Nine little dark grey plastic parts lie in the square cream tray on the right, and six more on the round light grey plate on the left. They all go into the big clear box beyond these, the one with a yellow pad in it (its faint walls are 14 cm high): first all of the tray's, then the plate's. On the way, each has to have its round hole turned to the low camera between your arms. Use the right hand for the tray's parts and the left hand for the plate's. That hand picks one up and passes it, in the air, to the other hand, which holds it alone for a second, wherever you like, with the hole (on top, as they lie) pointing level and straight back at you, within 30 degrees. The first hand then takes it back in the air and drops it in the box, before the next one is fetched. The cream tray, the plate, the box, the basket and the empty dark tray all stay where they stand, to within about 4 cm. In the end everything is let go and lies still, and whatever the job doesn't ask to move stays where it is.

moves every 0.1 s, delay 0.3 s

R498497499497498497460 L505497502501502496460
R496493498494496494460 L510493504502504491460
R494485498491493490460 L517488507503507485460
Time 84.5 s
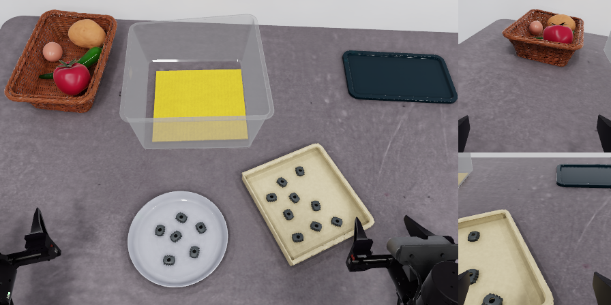C558 R571654314491533594600505508088 L415648309484522596598490519088

R493481498490492488473 L522482509504509482474
R492483499488490487485 L525476510504510480486
R493484499488490486495 L525476510504510479495
R493485500488489486500 L525477509503510479500
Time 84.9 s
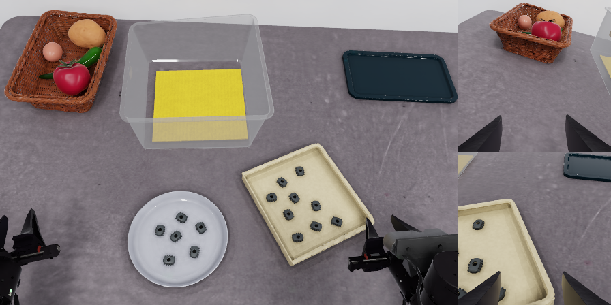C558 R568650313488547588598494517032 L421646312496523597595472510032

R493485501489489486500 L525478509502510479500
R493486503489488487500 L525477509501510479500
R493486503489488487500 L524477509500510479500
R493486504489487488500 L525478508500510480500
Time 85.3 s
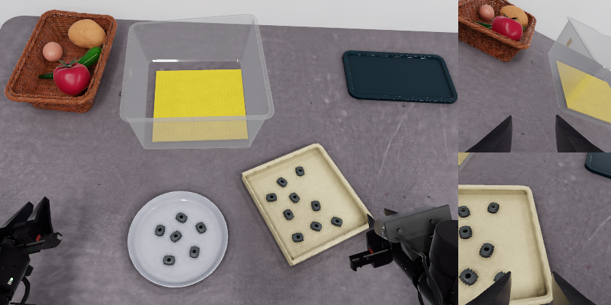C558 R565646313485560578594483531030 L429642315512521597587451500029

R492487505489487488500 L525479508499510480500
R491488506489486488500 L525480508498511480500
R491489506489486488500 L525480508497511480500
R492491506489486489500 L525481507496511481500
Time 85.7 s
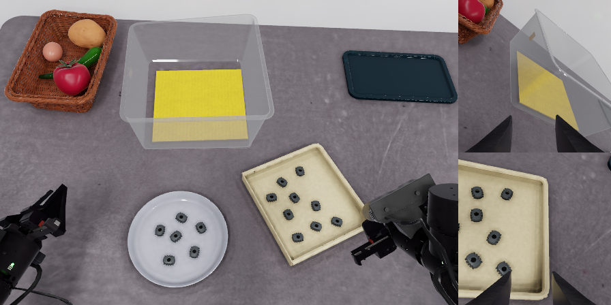C558 R562642315485574566584474548030 L438637318528519594571430492029

R491492507489485490500 L525481507496511481500
R490493507489485490500 L525482506495511482500
R489493507489484490500 L525482506494512482500
R490495507489484490500 L524484506493512482500
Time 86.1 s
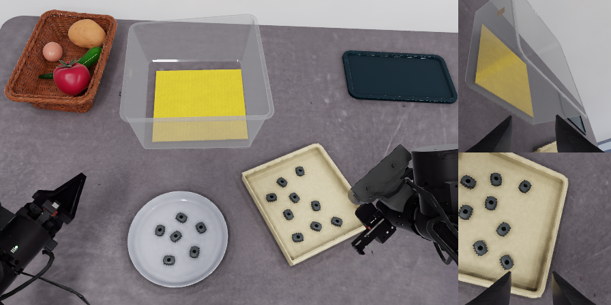C558 R559639318485584552570472566030 L447633320545516588551414490029

R490496508489484491500 L524486505493512483500
R489497508488484491500 L524486504492512483500
R489498507488484492500 L524486504492512484500
R489500506488484492500 L523488503490512484500
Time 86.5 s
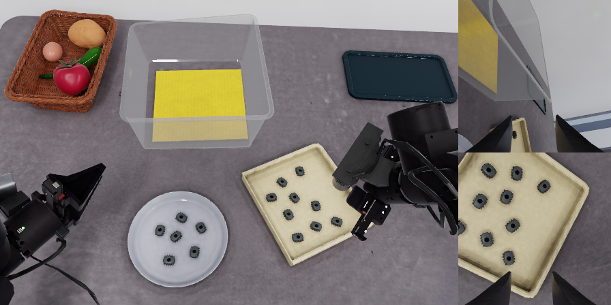C558 R554637321488592537551474582030 L456630322560514579529405494029

R489501506488484492500 L523489503490512485500
R488502506488483493500 L523491502489513486500
R488503506488483493500 L522492502489513487500
R488504505488483493500 L522494501488513487500
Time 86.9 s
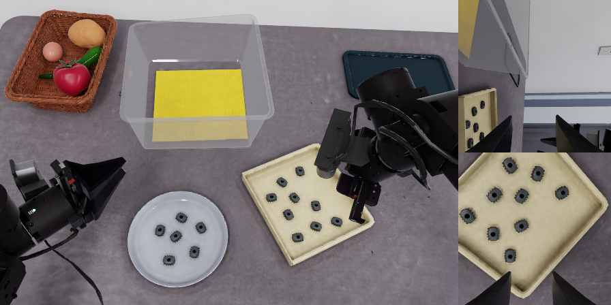C558 R549637325493598519528484594030 L466628323575510565507401507029

R488505504488483494500 L521495500488513488500
R490505502489485495500 L521496499488513489500
R492505501490488496500 L520497499487513489500
R496503499493493497500 L520499499486513490500
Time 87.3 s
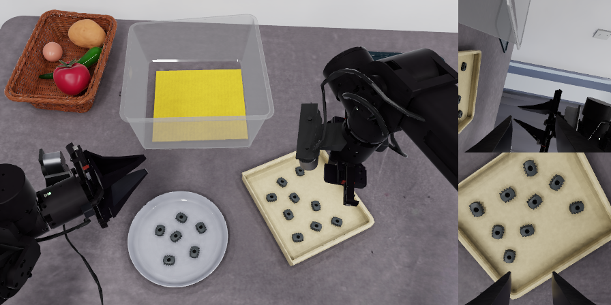C558 R544639329498600505507495600030 L474628323586508551494403525029

R498501498496497499500 L519501498486514491500
R500499497 L518502497486514492500
R500499498 L518504496485514493500
R500499498 L517505495485514494500
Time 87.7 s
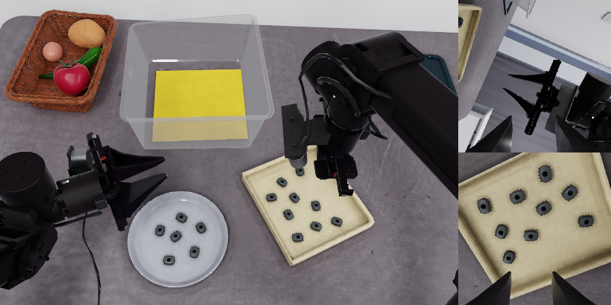C558 R543640329501600499499501600030 L480630322593505537489410542029

R500499498 L516507494485513494500
R500499498 L510504496490509496500
R499499498 L508503497492508497500
R499499498 L507503498493507498500
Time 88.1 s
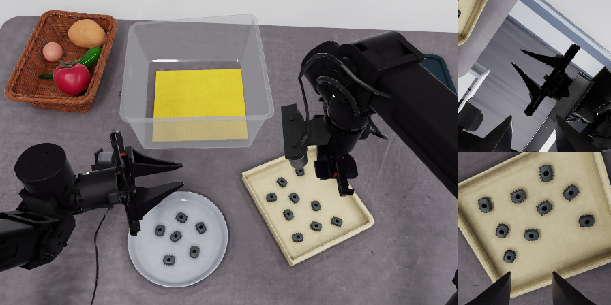C558 R543640329501600499499501600030 L487633320598503520490422561029

L507505497492507499500
L506504497493507499500
L504503499496504499500
L504503499497504499500
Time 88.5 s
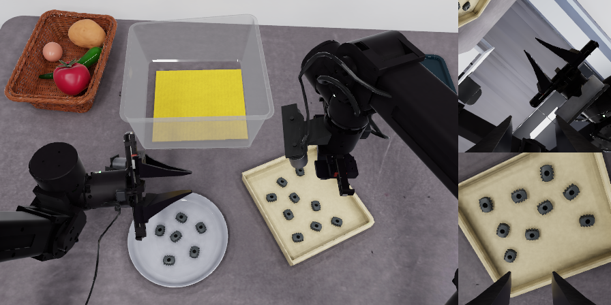C558 R543640329502600499499501600030 L489635318599502510494430571029

L505504499496505499500
L505505498495506499500
L504503499496504500500
L502501500
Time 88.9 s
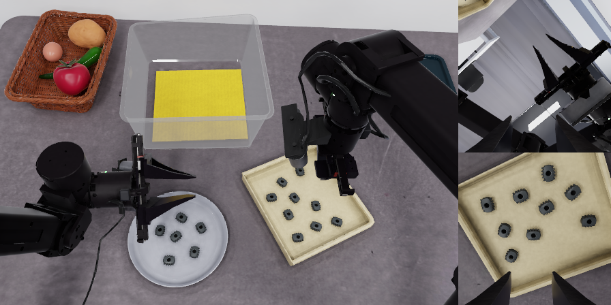C558 R542640329501600498499502600030 L491636317600501504498435576029

hold
hold
hold
hold
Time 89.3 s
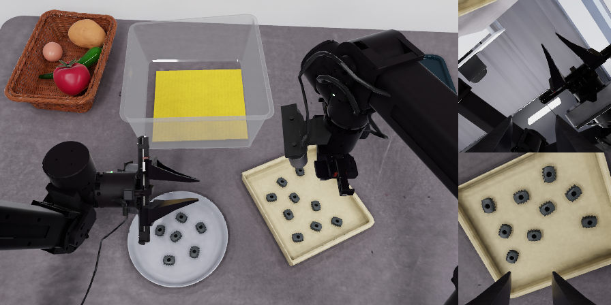C558 R542640329501600498499502600030 L492637317600501502499437577029

hold
hold
hold
hold
hold
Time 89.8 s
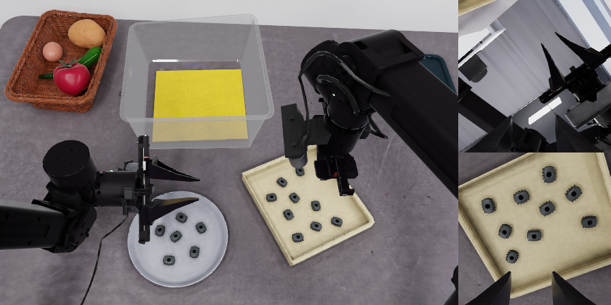C558 R542640329501600498499502600030 L492637317600501502500437577029

hold
R499509494500498500500
R497517487500496500500
R496526483501494500500
R495529483502494501500
R495527487502495501500
R495527489502495501500
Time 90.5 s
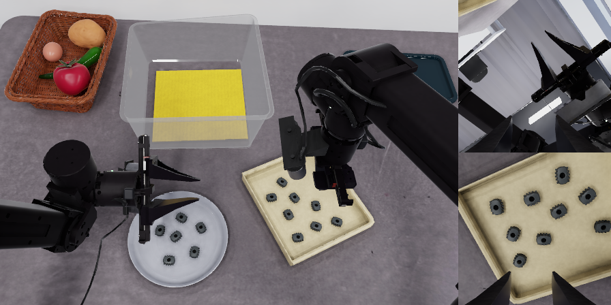C558 R542646324502600496495504600030 L492637317600501502500437577029

R495526490502496501500
R496524490502496500500
R497517494502497501500
R498514497502498500500
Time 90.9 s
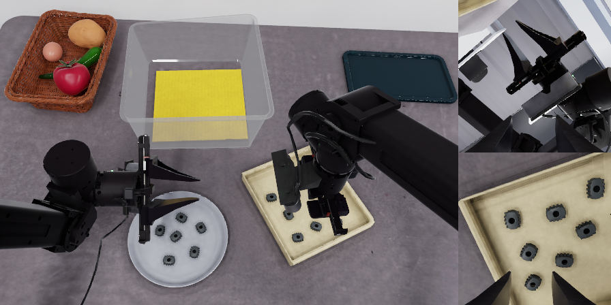C558 R540658317502600496488504599030 L492637317600501502500437577029

R499512498502498500500
R499511497
R500510498
R500508498501499500500
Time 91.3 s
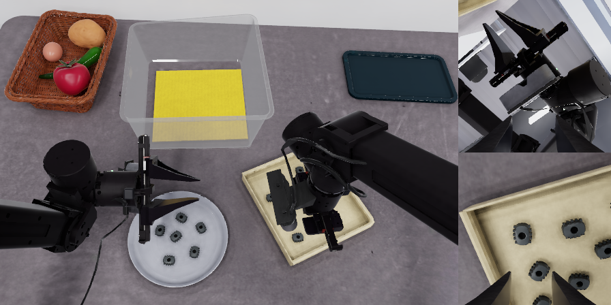C558 R540663315502600497485504599030 L492637317600501502500437577029

R500507499
R500507498501499500500
R500508498
R500506498
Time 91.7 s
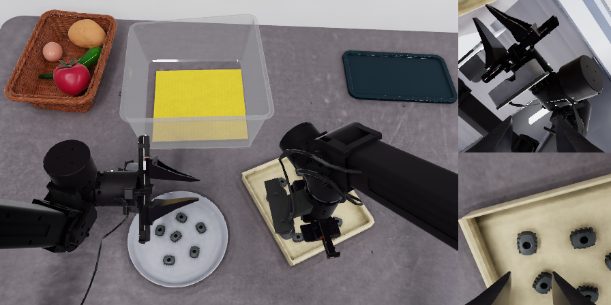C558 R539666314502600497484503599030 L492637317600501502500437577029

R500502500
hold
hold
hold
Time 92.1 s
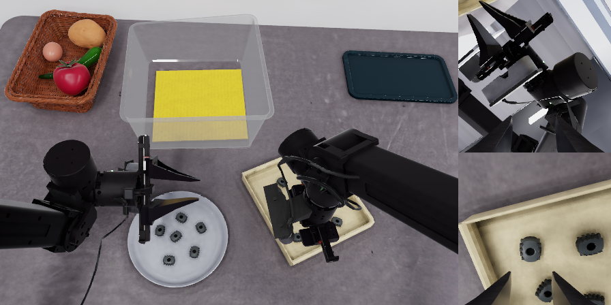C558 R539668313502600497483503598030 L492637317600501502500437577029

R500507500
R500511499
R500512500501502500500
R500508501
R500507501
R500507500
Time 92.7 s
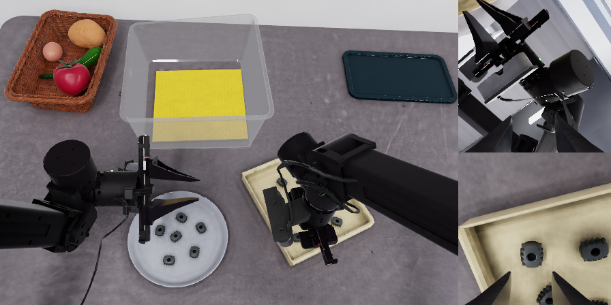C558 R539671313501600497483503598030 L492637317600501502500437577029

R500509499500502499500
R500509500
R501506500
R501504501
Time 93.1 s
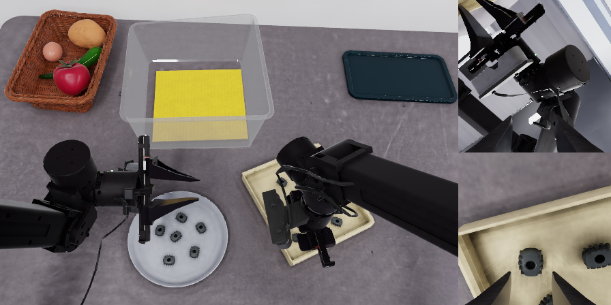C558 R539674312501600498484502599030 L492637317600501502500437577029

R501504500
R501503500500501499470
R501502500500501499470
R502502500500501499483
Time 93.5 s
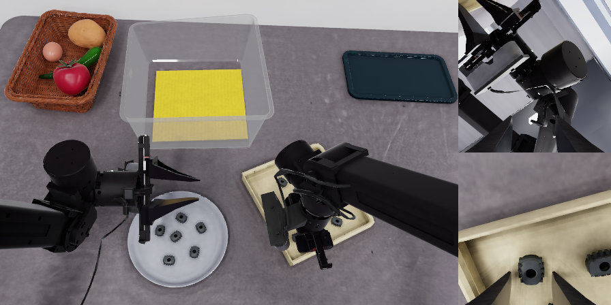C558 R539675312501600498485502599030 L492637317600501502500437577029

R502502500500501499489
R502502499500501499489
R502502499500501499489
R502502499
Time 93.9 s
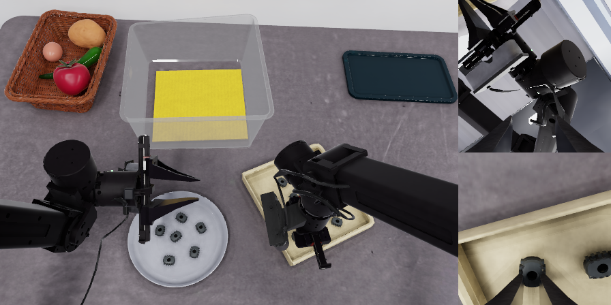C558 R539676313501600499485502599012 L492637317600501502500437577029

R502502499
R502502499
R502501499
R502501499
R502501499
R502501499
R502501499
R502501500
R498490500505501499490 L508500500
R494479501511502500490 L516500500
R484470504514503501490 L514500500
R476467507514503502490 L506500501
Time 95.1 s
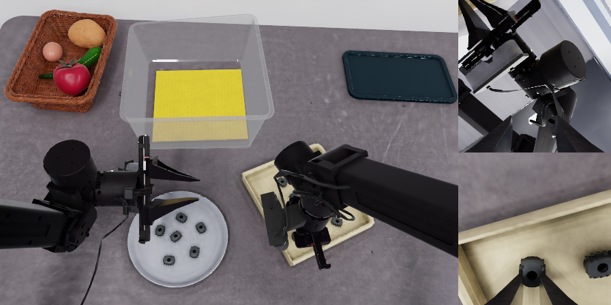C558 R539674312503600502486498599012 L493637317600501501500437577029

R473467508513503501490
R482476506509503501490
R480477506509503502490
R475474506511503502490
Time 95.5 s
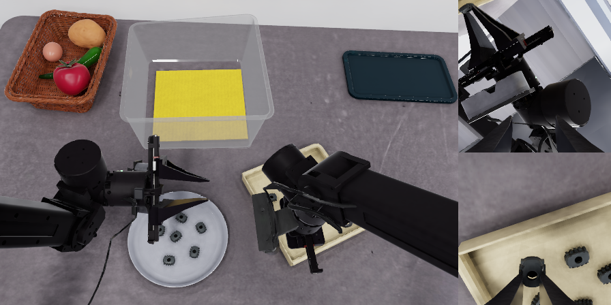C558 R531664314503598518488482598012 L495637317600501501500437577029

R468468508514502503490
R479477506510502502490
R480477506510503502490
R476473507511503502490
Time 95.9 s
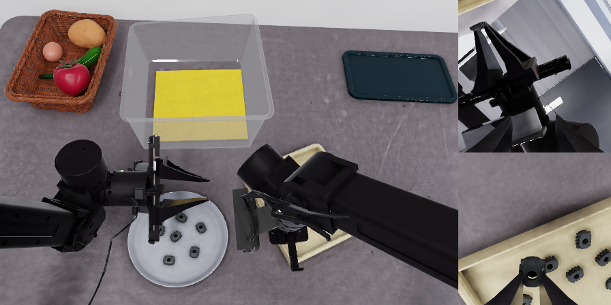C558 R524657315502596529490471595012 L496637317600501501500437577029

R470469508513503503490
R479477506509503502490
R484481505509502502490
R485481505510502502490
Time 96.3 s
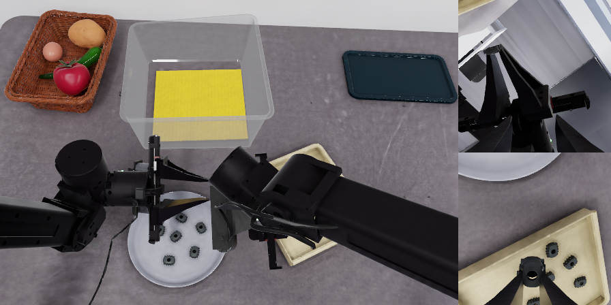C558 R515649316502591541492459591012 L496637317600501501500437577029

R484480505510502503490
R486483506509502503490
R488485505507502503490
R490488504505501503490
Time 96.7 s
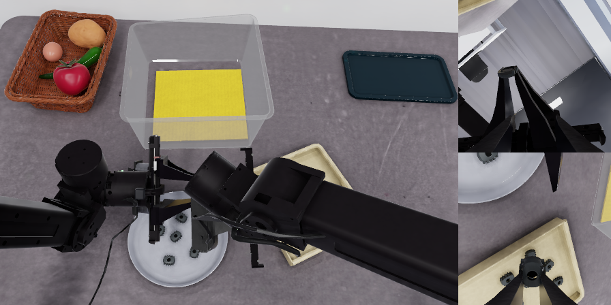C558 R510644317502587550494450586012 L496637317600501501500437577029

R491488504506501503490
R492488504507501503490
R490487505508501503490
R490487505508501503490
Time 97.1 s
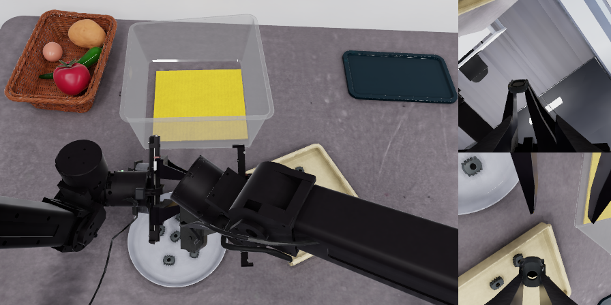C558 R508641317503583556495444583012 L496637317600501501500437577029

R491488504507501503490
R493490504505501504490
R495492504503501504490
R495493503502501503490
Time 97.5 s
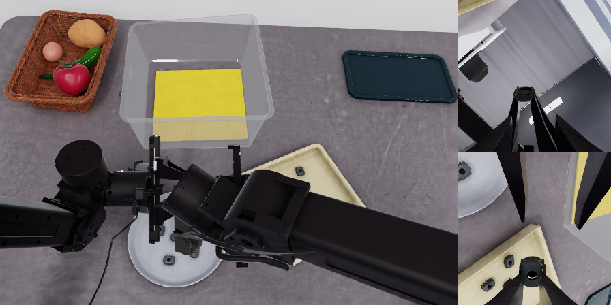C558 R506640318503579561495439579012 L496637317600501501500437577029

R496493503502501503490
R496493503
R497494503
R496494503
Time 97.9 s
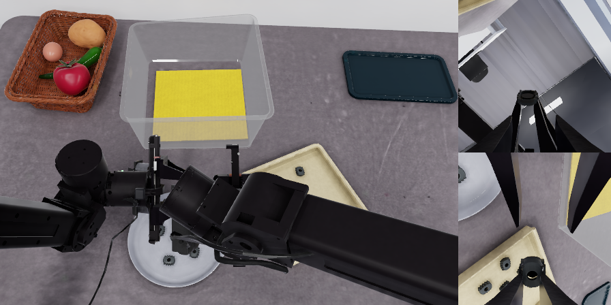C558 R505639318502578562496438579012 L496637317600501501500437577029

R496493503
R497493503
R497494503
R496494503
R496493503
R497493503
R497494503 L508501499
R497494502 L516501498
R496493503 L518502498
R497494503 L516502499
R497494503 L510502500
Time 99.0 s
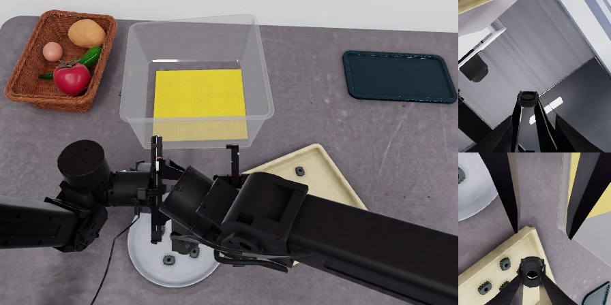C558 R505639318502578562496438578012 L499637316600501501500436577029

R497494503 L506501500
R496494503 L502501500500500500470
R496494502 L501501500500500500470
R497494502 L500501500500500500484
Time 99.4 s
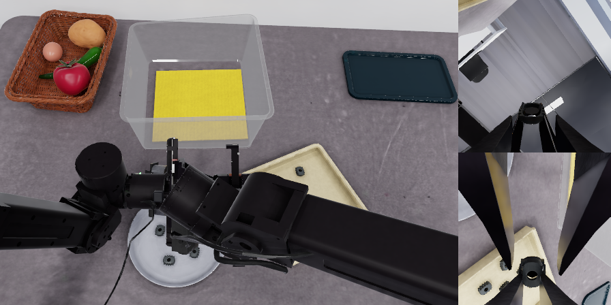C558 R505639318502578562496438578012 L503637316600501501500436577029

R497495501 L500501501500500500488
R497495501 L500501501500500500488
R497495501 L500501500500500500488
R497495501500500502528
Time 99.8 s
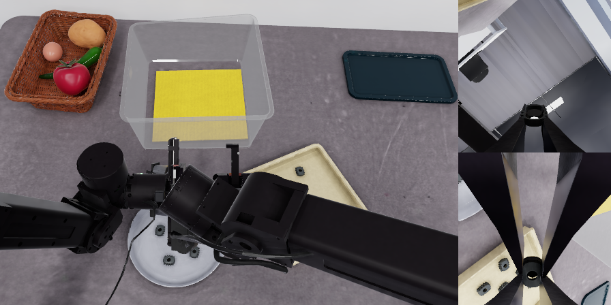C558 R505639318502578563497437578012 L503637316600501501500436577012

R497495501501500502528
R498494501501500502522
R499494500501500502505
R500489499502500504500 L499501500517500499490
R501487499502500504500 L499500500531500499490
R502488499502500504500 L499500500536500499490
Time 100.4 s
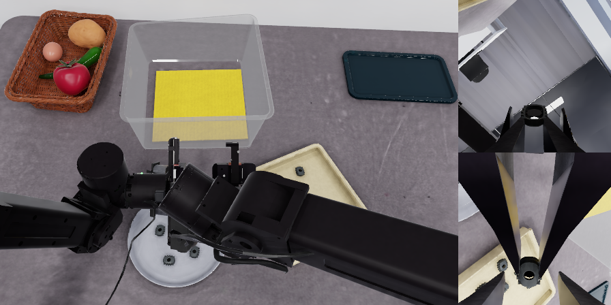C558 R505637319501578563498437578039 L503637316600501501500434575012

R501492499501500503500 L499500500528500500490
R501492499501500503500 L499500500528500500490
R501492499502500503500 L499500500531500500490
R501491499502500504500 L499499500535500500490
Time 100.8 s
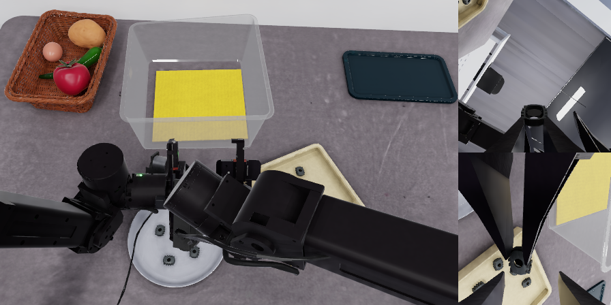C558 R506634318498576565500435576039 L503638316600501501500413550012

R501491500502500504500 L499499500534500500490
R500493500501500503500 L500499501522500500490
R499496500 L500499501510500499490
R499498501 L499498501503500499490
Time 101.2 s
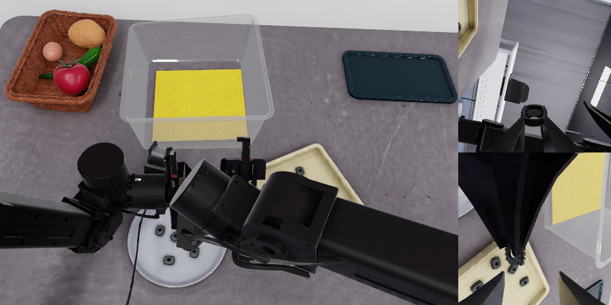C558 R506631318496575566502434575039 L503638316600501501501401514012

R499498501
R499498500
R499498500
R499498500
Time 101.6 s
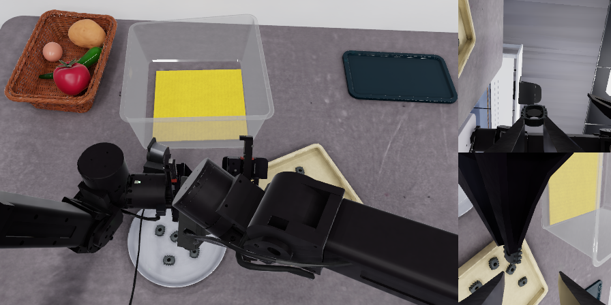C558 R507631318496575566503434575039 L503638316600501501501400506012

R499498500
R499498500
R499498500
R499498501
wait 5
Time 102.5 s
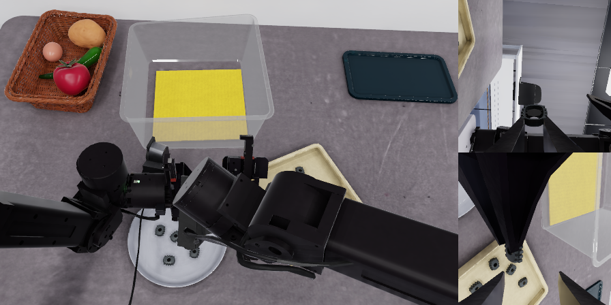C558 R506630318495575566503434575039 L503638317600501501500400505012

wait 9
L500500500477500501490
L500501500453500501490
R499508500499500498500 L501501500437500501490
R497515501498500495500 L501502500433500501490
R497520501497500494500 L500502500455500501490
R497520500497500494500 L500502499479500500490
R498514500498500496500 L500502499493500500490
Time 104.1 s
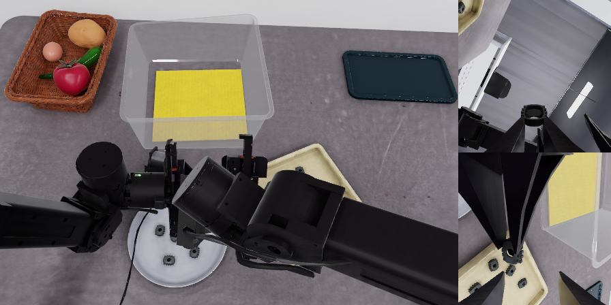C558 R506634318497576565501435576039 L503637316600501501500428569012

R499510500499500497500 L500503499
R500504499499500498461 L500504499
R501503499500500499461 L500504499
R501502499500500499475 L500503499
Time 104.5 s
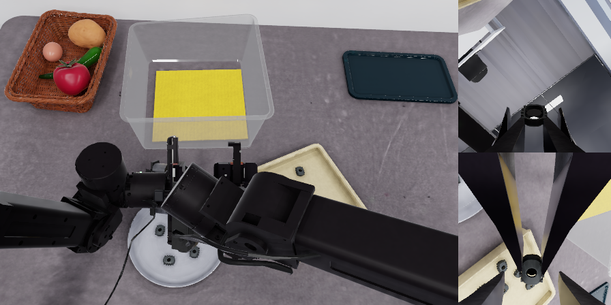C558 R505638318500578563498437578039 L503637316600500501499436576012

R501502499500500499488 L501503499
R501502499500500499488 L501503499
R501502499500500499488 L500503499
R501502499 L500503499499500501517
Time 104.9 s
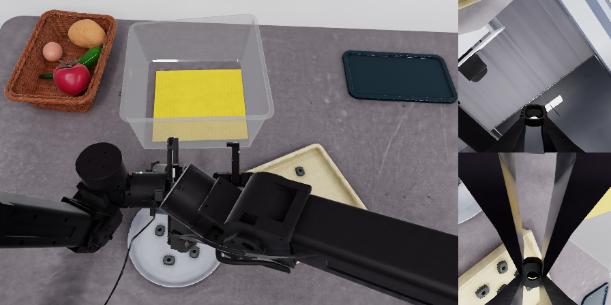C558 R505638319500578563498437578012 L503637316600500501499436577012

R501502499 L500503499499500501517
R501502499 L492503500499500501514
L484501500
R500496510500503504490 L477500501
R499491521500505509490 L475500499
R497488531499506512490 L482501499
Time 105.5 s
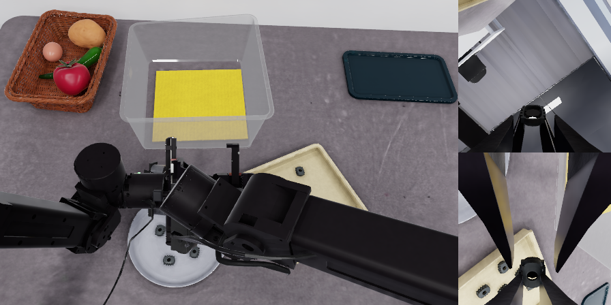C558 R505639318501578563498437578012 L500637317600501503499437577028

R494487535499505512490 L490500498
R493488536499504511490 L495500497
R493490537499504510490 L497500498
R492492538499504511490 L498501498
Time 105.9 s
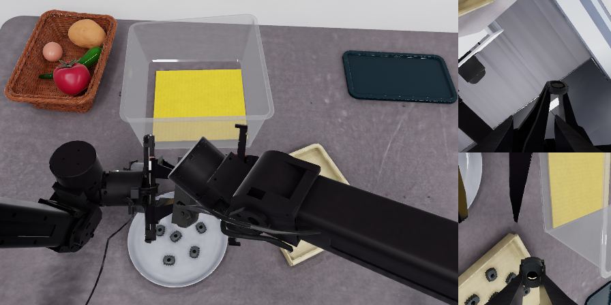C558 R505635328497578563511438578012 L493637317600501502499436577028

R492493538499504511490 L499501498
R492495538499504511490
R491496538499505511490
R491498538498505511490
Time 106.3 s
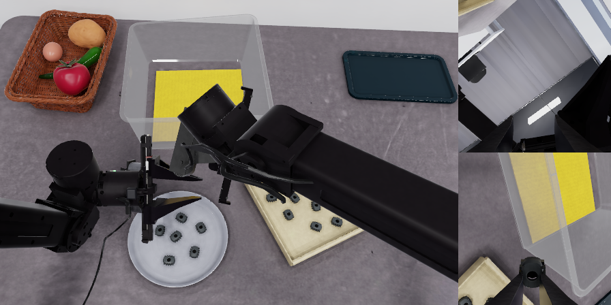C558 R503632343492578562524441577012 L493637317600501502499436577028

R491499538498505512490
R491501538498505512490
R491502538498505512490
R490504538498505512490
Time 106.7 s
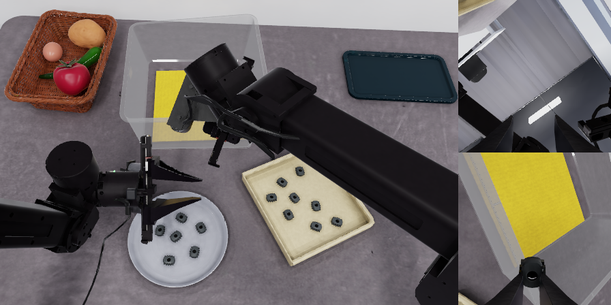C558 R500631357486577562537446576012 L493637317600501502499436577028

R491505538498505512490
R492507537498505511490
R492511536497505511490
R493516534497505511490
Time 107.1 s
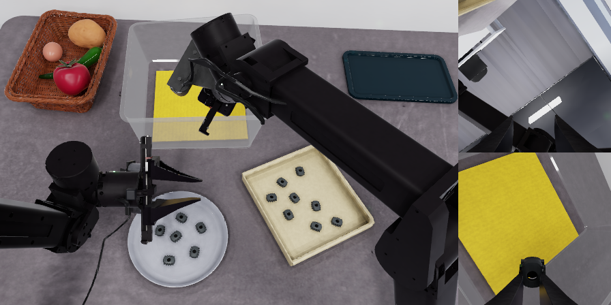C558 R497633372480576562549453574012 L493637317600501502499436577028

R493519533496505511490
R494523530497505511490
R495528526497505511490
R494530525497504512490
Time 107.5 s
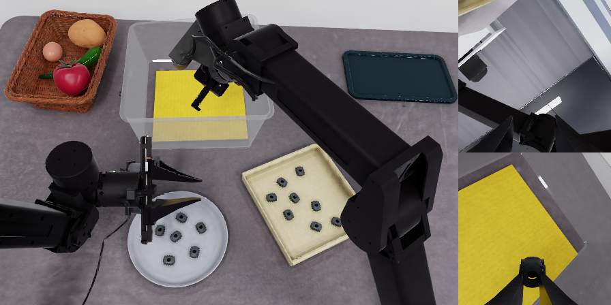C558 R494638386475575561559462571012 L492637317600501502499437577028

R494531523498504511490
R495530519498503510490
R495527515499503508490
R496523511499502506490
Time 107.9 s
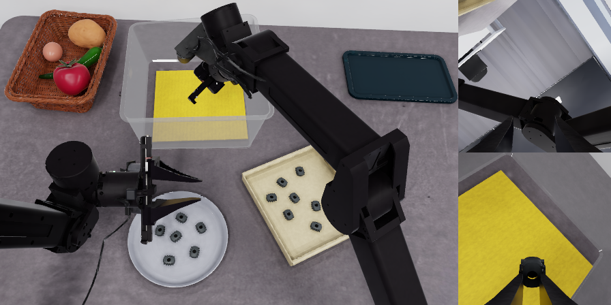C558 R493649394470574560568472568012 L492637317600501502499437577028

R497520508499501504490
R498518506
R499516505
R499513505
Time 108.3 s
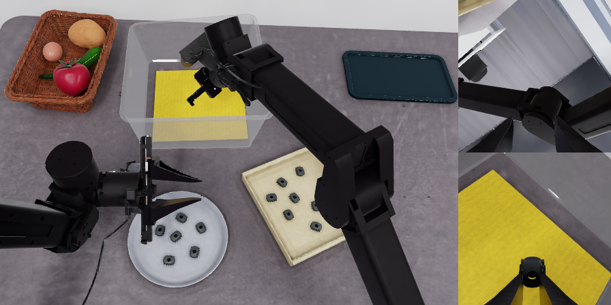C558 R492658399467573560572478566012 L492637317600501502499437577028

R499512504
R499511504
R499509504
R500510504
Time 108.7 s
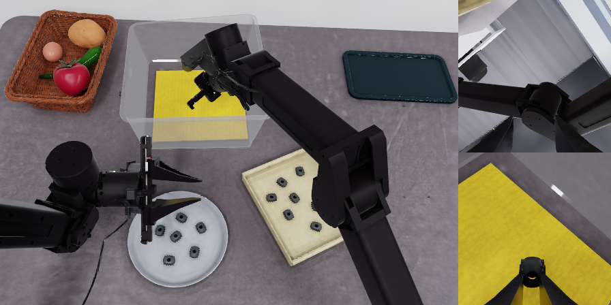C558 R492662399467573560572478566012 L492637317600501502499437577028

R500509503
R500507502
R499505501
R499504501
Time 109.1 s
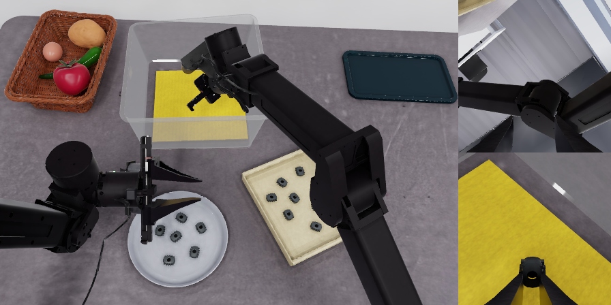C558 R491664400467573560572478566012 L492637317600501502499437577028

R500504501
R500504501
R499503501
R499504501
R499504501
R499503501
R499503501
R499503501
R500503501
R499503501
R499503501
R500503501500500501517
R500502500500500501517
R502490497500499500514
R504475494
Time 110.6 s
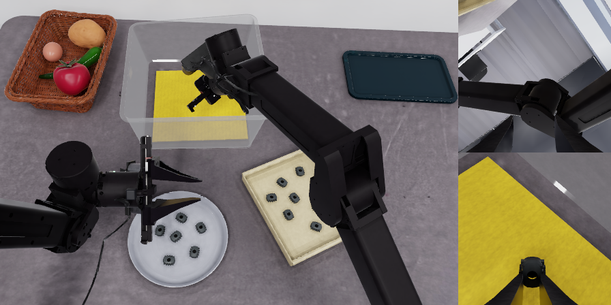C558 R491665401467573560572478566014 L492637317600501502499437577028

R509456487
R513447481
R519450472497498498500
R523456466493497495500
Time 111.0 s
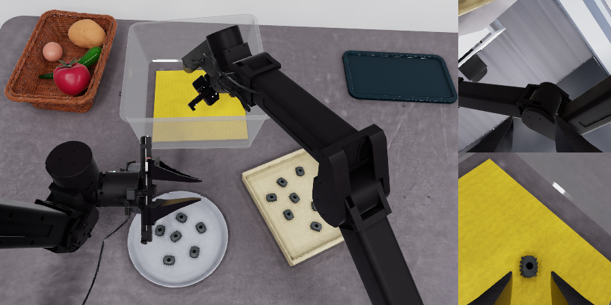C558 R493658398467573560572478566028 L492637317600501502499437577028

R524473464491497493500
R523484465492496493500
R522490467492496494500
R515494478495497496500
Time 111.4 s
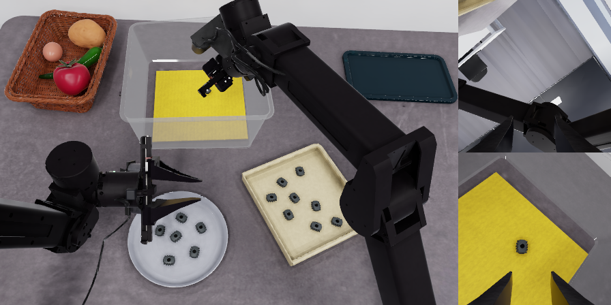C558 R501639387469577556570478568028 L492637317600501502499437577028

R515496478495497496500
R518498472494496496500
R522496466493496495500
R515495477496497497500
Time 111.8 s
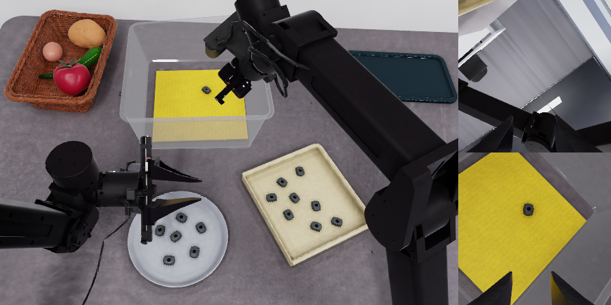C558 R508636376474583549566479572028 L492637317600501502499437577028

R514498477495497497500
R518502472494496496500
R522501466493496495500
R515499477495497497500
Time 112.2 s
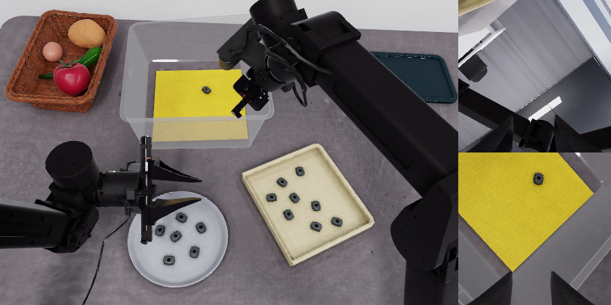C558 R515635367477588542562480575028 L492637317600501502499437577028

R514501476495497497500
R518504471494496496500
R522502465493496496500
R515500477495497497500
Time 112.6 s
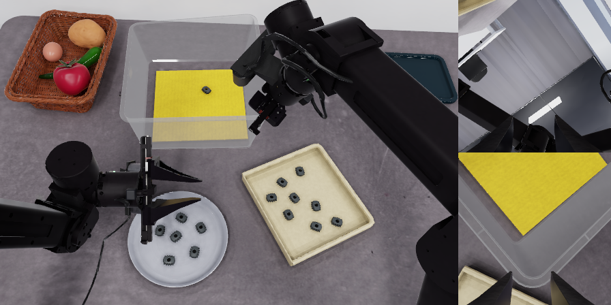C558 R521635358480591537560481578028 L492637317600501502499437577028

R514503476495497497500
R517507471494496497500
R522506466493496496500
R515503477495497498500
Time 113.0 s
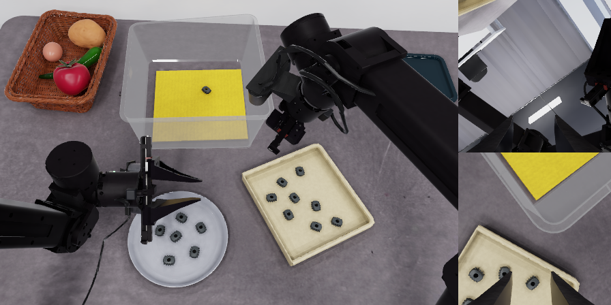C558 R528636348484594531556483581028 L492637317600501502499437577028

R513506477494496498500
R516510472493496497500
R520512466492496496500
R514507476495497498500
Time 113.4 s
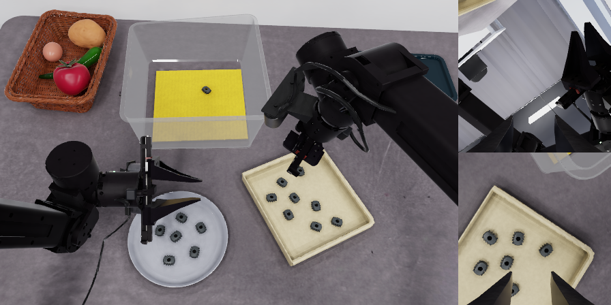C558 R535638339488596524553486584028 L492637317600501502499437577028

R513511479495496498500
R515517476494496497500
R517522472493496497500
R511514482496497498500
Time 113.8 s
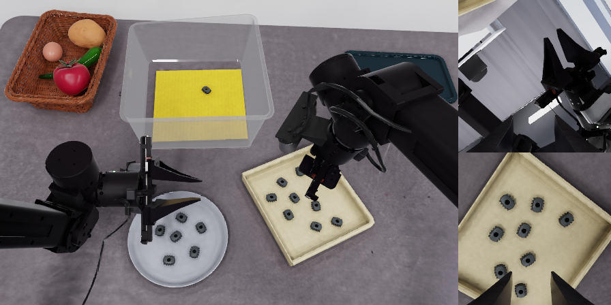C558 R541642329491598517549490587028 L492637317600501502499437577028

R508519488496497498500
R506526490495496498500
R507529488494496497500
R506523491495497498500
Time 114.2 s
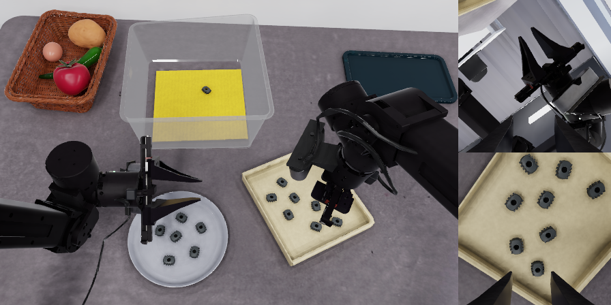C558 R546650322495599510545494589028 L492637317600501502499437577028

R503519495496498499500
R501517498497498499500
R500515499497498499500
R500513499498498499500
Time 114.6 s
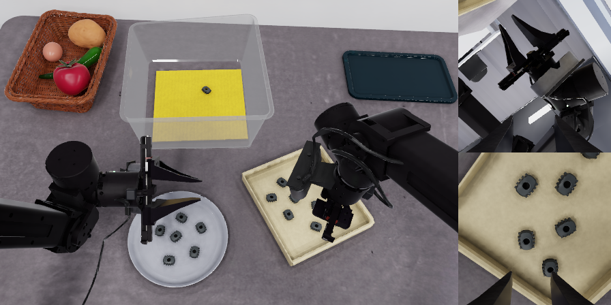C558 R548659318499600503542498591028 L492637317600501502499437577028

R500510498
R500509498498498500500
R500508498497498500500
R500508497497499500500
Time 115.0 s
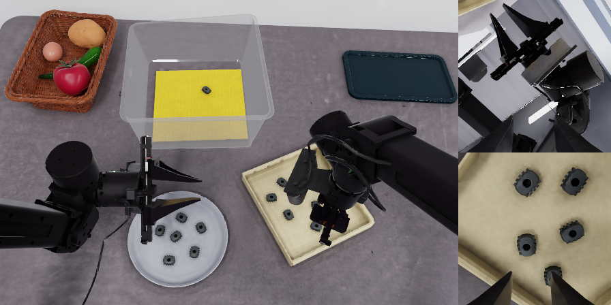C558 R549665318500600501541499591028 L492637317600501502499437577028

R500508497
R500505497
R500503498
R500501498
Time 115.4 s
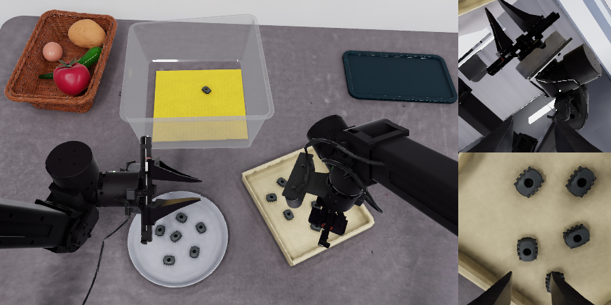C558 R549668318501600499540500592028 L492637317600501502499437577028

R500500498
R500500498
R500500498
R500500498
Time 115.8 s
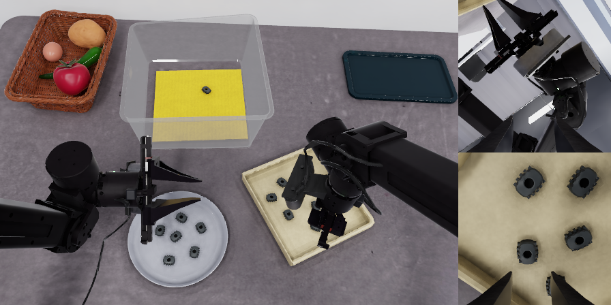C558 R549668318501600499540500591028 L492637317600501502499437577028

R500500498
R500500498
R500500498
R499500498
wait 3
R499506499499499500500
R499511498
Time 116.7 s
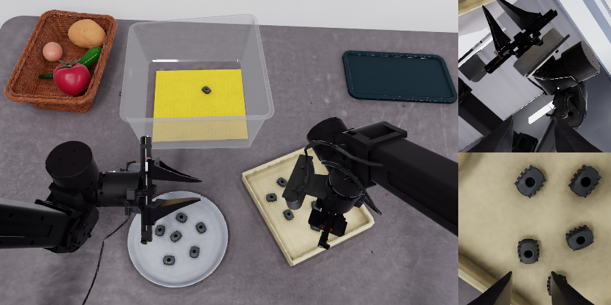C558 R549668318501600498540501592028 L492637317600501502499437577028

R499513498
R499508500
R499506501501499500500
R499507500
R499508499
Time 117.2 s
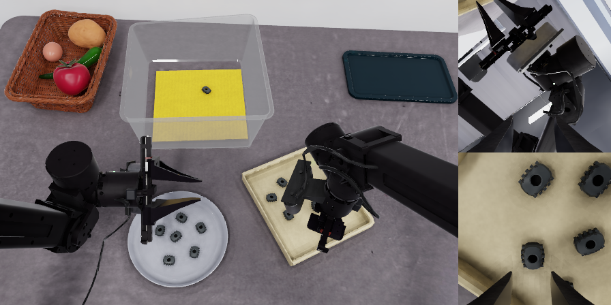C558 R549672317501600497540502592028 L492637317600501502499437577028

R499509500501498500500
R500506500
R500504501
R500503501
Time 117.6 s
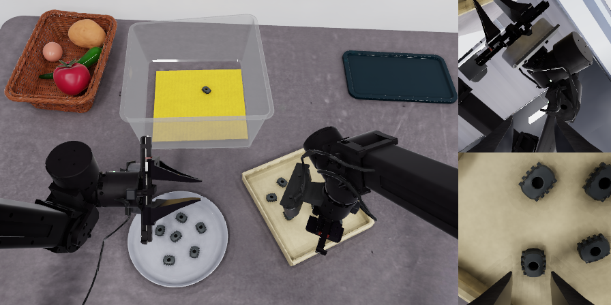C558 R549674317501600497539502592028 L492637317600501502499437577028

R500503500500500500472
R500502500500500500472
R500501500500500500484
R500501500500500500489
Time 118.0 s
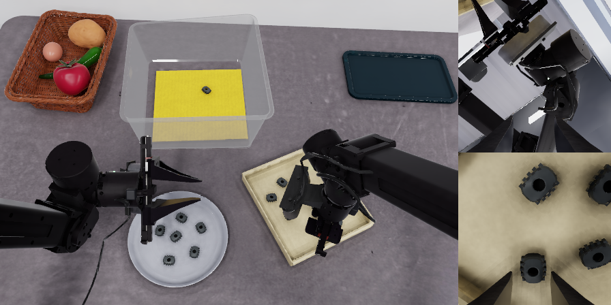C558 R549675317501600498538502593016 L492637317600501502499437577028

R500501500500500500489
R500501500500500500489
R496492501505497500490 L508500500
R492482502510495500490 L516500500
R482474503513493499490 L514500501
R476473503513493498490 L506500502
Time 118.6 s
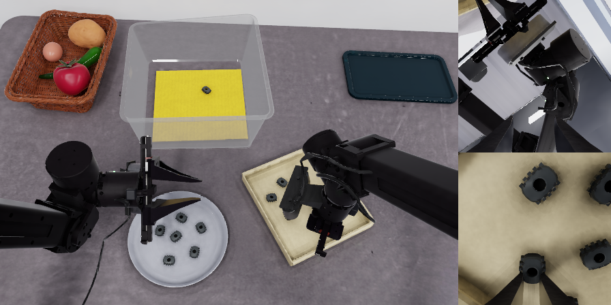C558 R548675317501600498537501593012 L493637316600501501500437577028

R473475503512494498490 L501500502
R473475503512496498490
R471476503512496498490
R472477503512496499490
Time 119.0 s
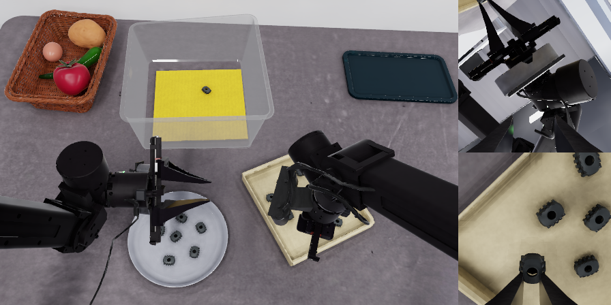C558 R540666317501599514526487596012 L496637316600501501500437578028

R472476504513496498490
R470475505513496498490
R471475505513497498490
R472476504512497498490
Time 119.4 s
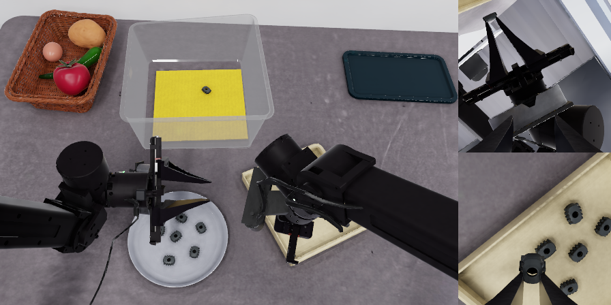C558 R528658317500596527518473595012 L496637317600501501500437578028

R473475503512497497490
R475476504512497497490
R485484503509499498490
R489486504508499498490
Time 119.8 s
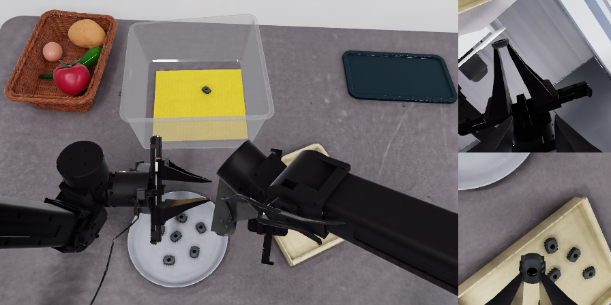C558 R516649318500591541510459591012 L496637317600501501500437577028

R488485503509498498490
R487484503509498498490
R490486504508498498490
R493489504507499499490
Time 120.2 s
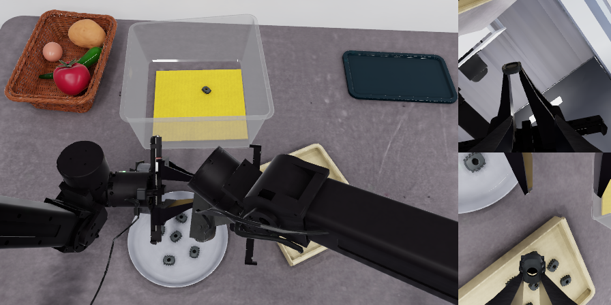C558 R510644318501587549505451587012 L496637317600501501500437577028

R495492503505500499490
R495491503506499499490
R495490503507499499490
R494490503508498499490
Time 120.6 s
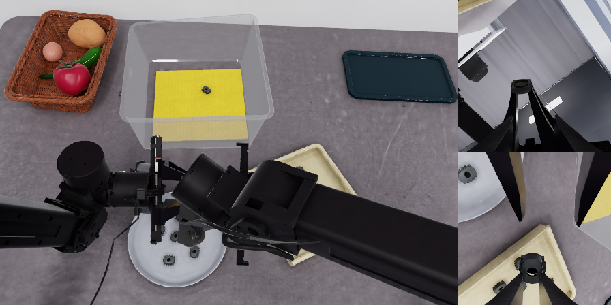C558 R507641318501583555501445583012 L496637317600501501500437577028

R493489504508498499490
R495491504506499500490
R497493504504500500490
R498494504503501501490
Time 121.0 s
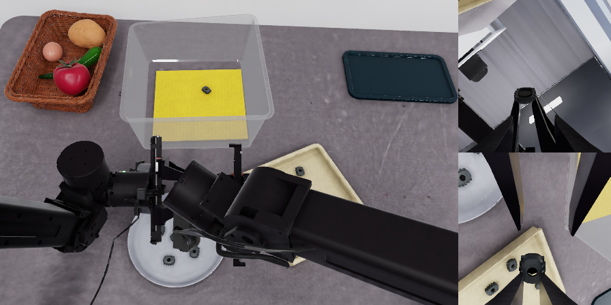C558 R505639318501580560497440580012 L496637317600501501500437577028

R499495503503501501490
R499496502503501501490
R499496502
R499496502
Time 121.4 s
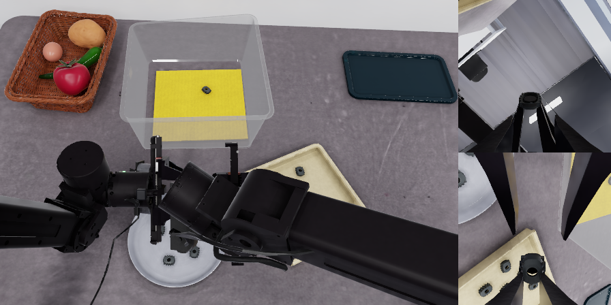C558 R505639318501579561497439579012 L496637317600501501500437577028

R499496503
R499496503
R500496503
R500496503
R499496503
R499496503
R500496502
R500496502 L507500500
R499496503 L514501499
R499496503 L516501499
R499496502 L513501500
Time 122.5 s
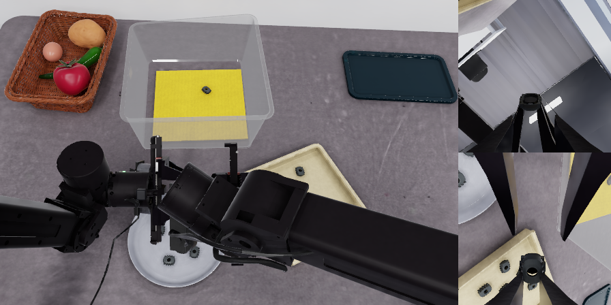C558 R504638318501579561496439579012 L498637317600501501500437577028

R500496503 L508500500
R499496503 L504500500
R499496503 L502500500500500500472
R500496503 L501500500500500500472
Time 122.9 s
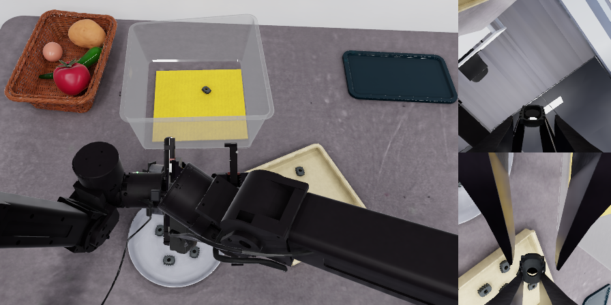C558 R504638318501579562496439579012 L502637316600501501500437577028

R499496502 L500501500500500500484
R499497502 L500500500500500500488
R499497502 L500500500500500500488
R499497502 L500500500500500500488
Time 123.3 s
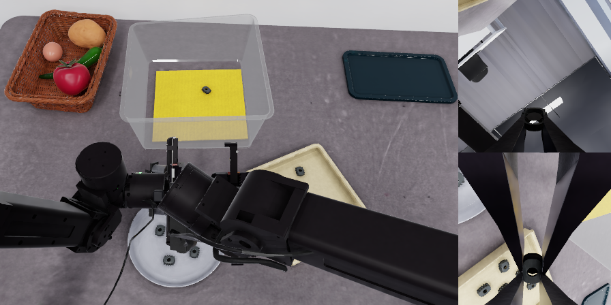C558 R505638318501579562497438579012 L503637316600501501500437577012

R499497502502501501528
R499496502502501501528
R500495502502501502522
R500494502502501502505
R501489501503501504500 L500500500518500500490
R502486501503501505500 L500500500532500500490
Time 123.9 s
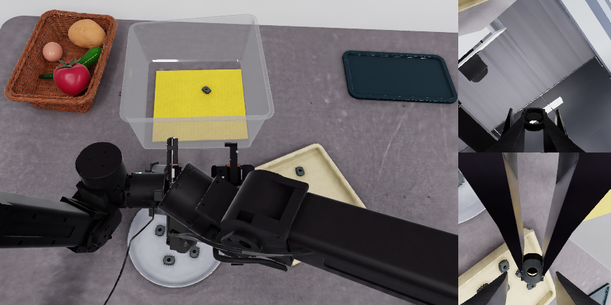C558 R505638318501579562497438579038 L503637316600501501500437577012

R501485501504501505500 L500500500537500499490
R500490501503501504500 L500500500528500499490
R501490501503501504500 L500499500528500499490
R501489501503501504500 L500499500531500500490
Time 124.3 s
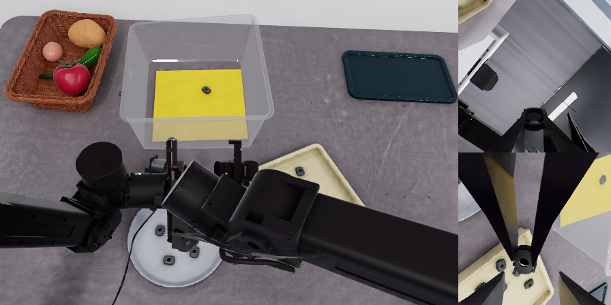C558 R505635318498577563499437577039 L503638316600501501501418557012

R501488501503501504500 L500499500535500500490
R501489501503501504500 L500498500534500500490
R500492501503501503500 L500498500522500499490
R499495501502501502500 L500498500511500499490
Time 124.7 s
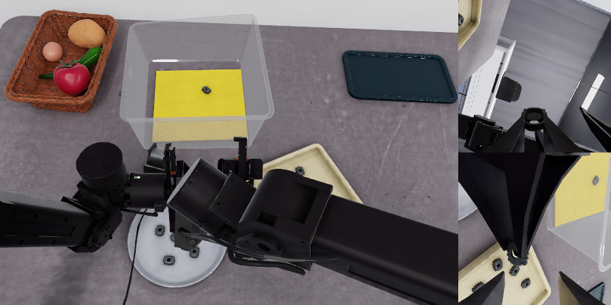C558 R506633318496576564501436577039 L503638317600501501501403524012

R499497502 L500498500504500499490
R500496502
R500496502
R500496502
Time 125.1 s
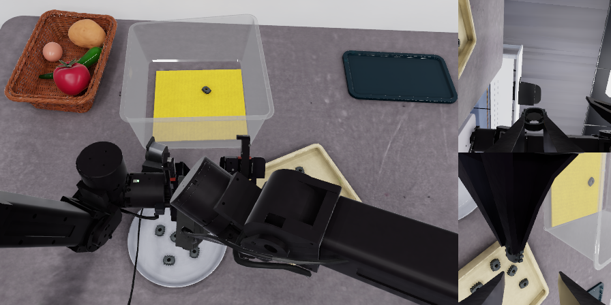C558 R506631318495576565502435576039 L503638317600501501501400506012

R500496502
R500496502
R500497502
R499497502
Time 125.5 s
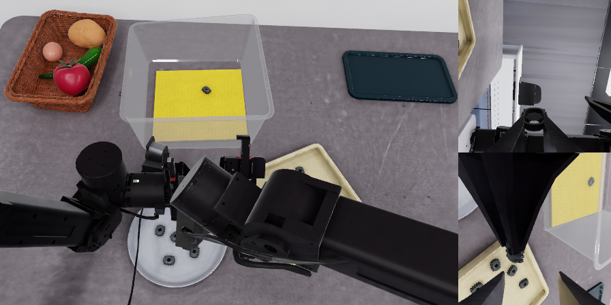C558 R506631318495576565502435576039 L503638317600501501501400505012

R499497501
R500498501
R500498501
hold
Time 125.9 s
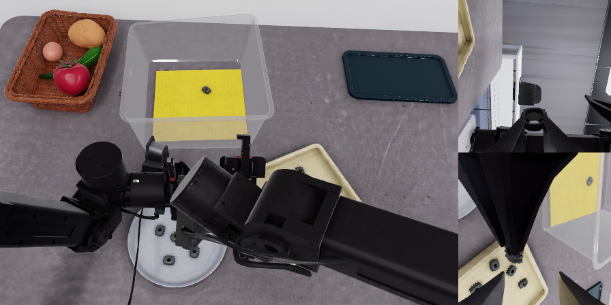C558 R506631318495575566503434575039 L503638317600500501500400505012

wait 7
L499500500476500501490
L499500500452500501490
R498507501499500498500 L500500500436500501490
R497515501498500496500 L500500500432500500490
R496520501497500494500 L500500500455500500490
R497521501497500494500 L500500500479500500490
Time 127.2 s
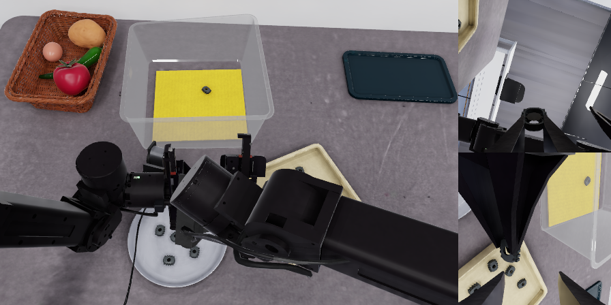C558 R506631318495575566503434575039 L503638317600501501500412547012

R498516500497499495500 L500500500494500500490
R499510500498499497500
R500506499499499498461
R500505499499499498461
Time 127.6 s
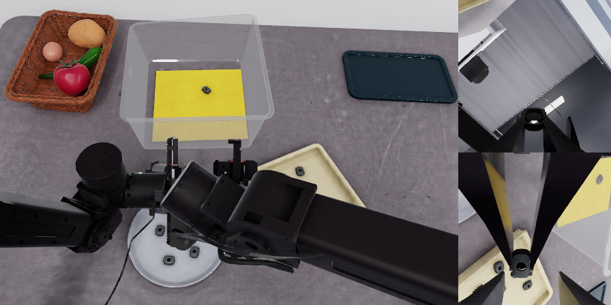C558 R504637319500577564499436577039 L503637316600501501500435576012

R500505499499499498475
R501503500500500499489
R501503500500500499489
R500503500500500499489
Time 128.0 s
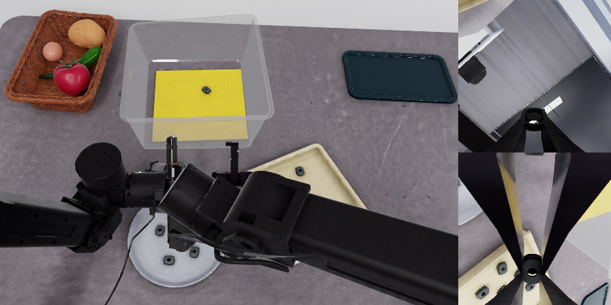C558 R504638319500578563499437578012 L503637317600500502499435576012

R500503500 L499501499498501501517
R501503500 L499501499499501501517
R501502500 L491500500500501500514
R501503499 L483497502
R500497508498502503490 L477496503
R499491517498504507490 L476495503
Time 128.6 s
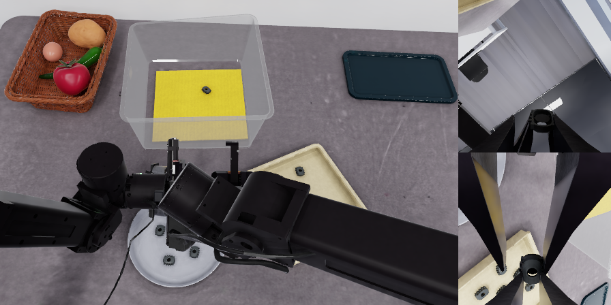C558 R504638319500577563499437577012 L502638316600502500501438578027

R497486527498505509490 L483495502
R495486531497505509490 L489496502
R495487532497504509490 L493496502
R495490533497503508490 L495497502
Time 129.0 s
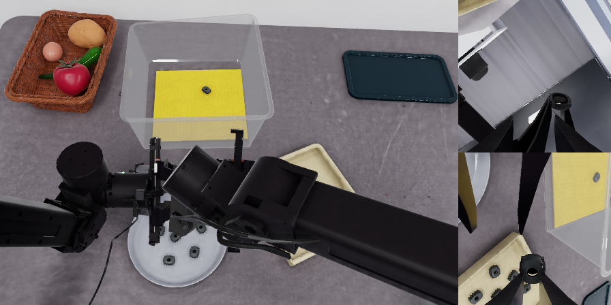C558 R504634325498578563508437577012 L494638317600501501500438578028

R494493533496503508490 L498497502
R493494534496503508490 L499497502
R492497534496504508490 L499497502
R492501534496504508490 L499497502
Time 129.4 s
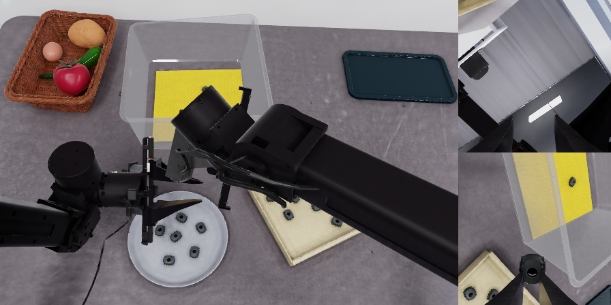C558 R502628339492578562522441577012 L493638316600501500501438578028

R492503535495504509490 L499497502
R492506535495504509490 L499497502
R491507535496504509490 L499498502
R491510534495504509490 L499499502
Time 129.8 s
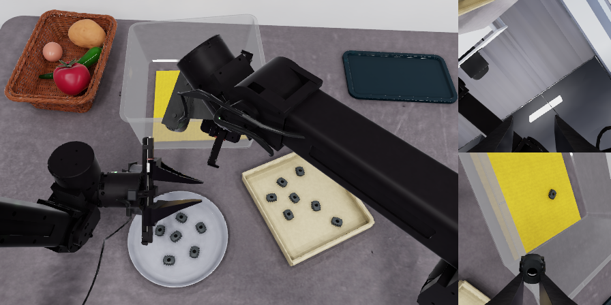C558 R499625353488578561534446577012 L493638316600501500500437578028

R491513534495504509490
R492515535495504509490
R491517534494504508490
R491523531494504509490
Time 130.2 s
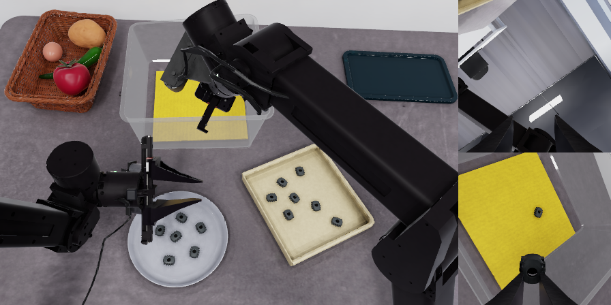C558 R496626368482578560546453575012 L493637317600501500500437578028

R493530527494505509490
R493532527494505509490
R493535524495504509490
R494540519494504509490
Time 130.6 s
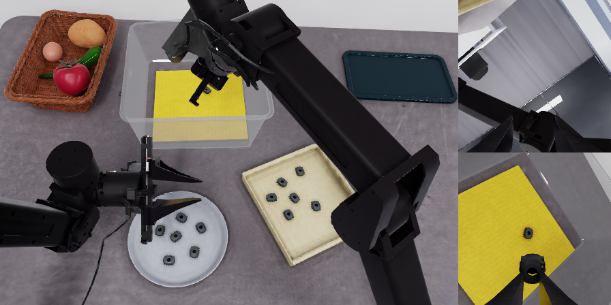C558 R494632381478578558556462574012 L493637317600501501500437577028

R493541518495504509490
R493543515495504509490
R495542512496503507490
R495537510497502506490
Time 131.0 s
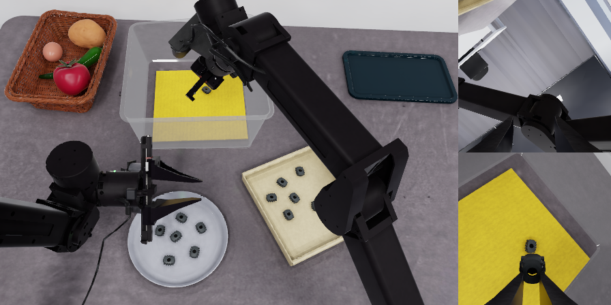C558 R492643389473578556565472571012 L493637317600501501500436577028

R496531508497502505490
R496527506498500503490
R497524504
R498522502
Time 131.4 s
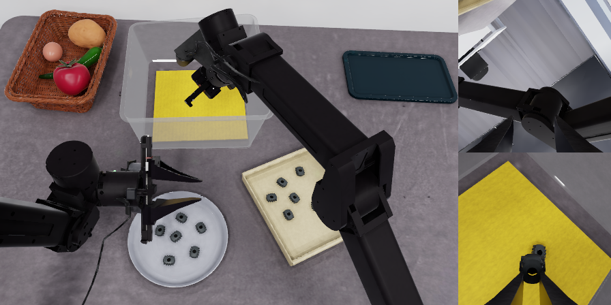C558 R491655393470578555570479568012 L493637317600501501500436577028

R498520501
R498518501
R498518501
R499519500
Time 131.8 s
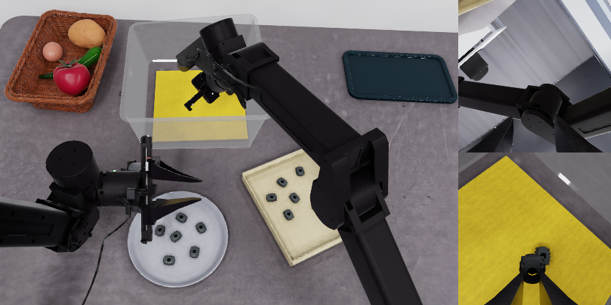C558 R491659395469577555570480568012 L493637317600501501500436577028

R499519500
R499517500
R499513499
R499511498
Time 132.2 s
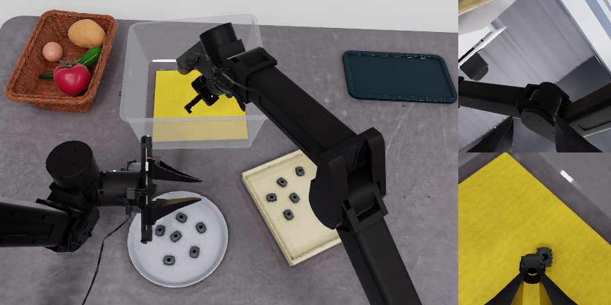C558 R491662395469577555571480568012 L493637317600501501500436577028

R499511498
R499510498
R499510498
R499509498
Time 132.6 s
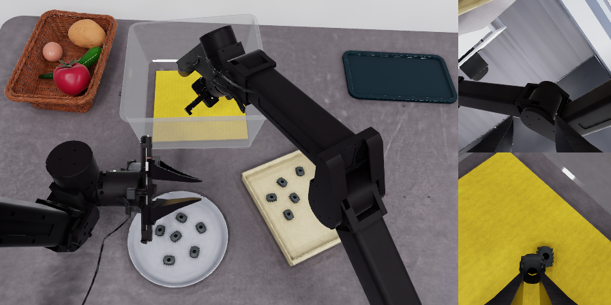C558 R491663395469577555571480568012 L493637317600501501500436577028

R499509498
R499509498
R499509499
R499508499
R499508498
R499509498
R499509498
R499509498498499500517
R499508498498499500517
R502496495498499500514
R505485491
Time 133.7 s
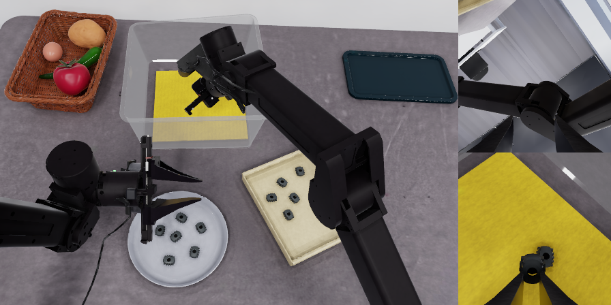C558 R491663396469577555571480568014 L493637317600501501500436577028

R511466485
R516453480
R522454473496497497500
R527461467493496494500
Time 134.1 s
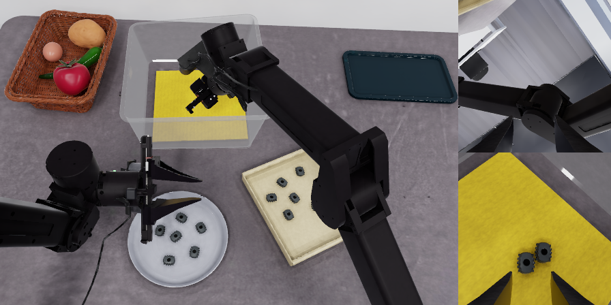C558 R493657393469578555571480568028 L493637317600501501500436577028

R528479465491495493500
R526489467491495493500
R524494468492495493500
R515500477494496495500
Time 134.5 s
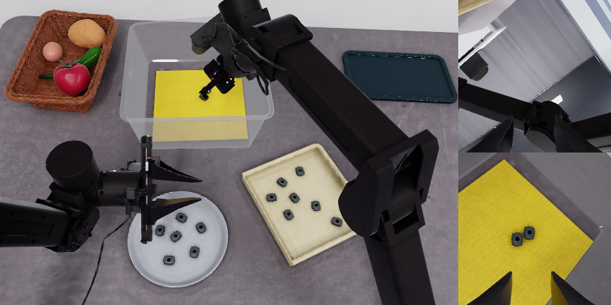C558 R502638384471581552569480570028 L493637317600501501500436577028

R516501477494496496500
R521503473493495496500
R526502468492495495500
R517501478495496496500
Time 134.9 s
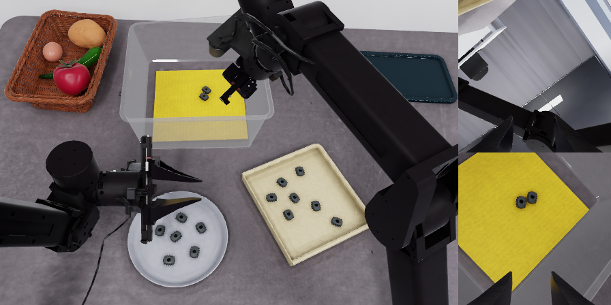C558 R510635375475585545565480573028 L493637317600501501500436577028

R516504477495496496500
R520507472493495496500
R526505468493495495500
R517504477495496497500
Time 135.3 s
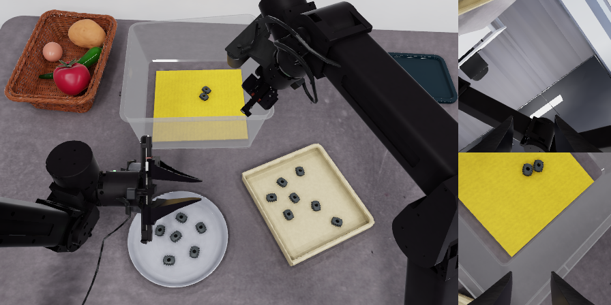C558 R518634366478589540562481576028 L493637317600501501500436577028

R516506477494495497500
R520508473493495496500
R525508467492495495500
R516505476494496497500
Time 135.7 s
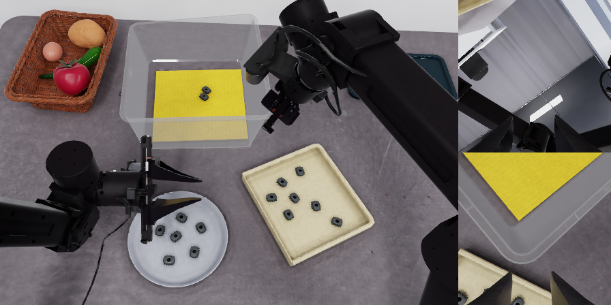C558 R526634358481592534559483579028 L493637317600501501500436577028

R516507476494496497500
R520510472493495497500
R525511467492495496500
R517508476494495498500
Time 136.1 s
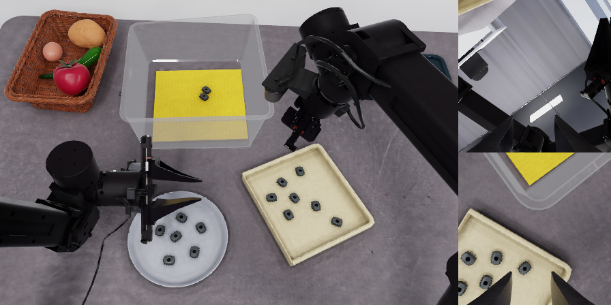C558 R535635348486595527555485582028 L493637317600501501500436577028

R516510476494495498500
R518513473493495497500
R523515468492495497500
R516511477494496498500
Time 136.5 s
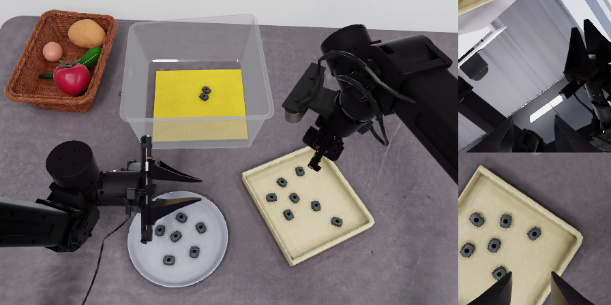C558 R543637340489597522552487585028 L493637317600501501500436577028

R514515478494495498500
R515521476493495497500
R520525472492495496500
R514516481495496498500
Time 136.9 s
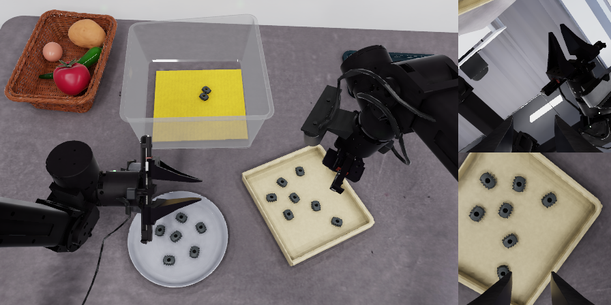C558 R550641332492598516549490587028 L493637317600501501500436577028

R510521486495495498500
R508529487494495498500
R508533486493495497500
R507526489494496498500
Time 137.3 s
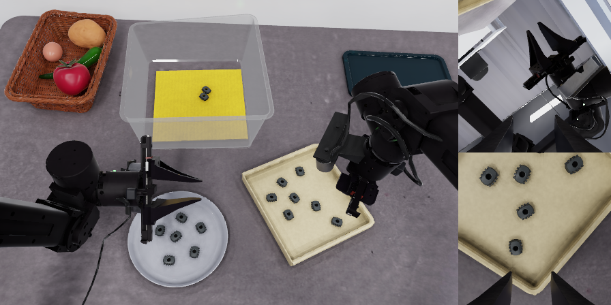C558 R556649325495599509545494589028 L493637317600501501500436577028

R503522493495497499500
R501520495496497499500
R500519495496497499500
R500516495496497500500
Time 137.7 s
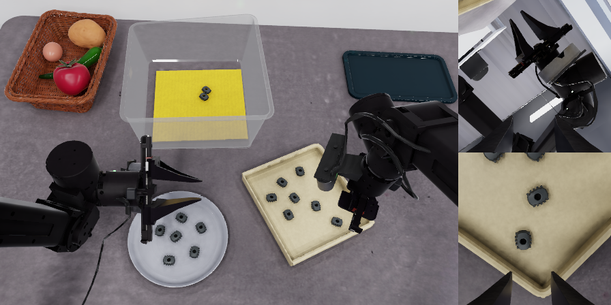C558 R559658322499600503542497591028 L493637317600501501500436577028

R499513495496498500500
R499511495497498500500
R499511495497498500500
R499511495496498500500
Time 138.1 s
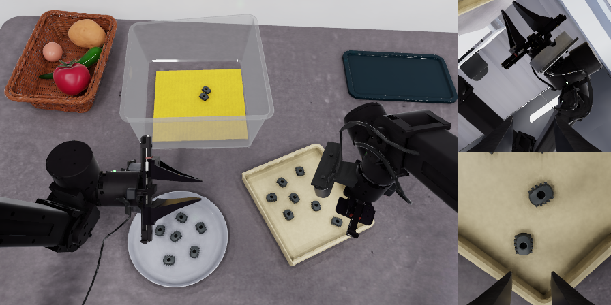C558 R559663322500600501541499591028 L493637317600501501500436577028

R499511494496498500500
R499509494497498500500
R499506494497498500500
R499504495497498500500
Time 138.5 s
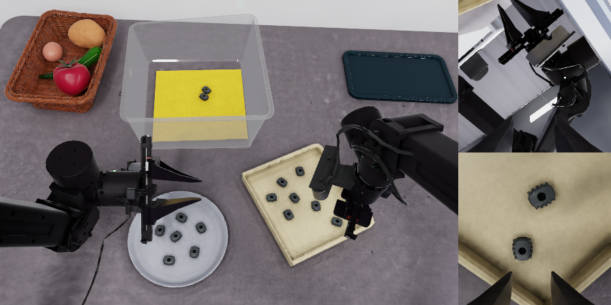C558 R560666322501600500540500591028 L493637317600501501500436577028

R499503494497498501500
R499503494497498501500
R498503494497498501500
R498502494497499501500
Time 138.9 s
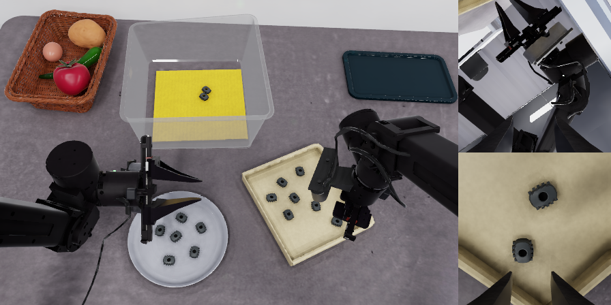C558 R560667322501600500540500592028 L493637317600501501500436577028

R499502494497499501500
R499502494497498501500
R498503494497498501500
R498503494497499501500
R499502494497499501500
R498502495497498501500
R499503494497499501500
R498509493
R498513493
R498515493497500501500
R497511494
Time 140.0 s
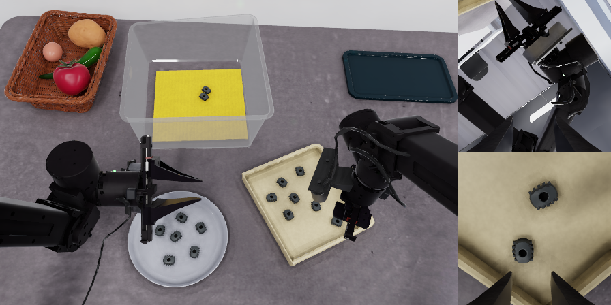C558 R560668321501600500539500592028 L493637317600501501500436577028

R497509494
R497510494498501501500
R498511493
R498511493
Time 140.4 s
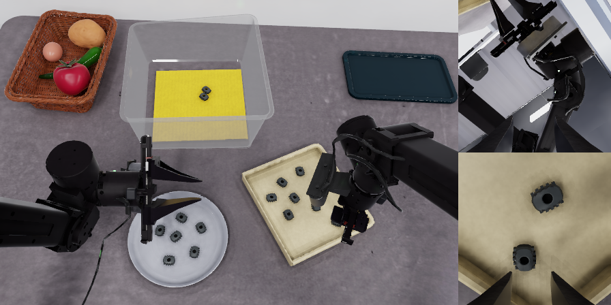C558 R560671321501600500540500592028 L493637317600501501500436577028

R498508494497500501500
R498507494497500501500
R498507494497499501500
R498506494497499501471
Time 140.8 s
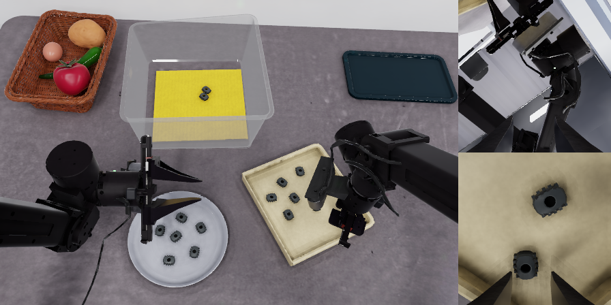C558 R560674321501600500542499591028 L493637317600501501500436577028

R498505493497499501471
R498503493497499501484
R498503493497499501488
R498503493497499501488
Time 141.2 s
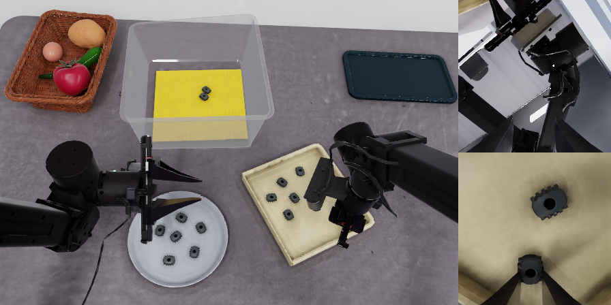C558 R560675321501600500542499591012 L493637317600501501500436577028

R498503493497499501488
R498503493497499501490
R498503494497499501490
R498503494
R498503495
R498503495
R498503495
R498503495
R498503495
R498503495
R498502495
R498502495
R498502495
R498502495
R492492497503497501490 L508500500
R486481498508493501490 L516500500
R477475501511493500490 L514501499
R472474505512494499490 L506502500
R470476504512495498490
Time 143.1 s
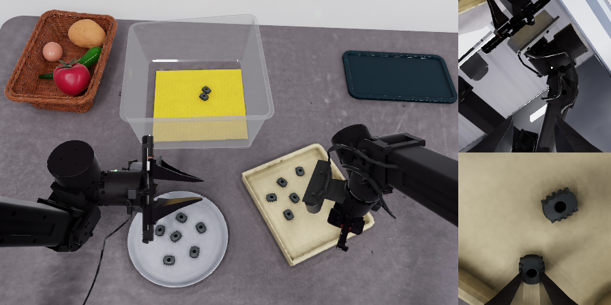C558 R557673318500600502537499593012 L495637317600500500500436577028

R480480506510498498490
R479480507511498498490
R474479507512497498490
R468476507513496498490
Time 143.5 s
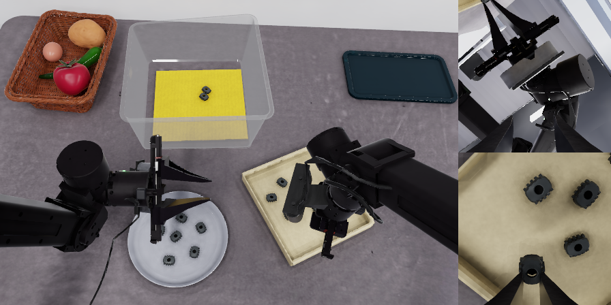C558 R545666318499599513528488595012 L496637317600500500500436577028

R477480508511499499490
R477480507511499499490
R473478507512498498490
R467474507514497498490
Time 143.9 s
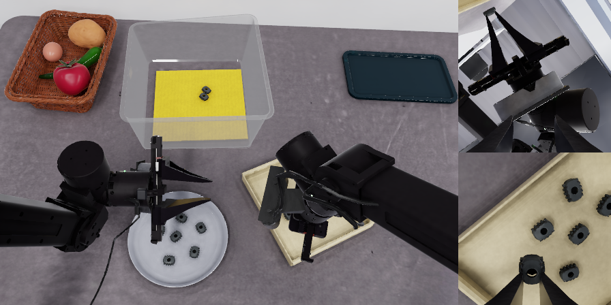C558 R535660317500597523521477595012 L497637317600501501500436577028

R477480507511499499490
R478479507511499498490
R475476507512498498490
R470473506513497498490
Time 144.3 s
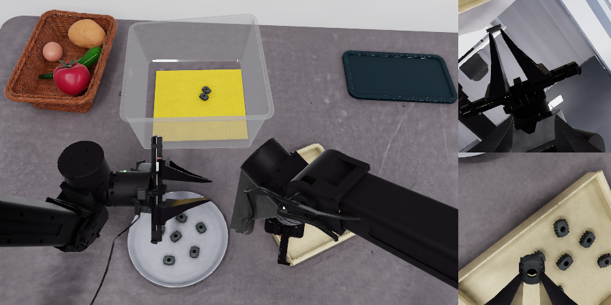C558 R524654317500594534515466593012 L497637317600501501500436577028

R478478507511499499490
R483479507511499498490
R485479507511499498490
R485479507511499499490
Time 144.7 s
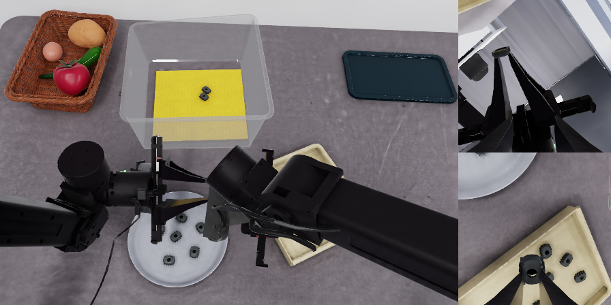C558 R513648317500589545507455589012 L497637317600501501500436577028

R488482507510499499490
R491484507508500499490
R494486506507500500490
R495487506507500500490
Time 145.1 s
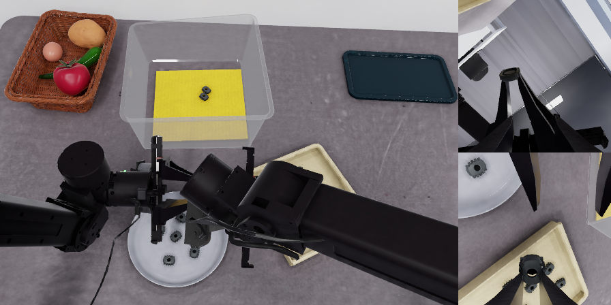C558 R509644317501586552502448586012 L497637317600501501500436577028

R495486507508500500490
R494485507509500500490
R493485507509499500490
R492485507509499500490
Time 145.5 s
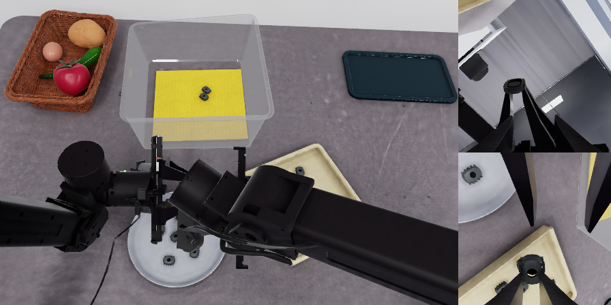C558 R507642317501583555499445583012 L497637317600501501500436577028

R495487508507500501490
R497489508505501501490
R498491507504502502490
R499491507504502502490
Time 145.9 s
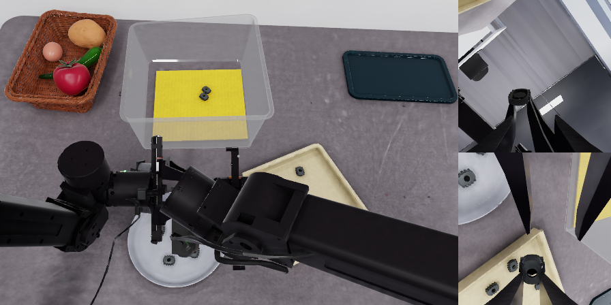C558 R505640317501580560496440580012 L497637317600501501500436577028

R500491507504502502490
R500491507504502502490
R500491507504502502490
R499492506504502502490
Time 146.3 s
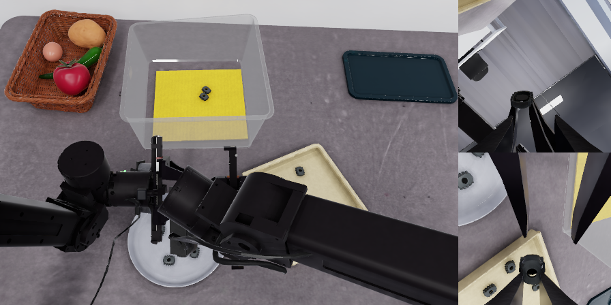C558 R504640317501580560496440580012 L497637317600501501500436577028

R499492506504502502490
R499493505503502501490
R499493505503501502490
R500493504503501501490
R500494504503501501490
R500494504
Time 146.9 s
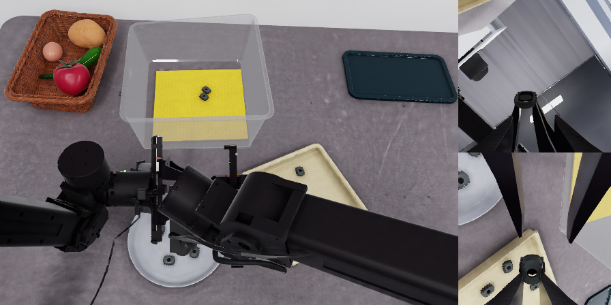C558 R504639318501579561496439579012 L497637317600501501500436577028

R500494504
R500495504
R500495504
R500495503
R500494504
R500494504
R500494503
R500494503
R500495503 L507501499
R500495503 L514502499
R500494504 L516502499
R500494504 L513501500
R500494503 L508501501
R500494503 L505501501
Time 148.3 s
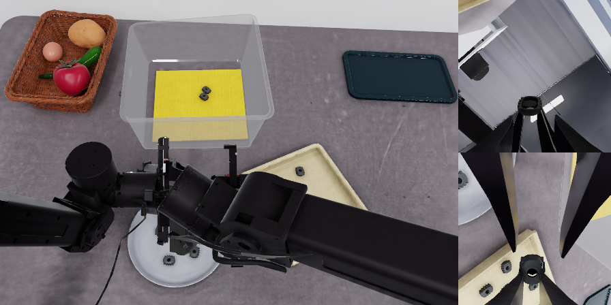C558 R504639318501579561496439579012 L501638316600501500500436577028

R500494504 L502501501499499500472
R500494504 L501500500500499500472
R500495503 L500500500500499500485
R499495502 L500500500500499500488
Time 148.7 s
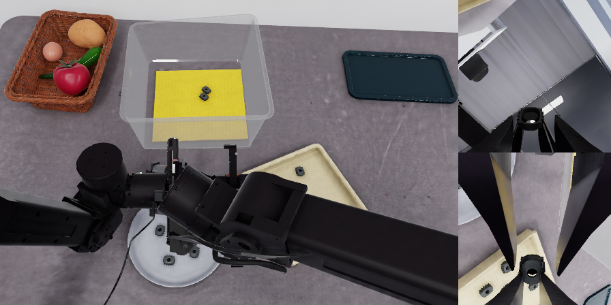C558 R504639318501579562496439579012 L503638316600501501500436577016

R498495502 L499500500500499500488
R498495502 L499500500500499500488
R499495502501501502528
R499495502501501502528 L500499500
R499494502502501502522 L500499500
R500492502502501503505
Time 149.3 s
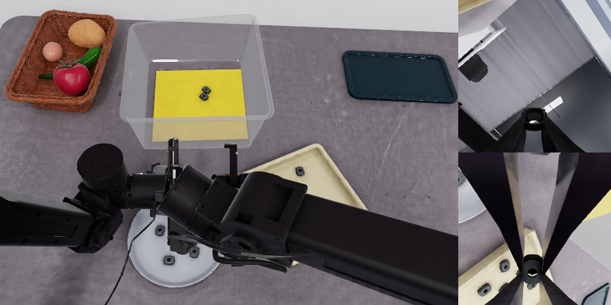C558 R505639318501579562496438578017 L503638316600501501500437577012

R501487502503501504500 L500500500517501500490
R502485502503501505500 L500500500531501500490
R502486502503501505500 L499499500536500500490
R501490502503501504500 L499500500528500500490
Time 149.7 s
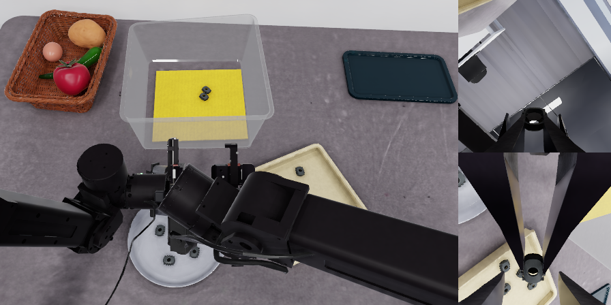C558 R505637318500578562497438578039 L503638317600501502499432574012

R501490502503501504500 L499499500529500500490
R501489502503501504500 L499500500533500500490
R501487502503501504500 L499500500538500500490
R501489502503501504500 L499500500533500500490
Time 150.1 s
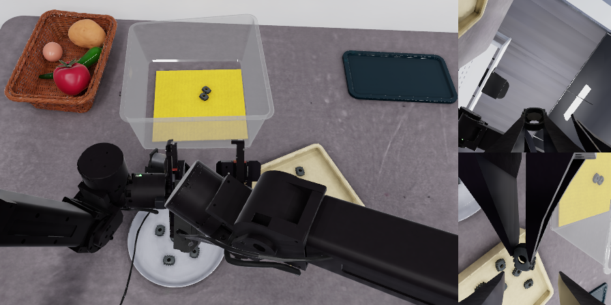C558 R506635318498577563499437577039 L503638317600501502500410543012

R500492502503501503500 L499499500520500500490
R500494503502501502500 L499499500508500499490
R499495503
R499495503
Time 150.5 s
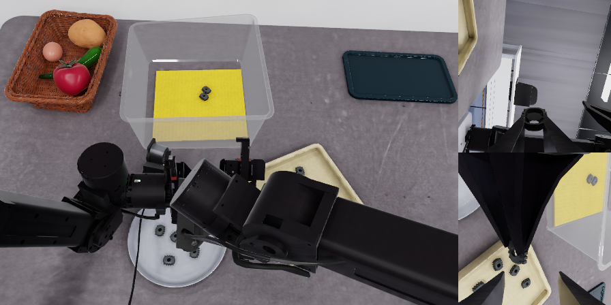C558 R506632317495576565501435576039 L503639317600501502501400507012

R499495503
R499495503
R499495503
R500496503
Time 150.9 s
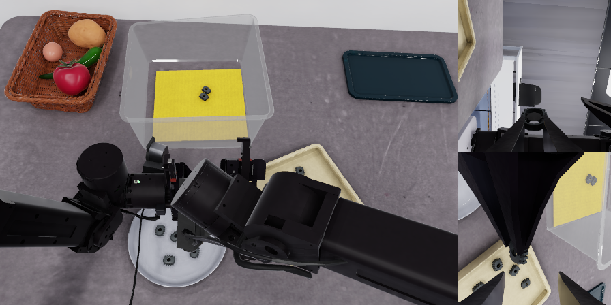C558 R506632317495576565501435576039 L503638317600500502500400505012

R500497502
R500497501
R500498501
R500498501
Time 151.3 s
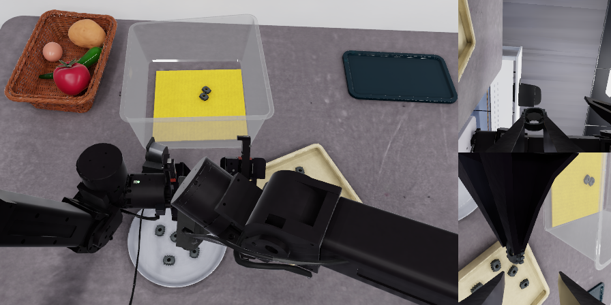C558 R506632318495576565502435576039 L503638317600500502500400505012

R500498501
R500498501
R500498501
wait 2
L500500500476500501490
L500500500452501501490
R499506500499500499500 L500500500437501501490
R498514501498500496500 L501499500434500500490
R497520501497500494500 L501499500456500500490
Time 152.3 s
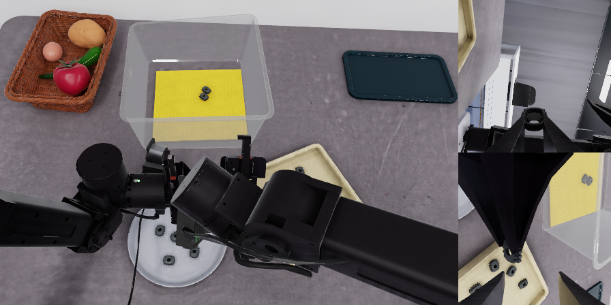C558 R506631318495575566503434575039 L503638317600501502500405530012

R497522501497500494500 L501499500480500500490
R498515500498500496500 L501500499495501500490
R499511500498500497500
R500507499499500497461
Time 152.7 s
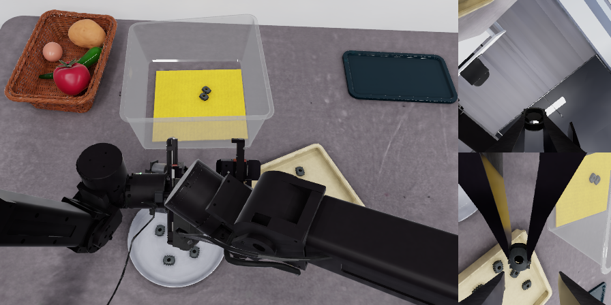C558 R505636319499577564500436577039 L503638317600501502499436576012

R501505499499500498461
R501503499499500499475
R501502499499500499489
R501502499499500499489
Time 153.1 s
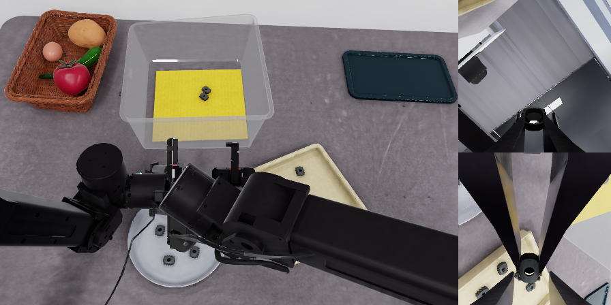C558 R504639319501578563498437578012 L503638317600501502499436577012

R501502499499500499489
R501502500 L500500499499500500517
R501503499 L500500499499500500517
R501502500 L492499499500500500514
R500502499 L483499500
R499496509499502504490 L476498502
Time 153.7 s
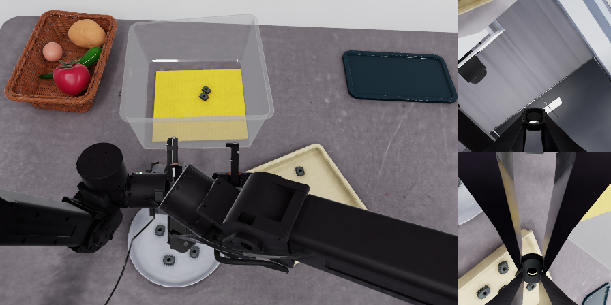C558 R505638319501578563499437578012 L503638317600501502499437577026

R498490518499504508490 L474497502
R496485528499505510490 L482497501
R493485531499504510490 L489498501
R493485532499503509490 L493499500
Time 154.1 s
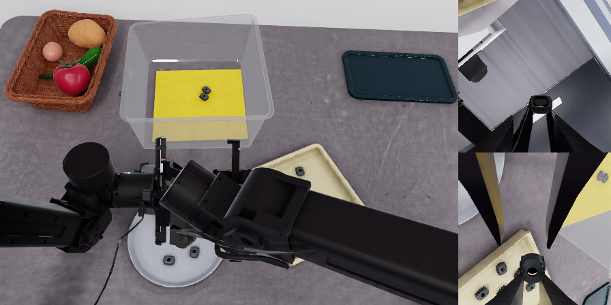C558 R505636322499578563504437578012 L496638317600501501500437578028

R494491520499501506490 L495499501
R493494521498501506490 L497499501
R491495527498501507490 L498499501
R492493535498503509490 L498499501
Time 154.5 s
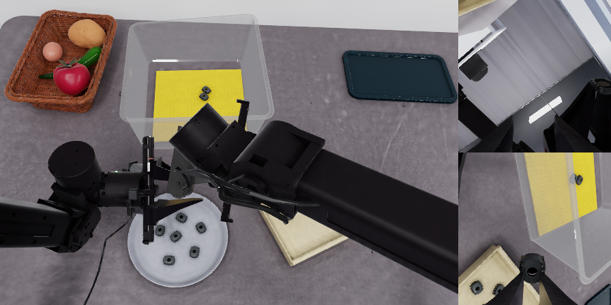C558 R503630334494577563517438577012 L493637317600501501500437578028

R493496523498501506490 L498499501
R491498523498501506490 L498499501
R488500528498502507490 L498499501
R489501536497504509490
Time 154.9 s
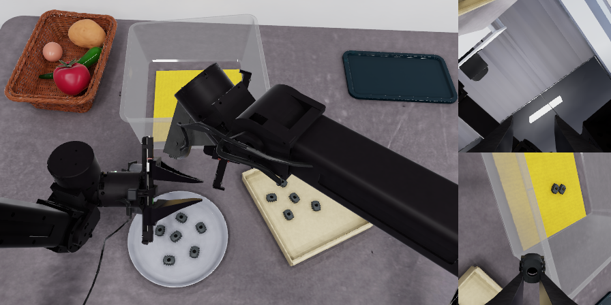C558 R501627345490577563526441577012 L493637317600501501500437577028

R492502523498502506490
R491505522497502507490
R487506527497502508490
R488508536497504510490
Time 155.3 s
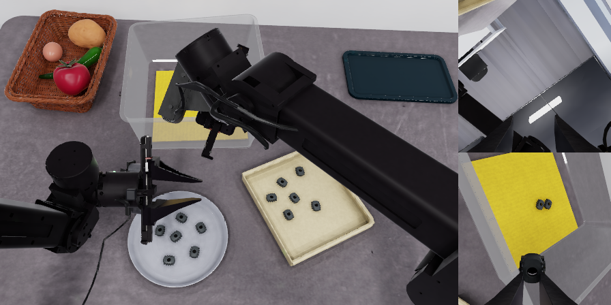C558 R497625357485577562536446576012 L492637317600501501500436577028

R492508523497502506490
R491509522497502506490
R488511527497502508490
R488515534496504509490
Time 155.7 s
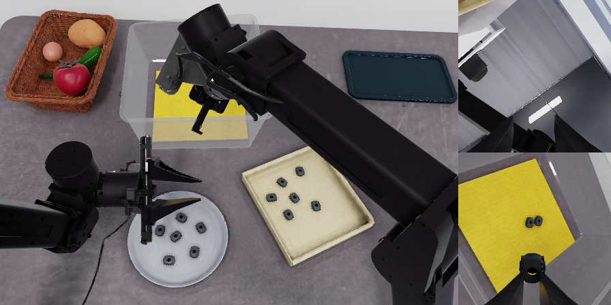C558 R494626367481576562544450575012 L492637317600501501499436577028

R493514522496503506490
R493518519496502506490
R490521523496502508490
R490527530496503510490
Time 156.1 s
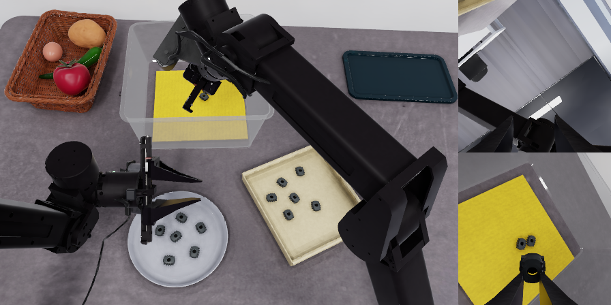C558 R491629378477576561552456573012 L492637317600501501499436577028

R494523519496502506490
R494526514496502506490
R492530514497502508490
R491538520497503510490
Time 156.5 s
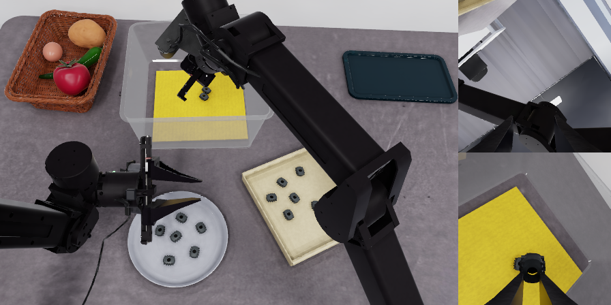C558 R488636387472575560560465572012 L492637317600501501499436577028

R495529515497503507490
R495530511497502506490
R493530509498501506490
R493534510498501506490
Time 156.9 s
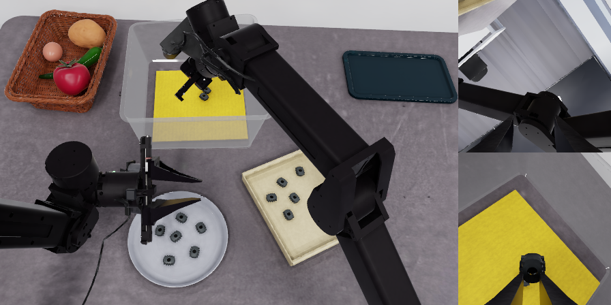C558 R487646392468574559565472570012 L492637317600501501499436577028

R496533509498501505490
R497521505499500503490
R497517504
R496518503
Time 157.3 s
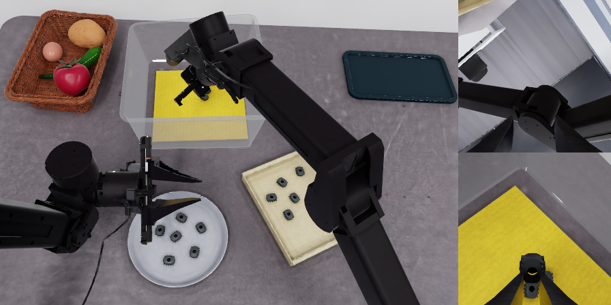C558 R485655396465573559569478569012 L492637317600501501499436577028

R497522502
R498521501
R498517502
R498516502
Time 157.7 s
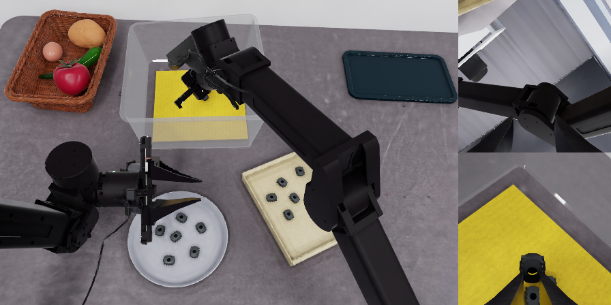C558 R485659397464572559569478569012 L492637317600501501499436577028

R498516501
R498515501
R498514501
R499513500
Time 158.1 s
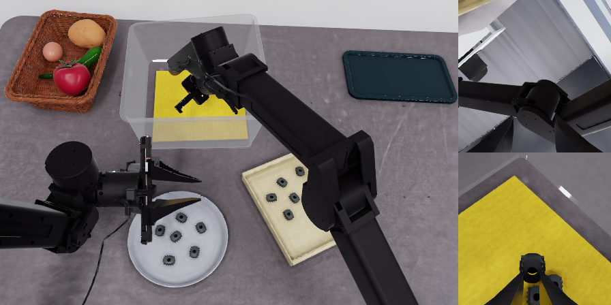C558 R485662398464572559570478568012 L492637317600501501499436577028

R499511499
R499508499
R499508499
R499507499
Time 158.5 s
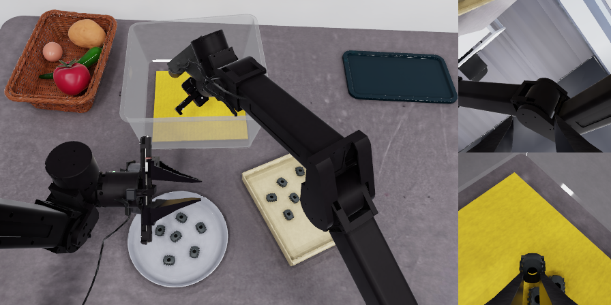C558 R484664398464572559570478568012 L492637317600501501499436577028

R499507499
R498507499
R498507499
R499506499
R499507499
R498507499
R498506499
R499506499
R499507499
R499506499499499500517
R499506499499499500517
R501494495499499500514
R503482492
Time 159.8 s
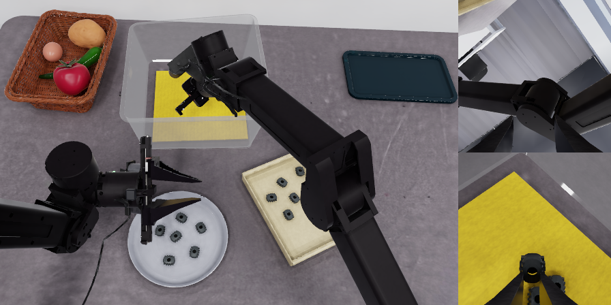C558 R485664398464572559570478568014 L492637317600501501499436577028

R508462485
R511450479
R517452470494501500500
R522459464489503499500
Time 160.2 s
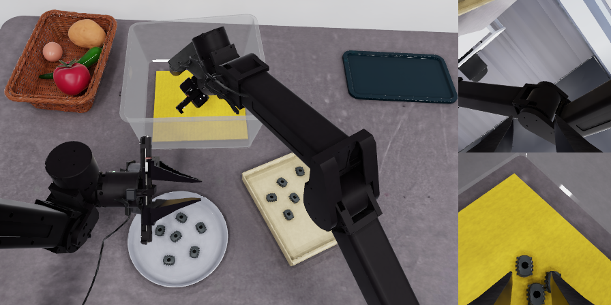C558 R486657396464572559570478568028 L492637317600501501499436577028

R523478461486503497500
R522489463487503497500
R520495464488503498500
R514499475491502498500
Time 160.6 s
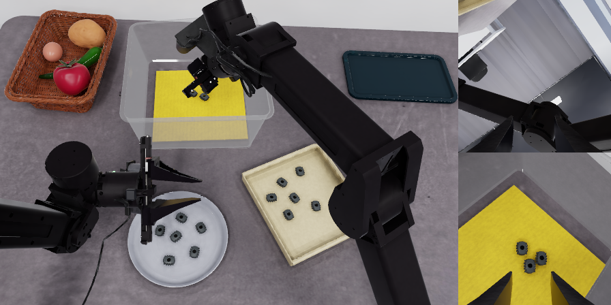C558 R494637385467577555572483567028 L492637317600501501499436577028

R514500475492502498500
R518503470491503498500
R521502465490504498500
R515501476493503499500
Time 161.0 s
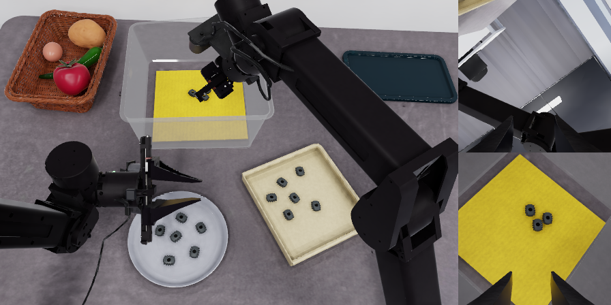C558 R501635373472584546574489566028 L492637317600501501499436577028

R515504475492502498500
R518506470491503498500
R521506464489504498500
R514503474492503499500
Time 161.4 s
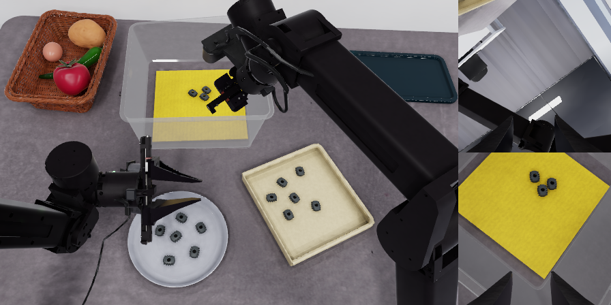C558 R507634365475588541577492563028 L492637317600501501499436577028

R514506474492502498500
R517510470491503497500
R521510464490504497500
R516507474493503498500
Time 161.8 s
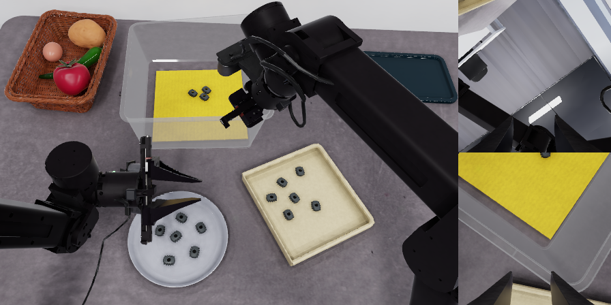C558 R514635355479592534580496560028 L492637317600501501499436577028

R515509475493503498500
R517512471492503498500
R521514466490504497500
R515510475493503498500
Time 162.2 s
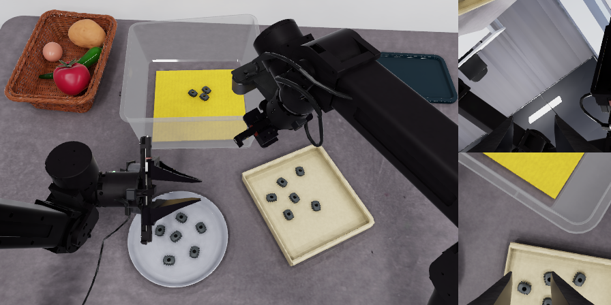C558 R520637344484595527582498557028 L492637317600501501499436577028

R513515477492503497500
R514521474492504497500
R518526470490505496500
R513517480493503498500
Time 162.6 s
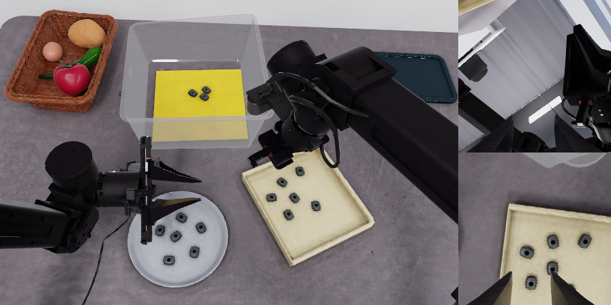C558 R527641335488597519585500553028 L492637317600501501499436577028

R509521486494503498500
R507529487493503497500
R507534486492504497500
R505528490494503497500
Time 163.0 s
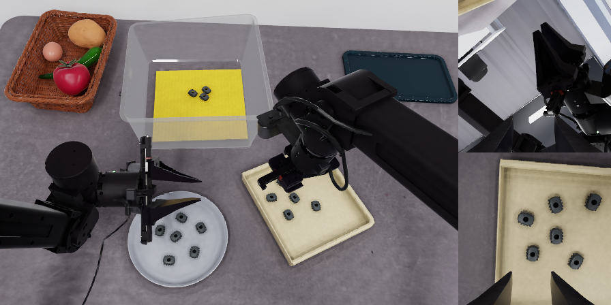C558 R532648327493599511588501548028 L492637317600501501499436577028

R503523493495503498500
R501520496496502498500
R501519496496501498500
R501516497497501499500
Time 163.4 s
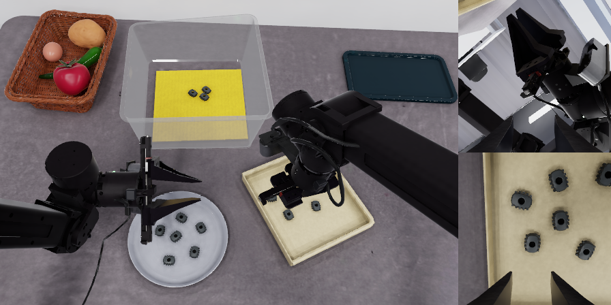C558 R534659323497600503590501543028 L492637317600501501499436577028

R501513496497501499500
R501511497497500499500
R501511496497500499500
R501511496497500499500
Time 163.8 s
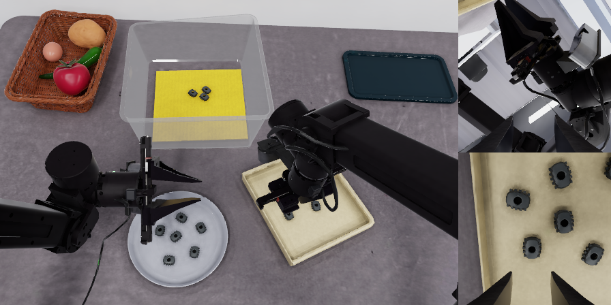C558 R535663323498600502591501542028 L492637317600501501499436577028

R502511496497501498500
R502509496497500499500
R501506496
R501504496
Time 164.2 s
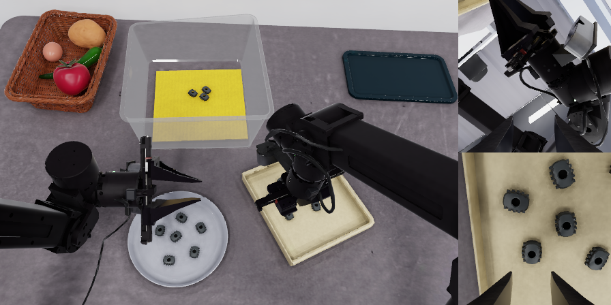C558 R535667323499600500591501540028 L492637317600501501499436577028

R501503496
R501503497
R501503496
R502503496
R501503496
R501503496
R501503496
R501503496
R501503496
R501502497
R501502498
R501501498
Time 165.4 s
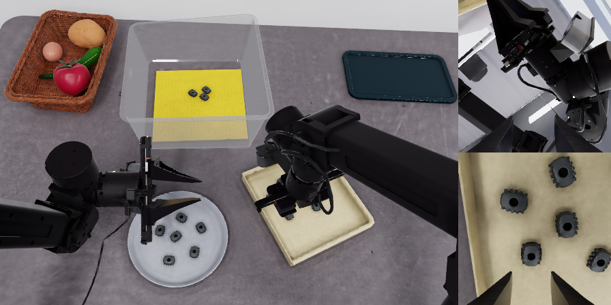C558 R535667323500600499592501540028 L492637317600501501499436577028

R501501498
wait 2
R500506499
R500511499
R500513499
R499507501
R499505501
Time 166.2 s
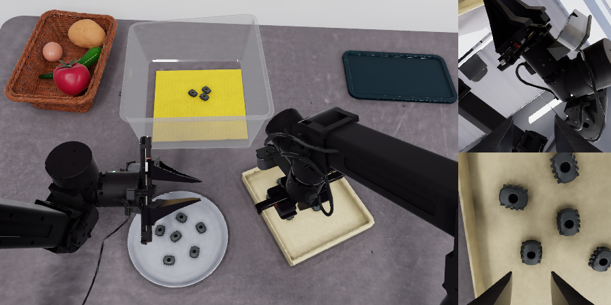C558 R535670322500600497591501541028 L492637317600501501499436577028

R499506501
R499508500
R499509500
R499506501
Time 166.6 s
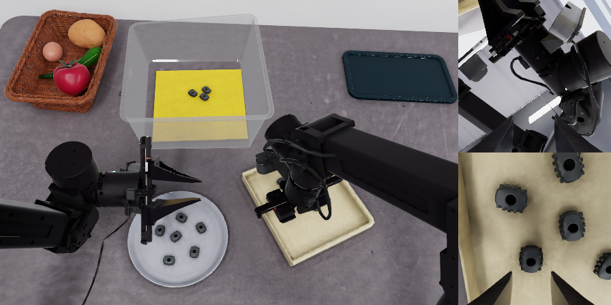C558 R535672322500600498591501541028 L492637317600501501499436577028

R499503501
R499502501
R499502500500500500472
R499502500500500500472
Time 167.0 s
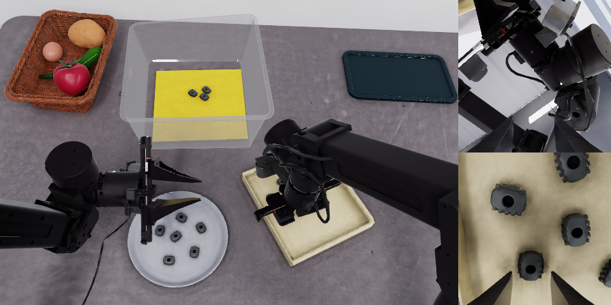C558 R535675322500600498591501541028 L492637317600501501499436577028

R499501500500500500484
R499501500500500500489
R499501500500500500489
R499501500500500500489
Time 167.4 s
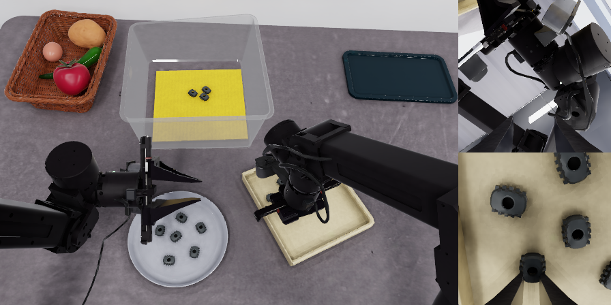C558 R535675322500600498591501541012 L492637317600501501499436577028

R498495501504495500490 L508500500
R497490501507489499490 L516500500
R493480501510483499490 L514500501
R491473502512481498490 L506501502
R487472501513481497490 L502501501
R485474500512481496490
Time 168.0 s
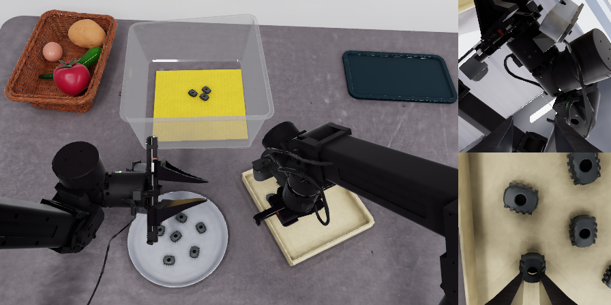C558 R534672321500600503586498550012 L496637316600501501500436577028

R483475499512481496490
R482474500512481496490
R480474501513482495490
R480474501513482494490
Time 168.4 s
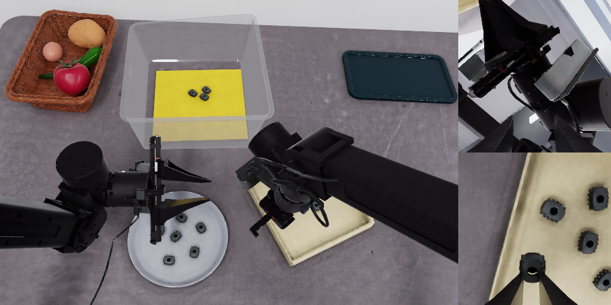C558 R528663321501598518571487569012 L496637317600501501499436577028

R480474500513482493490
R481474500513482493490
R481474500512483492490
R481474500512483492490
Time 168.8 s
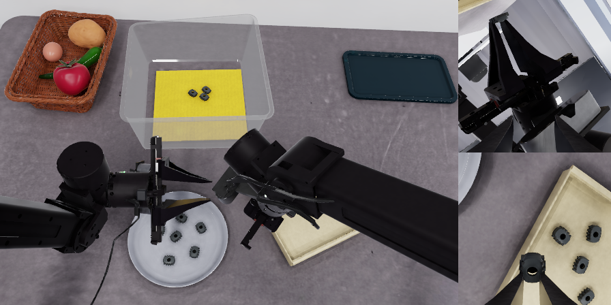C558 R519655320501595533552472581012 L496637317600501501500436577028

R482475500512485492490
R485479500510487492490
R488482501509490493490
R494489501505494496490
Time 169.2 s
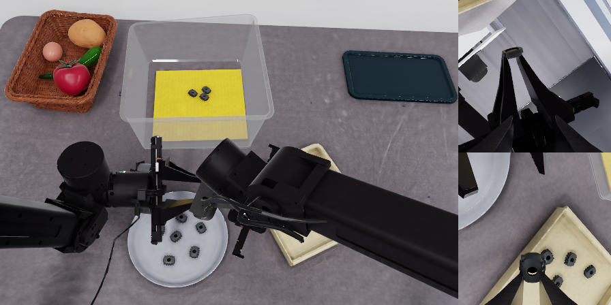C558 R511646319500589546530456585012 L497637317600501501500436577028

R495491501505494496490
R495490501506494495490
R493489501507493495490
R494489502506494496490
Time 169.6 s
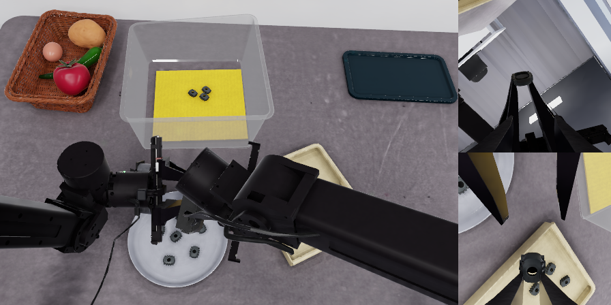C558 R508643319501585552517449584012 L497637317600501501500436577028

R495491502505495497490
R494490502506494496490
R494490502507492495490
R495491502506494496490
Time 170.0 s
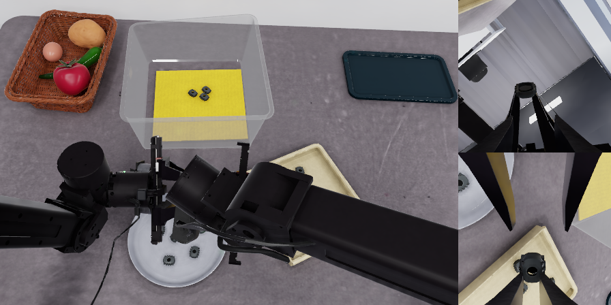C558 R506640318501582557507443582012 L497637317600501501500436577028

R497493503504497498490
R499495502
R499496502
R499496502
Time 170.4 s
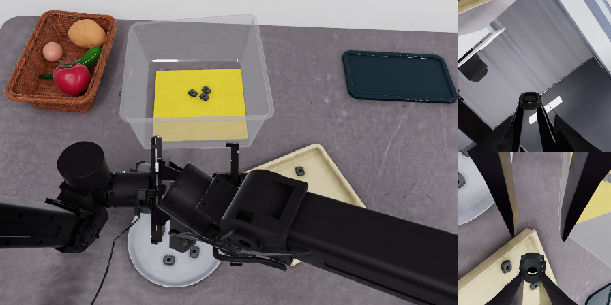C558 R505639318501579562498438579012 L497637317600501501500436577028

R499496502
R498496502
R498496502
R499497501
R499497501
R499497501
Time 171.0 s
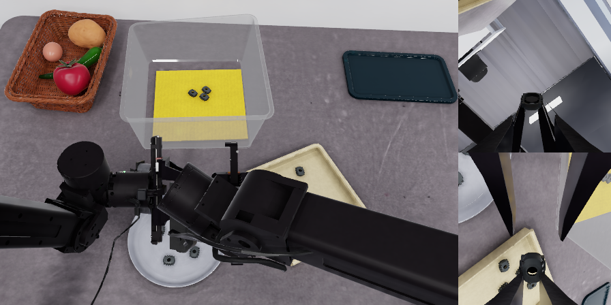C558 R505638318502578562497438578012 L497637317600501501500436577028

R499498501
R499497501
R499497501
R499498501
R499498501
R499497501
R499497501
R499498501 L506500500
R499498501 L513501500
R499497501 L515501500
R499498501 L513501500
R499498501 L508500500
R499498501 L504500500
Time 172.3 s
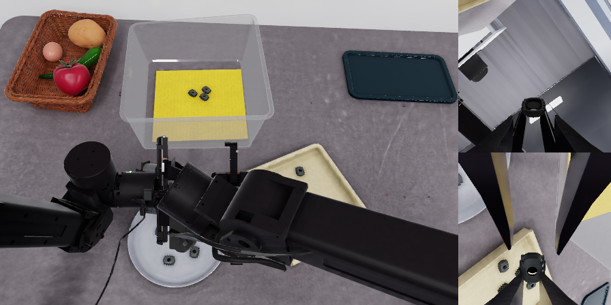C558 R504638318501578562497438578012 L501637317600501501500436577028

R499497501 L501500501500500500472
R499498501 L500500501500500500472
R499498501 L500500500500500500485
R499498501 L500500500500500500488
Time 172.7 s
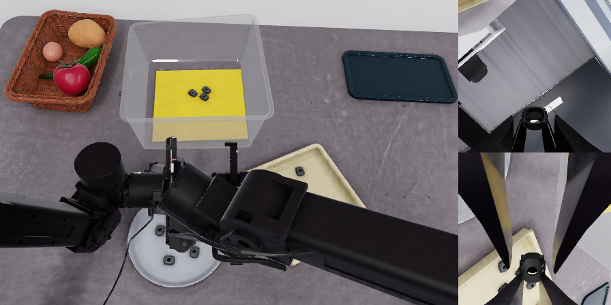C558 R504638319501578562497438578012 L502637317600501501500436577015

R499498501 L500500500500500500488
R499498500 L500501500499500500488
R499498500501500501528
R499498500501500501528
R500496500501500502521
R501495500501500502505
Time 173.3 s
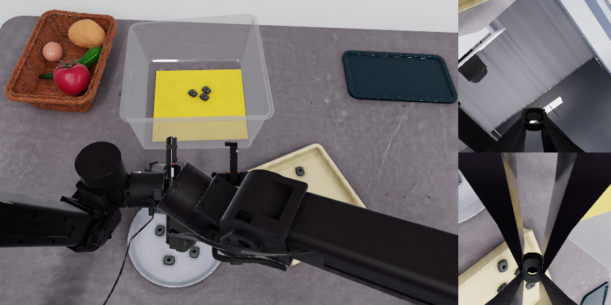C558 R504638319501578563497437578026 L502637317600501501500436577012

R502491500502500503500 L500500499517500500490
R502490500502500503500 L500500499532500500490
R503490499502500503500 L500500500537500500490
R502492500 L500499500529500500490
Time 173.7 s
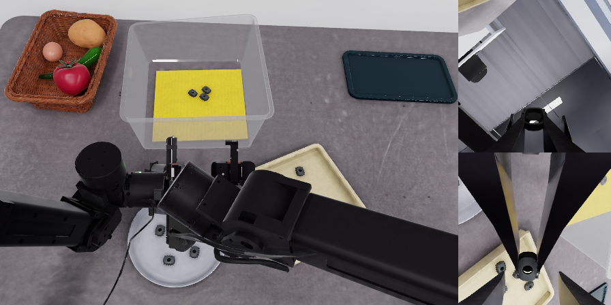C558 R504636319500577564499436577039 L502638317600501501500433574012

R502492500501500503500 L500499500529500500490
R502492500501501503500 L500498500532500500490
R502490499502501503500 L500498500536500499490
R502492499501500503500 L500498500535500499490
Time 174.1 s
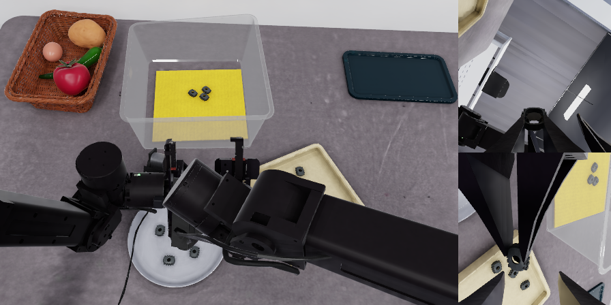C558 R505633318497576565501435576039 L503638317600501501501408539012

R502494500 L500498500523500499490
R501497500 L500499500511500500490
L500499500504500500490
hold
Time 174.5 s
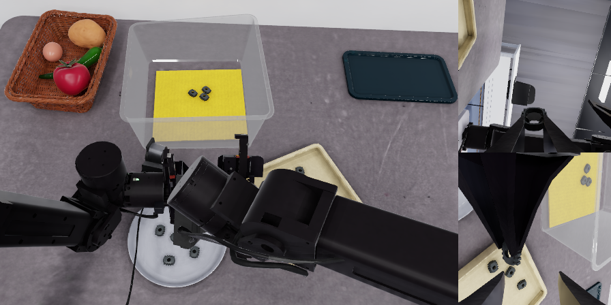C558 R505630318495575566503434575039 L503638317600501501501400508012

L500498500
L500498500
L500498500
L500498500
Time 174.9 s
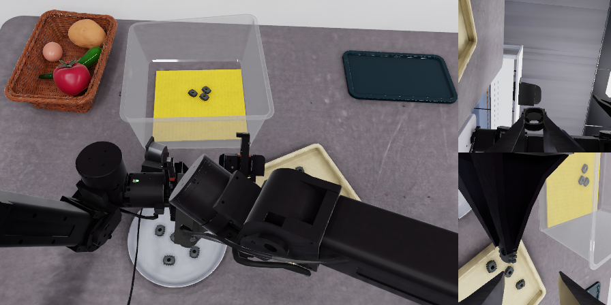C558 R505630318495575566503434575039 L503638317600501501501400507012

L500498500
hold
hold
hold
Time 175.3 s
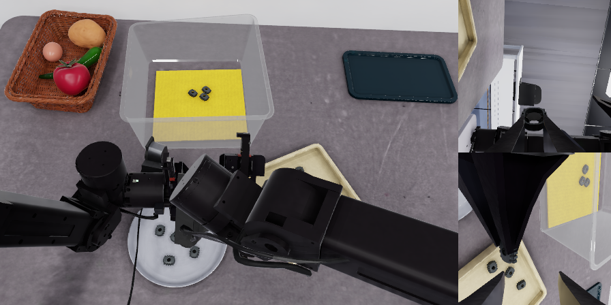C558 R505630318495575566503434575039 L503638317600501501501400506012

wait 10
L500500500476500500490
L500500500452500500490
R499507501499500498500 L500500500437500500490
R498515501498500496500 L500501500433500501490
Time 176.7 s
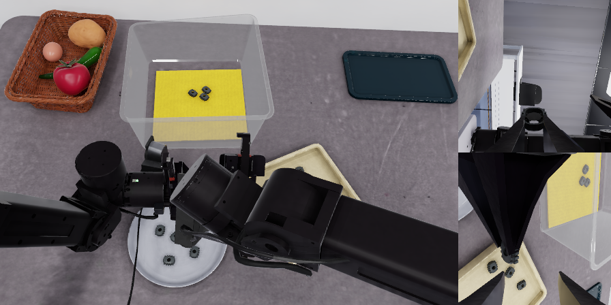C558 R505630318494575566503434575039 L503638317600501501501401513012

R497520501497500494500 L500502500455500501490
R497520501497500494500 L500502500478500501490
R497514501498500495500 L500501499493500500490
R498509500499500497500 L500501499497500500490
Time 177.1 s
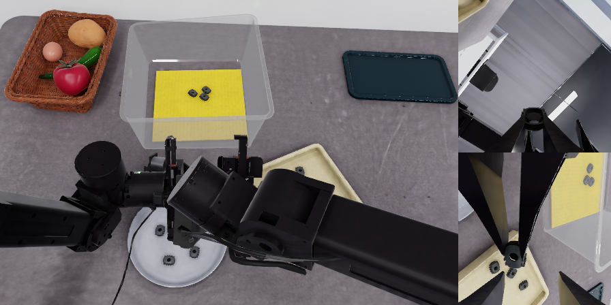C558 R505634319497577564500436577039 L503637317600501501500432573012

R499504500500500499461
R499501500500500499461
R500501500500500499475 L500502500
R500501500500500499489
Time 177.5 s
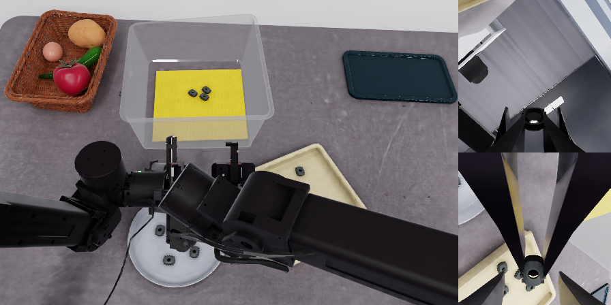C558 R504638319500578563498437578026 L503637317600501501500435576012

R500501499500500499489
R500501499500500499489
L499502500498500500517
L499502500498500500517
L491501500499500500514
L484500500
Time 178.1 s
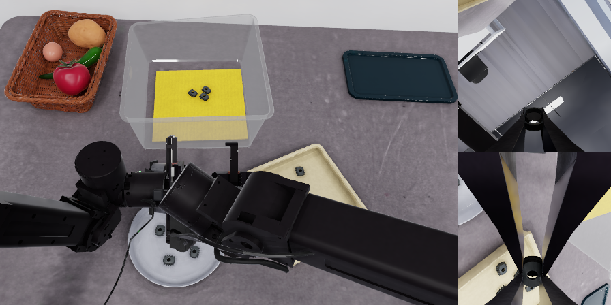C558 R504638319500578563498437578012 L503637317600501501500436576014

R500494510500503504490 L477499500
R499487520500505509490 L476499499
R497482530500506512490 L483499498
R494481533499505512490 L490499498
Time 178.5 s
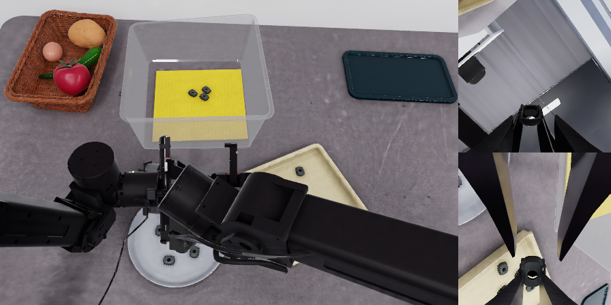C558 R504638319501578563498437578012 L498637317600501503498436577028

R493482535499505511490 L493499498
R495489522499502507490 L495500498
R495492522499502507490 L497500498
R492491528499503508490 L499500498
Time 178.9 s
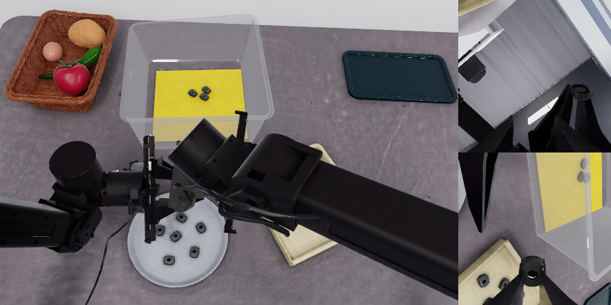C558 R503631332495578563515439578012 L493637317600501502499436577028

R493489537499504510490
R495492524500502507490
R494495525499502508490
R491496531499503509490
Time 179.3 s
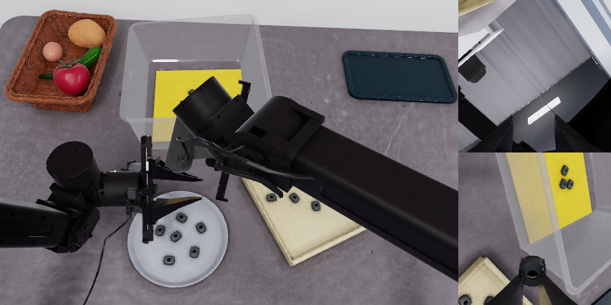C558 R502628342492578562524441577012 L493637317600501502499436577028

R492496539499505511490
R494498525500503508490
R492500524499502508490
R490501531499503509490
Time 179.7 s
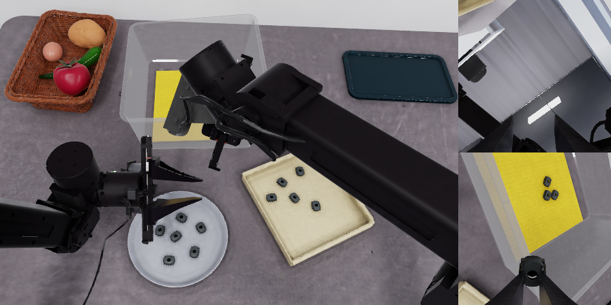C558 R500627353488578562533445576012 L493637317600501502499436577028

R491503539498505511490
R494503525499503508490
R493504524498503508490
R491505530499503509490
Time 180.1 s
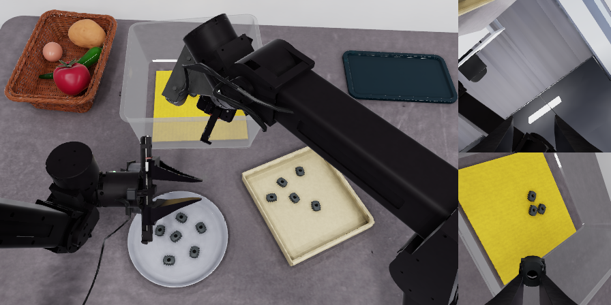C558 R497627365483577562542449575012 L493637317600501502499436577028

R492510538498505511490
R496508524498503507490
R495512521498503508490
R492516525498503509490
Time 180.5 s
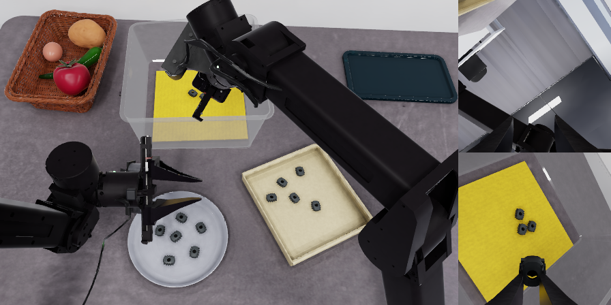C558 R495630377479576561552456573012 L493637317600501502499436577028

R492523533498504511490
R496517522498503507490
R495518517498503508490
R493522518499503510490
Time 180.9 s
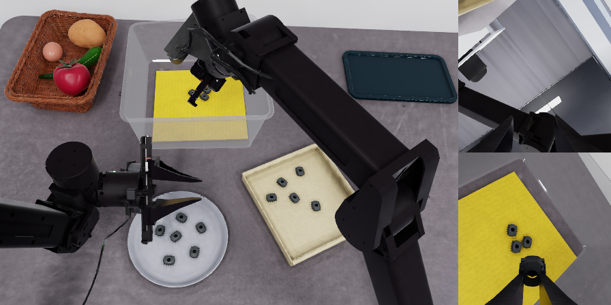C558 R493636385475576560559462572012 L493637317600501502499436577028

R494532522498504511490
R498524516498503508490
R497525512499503507490
R495526512500502507490
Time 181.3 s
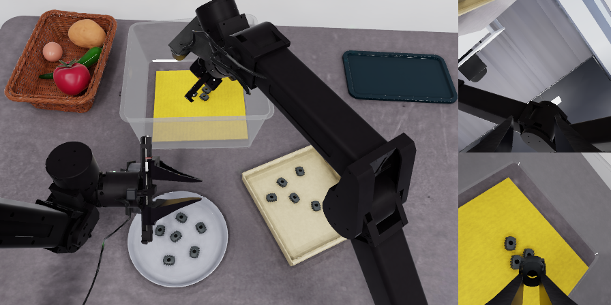C558 R492644391470575560565470570012 L493637317600501502499436577028

R495529512499502507490
R497526511499502506490
R498515507500501504490
R498512506
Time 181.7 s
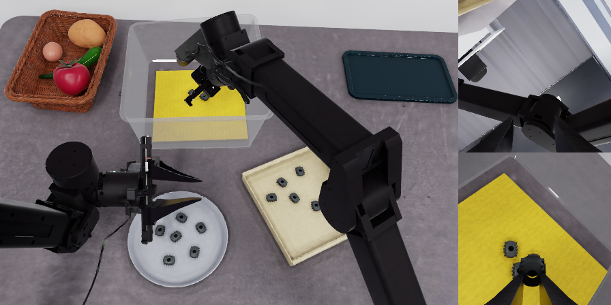C558 R491654395468574559570476568012 L493637317600501502499436577028

R498513505
R499516505
R499515504
R499512504
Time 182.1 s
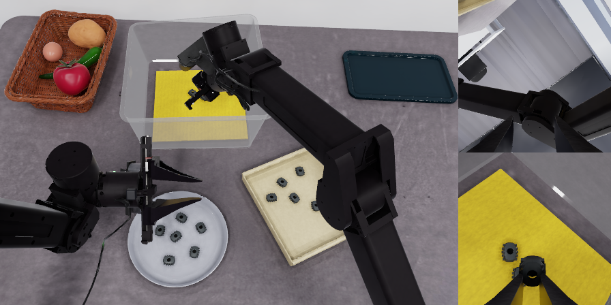C558 R491658396466573560571478567012 L493637317600501502499436577028

R499510504
R499511504
R499512503
R499510503
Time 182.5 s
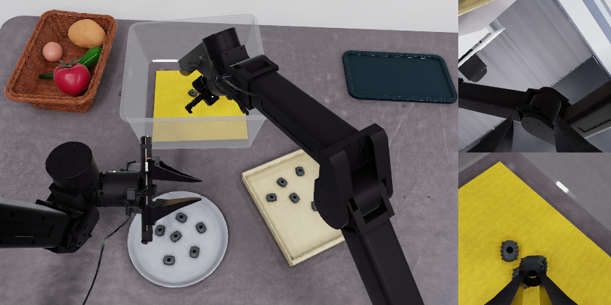C558 R490662397466573560571478567012 L493637317600501502499436577028

R499506502
R499504502
R499503502
R499503502
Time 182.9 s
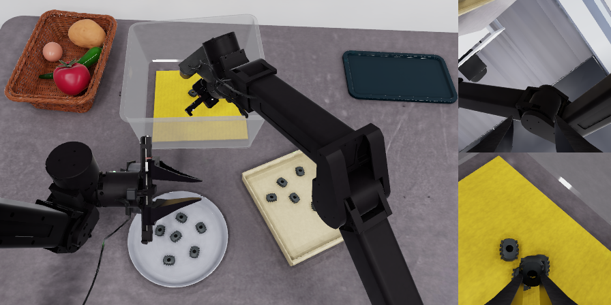C558 R490665398467573560572479567012 L493637317600501502499436577028

R500503502
R500502502
R499502502
R499502502
R499502501
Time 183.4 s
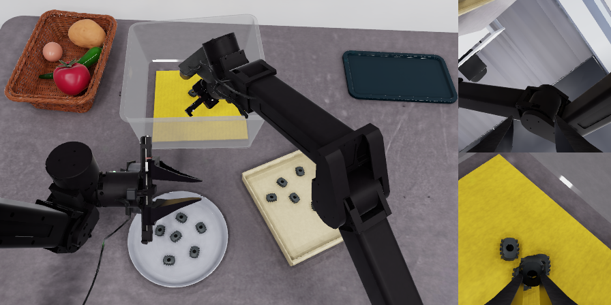C558 R491665398467573559571479567013 L493637317600501502499436577028

R499502502
R499502502
R499502501
R499502501
R499502502
R499502502
R499502501
R499501501500499501517
R499501501500499501517
R502489498500500501514
R505477495
R511458488
R516446483
R522448475496502501500
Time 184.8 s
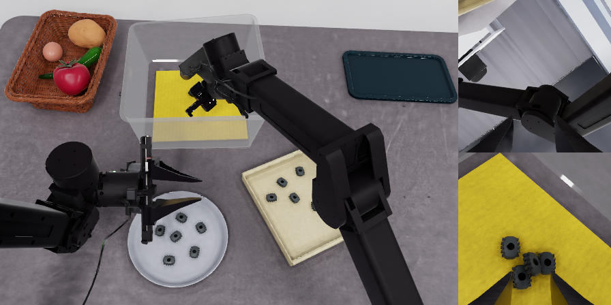C558 R491663396467574559571479567028 L493637317600501502499436577028

R526454469490505501500
R527472467487506501500
R526484468487507501500
R525489470488507501500
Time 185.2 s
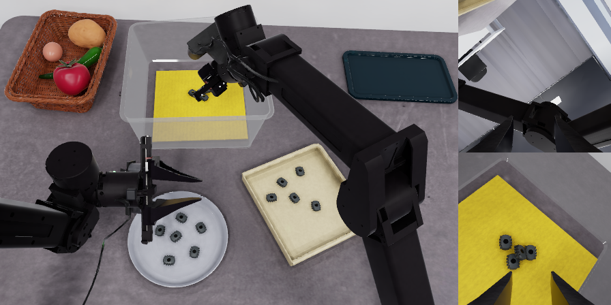C558 R498642389468575558574482565028 L493637317600501502499436577028

R516494479491504501500
R517496479492504501500
R521498475491505500500
R526496470490507500500
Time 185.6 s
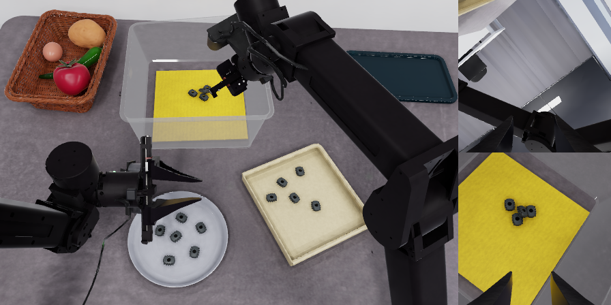C558 R508636379472582550579490560028 L493637317600501502499436577028

R519496480493505501500
R518500479493505501500
R522503475491506500500
R527502471490507500500
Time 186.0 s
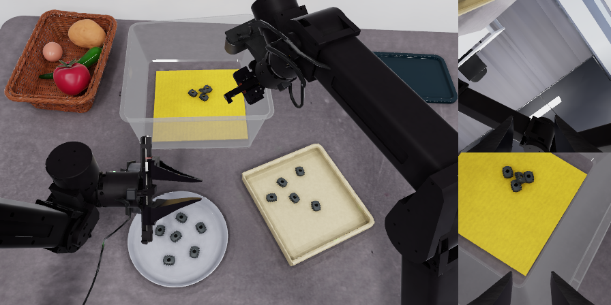C558 R516635369477588542584496555028 L493637317600501502499436577028

R519500480493505500500
R518503480493505500500
R520506475492506500500
R527507470491508500500
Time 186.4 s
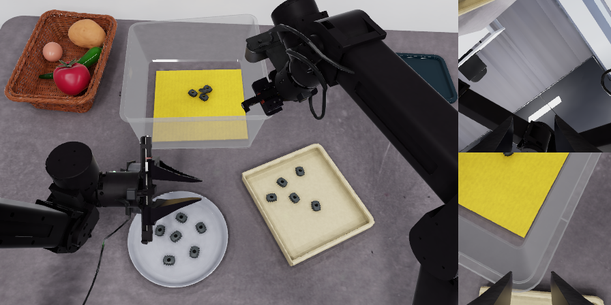C558 R524635361480592535587500549028 L493637317600501502499436577028

R519503480494506500500
R517507480494505500500
R519511476492506499500
R524513472491508499500
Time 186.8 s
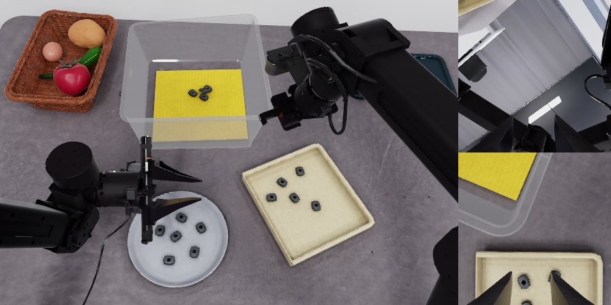C558 R533637352484595528591503541028 L493637317600501502499436577028

R516508480494506499500
R513512481494506499500
R514518478493506498500
R518523474492508498500
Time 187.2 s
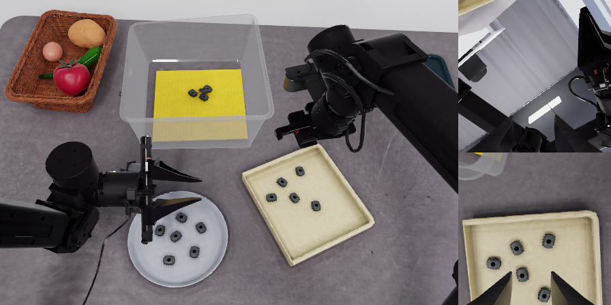C558 R540642344488597520594505533028 L493637317600501502499436577028

R512515483495506499500
R509518487496506498500
R507524486495507497500
R508527484494508497500
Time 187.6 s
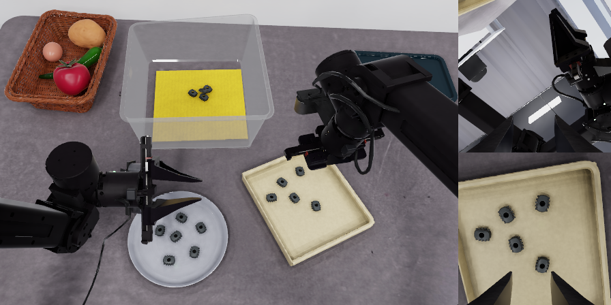C558 R545649335492599510597505525028 L493637317600501502499436577028

R506521488495506498500
R503518493497505498500
R502517496498504498500
R502516497498503498500
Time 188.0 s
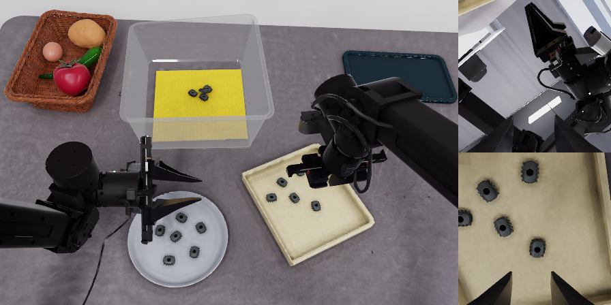C558 R548658329496600504599503517028 L493637317600501502499436577028

R501513498498502499500
R501511499498502499500
R501509499
R501508498499501499500
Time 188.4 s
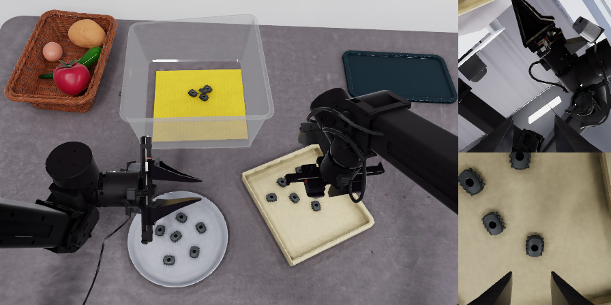C558 R548663328498600501599502512028 L493637317600501502499436577028

R501508498499501499500
R501509498498502498500
R501507498
R501503499
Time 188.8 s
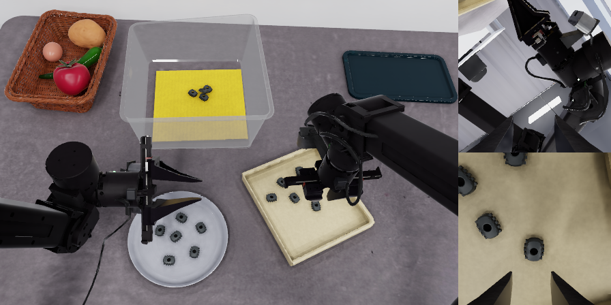C558 R549667327499600499599501510028 L493637317600501502499436577028

hold
hold
hold
R501507499
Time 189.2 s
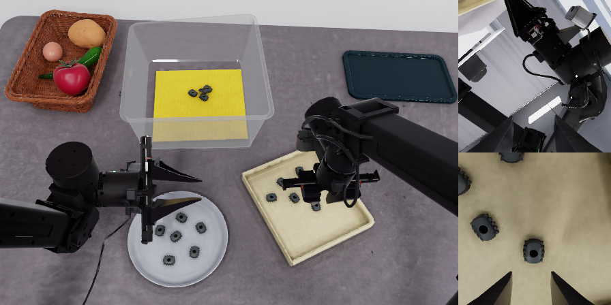C558 R549668327500600498600500509028 L493637317600501502499436577028

R501512499500501500500
R501513500500502500500
R500508501
R500506501
R501507500500502500500
R501509500
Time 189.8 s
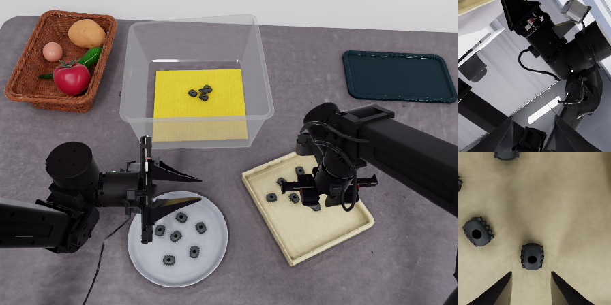C558 R549671327500600498600500508028 L493637317600501502499436577028

R501509500
R501506500
R501504500
R501503500
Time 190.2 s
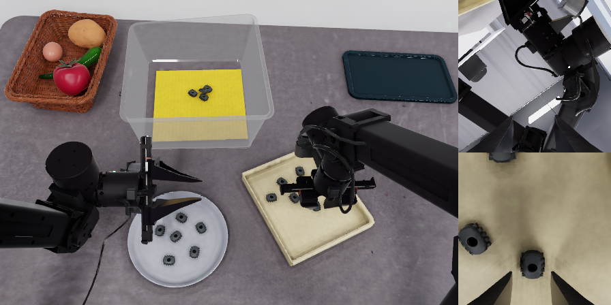C558 R549674327500600498600500506028 L493637317600501502499436577028

R501503499500501500472
R501502499500501500472
R501501499500501500484
R501501500500500500489
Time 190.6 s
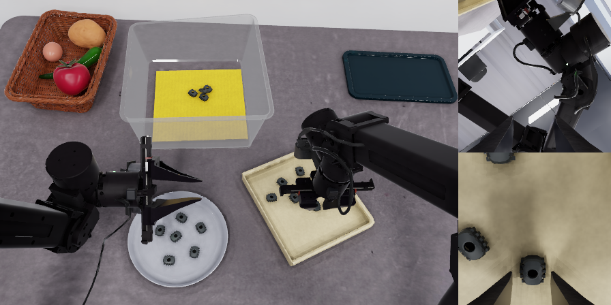C558 R549675327500600498600500506016 L493637317600501502499436577028

R501501500500500500489
R501501499500500500489
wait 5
R499495500502494500490 L508500500
R498490500505488499490 L516500500
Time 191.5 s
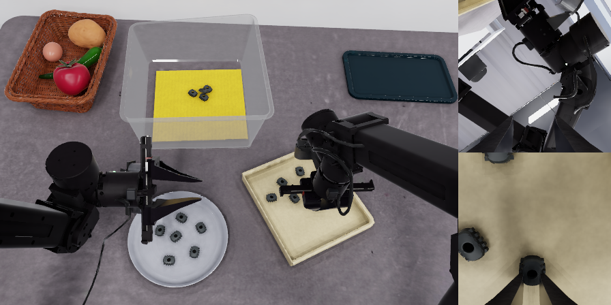C558 R549675327500600499600500505012 L493637317600501502499436577028

R491482499508482499490 L514500501
R484477499510479499490 L506501502
R479477498510478498490 L501501502
R477479498509478497490
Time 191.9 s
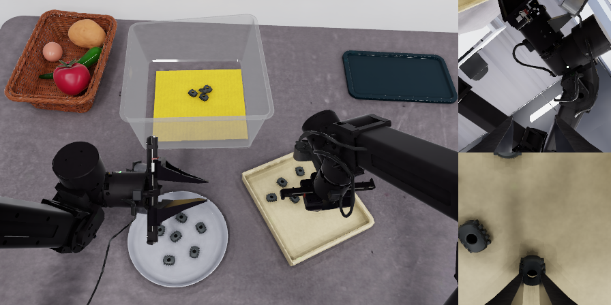C558 R548672326500600503599499516012 L496637316600500501500436577028

R476481498509479496490
R476481498510479496490
R475480498511479496490
R475479499511479496490
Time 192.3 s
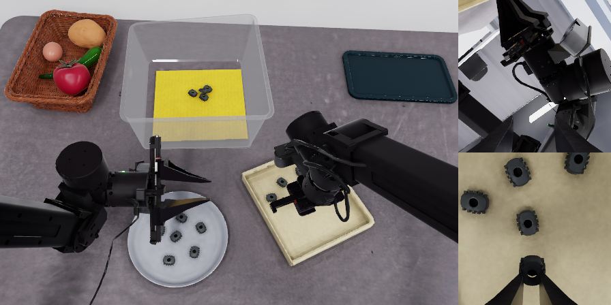C558 R540665325501599514590493542012 L496637317600501501500436577028

R474480498510480495490
R474479499511480494490
R474479499511480494490
R475479499511480493490
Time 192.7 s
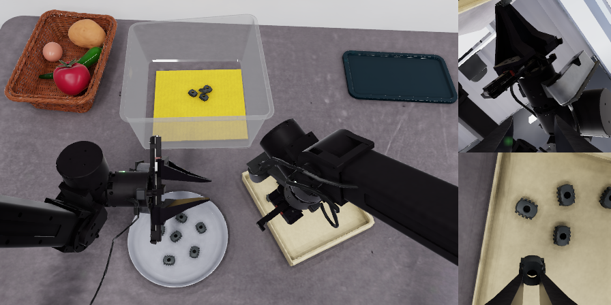C558 R531659323501597526576482563012 L496637317600501501499436577028

R474478499511481493490
R474477498511481492490
R475477498510481491490
R477478497510481490490
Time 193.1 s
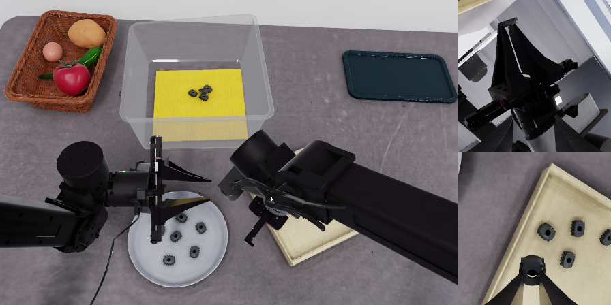C558 R520652321501592540553466578012 L496637317600501501499436577028

R480480498509483491490
R482482498508486492490
R485484499506489493490
R491489499504493495490
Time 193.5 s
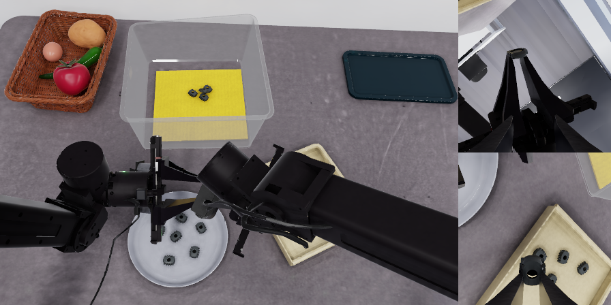C558 R512646320501587550532453582012 L496637317600501501499436577028

R493491500504493495490
R493491499504492495490
R491490499504492495490
R492490500504493496490
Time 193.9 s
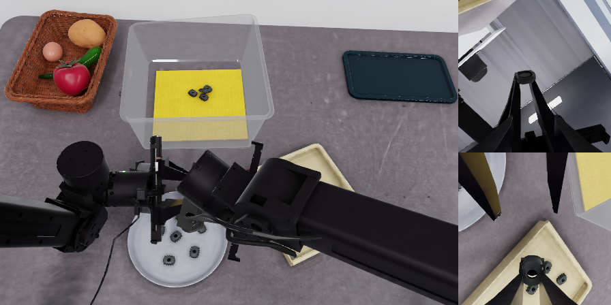C558 R509642319502583555519446582012 L496637317600501501499436577028

R493492500504494497490
R493492500504492495490
R492491500505491494490
R493491500505492496490
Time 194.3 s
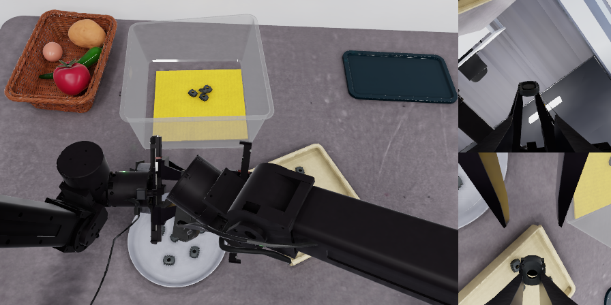C558 R507640319502581559509441581012 L496637317600501501499436577028

R495494501503496498490
R496496501
R497496501
R497496500
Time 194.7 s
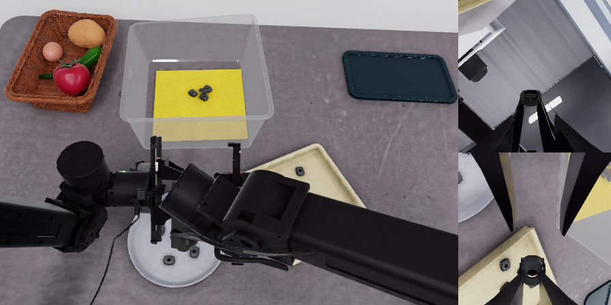C558 R505638319502578562498438578012 L496637317600501501499436577028

R497496500
R497497500
R497497500
R497497500
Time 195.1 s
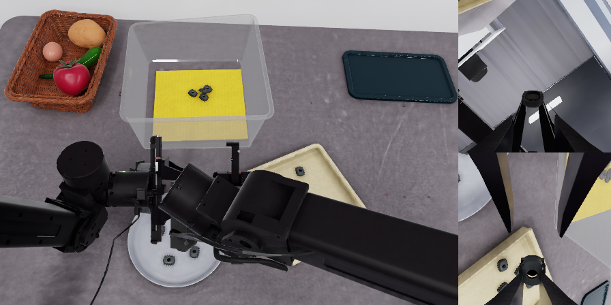C558 R505638319502578563498437578012 L496637317600501501499436577028

R497496500
R497496500
R499498500
hold
R499498500
R499498500
R499498500
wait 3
L508500499
L515500499
L516500500
L513500501
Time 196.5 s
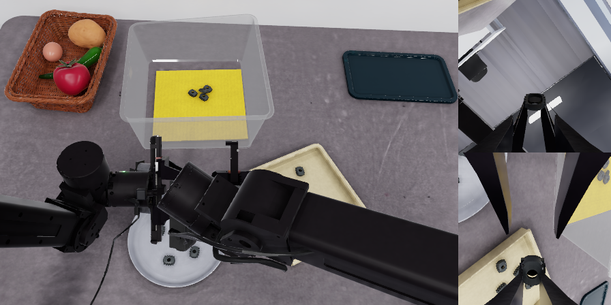C558 R505638319501578563498437578012 L498637317600501501500436577028

L508501501
L505501500
L502500500500500500472
L501500500500500500472
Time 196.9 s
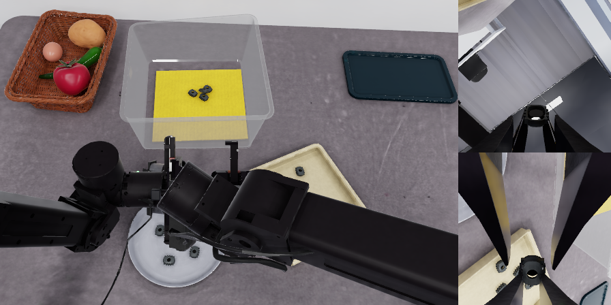C558 R504638319501578563498437578012 L502637317600501501500436577028

L500500500500500500485
L500501500499500501488
L500501499499501501488
L500501499499501500488
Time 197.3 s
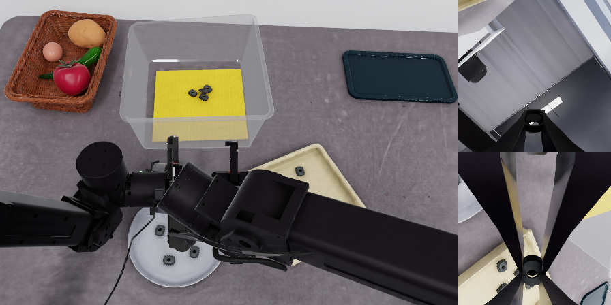C558 R505638319501578563498437578012 L503637317600501501499436577012

R500500500500500501528
R500500500500500501528
R500498500500500501521
R501499499500500501505
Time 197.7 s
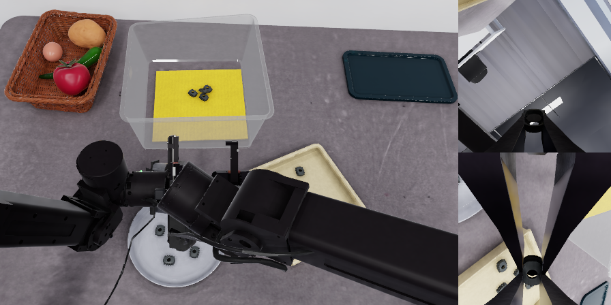C558 R505637319501578563498437578017 L503637317600501501499436577012

R502494499501500502500 L500500500517500500490
R503491499502500503500 L500500500532500500490
R503492499501500503500 L500500500537500500490
R503495499 L500499500529500500490
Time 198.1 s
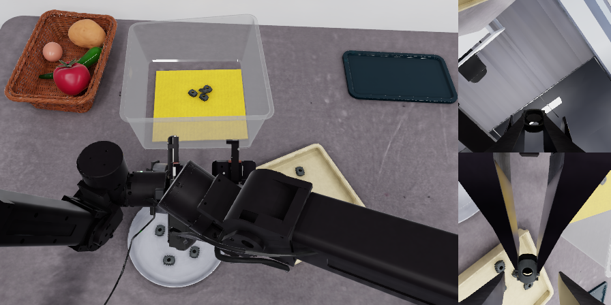C558 R505636319500577564499436577039 L503637317600501501500433574012

R503496499500500502500 L500499500528500500490
R503495499501500502500 L500498500531500500490
R503495499 L500498500534500500490
R502496499500500502500 L500498500535500499490
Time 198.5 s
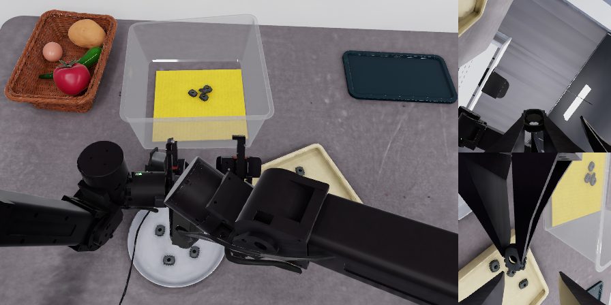C558 R505632319497576565501435576039 L503638317600501501501410544012

R502498499 L500498501524500499490
L500498501512500499490
R501502500 L500499501504500500490
R501503500
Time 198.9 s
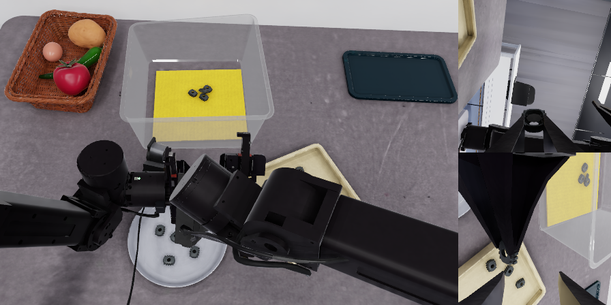C558 R506630318495575566503434575039 L503638317600501501501400509012

R501503500
R501503500
R501503499
R500503499
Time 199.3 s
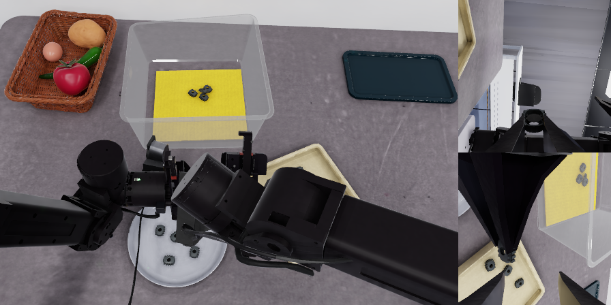C558 R506629319495574567503434575039 L503638317600501501501400507012

R500502499
hold
hold
hold
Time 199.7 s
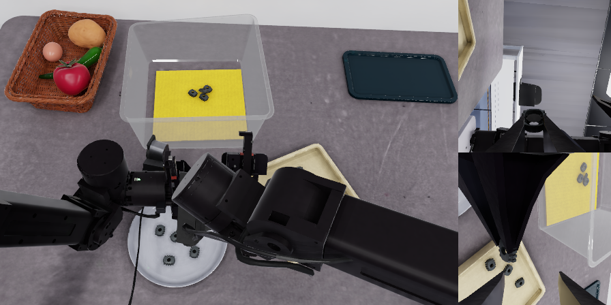C558 R506630319495575566503434575039 L503638317600501501501400506012

hold
hold
hold
hold
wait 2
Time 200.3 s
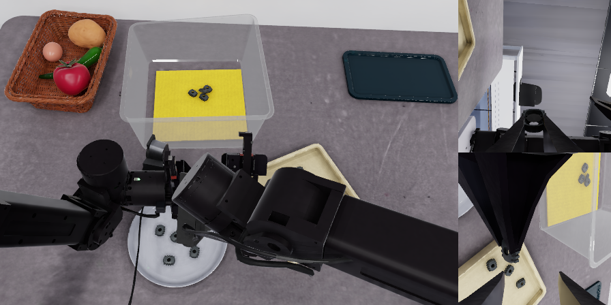C558 R506630318495575566503434575039 L503637317600501501501400505012

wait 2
L500500500476500500490
L500500500453500500490
R499507501499500498500 L500500500437500500490
R497515501498500496500 L500501500433500501490
R496520501497500494500 L500502499455500501490
R496520501497500494500 L500502499478500501490
R498514501498500496500 L500501499493500500490
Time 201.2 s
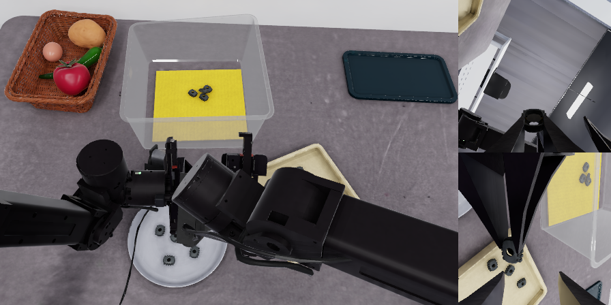C558 R506632319496576565502435576039 L503637317600501501500423564012

R498509501499499497500 L500502499497500500490
R499504500500499498461
R499503500500500499461 L500502499
R499501500500500499474 L500503499
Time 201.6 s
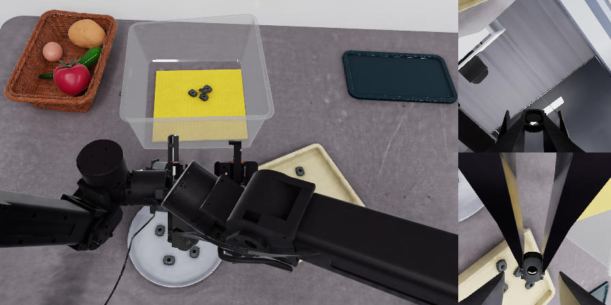C558 R505638319500578563499437578039 L503637317600501501500435576012

R499502499499499499489
R499502499499499499489
R499502499499499499489
L500502500498499500517
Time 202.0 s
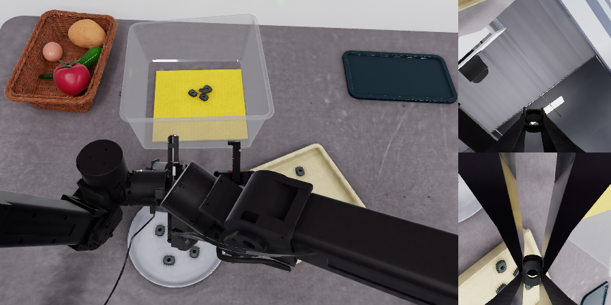C558 R505638319501578563499437578012 L503637317600501501500435576012

L499501500498499500517
L491501500499500500514
L483501500
R499493510501502504490 L477499500
R498487520500505509490 L476499499
R497482530500506511490 L483499498
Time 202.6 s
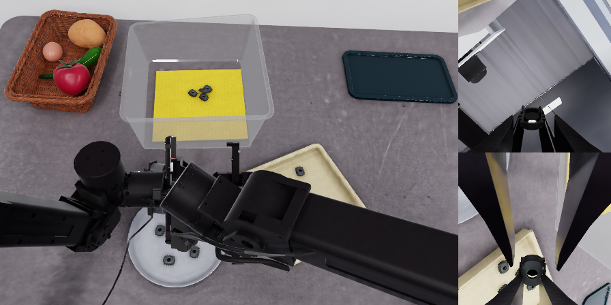C558 R505639319501578562498438578012 L500637317600501502499437577028

R494482534500505511490 L491499498
R493483535500505510490 L495499498
R495489522500503507490 L496500499
R495492523500503507490 L498500499
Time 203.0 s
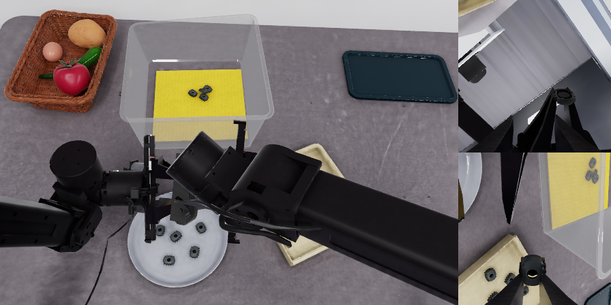C558 R504633328496578562510439578012 L493637317600501502499436577028

R493492529499503508490
R493490538500505510490
R495493525500503507490
R493496524500503507490
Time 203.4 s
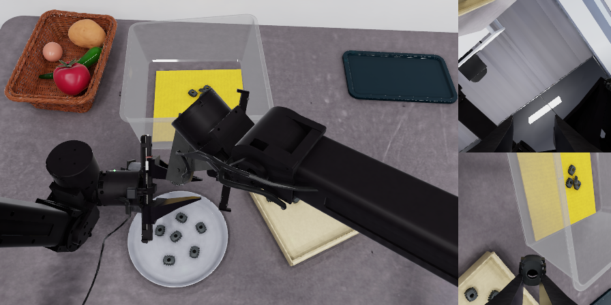C558 R502629339492579561520441578012 L493637317600501502499436577028

R490496530499504509490
R491497538499505511490
R494498526499504508490
R493500525499504508490
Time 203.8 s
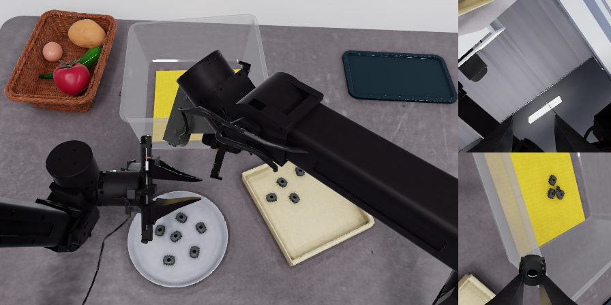C558 R499627350488578562529443577012 L493637317600501501500437577028

R490502530499504509490
R491505538498505510490
R494504525499504507490
R493505524498504507490
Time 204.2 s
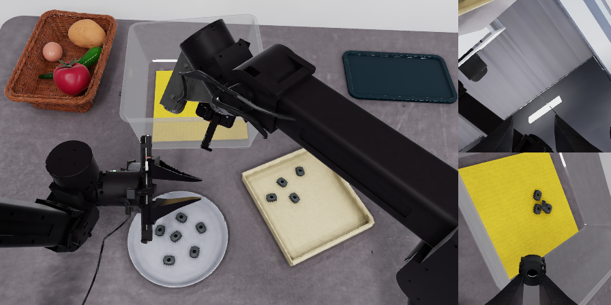C558 R496627363482577561540449576012 L493637317600501501499437577028

R490506530498504509490
R492511537498505511490
R497510523498504507490
R494512521498504507490
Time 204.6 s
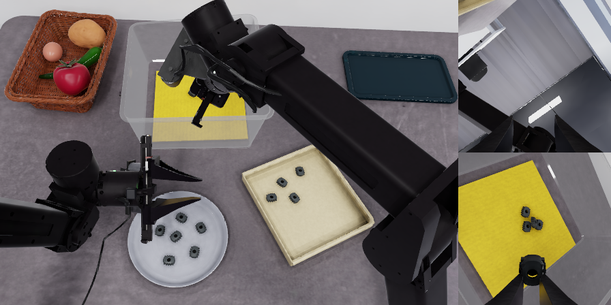C558 R493628372478576561547453575012 L493637317600501501500437577028

R491516526498504509490
R492525532497505510490
R497519522497504507490
R496520516498504507490
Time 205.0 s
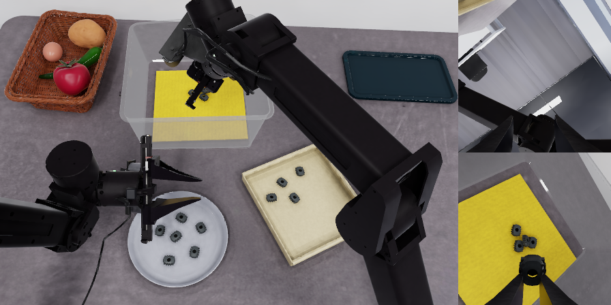C558 R490632382474575560555460574012 L493637317600501501500437577028

R494524516498504509490
R494534522498505511490
R498527516498504507490
R497526513499504507490
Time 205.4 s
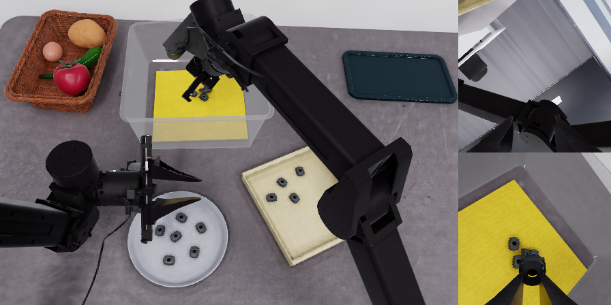C558 R489640389470574560562468572012 L493637317600501501500437577028

R495526512499503507490
R495531512499503507490
R498528511499503506490
R499516508500502504490
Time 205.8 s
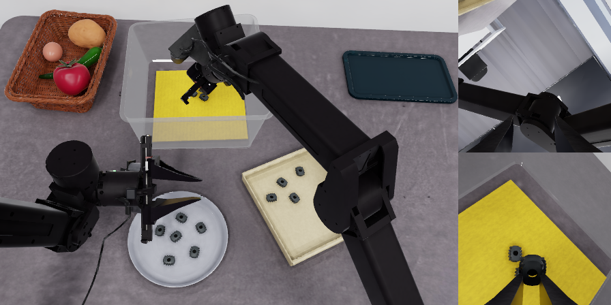C558 R488652394466574559568476569012 L493637317600501501500437577028

R498512506
R498514505
R499518504
R500517504
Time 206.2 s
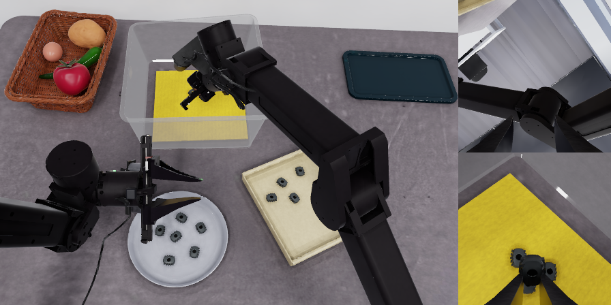C558 R488657396465573559570479568012 L493637317600501501500437577028

R500513504
R500511504
R500511504
R500513504
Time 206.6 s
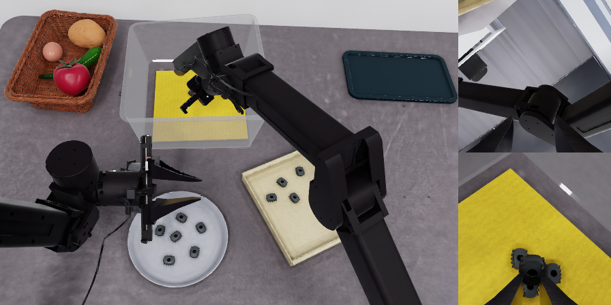C558 R487662397465573559570479568012 L493637317600501501500437577028

R500512503
R500508502
R500505502
R500504502
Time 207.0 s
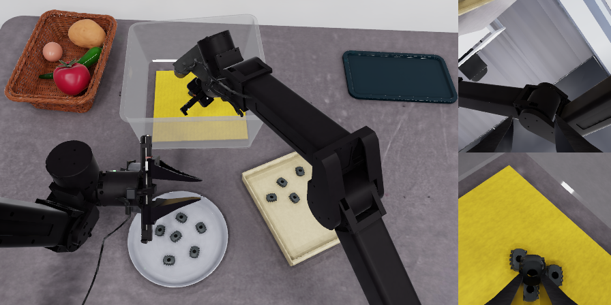C558 R487664398465573559570479568012 L493637317600501501500437577028

R500504501
R500504501
R500504501
R500504501
R500503502
R500503502
R500503502
R500503502
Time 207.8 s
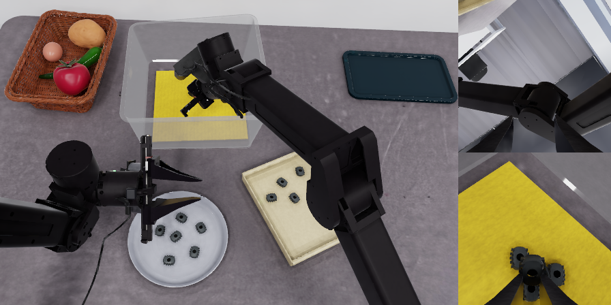C558 R487665398465573559570479568012 L493637317600501501500437577028

R500503501
R500503501
R500503502
R500503502
R500502501500500500517
R500502501500500500517
R503491498500500500514
R505479495
R511460488
R515447483
R521448475496501499500
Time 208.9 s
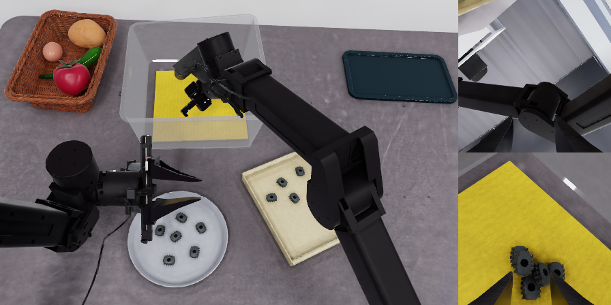C558 R488663397465574558570479568028 L493637317600501501500437577028

R525455470491502498500
R526472468489503497500
R525481469489503497500
R524486470490503497500
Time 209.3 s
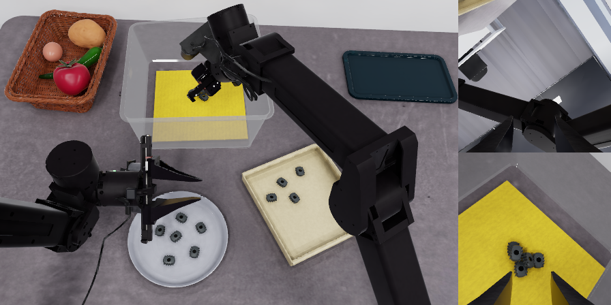C558 R495642389466575556570481569028 L493637317600501501500437577028

R516494480492502498500
R517495480493503498500
R521496475492503498500
R526492470491503497500
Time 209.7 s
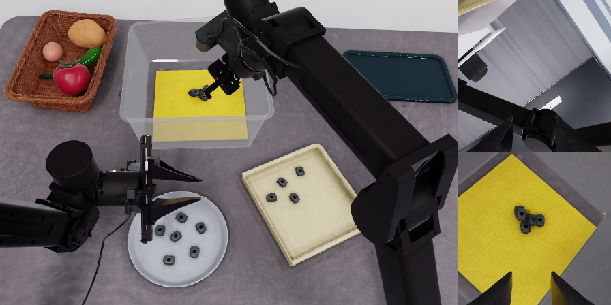C558 R503635379471582549572485568028 L493637317600501501500437577028

R519493481494502498500
R519498480494502498500
R522501474492503498500
R527498470491503497500
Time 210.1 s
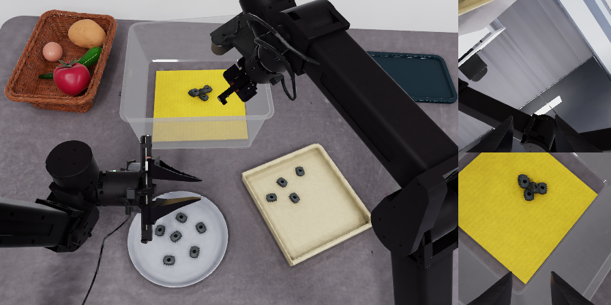C558 R511632370475587542573489567028 L493637317600501501500437577028

R519497480494503498500
R518502479494502498500
R521506475492503497500
R527505470491503497500
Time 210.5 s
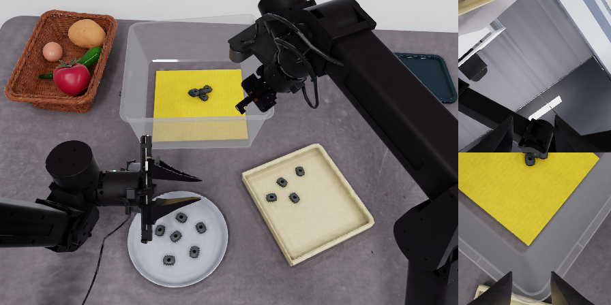C558 R520631361479592534575492566028 L493637317600501501500437577028

R519503480494502498500
R517509480494502498500
R517516476493502497500
R521519472492503497500
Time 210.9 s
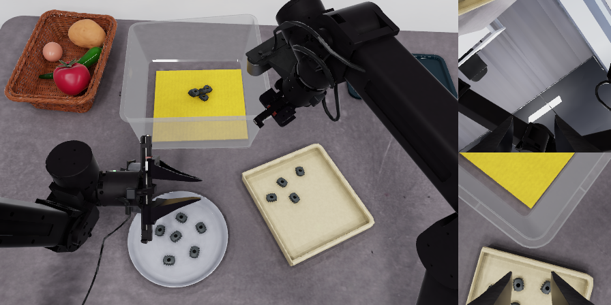C558 R527633353484595527577495564028 L493637317600501501500437577028

R514511483495502498500
R510516486496503498500
R509525483494503497500
R512531480492504496500
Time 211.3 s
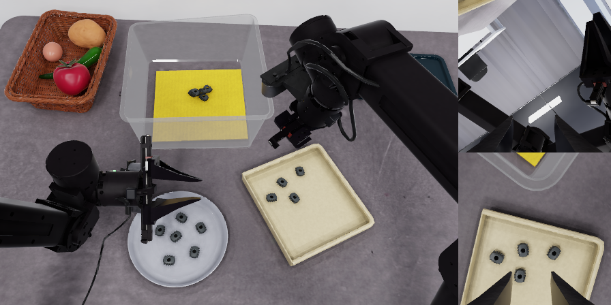C558 R534638344488598518578498562028 L493637317600501501500437577028

R508520488496503497500
R506521491497503497500
R505526491496503497500
R505531489494503496500
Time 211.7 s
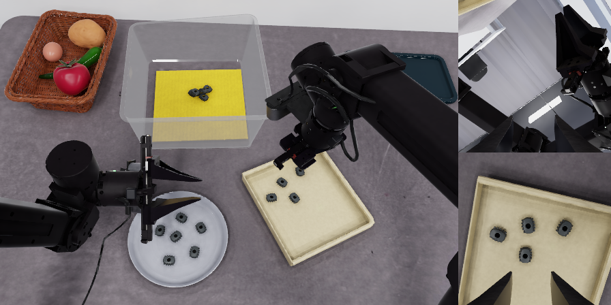C558 R537648338492599510580500560028 L493637317600501501500437577028

R503526491495502497500
R502521494496502497500
R501518497497502497500
R501517498498502498500
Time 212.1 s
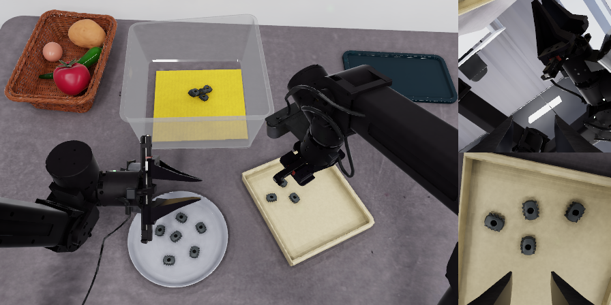C558 R538658334496600504581501558028 L493637317600501501500437577028

R502514498498501498500
R502511498
R502510498498501498500
R502510498
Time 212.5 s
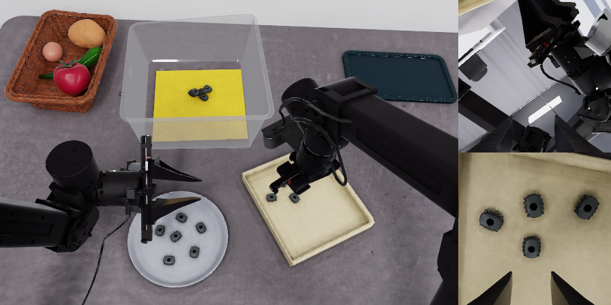C558 R538663333498600500582502557028 L493637317600501501500437577028

R502510498
R501510498499501498500
R501507498
R501504498
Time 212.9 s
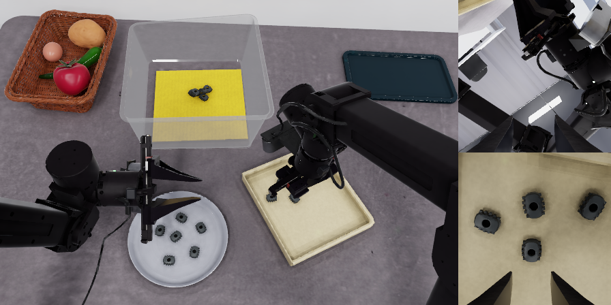C558 R539666332499600499583502556028 L493637317600501501500437577028

R502502499
R502502499
R502502499
R502502499
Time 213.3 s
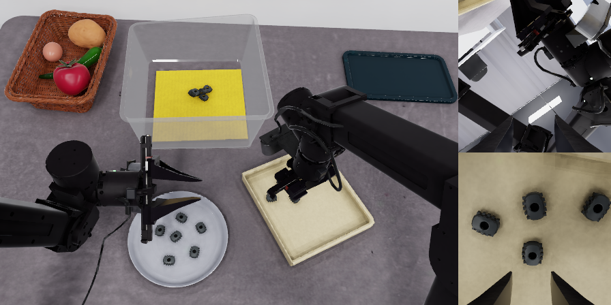C558 R539667332500600498583501556028 L493637317600501501500437577028

R502502499
R501502499
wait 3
R500506499
R501511499
R500512500
R500507501
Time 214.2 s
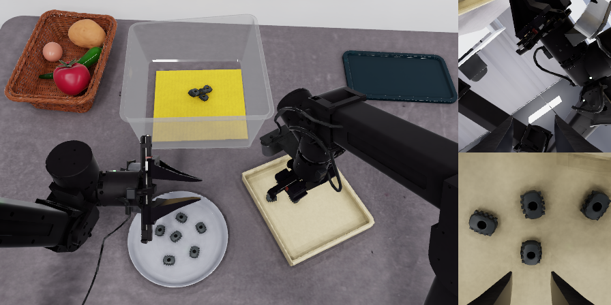C558 R539668332500600498583501556028 L493637317600501501500437577028

R500505501
R500506500500499500500
R500508500
R500508500
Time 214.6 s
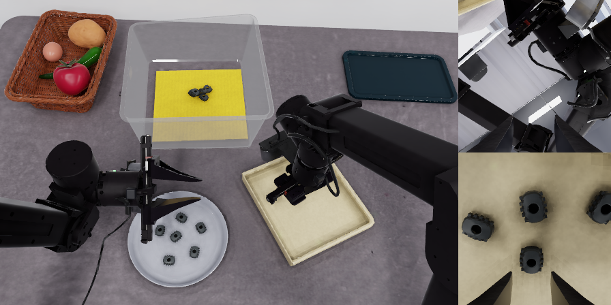C558 R539672332500600498583501556028 L493637317600501501500437577028

R500505501
R500503501
R500503500
R501502500500499500472
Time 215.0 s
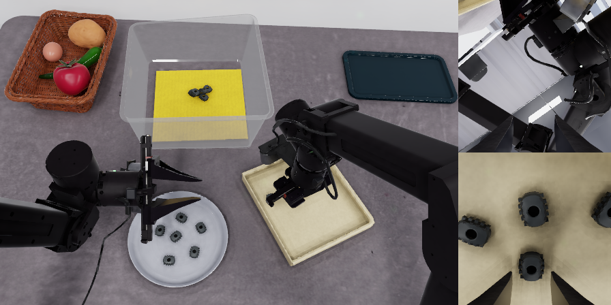C558 R539675332501600498583501556028 L493637317600501501500437577028

R500501500500499500472
R500500500500499500484
R500500500500499500489
R500500500500499500489
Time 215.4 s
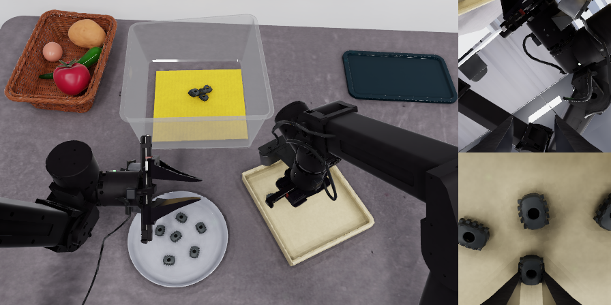C558 R539675332501600498583501556012 L493637317600501501500437577028

R500500500500499500489
R499493500504494500490 L508500500
R497486500507489500490 L516500500
R489476498511484499490 L514500500
R483471496513482499490 L506501501
R477471493513482498490 L501501502
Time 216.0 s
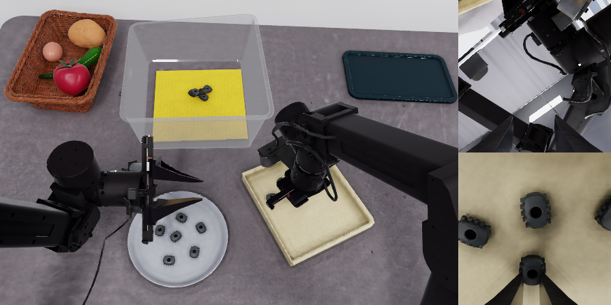C558 R538672331501600503578497563012 L495637316600501500500437577028

R476473492513483497490
R475475492513483496490
R474475492513483496490
R474475492513483495490
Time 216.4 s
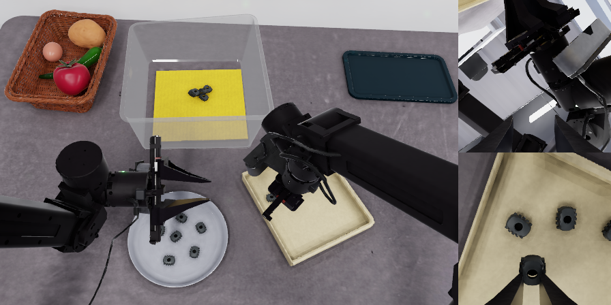C558 R531663328501598517563486576012 L496637317600501501500437577028

R474474491513483494490
R474473492514484494490
R475471493514484494490
R478473494513486493490
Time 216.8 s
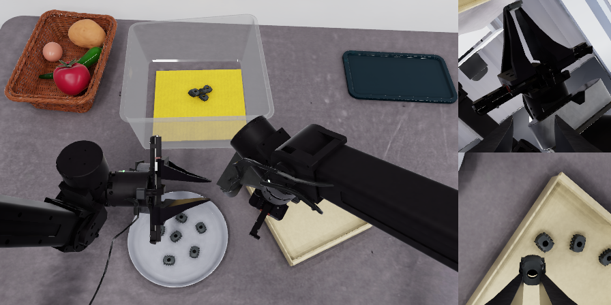C558 R520655324501595532543470585012 L496637317600501501500437577028

R481475495511488493490
R485479495509491494490
R492487498505495497490
R494490499505495497490
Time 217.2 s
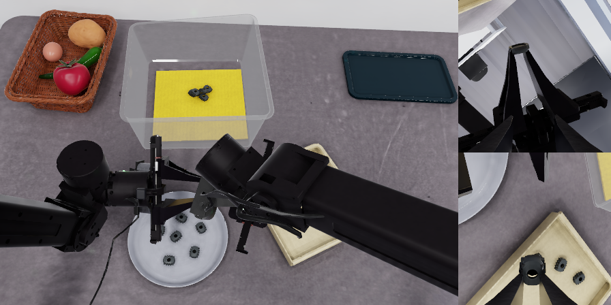C558 R511646321501588547523454586012 L496637317600501501500437577028

R494490499506494496490
R492488498506494496490
R493489500506495497490
R494490500505496497490
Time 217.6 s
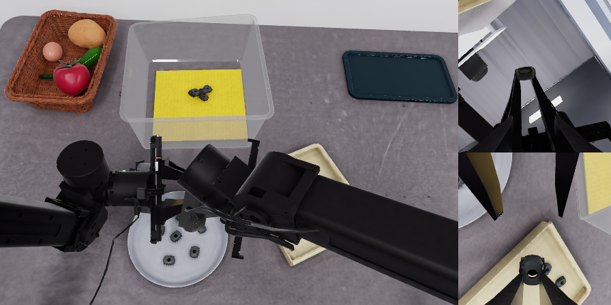C558 R508643320501585553513447584012 L496637317600501501500437577028

R496493500503497499490
R496493500504496498490
R496492500506495497490
R495490500507494496490
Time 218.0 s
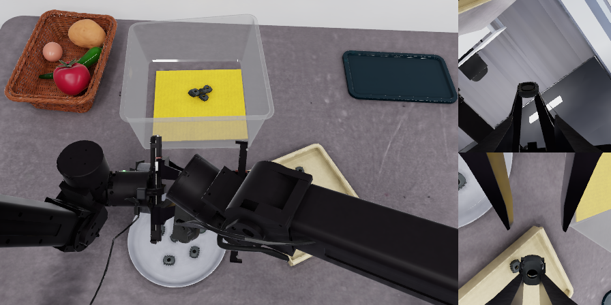C558 R506640319501582557506443582012 L496637317600501501500437577028

R497492501505496498490
R498495501
R499496501
R500497501
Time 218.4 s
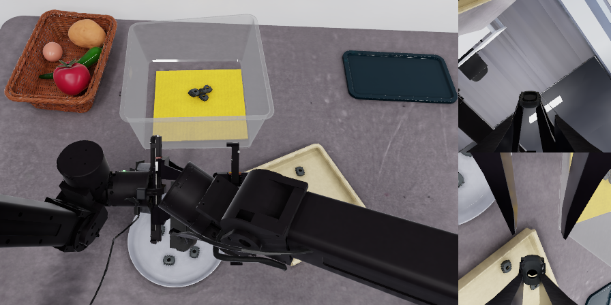C558 R505639318501578562497438578012 L496637317600501501500437577028

R500497501
R500497501
R500496501
R499496501
R499497501
R499498501
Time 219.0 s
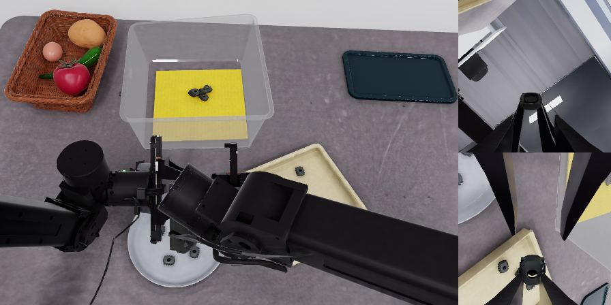C558 R505638318501578563497437578012 L496637317600501501500437577028

R499498501
R500498501
R499498501
R499498501 L507500499
R500498501 L514500498
R500498501 L516500499
R500498501 L514500500
R500498501 L508500500
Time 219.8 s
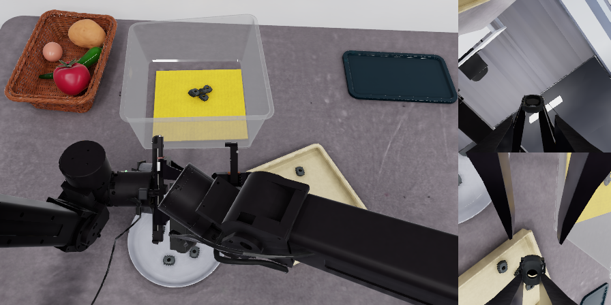C558 R504638319501578563497437578012 L500637316600501500500437577028

R500498501 L504500500
L502500501500499500472
L501500501500500500471
L500500500500500500484
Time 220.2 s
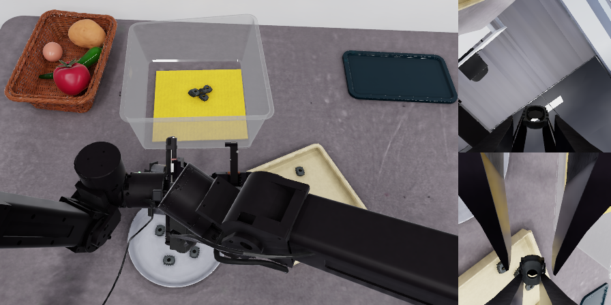C558 R504638319501578563497437578012 L502637316600501501500437577028

L500501499500500500488
L500501500500500500488
L500501499500500500488
R499499500500500500528
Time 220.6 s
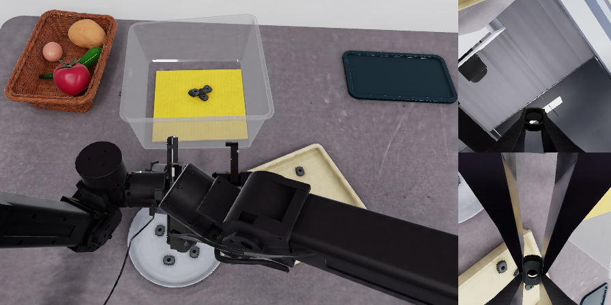C558 R505638319501578563497437578015 L503637317600501501500436577012

R499499500500500500528
R500498500500500501522
R501497499500500501505
R501492499501500503500 L499501500517500500490
R502491498501500503500 L500500500531500500490
R502491498501500503500 L500500500536500500490
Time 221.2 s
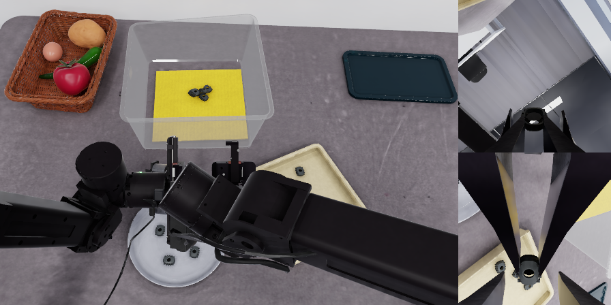C558 R505637319500577564498436577039 L503637316600501501500436577012

R502495498 L500500500528500500490
R502496498500500501500 L500499500528500500490
R502496498500500502500 L500499500531500500490
R503494498 L500498500534500500490
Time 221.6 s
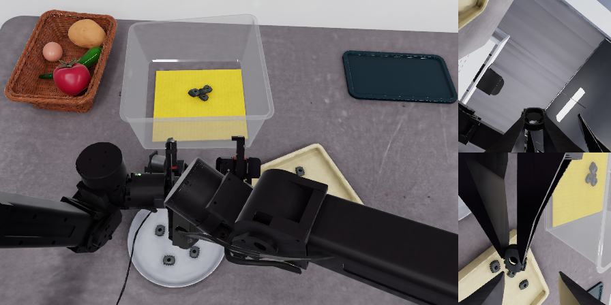C558 R505633319497576565501435576039 L503638316600501501500413550012

R502495498500500502500 L500498501534500499490
R502498498 L500498501523500499490
L500497501511500499490
R500502499 L500498500504500500490
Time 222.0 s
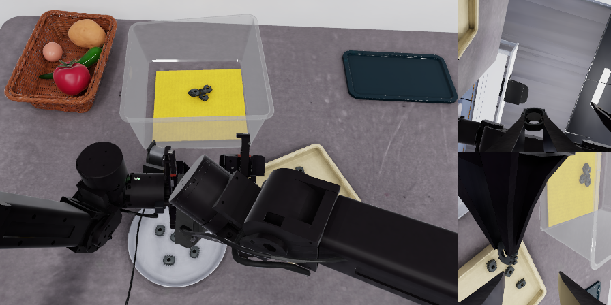C558 R506630319495575566503434575039 L503638316600501501501401515012

R500503499 L500498500
R500503499 L500498501
R500503499 L500498501
R500503498 L500497501
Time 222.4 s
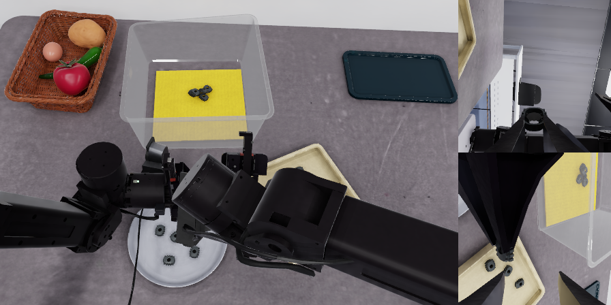C558 R506630318495574567503433575039 L503638317600501501501400506012

R500503498 L500497501
R499502499 L500497501
R499502499 L500497500
R499502499 L500497500
R499502499 L500498501
R499502499
R499502499
R500502499
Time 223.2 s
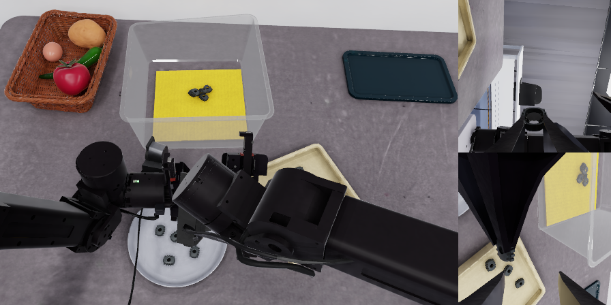C558 R506630318495575566503434575039 L503638317600501501501400506012

R500501499
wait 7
L499500500476500500490
L499500500452500500490
R498507500499500498500 L500500500437500500490
R497515501498500496500 L500501500433500500490
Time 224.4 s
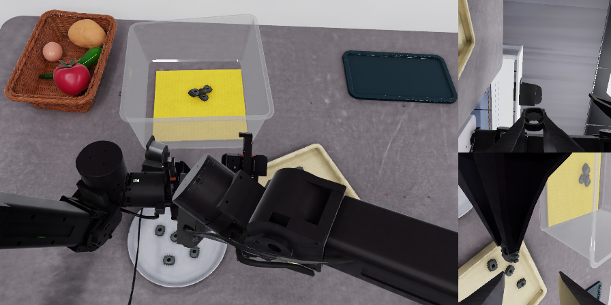C558 R506630318495575566503434575039 L503637317600501501501401513012

R497519501497500495500 L500502499455500501490
R497518501497500495500 L500502499479500501490
R498513501498500496500 L500502499493500500490
R498509500 L500501499497500500490
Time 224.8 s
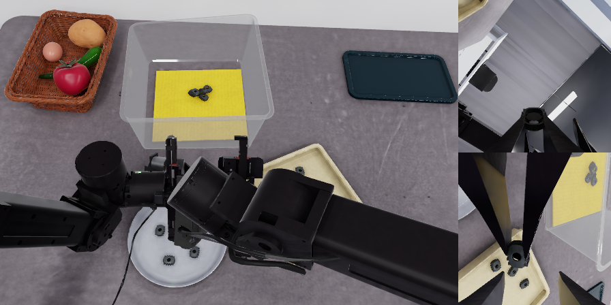C558 R505634318498577564500436577039 L503637317600501502499432573012

R499503500500500499461
R499501500500500500461 L500502498
R500500500500500500475 L500502498
R500501500500500500489
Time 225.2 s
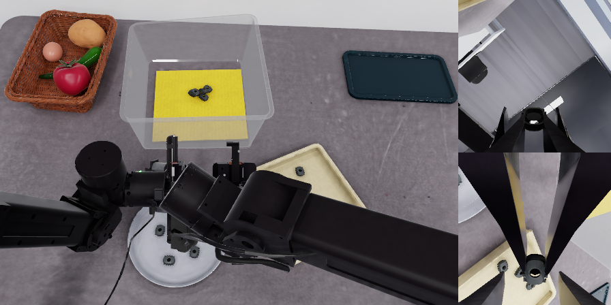C558 R505638319501578562498438578025 L503637317600501501499435576012

R500501500500500500489
R500501499500500500489
L500501500498500500517
L499501500499500500517
L491501500499500500514
L484501501
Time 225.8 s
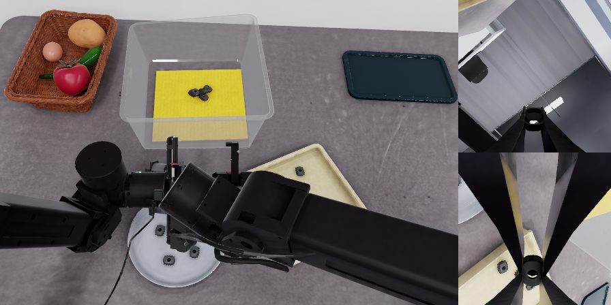C558 R505638319501578563498437578012 L503637316600501501500436577014

R500494510500502504490 L478500501
R499487520500504508490 L476499499
R497481531500504510490 L482499498
R494481534500503509490 L490499498
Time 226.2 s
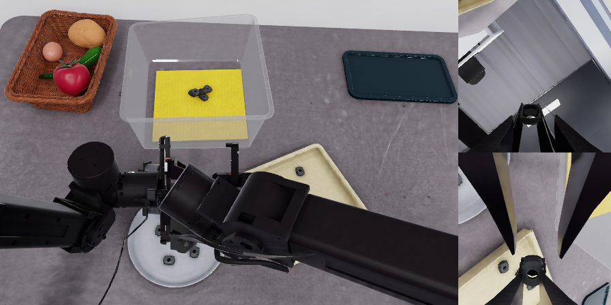C558 R505638320500578562501438578012 L497637317600501503498437578028

R495482535500503509490 L494500498
R496489522500501506490 L496500499
R496490524500501506490 L498500498
R493490530500501507490 L499500498
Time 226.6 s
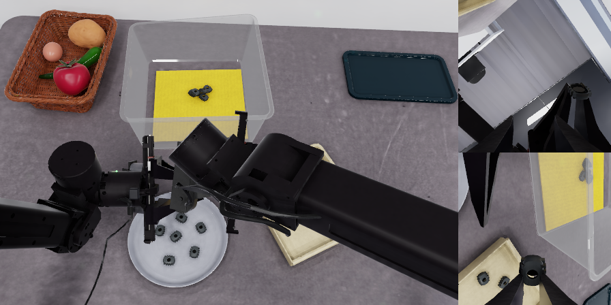C558 R504632331496578562512439578012 L493637317600501503499437577028

R495488538500503508490
R496492525500501506490
R494495525500501506490
R493496531499501507490
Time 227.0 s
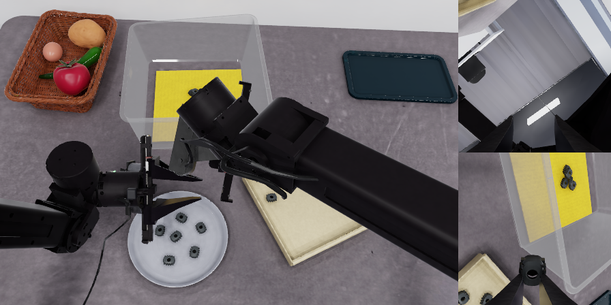C558 R503628343491578562521440577012 L493637317600501502499437577028

R494496540499503508490
R496497526500502506490
R494500524500501506490
R492500530499502508490
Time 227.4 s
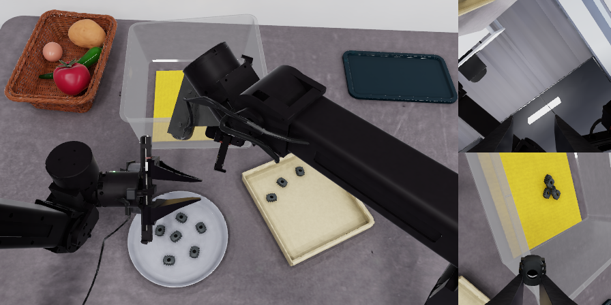C558 R501627354488578562528443577012 L492637317600501502499437577028

R493502540499503509490
R496502526499502506490
R495505524499502506490
R492506530499502508490
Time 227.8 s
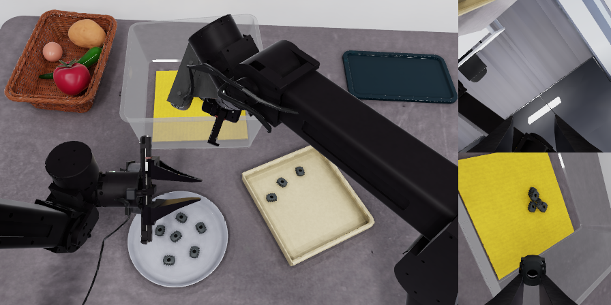C558 R499627365483577562535446577012 L492637317600501502499437577028

R494509539499504509490
R497507526499503506490
R496511521499502506490
R493516525499502508490
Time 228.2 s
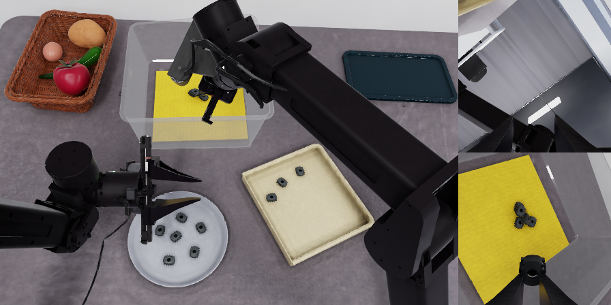C558 R497630376479576561542451576012 L492637317600501502499437577028

R494522533498503510490
R498516523499502506490
R497518517499502507490
R494522518500502508490
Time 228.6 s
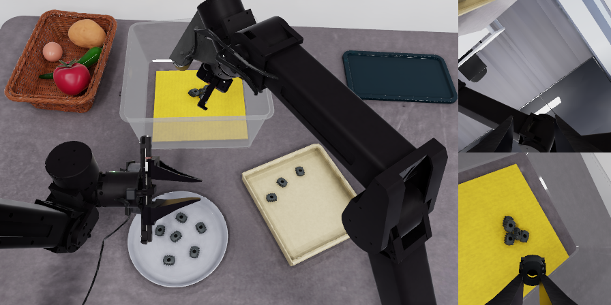C558 R495636385475576560549456575012 L492637317600501502499437577028

R495533523499503510490
R498526516498502506490
R498524513499502506490
R496524511500501506490
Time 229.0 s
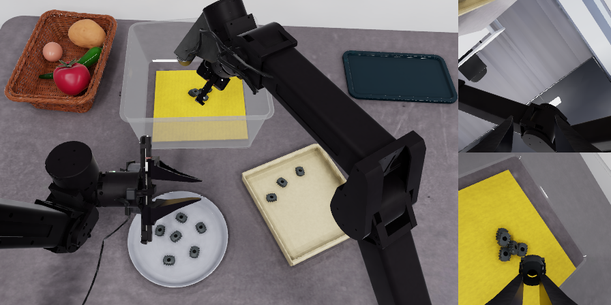C558 R494644391471575560555462574012 L492637317600501502499437577028

R496529512500502506490
R499529511499502505490
R499515508500501503490
R498511506
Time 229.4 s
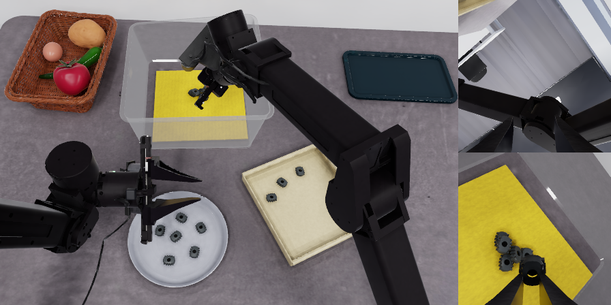C558 R494654395468574559560467573012 L492637317600501502499437577028

R498512505
R498515505
R499515504
R499512504
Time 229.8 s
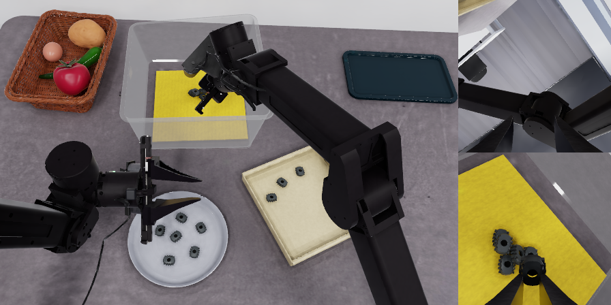C558 R494659397467573560561468572012 L492637317600501502499437577028

R500510504
R500511504
R500511504
R500510503
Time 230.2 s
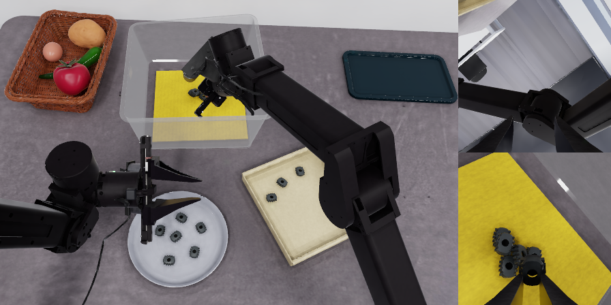C558 R493662397467573560561468572012 L492637317600501502499437577028

R500507502
R500504502
R500504502
R500504502
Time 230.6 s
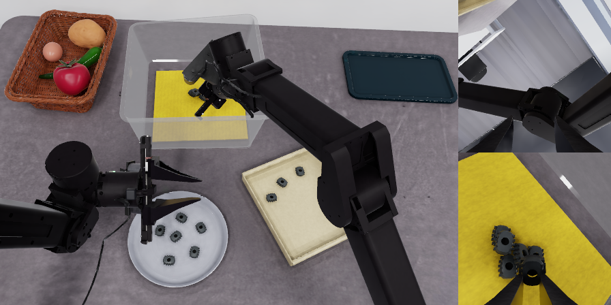C558 R493665398467573560561468572012 L492637317600501502499437577028

R500504502
R500503502
R500503502
R500503502
R500503502
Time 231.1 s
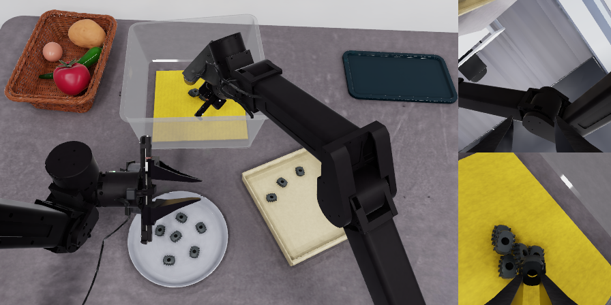C558 R493665398467573560561468572012 L492637317600501502499437577028

R500502502
R500503502
R500503502
R500503502
R500502502
R500502502500499501517
R500501501501499500517
R501488498501499500514
R503475495
R506454489
R508441485
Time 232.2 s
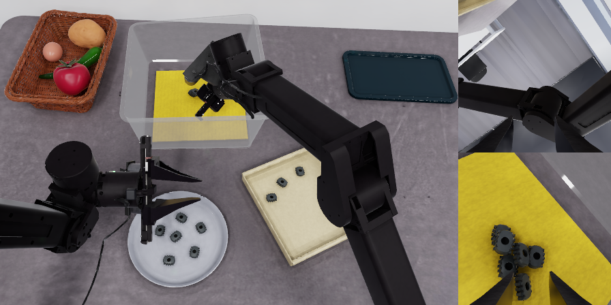C558 R494666398467574559561469573028 L492637317600501502499437577028

R511439478498497496500
R514443472495493491500
R520457460492490486500
R524467451490488484500
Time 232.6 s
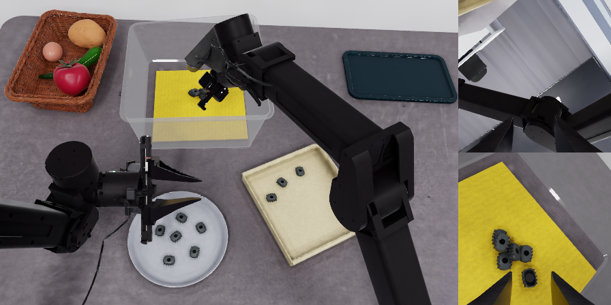C558 R496646393467573560561468573028 L492637317600501502499437577028

R523481453491489486500
R521490458493490489500
R519496461494491490500
R513497474496493493500
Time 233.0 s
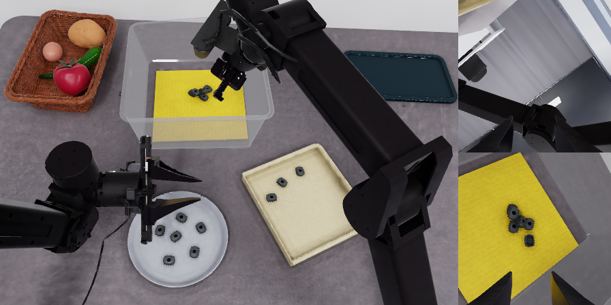C558 R504631379473583548546467582028 L492637317600501502499437577028

R512499474496493494500
R515502469495492493500
R518502463494491492500
R512499474497493494500
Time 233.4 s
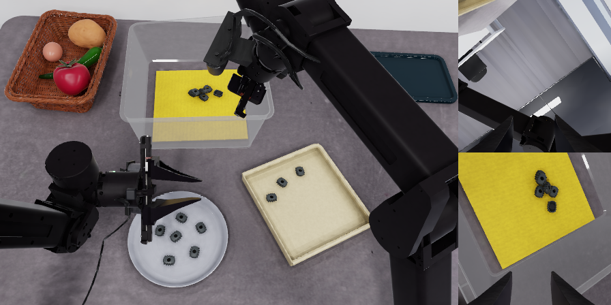C558 R510630368477588541536469588028 L492637317600501502499437577028

R512504474496493494500
R514509470495492493500
R517510465494491493500
R512505475496493495500
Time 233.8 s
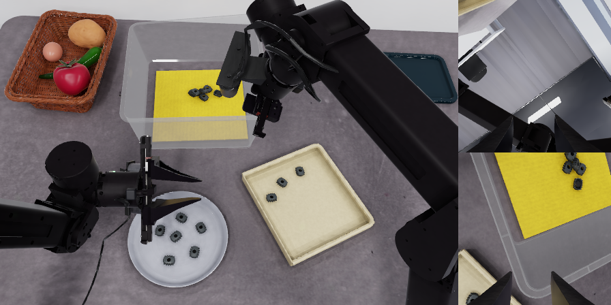C558 R515632357481592534526472592028 L492637317600501502499437577028

R511509476496492495500
R511516472495491494500
R512519468494490493500
R508512479496493496500
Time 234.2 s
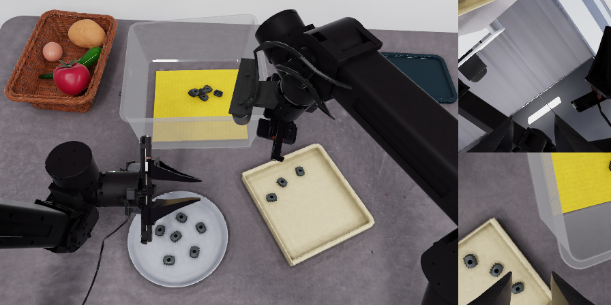C558 R521635347486596526516476596028 L492637317600501502499437577028

R507516482496493496500
R507523480495491496500
R507529477493490495500
R504519484496492497500
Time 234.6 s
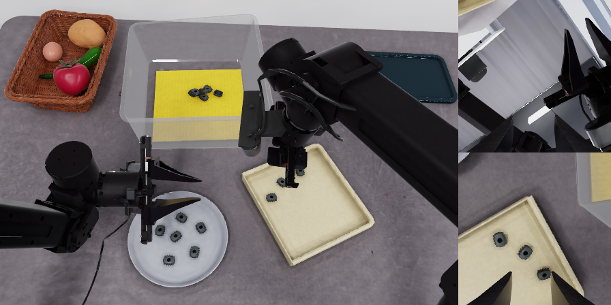C558 R525644336491598517505484599028 L492637317600501502499437577028

R501521491496492497500
R501527494495491497500
R502532494494491496500
R502527494494492497500
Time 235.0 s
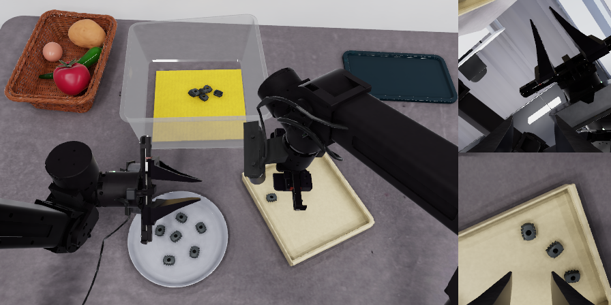C558 R527652331495599511496489599028 L492637317600501502499437577028

R500519500496494498500
R500516503496495498500
R500514504496495499500
R500510505497496499500
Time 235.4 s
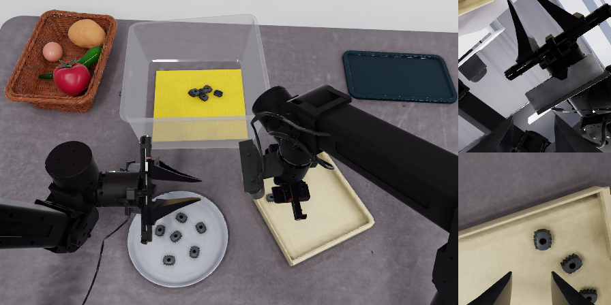C558 R528662330499600504487496599028 L492637317600501502499437577028

R499507504498497500500
R499506502498497500500
R500506502498497500500
R500506502498497500500
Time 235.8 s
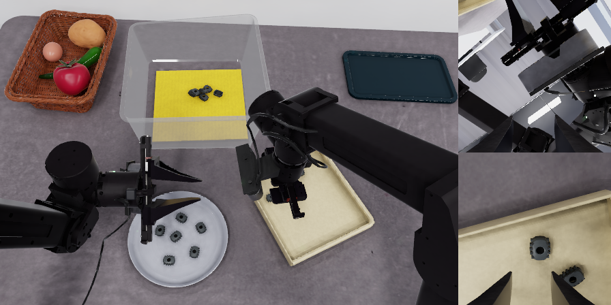C558 R528667332501600500484500599028 L492637317600501502499437577028

R500506502498497500500
R499503501
R500501499
hold
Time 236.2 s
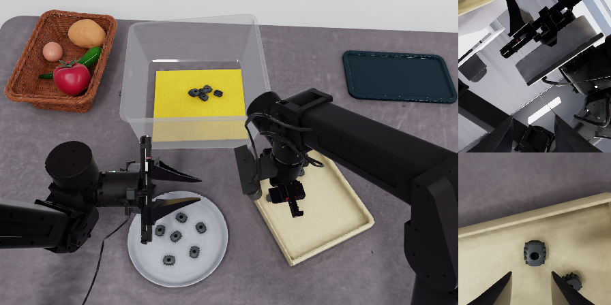C558 R528670333502600499481501598028 L492637317600501502499437577028

hold
R500499498
R500499498
R500499498
R500499498
hold
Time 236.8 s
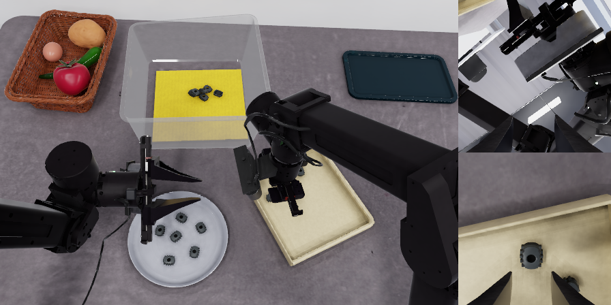C558 R528671333502600499480501598028 L492637317600501502499437577028

hold
hold
hold
hold
R499504500
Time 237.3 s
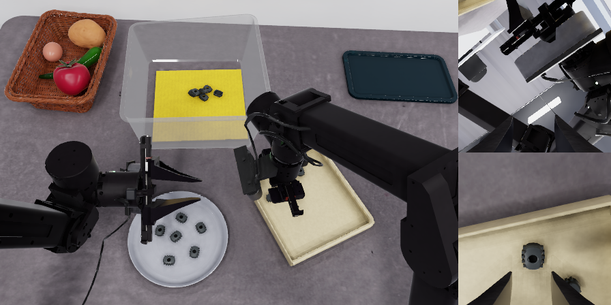C558 R528671333501600498480502598028 L492637317600501502499437577028

R499507500
R499509500
R499510500
R499511500
R499510499
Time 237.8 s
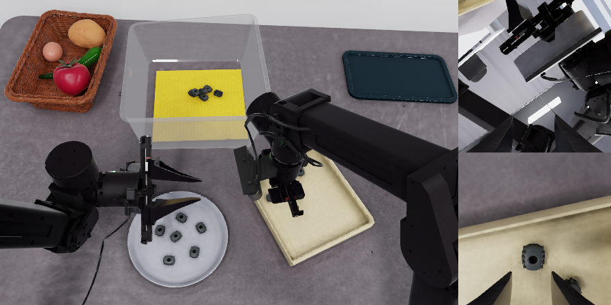C558 R527671333501600498480502598028 L492637317600501502499437577028

R499508499
R499506499
R499505499499500500471
R499504499499500499471
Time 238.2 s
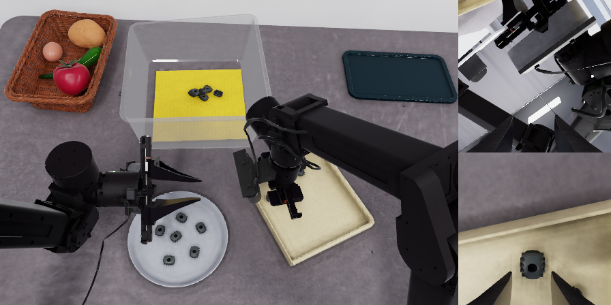C558 R527674333501600498480502598028 L492637317600501502499437577028

R500503499499500499484
R500503499500500500489
R500503499500500500489
R500503499500500500489
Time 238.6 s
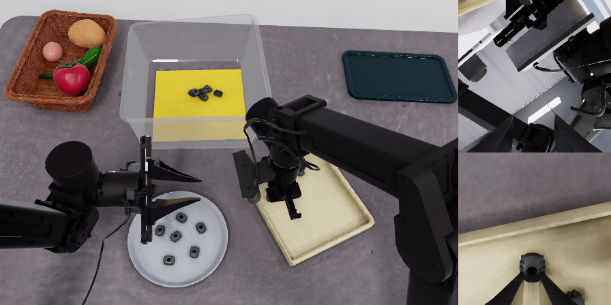C558 R527674333501600498480502598012 L492637317600501502499437577028

R500503499
R500503499
R500503499
R500503499
R500503499
R500502499
R500502499
R500502499
R500502499
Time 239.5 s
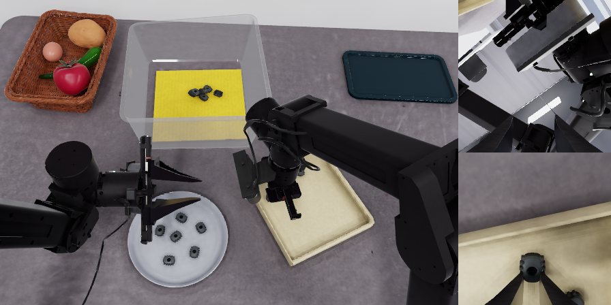C558 R527674333501600499480501598012 L493637317600501501499437577028

R498493496505502499490 L508500500
R497483493511503499490 L516500500
R491472490514504500490 L514500501
R486464494516505501490 L506500502
R485465495515505501490 L502500502
R484467493514506500490
R482466493515506500490
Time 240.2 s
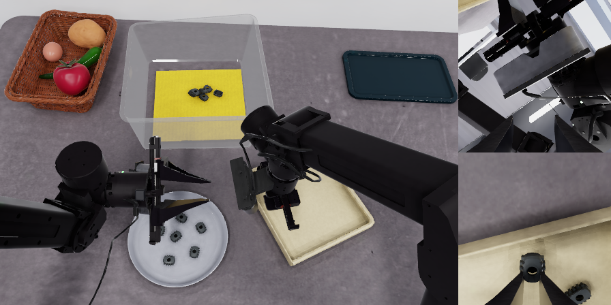C558 R523666329501599514483486597012 L496637317600501501500437578028

R482467492515506501490
R482467492515506501490
R482467493515506501490
R483468493514506502490
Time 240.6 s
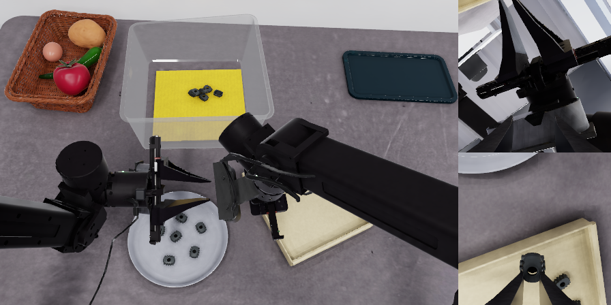C558 R517657325501596529486472595012 L496637317600501501500437578028

R490475497510505502490
R492478499510505502490
R493479499511504501490
R491478498511504502490
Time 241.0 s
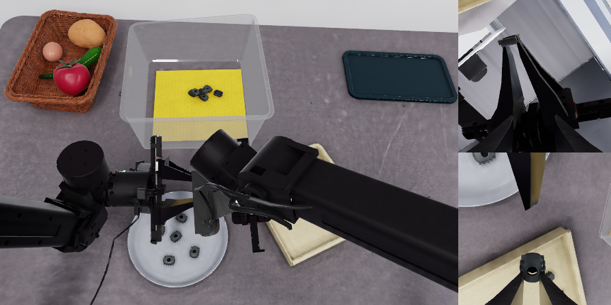C558 R510648321501591542490459591012 L496637317600501501500437577028

R493479500510504503490
R495482501509504502490
R497485502507503502490
R497485502508503502490
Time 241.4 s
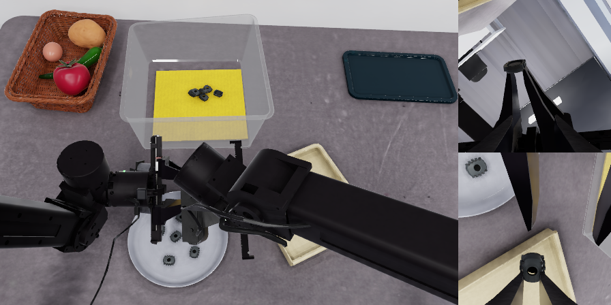C558 R507644319501586551493449586012 L496637317600501501500437577028

R497485502509503503490
R496484501510503503490
R496485502510503503490
R498487502508503503490
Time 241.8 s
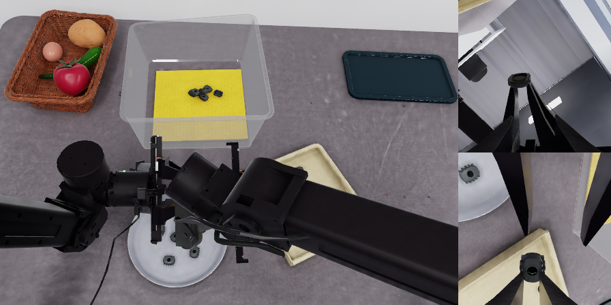C558 R505642318501583556494444583012 L496637317600501501500437577028

R499489503505503502490
R500491504503502502490
R500491504503502502490
R500492504503501502490
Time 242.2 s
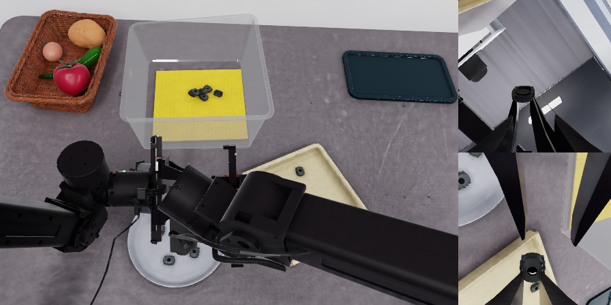C558 R504640318501579561496439579012 L496637317600501501500437577028

R501492504503501501490
R501492503503501501490
R501492503503502501490
R501492503503502501490
R501492503503502501490
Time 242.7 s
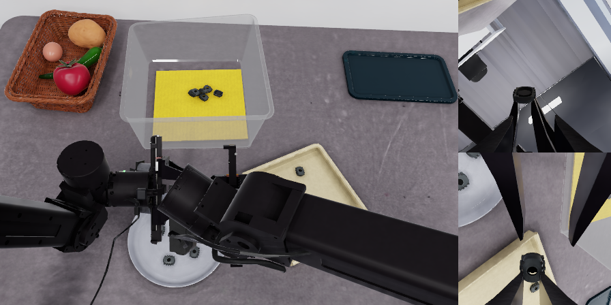C558 R504640318501579561496439579012 L496637317600501501500437577028

R501492503503501501490
R501492503502501501490
R500493503
R500493503
R500494502
R500494502
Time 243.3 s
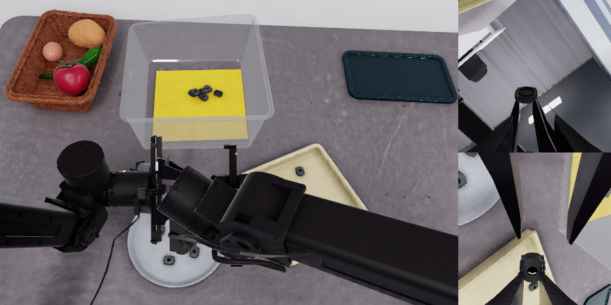C558 R504639318501579562496439579012 L496637317600501501500437577028

R500494502
R500494502
R500494502
R500494502
R500496502
R501497501
R501498501
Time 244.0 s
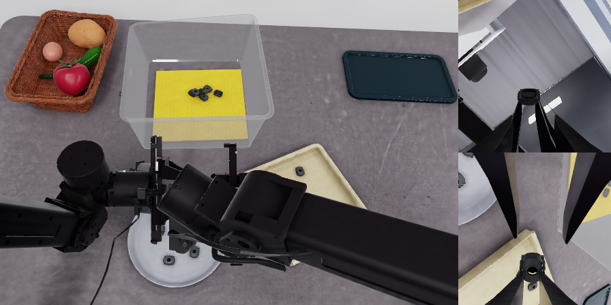C558 R504639318501579562497438579012 L496637317600501501500437577028

R501498501
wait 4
L507501500
L514502500
L515502501
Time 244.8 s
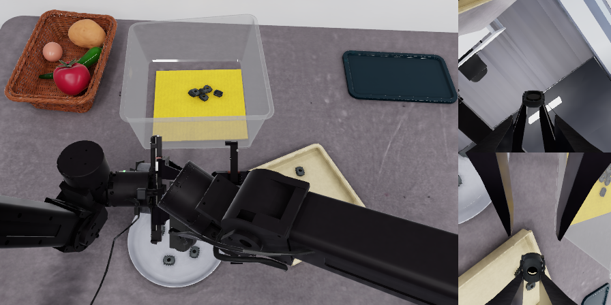C558 R504638319501578562498438578012 L496637317600501501500437577028

L513502502
L508501502
L505501500
L502500500501500500472
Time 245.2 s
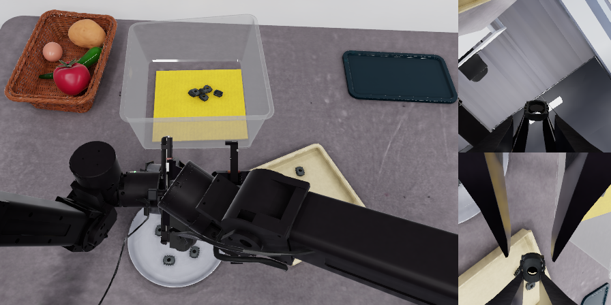C558 R504638319501578562497438578012 L502638317600501501500437577028

L501500500501500500471
L500500500500500500485
L500501500500500500488
L500501500500500500488
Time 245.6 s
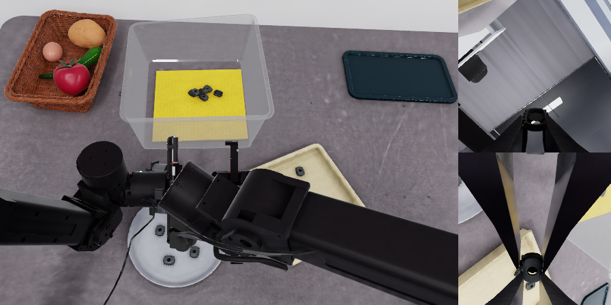C558 R504638319501578562497438578012 L503638317600501501500436577012

L500501500500500500488
R499500500501500501528
R499500500501500501528
R500499500501500501522
R501499499500500500505
R502495499501500502500 L499500499517500500490
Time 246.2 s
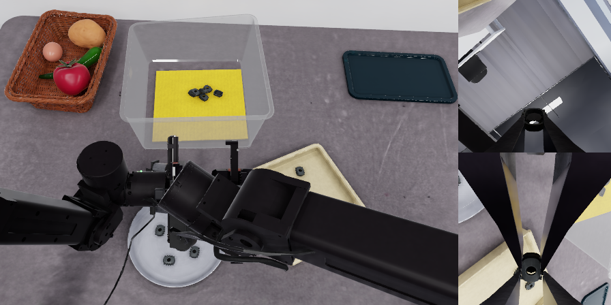C558 R504637319500578563498437578034 L503638317600501501500436577012

R503493499 L499500499531500500490
R503493499501500503500 L500500499536500500490
R502496499 L500499500528500500490
R501496499501500502500 L500499500529500500490
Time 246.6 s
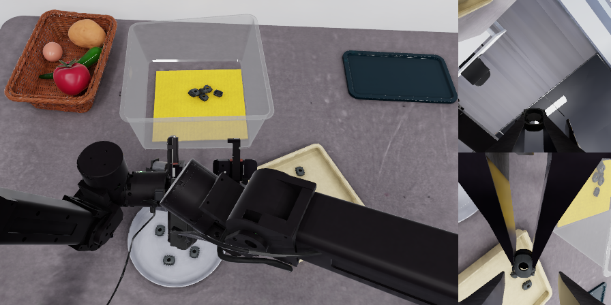C558 R505634319498576564500436576039 L503638317600501501500421561012

R501496499501500502500 L500499500533500500490
R502494499501500503500 L500498500537500500490
R502496500 L500498500533500500490
L500498500520500499490
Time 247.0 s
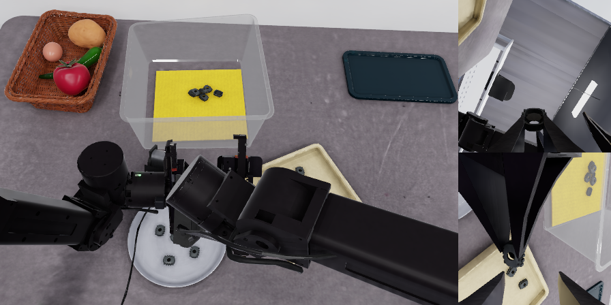C558 R505632319497575565502435576039 L503639317600501501501406533012

R500502499 L500498501509500499490
R499502499 L500498501504500500490
R499502499
R499502499
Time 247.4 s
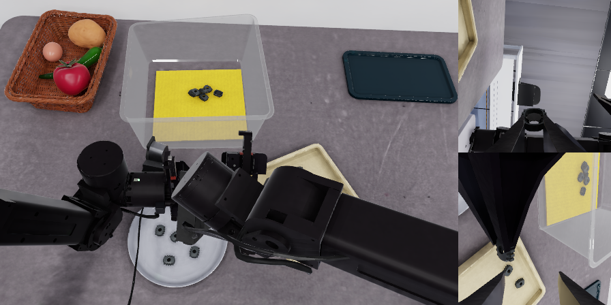C558 R506630319496575566503434575039 L503638317600501501501400507012

R499502499 L500498500
R499502499 L500497500
R499502499 L500498500
R499502499
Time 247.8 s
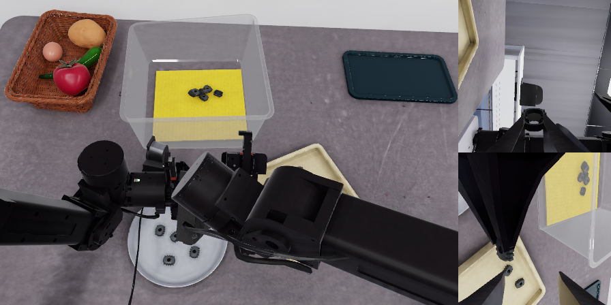C558 R506630319496575566503434575039 L503639317600502501501400505012

R499502499
hold
hold
hold
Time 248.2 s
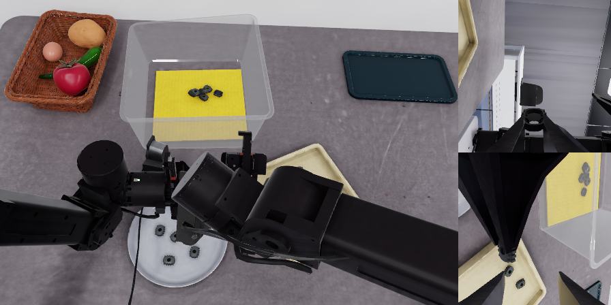C558 R506631319495575566503434575039 L503638317600501501501400505012

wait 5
L500500500476500500490
L500500500452500500490
R499507500499500498500 L500500500437500500490
R498514501498500496500 L500501500432500500490
R497519501497500495500 L499501500455500500490
R497518502497500495500 L499502500478500500490
R498512501498500497500 L500502499493500500490
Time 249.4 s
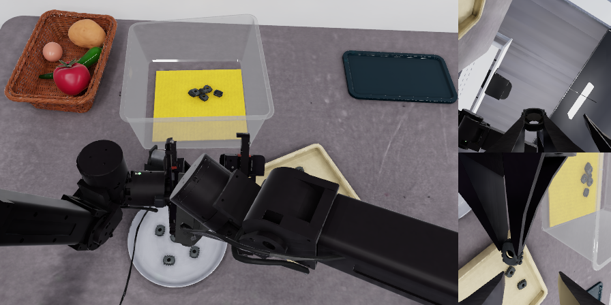C558 R505634319497576565501435576039 L503637317600501501500423564012

R499507501 L499503499496500501490
R500502501500500499461 L499503499
R501501501500500499461 L500503499
R501500500500500499475 L500503499
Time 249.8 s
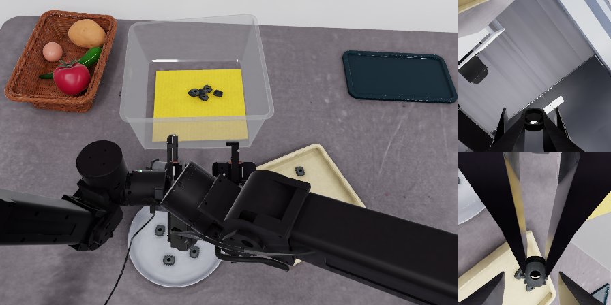C558 R505639319500578563498437578039 L503637317600501501499435576012

R501501499499500499488
R501501499499500499488
R501501499499500499488
L499502500499500500517
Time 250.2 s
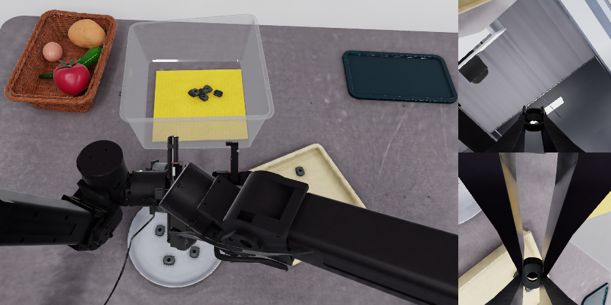C558 R505639320501578563498437578012 L503638317600501501500436577012

L499501500499500500517
L491500500499500500514
L483500499
R499494511500502505490 L477499499
R498490521500505509490 L475499498
R496487532501506512490 L482499498
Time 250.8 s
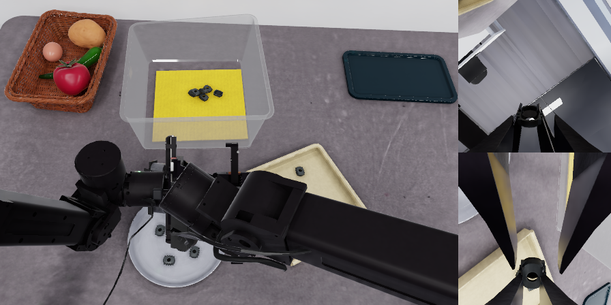C558 R505639320501578562498438578012 L499637318600501503499436577028

R495487535501505511490 L489499497
R494487537500505511490 L494499497
R493489537500505511490 L495500498
R493491538500504511490 L497501499
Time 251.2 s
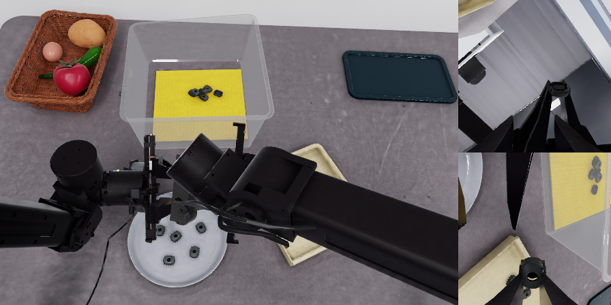C558 R504636329497578562511439578012 L494637317600501502499436577028

R493493538500504510490 L498501499
R492494539500505510490
R492496539499505511490
R492498538499505511490
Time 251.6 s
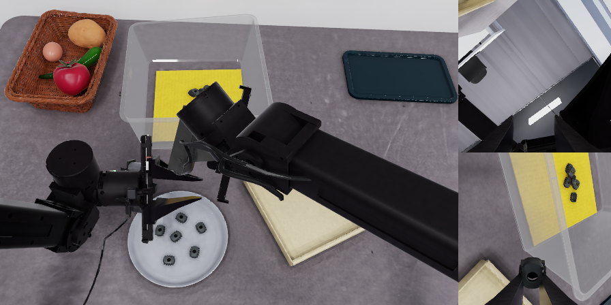C558 R502632343491578562524442578012 L493637317600501502499436577028

R492500538499505511490
R491502538499505511490
R491503538499505511490
R491504539499506511490
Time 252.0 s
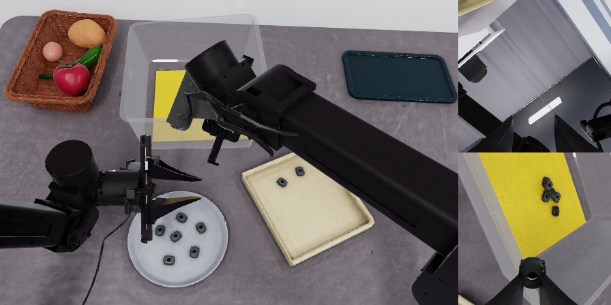C558 R499632359485578561538448576012 L492637317600501502499436577028

R491506539499506512490
R492508537498506511490
R493512536498505511490
R493516535497505511490
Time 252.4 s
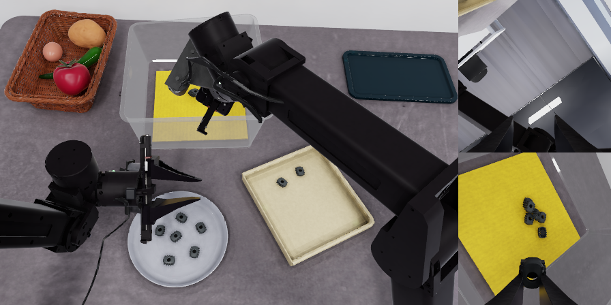C558 R495634374479576561550455574012 L492637317600501502499437577028

R494519534497505511490
R495524531497506510490
R495528527497506510490
R494530526498505511490
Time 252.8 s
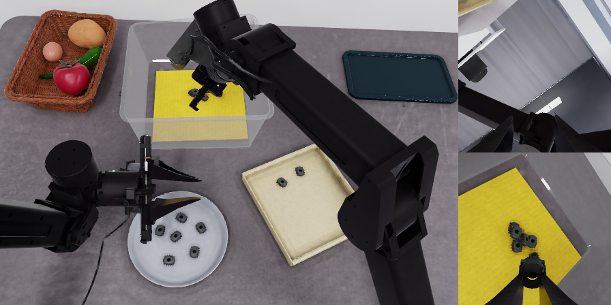C558 R493639387473575560560464571012 L492637317600501502499437577028

R495532523498505510490
R496530520499504509490
R497526516499503507490
R497522513500502506490
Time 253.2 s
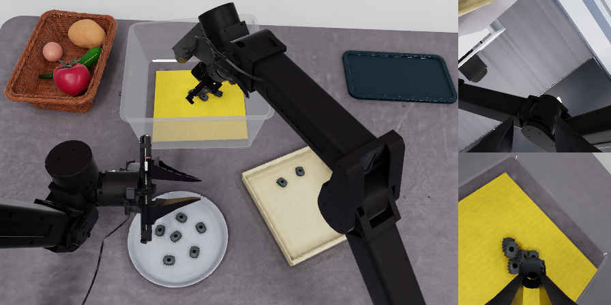C558 R492650394469575559568473569012 L492637317600501502499437577028

R498520510500502504490
R499516508
R499515506
R500514505
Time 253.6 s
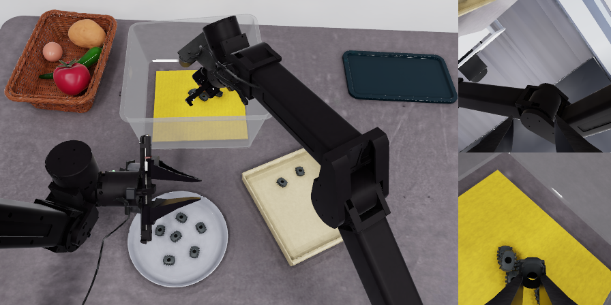C558 R491658399466573559571479567012 L492637317600501502499437577028

R500513505
R500512505
R500512504
R500509505
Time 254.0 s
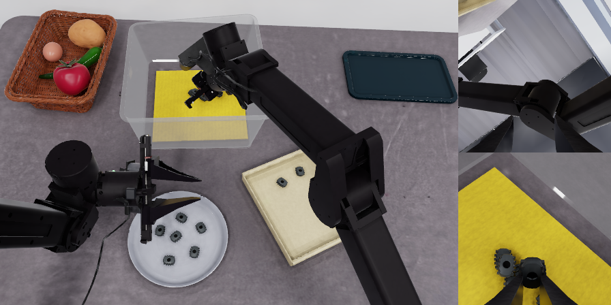C558 R490662400466573559572479567012 L492637317600501502499437577028

R500506505
R501506503
R501504502
R500502502
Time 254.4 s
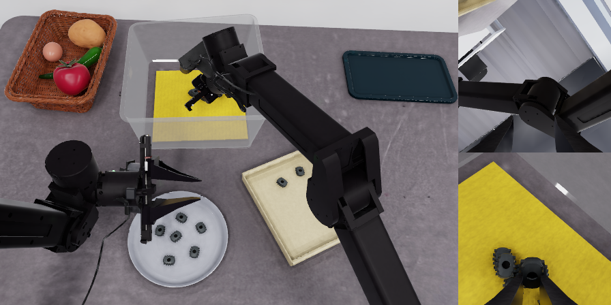C558 R490665400466573559572480567012 L492637317600501502499437577028

R500502502
R500501502
R500501502
R500501502
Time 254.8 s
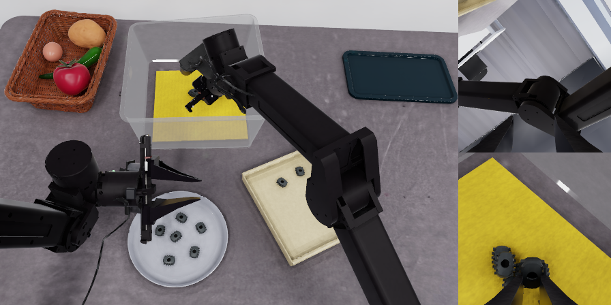C558 R490665401466573559572480567012 L492637317600501502499437577028

R500501502
R501502502
R500501502
R500501502
R501502502
R501502502
R500502502501500500517
R501501502501500500517
R503489498498500499514
R506478493495500498500
R513463484493500497500
R520460475491500497500
R527461465490500496500
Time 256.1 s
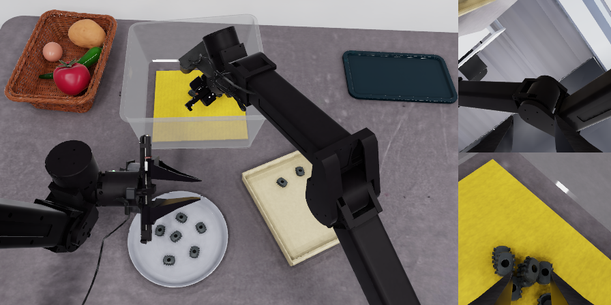C558 R490660400466574558572480567028 L492637317600501502499437577028

R528458462491500497500
R526471464493500497500
R524486466493500497500
R523492468494500498500
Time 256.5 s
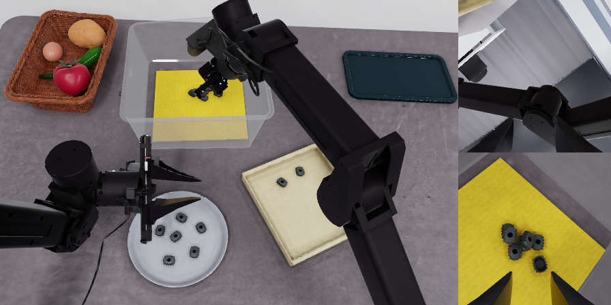C558 R500642387470582549571485569028 L492637317600501502499437577028

R515493480496499499500
R515492480497499499500
R519496474496499498500
R523494469495499498500
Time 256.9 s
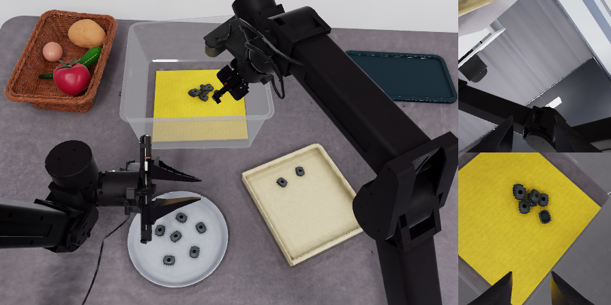C558 R507638378472586544571488569028 L492637317600501502499437577028

R516493480497500499500
R516497479497500499500
R519500473495499498500
R523498469495499498500
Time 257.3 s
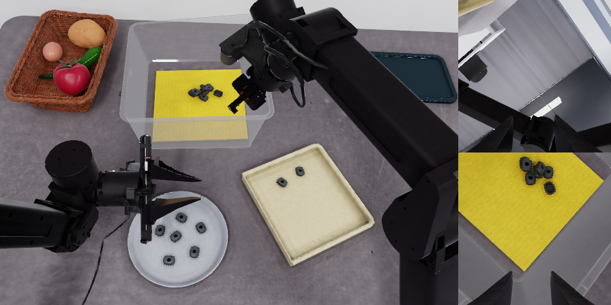C558 R514636368474588539571490570028 L492637317600501502499437577028

R516497478497499499500
R515503477497499499500
R518508473496499499500
R522508470495500498500
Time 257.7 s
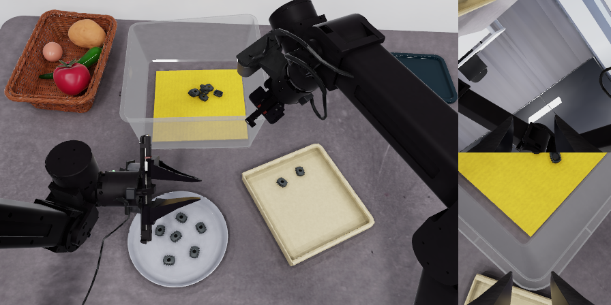C558 R522635357476591533571493570028 L492637317600501502499437577028

R515503481
R512513484497499499500
R513524483496499499500
R514530481495499498500
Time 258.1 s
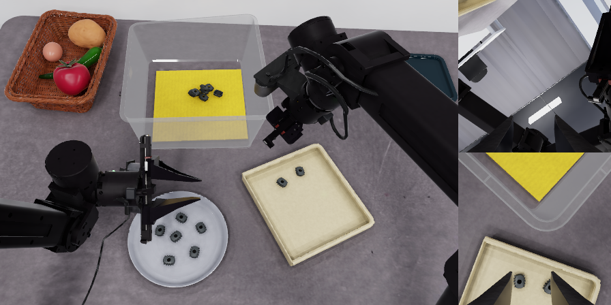C558 R528638349478593529571495570028 L492637317600501502499437577028

R509518489
R504521494498499500500
R503528497498499500500
R503533496497500499500
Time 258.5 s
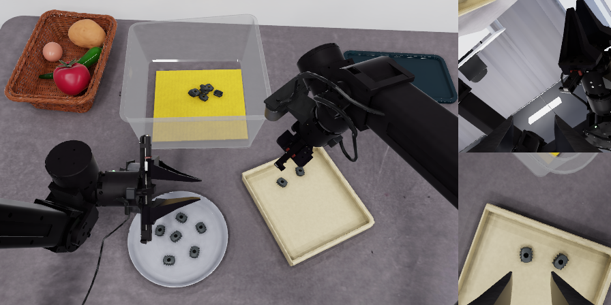C558 R533648342481596522571498571028 L492637317600501502499437577028

R502527498497500499500
R501521500
R500518501499499499500
R500517501
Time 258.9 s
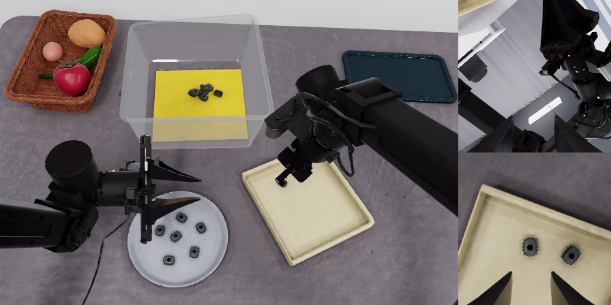C558 R534658340482597518571500571028 L492637317600501502499437577028

R500514501499499499500
R500511501
R500510501
R500510500499500500500
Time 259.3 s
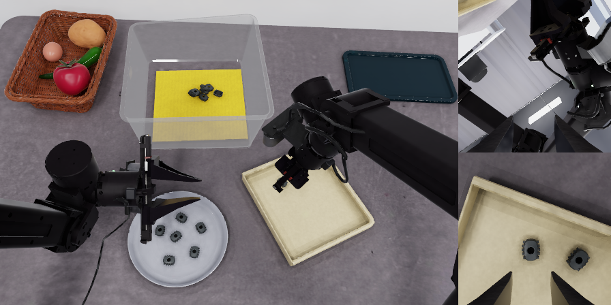C558 R534663340483597516571501571028 L492637317600501502499437577028

R501510500
R500510500
R500507500499499500500
R500504500
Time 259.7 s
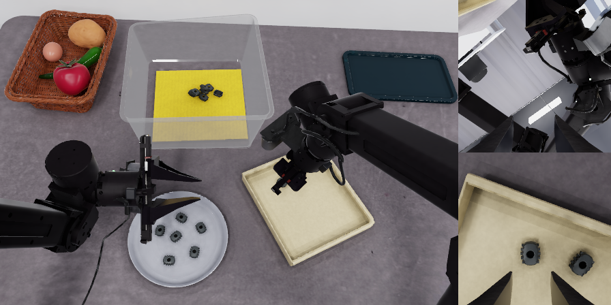C558 R534666341483597515571501571028 L492637317600501502499437577028

hold
hold
hold
R500506500
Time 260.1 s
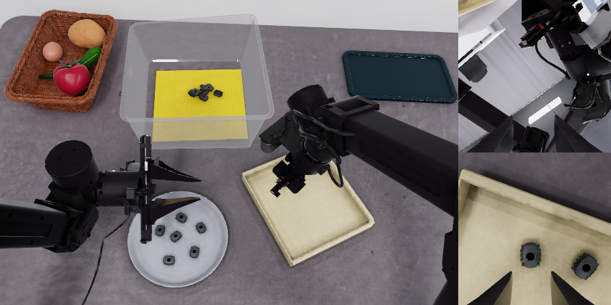C558 R534668340483598515571501571028 L492637317600501502499437577028

R500511501
R499513501500499500500
R499509500
R499507500
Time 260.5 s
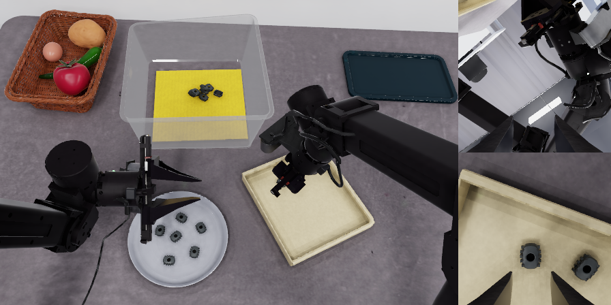C558 R534669341483598514570502571028 L492637317600501502499437577028

R499507500501499500500
R499509500
R499509500500498500500
R499508500
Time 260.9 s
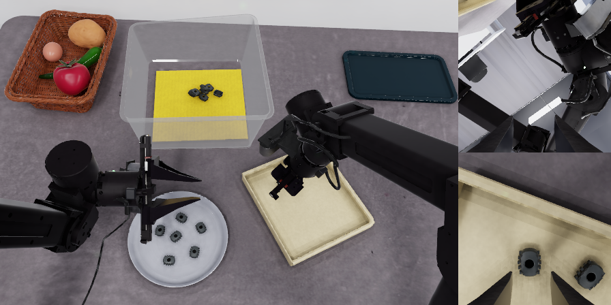C558 R534672341483597514570502571028 L492637317600501502499437577028

R499506499
R499504499500500500472
R499503499500500500472
R499502499500500500484
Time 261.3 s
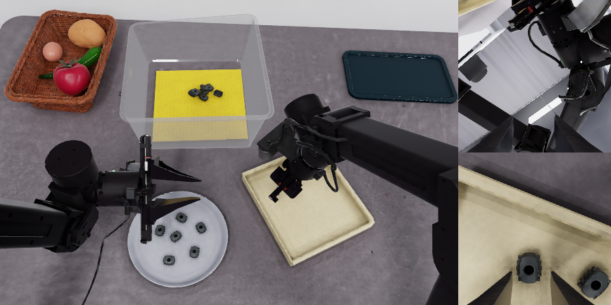C558 R534675341483597514569501572028 L492637317600501502499437577028

R499502499500500500489
R500502498500500500489
R500502499500500500489
R500502499
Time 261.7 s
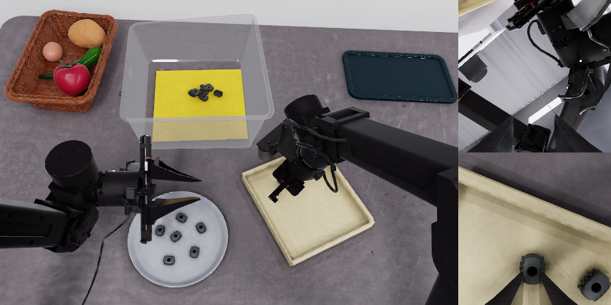C558 R534675341483597515569501573012 L492637317600501502499437577028

R500502498
R500502498
R500502498
R500502498
R500502498
R500502499
R500502499
R500502499
R498494497503495499490 L508499500
R497486496507490498490 L517500500
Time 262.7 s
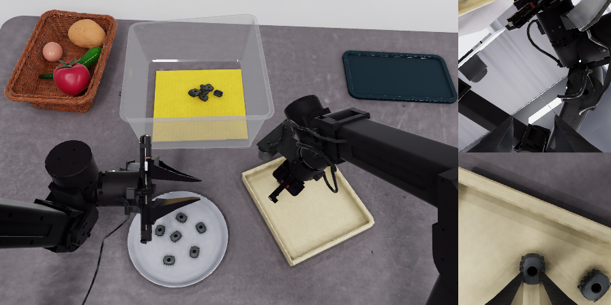C558 R534675341482597515569501573012 L492637317600501502499437577028

R490476491511486497490 L514500500
R485468490514485497490 L506500501
R487476493511489498490 L501499502
R487478492510490498490 L501499501
R483477489512489497490
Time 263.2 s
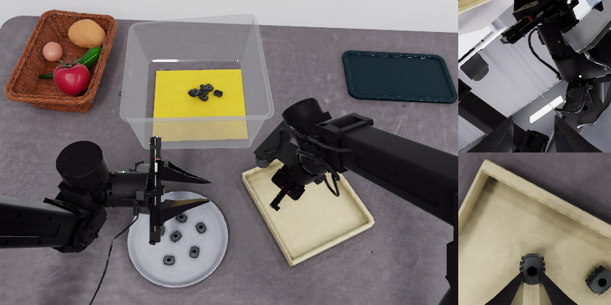C558 R530668337482596522557492582012 L496637316600501501500437577028

R484479491510490497490
R484479492511490497490
R483477488512489496490
R484479491510491497490
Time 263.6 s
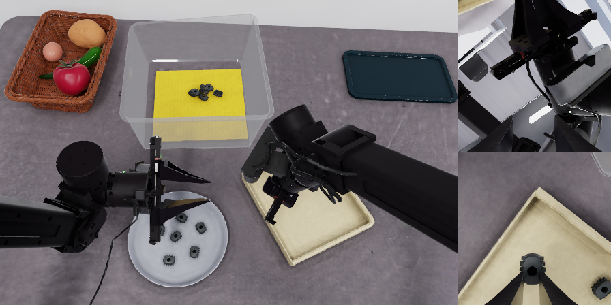C558 R523660332480593531544480588012 L496637317600501501500437578028

R484478492511491496490
R482475489513490495490
R484478491511492497490
R487479492510493496490
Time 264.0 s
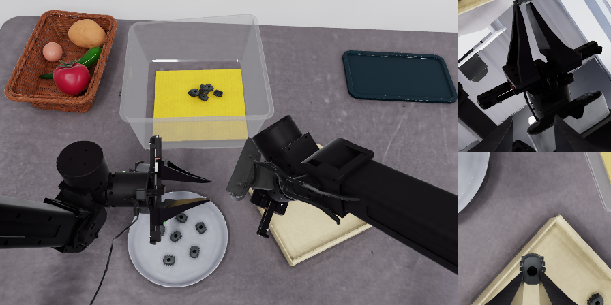C558 R518655328480590538533469589012 L496637317600501501500437578028

R488478493510492495490
R486476491511491496490
R492482497508495498490
R494485498507496498490
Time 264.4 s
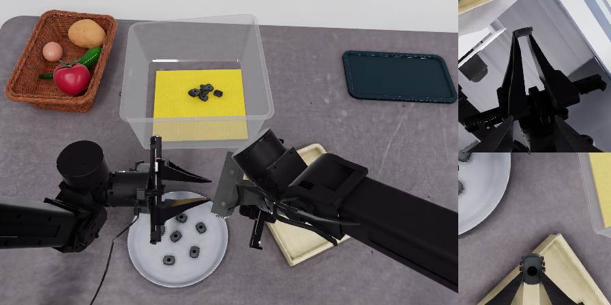C558 R511648323479586546519457588012 L496637317600501501500437577028

R493484498508496497490
R492483497508495497490
R495485499507496498490
R496487499506497498490
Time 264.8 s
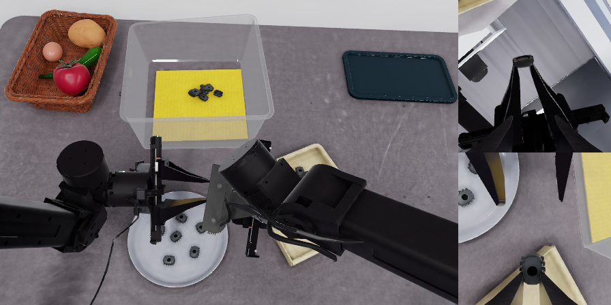C558 R508644320478583551510450586012 L496637317600501501500437577028

R497488500505498499490
R497488500506497499490
R497487501507496498490
R496487500508495498490
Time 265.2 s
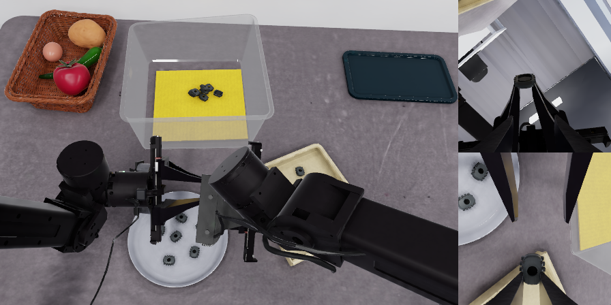C558 R506642319478581555504445583012 L496637317600501501500437577028

R497490501507496498490
R498492502505499500490
R499493502503500501490
R500494502
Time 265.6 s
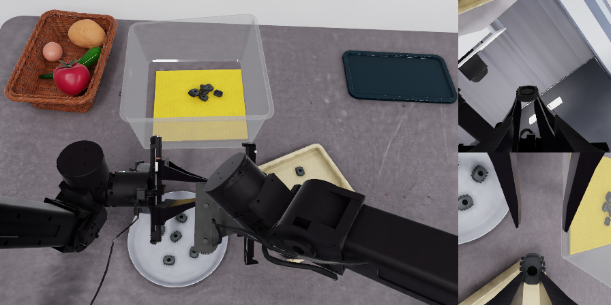C558 R504639318477578559497439579012 L496637317600501501500437577028

R500494502
R500494502
R500494502
R500494502
R500494502
R500496502
R500497502
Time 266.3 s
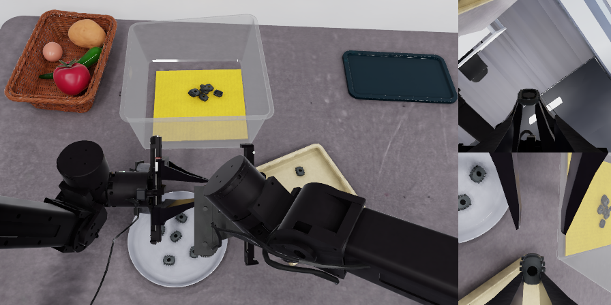C558 R504639318477577559497438579012 L496637317600501501500437577028

R500498502
R500498501
R500498501
R500498501
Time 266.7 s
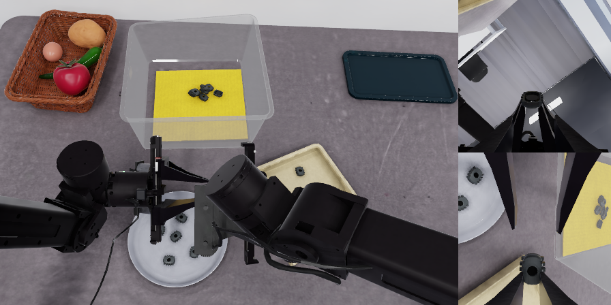C558 R504638318476576560497437578012 L496637317600501501500437577028

R500498501
R500498501
hold
L508501500
L515501500
L517501500
L514502501
L509502501
L505502500
L502502500500500500472
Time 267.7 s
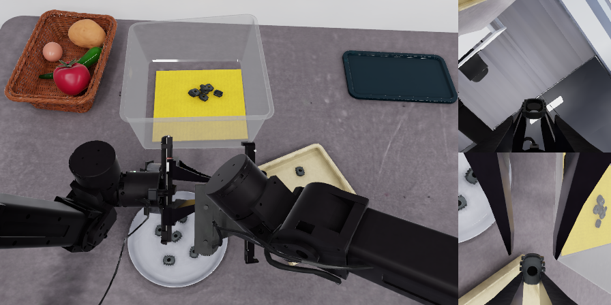C558 R504638319476576560498437578012 L502637317600501501500436577028

L501502500500500500472
L500501501500500500485
L500502500500500500488
L500502500500500500488
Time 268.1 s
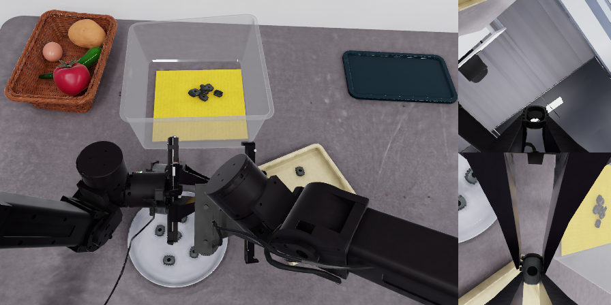C558 R504638319476576560497437578012 L503637317600501501500436577012

L500502500500500500488
R500500500500500500528
R500500500500500500528
R500498500500500500521
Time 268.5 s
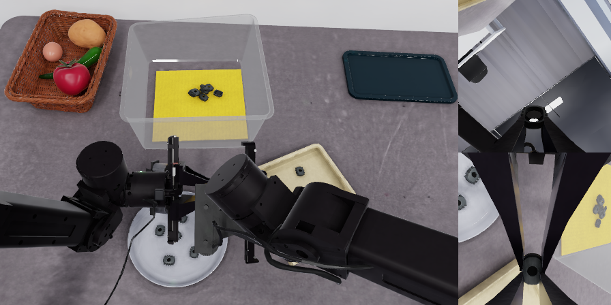C558 R504638319476576560498437578012 L503637317600501501500436577012

R501497499501500501505
R502493499501500502500 L500501500517500500490
R503492498502500502500 L500500500531500500490
R504493498501500502500 L500500500536500500490
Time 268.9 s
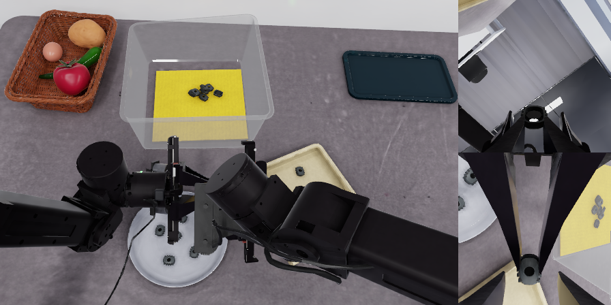C558 R504637319475575561498437577038 L503637317600501501500436577012

R503496498 L500500500528500500490
R503497498500500501500 L500500500527500500490
R503497498500500501500 L500499500530500500490
R503496498501500501500 L500499500534500500490
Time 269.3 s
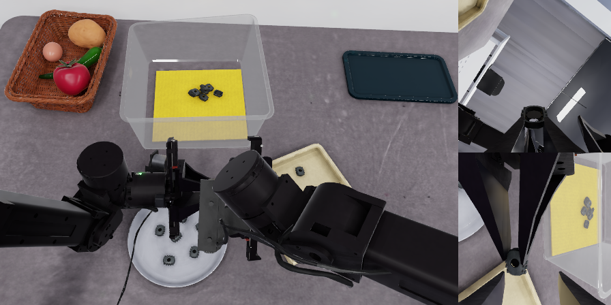C558 R505633319473573563501435576039 L503638317600501501500413549012

R503497498501500501500 L500499500534500500490
R502499498 L500499500522500499490
R501501498 L500499500510500499490
R501503498 L500499500504500500490
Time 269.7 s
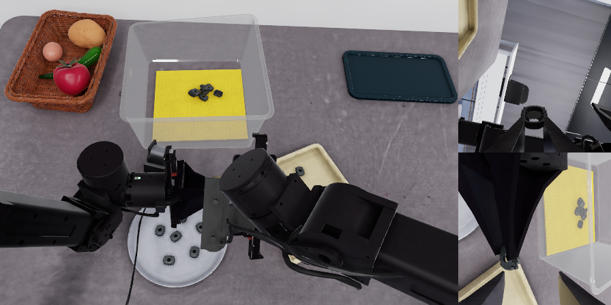C558 R506630319471571565503433574039 L503638317600501501501401511012

R500503498
R500504498
R501504499
R501504499
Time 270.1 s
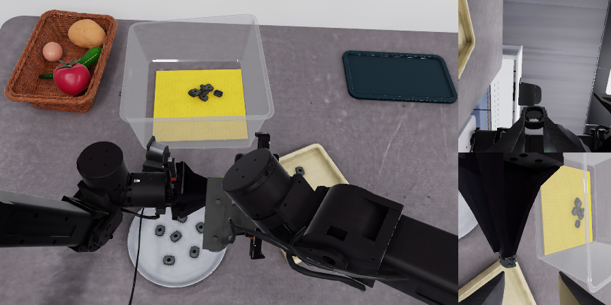C558 R506629319471570565503433574039 L503638317600501501501400505012

R500503499
R501503499
R501504499
R501504499
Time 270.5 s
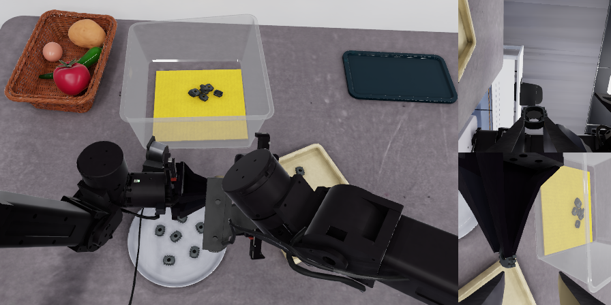C558 R506630318471570565503433574039 L503638317600501501501400505012

R501503499
R500503498
R501504498
R501503499
R501503499
R500503499
R500503499
R501503499
R501503499
R501503499 L500500500476500500490
R500503499 L500500500452500500490
R499511499497499497500 L500500500436500500490
R498518500496499495500 L500500500432500500490
R498522500496499494500 L500501500455500500490
R498522500496499494500 L500501500479500500490
R498517499496500496500 L500501500493500500490
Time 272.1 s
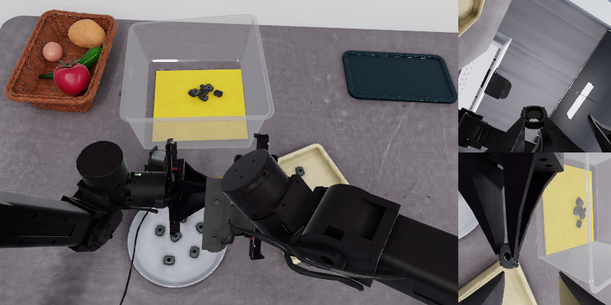C558 R506632319473572564502434575039 L503637317600501501500423564012

R499512499497500497500
R500507499498500498461
R500504499499500499461
R500503498499500499475 L500502500
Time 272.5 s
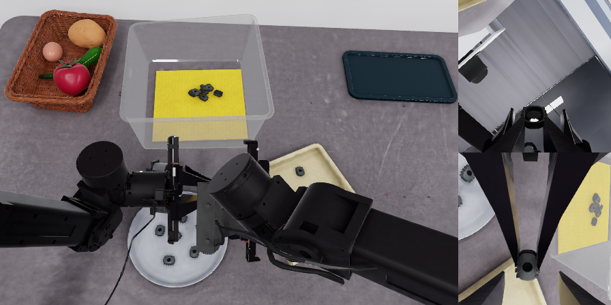C558 R505638319477575561498436577039 L503637317600501501500436577012

R500502498499500500489 L500502499
R500502499499500500489 L500502499
R500502499499500500489
R500502498 L499502499499500500517
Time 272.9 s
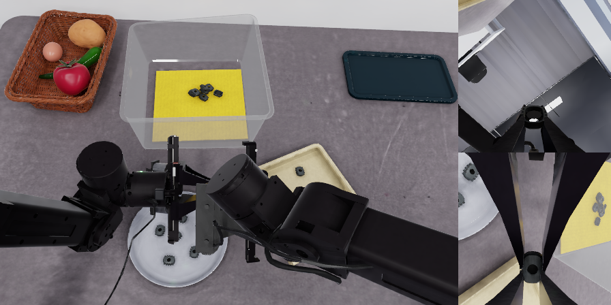C558 R505638319477576561498437578012 L503637317600501501499436577012

R500502499 L499502499499500500517
R500502499 L491501500499500501514
R500502498 L483500500
R499496508499501502490 L476500501
R498490518498503504490 L475500499
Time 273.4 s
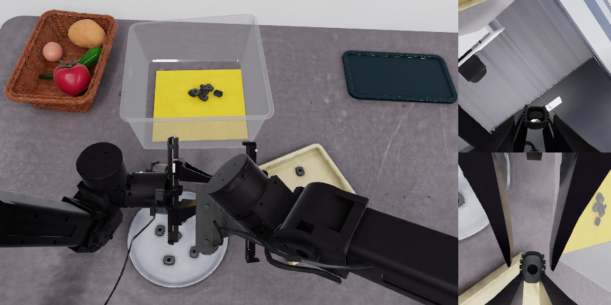C558 R505638319477576561498437578012 L502637317600501502499437577027

R497485528498503505490 L481500499
R496486531497502504490 L489499498
R496487532497502503490 L493499498
R497493519 L495499499
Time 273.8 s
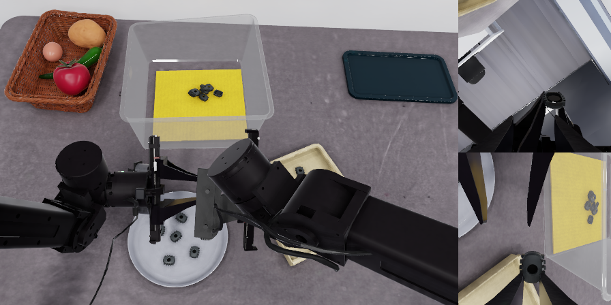C558 R504634326476575562504437578012 L494637317600501503499437578028

R496496520498500502490 L497499500
R495496526497501502490
R494493535497502503490
R495497522498501502490
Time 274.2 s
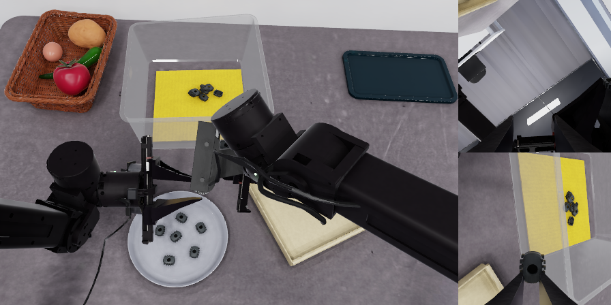C558 R503629336475575561509439578012 L493637317600501502499437578028

R495501521497500502490
R492502528497501503490
R493501536497502504490
R495503522497501502490
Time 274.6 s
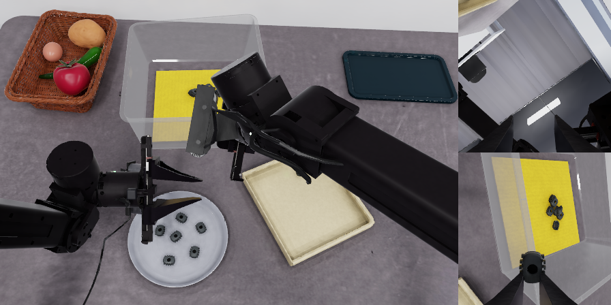C558 R501626347474574561514440579012 L493637317600501502499437578028

R494505522497501503490
R491507528497501503490
R491510536497502504490
R494510522497502503490
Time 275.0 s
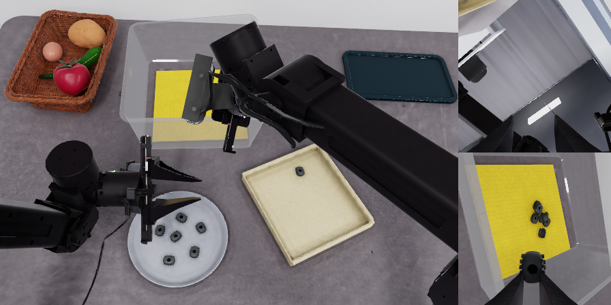C558 R499625359472574561519441579012 L492637317600501502499437578028

R494510521496501503490
R491510528497502504490
R492515535496503504490
R495516522496502502490
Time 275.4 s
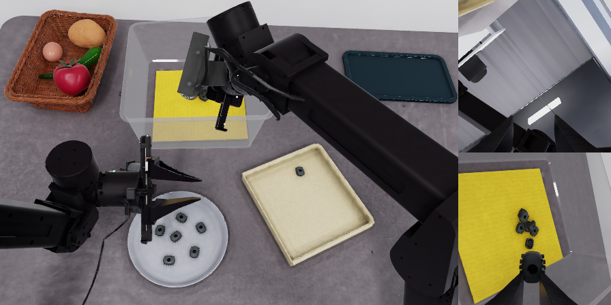C558 R496626370471573561524443579012 L492637317600501502499437578028

R495519519496501503490
R493522523496501504490
R493528530496503505490
R496524519496502503490
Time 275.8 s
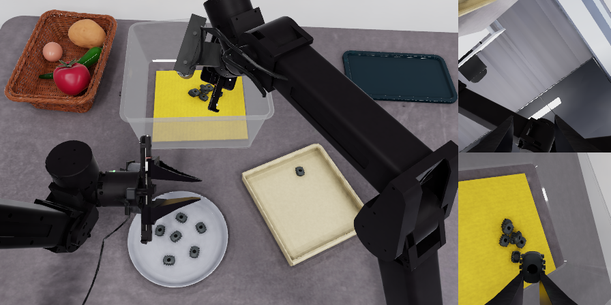C558 R494630383469573562529446579012 L492637317600501502499437577028

R495527514496502503490
R493530516497502504490
R494539520497502504490
R497531514497502503490
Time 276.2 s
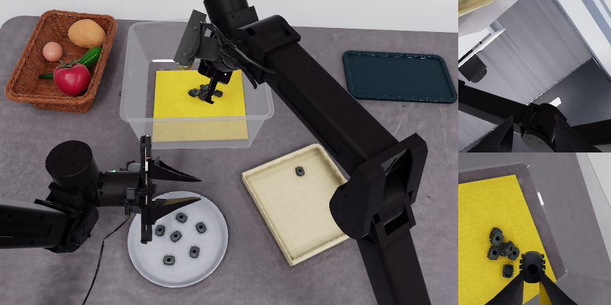C558 R493636390469573561534448579012 L492637317600501502499437577028

R497529511498501503490
R494529510498501504490
R494536510498501504490
R497537508496501502490
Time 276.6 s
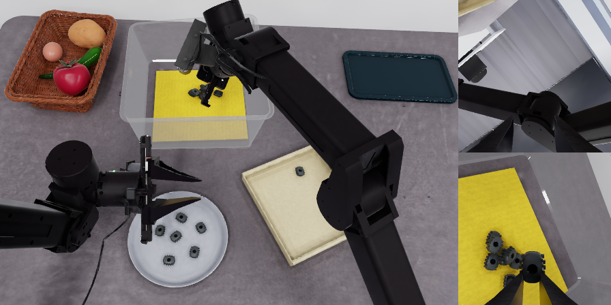C558 R492646396468573561538451579012 L492637317600501502499437577028

R497522505
R497518503
R497517502
R497521502
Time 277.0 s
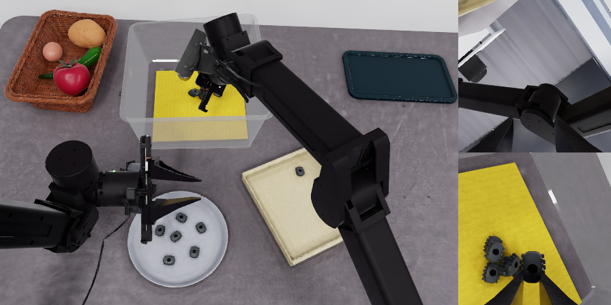C558 R491656399468573560540453579012 L492637317600501502499437577028

R498522501
R499520500
R499518500
R498518500
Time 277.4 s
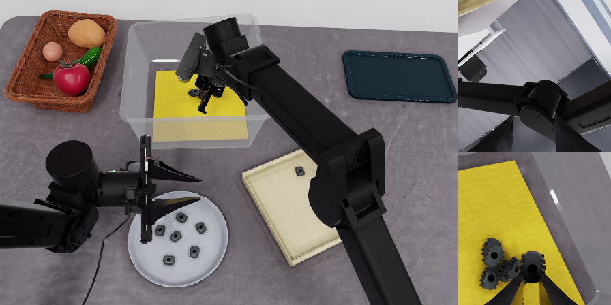C558 R490659401467572560540453578012 L492637317600501502499437577028

R498518500
R498518499
R499515499
R499512499
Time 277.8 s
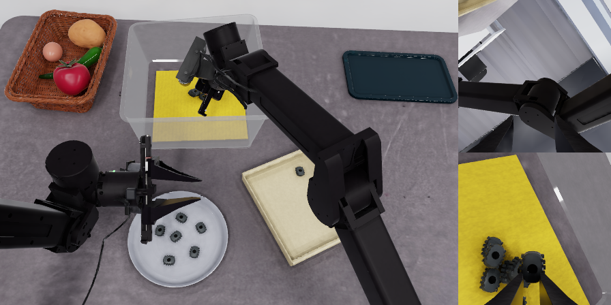C558 R490662401467572561541453578012 L492637317600501502499437577028

R499511498
R499510498
R499509498
R499509498
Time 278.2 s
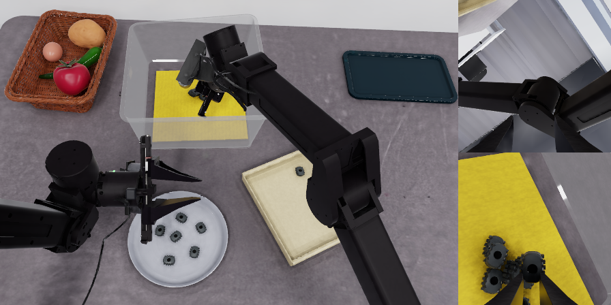C558 R490663401467573560541453578012 L492637317600501502499437577028

R499509498
R498510498
R499510498
R499509498
R498509498
R499510498
R499510498
R499509498498500501517
R499509498498500501517
R500502496498500500514
R502493495
R506482491
R508475489
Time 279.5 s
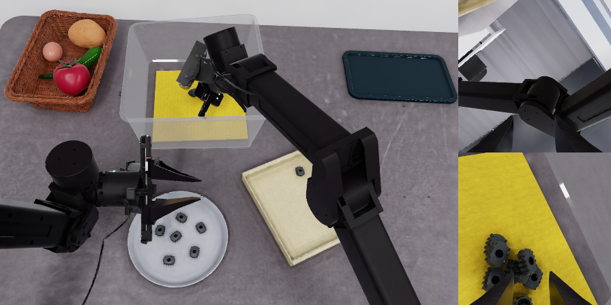C558 R490664401467573560541454579028 L492637317600501502499437577028

R511474486499495495500
R512477484498490490500
R514481482497486486500
R516481480497484484500
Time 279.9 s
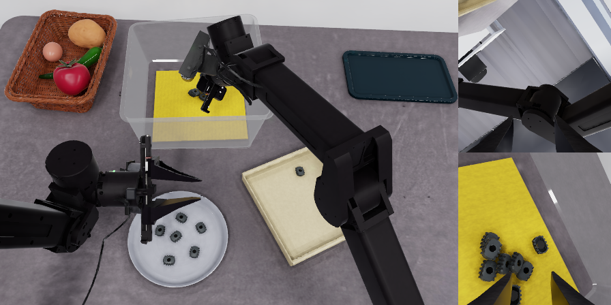C558 R493653399467572561540452578028 L492637317600501502499437577028

R518482478497483484500
R518483476497482484500
R519486475496482484500
R520488474496482484500
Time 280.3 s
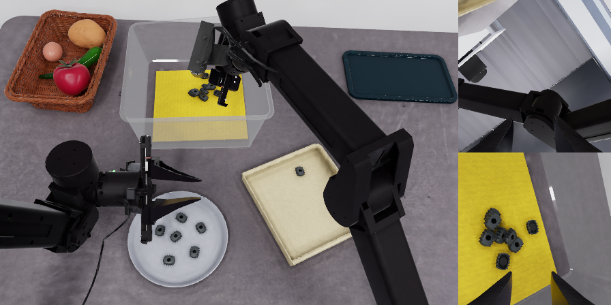C558 R499643393471578555517448583028 L492637317600501502499437577028

R522491472496481485500
R522493471496481486500
R522496471495480486500
R522499471495480486500
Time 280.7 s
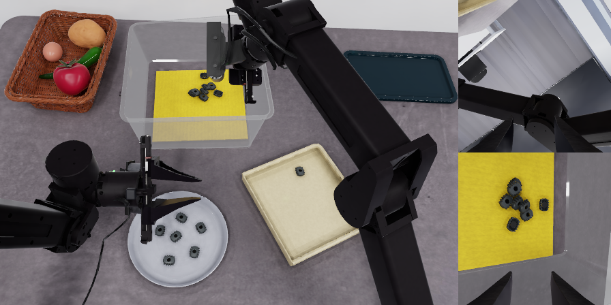C558 R507636385475584548489448585028 L492637317600501502499437577028

R523501469494480487500
R523500470495480488500
R523500470495479488500
R522501469494479488500
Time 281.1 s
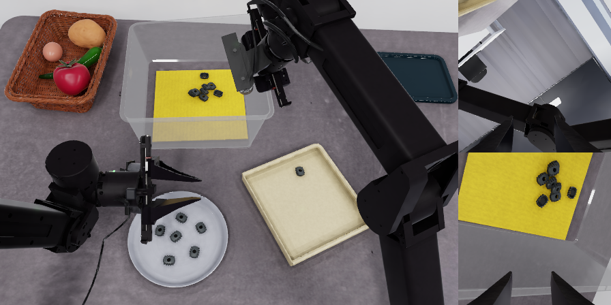C558 R518632375481590540459456580028 L492637317600501502499437577028

R522504468493479489500
R522505468493479490500
R522508468493478490500
R522510468493478490500
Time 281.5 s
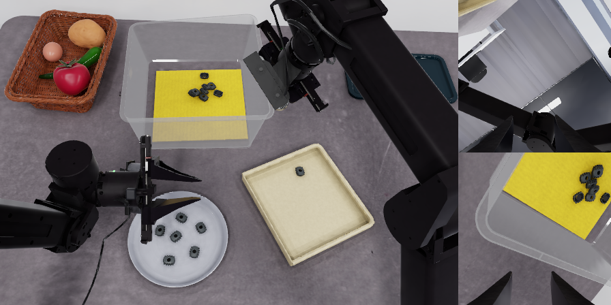C558 R526631366485593533438465570028 L492637317600501502499437577028

R520517470493478491500
R518522472493478491500
R514529477493478492500
R511532482493478492500
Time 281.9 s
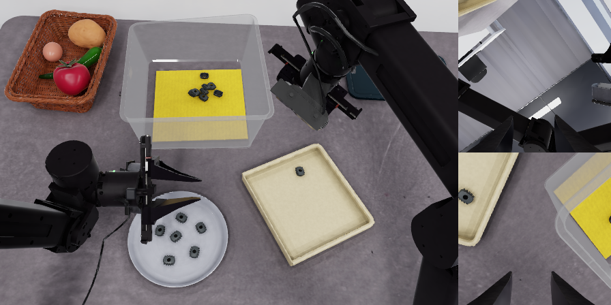C558 R535633356489596525419477554028 L492637317600501502499437577028

R508535487493478493500
R507536489493478493500
R505537491492478493500
R504539493491479493500
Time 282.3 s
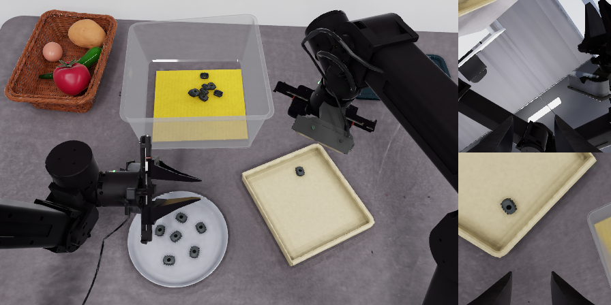C558 R540644350493598516406488532028 L492637317600501502499437577028

R503527494493486495500
R503523495494487496500
R502522495494487497500
R503526495493487496500
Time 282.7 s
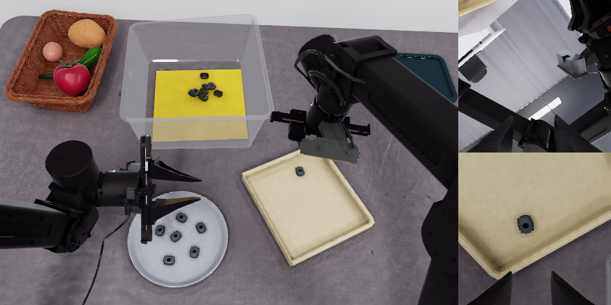C558 R541655349497600509400497508028 L492637317600501502499437577028

R503521494493490497500
R502517495494493497500
R502514495495494498500
R502513496495494498500
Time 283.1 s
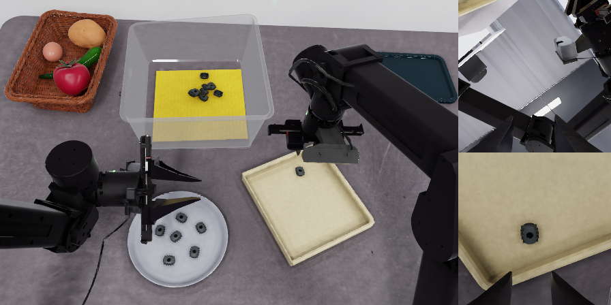C558 R541662350499600505400499495028 L492637317600501502499437577028

R501512496495495498500
R502513495495495498500
R502512495495495498500
R502510495496496498500
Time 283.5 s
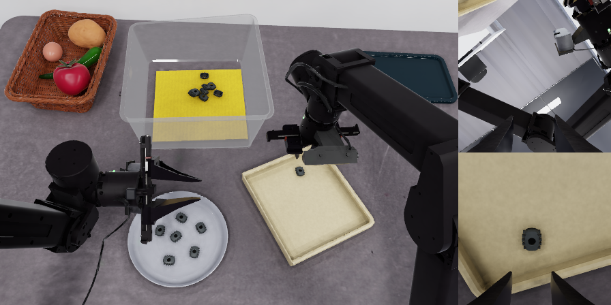C558 R541665350500600503401500490028 L492637317600501502499437577028

R502508494496497498500
R502505494496498499500
R502505493496499499500
R502505493496499499500
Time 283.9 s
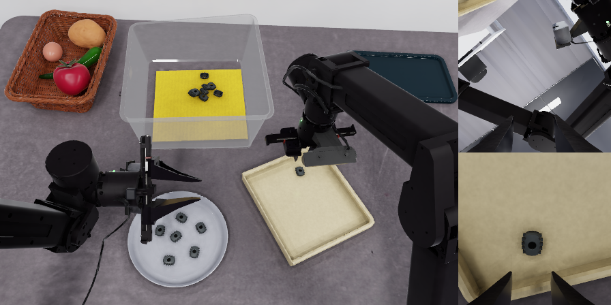C558 R541667351500600503401501486028 L492637317600501502499437577028

R502505493496500498500
R502505493496500498500
R502505493496499499500
R502504493496499499500
R502504493496499499500
R502504493496500498500
R502504493496500498500
R502505492496500499500
R502505491495500499500
R502505491495500499500
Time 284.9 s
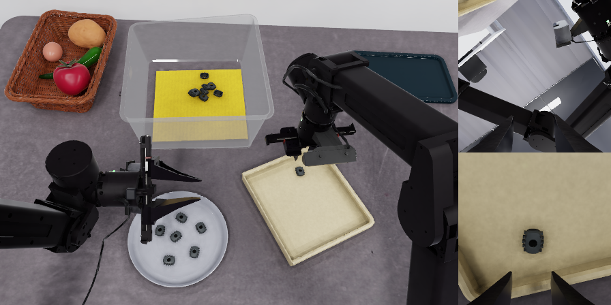C558 R541667351501600503401501485028 L492637317600501502499437577028

R502511491496500498500
R502516491496501498500
R501518491496502499500
R501513492496501499500
R501512492496501499500
R501513491496501499500
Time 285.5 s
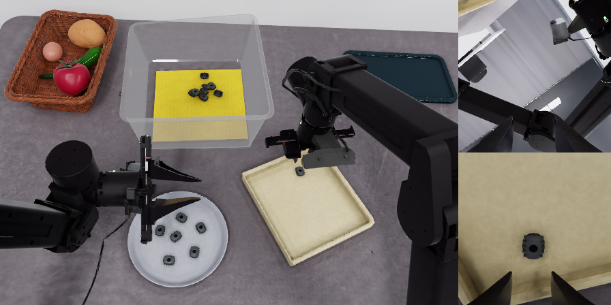C558 R541670351501600503401501486028 L492637317600501502499437577028

R501514491495501499500
R501514491495501498500
R501511491496501499500
R501510491496501499500
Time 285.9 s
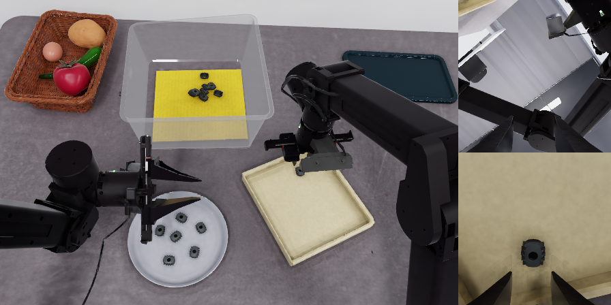C558 R541672351501600503401501488028 L492637317600501502499437577028

R501509491496500499500
R501507492496500499471
R501506491496500499471
R501506491496500499484
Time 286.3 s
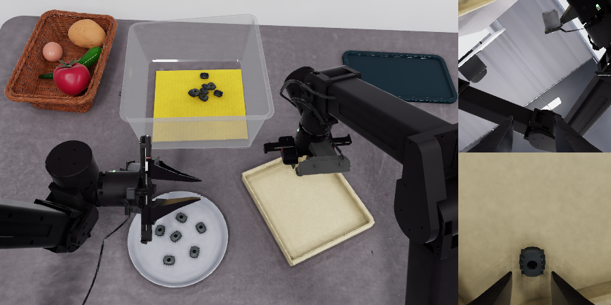C558 R541674351501600502401501489028 L492637317600501502499437577028

R501506491496500498489
R501506491496500498489
R501506491496500499489
R501506491496500499490
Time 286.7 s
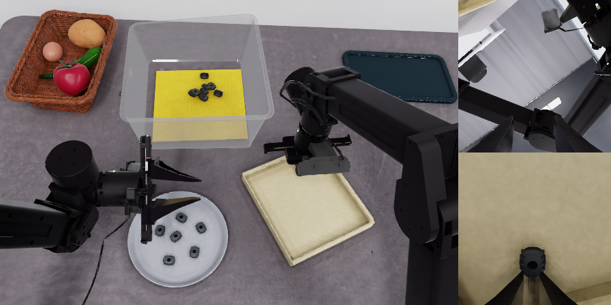C558 R541674351501600503401501489012 L492637317600501502499437577028

R501506491496500499490
R501506491496500499490
R501506491495500499490
R501506491495500499490
R501505492496500499490
R501505492496500499490
R501505492496500499490
R501505492496500499490
R500500491498506499490
R498494491501512500490
R493487487504517500490
R489481487507520501490
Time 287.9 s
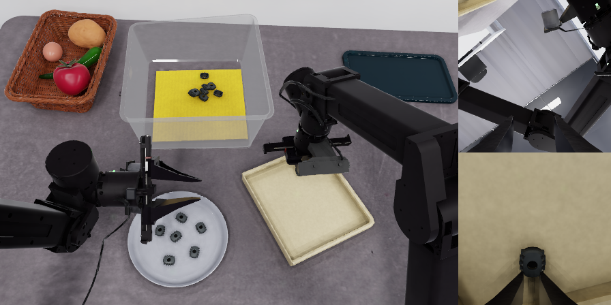C558 R541674350502600503400502493012 L492637317600501502499437577028

R485480486508521502490
R484482485508522503490
R483483485509522503490
R482483485509522504490
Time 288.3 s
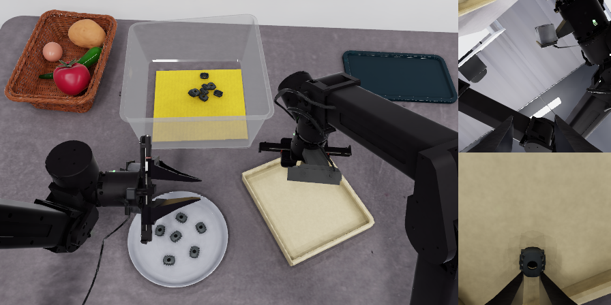C558 R537668345502599511401500516012 L492637317600501502499437577028

R481484486509523505490
R481485486509523505490
R481485486509522506490
R481484485509522506490
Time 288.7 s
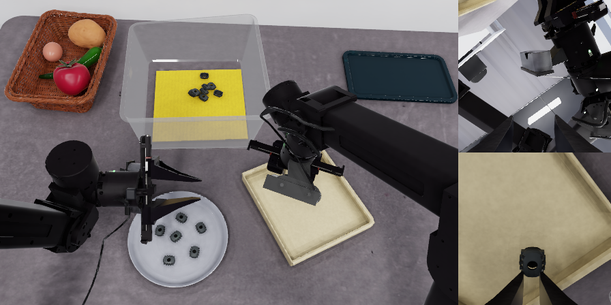C558 R531663339502598520408494538012 L492637317600501502499437577028

R481484486509522507490
R481484486509522508490
R482484486509521509490 L508500499
R482483486509521510490 L516500499
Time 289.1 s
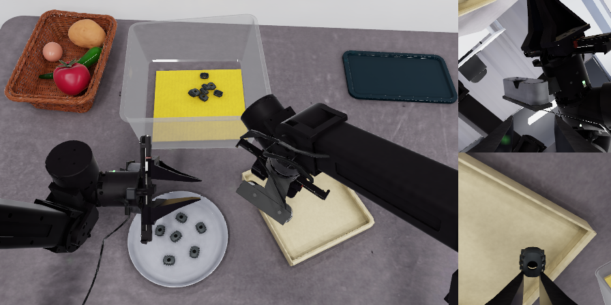C558 R523658333503595530421483559012 L492637317600501502499437577028

R482482487509521510490 L514500500
R481482487510521510490 L506501502
R482481487509521511490 L501501502
R483480487509521512490 L501501502
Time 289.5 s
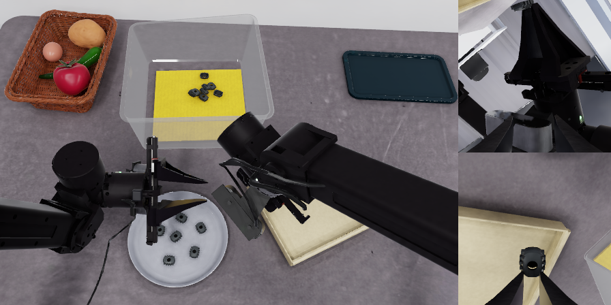C558 R517652328502591540439469573012 L496637316600501501500437577028

R485479489509519512490 L501501502
R487481491508516511490 L501501501
R489483493507513509490
R494489497505509506490
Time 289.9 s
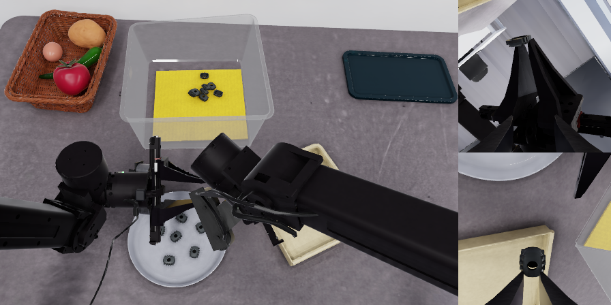C558 R510646322502587550462455580012 L496637316600501501500437577028

R495490498504508506490
R495489498505509507490
R493488497505508507490
R494489498505508507490
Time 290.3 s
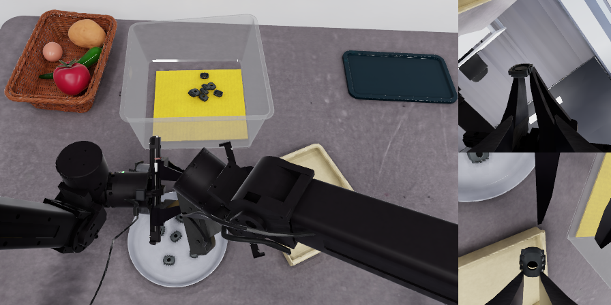C558 R508643320502584555475447581012 L496637316600501501500437577028

R496490499504507506490
R496490499505508507490
R495489499506510509490
R496490499505508508490
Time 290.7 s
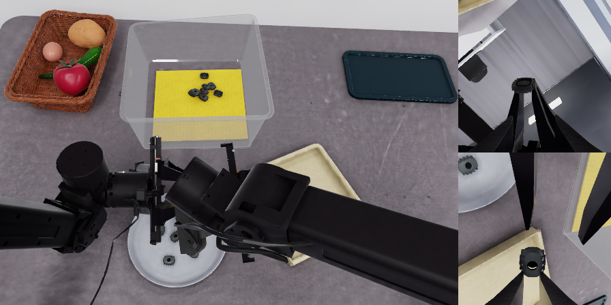C558 R506641319502581558486443581012 L496637317600501501500437577028

R498493501503504505490
R498494502502502503490
R498495502502501502490
R499495502
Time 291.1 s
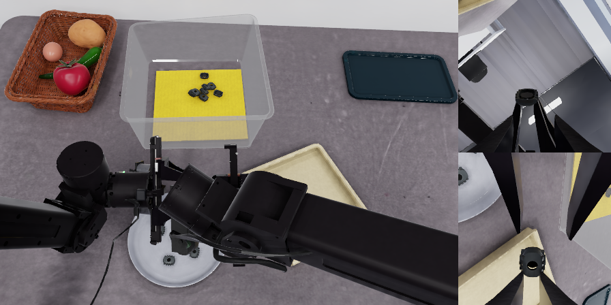C558 R505639318502579561496439579012 L496637317600501501500437577028

R498496502
R498496502
R498496502
R498496502
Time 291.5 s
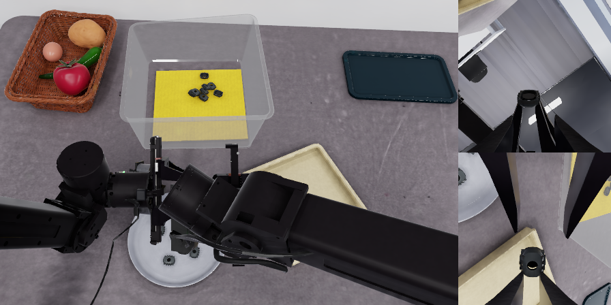C558 R505639318502579562496439579012 L496637317600501501500437577028

R498496502
R499496501
R499497501
R499498500
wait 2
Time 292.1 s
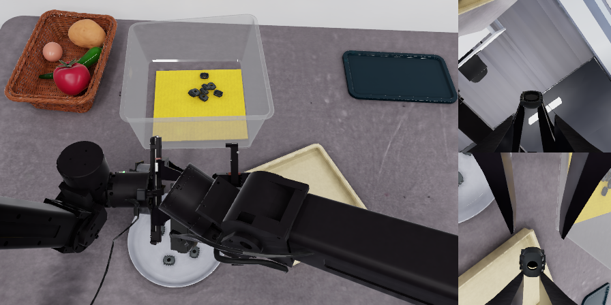C558 R505638318501578562497438578012 L496637317600501501500437577028

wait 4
L506501500
L512501500
L513502501
L511502501
L507501501
L504500500
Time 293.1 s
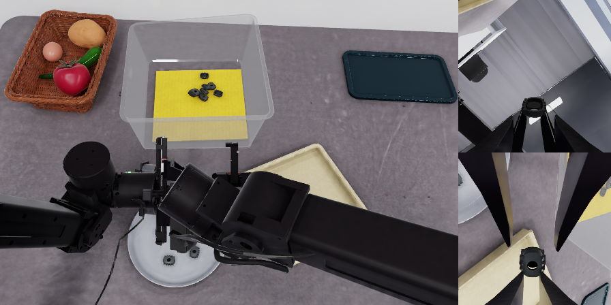C558 R505638318501578563497437578012 L500638317600501501500437577028

L501500501501500499472
L501501500500500499472
L500499500500500500485
L500499499500501500488
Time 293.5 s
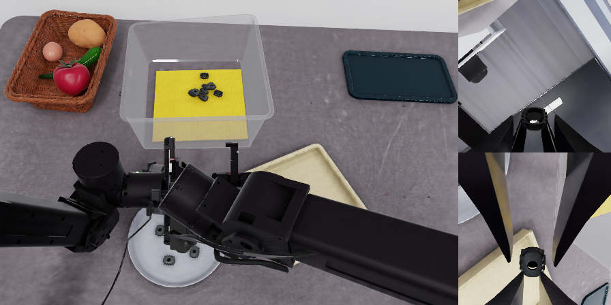C558 R505638318501578563497437578012 L502638317600501501500437577015

L500500499500501500488
L500500500500500500488
R500500500500500500528
R500500500500500500528
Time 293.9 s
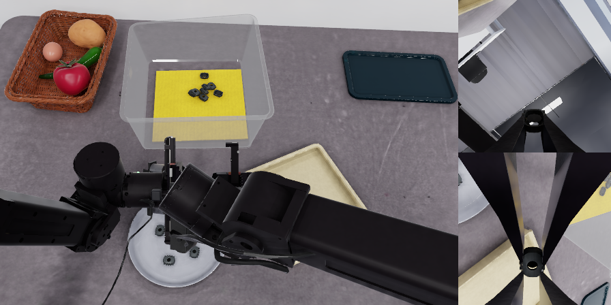C558 R505638318501578563498437578012 L502638317600501501500436577012

R500498500500500501522
R500497500500500501505
R501493500501500502500 L500500499517501500490
R501492499501500503500 L500500499531501500490
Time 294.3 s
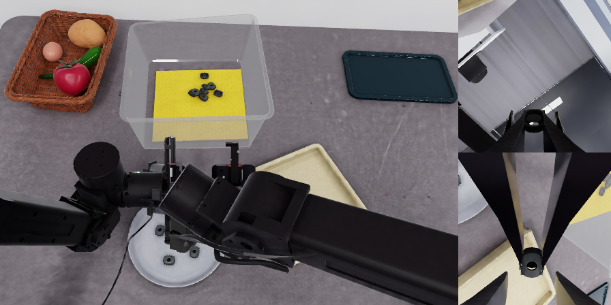C558 R505638318501578563498437578038 L502638317600501501500436577012

R501491499501500503500 L500500500536500500490
R501495499 L499500500528500500490
R501495499501500502500 L499499500530500499490
R502494499 L499499500534500499490
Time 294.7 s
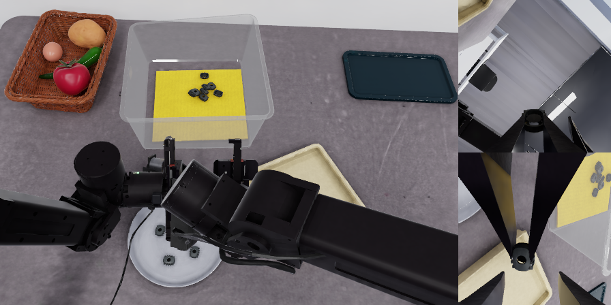C558 R505634319498576564500436576039 L502638317600501501500418557012

R501493499501500503500 L499498500539500499490
R501496499 L500499500532500500490
R501498499 L499499500519500500490
L499499500508500500490
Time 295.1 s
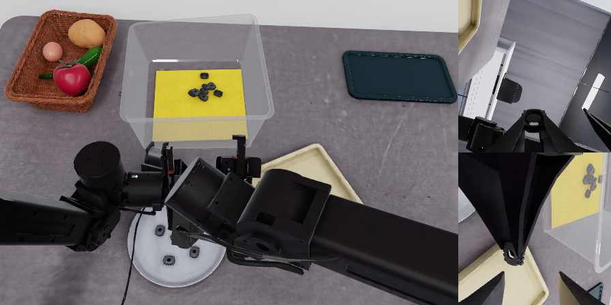C558 R505631318495575566503434575039 L502639317600501501501401517012

L500499500503500499490
R501502499
R501502499
hold
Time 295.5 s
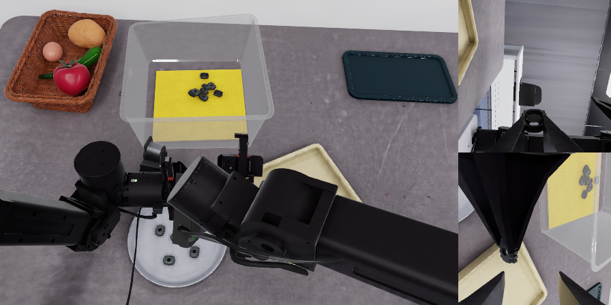C558 R505631318495575566503434575039 L502639317600501502501400506012

R501502500
R501502499
hold
hold
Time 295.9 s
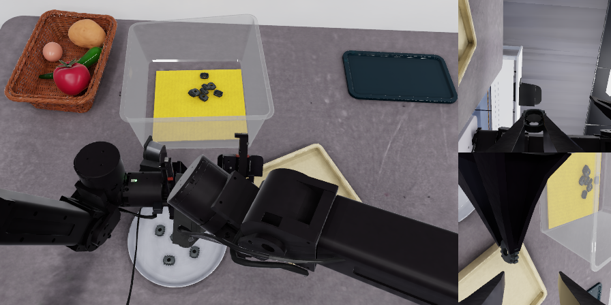C558 R505631318495575566503434575039 L502638317600500502500400505012

R501502500
R501502500
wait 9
L500500500476500501490
L500500500452500501490
R499508500499500498500 L500500500437500501490
R497515501498500496500 L500499500433500500490
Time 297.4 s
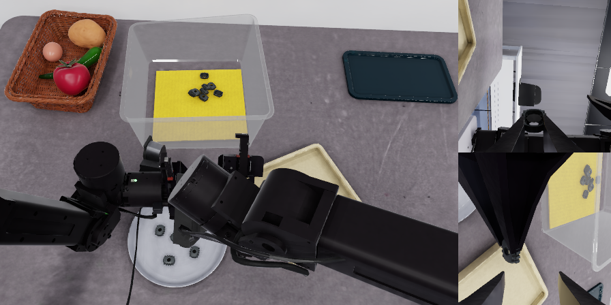C558 R505631318495575566503434575039 L502638317600500502500401512012

R497519501497500494500 L500499500456500500490
R496518501498500495500 L500499500480500500490
R497512501498500496500 L500499500495500500490
R498507501
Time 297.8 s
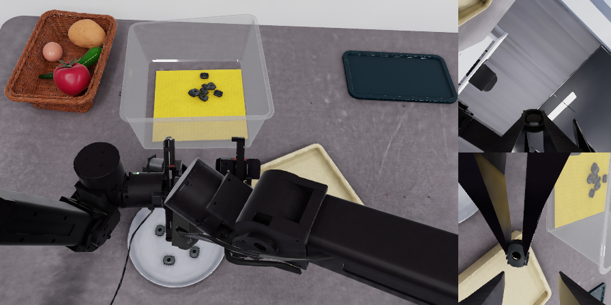C558 R504636319498577564500436577039 L502638317600501501499433574012

R499502501500500499461
R499499501501500500461
R499499501501500500475
R499500500500500500488
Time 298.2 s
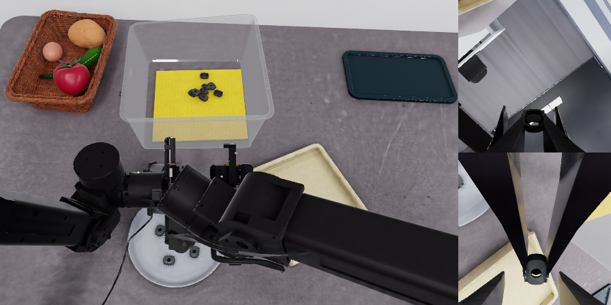C558 R504640319501578562497438578025 L502638317600501501499436577012

R499500500500500500488
R499500500500500500488
L500499500500500500517
L499500500500500500517
L491500501500495500514
L484500501500491500500
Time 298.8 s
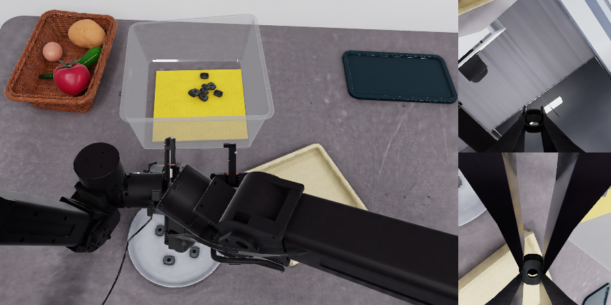C558 R504640319502578563497438578012 L502638317600501501500436577020

R498492509500502505490 L474500504500484500500
R498486518499505509490 L468499504500480500500
R498482528499506511490 L469499504500481500500
R496482532499506511490 L473499505501484500500
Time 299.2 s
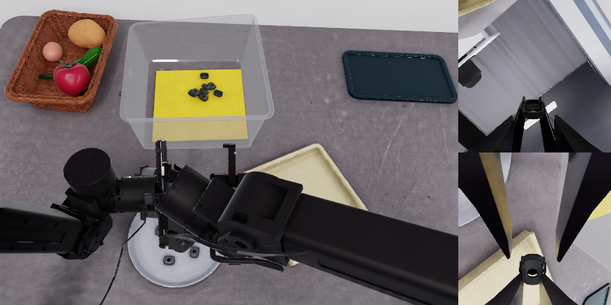C558 R504639320501578562499438578012 L497638316599501511492437577028

R495482534499505510490 L476501504500485500500
R494484535499504509490 L476500503500485500500
R495487535498504509490 L476500503500485500500
R495490535498504509490 L476500504500485500500
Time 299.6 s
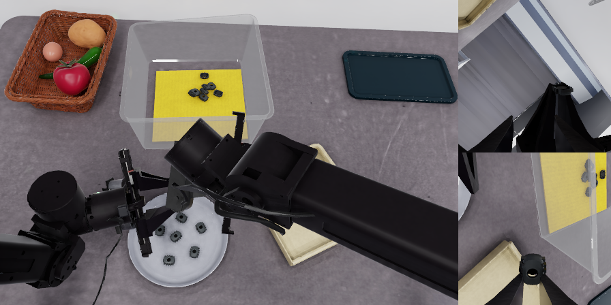C558 R502632331495579561514440579012 L486637317595501532476436573028

R495493536498505509490 L475500504500485500500
R493495537497505509490 L475500503500486500500
R493497537497505509490 L475501503500486500500
R494501537497505509490 L480502502499488501500
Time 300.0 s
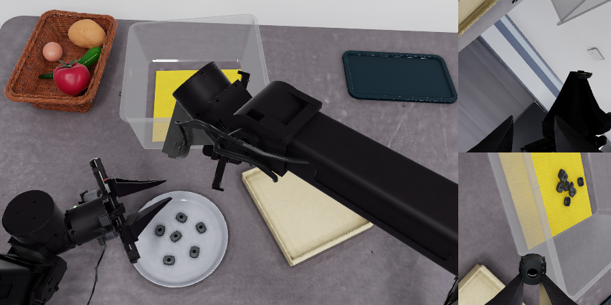C558 R500627345490579560527444578012 L477637317587501549463436567028

R493503537497505510490 L484502502499490501500
R493505537497505510490 L486503502499492501500
R493507536497505509490 L491503502499495501500
R493509536497505509490 L496502501
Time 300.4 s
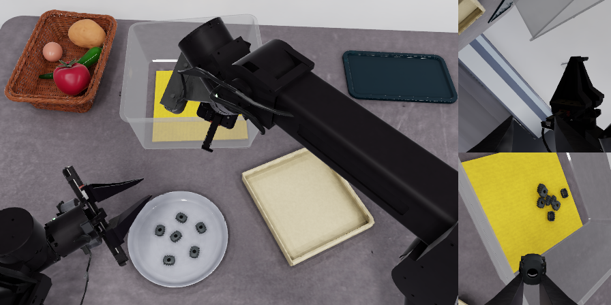C558 R497627360485580559539450578012 L470636318579500561453436561028

R493512536496506509490 L498502501
R494518533496506510490 L499502501
R495524530496506509490 L499502501
R495526530496505509490 L499502500
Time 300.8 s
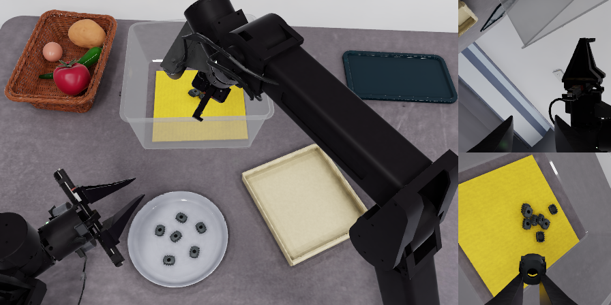C558 R494629375479579557550458576012 L468636318577501564451436559028

R495530526496505510490 L499502500
R497535520496505510490
R496534520497506510490
R494535519498505509490
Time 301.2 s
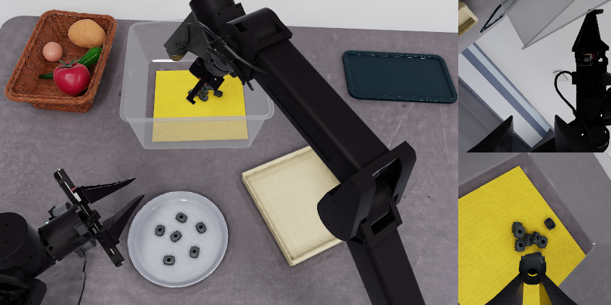C558 R493640386474580554560469574012 L468637318577501564451436559028

R496536515498504507490
R497531512498503506490
R497525510499503506490
R498522508500502504490
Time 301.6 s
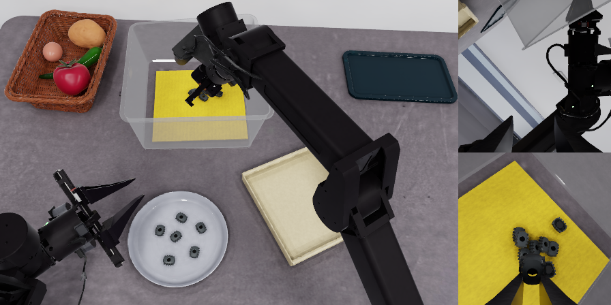C558 R492652391471580553567477571012 L468637318576501565451436559028

R499518507
R499515506
R500513505
R500513504
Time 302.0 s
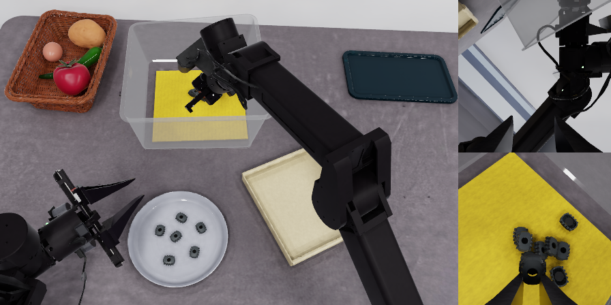C558 R491660393468579553570481569012 L468637318576502565451436559028

R500512503
R500512503
R500512503
R500511503
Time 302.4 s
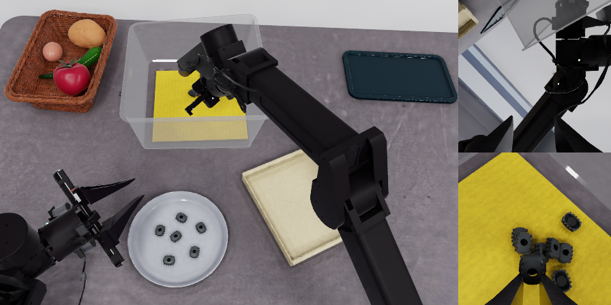C558 R491663394468578553570481569012 L468637318576502565451436559028

R501508502
R501506502
R500504502
R500504502
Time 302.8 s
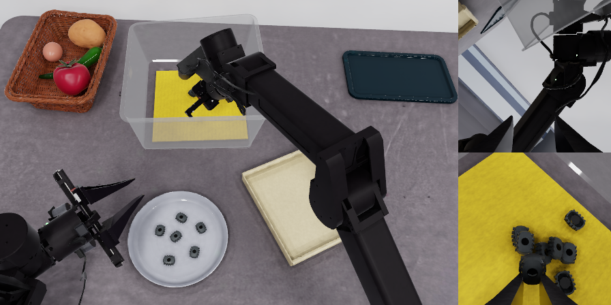C558 R491665394468578553570481569012 L468637318576502565451436559028

R500504502
R500503502
R500503501
R500502501
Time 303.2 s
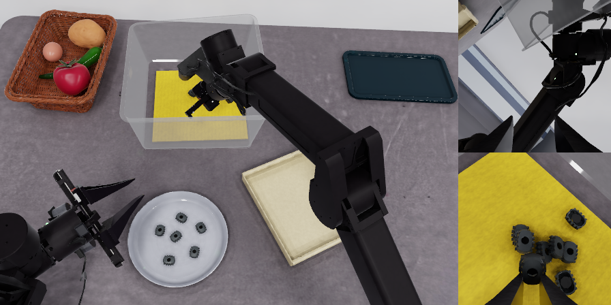C558 R491666394468579553570482569012 L468637318576502565451436559028

R500502501
R500502501
R500503501
R500502501
R500502501
R500502501
R500502501
R500502501500500500517 L503502506502500504500
R500501501500500500517 L505505511504500509500
R502487498499503502514 L509507516506501515500
R503474495497506504500 L512510518508501519500
R505463491497508506500 L512510516507502518500
R506456489497509507500 L510509512506502516500
R506458487497509507500 L509508510506502515500
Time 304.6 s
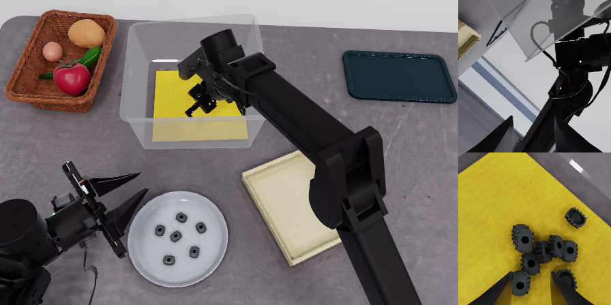C558 R491663394469579552572484567028 L470639323576510565462426555028

R505476490497506504500 L506506506504502510500
R506478487496507505500 L506505506504502510500
R508474482496508506500 L508504507505503511500
R510467478496510507500 L509505509505503513500
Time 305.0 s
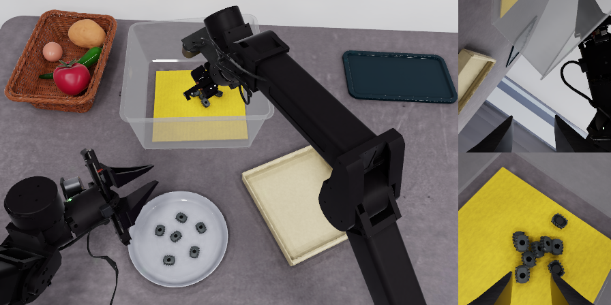C558 R493648390468578554580492560028 L473643327574519564478417551028

R506474485498507505500 L506504505504503509500
R508483481497507504500 L506504504504503509500
R513488473495508504500 L507504505505504511500
R515480470496509506500 L509504507505504513500
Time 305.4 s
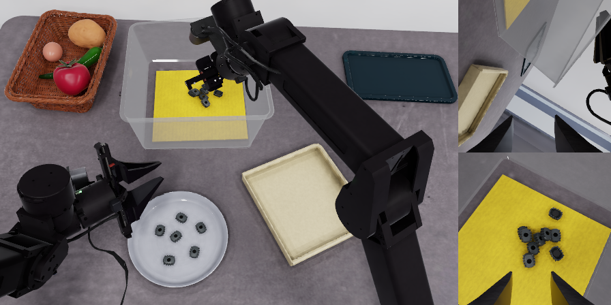C558 R496638384467578554586501551028 L475645330574527562492412548028

R509480482500507506500 L506504504504503509500
R510487480499507506500 L506504503504504509500
R513492473498507506500 L507504504504505511500
R516488467497509507500 L508503505505505513500
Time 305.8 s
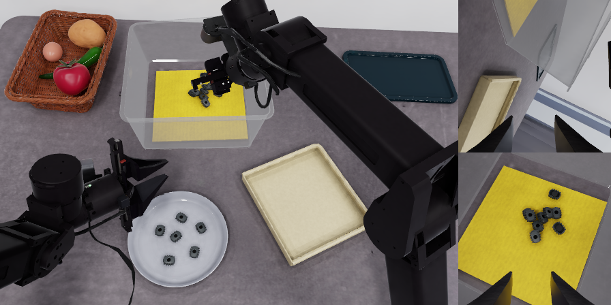C558 R501632375467578553590508543028 L477646332572533561504410544028

R509486480500506506500 L506503503504504509500
R509492481498507509500 L507505502505505511500
R512498476496509513500 L509505503506508515500
R513498476494511517500 L510505504507510518500
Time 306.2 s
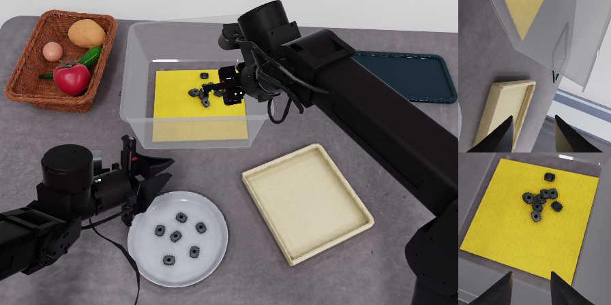C558 R506629365467578553593516535028 L479648333571539558517410539028

R510495484495511520500 L509507502507511519500
R507499489495510520500 L509508500507512520500
R506501491495510520500 L509507499507512519500
R504500492495509520500 L508505499507512519500
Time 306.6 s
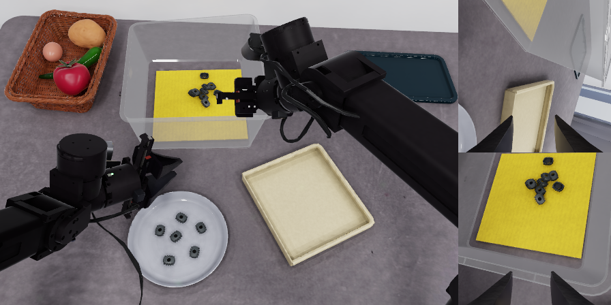C558 R511630356458575551590538519028 L482650334568551553542414529028

R504499493494508520500 L507505498507513518500
R504498494494507520500 L506505497506514518500
R504499494494506521500 L506505495506514518500
R504499493494506521500 L506504494506515517500
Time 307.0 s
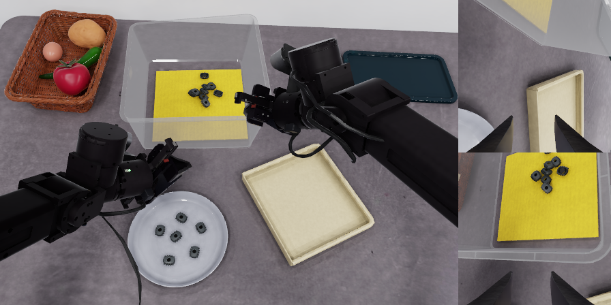C558 R513632352447569550582557506028 L485651334564560548561423516028

R504498493494505521500 L505503494506516517500
R503497492493504520500 L504502494505516517500
R503496492493504520500 L504501493505516516500
R503497490493503520500 L503501492505517516500
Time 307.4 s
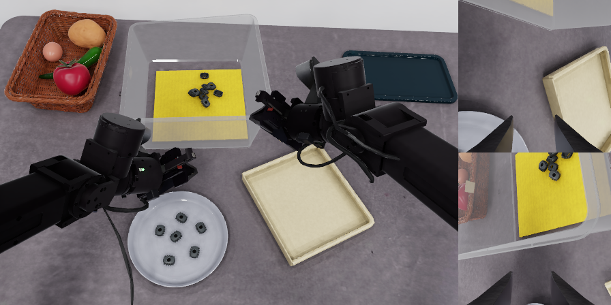C558 R515634349435559548564576493028 L486653332558570541577437498028

R504496490493502521500 L502501492504517515500
R504496489492501521500 L502500491504517515500
R504495488492501520500 L502500490504518515500
R503494486491499520500 L501499490503518514500
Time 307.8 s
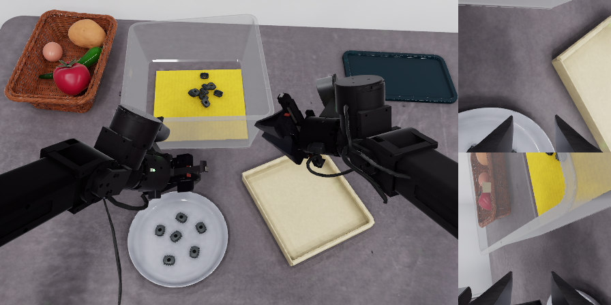C558 R517635345424547544543588480028 L487653330552579533586453478028

R503494485491498519500 L500499490503518514500
R503495483490497519500 L500498489503519514500
R503495482490497518500 L500498488502519513500
R502495481489495518500 L499497488502519513500
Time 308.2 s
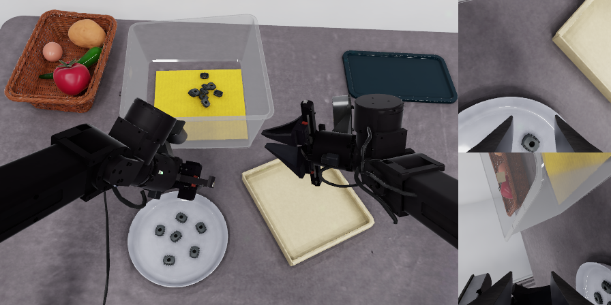C558 R518636340414533539520592467028 L488652327544586526585469458028

R501495480489494517500 L498496488502520513500
R500496478488492516500 L498495488501520512500
R499498477487491515500 L497495488501520512500
R497499478487490513500 L497495487500520512500
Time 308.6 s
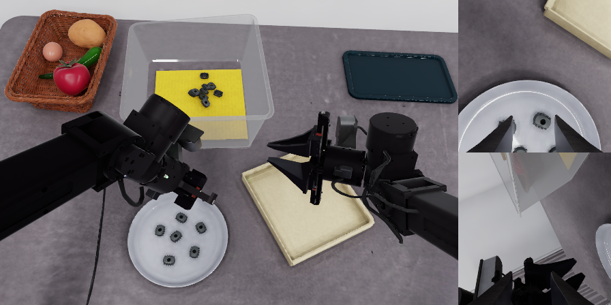C558 R519636332406517529500587450028 L487650323534592518575485435028

R496499478486489511500 L497495486500520511500
R493500479486488510500 L496494486499520511500
R490502480485487508500 L495493486499521511500
R488503484488488506500 L495493486499521511500
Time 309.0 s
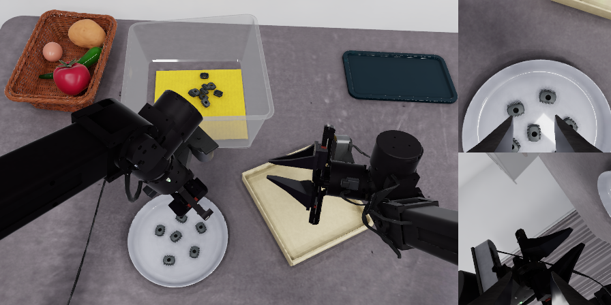C558 R518636325402507517495577436028 L486648319525596513561495421028

R488503487490490504500 L495493486498521510500
R492501493494495502500 L494492486497521510500
R497498497 L494491486497520509500
R499498499 L496494489498514507500
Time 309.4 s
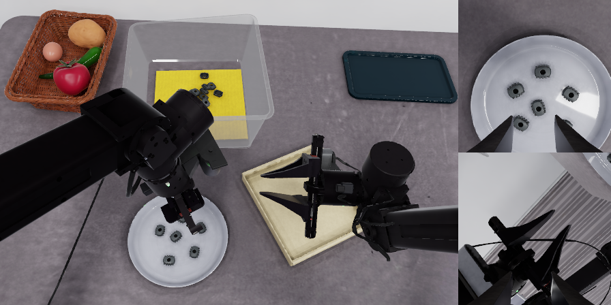C558 R514638319400501501499564423028 L484645315515599507539501408028

L496495491498511505500
L497496492498510505500
L497495491497511505500
L498496492497510504500
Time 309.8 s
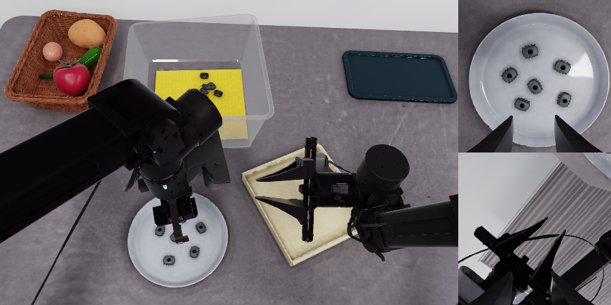C558 R513638318400500500500562421028 L482643312507600503520502402028

L497495492497509504500
L497495492498509504500
L498496492498508504500
L499498494498505503500
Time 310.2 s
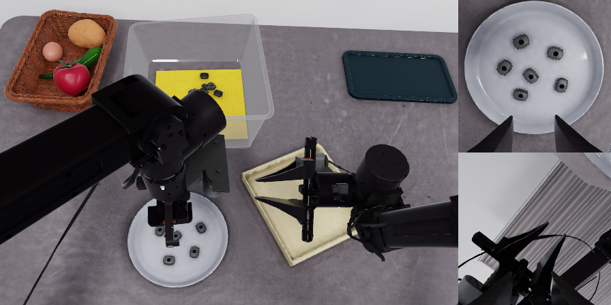C558 R513638318400500499500562422028 L481641311503600501508501400028

L500499496498502501500
L501500497
L501500498
L501500498
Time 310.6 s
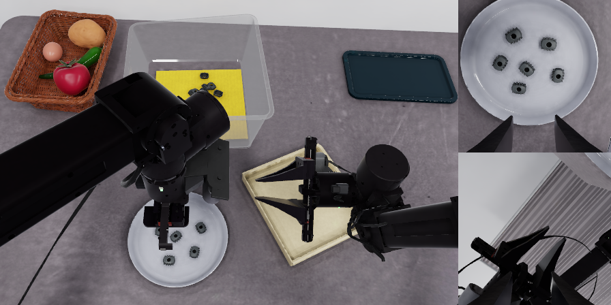C558 R513638318400500499500562422028 L481640309499600500501500400028

L501499498
L501499497
L501500497
L501500497
L501500497
L501500497
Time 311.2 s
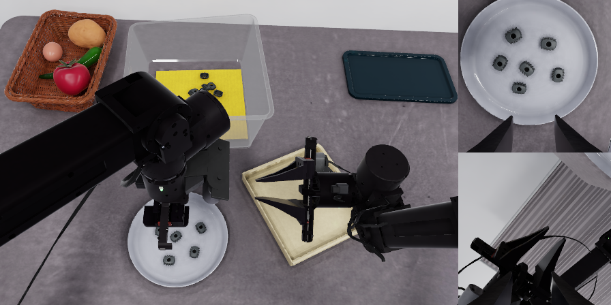C558 R513638318400500500500562422028 L481640309499600500500500400028

L501500497
L501500497
L501500498
L501500498
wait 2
L498509495499501500500
L496517492499503500500
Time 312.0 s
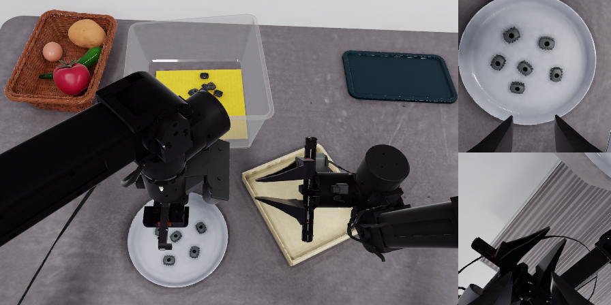C558 R513638318400500500500562422028 L481640309499600499500499400028

L494527490500504499500
L494532490501505498500
L496526493501504498500
L498524495501504498500
L498524495501504498500
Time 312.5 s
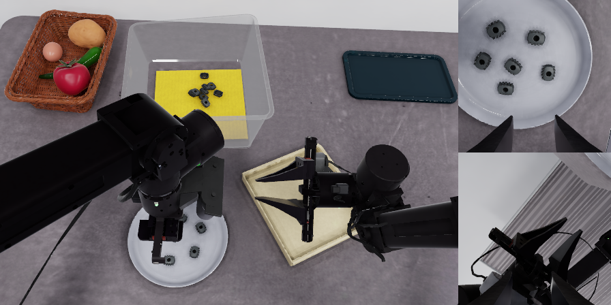C558 R513638318400500500500562422028 L477649305498600497497497400028

L498524495501504499500
L499517497501503499500
L500513498501502499500
L499511498501502499500
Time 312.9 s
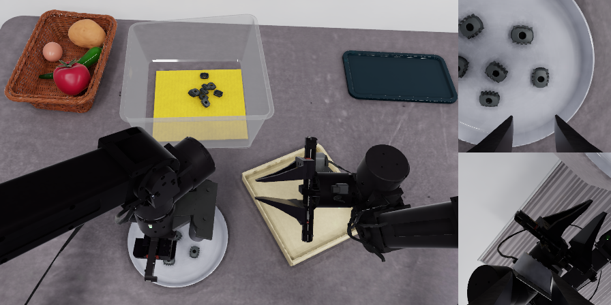C558 R513638318400500500500562422028 L475659302498600497493497400028

L499510498
L500508499
L500507499
L500508499501502499500
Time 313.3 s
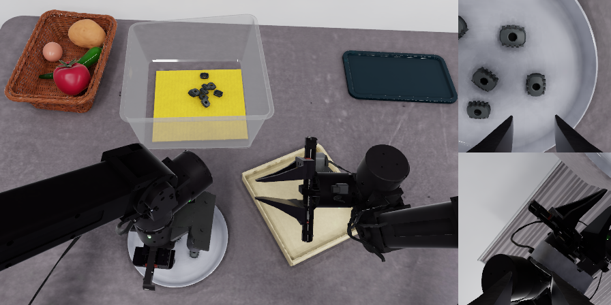C558 R513638318400500500500562422028 L475664301498600498491498400028

L499508498
L500507499
L500503500
hold
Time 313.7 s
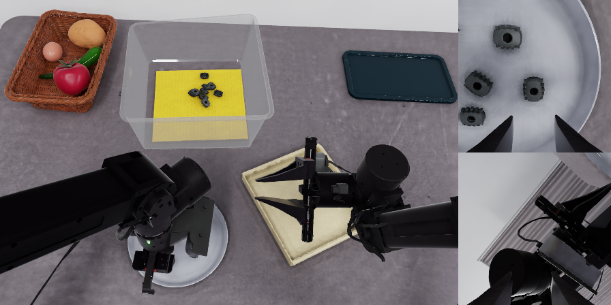C558 R513638318400500500500562422028 L474667301499600498490498400028

hold
hold
L500507499
L501511500
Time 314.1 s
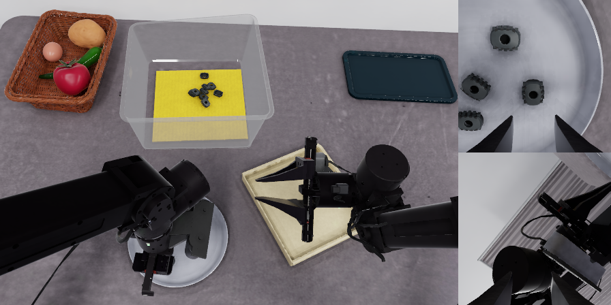C558 R513638318400500500500562422028 L474667301499600499490499401028

L501512500
L501508501
L501507500
L501507500
L501509500
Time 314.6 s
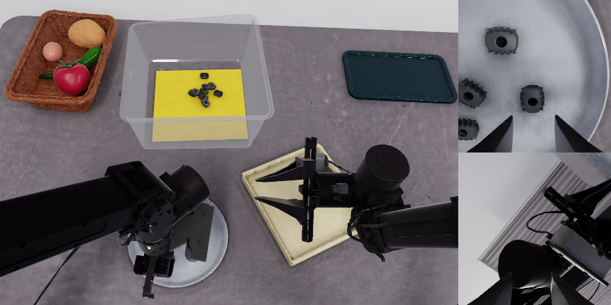C558 R513638318400500500500562422028 L474671300499600499490499401028

L501509500
L500506500
L500504500
L500504500
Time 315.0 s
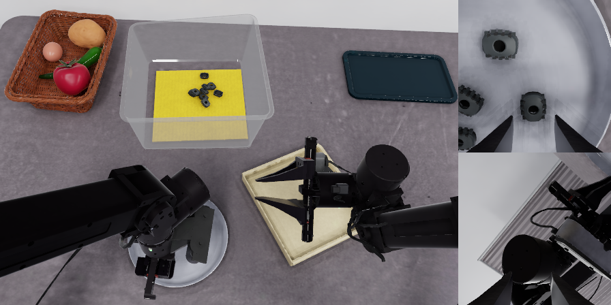C558 R513638318400500500500562422028 L475674301499600499490499401028

L500503500499501501472
L500502500499501501472
L500501500500501500484
L500501500500500500488
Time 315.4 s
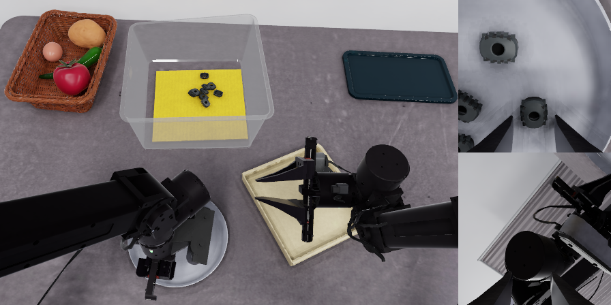C558 R513638318400500500500562422028 L475675301499600499489499401015

L500501499500500500488
L500501499500500500488
R492500500 L502490501506499500490
R484500500 L504480503511498500490
R488500501 L510471509514497500490
R496501503 L514469513514496500490
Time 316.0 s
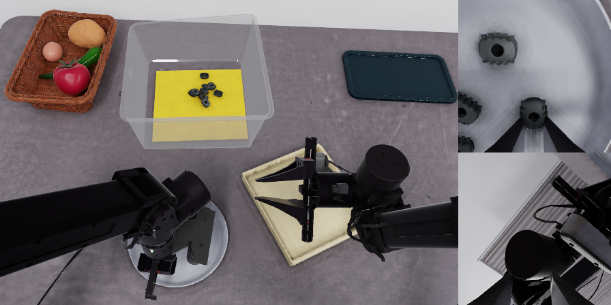C558 R512638317400500499500562422028 L475674300499600500489500401012

R500502502 L516469514514496500490
R500501502 L518470514514496500490
R500501502 L520470515514496500490
R500501502 L520472516514496500490
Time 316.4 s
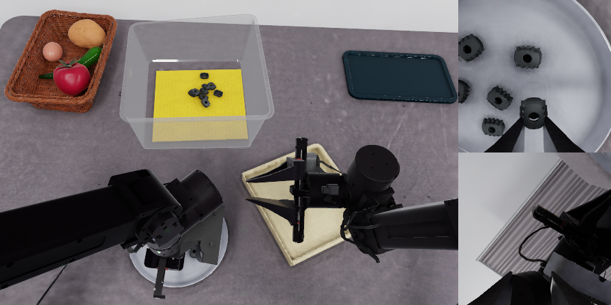C558 R509637317400500499500563422028 L481663304500598518490518402012

L520473517514496500490
L520473517514496500490
L519474516513497500490
L512483511509497500490
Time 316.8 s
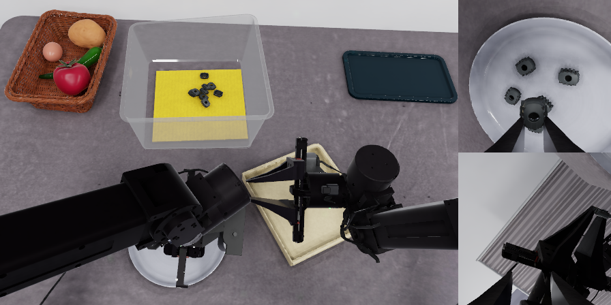C558 R509637317400500499500563422028 L489652310500594534493534406012

L509486509508497500490
L509486509509497500490
L510485509510497499490
L508488508509498499490
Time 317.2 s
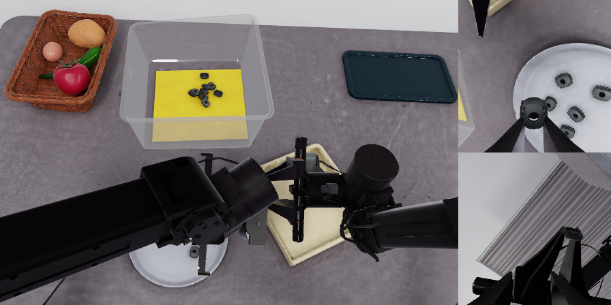C558 R509638318400500499500562422028 L494645314499589545495545411012

L507490508507498499490
L506492507506498499490
L505493506506498499490
L505493505507498499490
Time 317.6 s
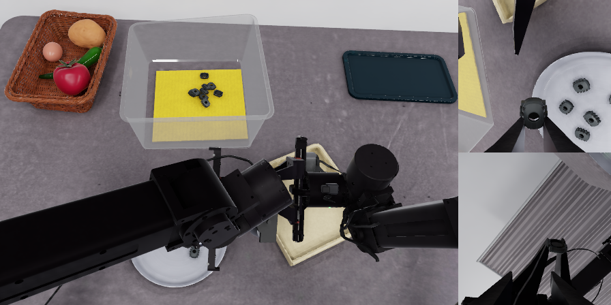C558 R509638318400500500500562422028 L497641316499585553496553415012

L507492506508498498490
L507491507508497498490
L505493506507497498490
L503495505505498499490
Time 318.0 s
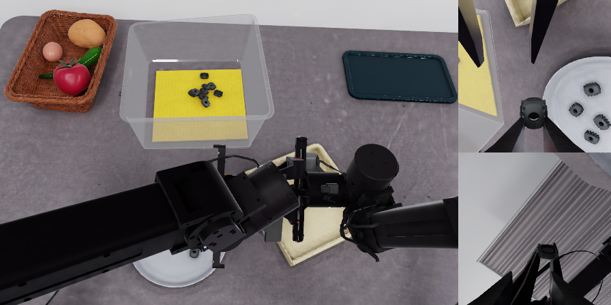C558 R509638318400500500500562422028 L499639317499581558496558419012

L502497503503499499490
L501498503
L501498503
L501498502
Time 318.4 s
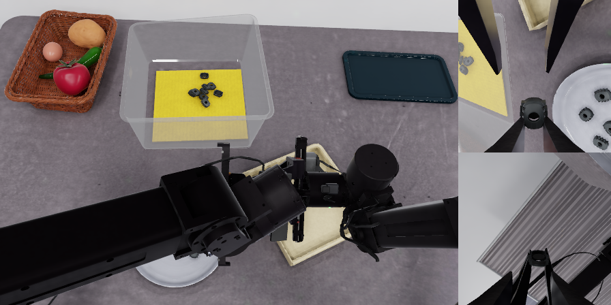C558 R509638318400500500500562422028 L500638318499579562498562421012

L501498502
L501498502
L500498502
L501498502
L501499502
L500499502
L501499502
L500499502
L500499502
R493501498 L500499502
R485501497 L500499502
R483501497 L500499502
R485501498 L500499502
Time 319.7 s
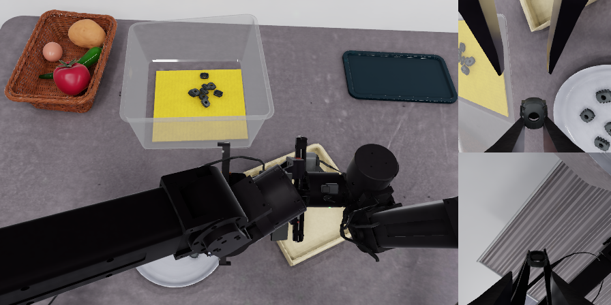C558 R508638317400500500500562422028 L500638318499578562498562422012

R491501499
R494500499
R497500499501500500472
R498500499501499501472
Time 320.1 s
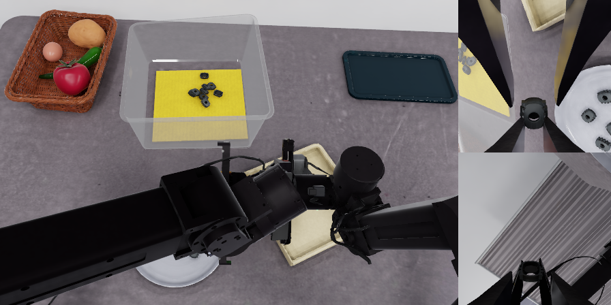C558 R503638317400500500500562422028 L500637318499578563498563422012

R499500499500499500484
R500500498500499500488
R500500498499499500488
R500500498499499500488
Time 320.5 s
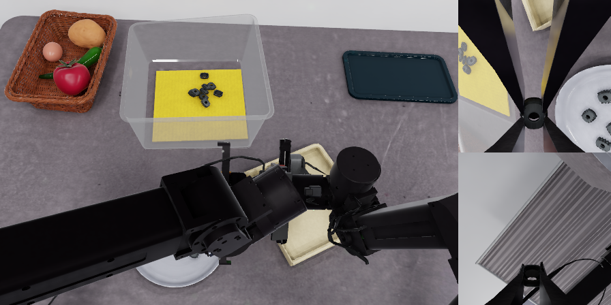C558 R503638317400500500500563422012 L500638318498578563498563422012

R500500498 L500499500500500499528
R500500498 L500499500500500499528
R500500498 L500497500500500499521
R500500498 L499497499
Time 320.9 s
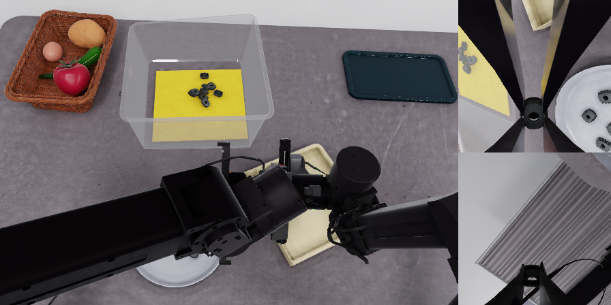C558 R503638317400500500500563422012 L500637318499578563499563422026

R500500498517500500490 L498492498501500498500
R500500499532500500490 L497488498501500497500
R500500499537500500490 L497488498501500497500
R500499499529500500490 L498493498
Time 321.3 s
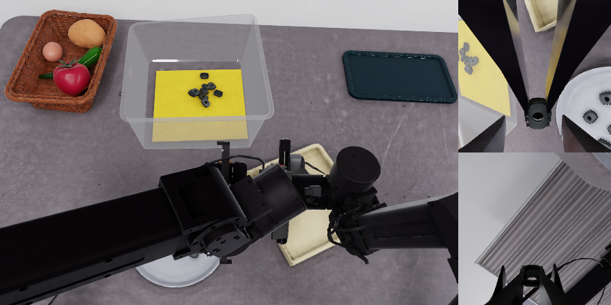C558 R503638317400500500500566425012 L500636318500577564499564423038

R500499499528500500490 L499494498500500499500
R500500500530500500490 L499493498501500498500
R500500500533500500490 L499491498
R500499500533500500490 L499491498501500498500
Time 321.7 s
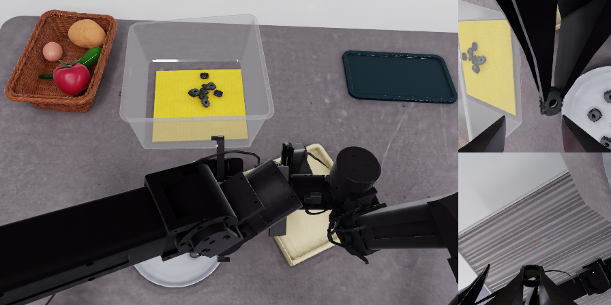C558 R503638317400500499500589455012 L500633318502576565501565424038

R500499500525500500490 L499495498
R500499499514500500490 L499496498
R500499500506500500490 L499498498
L500499499
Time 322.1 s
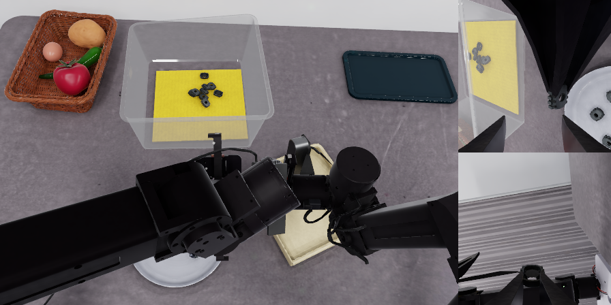C558 R503639317400500499500599489012 L499630318504575566503566425038

hold
R500498500
R500498500
hold
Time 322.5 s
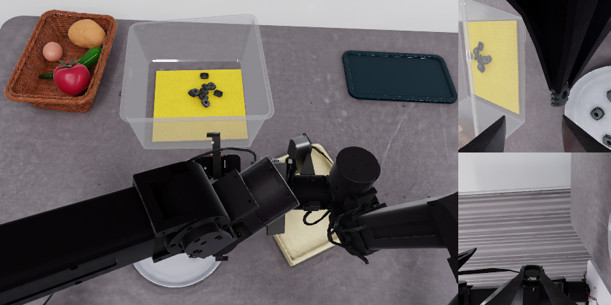C558 R503639317400500499500600492012 L499630318504575566503566425038

hold
hold
hold
hold
hold
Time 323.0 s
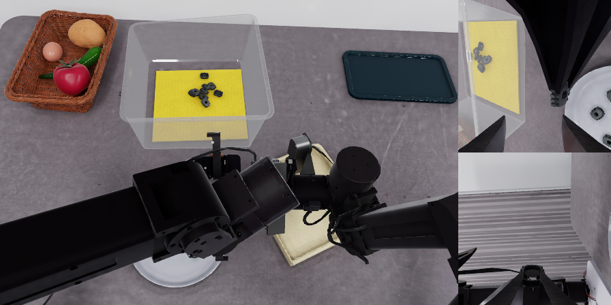C558 R503638317400500499500600493012 L499630318504575566503566425038

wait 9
R500500500476500500490
R500500500452500501490
R500500500437500501490 L501507500499500501500
R500501500433500501490 L502514500498500503500
R500502499455500500490 L503520500498500505500
R500503499478500500490 L504522500497500506500
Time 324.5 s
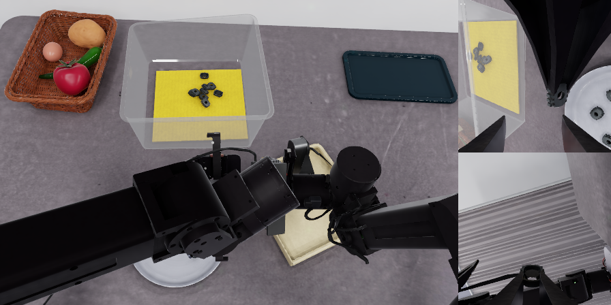C558 R503638317400499499500588452012 L499630318504575566503566425038

R500503499492500499490 L503516501498500504500
R500502499496500499490 L501510501
R500503499497500499490 L500504501500500501461
R500502500 L500503500500500501461
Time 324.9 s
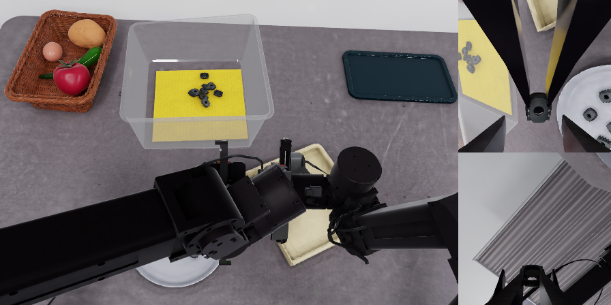C558 R503638317400499500500565424012 L500637318499578563499563422038

R499502500 L499503500500500501476
R499502500 L499502500500500501488
R500502500 L499502500500500501488
R500502500 L499502500500500501488
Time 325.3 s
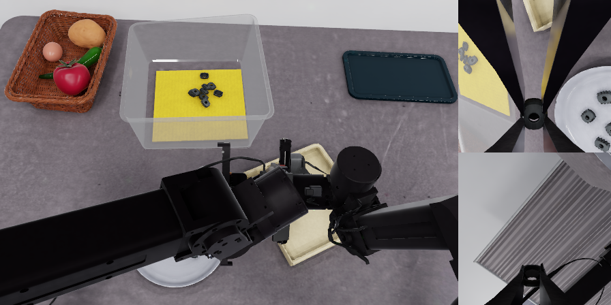C558 R503638317400500500500564423012 L501637318499577563499563423012

R500502500498500500517 L499503500
R500502500498500500517 L499502500
R508502500498500500514 L499502500
R516503501 L500502500
R521504500 L499498511498497496490
R522503499 L498494521497493491490
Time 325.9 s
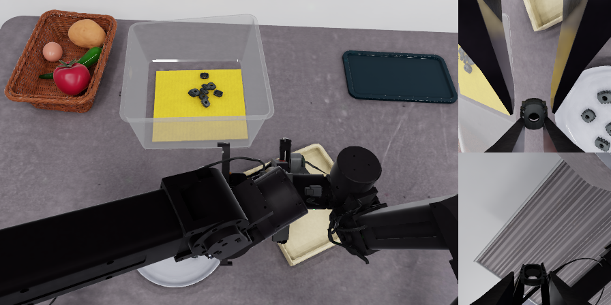C558 R504638317400499500500564423028 L500637318499577563499563423012

R516502499 L495491532496491489490
R509502498 L496491536496492489490
R505502498 L496491537496493490490
R503502498 L498495524498496493490
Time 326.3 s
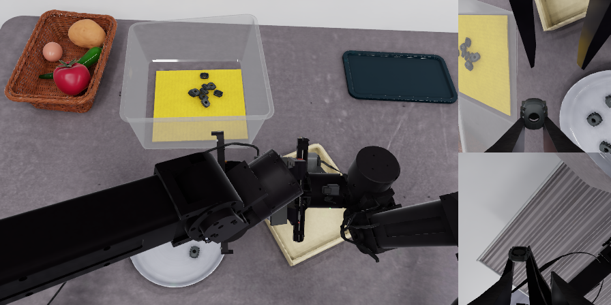C558 R511638318400499500500564423028 L499635324500579562510561422012

R501502499 L497497524497496493490
R500502499 L497498529496495492490
R500502499 L493497538496493491490
R500502499 L495499525497496494490
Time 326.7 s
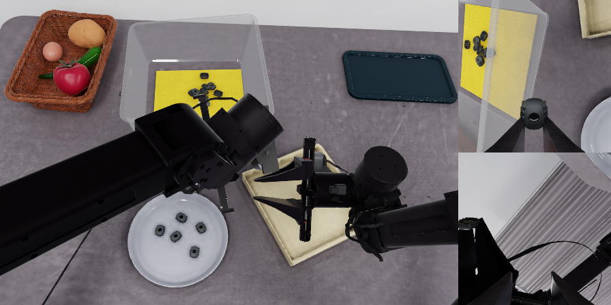C558 R513638318400499500500564423028 L497632337504580559525557422012

R500502499 L495502523497496494490
R500502499 L495503529496495492490
L491503538496492490490
L493503525497494493490
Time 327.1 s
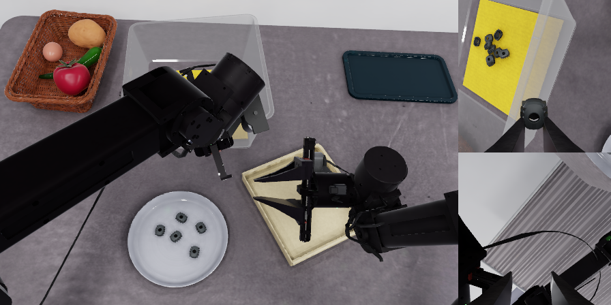C558 R513638318400499500500563423028 L495630347506581558534553422012

L495505523496495493490
L496506528495495492490
L490508537495493490490
L491507524496495494490
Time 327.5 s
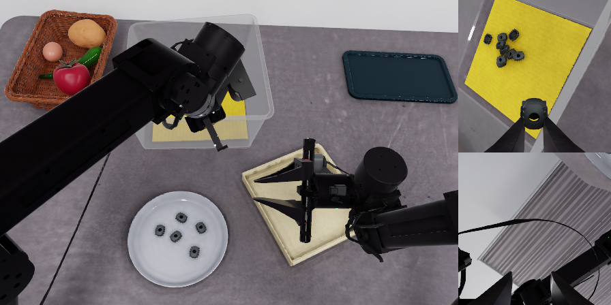C558 R513638318400499500500563422028 L492631358508582556545547424012

L495510522496495493490
L497513527496495492490
L492518535495492490490
L492514523496494494490
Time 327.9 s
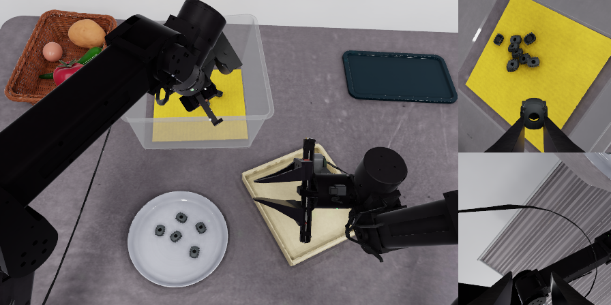C558 R513639318400499500500563422028 L488633370512583554557538427012

L495519517496495493490
L499525518495495492490
L496533525495493490490
L495525518496494493490
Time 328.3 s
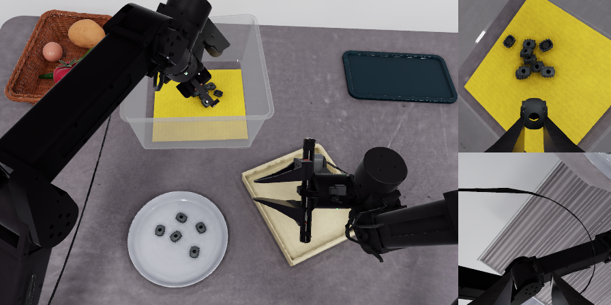C558 R513639318400499500500563422028 L485638378514585552565532431012

L498523514498495494490
L502525513498496494490
L500532513497496494490
L497532511497496495490
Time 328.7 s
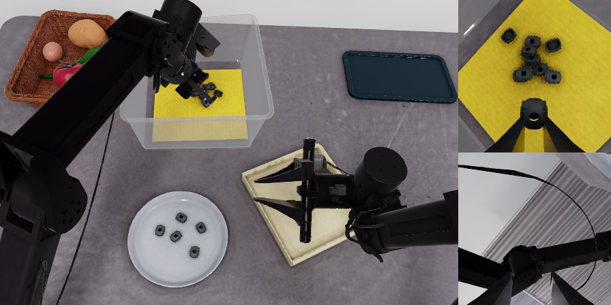C558 R513639318400499500500563422028 L483647385516586549573523436012

L498517508499498496490
L501513507
L501515505
L500518504
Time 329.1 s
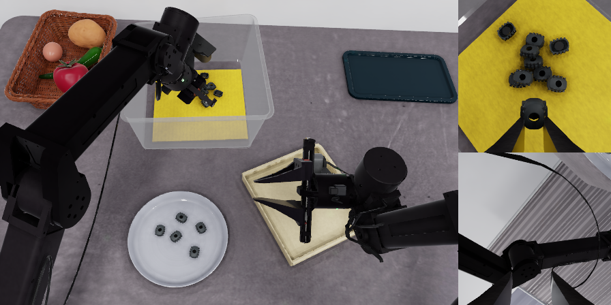C558 R513639318400499500500563422028 L482657388518586548577517439012

L499516504
L499513505
L499513504
L499513503
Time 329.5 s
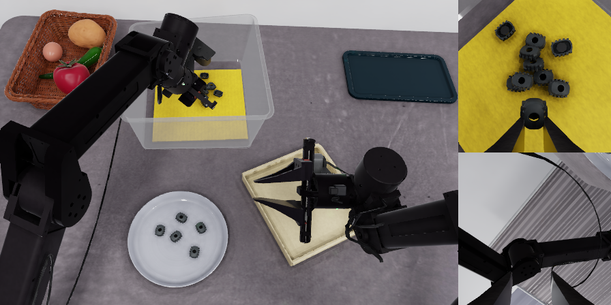C558 R513639318400499500500563422028 L483660389519586548578517439012

L499513503
L499511503
L499509502
L499507501
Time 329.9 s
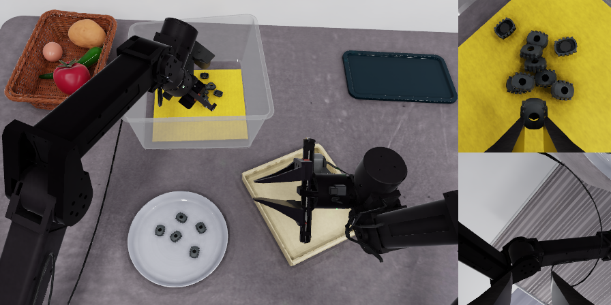C558 R513639318400499500500563422028 L482663390519586548578517439012

L500506501
L500505501
L500504501
L500504501
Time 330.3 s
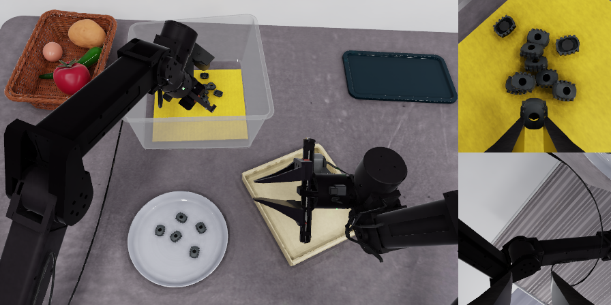C558 R513639318400499500500563422028 L482664390519586548578517440012

L500505501
L500505501
L499503501
L499502501
L500502501
L500503501
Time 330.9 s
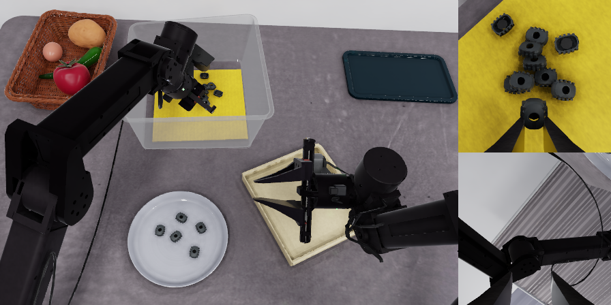C558 R513639318400499500500563422028 L482665390519586548578516439012

L500502501
L500502501
L500502501
L500503501
L500503501
L500502501
L500502500
L499502500
L500502500499501500517
L500501500500501500517
L500489497500501500514
L500478494
L501457487
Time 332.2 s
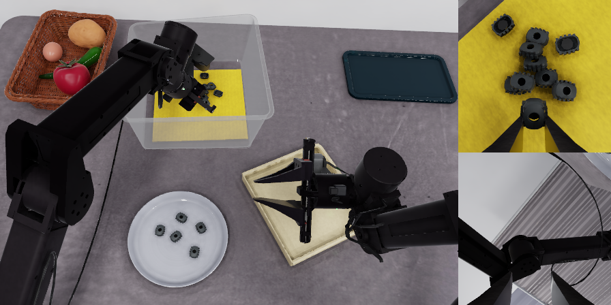C558 R513639318400499500500563422028 L482665391519586548578516439026

L502444482
L503444471497497499500
L502450464492494500500
L500469459490493500500
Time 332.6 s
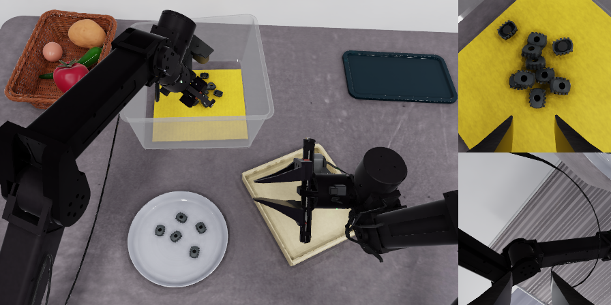C558 R513639318400499500500563422028 L483652387520586548577516438028

L499486457489493501500
L499494460490493501500
L500494475494495500500
L500496474495495500500
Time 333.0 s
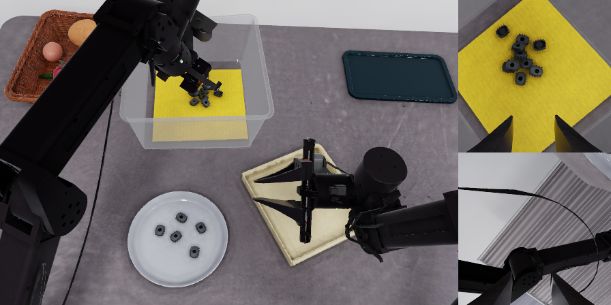C558 R513639318400499500500563422028 L484637374518589541581510443028

L500500468494495501500
L502499460494494500500
L502497473496496500500
L501500476496495500500
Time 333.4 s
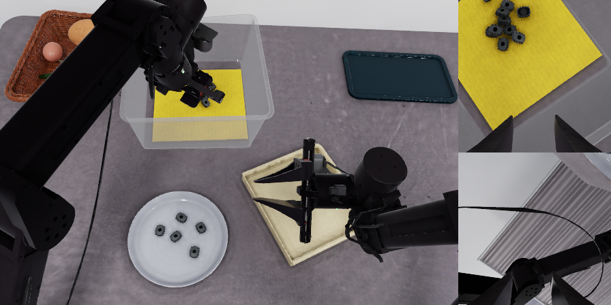C558 R513639318400499500500563422028 L484636362515593534585506447028

L500504469495494501500
L501504461494493501500
L501500474497495500500
L500503475496494501500
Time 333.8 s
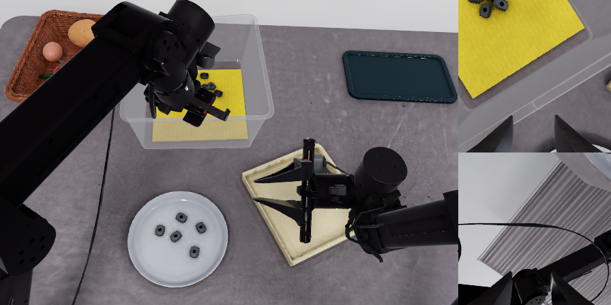C558 R513639318400499500500563422028 L486636348512595528588502453028

L499507470495494501500
L501508461494493501500
L500504474496495501500
L501506476496495501500
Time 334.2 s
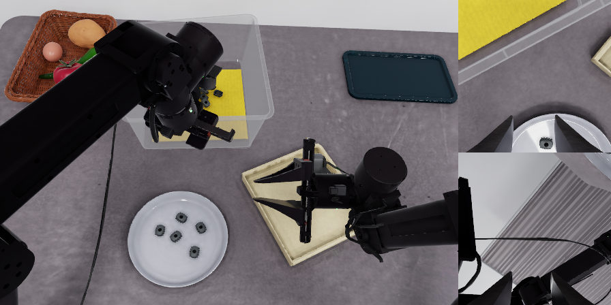C558 R513639318400499500500563422028 L486637339510597523591501458028

L499511471495494501500
L500513463494493502500
L501507475497495501500
L501511478497494501500
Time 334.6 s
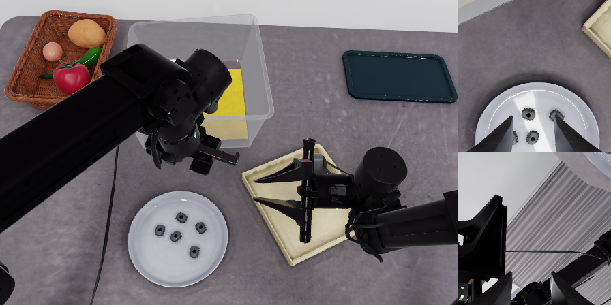C558 R513639318400499500500563422028 L487640327508598517593499464028

L500517474496493501500
L500521468494493502500
L500513479496495501500
L500517483496495501500
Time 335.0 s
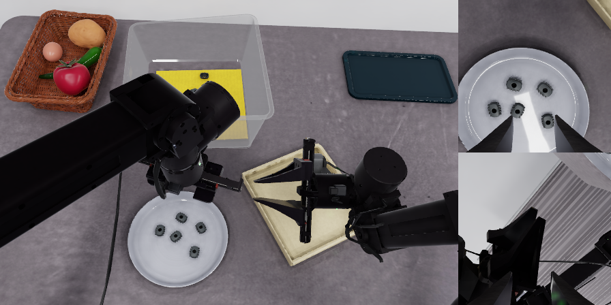C558 R513639318400499500500563422028 L487646315504599511596499471028

L500523482496494501500
L500526479495494501500
L501520484496495501500
L500517490498496501500
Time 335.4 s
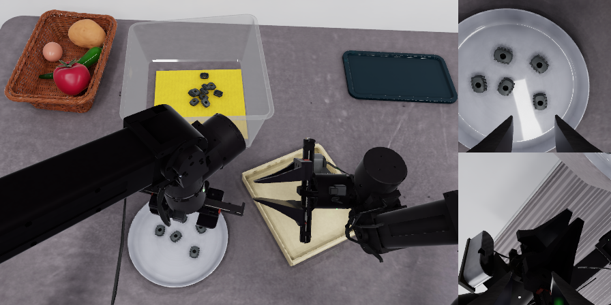C558 R513639318400499500500563422028 L487653308502600506597500477028

L500516494498497501500
L499516495498497501500
L499513496498498501500
L499510497
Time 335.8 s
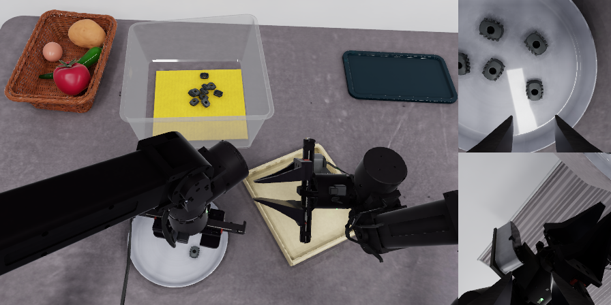C558 R513639318400499500500563422028 L488660304501600502598500482028

L499509497499499501500
L498509497499499501500
L498509496498498501500
L498509496
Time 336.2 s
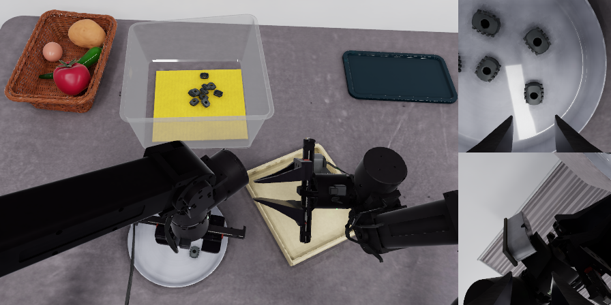C558 R513639318400499500500563422028 L488664303501600501599500484028

L498506497
L498503498
L498501499
L498501498
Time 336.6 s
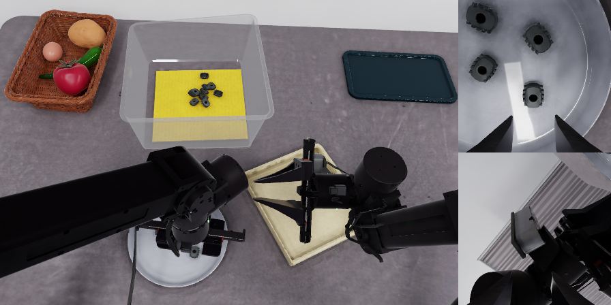C558 R513639318400499500500563422028 L488667302500600499599500486028

L498501498
L498501499
L498500499
L498500499
L498500499
L498500499
L498500499
L499506499
L499511499
L499513499
L499508499
L500506500
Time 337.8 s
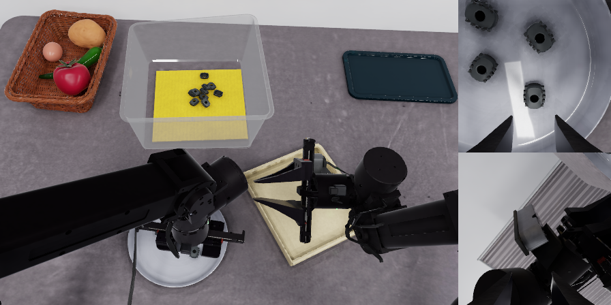C558 R513639318400499500500563422028 L488669302500600499599500486028

L500507500
L499509499
L499509499
L500506499
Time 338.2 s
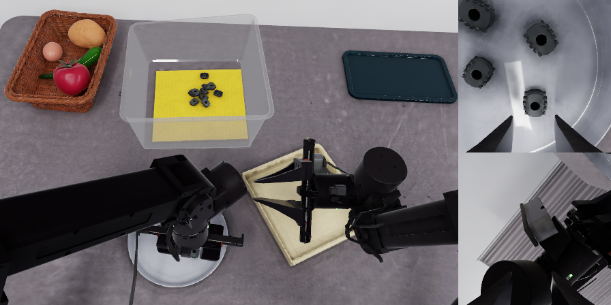C558 R513639318400499500500563422028 L488672302500600499599500486028

L500504499
L499503499
L499503500500501501472
L499502500500501501472
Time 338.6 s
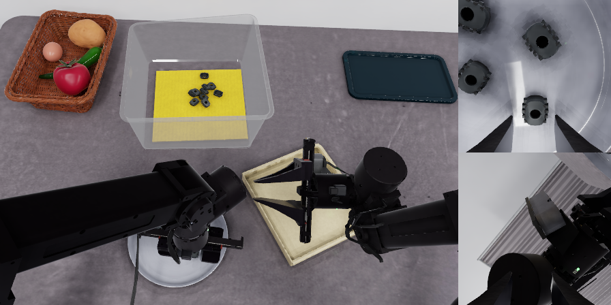C558 R513639318400499500500563422028 L488674302500600499599500486028

L499501500500501501484
L499500500500501501488
L499501500500501501488
L499501500500501500488
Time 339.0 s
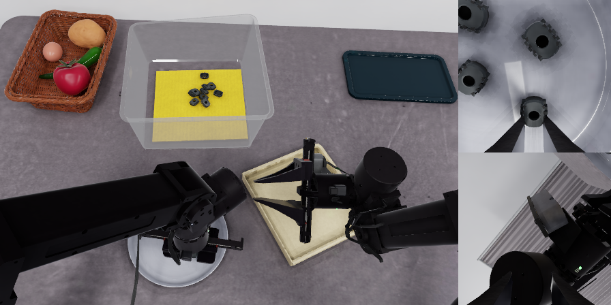C558 R513639318400499500500563422028 L488674302500600499599500486012

L500497501503506501490
L500492501506512501490
L500486503509517501490
L501481505510519502490
L502480507510520503490
L503479507510521503490
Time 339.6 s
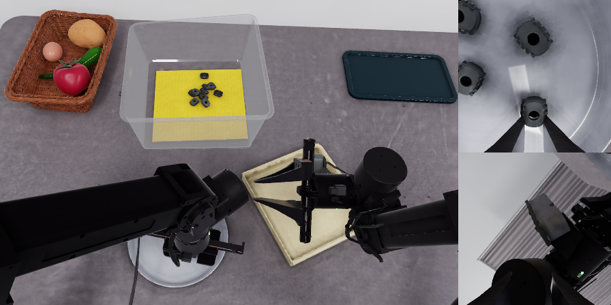C558 R513639318400499500500563422028 L488672302500600504597501475012

R492500500 L503478509511521504490
R484500500 L504479509511520504490
R488500501 L504479510511520505490
R496500503 L505479510510520506490
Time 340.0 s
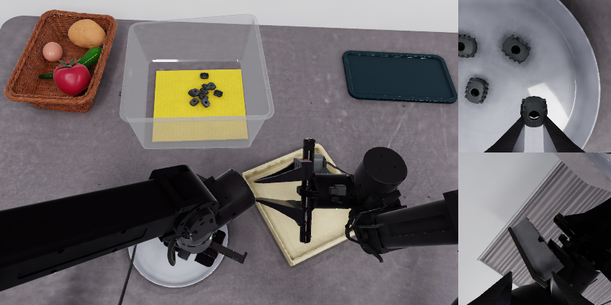C558 R512639317400499499501563422028 L490665304500599516588508452012

R500499503 L506479511510520506490
R500499502 L506480511510519506490
R500499502 L505480511511519507490
R500499502 L506480511511519508490
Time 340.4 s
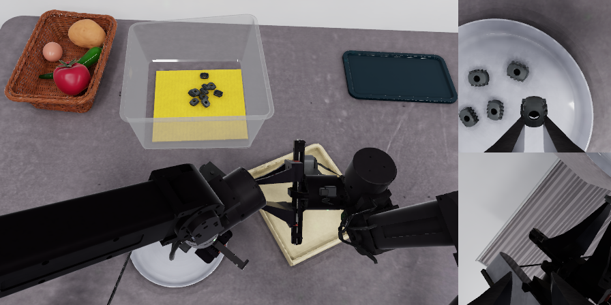C558 R509639317400500499501562421028 L493657308499596529571521433012

L506479511511519508490
L507479511510518509490
L507480511510518509490
L507480511511518510490
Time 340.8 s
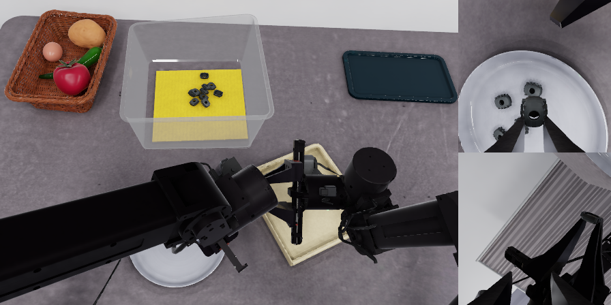C558 R509639317400500499501562422028 L495651311499592539554533423012

L503488507507512507490
L504488506506510506490
L505488507506510506490
L505487507507511506490
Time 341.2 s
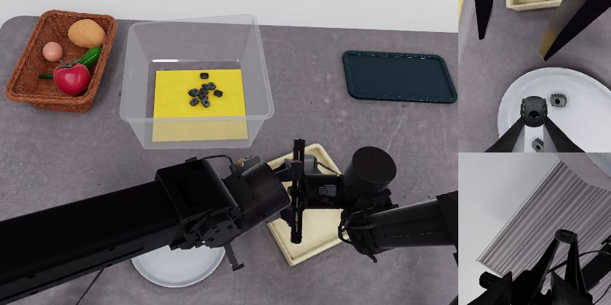C558 R509639317400500499500562422028 L497645314498587549533547418012

L503492505505507504490
L503492504504507504490
L504491504505507505490
L504490505506508506490
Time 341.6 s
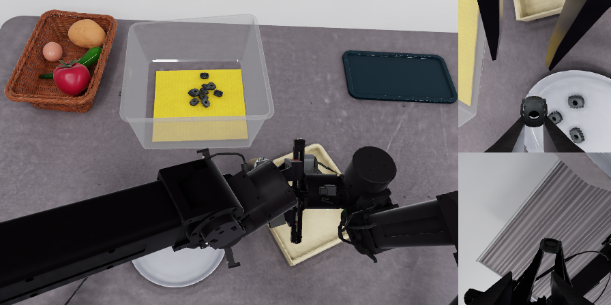C558 R509639317400500499500562422028 L498642316498584554521553418012

L503492504506508505490
L503493504506509506490
L503492504507510507490
L502494503505507505490
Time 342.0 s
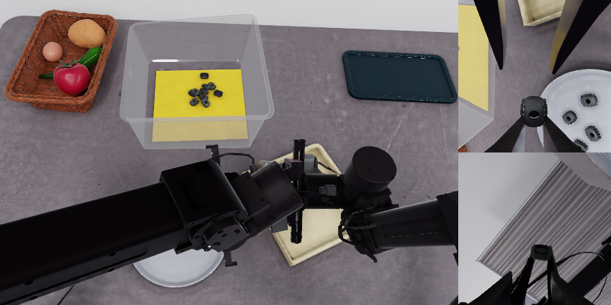C558 R509639317400500499500562422028 L499639317498581558510558419012

L501496502503503502490
L501497501
L501498501
L501498501
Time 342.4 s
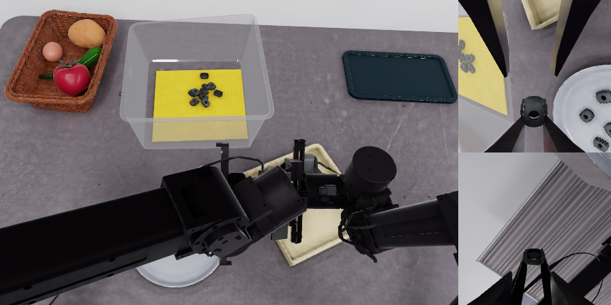C558 R509639317400500499500562422028 L500638318498578563499563422012

L500498501
L501498501
L501498501
L501498501
L500498501
L501498501
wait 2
R493500500
R486500500
R484501499
R486502500
R491502500
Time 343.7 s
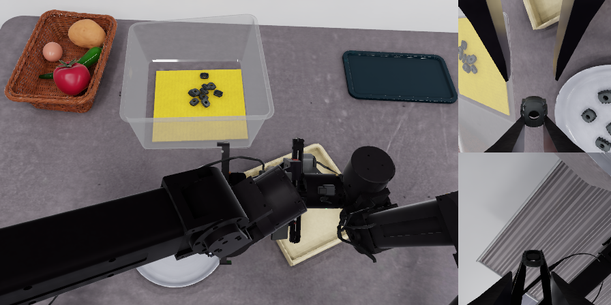C558 R506638317400499499500563422028 L500638318498578563499563422012

R495502500
R498502500500500500472
R498502500500500500472
R499501499500500500484
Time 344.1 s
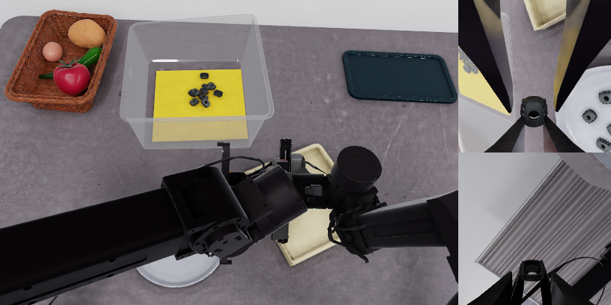C558 R503638317400500499500563422028 L500638318498577563499563423012

R499501499500500500489
R499502499500500500489
R499502499500500500489
R499501499 L500500500500500499528
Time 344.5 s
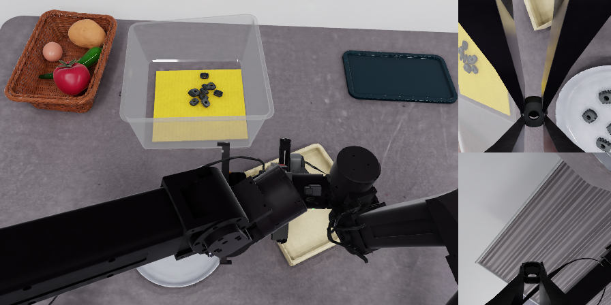C558 R503638317400499500500563422012 L500638318498577563499563423012

R499502499 L500500500500500499528
R499502499 L499498500500500499521
R499502499 L498499499
R499502499517499499490 L497495499500500499500
R499502499531499499490 L497492498500500498500
R499501499536499499490 L497491499500500498500
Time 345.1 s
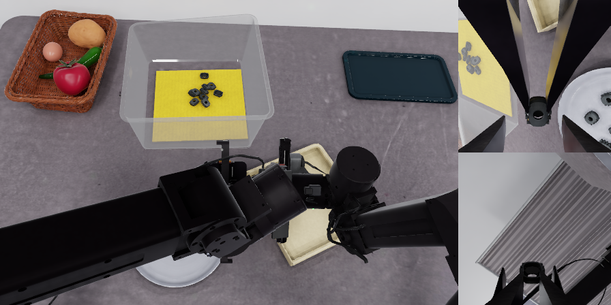C558 R503638317400499500500563422012 L500636319500577564500564423038

R500500499528500500490 L497495499
R500500498528500500490 L497496499500500499500
R500500498531499500490 L497495499500500498500
R500500498534499500490 L497494499
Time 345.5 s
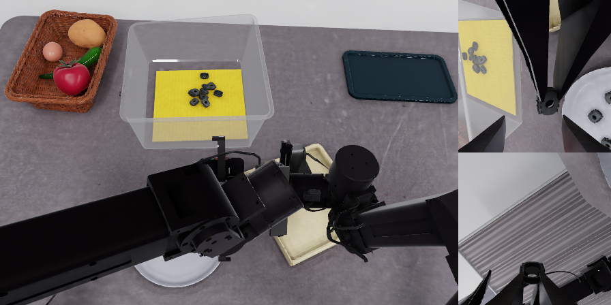C558 R503639318400500500500586449012 L500633319502576565502565424038

R499500499534499500490 L498496499500500498500
R499500499523499500490 L498499499
R500500499511499500490
R500500498503499500490 L500503500
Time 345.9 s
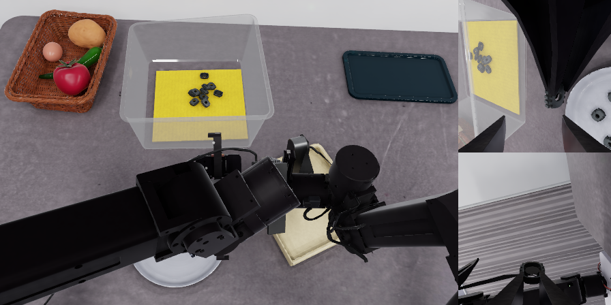C558 R503639318400500499500599485012 L499630318503575566504566425038

L500503500
L500503500
L500503500
L499503500
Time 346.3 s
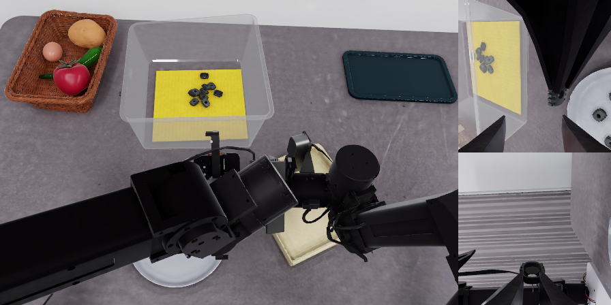C558 R503638318400500499500600494012 L499629318504575567504566425038

L499502500
L500502500
L500502499
L499502499
hold
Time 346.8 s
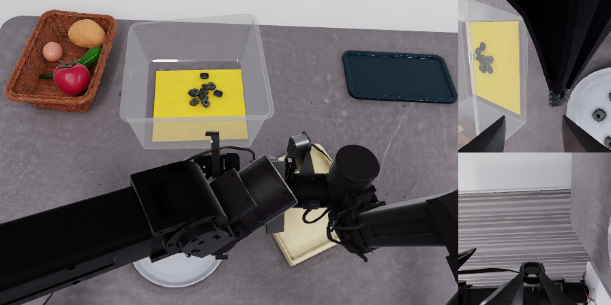C558 R503638318400500498500600494012 L499630318504575566504566425038

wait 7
R500500500476500500490
R500501500452500500490
R500501500437500500490 L501507501499500502500
R500501500433501500490 L503515501498500504500
R500501501455501500490 L504520501497500506500
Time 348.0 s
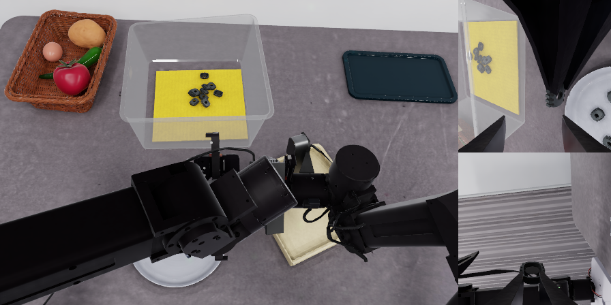C558 R503638318400500499500595470012 L499630318504575566504566425038

R500501501478501500490 L503520501497500506500
R500501501493500500490 L503513501499500503500
R500501501497500500490 L502507501500500501500
L502503501500500500461
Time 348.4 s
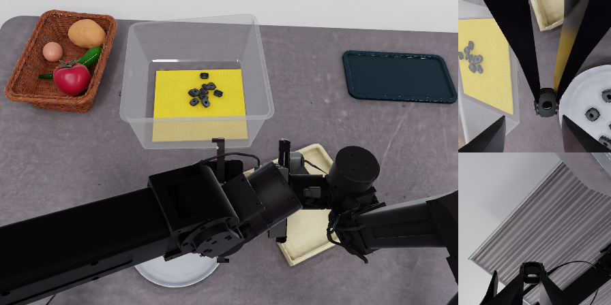C558 R503638317400500499501565424012 L500637318499577563499563423038

R500501502 L501502501500500501461
R500501502 L501501501500500501475
R500501502 L501501501500500500488
R500501502 L501501501500500500488
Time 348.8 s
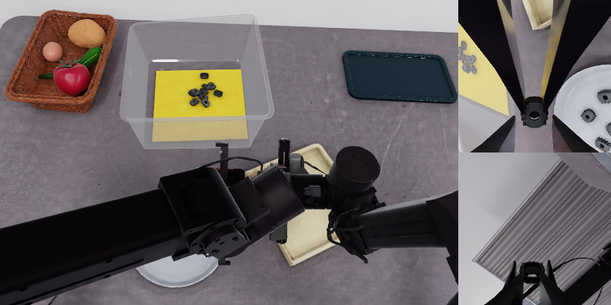C558 R503638317400500499501564424012 L500638318499578563499563422012

R500501502 L501501501500500500488
R500501501498501500517
R501501501498501500518
R508501501499501500514
R516501501
R522501500 L501493510499497495490
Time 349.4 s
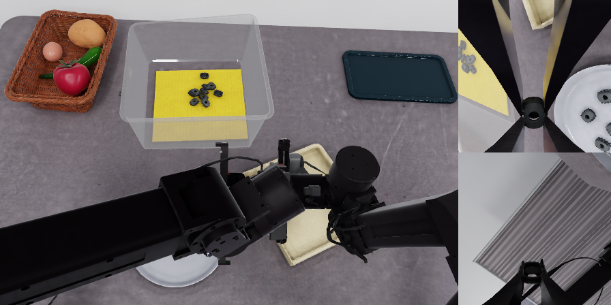C558 R503638317400500499500563422027 L500638318498578563499563422012

R523499498 L501486520498494491490
R517499498 L499481530498492489490
R509499498 L499482532498493490490
R505499498 L498484533498493490490
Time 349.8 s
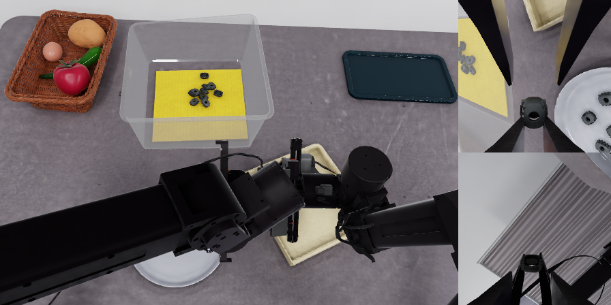C558 R510639318400500501499563422028 L500636322500578562504562422012

R504500498 L499489523498496493490
R502500498 L499492524497496494490
L500493529497495493490
L498492536497494491490
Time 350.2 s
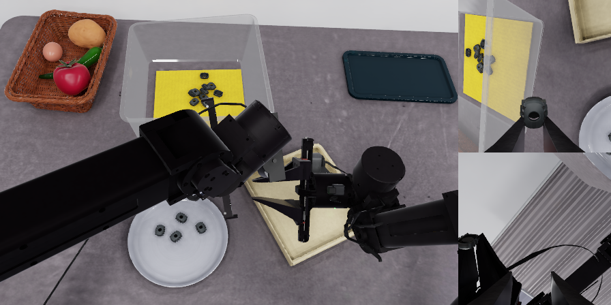C558 R512639318400500500500563422028 L499629335505579561521559422012

L498494526498495494490
L499497526497496493490
L500500529496495492490
L497500537497493491490
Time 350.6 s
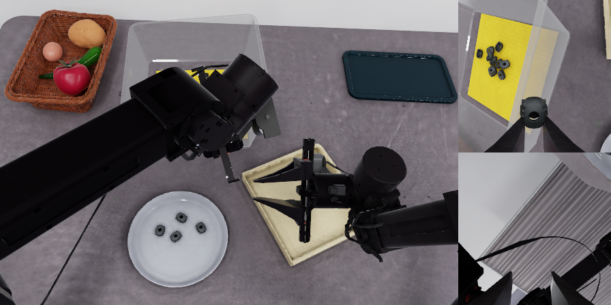C558 R512639318400500500500563422028 L498627346507580560531555423012

L497500526498495494490
L499503525497496493490
L500505530496495492490
L497508537496493491490
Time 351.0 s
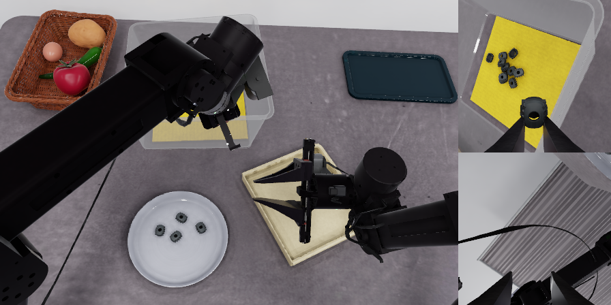C558 R512639318400500500500563422028 L497626359511581558542549424012

L496508526496495493490
L499512523496495493490
L501516526496495492490
L499522532495493491490
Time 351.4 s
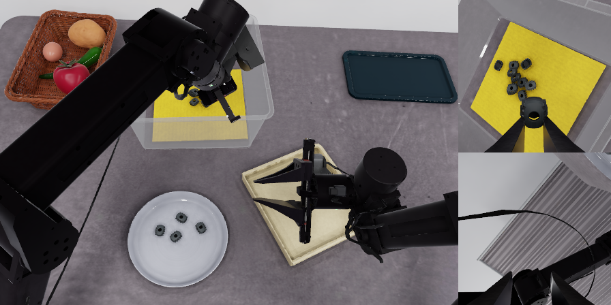C558 R512639318400500500500563422028 L496629371515581556552542425012

L497518522496495494490
L498522515496495494490
L502527514496494492490
L502534520496493490490
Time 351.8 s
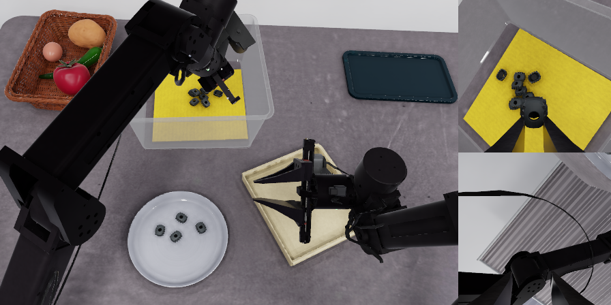C558 R512639318400500500500563422028 L495635381518582554560535428012

L499528516496494493490
L500527513497495493490
L503529510498496493490
L503531510498496493490
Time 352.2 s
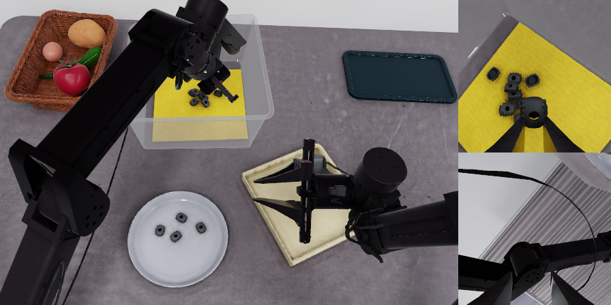C558 R512639318400500500500563422028 L494645386521583552568526431012

L501524511499496494490
L502512508501498496490
L502514505
L502515503
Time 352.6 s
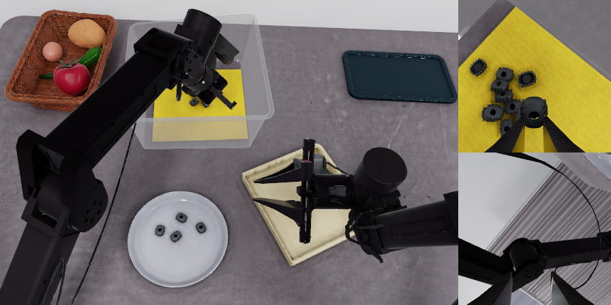C558 R512639318400500500500563422028 L494655389525582551572519434012

L502515504
L501515503
L500513503
L500511503
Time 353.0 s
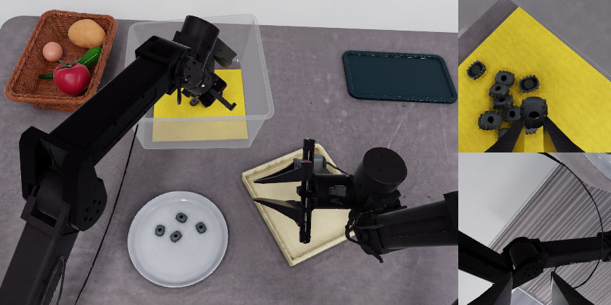C558 R512639318400500500500563422028 L494660390525582551573518434012

L500511503
L500512502
L500511502
L501507501
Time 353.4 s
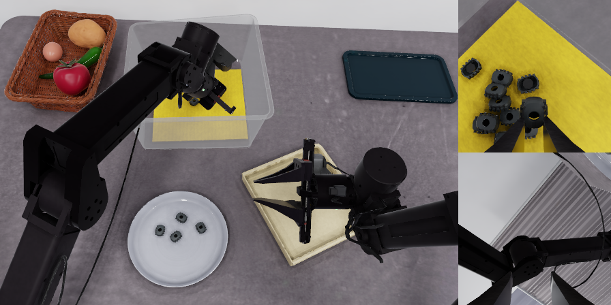C558 R512639318400500500500563422028 L494663391526582552573518435012

L500505501
L500504500
L500504500
L500503500
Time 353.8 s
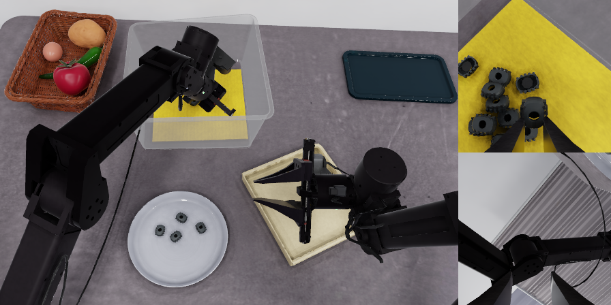C558 R512639318400500500500563422028 L494665391526582551574518435012

hold
hold
hold
hold
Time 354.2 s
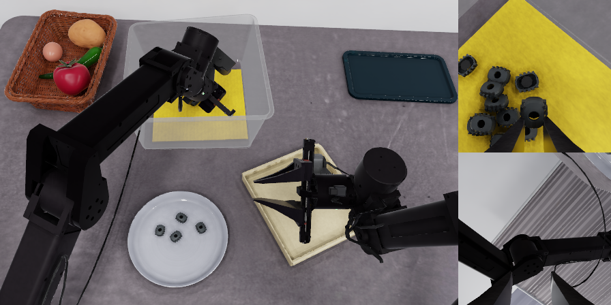C558 R512639318400500500500563422028 L494665391526582551573518435012

hold
L500501501500500500517
L500500500500500500517
L499488497500500500514
L499477494
L496457487
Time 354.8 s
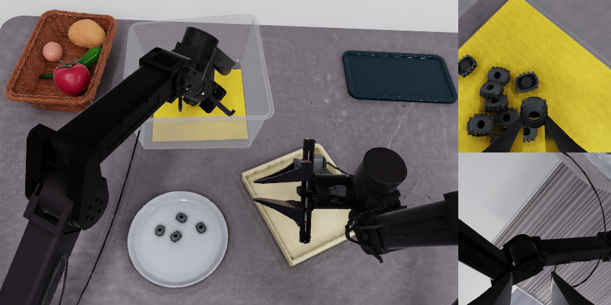C558 R512639318400500500500563422028 L494665391526582551573518434026

L495442482
L493440473496497499500
L492446466492494500500
L489465460489492501500
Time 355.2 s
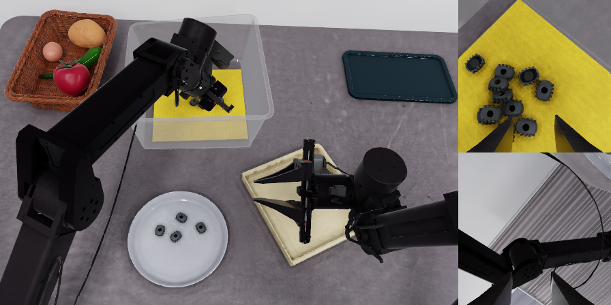C558 R512639318400500500500563422028 L492653388526582551573518434028

L487479459489492501500
L487483462490492501500
L492489476494495501500
L491493474494495501500
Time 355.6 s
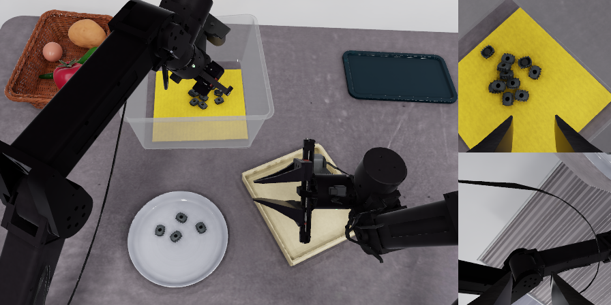C558 R512639318400500500500563422028 L490637376523586545578511438028

L489495468493494501500
L487491462492493501500
L491491474495494501500
L490496474495494501500
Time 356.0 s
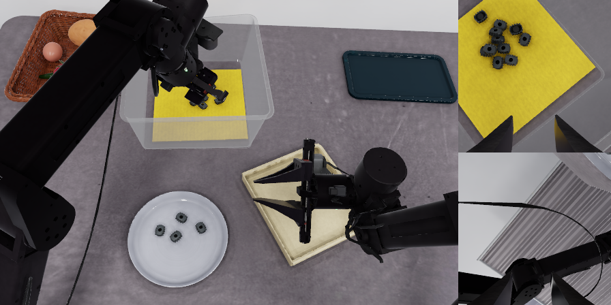C558 R512639318400500500500563422028 L486634365520591537582506443028

L488500468494493502500
L486496462493493502500
L491494474496495501500
L490500474495494501500
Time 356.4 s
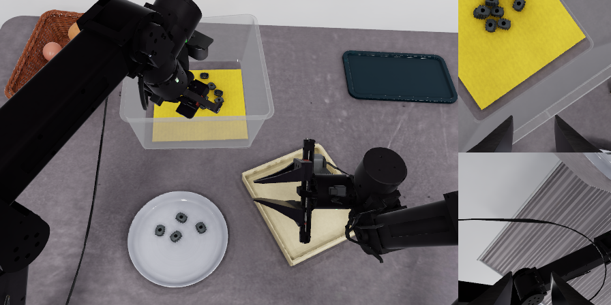C558 R512639318400500500500563422028 L482633354517593531586502448028

L489505468494493502500
L487504462493492502500
L491500474496494501500
L491506476496494502500
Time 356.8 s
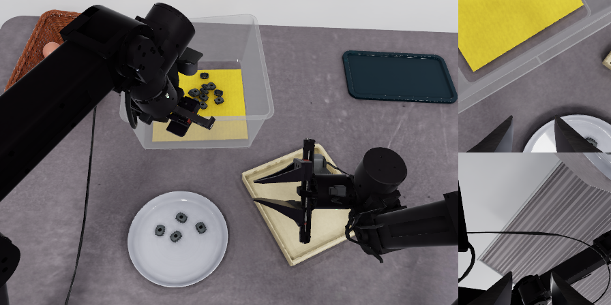C558 R512639318400500500500563422028 L478633341514596524589499455028

L490513471495494502500
L489516466493493503500
L493508479496494502500
L495513482497494502500
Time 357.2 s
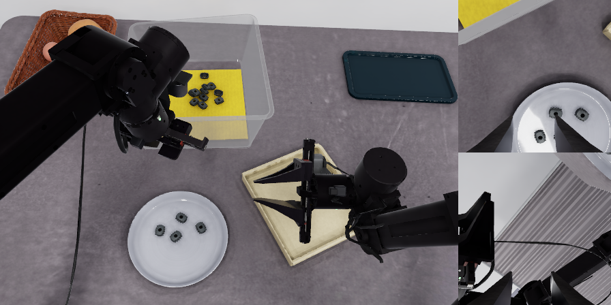C558 R512639318400500500500563422028 L475637332511598519592497461028

L494521478496493502500
L493527474494492503500
L496516485497494502500
L498518488497494502500
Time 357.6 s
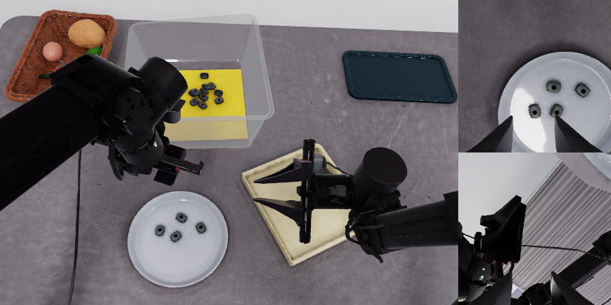C558 R512639318400500500500563422028 L473643323507599512595497468028

L498523487496494502500
L497528485495494503500
L499522489496494502500
L500518493497495502500
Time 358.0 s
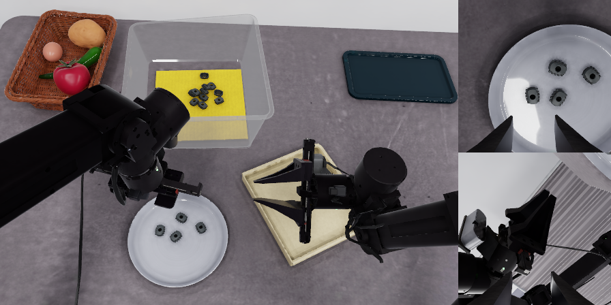C558 R512639318400500500500563422028 L472652317504600507597498475028

L500515495498496502500
L499513496498497502500
L499510497499498501500
L498508497499498501500
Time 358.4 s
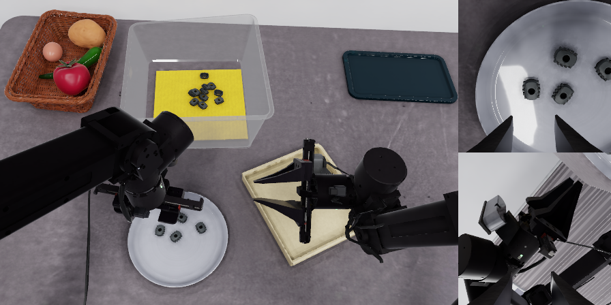C558 R512639318400500500500563422028 L472661314502600502598498481028

L498507497
L498507497499498502500
L498507497499498502500
L498507497498498502500
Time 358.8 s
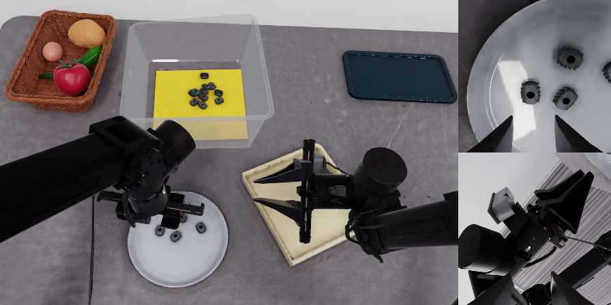C558 R512639318400500500500563422028 L472664313502600500599498483028

L498504497
L499501498
L498499498
L498499498
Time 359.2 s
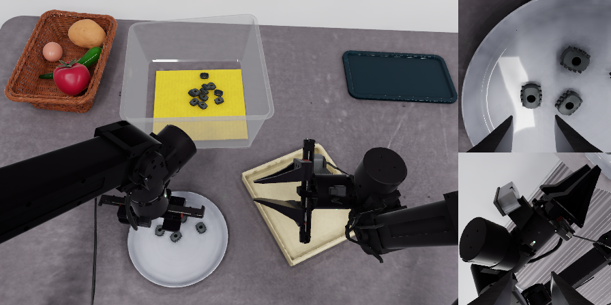C558 R512639318400500500500563422028 L472667312501600498599499485028

L498498499
L498498499
L498499498
L498499498
L498498499
L498498498
L498498498
L498498498
L498499498
L498499498
L498504499501501501500
L497509499
L498511499501502501500
L498506500
L498505500
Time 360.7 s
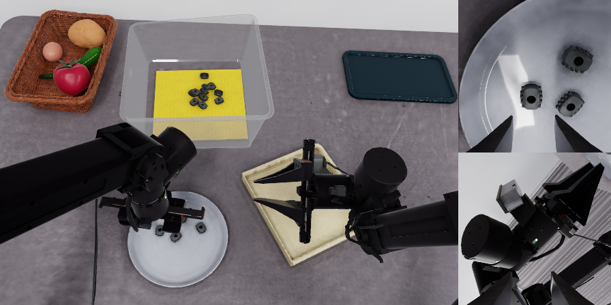C558 R512639318400500500500563422028 L471669312501600498599499485028

L498506500
L497508500500502502500
L497508500
L497505500
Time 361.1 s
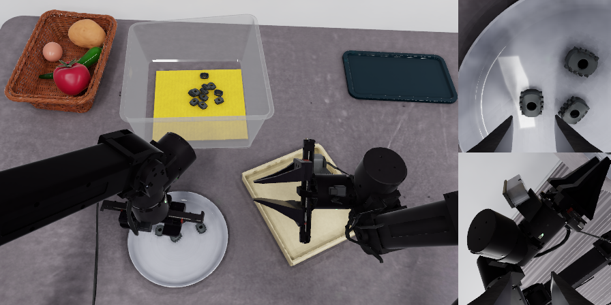C558 R512639318400500500500563422028 L471672312501600499599499484028

L497504500
L497502500501501501471
L497501500500501501471
L498500501500501502484
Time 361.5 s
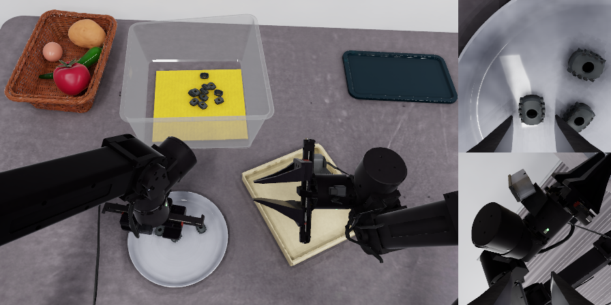C558 R512639318400500500500563422028 L471674312501600498598499483028

L498500501500500502488
L498499500501500501488
L497499500501500501488
L497500500
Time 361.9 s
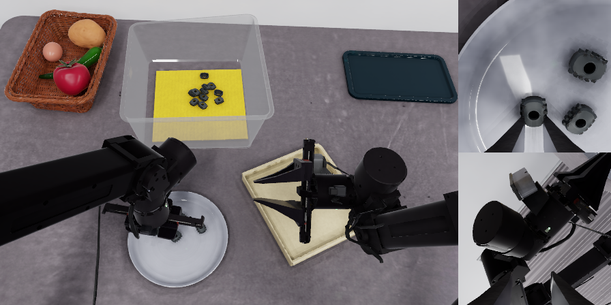C558 R512639318400500500500563422028 L471674312501600498598499482012

L497500500
L498499500
L497499500
L497500500
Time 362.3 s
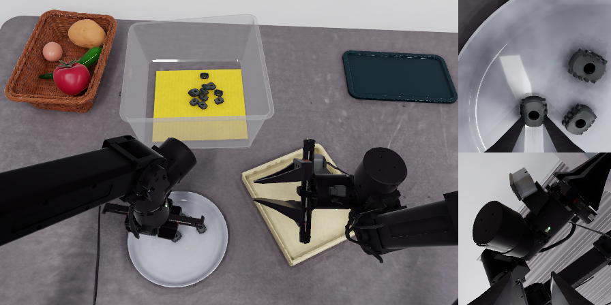C558 R512639318400500500500563422028 L471674312501600498598499482012

L498500500
L498499500
L497499500
L497500500
R492500501 L498495501504506502490
R484500501 L499490502507512502490
R487500502 L503482502509518502490
R495501503 L506477503511520503490
R499501502 L509475503511521504490
L511475503511522504490
L513477503511521505490
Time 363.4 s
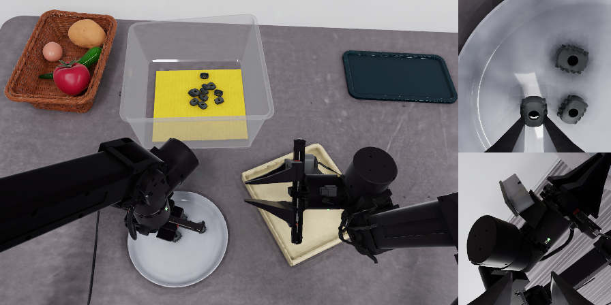C558 R509638317400499499500563422028 L473668312500600509592503462012

L514477503511521506490
L515477504512521506490
L515477505512520507490
L516478505512520507490
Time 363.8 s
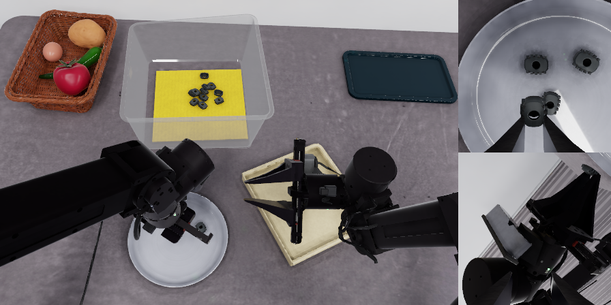C558 R509638317400500499500563422028 L479661314500598522579513440012

L516478505512520508490
L516479504511520509490
L517478504511519509490
L516479504511519510490
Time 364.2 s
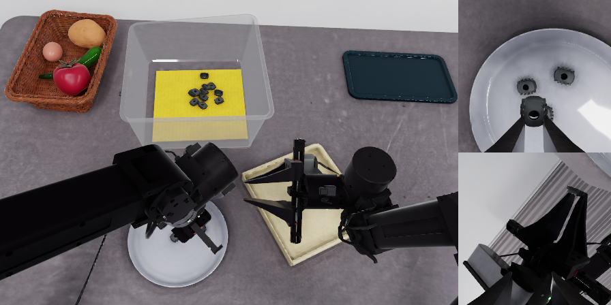C558 R509638317400500500500563422028 L485654315500594534562526426012

L516479504512518511490
L509486503508512508490
L508487503507510507490
L508487503507510507490
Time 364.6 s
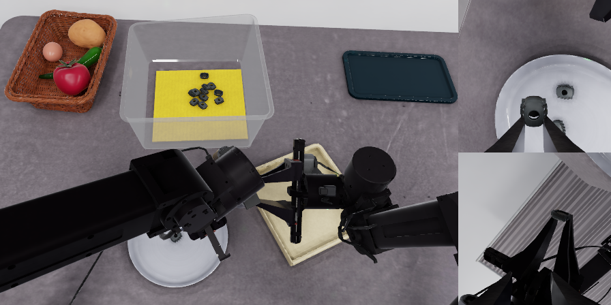C558 R509638317400500499500563422028 L492647317500589546540542418012

L511486502507511507490
L506490502505507505490
L504491502505506506490
L504491502506507506490
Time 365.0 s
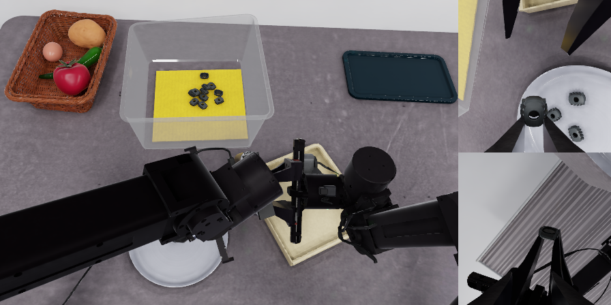C558 R509638317400500500500563422028 L496643317500585552525551417012

L505491501506508506490
L505491502506508505490
L505492502505505504490
L505492502506507505490
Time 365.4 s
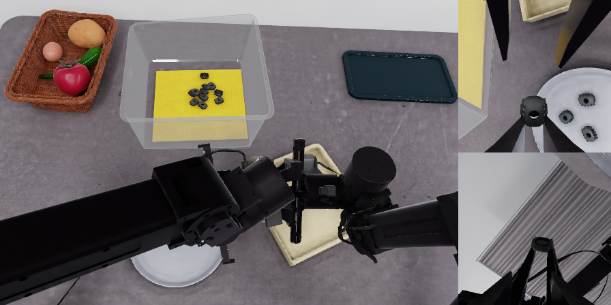C558 R509638317400500500500563422028 L498640318499582557513557419012

L505492502507509507490
L504493502505507505490
L501495501503503503490
L500497501
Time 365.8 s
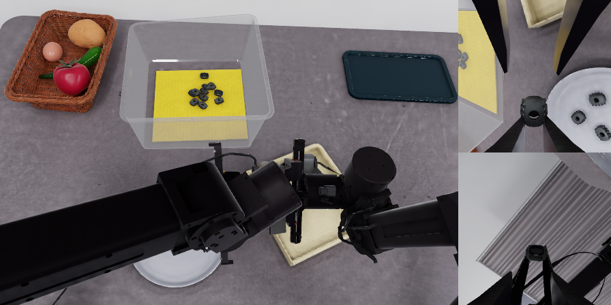C558 R509638317400500500500563422028 L500639318499579561503561421012

L500497501
L500497500
L500497500
L500497500
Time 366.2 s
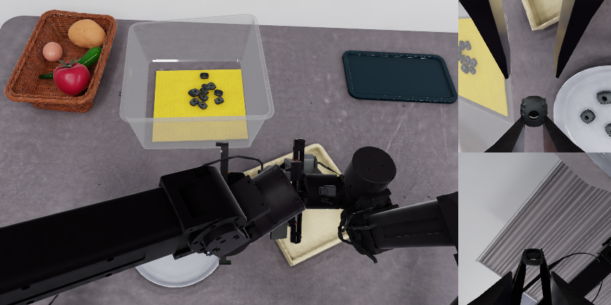C558 R509638317400500500500563422028 L500638318499578562499562422012

L500497500
L500497500
L500497501
L500498501
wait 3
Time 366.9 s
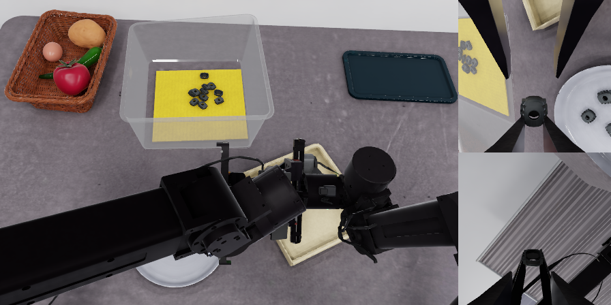C558 R509638317400500500500563422028 L500638318498578563499563422012

R494500500
R487500500
R485500500
R487500500
R492500500
R496500501
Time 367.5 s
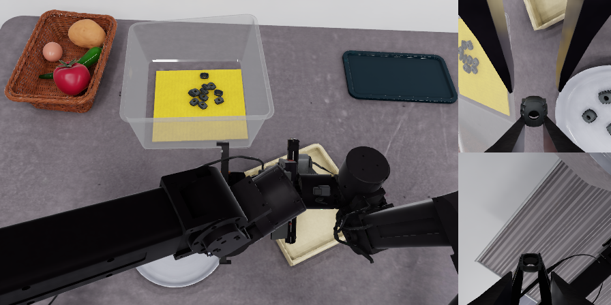C558 R505638317400500499501563422028 L500638319498578563499563422012

R498500501500500500472
R499500500500500500472
R500500500500500500484
R500500499500499500489
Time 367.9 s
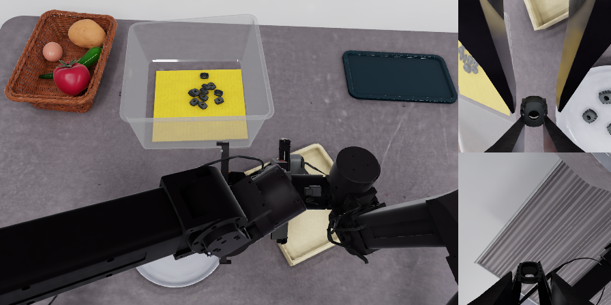C558 R503638317400500499500563422016 L500638319498577563499563422012

R500500499500499500489
R500501499500500500489
L500499500500500499528
L500499500500500499528
L500498500500500499522
L499497499
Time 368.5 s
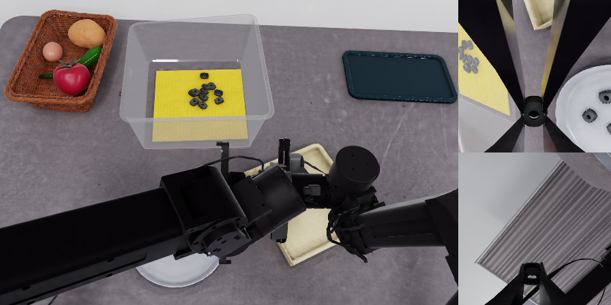C558 R502638317400500500500563423012 L500638319498577563499563423017

R500500499517499500490 L498492499501500498500
R500499500531500500490 L498489499501500497500
R500499500537500500490 L498489499501500497500
R500499500529500500490 L498493499
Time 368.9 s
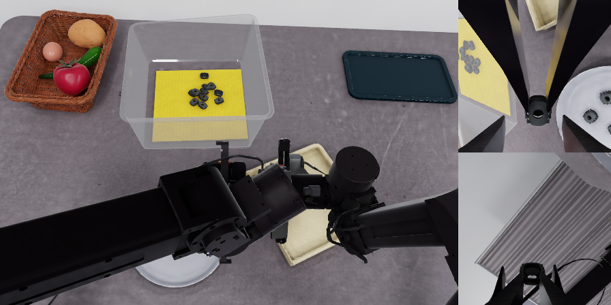C558 R503639317400500500500567426012 L500636319499577564500564423039

R500499500528500500490 L498494499501500498500
R500499500531500500490 L498493499
R500499500534500500490 L498493499501500498500
R500499500535500500490 L498493498501500498500
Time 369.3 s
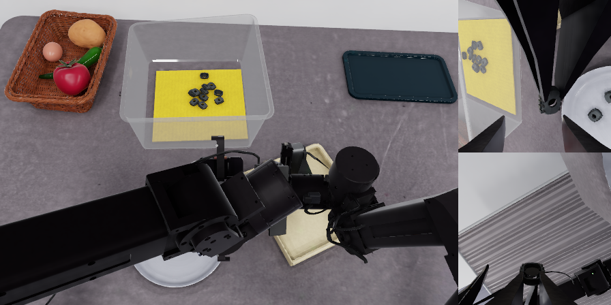C558 R502639317400500499500590456012 L499633318502576565502565424039

R500498500523500500490 L499495499
R500498500511500500490
R500499500503500500490
hold
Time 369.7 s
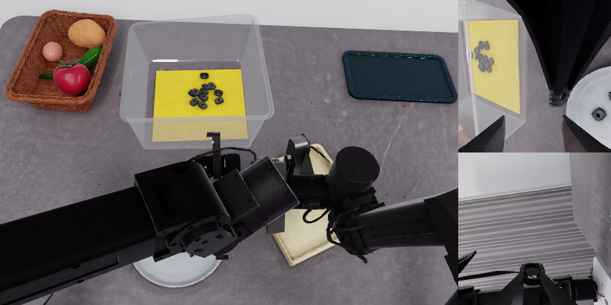C558 R502639318400500499500600491012 L499630318503575567504566425039

hold
hold
hold
hold
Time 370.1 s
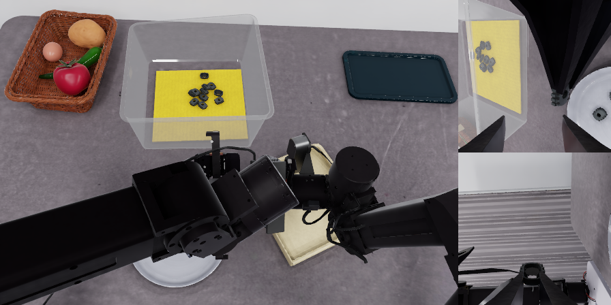C558 R503639318400500499500600490012 L499630318504575566504566425039

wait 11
R500500500477500500490
R500500500453500500490
R500500500437500500490 L501508500499500502500
R500500500432500501490 L502515500498500504500
R500500501455500501490 L503519500497500505500
R500500500479500500490 L503519501497500505500
R500501500494500500490 L502513500498500503500
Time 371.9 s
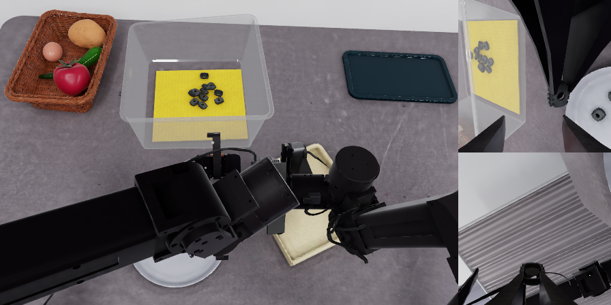C558 R502638317400500499500576435012 L499633318502576565502565424039

L501507500
L500502501500500501461
L500501501500500501461
L499501501500500501475
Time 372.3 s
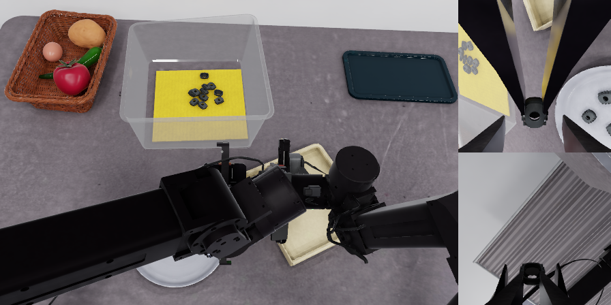C558 R502638317400500499500564423012 L500638318499577563499563423039

L499500500499500500488
L499500500499500500488
L499500500500500500488
R501501500499500500517
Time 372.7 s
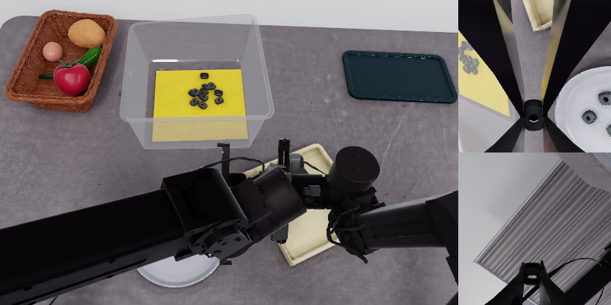C558 R502638317400500499500564423012 L500638318498577563499563423012

R501500500499500500518
R509500500499500500514
R516500501
R522500500 L500493510500497496490
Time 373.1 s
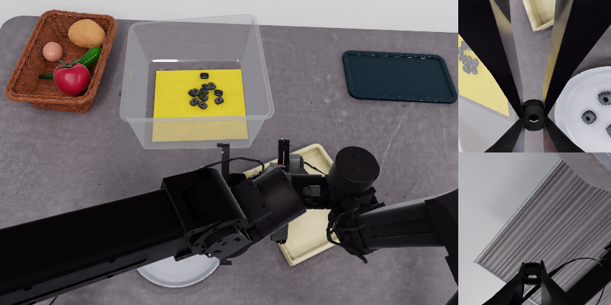C558 R502638317400500499500563422026 L500638318498577563499563423012

R523499498 L500487519499495491490
R517499497 L499482530500493489490
R510499497 L500482534500493489490
R506499497 L501482536500494489490
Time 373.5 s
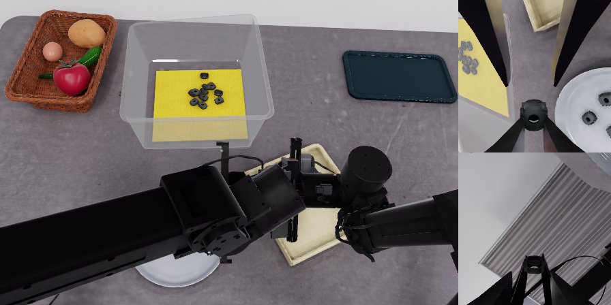C558 R510639318400500501499562422028 L500637321500578563504563422012

R504499498 L501490523499497493490
R502499498 L501492524499497494490
R501499498 L502492530499496492490
R501499498 L499490539499494491490
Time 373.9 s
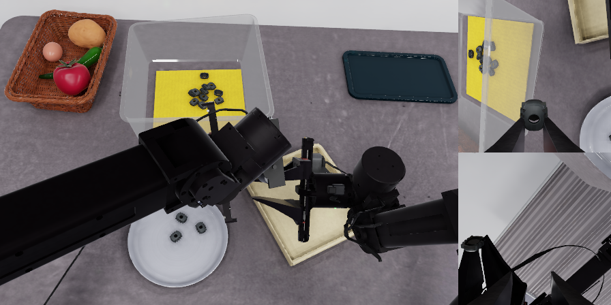C558 R512639318400499500499562422028 L499630333505577563518562423012

R501500498 L499493526500496494490
L501497524499497494490
L502498530499497492490
L499497540499494490490
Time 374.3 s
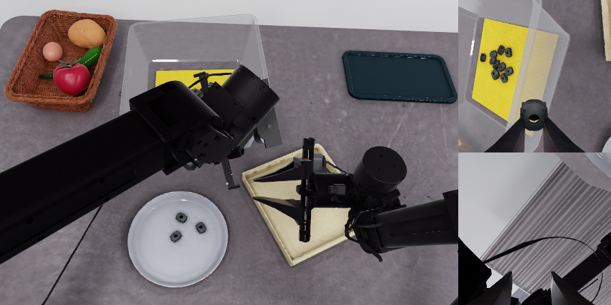C558 R512638318400499500500562422028 L499627344508577564529559425012

L498498527500496493490
L501501525499497493490
L502503531498496491490
L499504541498494490490
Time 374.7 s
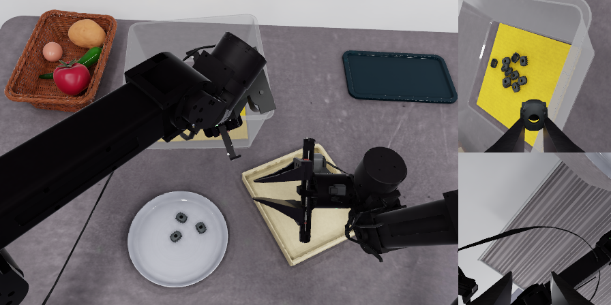C558 R512638318400499500500562422028 L498626355512576563538556426012

L498503527499495493490
L500506524499496493490
L503507530498496491490
L499511540498494489490
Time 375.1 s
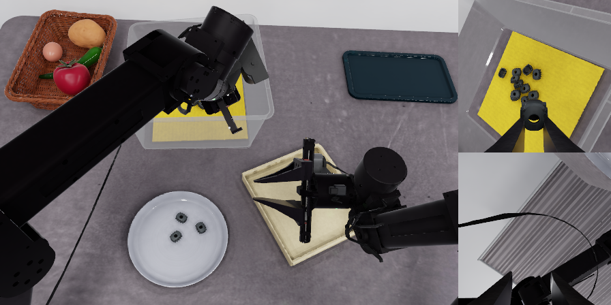C558 R512638318400499500500562422028 L498628367516576563547550427012

L497509526498495493490
L499513521498496493490
L503517525498496491490
L500524534498494489490
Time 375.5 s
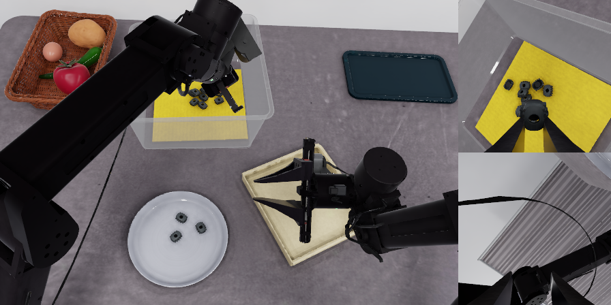C558 R512638318400499500500562422028 L497631378520575563556544430012

L497531531497493490490
L499532525497494489490
L502532522498495488490
L502521515499496492490
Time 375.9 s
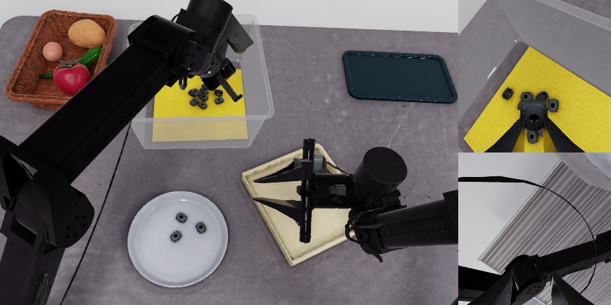C558 R512638318400499500500562422028 L497640388525574562565535433012

L500525513499496494490
L501528512499497494490
L500532513499497494490
L499529512498497495490
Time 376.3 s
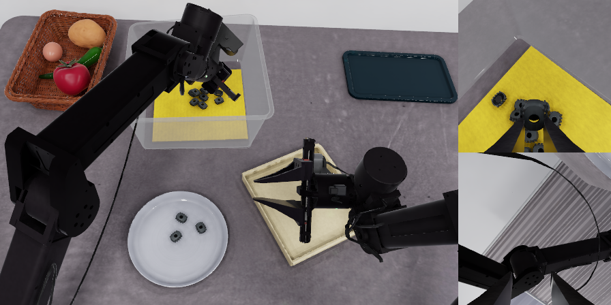C558 R512638318400499500500562422028 L497647393528573562571528435012

L500515508499498496490
L500512506
L500512505
L499516505
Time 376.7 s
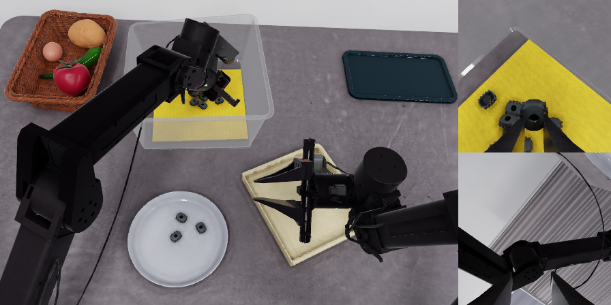C558 R512638318400499500500562422028 L497658396530573561574522437012

L498517504
L498514504
L499512505
L499512504
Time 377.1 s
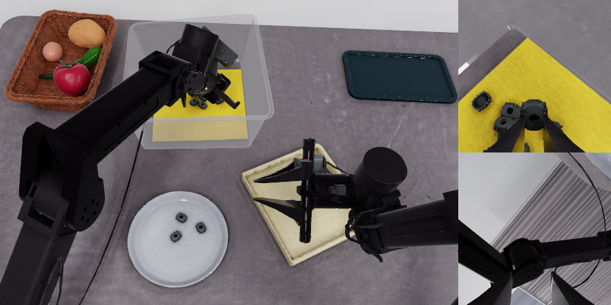C558 R512638318400499500500562422028 L497661397531572562574522437012

L499512504
L499509504
L498507503
L498505503
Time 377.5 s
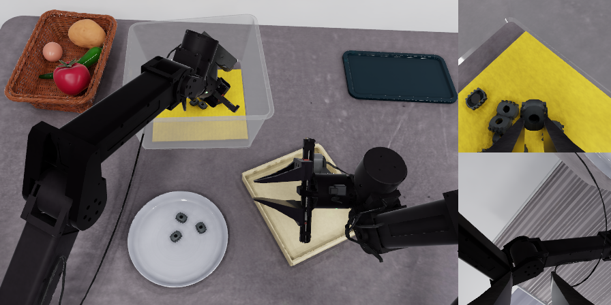C558 R512638318400499500500562422028 L498664397531572562574522437012

L498504502
L498504502
L499504502
L499504502
L498504502
L499504502
L499504502
L498504502
L499504502
L499504502
L498504502
L499503502500499500517
L499503502500499500517
L498490498500499500514
L497478495
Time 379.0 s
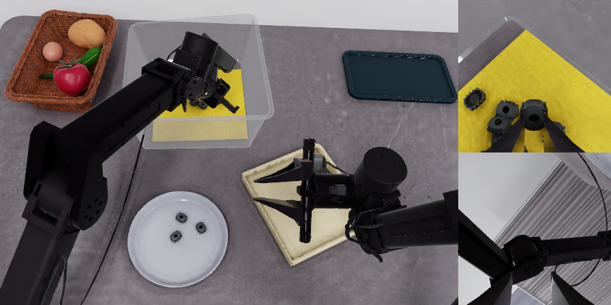C558 R512638318400499500500562422028 L497665397531572562574522437014

L495458486
L494445480
L493446469497499502500
L490454461492499504500
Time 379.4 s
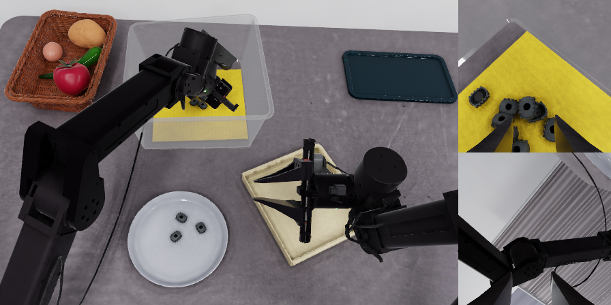C558 R512638318400499500500562422028 L496657395531572561574522437028

L489473459489499506500
L488483461490499505500
L488489463491499505500
L492493474493499504500
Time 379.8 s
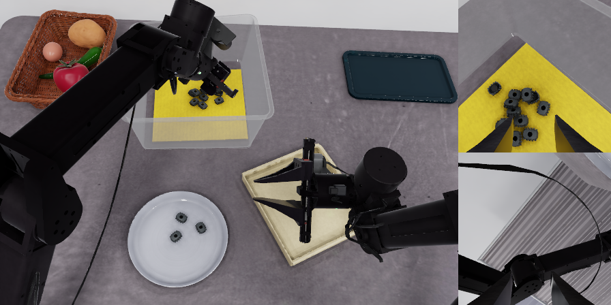C558 R512638318400499500500562422028 L494637383530577557574520435028

L492495473494499504500
L490498468493499504500
L488495463492499504500
L492495473495499503500
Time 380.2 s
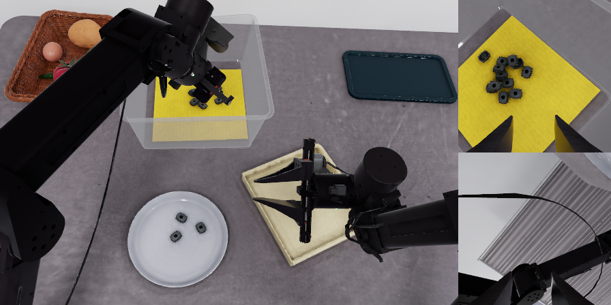C558 R512638318400499500500562422028 L491634371526583549573517434028

L491499473494499504500
L490501468493499504500
L488500462492499505500
L491498472495499504500
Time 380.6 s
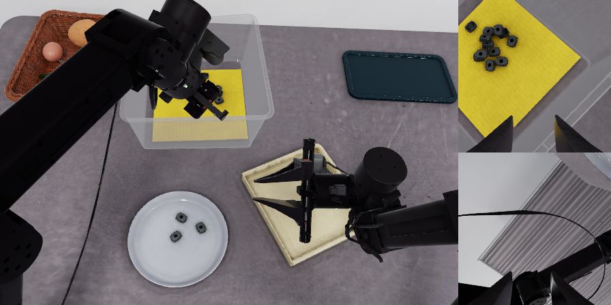C558 R512638318400499500500562422028 L489632359523587543573514433028

L491502472494499504500
L489506468493499504500
L488506462492499505500
L491503473495499503500
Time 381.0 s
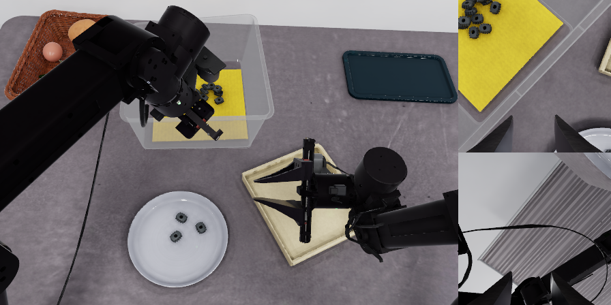C558 R512638318400499500500562422028 L486631347519592535572512432028

L492508474495499503500
L491513471494499504500
L491515466492499505500
L493511476494499504500
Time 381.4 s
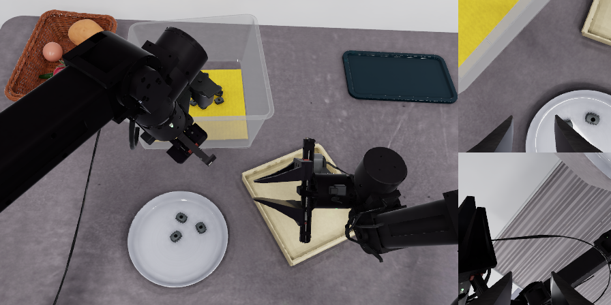C558 R512638318400499500500562422028 L482633335515595528572509431028

L493516478495499504500
L494523477494499504500
L494528474493499504500
L497519483495499502500
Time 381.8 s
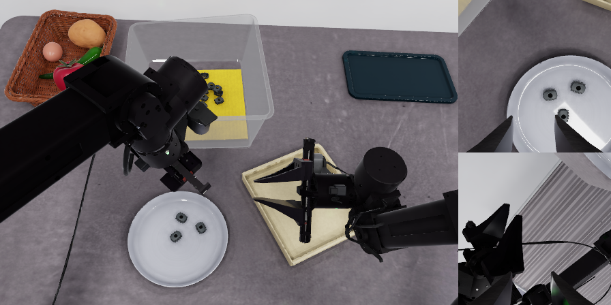C558 R512638318400499500500562422028 L480639324510598519572506430028

L498521486495499502500
L499527487495499503500
L498531485493499504500
L499526488495499503500
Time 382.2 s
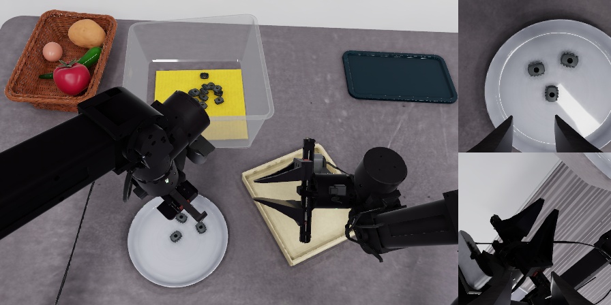C558 R512638318400499500500562422028 L478648317506599512572504430028

L500521492496499502500
L501518495497500501500
L500516497497500501500
L500513497497500502500
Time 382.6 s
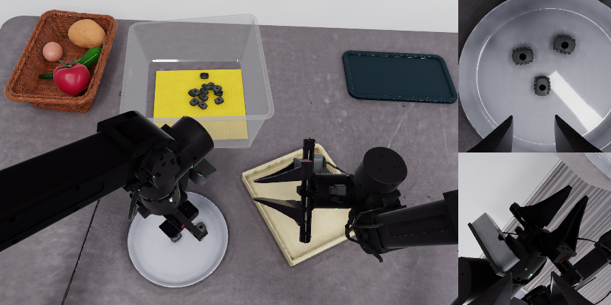C558 R512638318400499500500562422028 L478659312502600504572502431028

L500511498
L499510498
L499509498498500501500
L499509498
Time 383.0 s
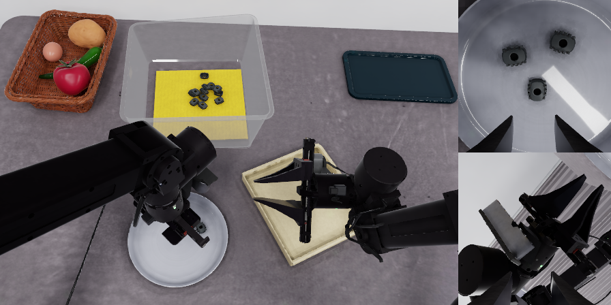C558 R512638318400499500500562422028 L478663311501600502572501430028

L499509497498500501500
L499507498
L499504499
L499501499
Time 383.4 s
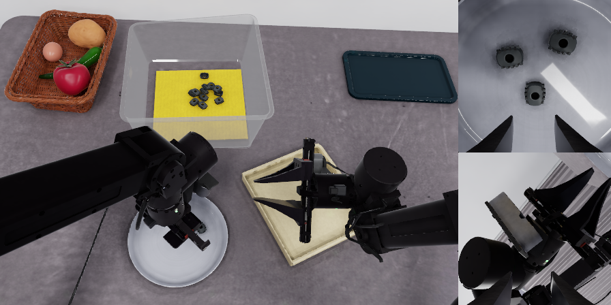C558 R512638318400499500500562422028 L478666310500600500572500430028

L499501499
L499501499
L499501499
L499501498
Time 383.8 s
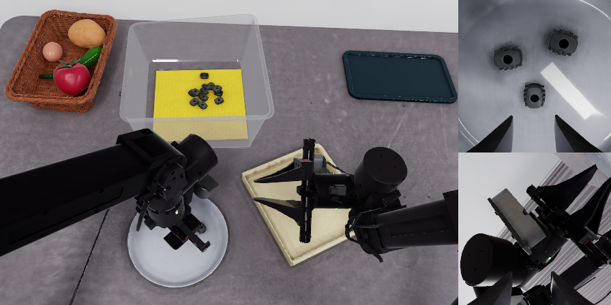C558 R512638318400499500500562422028 L478667310500600500572500430028

L498501499
L499501499
L499501499
L499501499
L499501499
L499501499
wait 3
L499506499
L500510500
L500512500
L501508501
L501507501
L500507501500501500500
L500508500
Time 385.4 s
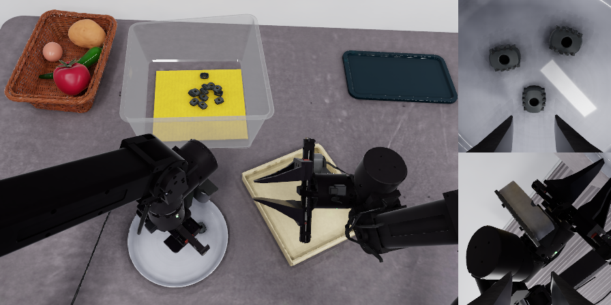C558 R512638318400499500500562422028 L478670310499600499572500430028

L500508500
L500507500
L500505500
L500503501500500500472
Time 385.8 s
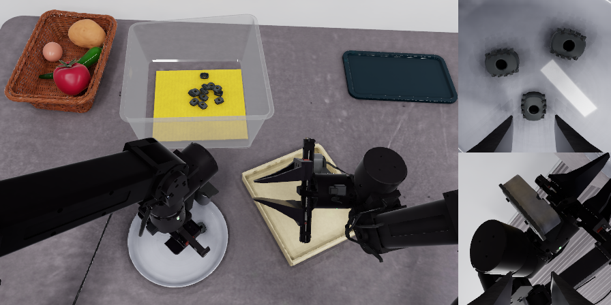C558 R512638318400499500500562422028 L478673310499600499572500430028

L500502501500500500472
L500501501500500500484
L500501501500500500488
L500501501500500500488
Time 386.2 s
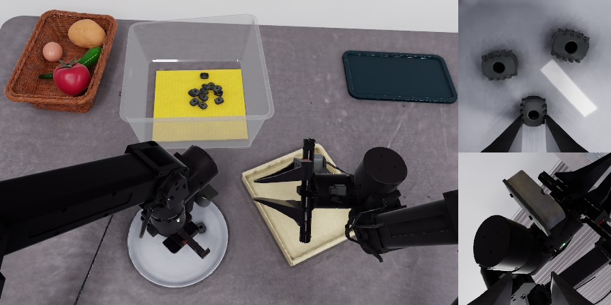C558 R512638318400499500500562422028 L478674310499600499572500430012

L500501501500500500488
R492499500 L501494502504505500490
R484499500 L502488502509510500490
R487500501 L507476504513515501490
R495500503 L510469506515516502490
R499500503 L514467507516517503490
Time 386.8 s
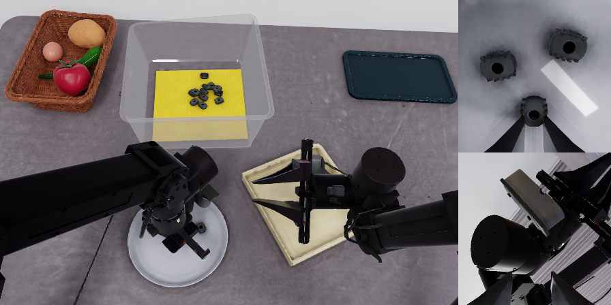C558 R510638317400499498501562422028 L478673310499600502568502427012

R499499502 L515468508516517503490
R499499502 L517469508515516504490
R499500502 L518469509515516505490
R499499502 L519469508516516506490
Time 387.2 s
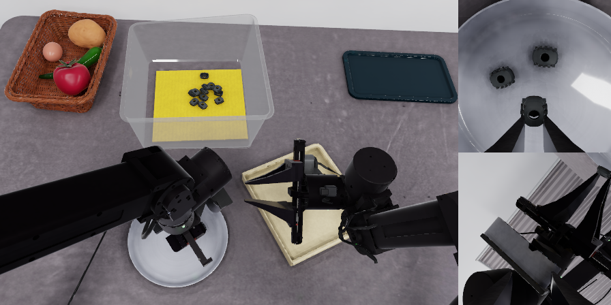C558 R509639317400499499501562422028 L484662312500598520551518416012

R499499502 L519469508516515507490
R499499502 L517471508515514507490
L515476508513512507490
L511481507510509506490
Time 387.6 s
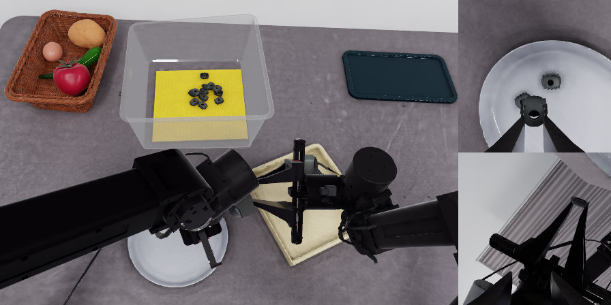C558 R509639317400500499501562422028 L491651314500592538532536412012

L506488505507505504490
L505489504507505504490
L506489503507506504490
L507488503507506504490
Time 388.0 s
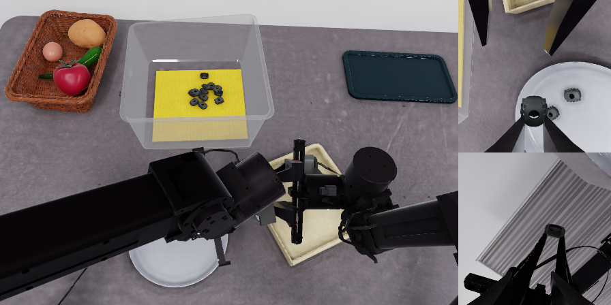C558 R509638317400500499501562422028 L496644317499587549518548414012

L506490504507505503490
L505491504506504503490
L505491504507505503490
L505490504509506504490
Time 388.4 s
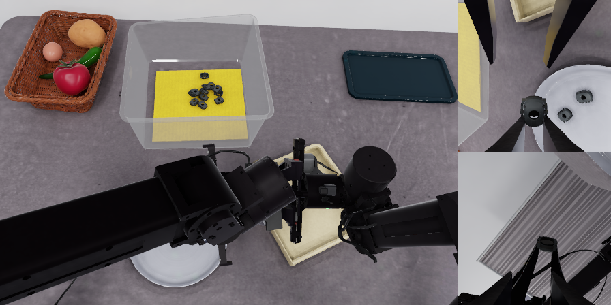C558 R509638317400500499500562422028 L498641317498583555509555417012

L505491503509506504490
L503493502506504502490
L501495502503501500490
L500496502
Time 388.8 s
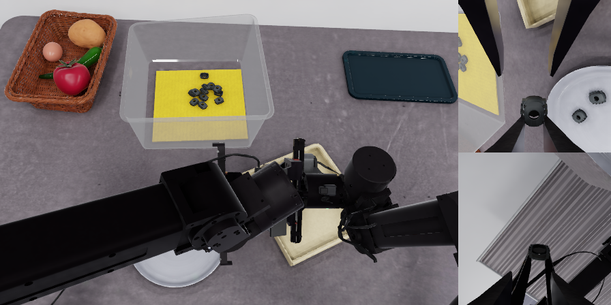C558 R509638317400500499500562422028 L500639318498579561501561421012

L500496502
L500496502
L500497502
L500497502
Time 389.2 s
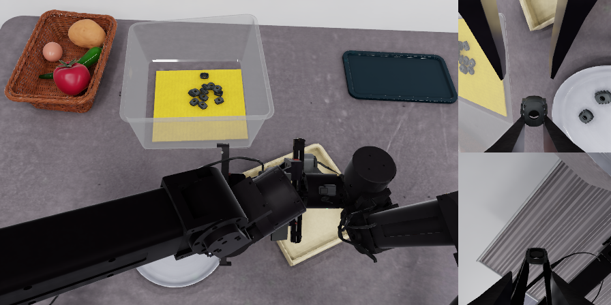C558 R509638317400500499500562422028 L500638318498578562499562422012

L500496502
L500496502
L500496502
L500497502
L500497502
L500497501
R493501500 L500497501
R487501499 L500497501
R485502500 L500497501
R487502501 L500497501
R492502501 L500498501
R496502500
R498501500500500500472
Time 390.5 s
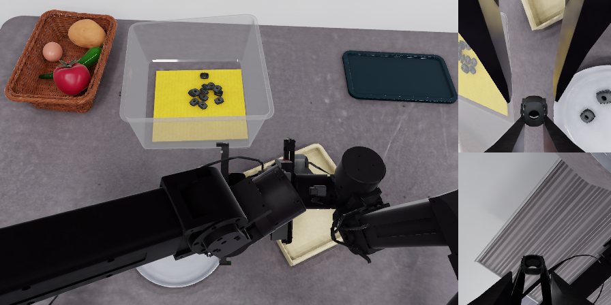C558 R503638317400500499501563422028 L500638318498578563499563422012

R499501500500500500472
R500501500500500500484
R500501499500500500489
R500501499500500500489
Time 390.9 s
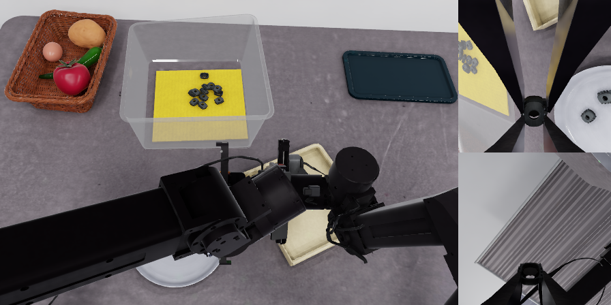C558 R502639317400499499500563422012 L500638318499578563499563422012

R500502499500500500489
R500502499 L501500501500500500528
L501499501500500500528
L500498500500500500521
L499498500
R500501500518499499490 L498494499501500498500
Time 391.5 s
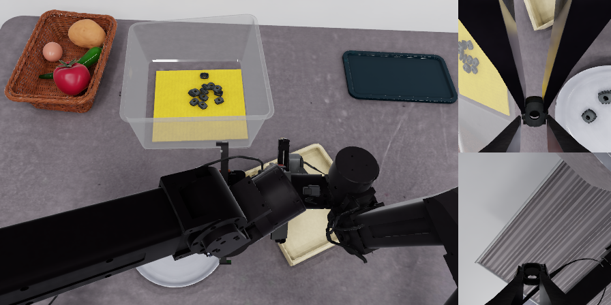C558 R502639317400499500500563422012 L500637319499577563500563423035

R500500500532499499490 L497491499501500497500
R500500500536500499490 L497490499
R501498500528500500490 L498495499500500499500
R501498500528500500490 L498496499500500499500
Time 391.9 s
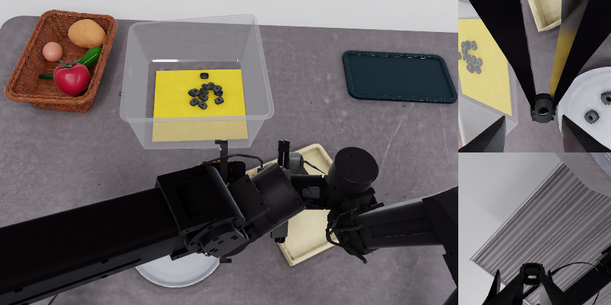C558 R502639317400500499500575434012 L500635319501576565502565424038

R500498500532500500490 L498494499501500498500
R500498500536500500490 L498494499
R501498500534500500490 L498495499500500499500
R500498500521499500490 L498498498
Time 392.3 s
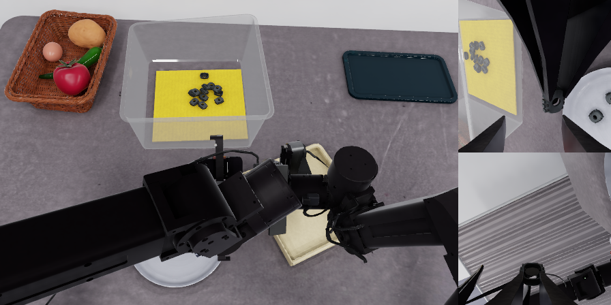C558 R502639318400500499500596471012 L499631319503575566504566425038

R500498500510500500490 L499499498
R501498500503500500490 L499501498
L499502498
L500502499
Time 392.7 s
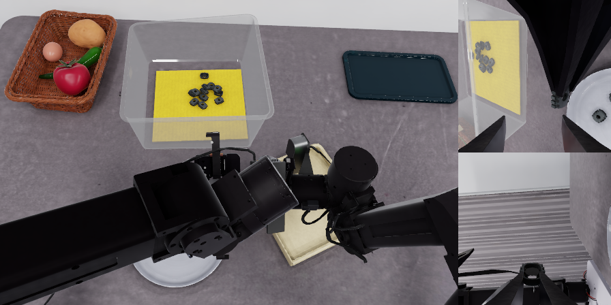C558 R502639318400500499500600493012 L499630319504574567505567426038

L500502499
L500502499
L500502499
L500502499
L500502499
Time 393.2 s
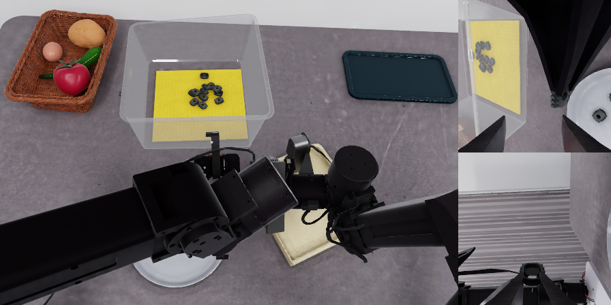C558 R502639318400500499500600494012 L499630319504574567505567425038

L500501499
hold
hold
hold
hold
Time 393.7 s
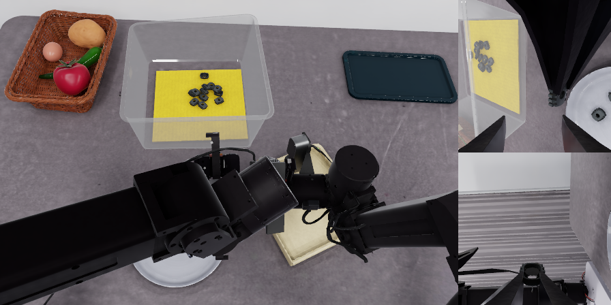C558 R502639318400500499500600494012 L499630318503575566504566425038

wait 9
R500500500477500501490
R500500500453500501490
R500500500437500501490 L501508500499501502500
R500502500432500500490 L502515500498501504500
R500502500455500500490 L503519501498500505500
R500502500478500500490 L503520501498500505500
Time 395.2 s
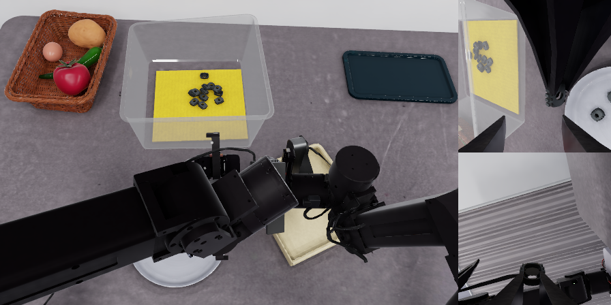C558 R502638318400499499500588452012 L499631318503575566504566425038

R500502500493500500490 L501514500498500503500
R500502499 L501509500
R500502499 L500504500500500501461
L500503501500500501461
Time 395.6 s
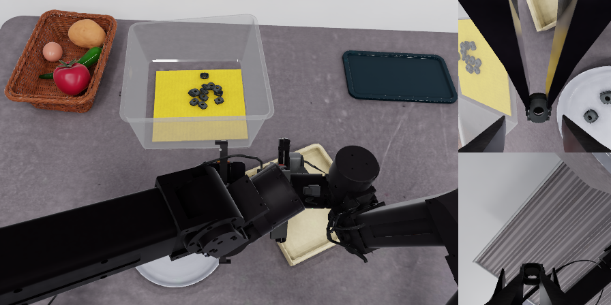C558 R502638317400500500500564423012 L500638318499577563499563423038

L499502500500500501475
L499502500500500501488
L499502500500500501488
L499502500500500501488
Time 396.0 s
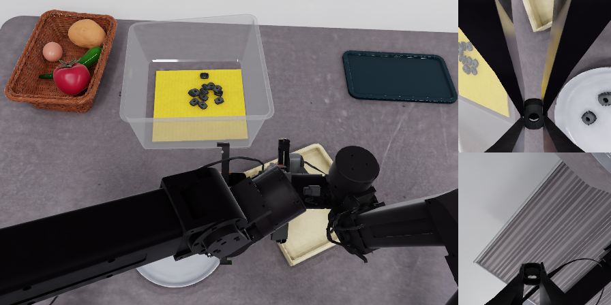C558 R503639317400500499500564423012 L500638318499577563499563423012

R500501500499500500517
R500500500500500500518
R508500500500500500514
R516499500
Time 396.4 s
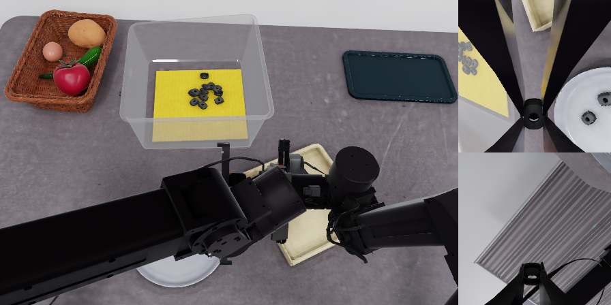C558 R503639317400500500500563422014 L500638318499578563499563422012

R522498500 L498496511500498497490
R523497499 L497491521500497494490
R516498499 L497487532500496492490
R509499498 L498485536499497492490
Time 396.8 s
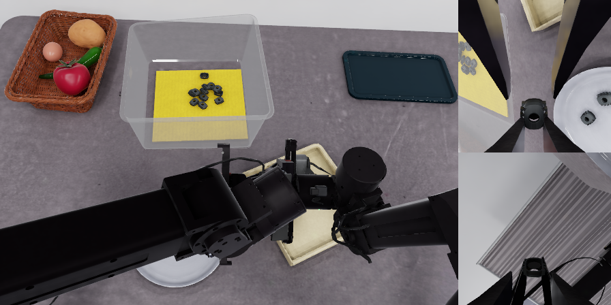C558 R509639318400500500499562422028 L499638320498578563500563422012

R506499498 L498487537499497492490
R504499499 L499492524499499495490
R502498499 L499494523499499495490
L499493529499499493490
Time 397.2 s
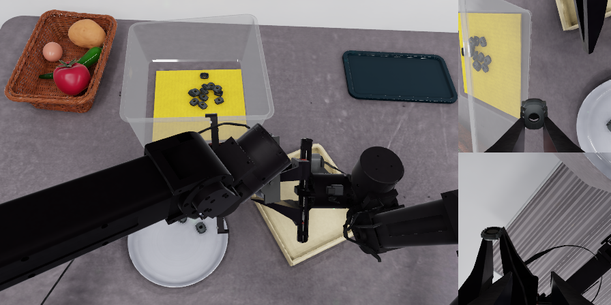C558 R512639318400500500500563422028 L497634332501578562510562422012

L495492538500497492490
L498494526500498494490
L498496524500499495490
L497497529499499494490
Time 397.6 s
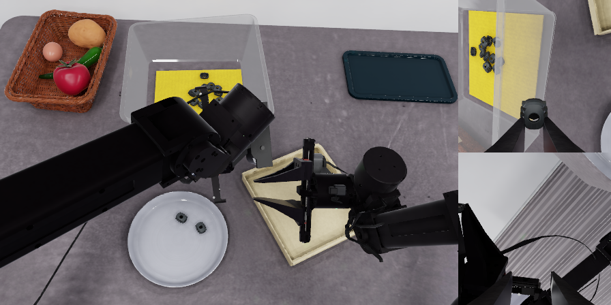C558 R512639318400500500500563422028 L495632343504578562516561422012

L492497539499497492490
L496497526500498494490
L498499524500500494490
L498500529499500493490
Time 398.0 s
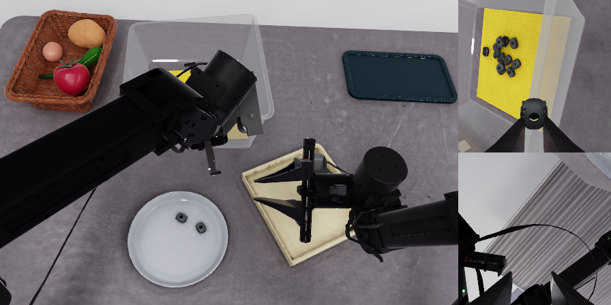C558 R513638318400499500500563422028 L492632354506579562523559423012

L492502539499497492490
L494501526500498495490
L497502523500499495490
L498503529499499493490
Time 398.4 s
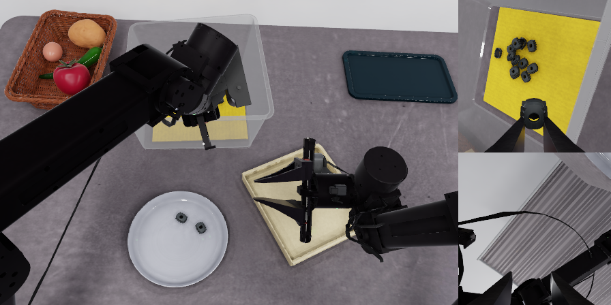C558 R513638318400499500500563422028 L488632365509579561529556423012

L492506538499498492490
L493505525499498495490
L497507522499499495490
L499510527499499493490
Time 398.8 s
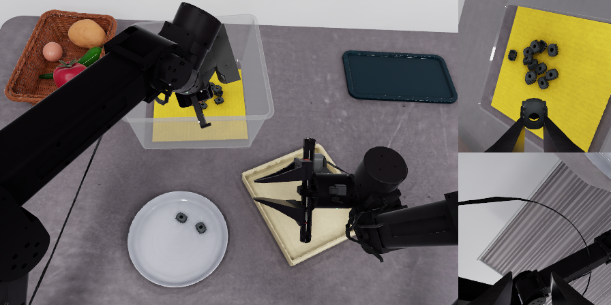C558 R513638318400499500500563422028 L485634376512578561536554424012

L494515535498498492490
L493511524499498495490
L497514519499498495490
L501519521499498493490
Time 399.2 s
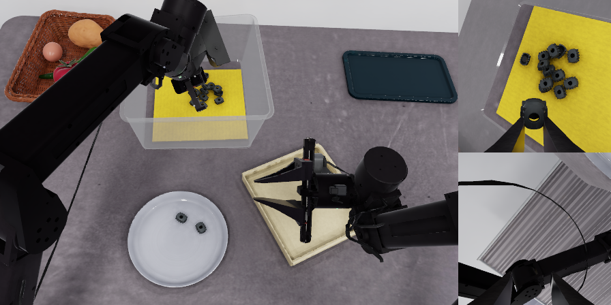C558 R513638318400499500500563422028 L483638386515578560541551424012

L498527527498497492490
L496519519499498494490
L498518515500498495490
L502520515501499494490
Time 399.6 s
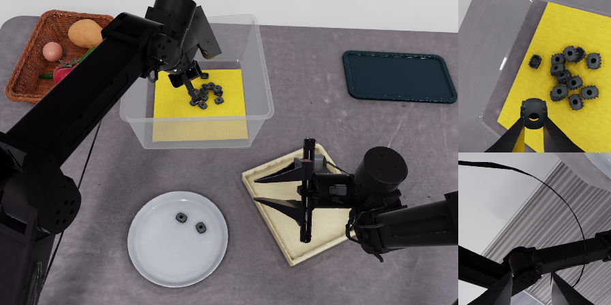C558 R513638318400499500500563422028 L481646394517579559546547424012

L501528515499499494490
L498526513499499495490
L500513509500499496490
L503508507501500497490
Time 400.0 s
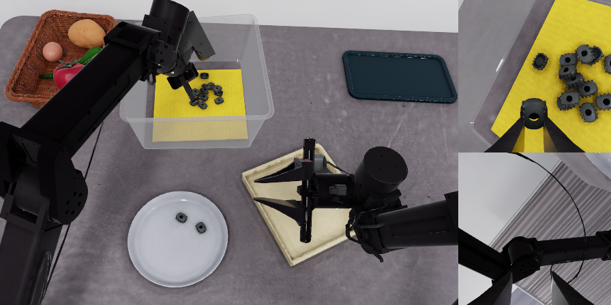C558 R513638318400499500500563422028 L479654399519579559550544425012

L503510506
L503512505
L502511505
L501510505
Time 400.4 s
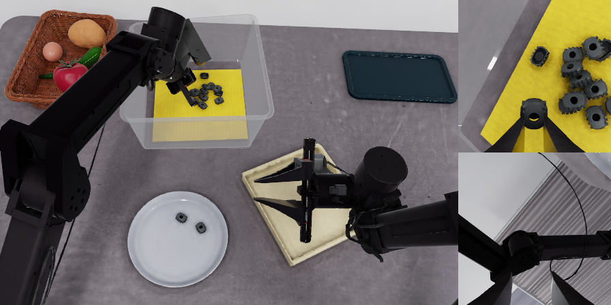C558 R513638318400499500500563422028 L479659401520578559551543425012

L501510504
L501509504
L501509504
L501508503
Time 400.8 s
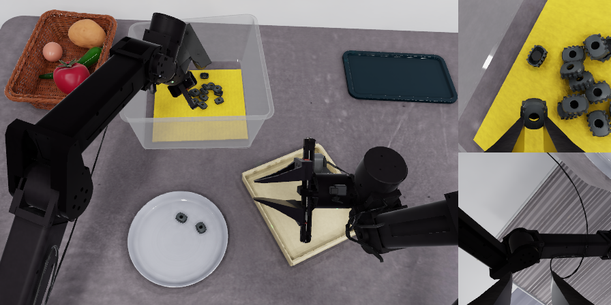C558 R513638318400499500500563422028 L479663402520578559552543426012

L501505502
L501503502
L502503501
L502502501
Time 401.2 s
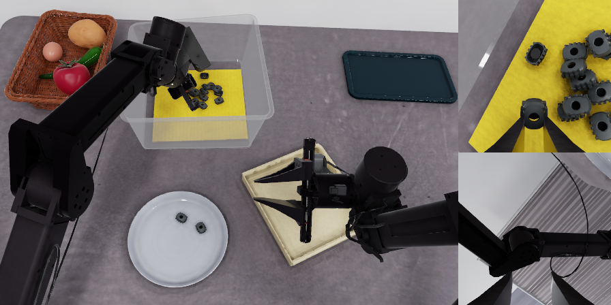C558 R513638318400499500500563422028 L478665403520578559552543426012

L501502501
L501502501
L502502501
L502501501
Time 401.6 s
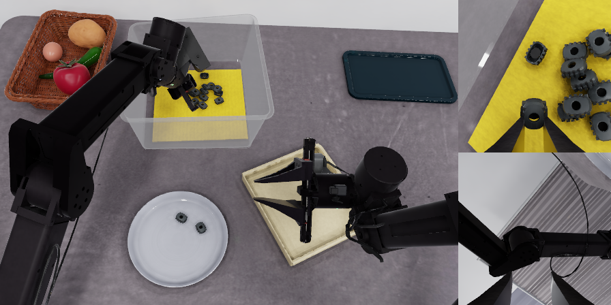C558 R513638318400499500500563422028 L478665403520578559552543426012

L502500502
L502501502
L502501501
L501501501
L501501501
L502501501500500499517
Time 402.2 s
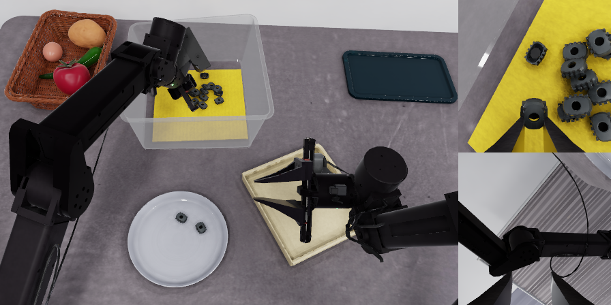C558 R513638318400499500500563422028 L478665403520578559552543426012

L502500501500500499517
L502491498500500499514
L502482496
L503466490
L505453486
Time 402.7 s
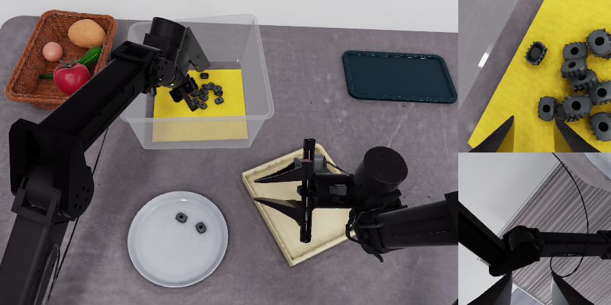C558 R513638318400499500500563422028 L478665403520578559552542426027

L507450479500505503500
L506455475498510508500
L505465467496514512500
L504471461494517514500
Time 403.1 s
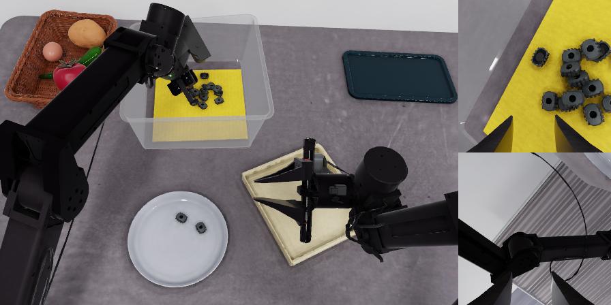C558 R513638318400499500500563422028 L480648397520579558548543424028

L505478460494517514500
L505483460495516513500
L504491468496513510500
L505491469497513509500
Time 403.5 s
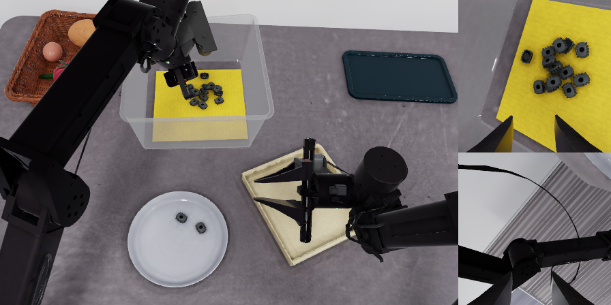C558 R513638318400499500500563422028 L481637386518584551529545415028

L505492466497514509500
L505493468497512508500
L506493468497513507500
L505495465496514508500
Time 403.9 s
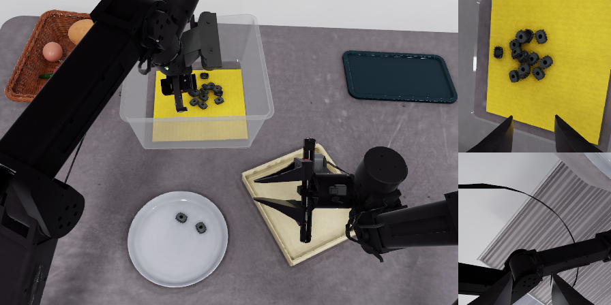C558 R513638318400500500500563422028 L483634373515589543508542410028

L505496468496513507500
L506496467496513507500
L504498464495514507500
L504499467496513506500
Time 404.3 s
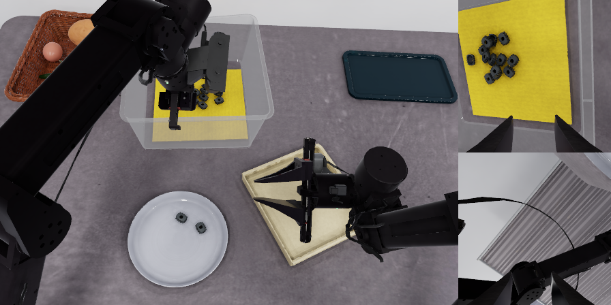C558 R513638318400500500500563422028 L485632361513592537490538408028

L505501467496513506500
L506504465495515506500
L505504468495513506500
L505508468495514505500
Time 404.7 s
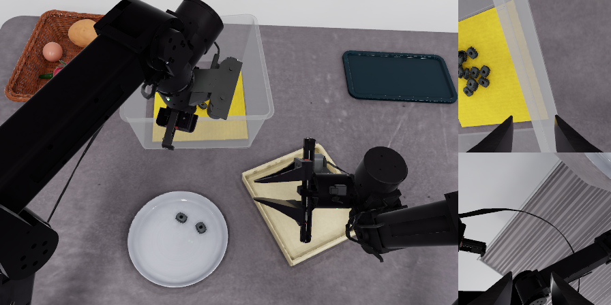C558 R513638318400500500500563422028 L487632350510595530473532409028

L504513466495515505500
L505512470495514504500
L505515474495514504500
L505521473495515504500
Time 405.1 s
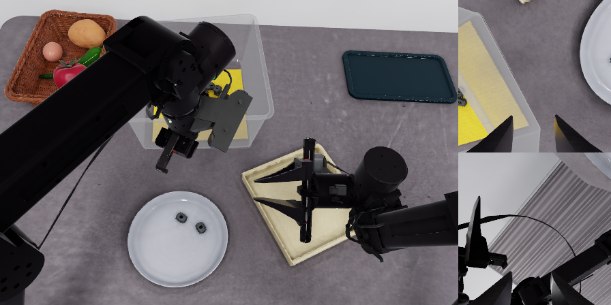C558 R513638318400500500500563422028 L488635337506597522455522414028

L505520476495514503500
L505522479495514502500
L504526480494515502500
L505525481494514502500
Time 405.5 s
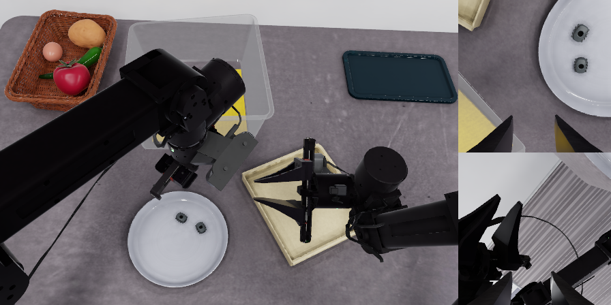C558 R513638318400500500500563422028 L489643328503599515439513422028

L505525484494514501500
L504525487494514501500
L503525488494513501500
L504519490495510501500
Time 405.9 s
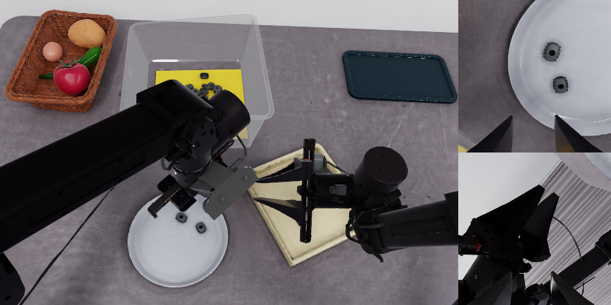C558 R513638318400500500500563422028 L490652322501600509427507432028

L503515492495508500500
L503514493496507500500
L502513494496506500500
L502511495496505500500
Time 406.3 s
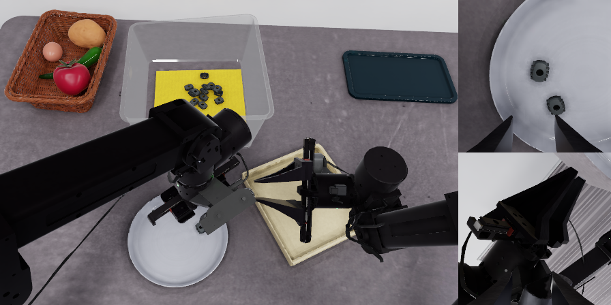C558 R513638318400500500500563422028 L490660319500600504419502441028

L502509494496504499500
L501509494496504499500
L501509495497503500500
L500509495497503500500
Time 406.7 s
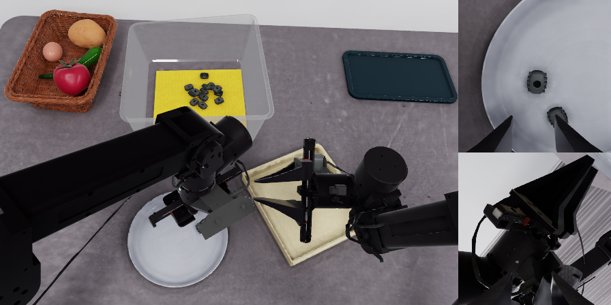C558 R513638318400500500500563422028 L491664319499600502416500446028

L500506495497502500500
L500502496497502500500
L501501496
L501500496
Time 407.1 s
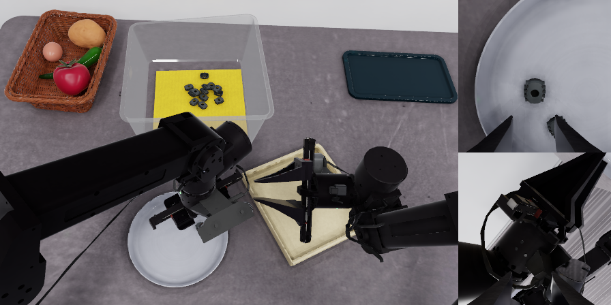C558 R513638318400500500500563422028 L490666318499600500414499448028

L501500496
L501500496
L500500496
L500500496
L500500497
L500500497
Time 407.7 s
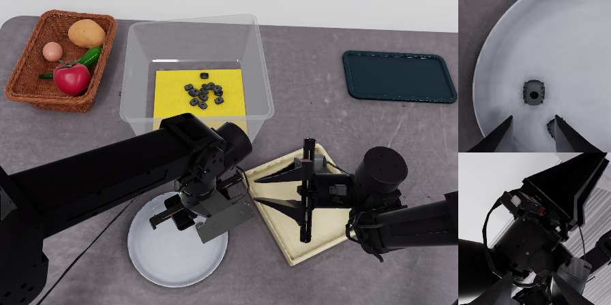C558 R513638318400500500500563422028 L491667318498600500414499449028

L500500498
L500500498
hold
hold
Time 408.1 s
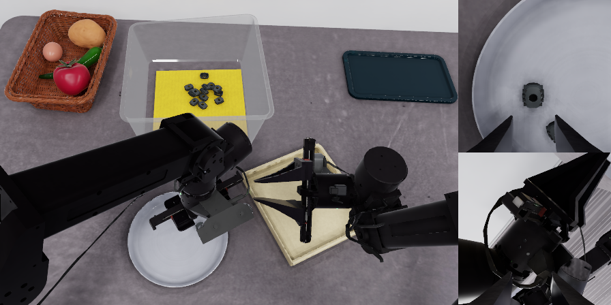C558 R513638318400499500500563422028 L491667317499600499414498449028

L500505500
L500510500500501499500
L500513500500502499500
L500509501
L501507502
L500507501
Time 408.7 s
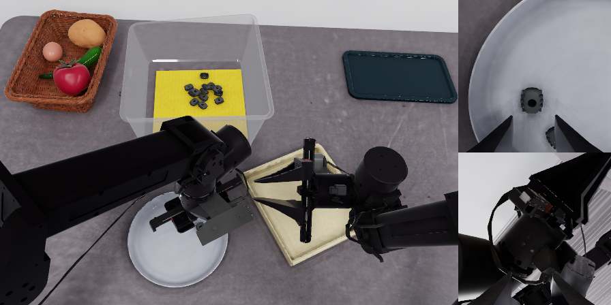C558 R513638318400500500500563422028 L491669317499600498413498450028

L500509500500501500500
L500509501
L500507501
L499505500
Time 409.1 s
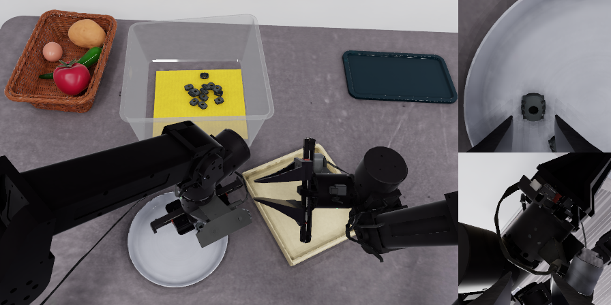C558 R513638318400500500500563422028 L491672317499600498413499451028

L499503500500501500471
L499502501500500500471
L500502501500500500484
L500502500500500500488
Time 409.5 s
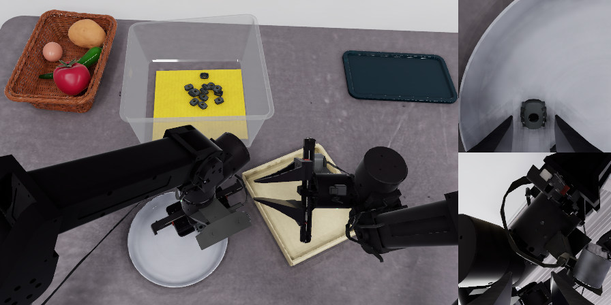C558 R513638318400500500500563422028 L491674317499600499412499452015

L499502500500500500488
L499502501500500500488
L500502500
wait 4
L500497501503495500490
L499493501506489500490
L501484500510484500490
L503477500512482499490
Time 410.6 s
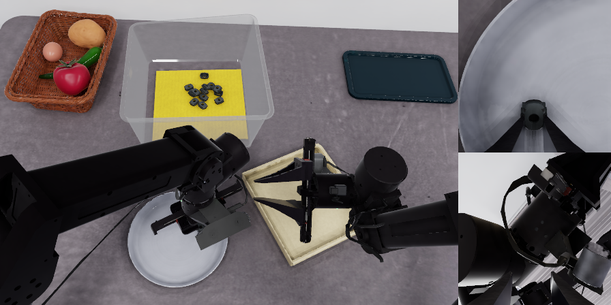C558 R513638318400500500500563422028 L491674317500600499413499451012

L505474499513482498490
L504475498513481497490
L505475498513481497490
L506474498513481496490
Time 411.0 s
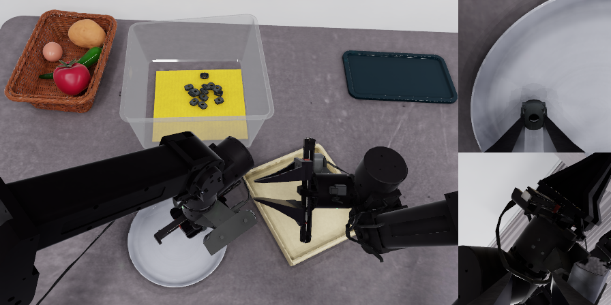C558 R513638318400500500500563422028 L492667317499599511424507436012

L507474499513481495490
L507474500513481494490
R492500500 L506474501513481493490
R484500500 L507472503513481493490
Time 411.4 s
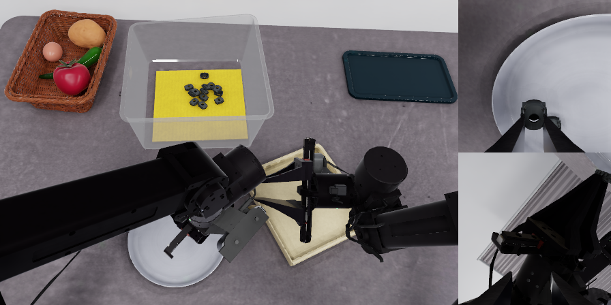C558 R513638318400500500500563422028 L494659315499597526439520423012

R486500501 L508471505513481492490
R494500503 L508471505513482491490
R499501503 L504480504509488494490
R499501502 L504481505509489493490
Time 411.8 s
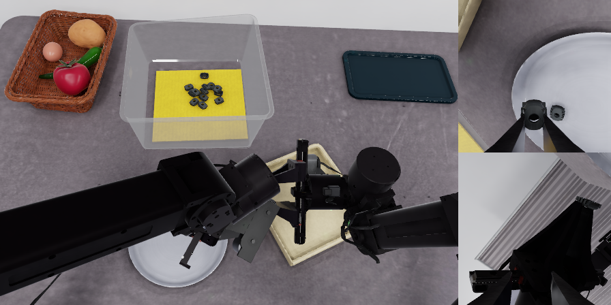C558 R509638317400499498501563422028 L497651315499592539458535416012

L504481506509489493490
L506479505509489493490
L504484505507493495490
L503487504507493495490
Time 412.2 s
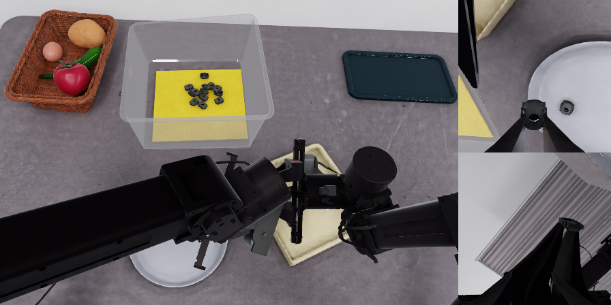C558 R509638317400500499501563422028 L498646316498588548472545415012

L503487505507492494490
L504485505508491493490
L503485506509491493490
L503487505507494494490
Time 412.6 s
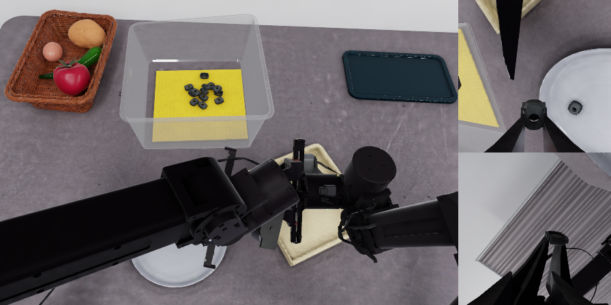C558 R508638317400500499500563422028 L499643317498585553482552416012

L503487505508493493490
L503487504509491492490
L503489504508493493490
L502491504505496496490
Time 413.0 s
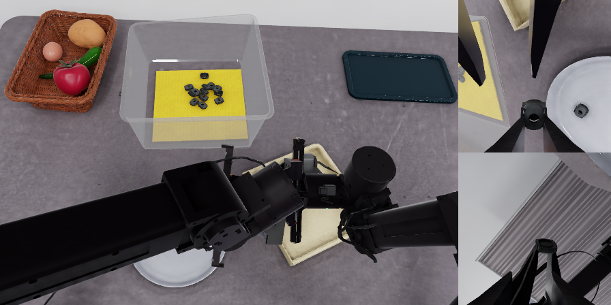C558 R508638317400500499500563422028 L500640317498581558491558419012

L501493503503498497490
L500493503503498498490
L501493503503498498490
L501493503503498498490
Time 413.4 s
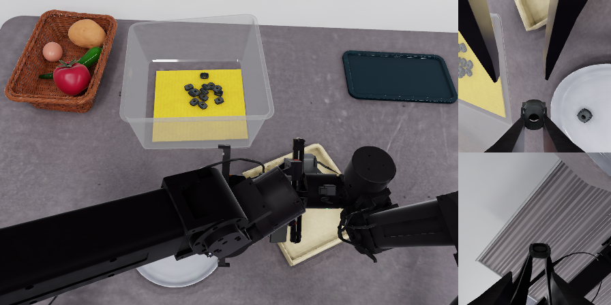C558 R508638317400500499500563422028 L500639318498579561497561421012

L501493503503499498490
L501493503503499498490
L501493503503499498490
L500493503503499498490
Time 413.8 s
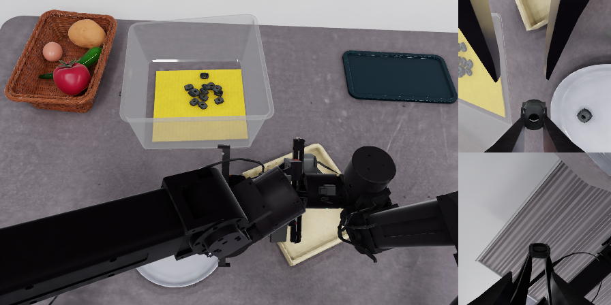C558 R508638317400500499500563422028 L500639318499579561497561421012

L500493503503499498490
L501493503503499498490
L501494503502499499490
L501494503502498499490
R493501500 L501494503502499499490
R486502500 L501494503503499498490
R484503500 L501494503503499498490
R486503500 L501494503503499498490
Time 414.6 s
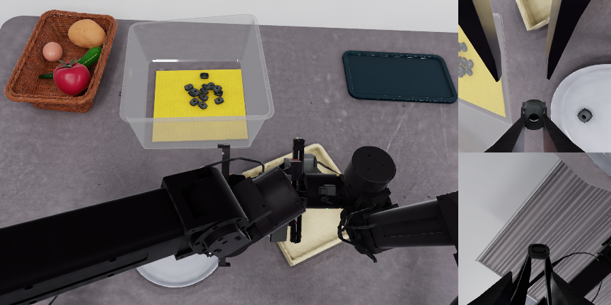C558 R508639317400500499500563422028 L500639318498579561497561421012

R491501500 L500493503503499498490
R495500500 L500493503503499498490
R498500501500500500472 L501493503503499498490
R499500501500500500472 L501493503503499498490
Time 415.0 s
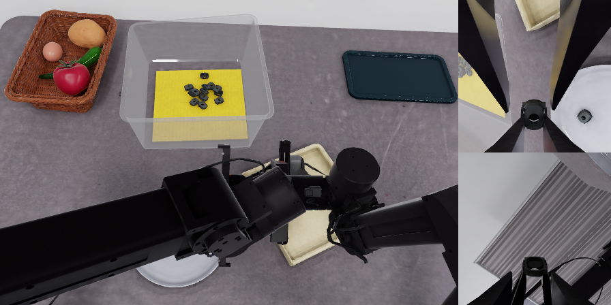C558 R502640317400500499501563422028 L500639318498579561497561421012

R500500500500500500484 L501494503502499499490
R500500501500500500489 L501494502
R500500501500500500489 L501494502
R500500500500500500489 L501495501
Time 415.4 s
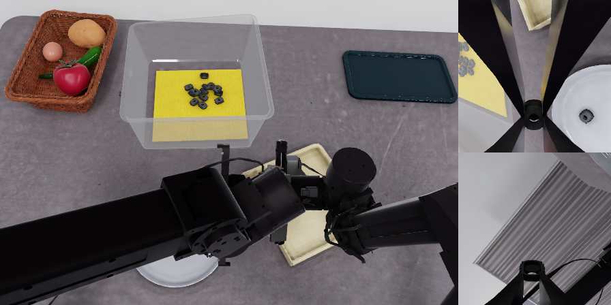C558 R502640317400500499501563422012 L500639318498578562498562422012

L501495501502499498528
L501494501502499498528
L501493501502499498521
L500492501502499497500
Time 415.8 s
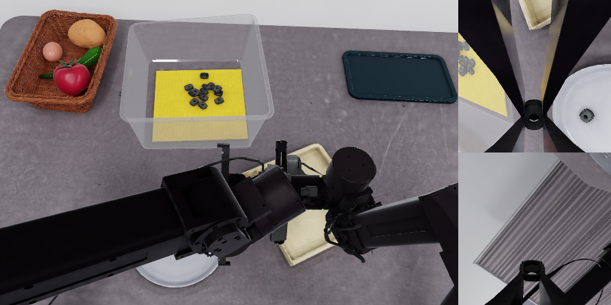C558 R502640317400500499501563422012 L500639318498578562498562422017

R501500500518500500490 L499487501503499496500
R500500500532500500490 L499485501503499495500
R500500500537500500490 L499485502504499495500
R501500500528500500490 L500488502503499496500
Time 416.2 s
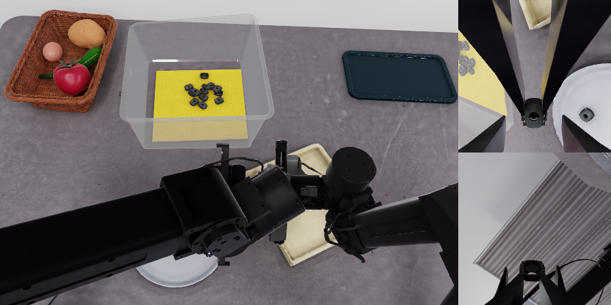C558 R502640317400500499501567426012 L500638318499578562498562422038

R501500500529500500490 L500488502503499496500
R500499500534500500490 L499487502503499495500
R500499500538500500490 L498486502504499495500
R501499501532500500490 L499488503503499496500
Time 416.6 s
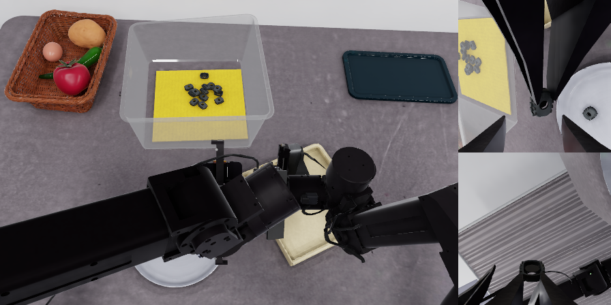C558 R502640317400500498500592462012 L499635318501577564500564423038

R501499501519500500490 L500491503503499497500
R500499500508500500490 L500493503502499497500
R500498500503500500490 L501493503502499497500
R500498500 L501494503502499498500
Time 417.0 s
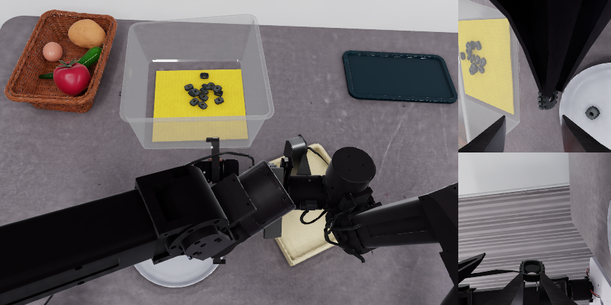C558 R502640318400500498500600491012 L498633318503576564502564424038

R500498500 L501494503502499498500
R500498500 L501494503502499498500
R500498500 L501494503502499498500
R500498500 L501494503502499498500
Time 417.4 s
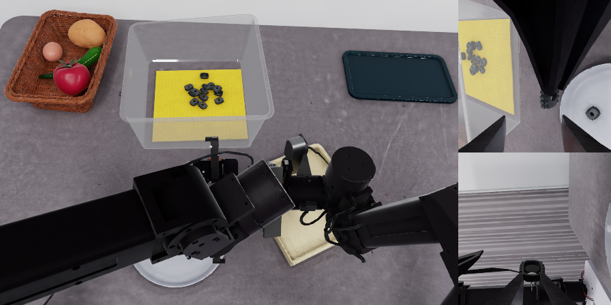C558 R502640318400500498500600493012 L498633318503576564502564424038

R500498500 L501494502502499498500
R500498500 L501494502502499498500
L500495502
L500495502
L500495502
L500496502
L500496502
L500497502
L500497502
L500497502
L500497501
L500498501
L500498500
hold
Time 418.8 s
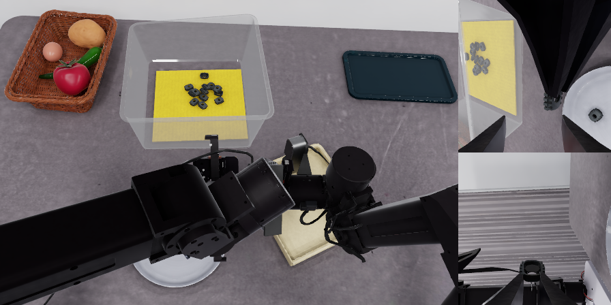C558 R502640318400500498500600494012 L499632318504575565504565424038

hold
R500500500476500500490
R500500500452500500490
R501500500437500500490 L501506500500500502500
R501500500432500500490 L502514501499500504500
R500501501455501500490 L503520501498500505500
R500501500479501500490 L503521500497500506500
R500501500493500500490 L502516500498500504500
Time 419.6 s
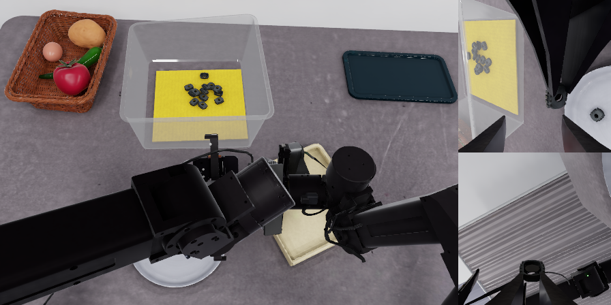C558 R502639317400500499501576435012 L499633318503575566503566425038

R501501500497500500490 L501511499498500503500
L501505499499500501462
R501502500 L500504499499500501462
R500502500 L500502499499500501476
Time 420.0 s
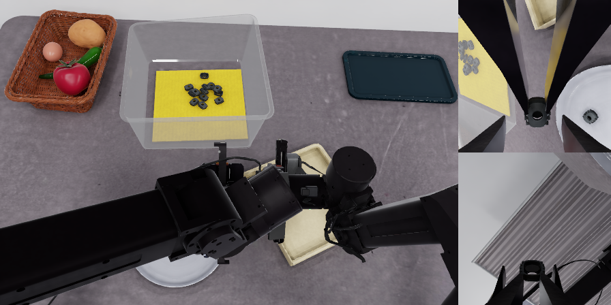C558 R502639317400500499501564423012 L500638319499577564499564423038

R500502500 L500502499500500501488
R501503500 L500503499500500501488
R501503499 L500502499500500501488
R501503499498500500518 L500502499
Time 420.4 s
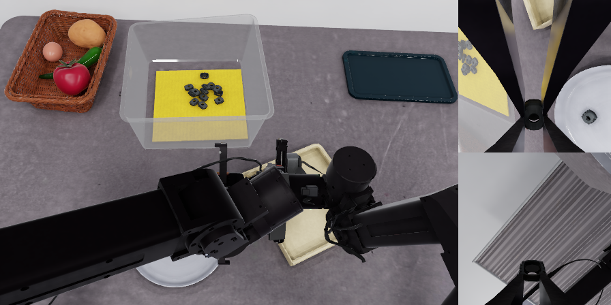C558 R502639317400500499500564424012 L500639319499577563499563423012

R501503500497500500518 L500503499
R509502500497500499514 L500503499
R518501500 L500503499
R524501499 L500496510499499497490
R525501498 L499490520500498494490
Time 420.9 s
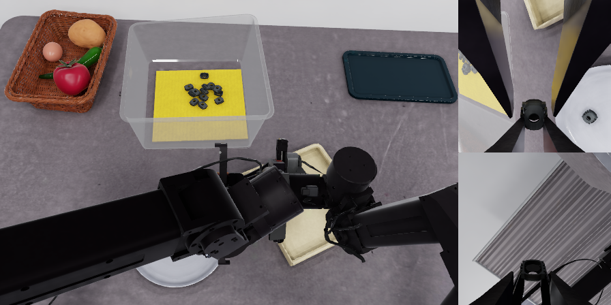C558 R504639318400499500500564423028 L500639319498577564499564423012

R518502497 L498485530500497493490
R510502497 L499484533499498494490
R506502497 L499485534499499494490
R504501498 L499492523499500496490
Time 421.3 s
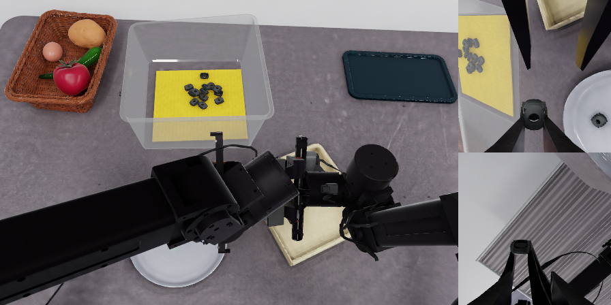C558 R511638318400500500500564423028 L499635325501577564506564423012

R503501498 L499494524499500496490
R501502498 L500494530498500495490
R501502498 L497492537499498494490
R501502498 L498495526499499495490
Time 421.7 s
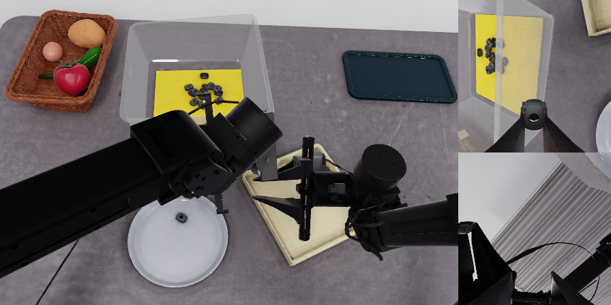C558 R512638318400500499500564423028 L497629336504576565512564424012

R501502498 L499499525499500495490
R501502499 L499501531498500495490
R501502499 L496500539499499494490
R501502499 L498501528499500495490
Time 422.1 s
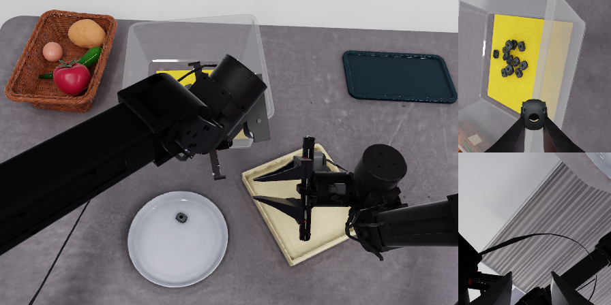C558 R512638318400500499500564423028 L496626348507576565519563425012

R501502499 L499504526499500495490
R501502499 L499505531499500494490
R500502499 L496507538499499494490
R500502499 L497506529499499495490
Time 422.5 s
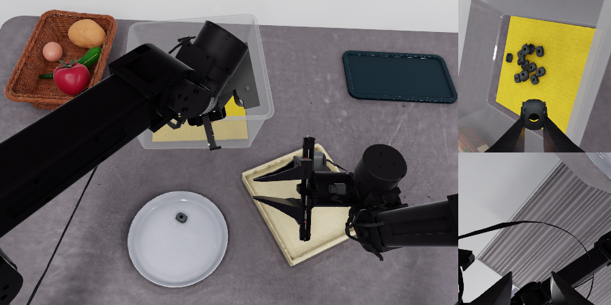C558 R512638318400500499500564423028 L493625360510575565525561425012

L499508527498500495490
L499510530498500494490
L495513536498499494490
L496512527498500496490
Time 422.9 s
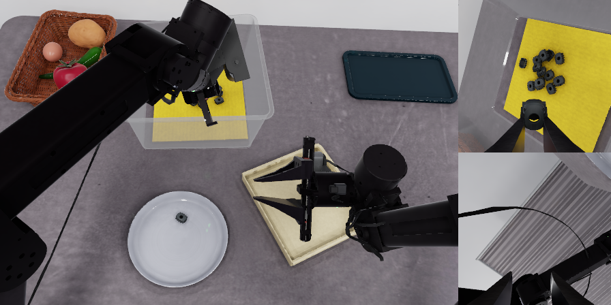C558 R512638318400500499500563423028 L491626372513574566532559426012

L499515524498500495490
L500519527498500494490
L497524533498499493490
L497520525498499495490
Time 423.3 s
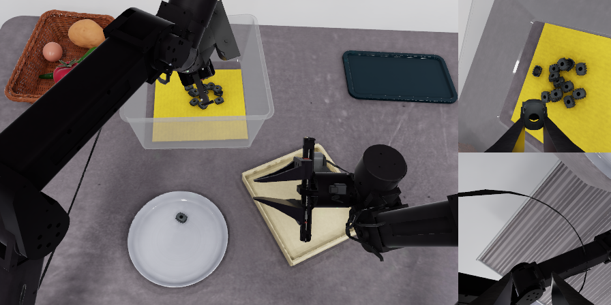C558 R512638318400500499501563422028 L489629383516574566538557427012

L499523521498499494490
L502528520498500493490
L500535524498499493490
L498528519499499495490
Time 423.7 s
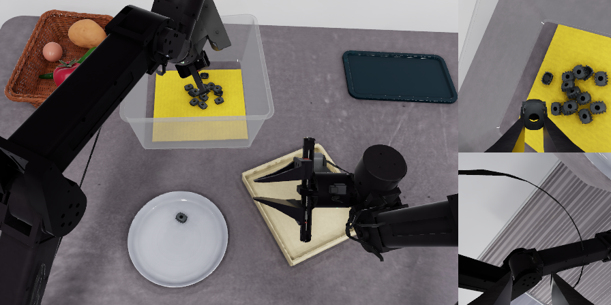C558 R512638318400500499501563422028 L486636394519573565543554427012

L500528515499499495490
L503530514500500494490
L502538513498500494490
L500536511498499496490
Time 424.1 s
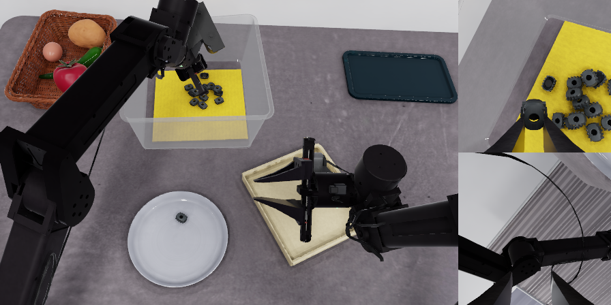C558 R512638318400500499501563422028 L485646401522572566548550428012

L501521507499500497490
L503517505
L503518504
L501522503
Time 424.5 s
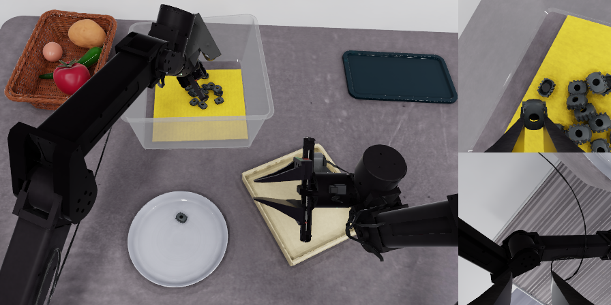C558 R512638318400500499501563422028 L485655405524572566551548429012

L500521502
L501517503
L501515502
L501516502
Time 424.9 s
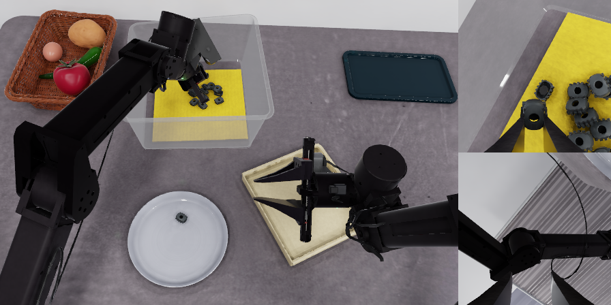C558 R512638318400500499501563422028 L485659406524572565551548429012

L501515502
L501515501
L501512500
L501510500
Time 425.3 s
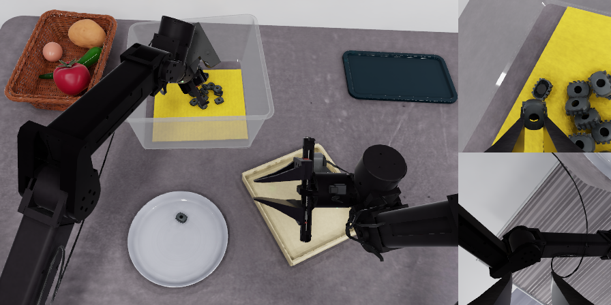C558 R512638318400500499501563422028 L485662407524571566552548429012

L501509500
L501509500
L501509499
L502508499
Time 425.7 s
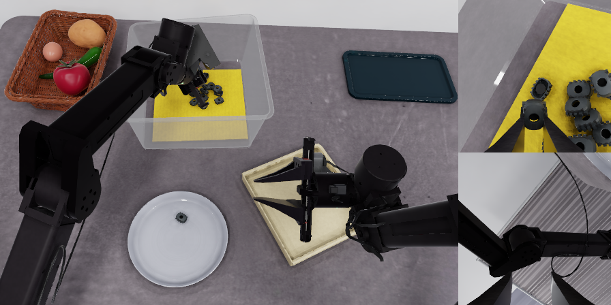C558 R512638318400500499501563422028 L484663407524571566552548429012

L502507499
L501506499
L501507500
L502507500
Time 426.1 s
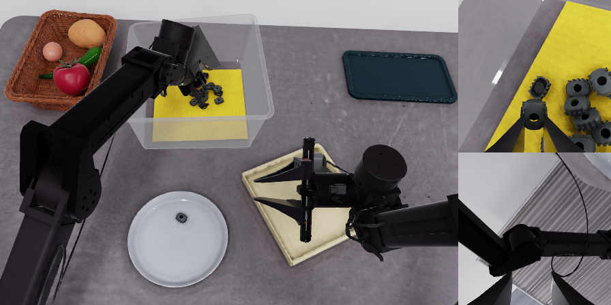C558 R512638318400500499501563422028 L484664407524571566552548429012

L501506499
L501507499
L501507499
L502506499
L502507499
L501506499499501499517
L501506499499501499517
L501495496499501499514
L501482493
L501465485
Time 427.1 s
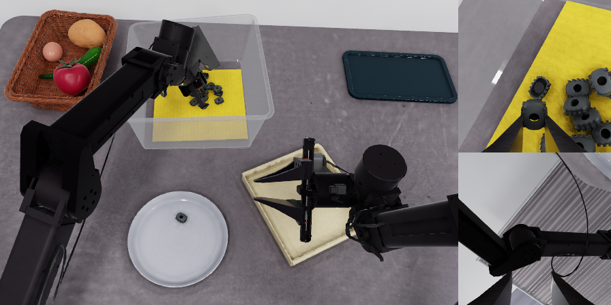C558 R512638318400500499501563422028 L484664407524572565552547429026

L501456479
L502457470496505504500
L501462464494508510500
L498472455491512514500
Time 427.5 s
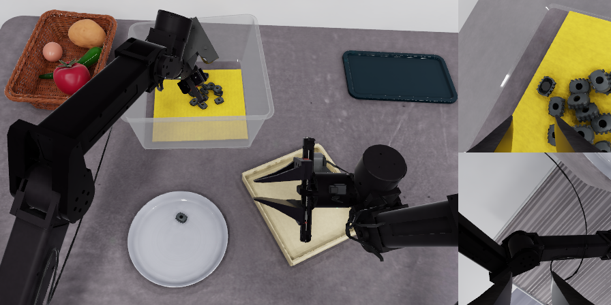C558 R512638318400500499501563422028 L484649402525571566551548429028

L497477450490514516500
L497485452491513514500
L498493456492512512500
L498498461493511510500
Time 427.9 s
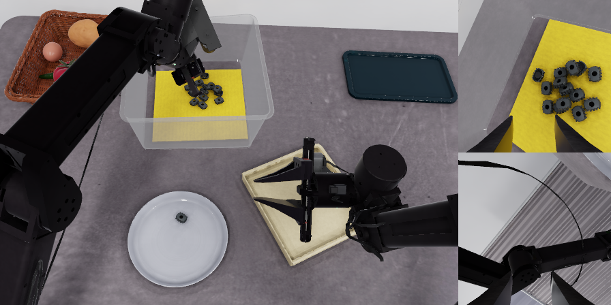C558 R512638318400500499501563422028 L484636388522579557537548420028

L498500461493511510500
L498499460493512510500
L499498460493512509500
L498501460492512509500
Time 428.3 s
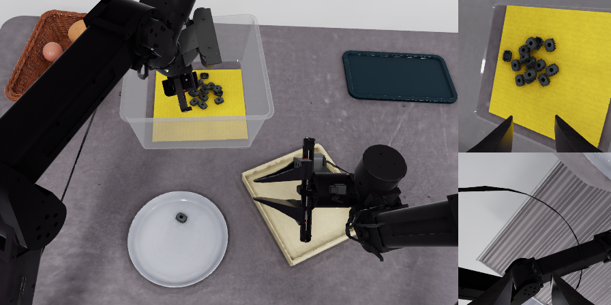C558 R512638318400500499501563422028 L483632374518586548520545413028

L497503459492512509500
L497504460492512508500
L498507460492512508500
L498510459492512508500
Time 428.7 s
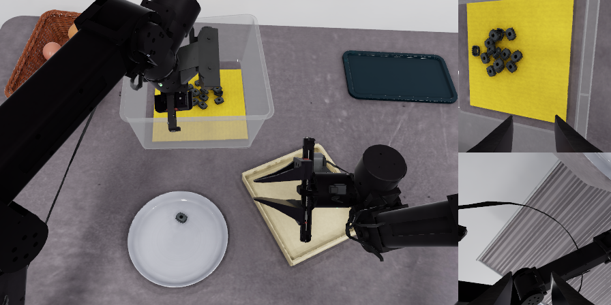C558 R512638318400500499501563422028 L482630359515591539503539408028

L498512460492512507500
L498517463492512507500
L498523465492513506500
L499525467492513506500
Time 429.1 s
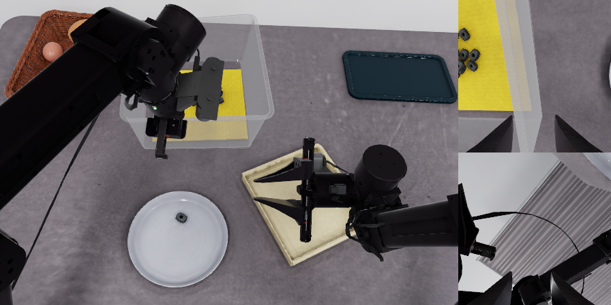C558 R512638318400500499501563422028 L481633343510595528485530406028

L500528472492513505500
L502531474492513504500
L502533476491513504500
L503533479491513503500
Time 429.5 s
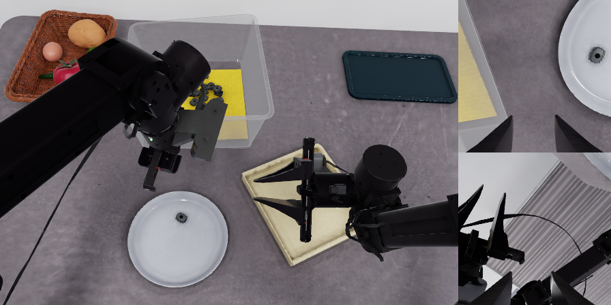C558 R512638318400500499501563422028 L480642332505598518470519407028

L503533482491512503500
L503532484491511503500
L502526486493509502500
L502521489494508501500
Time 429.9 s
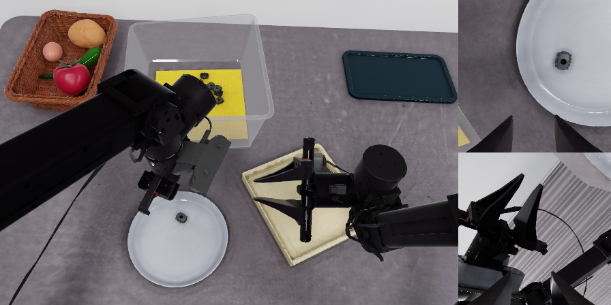C558 R512638318400500499501563422028 L480652327502599510458510410028

L502519492494507501500
L502517492494506500500
L501515492495504500500
L501513492495504500500
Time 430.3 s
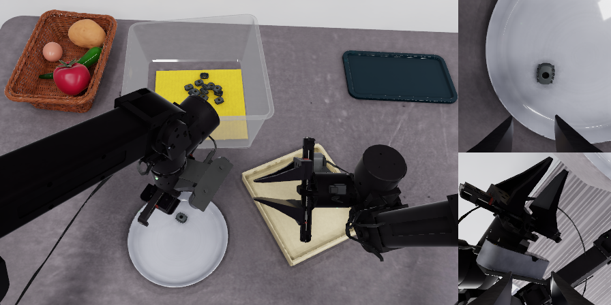C558 R512638318400500499501563422028 L480660325500600505450505413028

L501513493495504500500
L501512492495503500500
L501512493495503500500
L500511493495503501500
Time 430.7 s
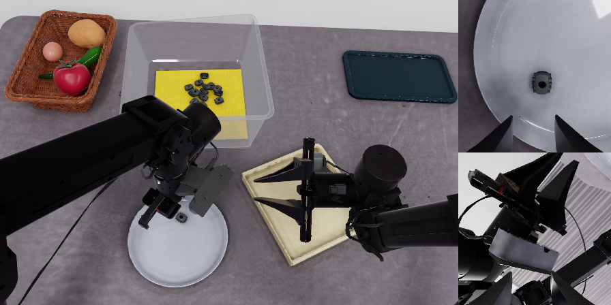C558 R512638318400500499501563422028 L480663324500600503447502415028

L500508493496503500500
L500505493496502500500
L500504493497501500500
L500503493497501500500
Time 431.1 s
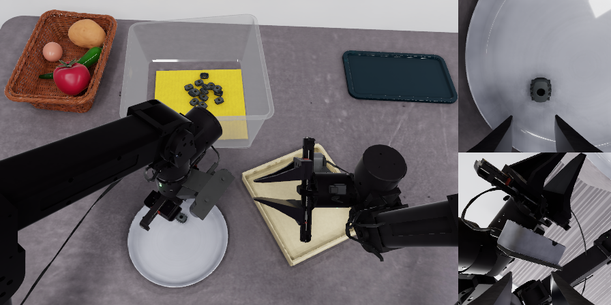C558 R512638318400500499501563422028 L480666324499600501445501416028

L500503494497501500500
L501502494497501500500
L500502494497501500500
L500502494497501500500
L500503494497501500500
L500502494497501500500
L500502494497501500500
L500502494497501500500
L500502494497501500500
L500509494497501500500
L500513494497500500500
L500515496
L501510497
L501509498
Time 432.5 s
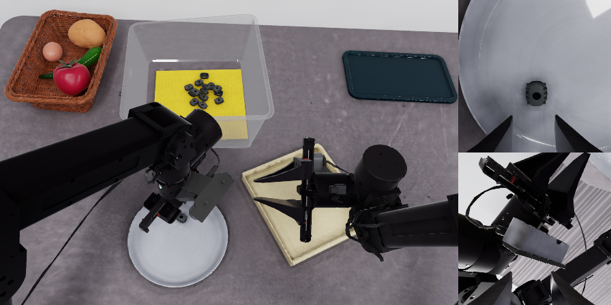C558 R512638318400500499501563422028 L480668322499600500445499417028

L501509498
L501510497
L500510497
L500508497
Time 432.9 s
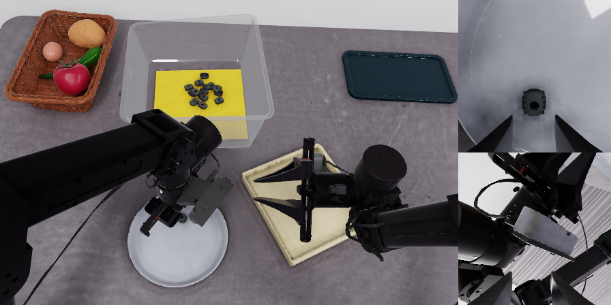C558 R512638318400500499501563422028 L480671322499600500445499417028

L501507497
L501506498
L500505497498500499471
L500504497498500499471
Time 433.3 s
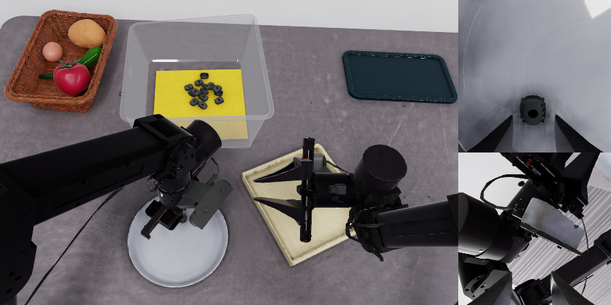C558 R512638318400500499501563422028 L480673322499600500445499417028

L500503497499500500484
L500502498499500500488
L500502498499500500488
L500502498499500500488
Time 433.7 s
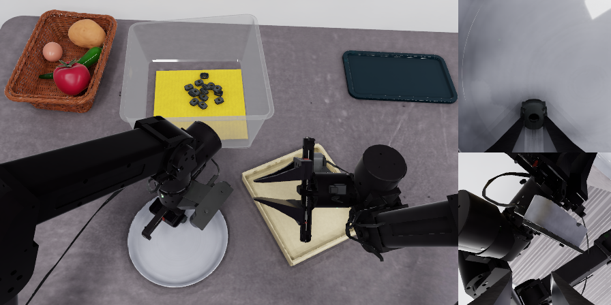C558 R512638318400500499501563422028 L480674322499600500445499417012

L500502498
L499502498
L500502498
L500502498
L500502498
L500502498
L500502498
L500502498
L500502498
L501494500504495499490
L502485501508491499490
L507473501513488499490
L511462503517486499490
L508472503513490499490
L509473503513489499490
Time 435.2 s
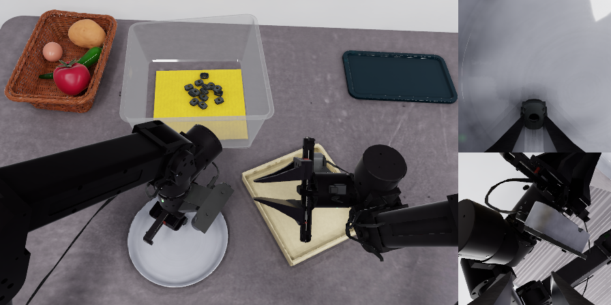C558 R512638318400500499501563422028 L481670321500600506451505413012

L513469502516487498490
L512473502513491498490
R492500500 L513472503513490497490
R485500500 L515468503516487496490
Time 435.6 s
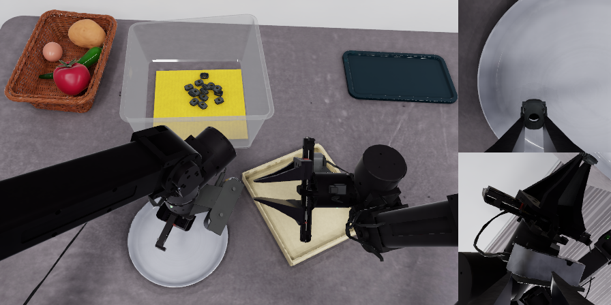C558 R512638318400500499501563422028 L486661320499598522462520410012

R487500501 L514472502513490496490
R495500503 L512472503513490496490
R499499503 L510474504513489496490
R500499503 L513472502513490496490
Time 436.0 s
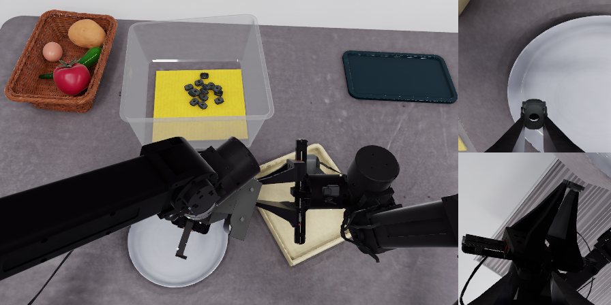C558 R509639317400500498502562422028 L493653318501594535473534410012

R500499502 L507479504509493497490
R500499502 L505481505509493497490
R500499502 L505483504510493496490
R500499502 L507481504511493495490
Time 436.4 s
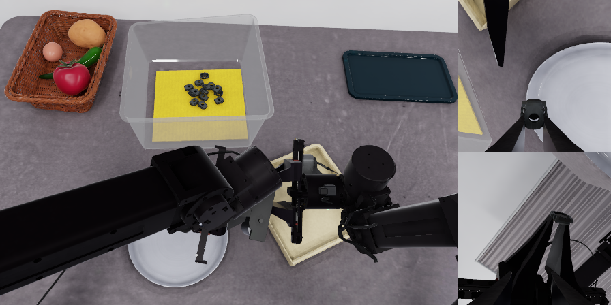C558 R509639317400500498502562421028 L497646318499589545482544412012

R500499502 L505482505510494495490
R500499502 L504483506509494496490
L503486506508495497490
L503486505509495496490
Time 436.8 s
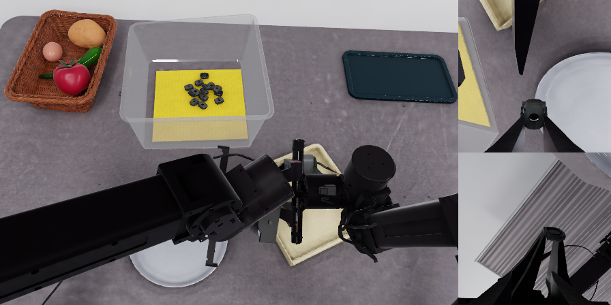C558 R509639317400500498502562422028 L498643317499586551488551415012

L504485505510494495490
L505484505511493494490
L503486506509495496490
L500488506506496497490
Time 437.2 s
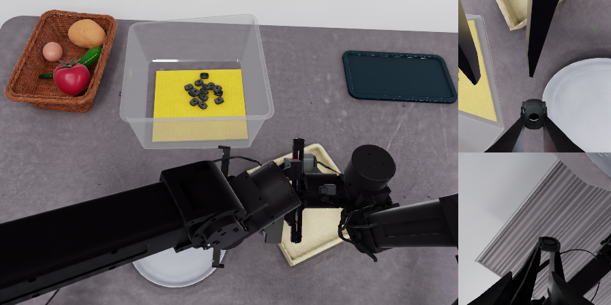C558 R508638317400500499501562422028 L500641317499582557493557418012

L499490506504497498490
L499490505504498498490
L499490505504498498490
L500491506504498498490
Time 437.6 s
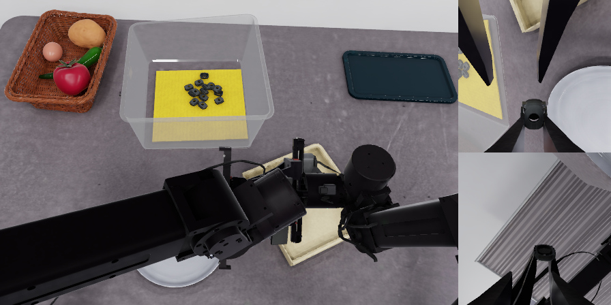C558 R508638317400500499501562422028 L501640317499580560497560420012

L500491506504498499490
L500491506504498499490
L499491505504498499490
L499491505504499498490
L500491505504499498490
L500491505504499498490
L500491505503498499490
L500491505503498499490
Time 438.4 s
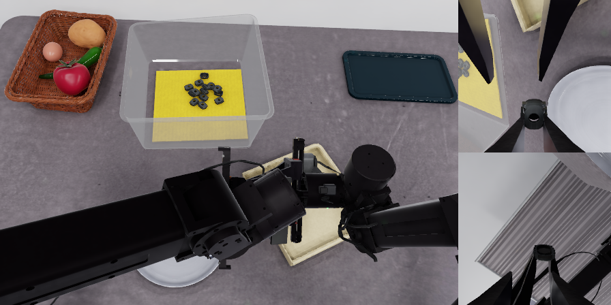C558 R509638317400500499501562422028 L500640317499579561498561421012

L500491505504499499490
L500492505504499499490
L500491506504499499490
R493501499 L500491506504498498490
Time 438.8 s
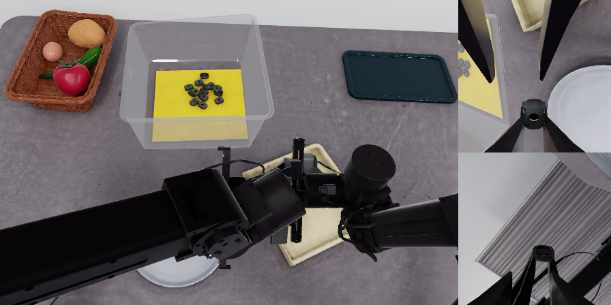C558 R509638317400500499501562422028 L500640317499580561497561420012

R486503498 L500491505504498498490
R483504498 L500491506504498499490
R485503499 L500491506504499499490
R490501499 L500491505504499499490
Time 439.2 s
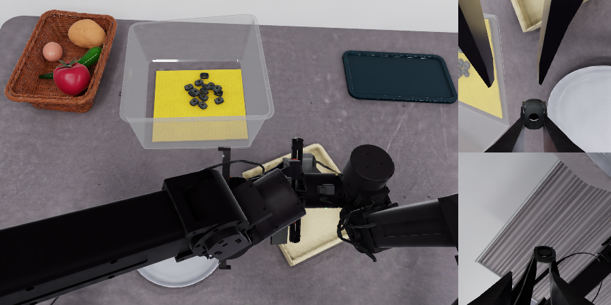C558 R506639317400500499501562422028 L500640317499579561498561421012

R494501499 L500491505503499499490
R498500499501500501472 L500491505503498498490
R499500499501500501472 L500491505503498498490
R499499500501501501484 L500492504503499499490
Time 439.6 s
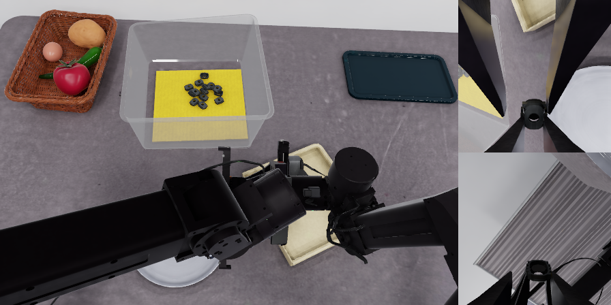C558 R502640317400501499501562422028 L500640317499579561497561421012

R500499500501501500488 L500493504
R500499500501501500488 L500493504
R500499500501501500488 L500493503
L500493503502499498528
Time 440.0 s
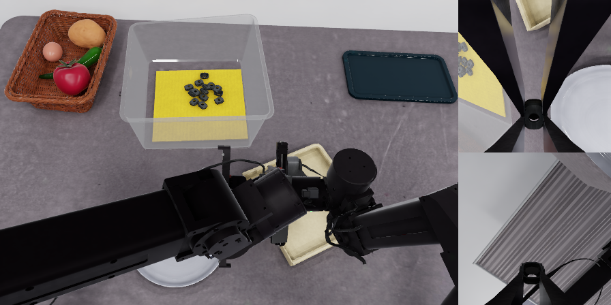C558 R502640317400500499501562422012 L500639317498579562498562421012

L500493503502499498528
L500492503503499498521
L499489504503499498500
R499500499518499500490 L498485504504499496500
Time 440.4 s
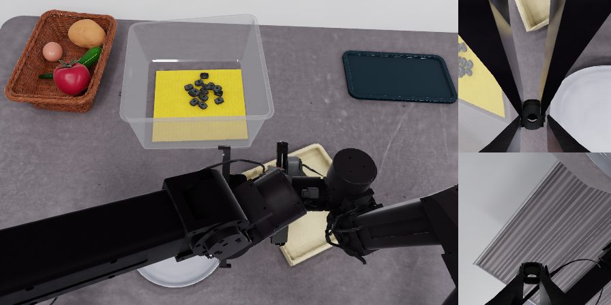C558 R502640317400500500500563422012 L500639317499579561498561421035

R499500499532499500490 L498482503504499495500
R499500499537499500490 L498482504505498495500
R500500500528500500490 L499486504504498496500
R500500500529500500490 L498487504504499496500
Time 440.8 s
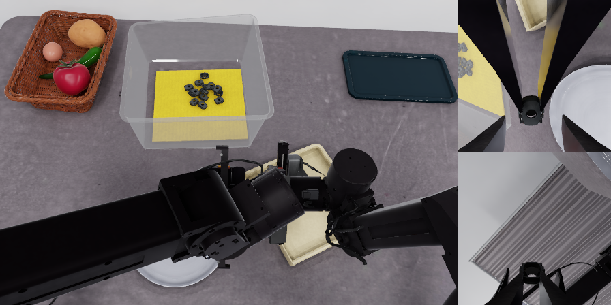C558 R502640317400500500500575434012 L500637317500578562499562422038

R499500500534500500490 L498485504504498496500
R499500500539499500490 L498483504505498495500
R500500500532499500490 L498485504504498496500
R500500500518499500490 L499487504504499497500
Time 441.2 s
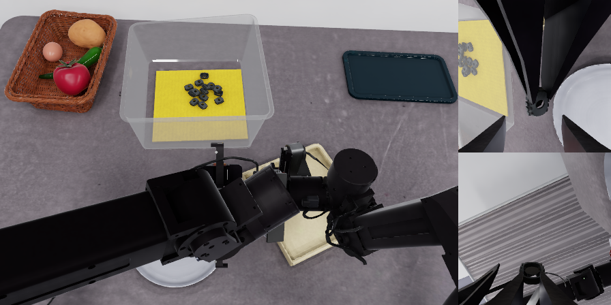C558 R502640317400500499500594467012 L499635317502578563501563422038

R500500500507500500490 L500490504504499498500
L500491504503498498500
L500491505503498498500
L499491505503498498500
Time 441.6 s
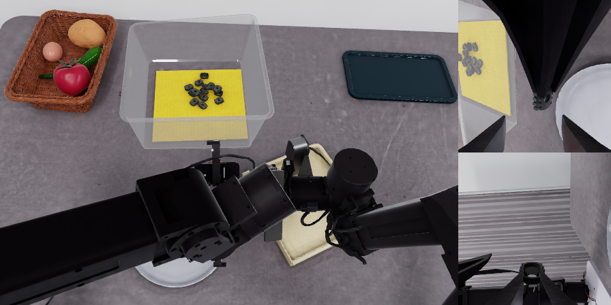C558 R502640317400500499500600493012 L499634316504577564502564423038

L500491505504499498500
L500491505504499498500
L500491505503498498500
L499490505503498498500
L499490505503499498500
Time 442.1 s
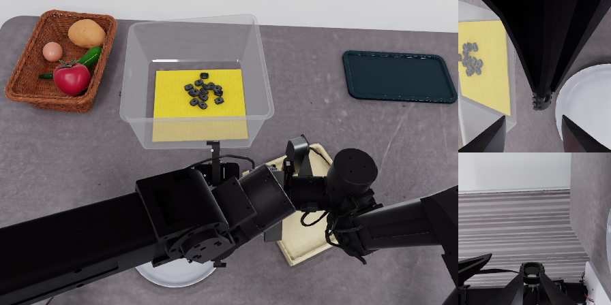C558 R502640317400500499500600494012 L499634316504577564502564423038

L500491505503499498500
L500491505503498498500
L500491505503498498500
L500491505503498498500
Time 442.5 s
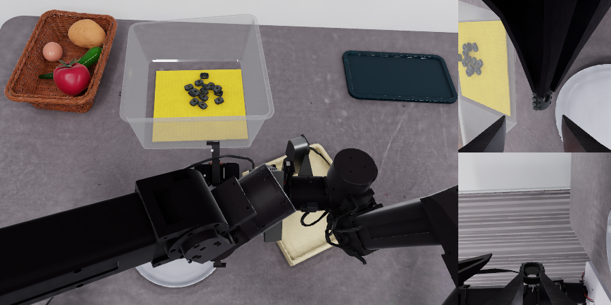C558 R502640317400500499500600494012 L499634316504577564502564423038

R500500500476500500490 L500491505503498498500
R500500500452500500490 L500491505503498498500
R500500500437500500490 L501499505503499500500
R500501500432500500490 L502506505502499502500
R500500500455500500490 L502512505501499504500
R500500500478500500490 L502514505500499505500
R500500500493500500490 L501508505501499504500
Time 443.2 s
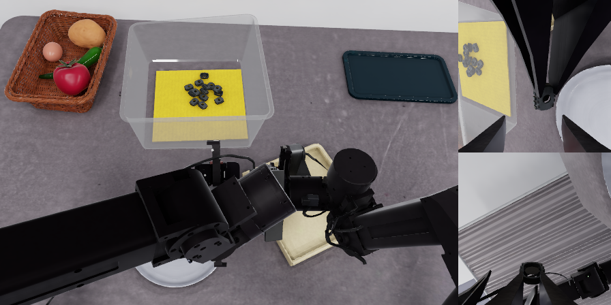C558 R502640317400500499500577436012 L499635317503577564502564423038

R500500499497500500490 L500503504
L500496504502499500462
L500495504502499500462
L500496503502499500475
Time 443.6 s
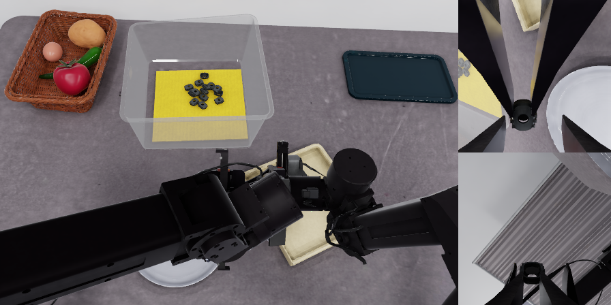C558 R502640317400500500500564423012 L500641317499579562498562421038

L499498502501499500488
L500498502501500500488
L500498501500500500488
R500500502499501500518 L500498501
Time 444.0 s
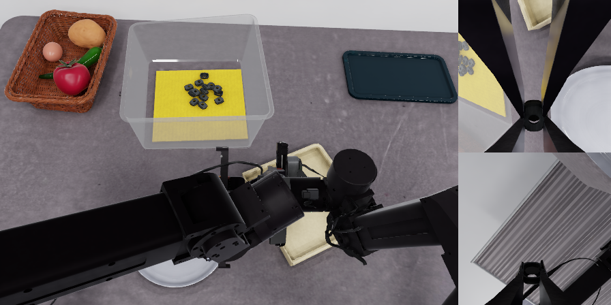C558 R502640316400500498501564423012 L500640318499578563499563422012

R500500502499501500518 L500498501
R509499502500500500514 L499498502
R517498499 L500496503
R523497498 L499492513501496495490
R524497498 L497487523499492490490
R517499496 L497483534499490488490
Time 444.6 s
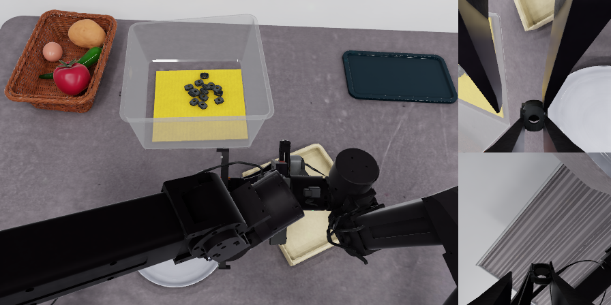C558 R506639318400500501499563422028 L500640318499579562499562421012

R509500495 L497483537498491488490
R505500495 L497485537498492489490
R504500496 L498490525499495493490
R502500496 L497492525499495494490
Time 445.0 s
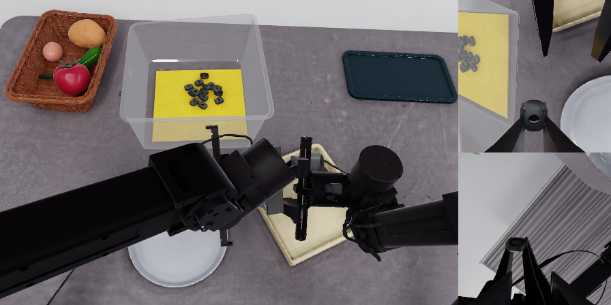C558 R511638319400500501499563422028 L499636328502580560514559421012

R501500495 L497493531498494492490
R500500495 L493491540498492490490
R500501496 L495493527499495493490
R500501496 L496496525498495494490
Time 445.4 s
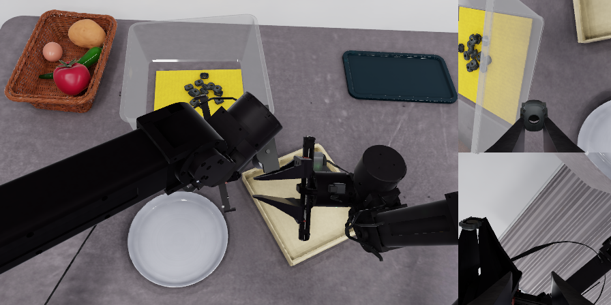C558 R512638319400500501499563422028 L497633338505581558526555421012

R500501496 L496497531497494492490
R500501496 L491498540497491491490
R500501496 L492498527499494494490
R500501496 L495501524498495493490
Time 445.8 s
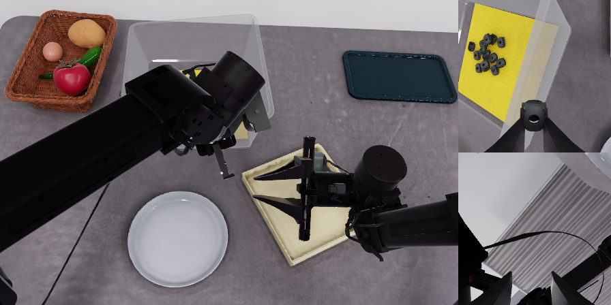C558 R512638319400500501499563422028 L496632350509583556536549421012

R500501497 L496502530498494492490
L491504540497491491490
L492503527498493494490
L495506524497494493490
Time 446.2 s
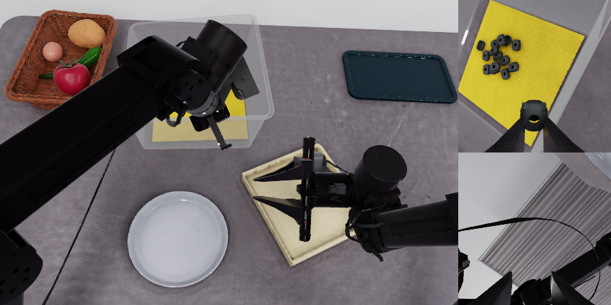C558 R512638318400500500500563422028 L493632361512583554547543423012

L496508528497494492490
L492513536496491491490
L491510525497493494490
L495515519497494494490
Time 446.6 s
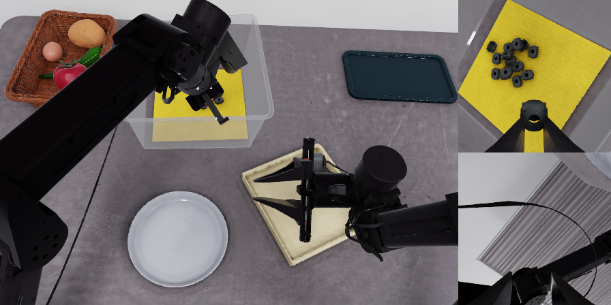C558 R512638318400500499500563422028 L491635372515584552557536426012

L498521520497494492490
L496529526497492491490
L495520519498493494490
L498519516499494495490
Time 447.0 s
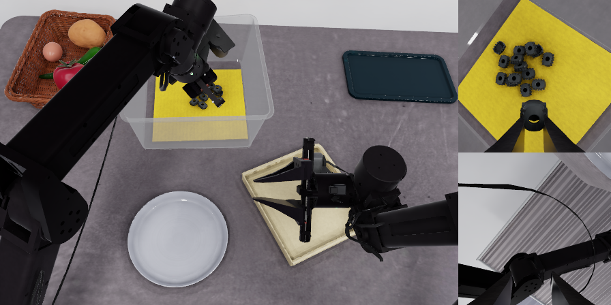C558 R512638318400500499500563422028 L488641380517585549566527430012

L501521514500495494490
L499527515499495494490
L496526514499495496490
L498513510500497497490
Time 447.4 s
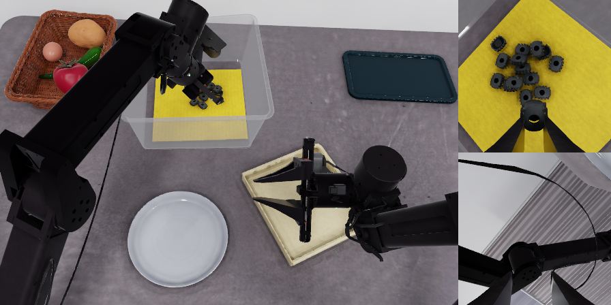C558 R512638318400500499500563422028 L487651386519586547573520434012

L500510508
L500510507
L498512507
L497512506
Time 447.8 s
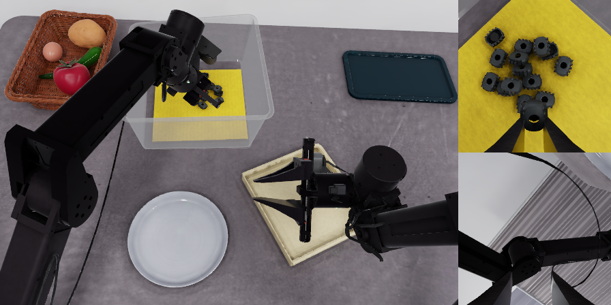C558 R512638318400500499500563422028 L486658388521586546576515437012

L498510506
L499509506
L499508506
L498508506
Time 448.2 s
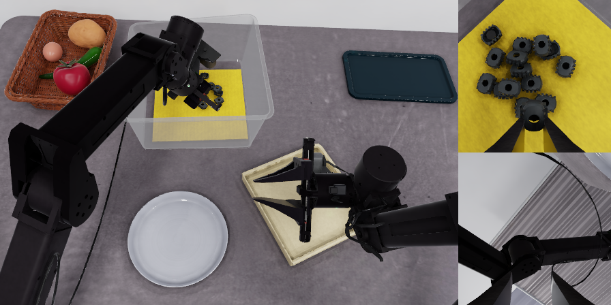C558 R512638318400500499500563422028 L486662389521586546576515437012

L498507505
L498504504
L499502504
L499501504
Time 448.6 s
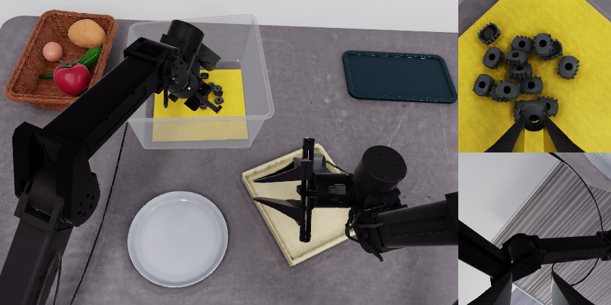C558 R512638318400500499500563422028 L486665390521586546577515437012

L499501503
L499500503
L499499503
L498499503
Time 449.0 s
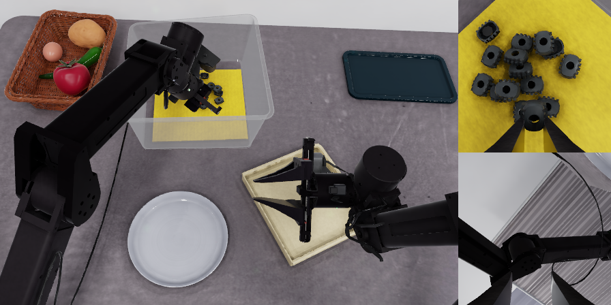C558 R512638318400500499500563422028 L486666390521586546577515437012

L498499503
L499499504
L499498504
L499498504
L498499503
L498499503
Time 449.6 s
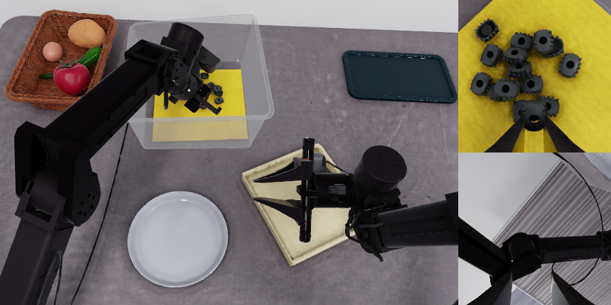C558 R512638318400500499500563422028 L486666390521586546577515437012

L498499503501500500517
L498498503502500500517
L496486500503498501514
L494473496504497502500
L488453489505495502500
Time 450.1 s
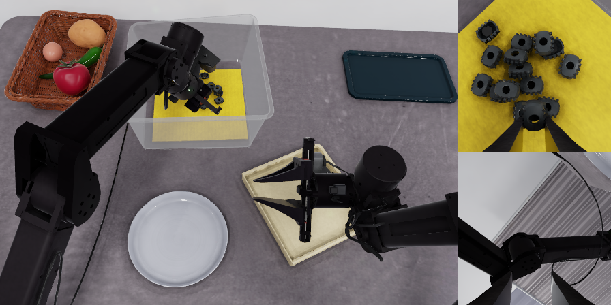C558 R512638318400500499500563422028 L486666390521586546577515437026

L485444481505494502500
L479447472505494503500
L475453466505494503500
L475466467505494502500
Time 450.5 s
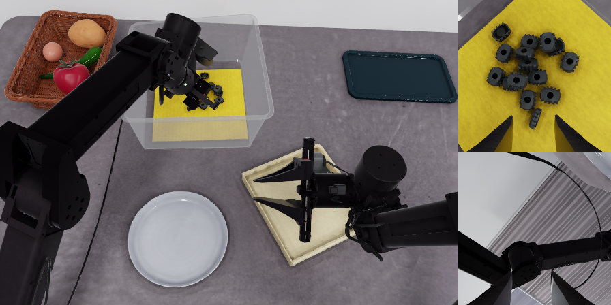C558 R512638318400500499500563422028 L481650384517585550579519442028

L478474473505495502500
L480479476505495502500
L486485483504497501500
L485486482505497501500
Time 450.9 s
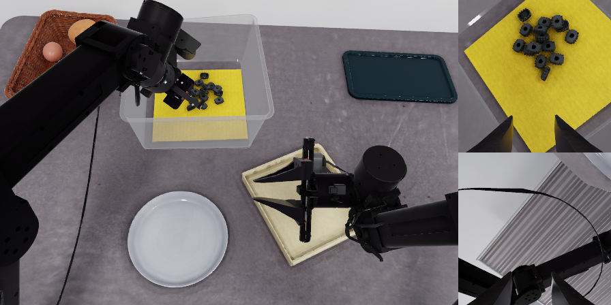C558 R512638318400500499500563422028 L473638370512583554582523447028

L482487478505496501500
L479485473505496501500
L485486483505497500500
L485490482505497501500
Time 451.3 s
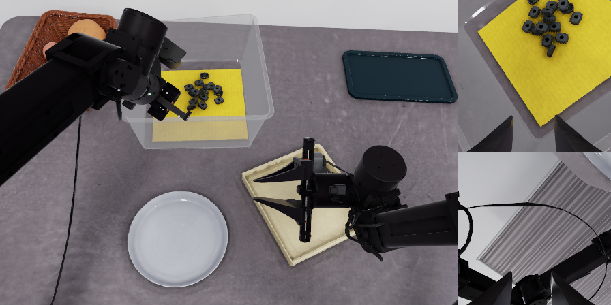C558 R512638318400500499500563422028 L468635362509582556583525450028

L481492477505496501500
L478489472505496501500
L484489482505496501500
L486492485505496501500
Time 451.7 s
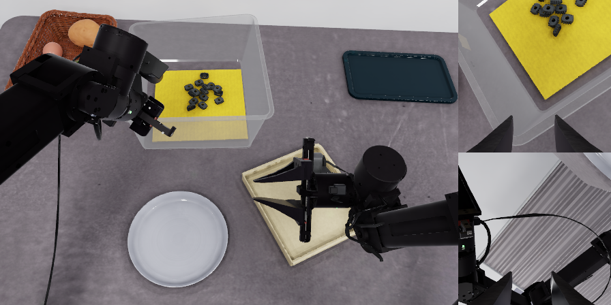C558 R512638318400500499500563422028 L462632352507581559584527453028

L487495485504496501500
L488493486504497501500
L490493490504497501500
L491494492504497501500
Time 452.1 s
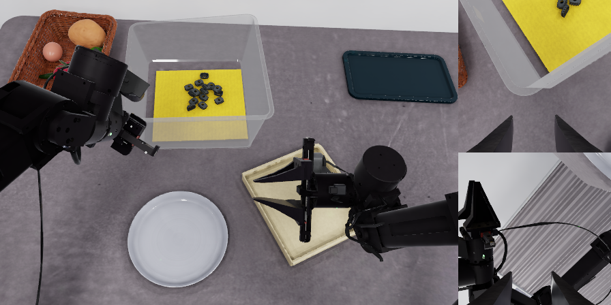C558 R512638318400500499500563422028 L456631344504579561585530457028

L492494493504497501500
L493494495504498500500
L494495496504498500500
L494495496504498500500
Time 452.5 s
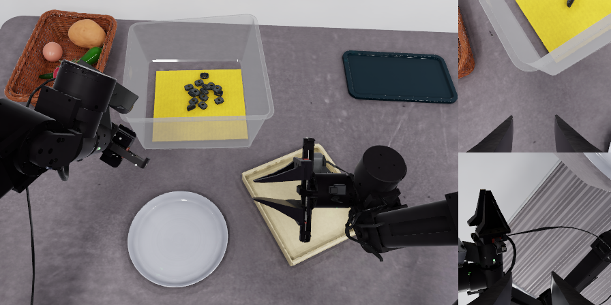C558 R512638318400500499500563422028 L453630339502578563586532459028

L494494496504497501500
L495494498504497501500
L496495500503498500500
L497496501
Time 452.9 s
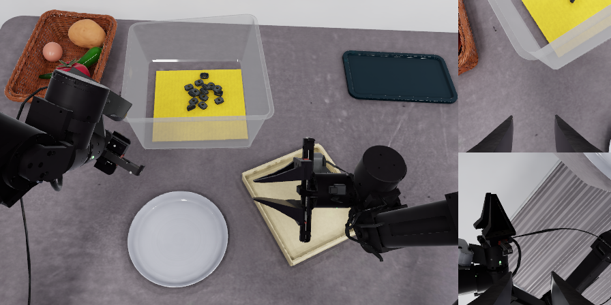C558 R512638318400500499500563422028 L452629337501577564586532461028

L498495502
L499495502
L499495502
L498495502
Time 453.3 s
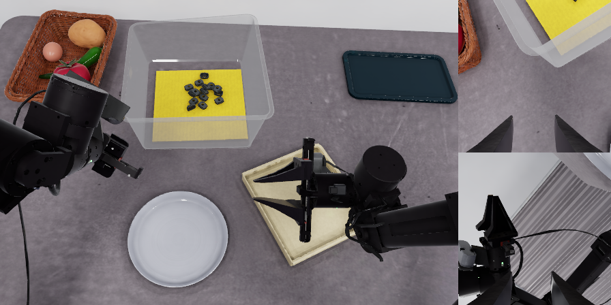C558 R512638318400500499500563422028 L451629336500576565586533461028

L498495502
L498495503
L499496503
L499496502
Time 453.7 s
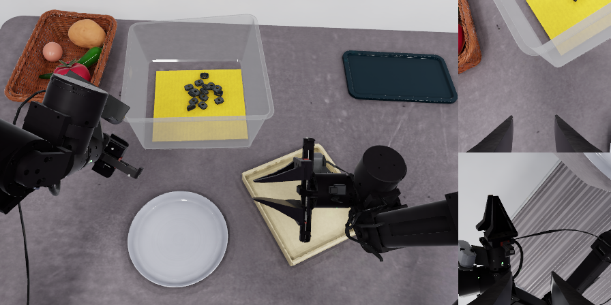C558 R512638318400500499500563422028 L451629336500576565586533461028

L498495502
L498495503
L499496502
L499496502
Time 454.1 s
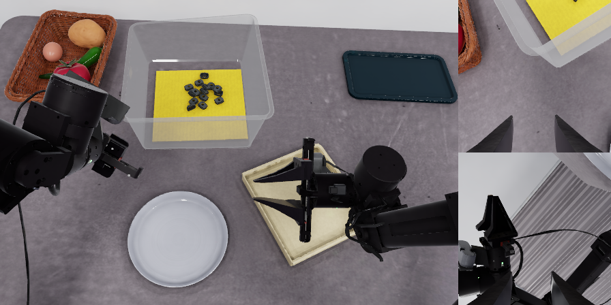C558 R512638318400500499500563422028 L451629336500576565586533461028

L499495502
L499495503
L499495502
L498495502
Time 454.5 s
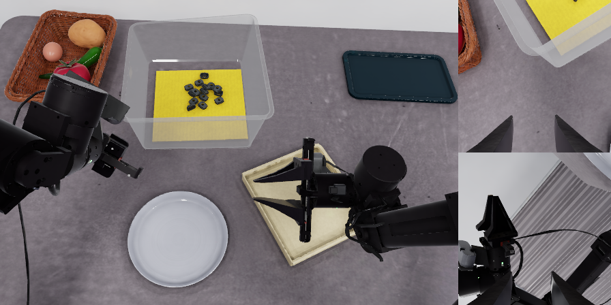C558 R512638318400500499500563422028 L451629336500576565586533462028

L499496502
L499495502
L498495503
L499495502
L499495502
done
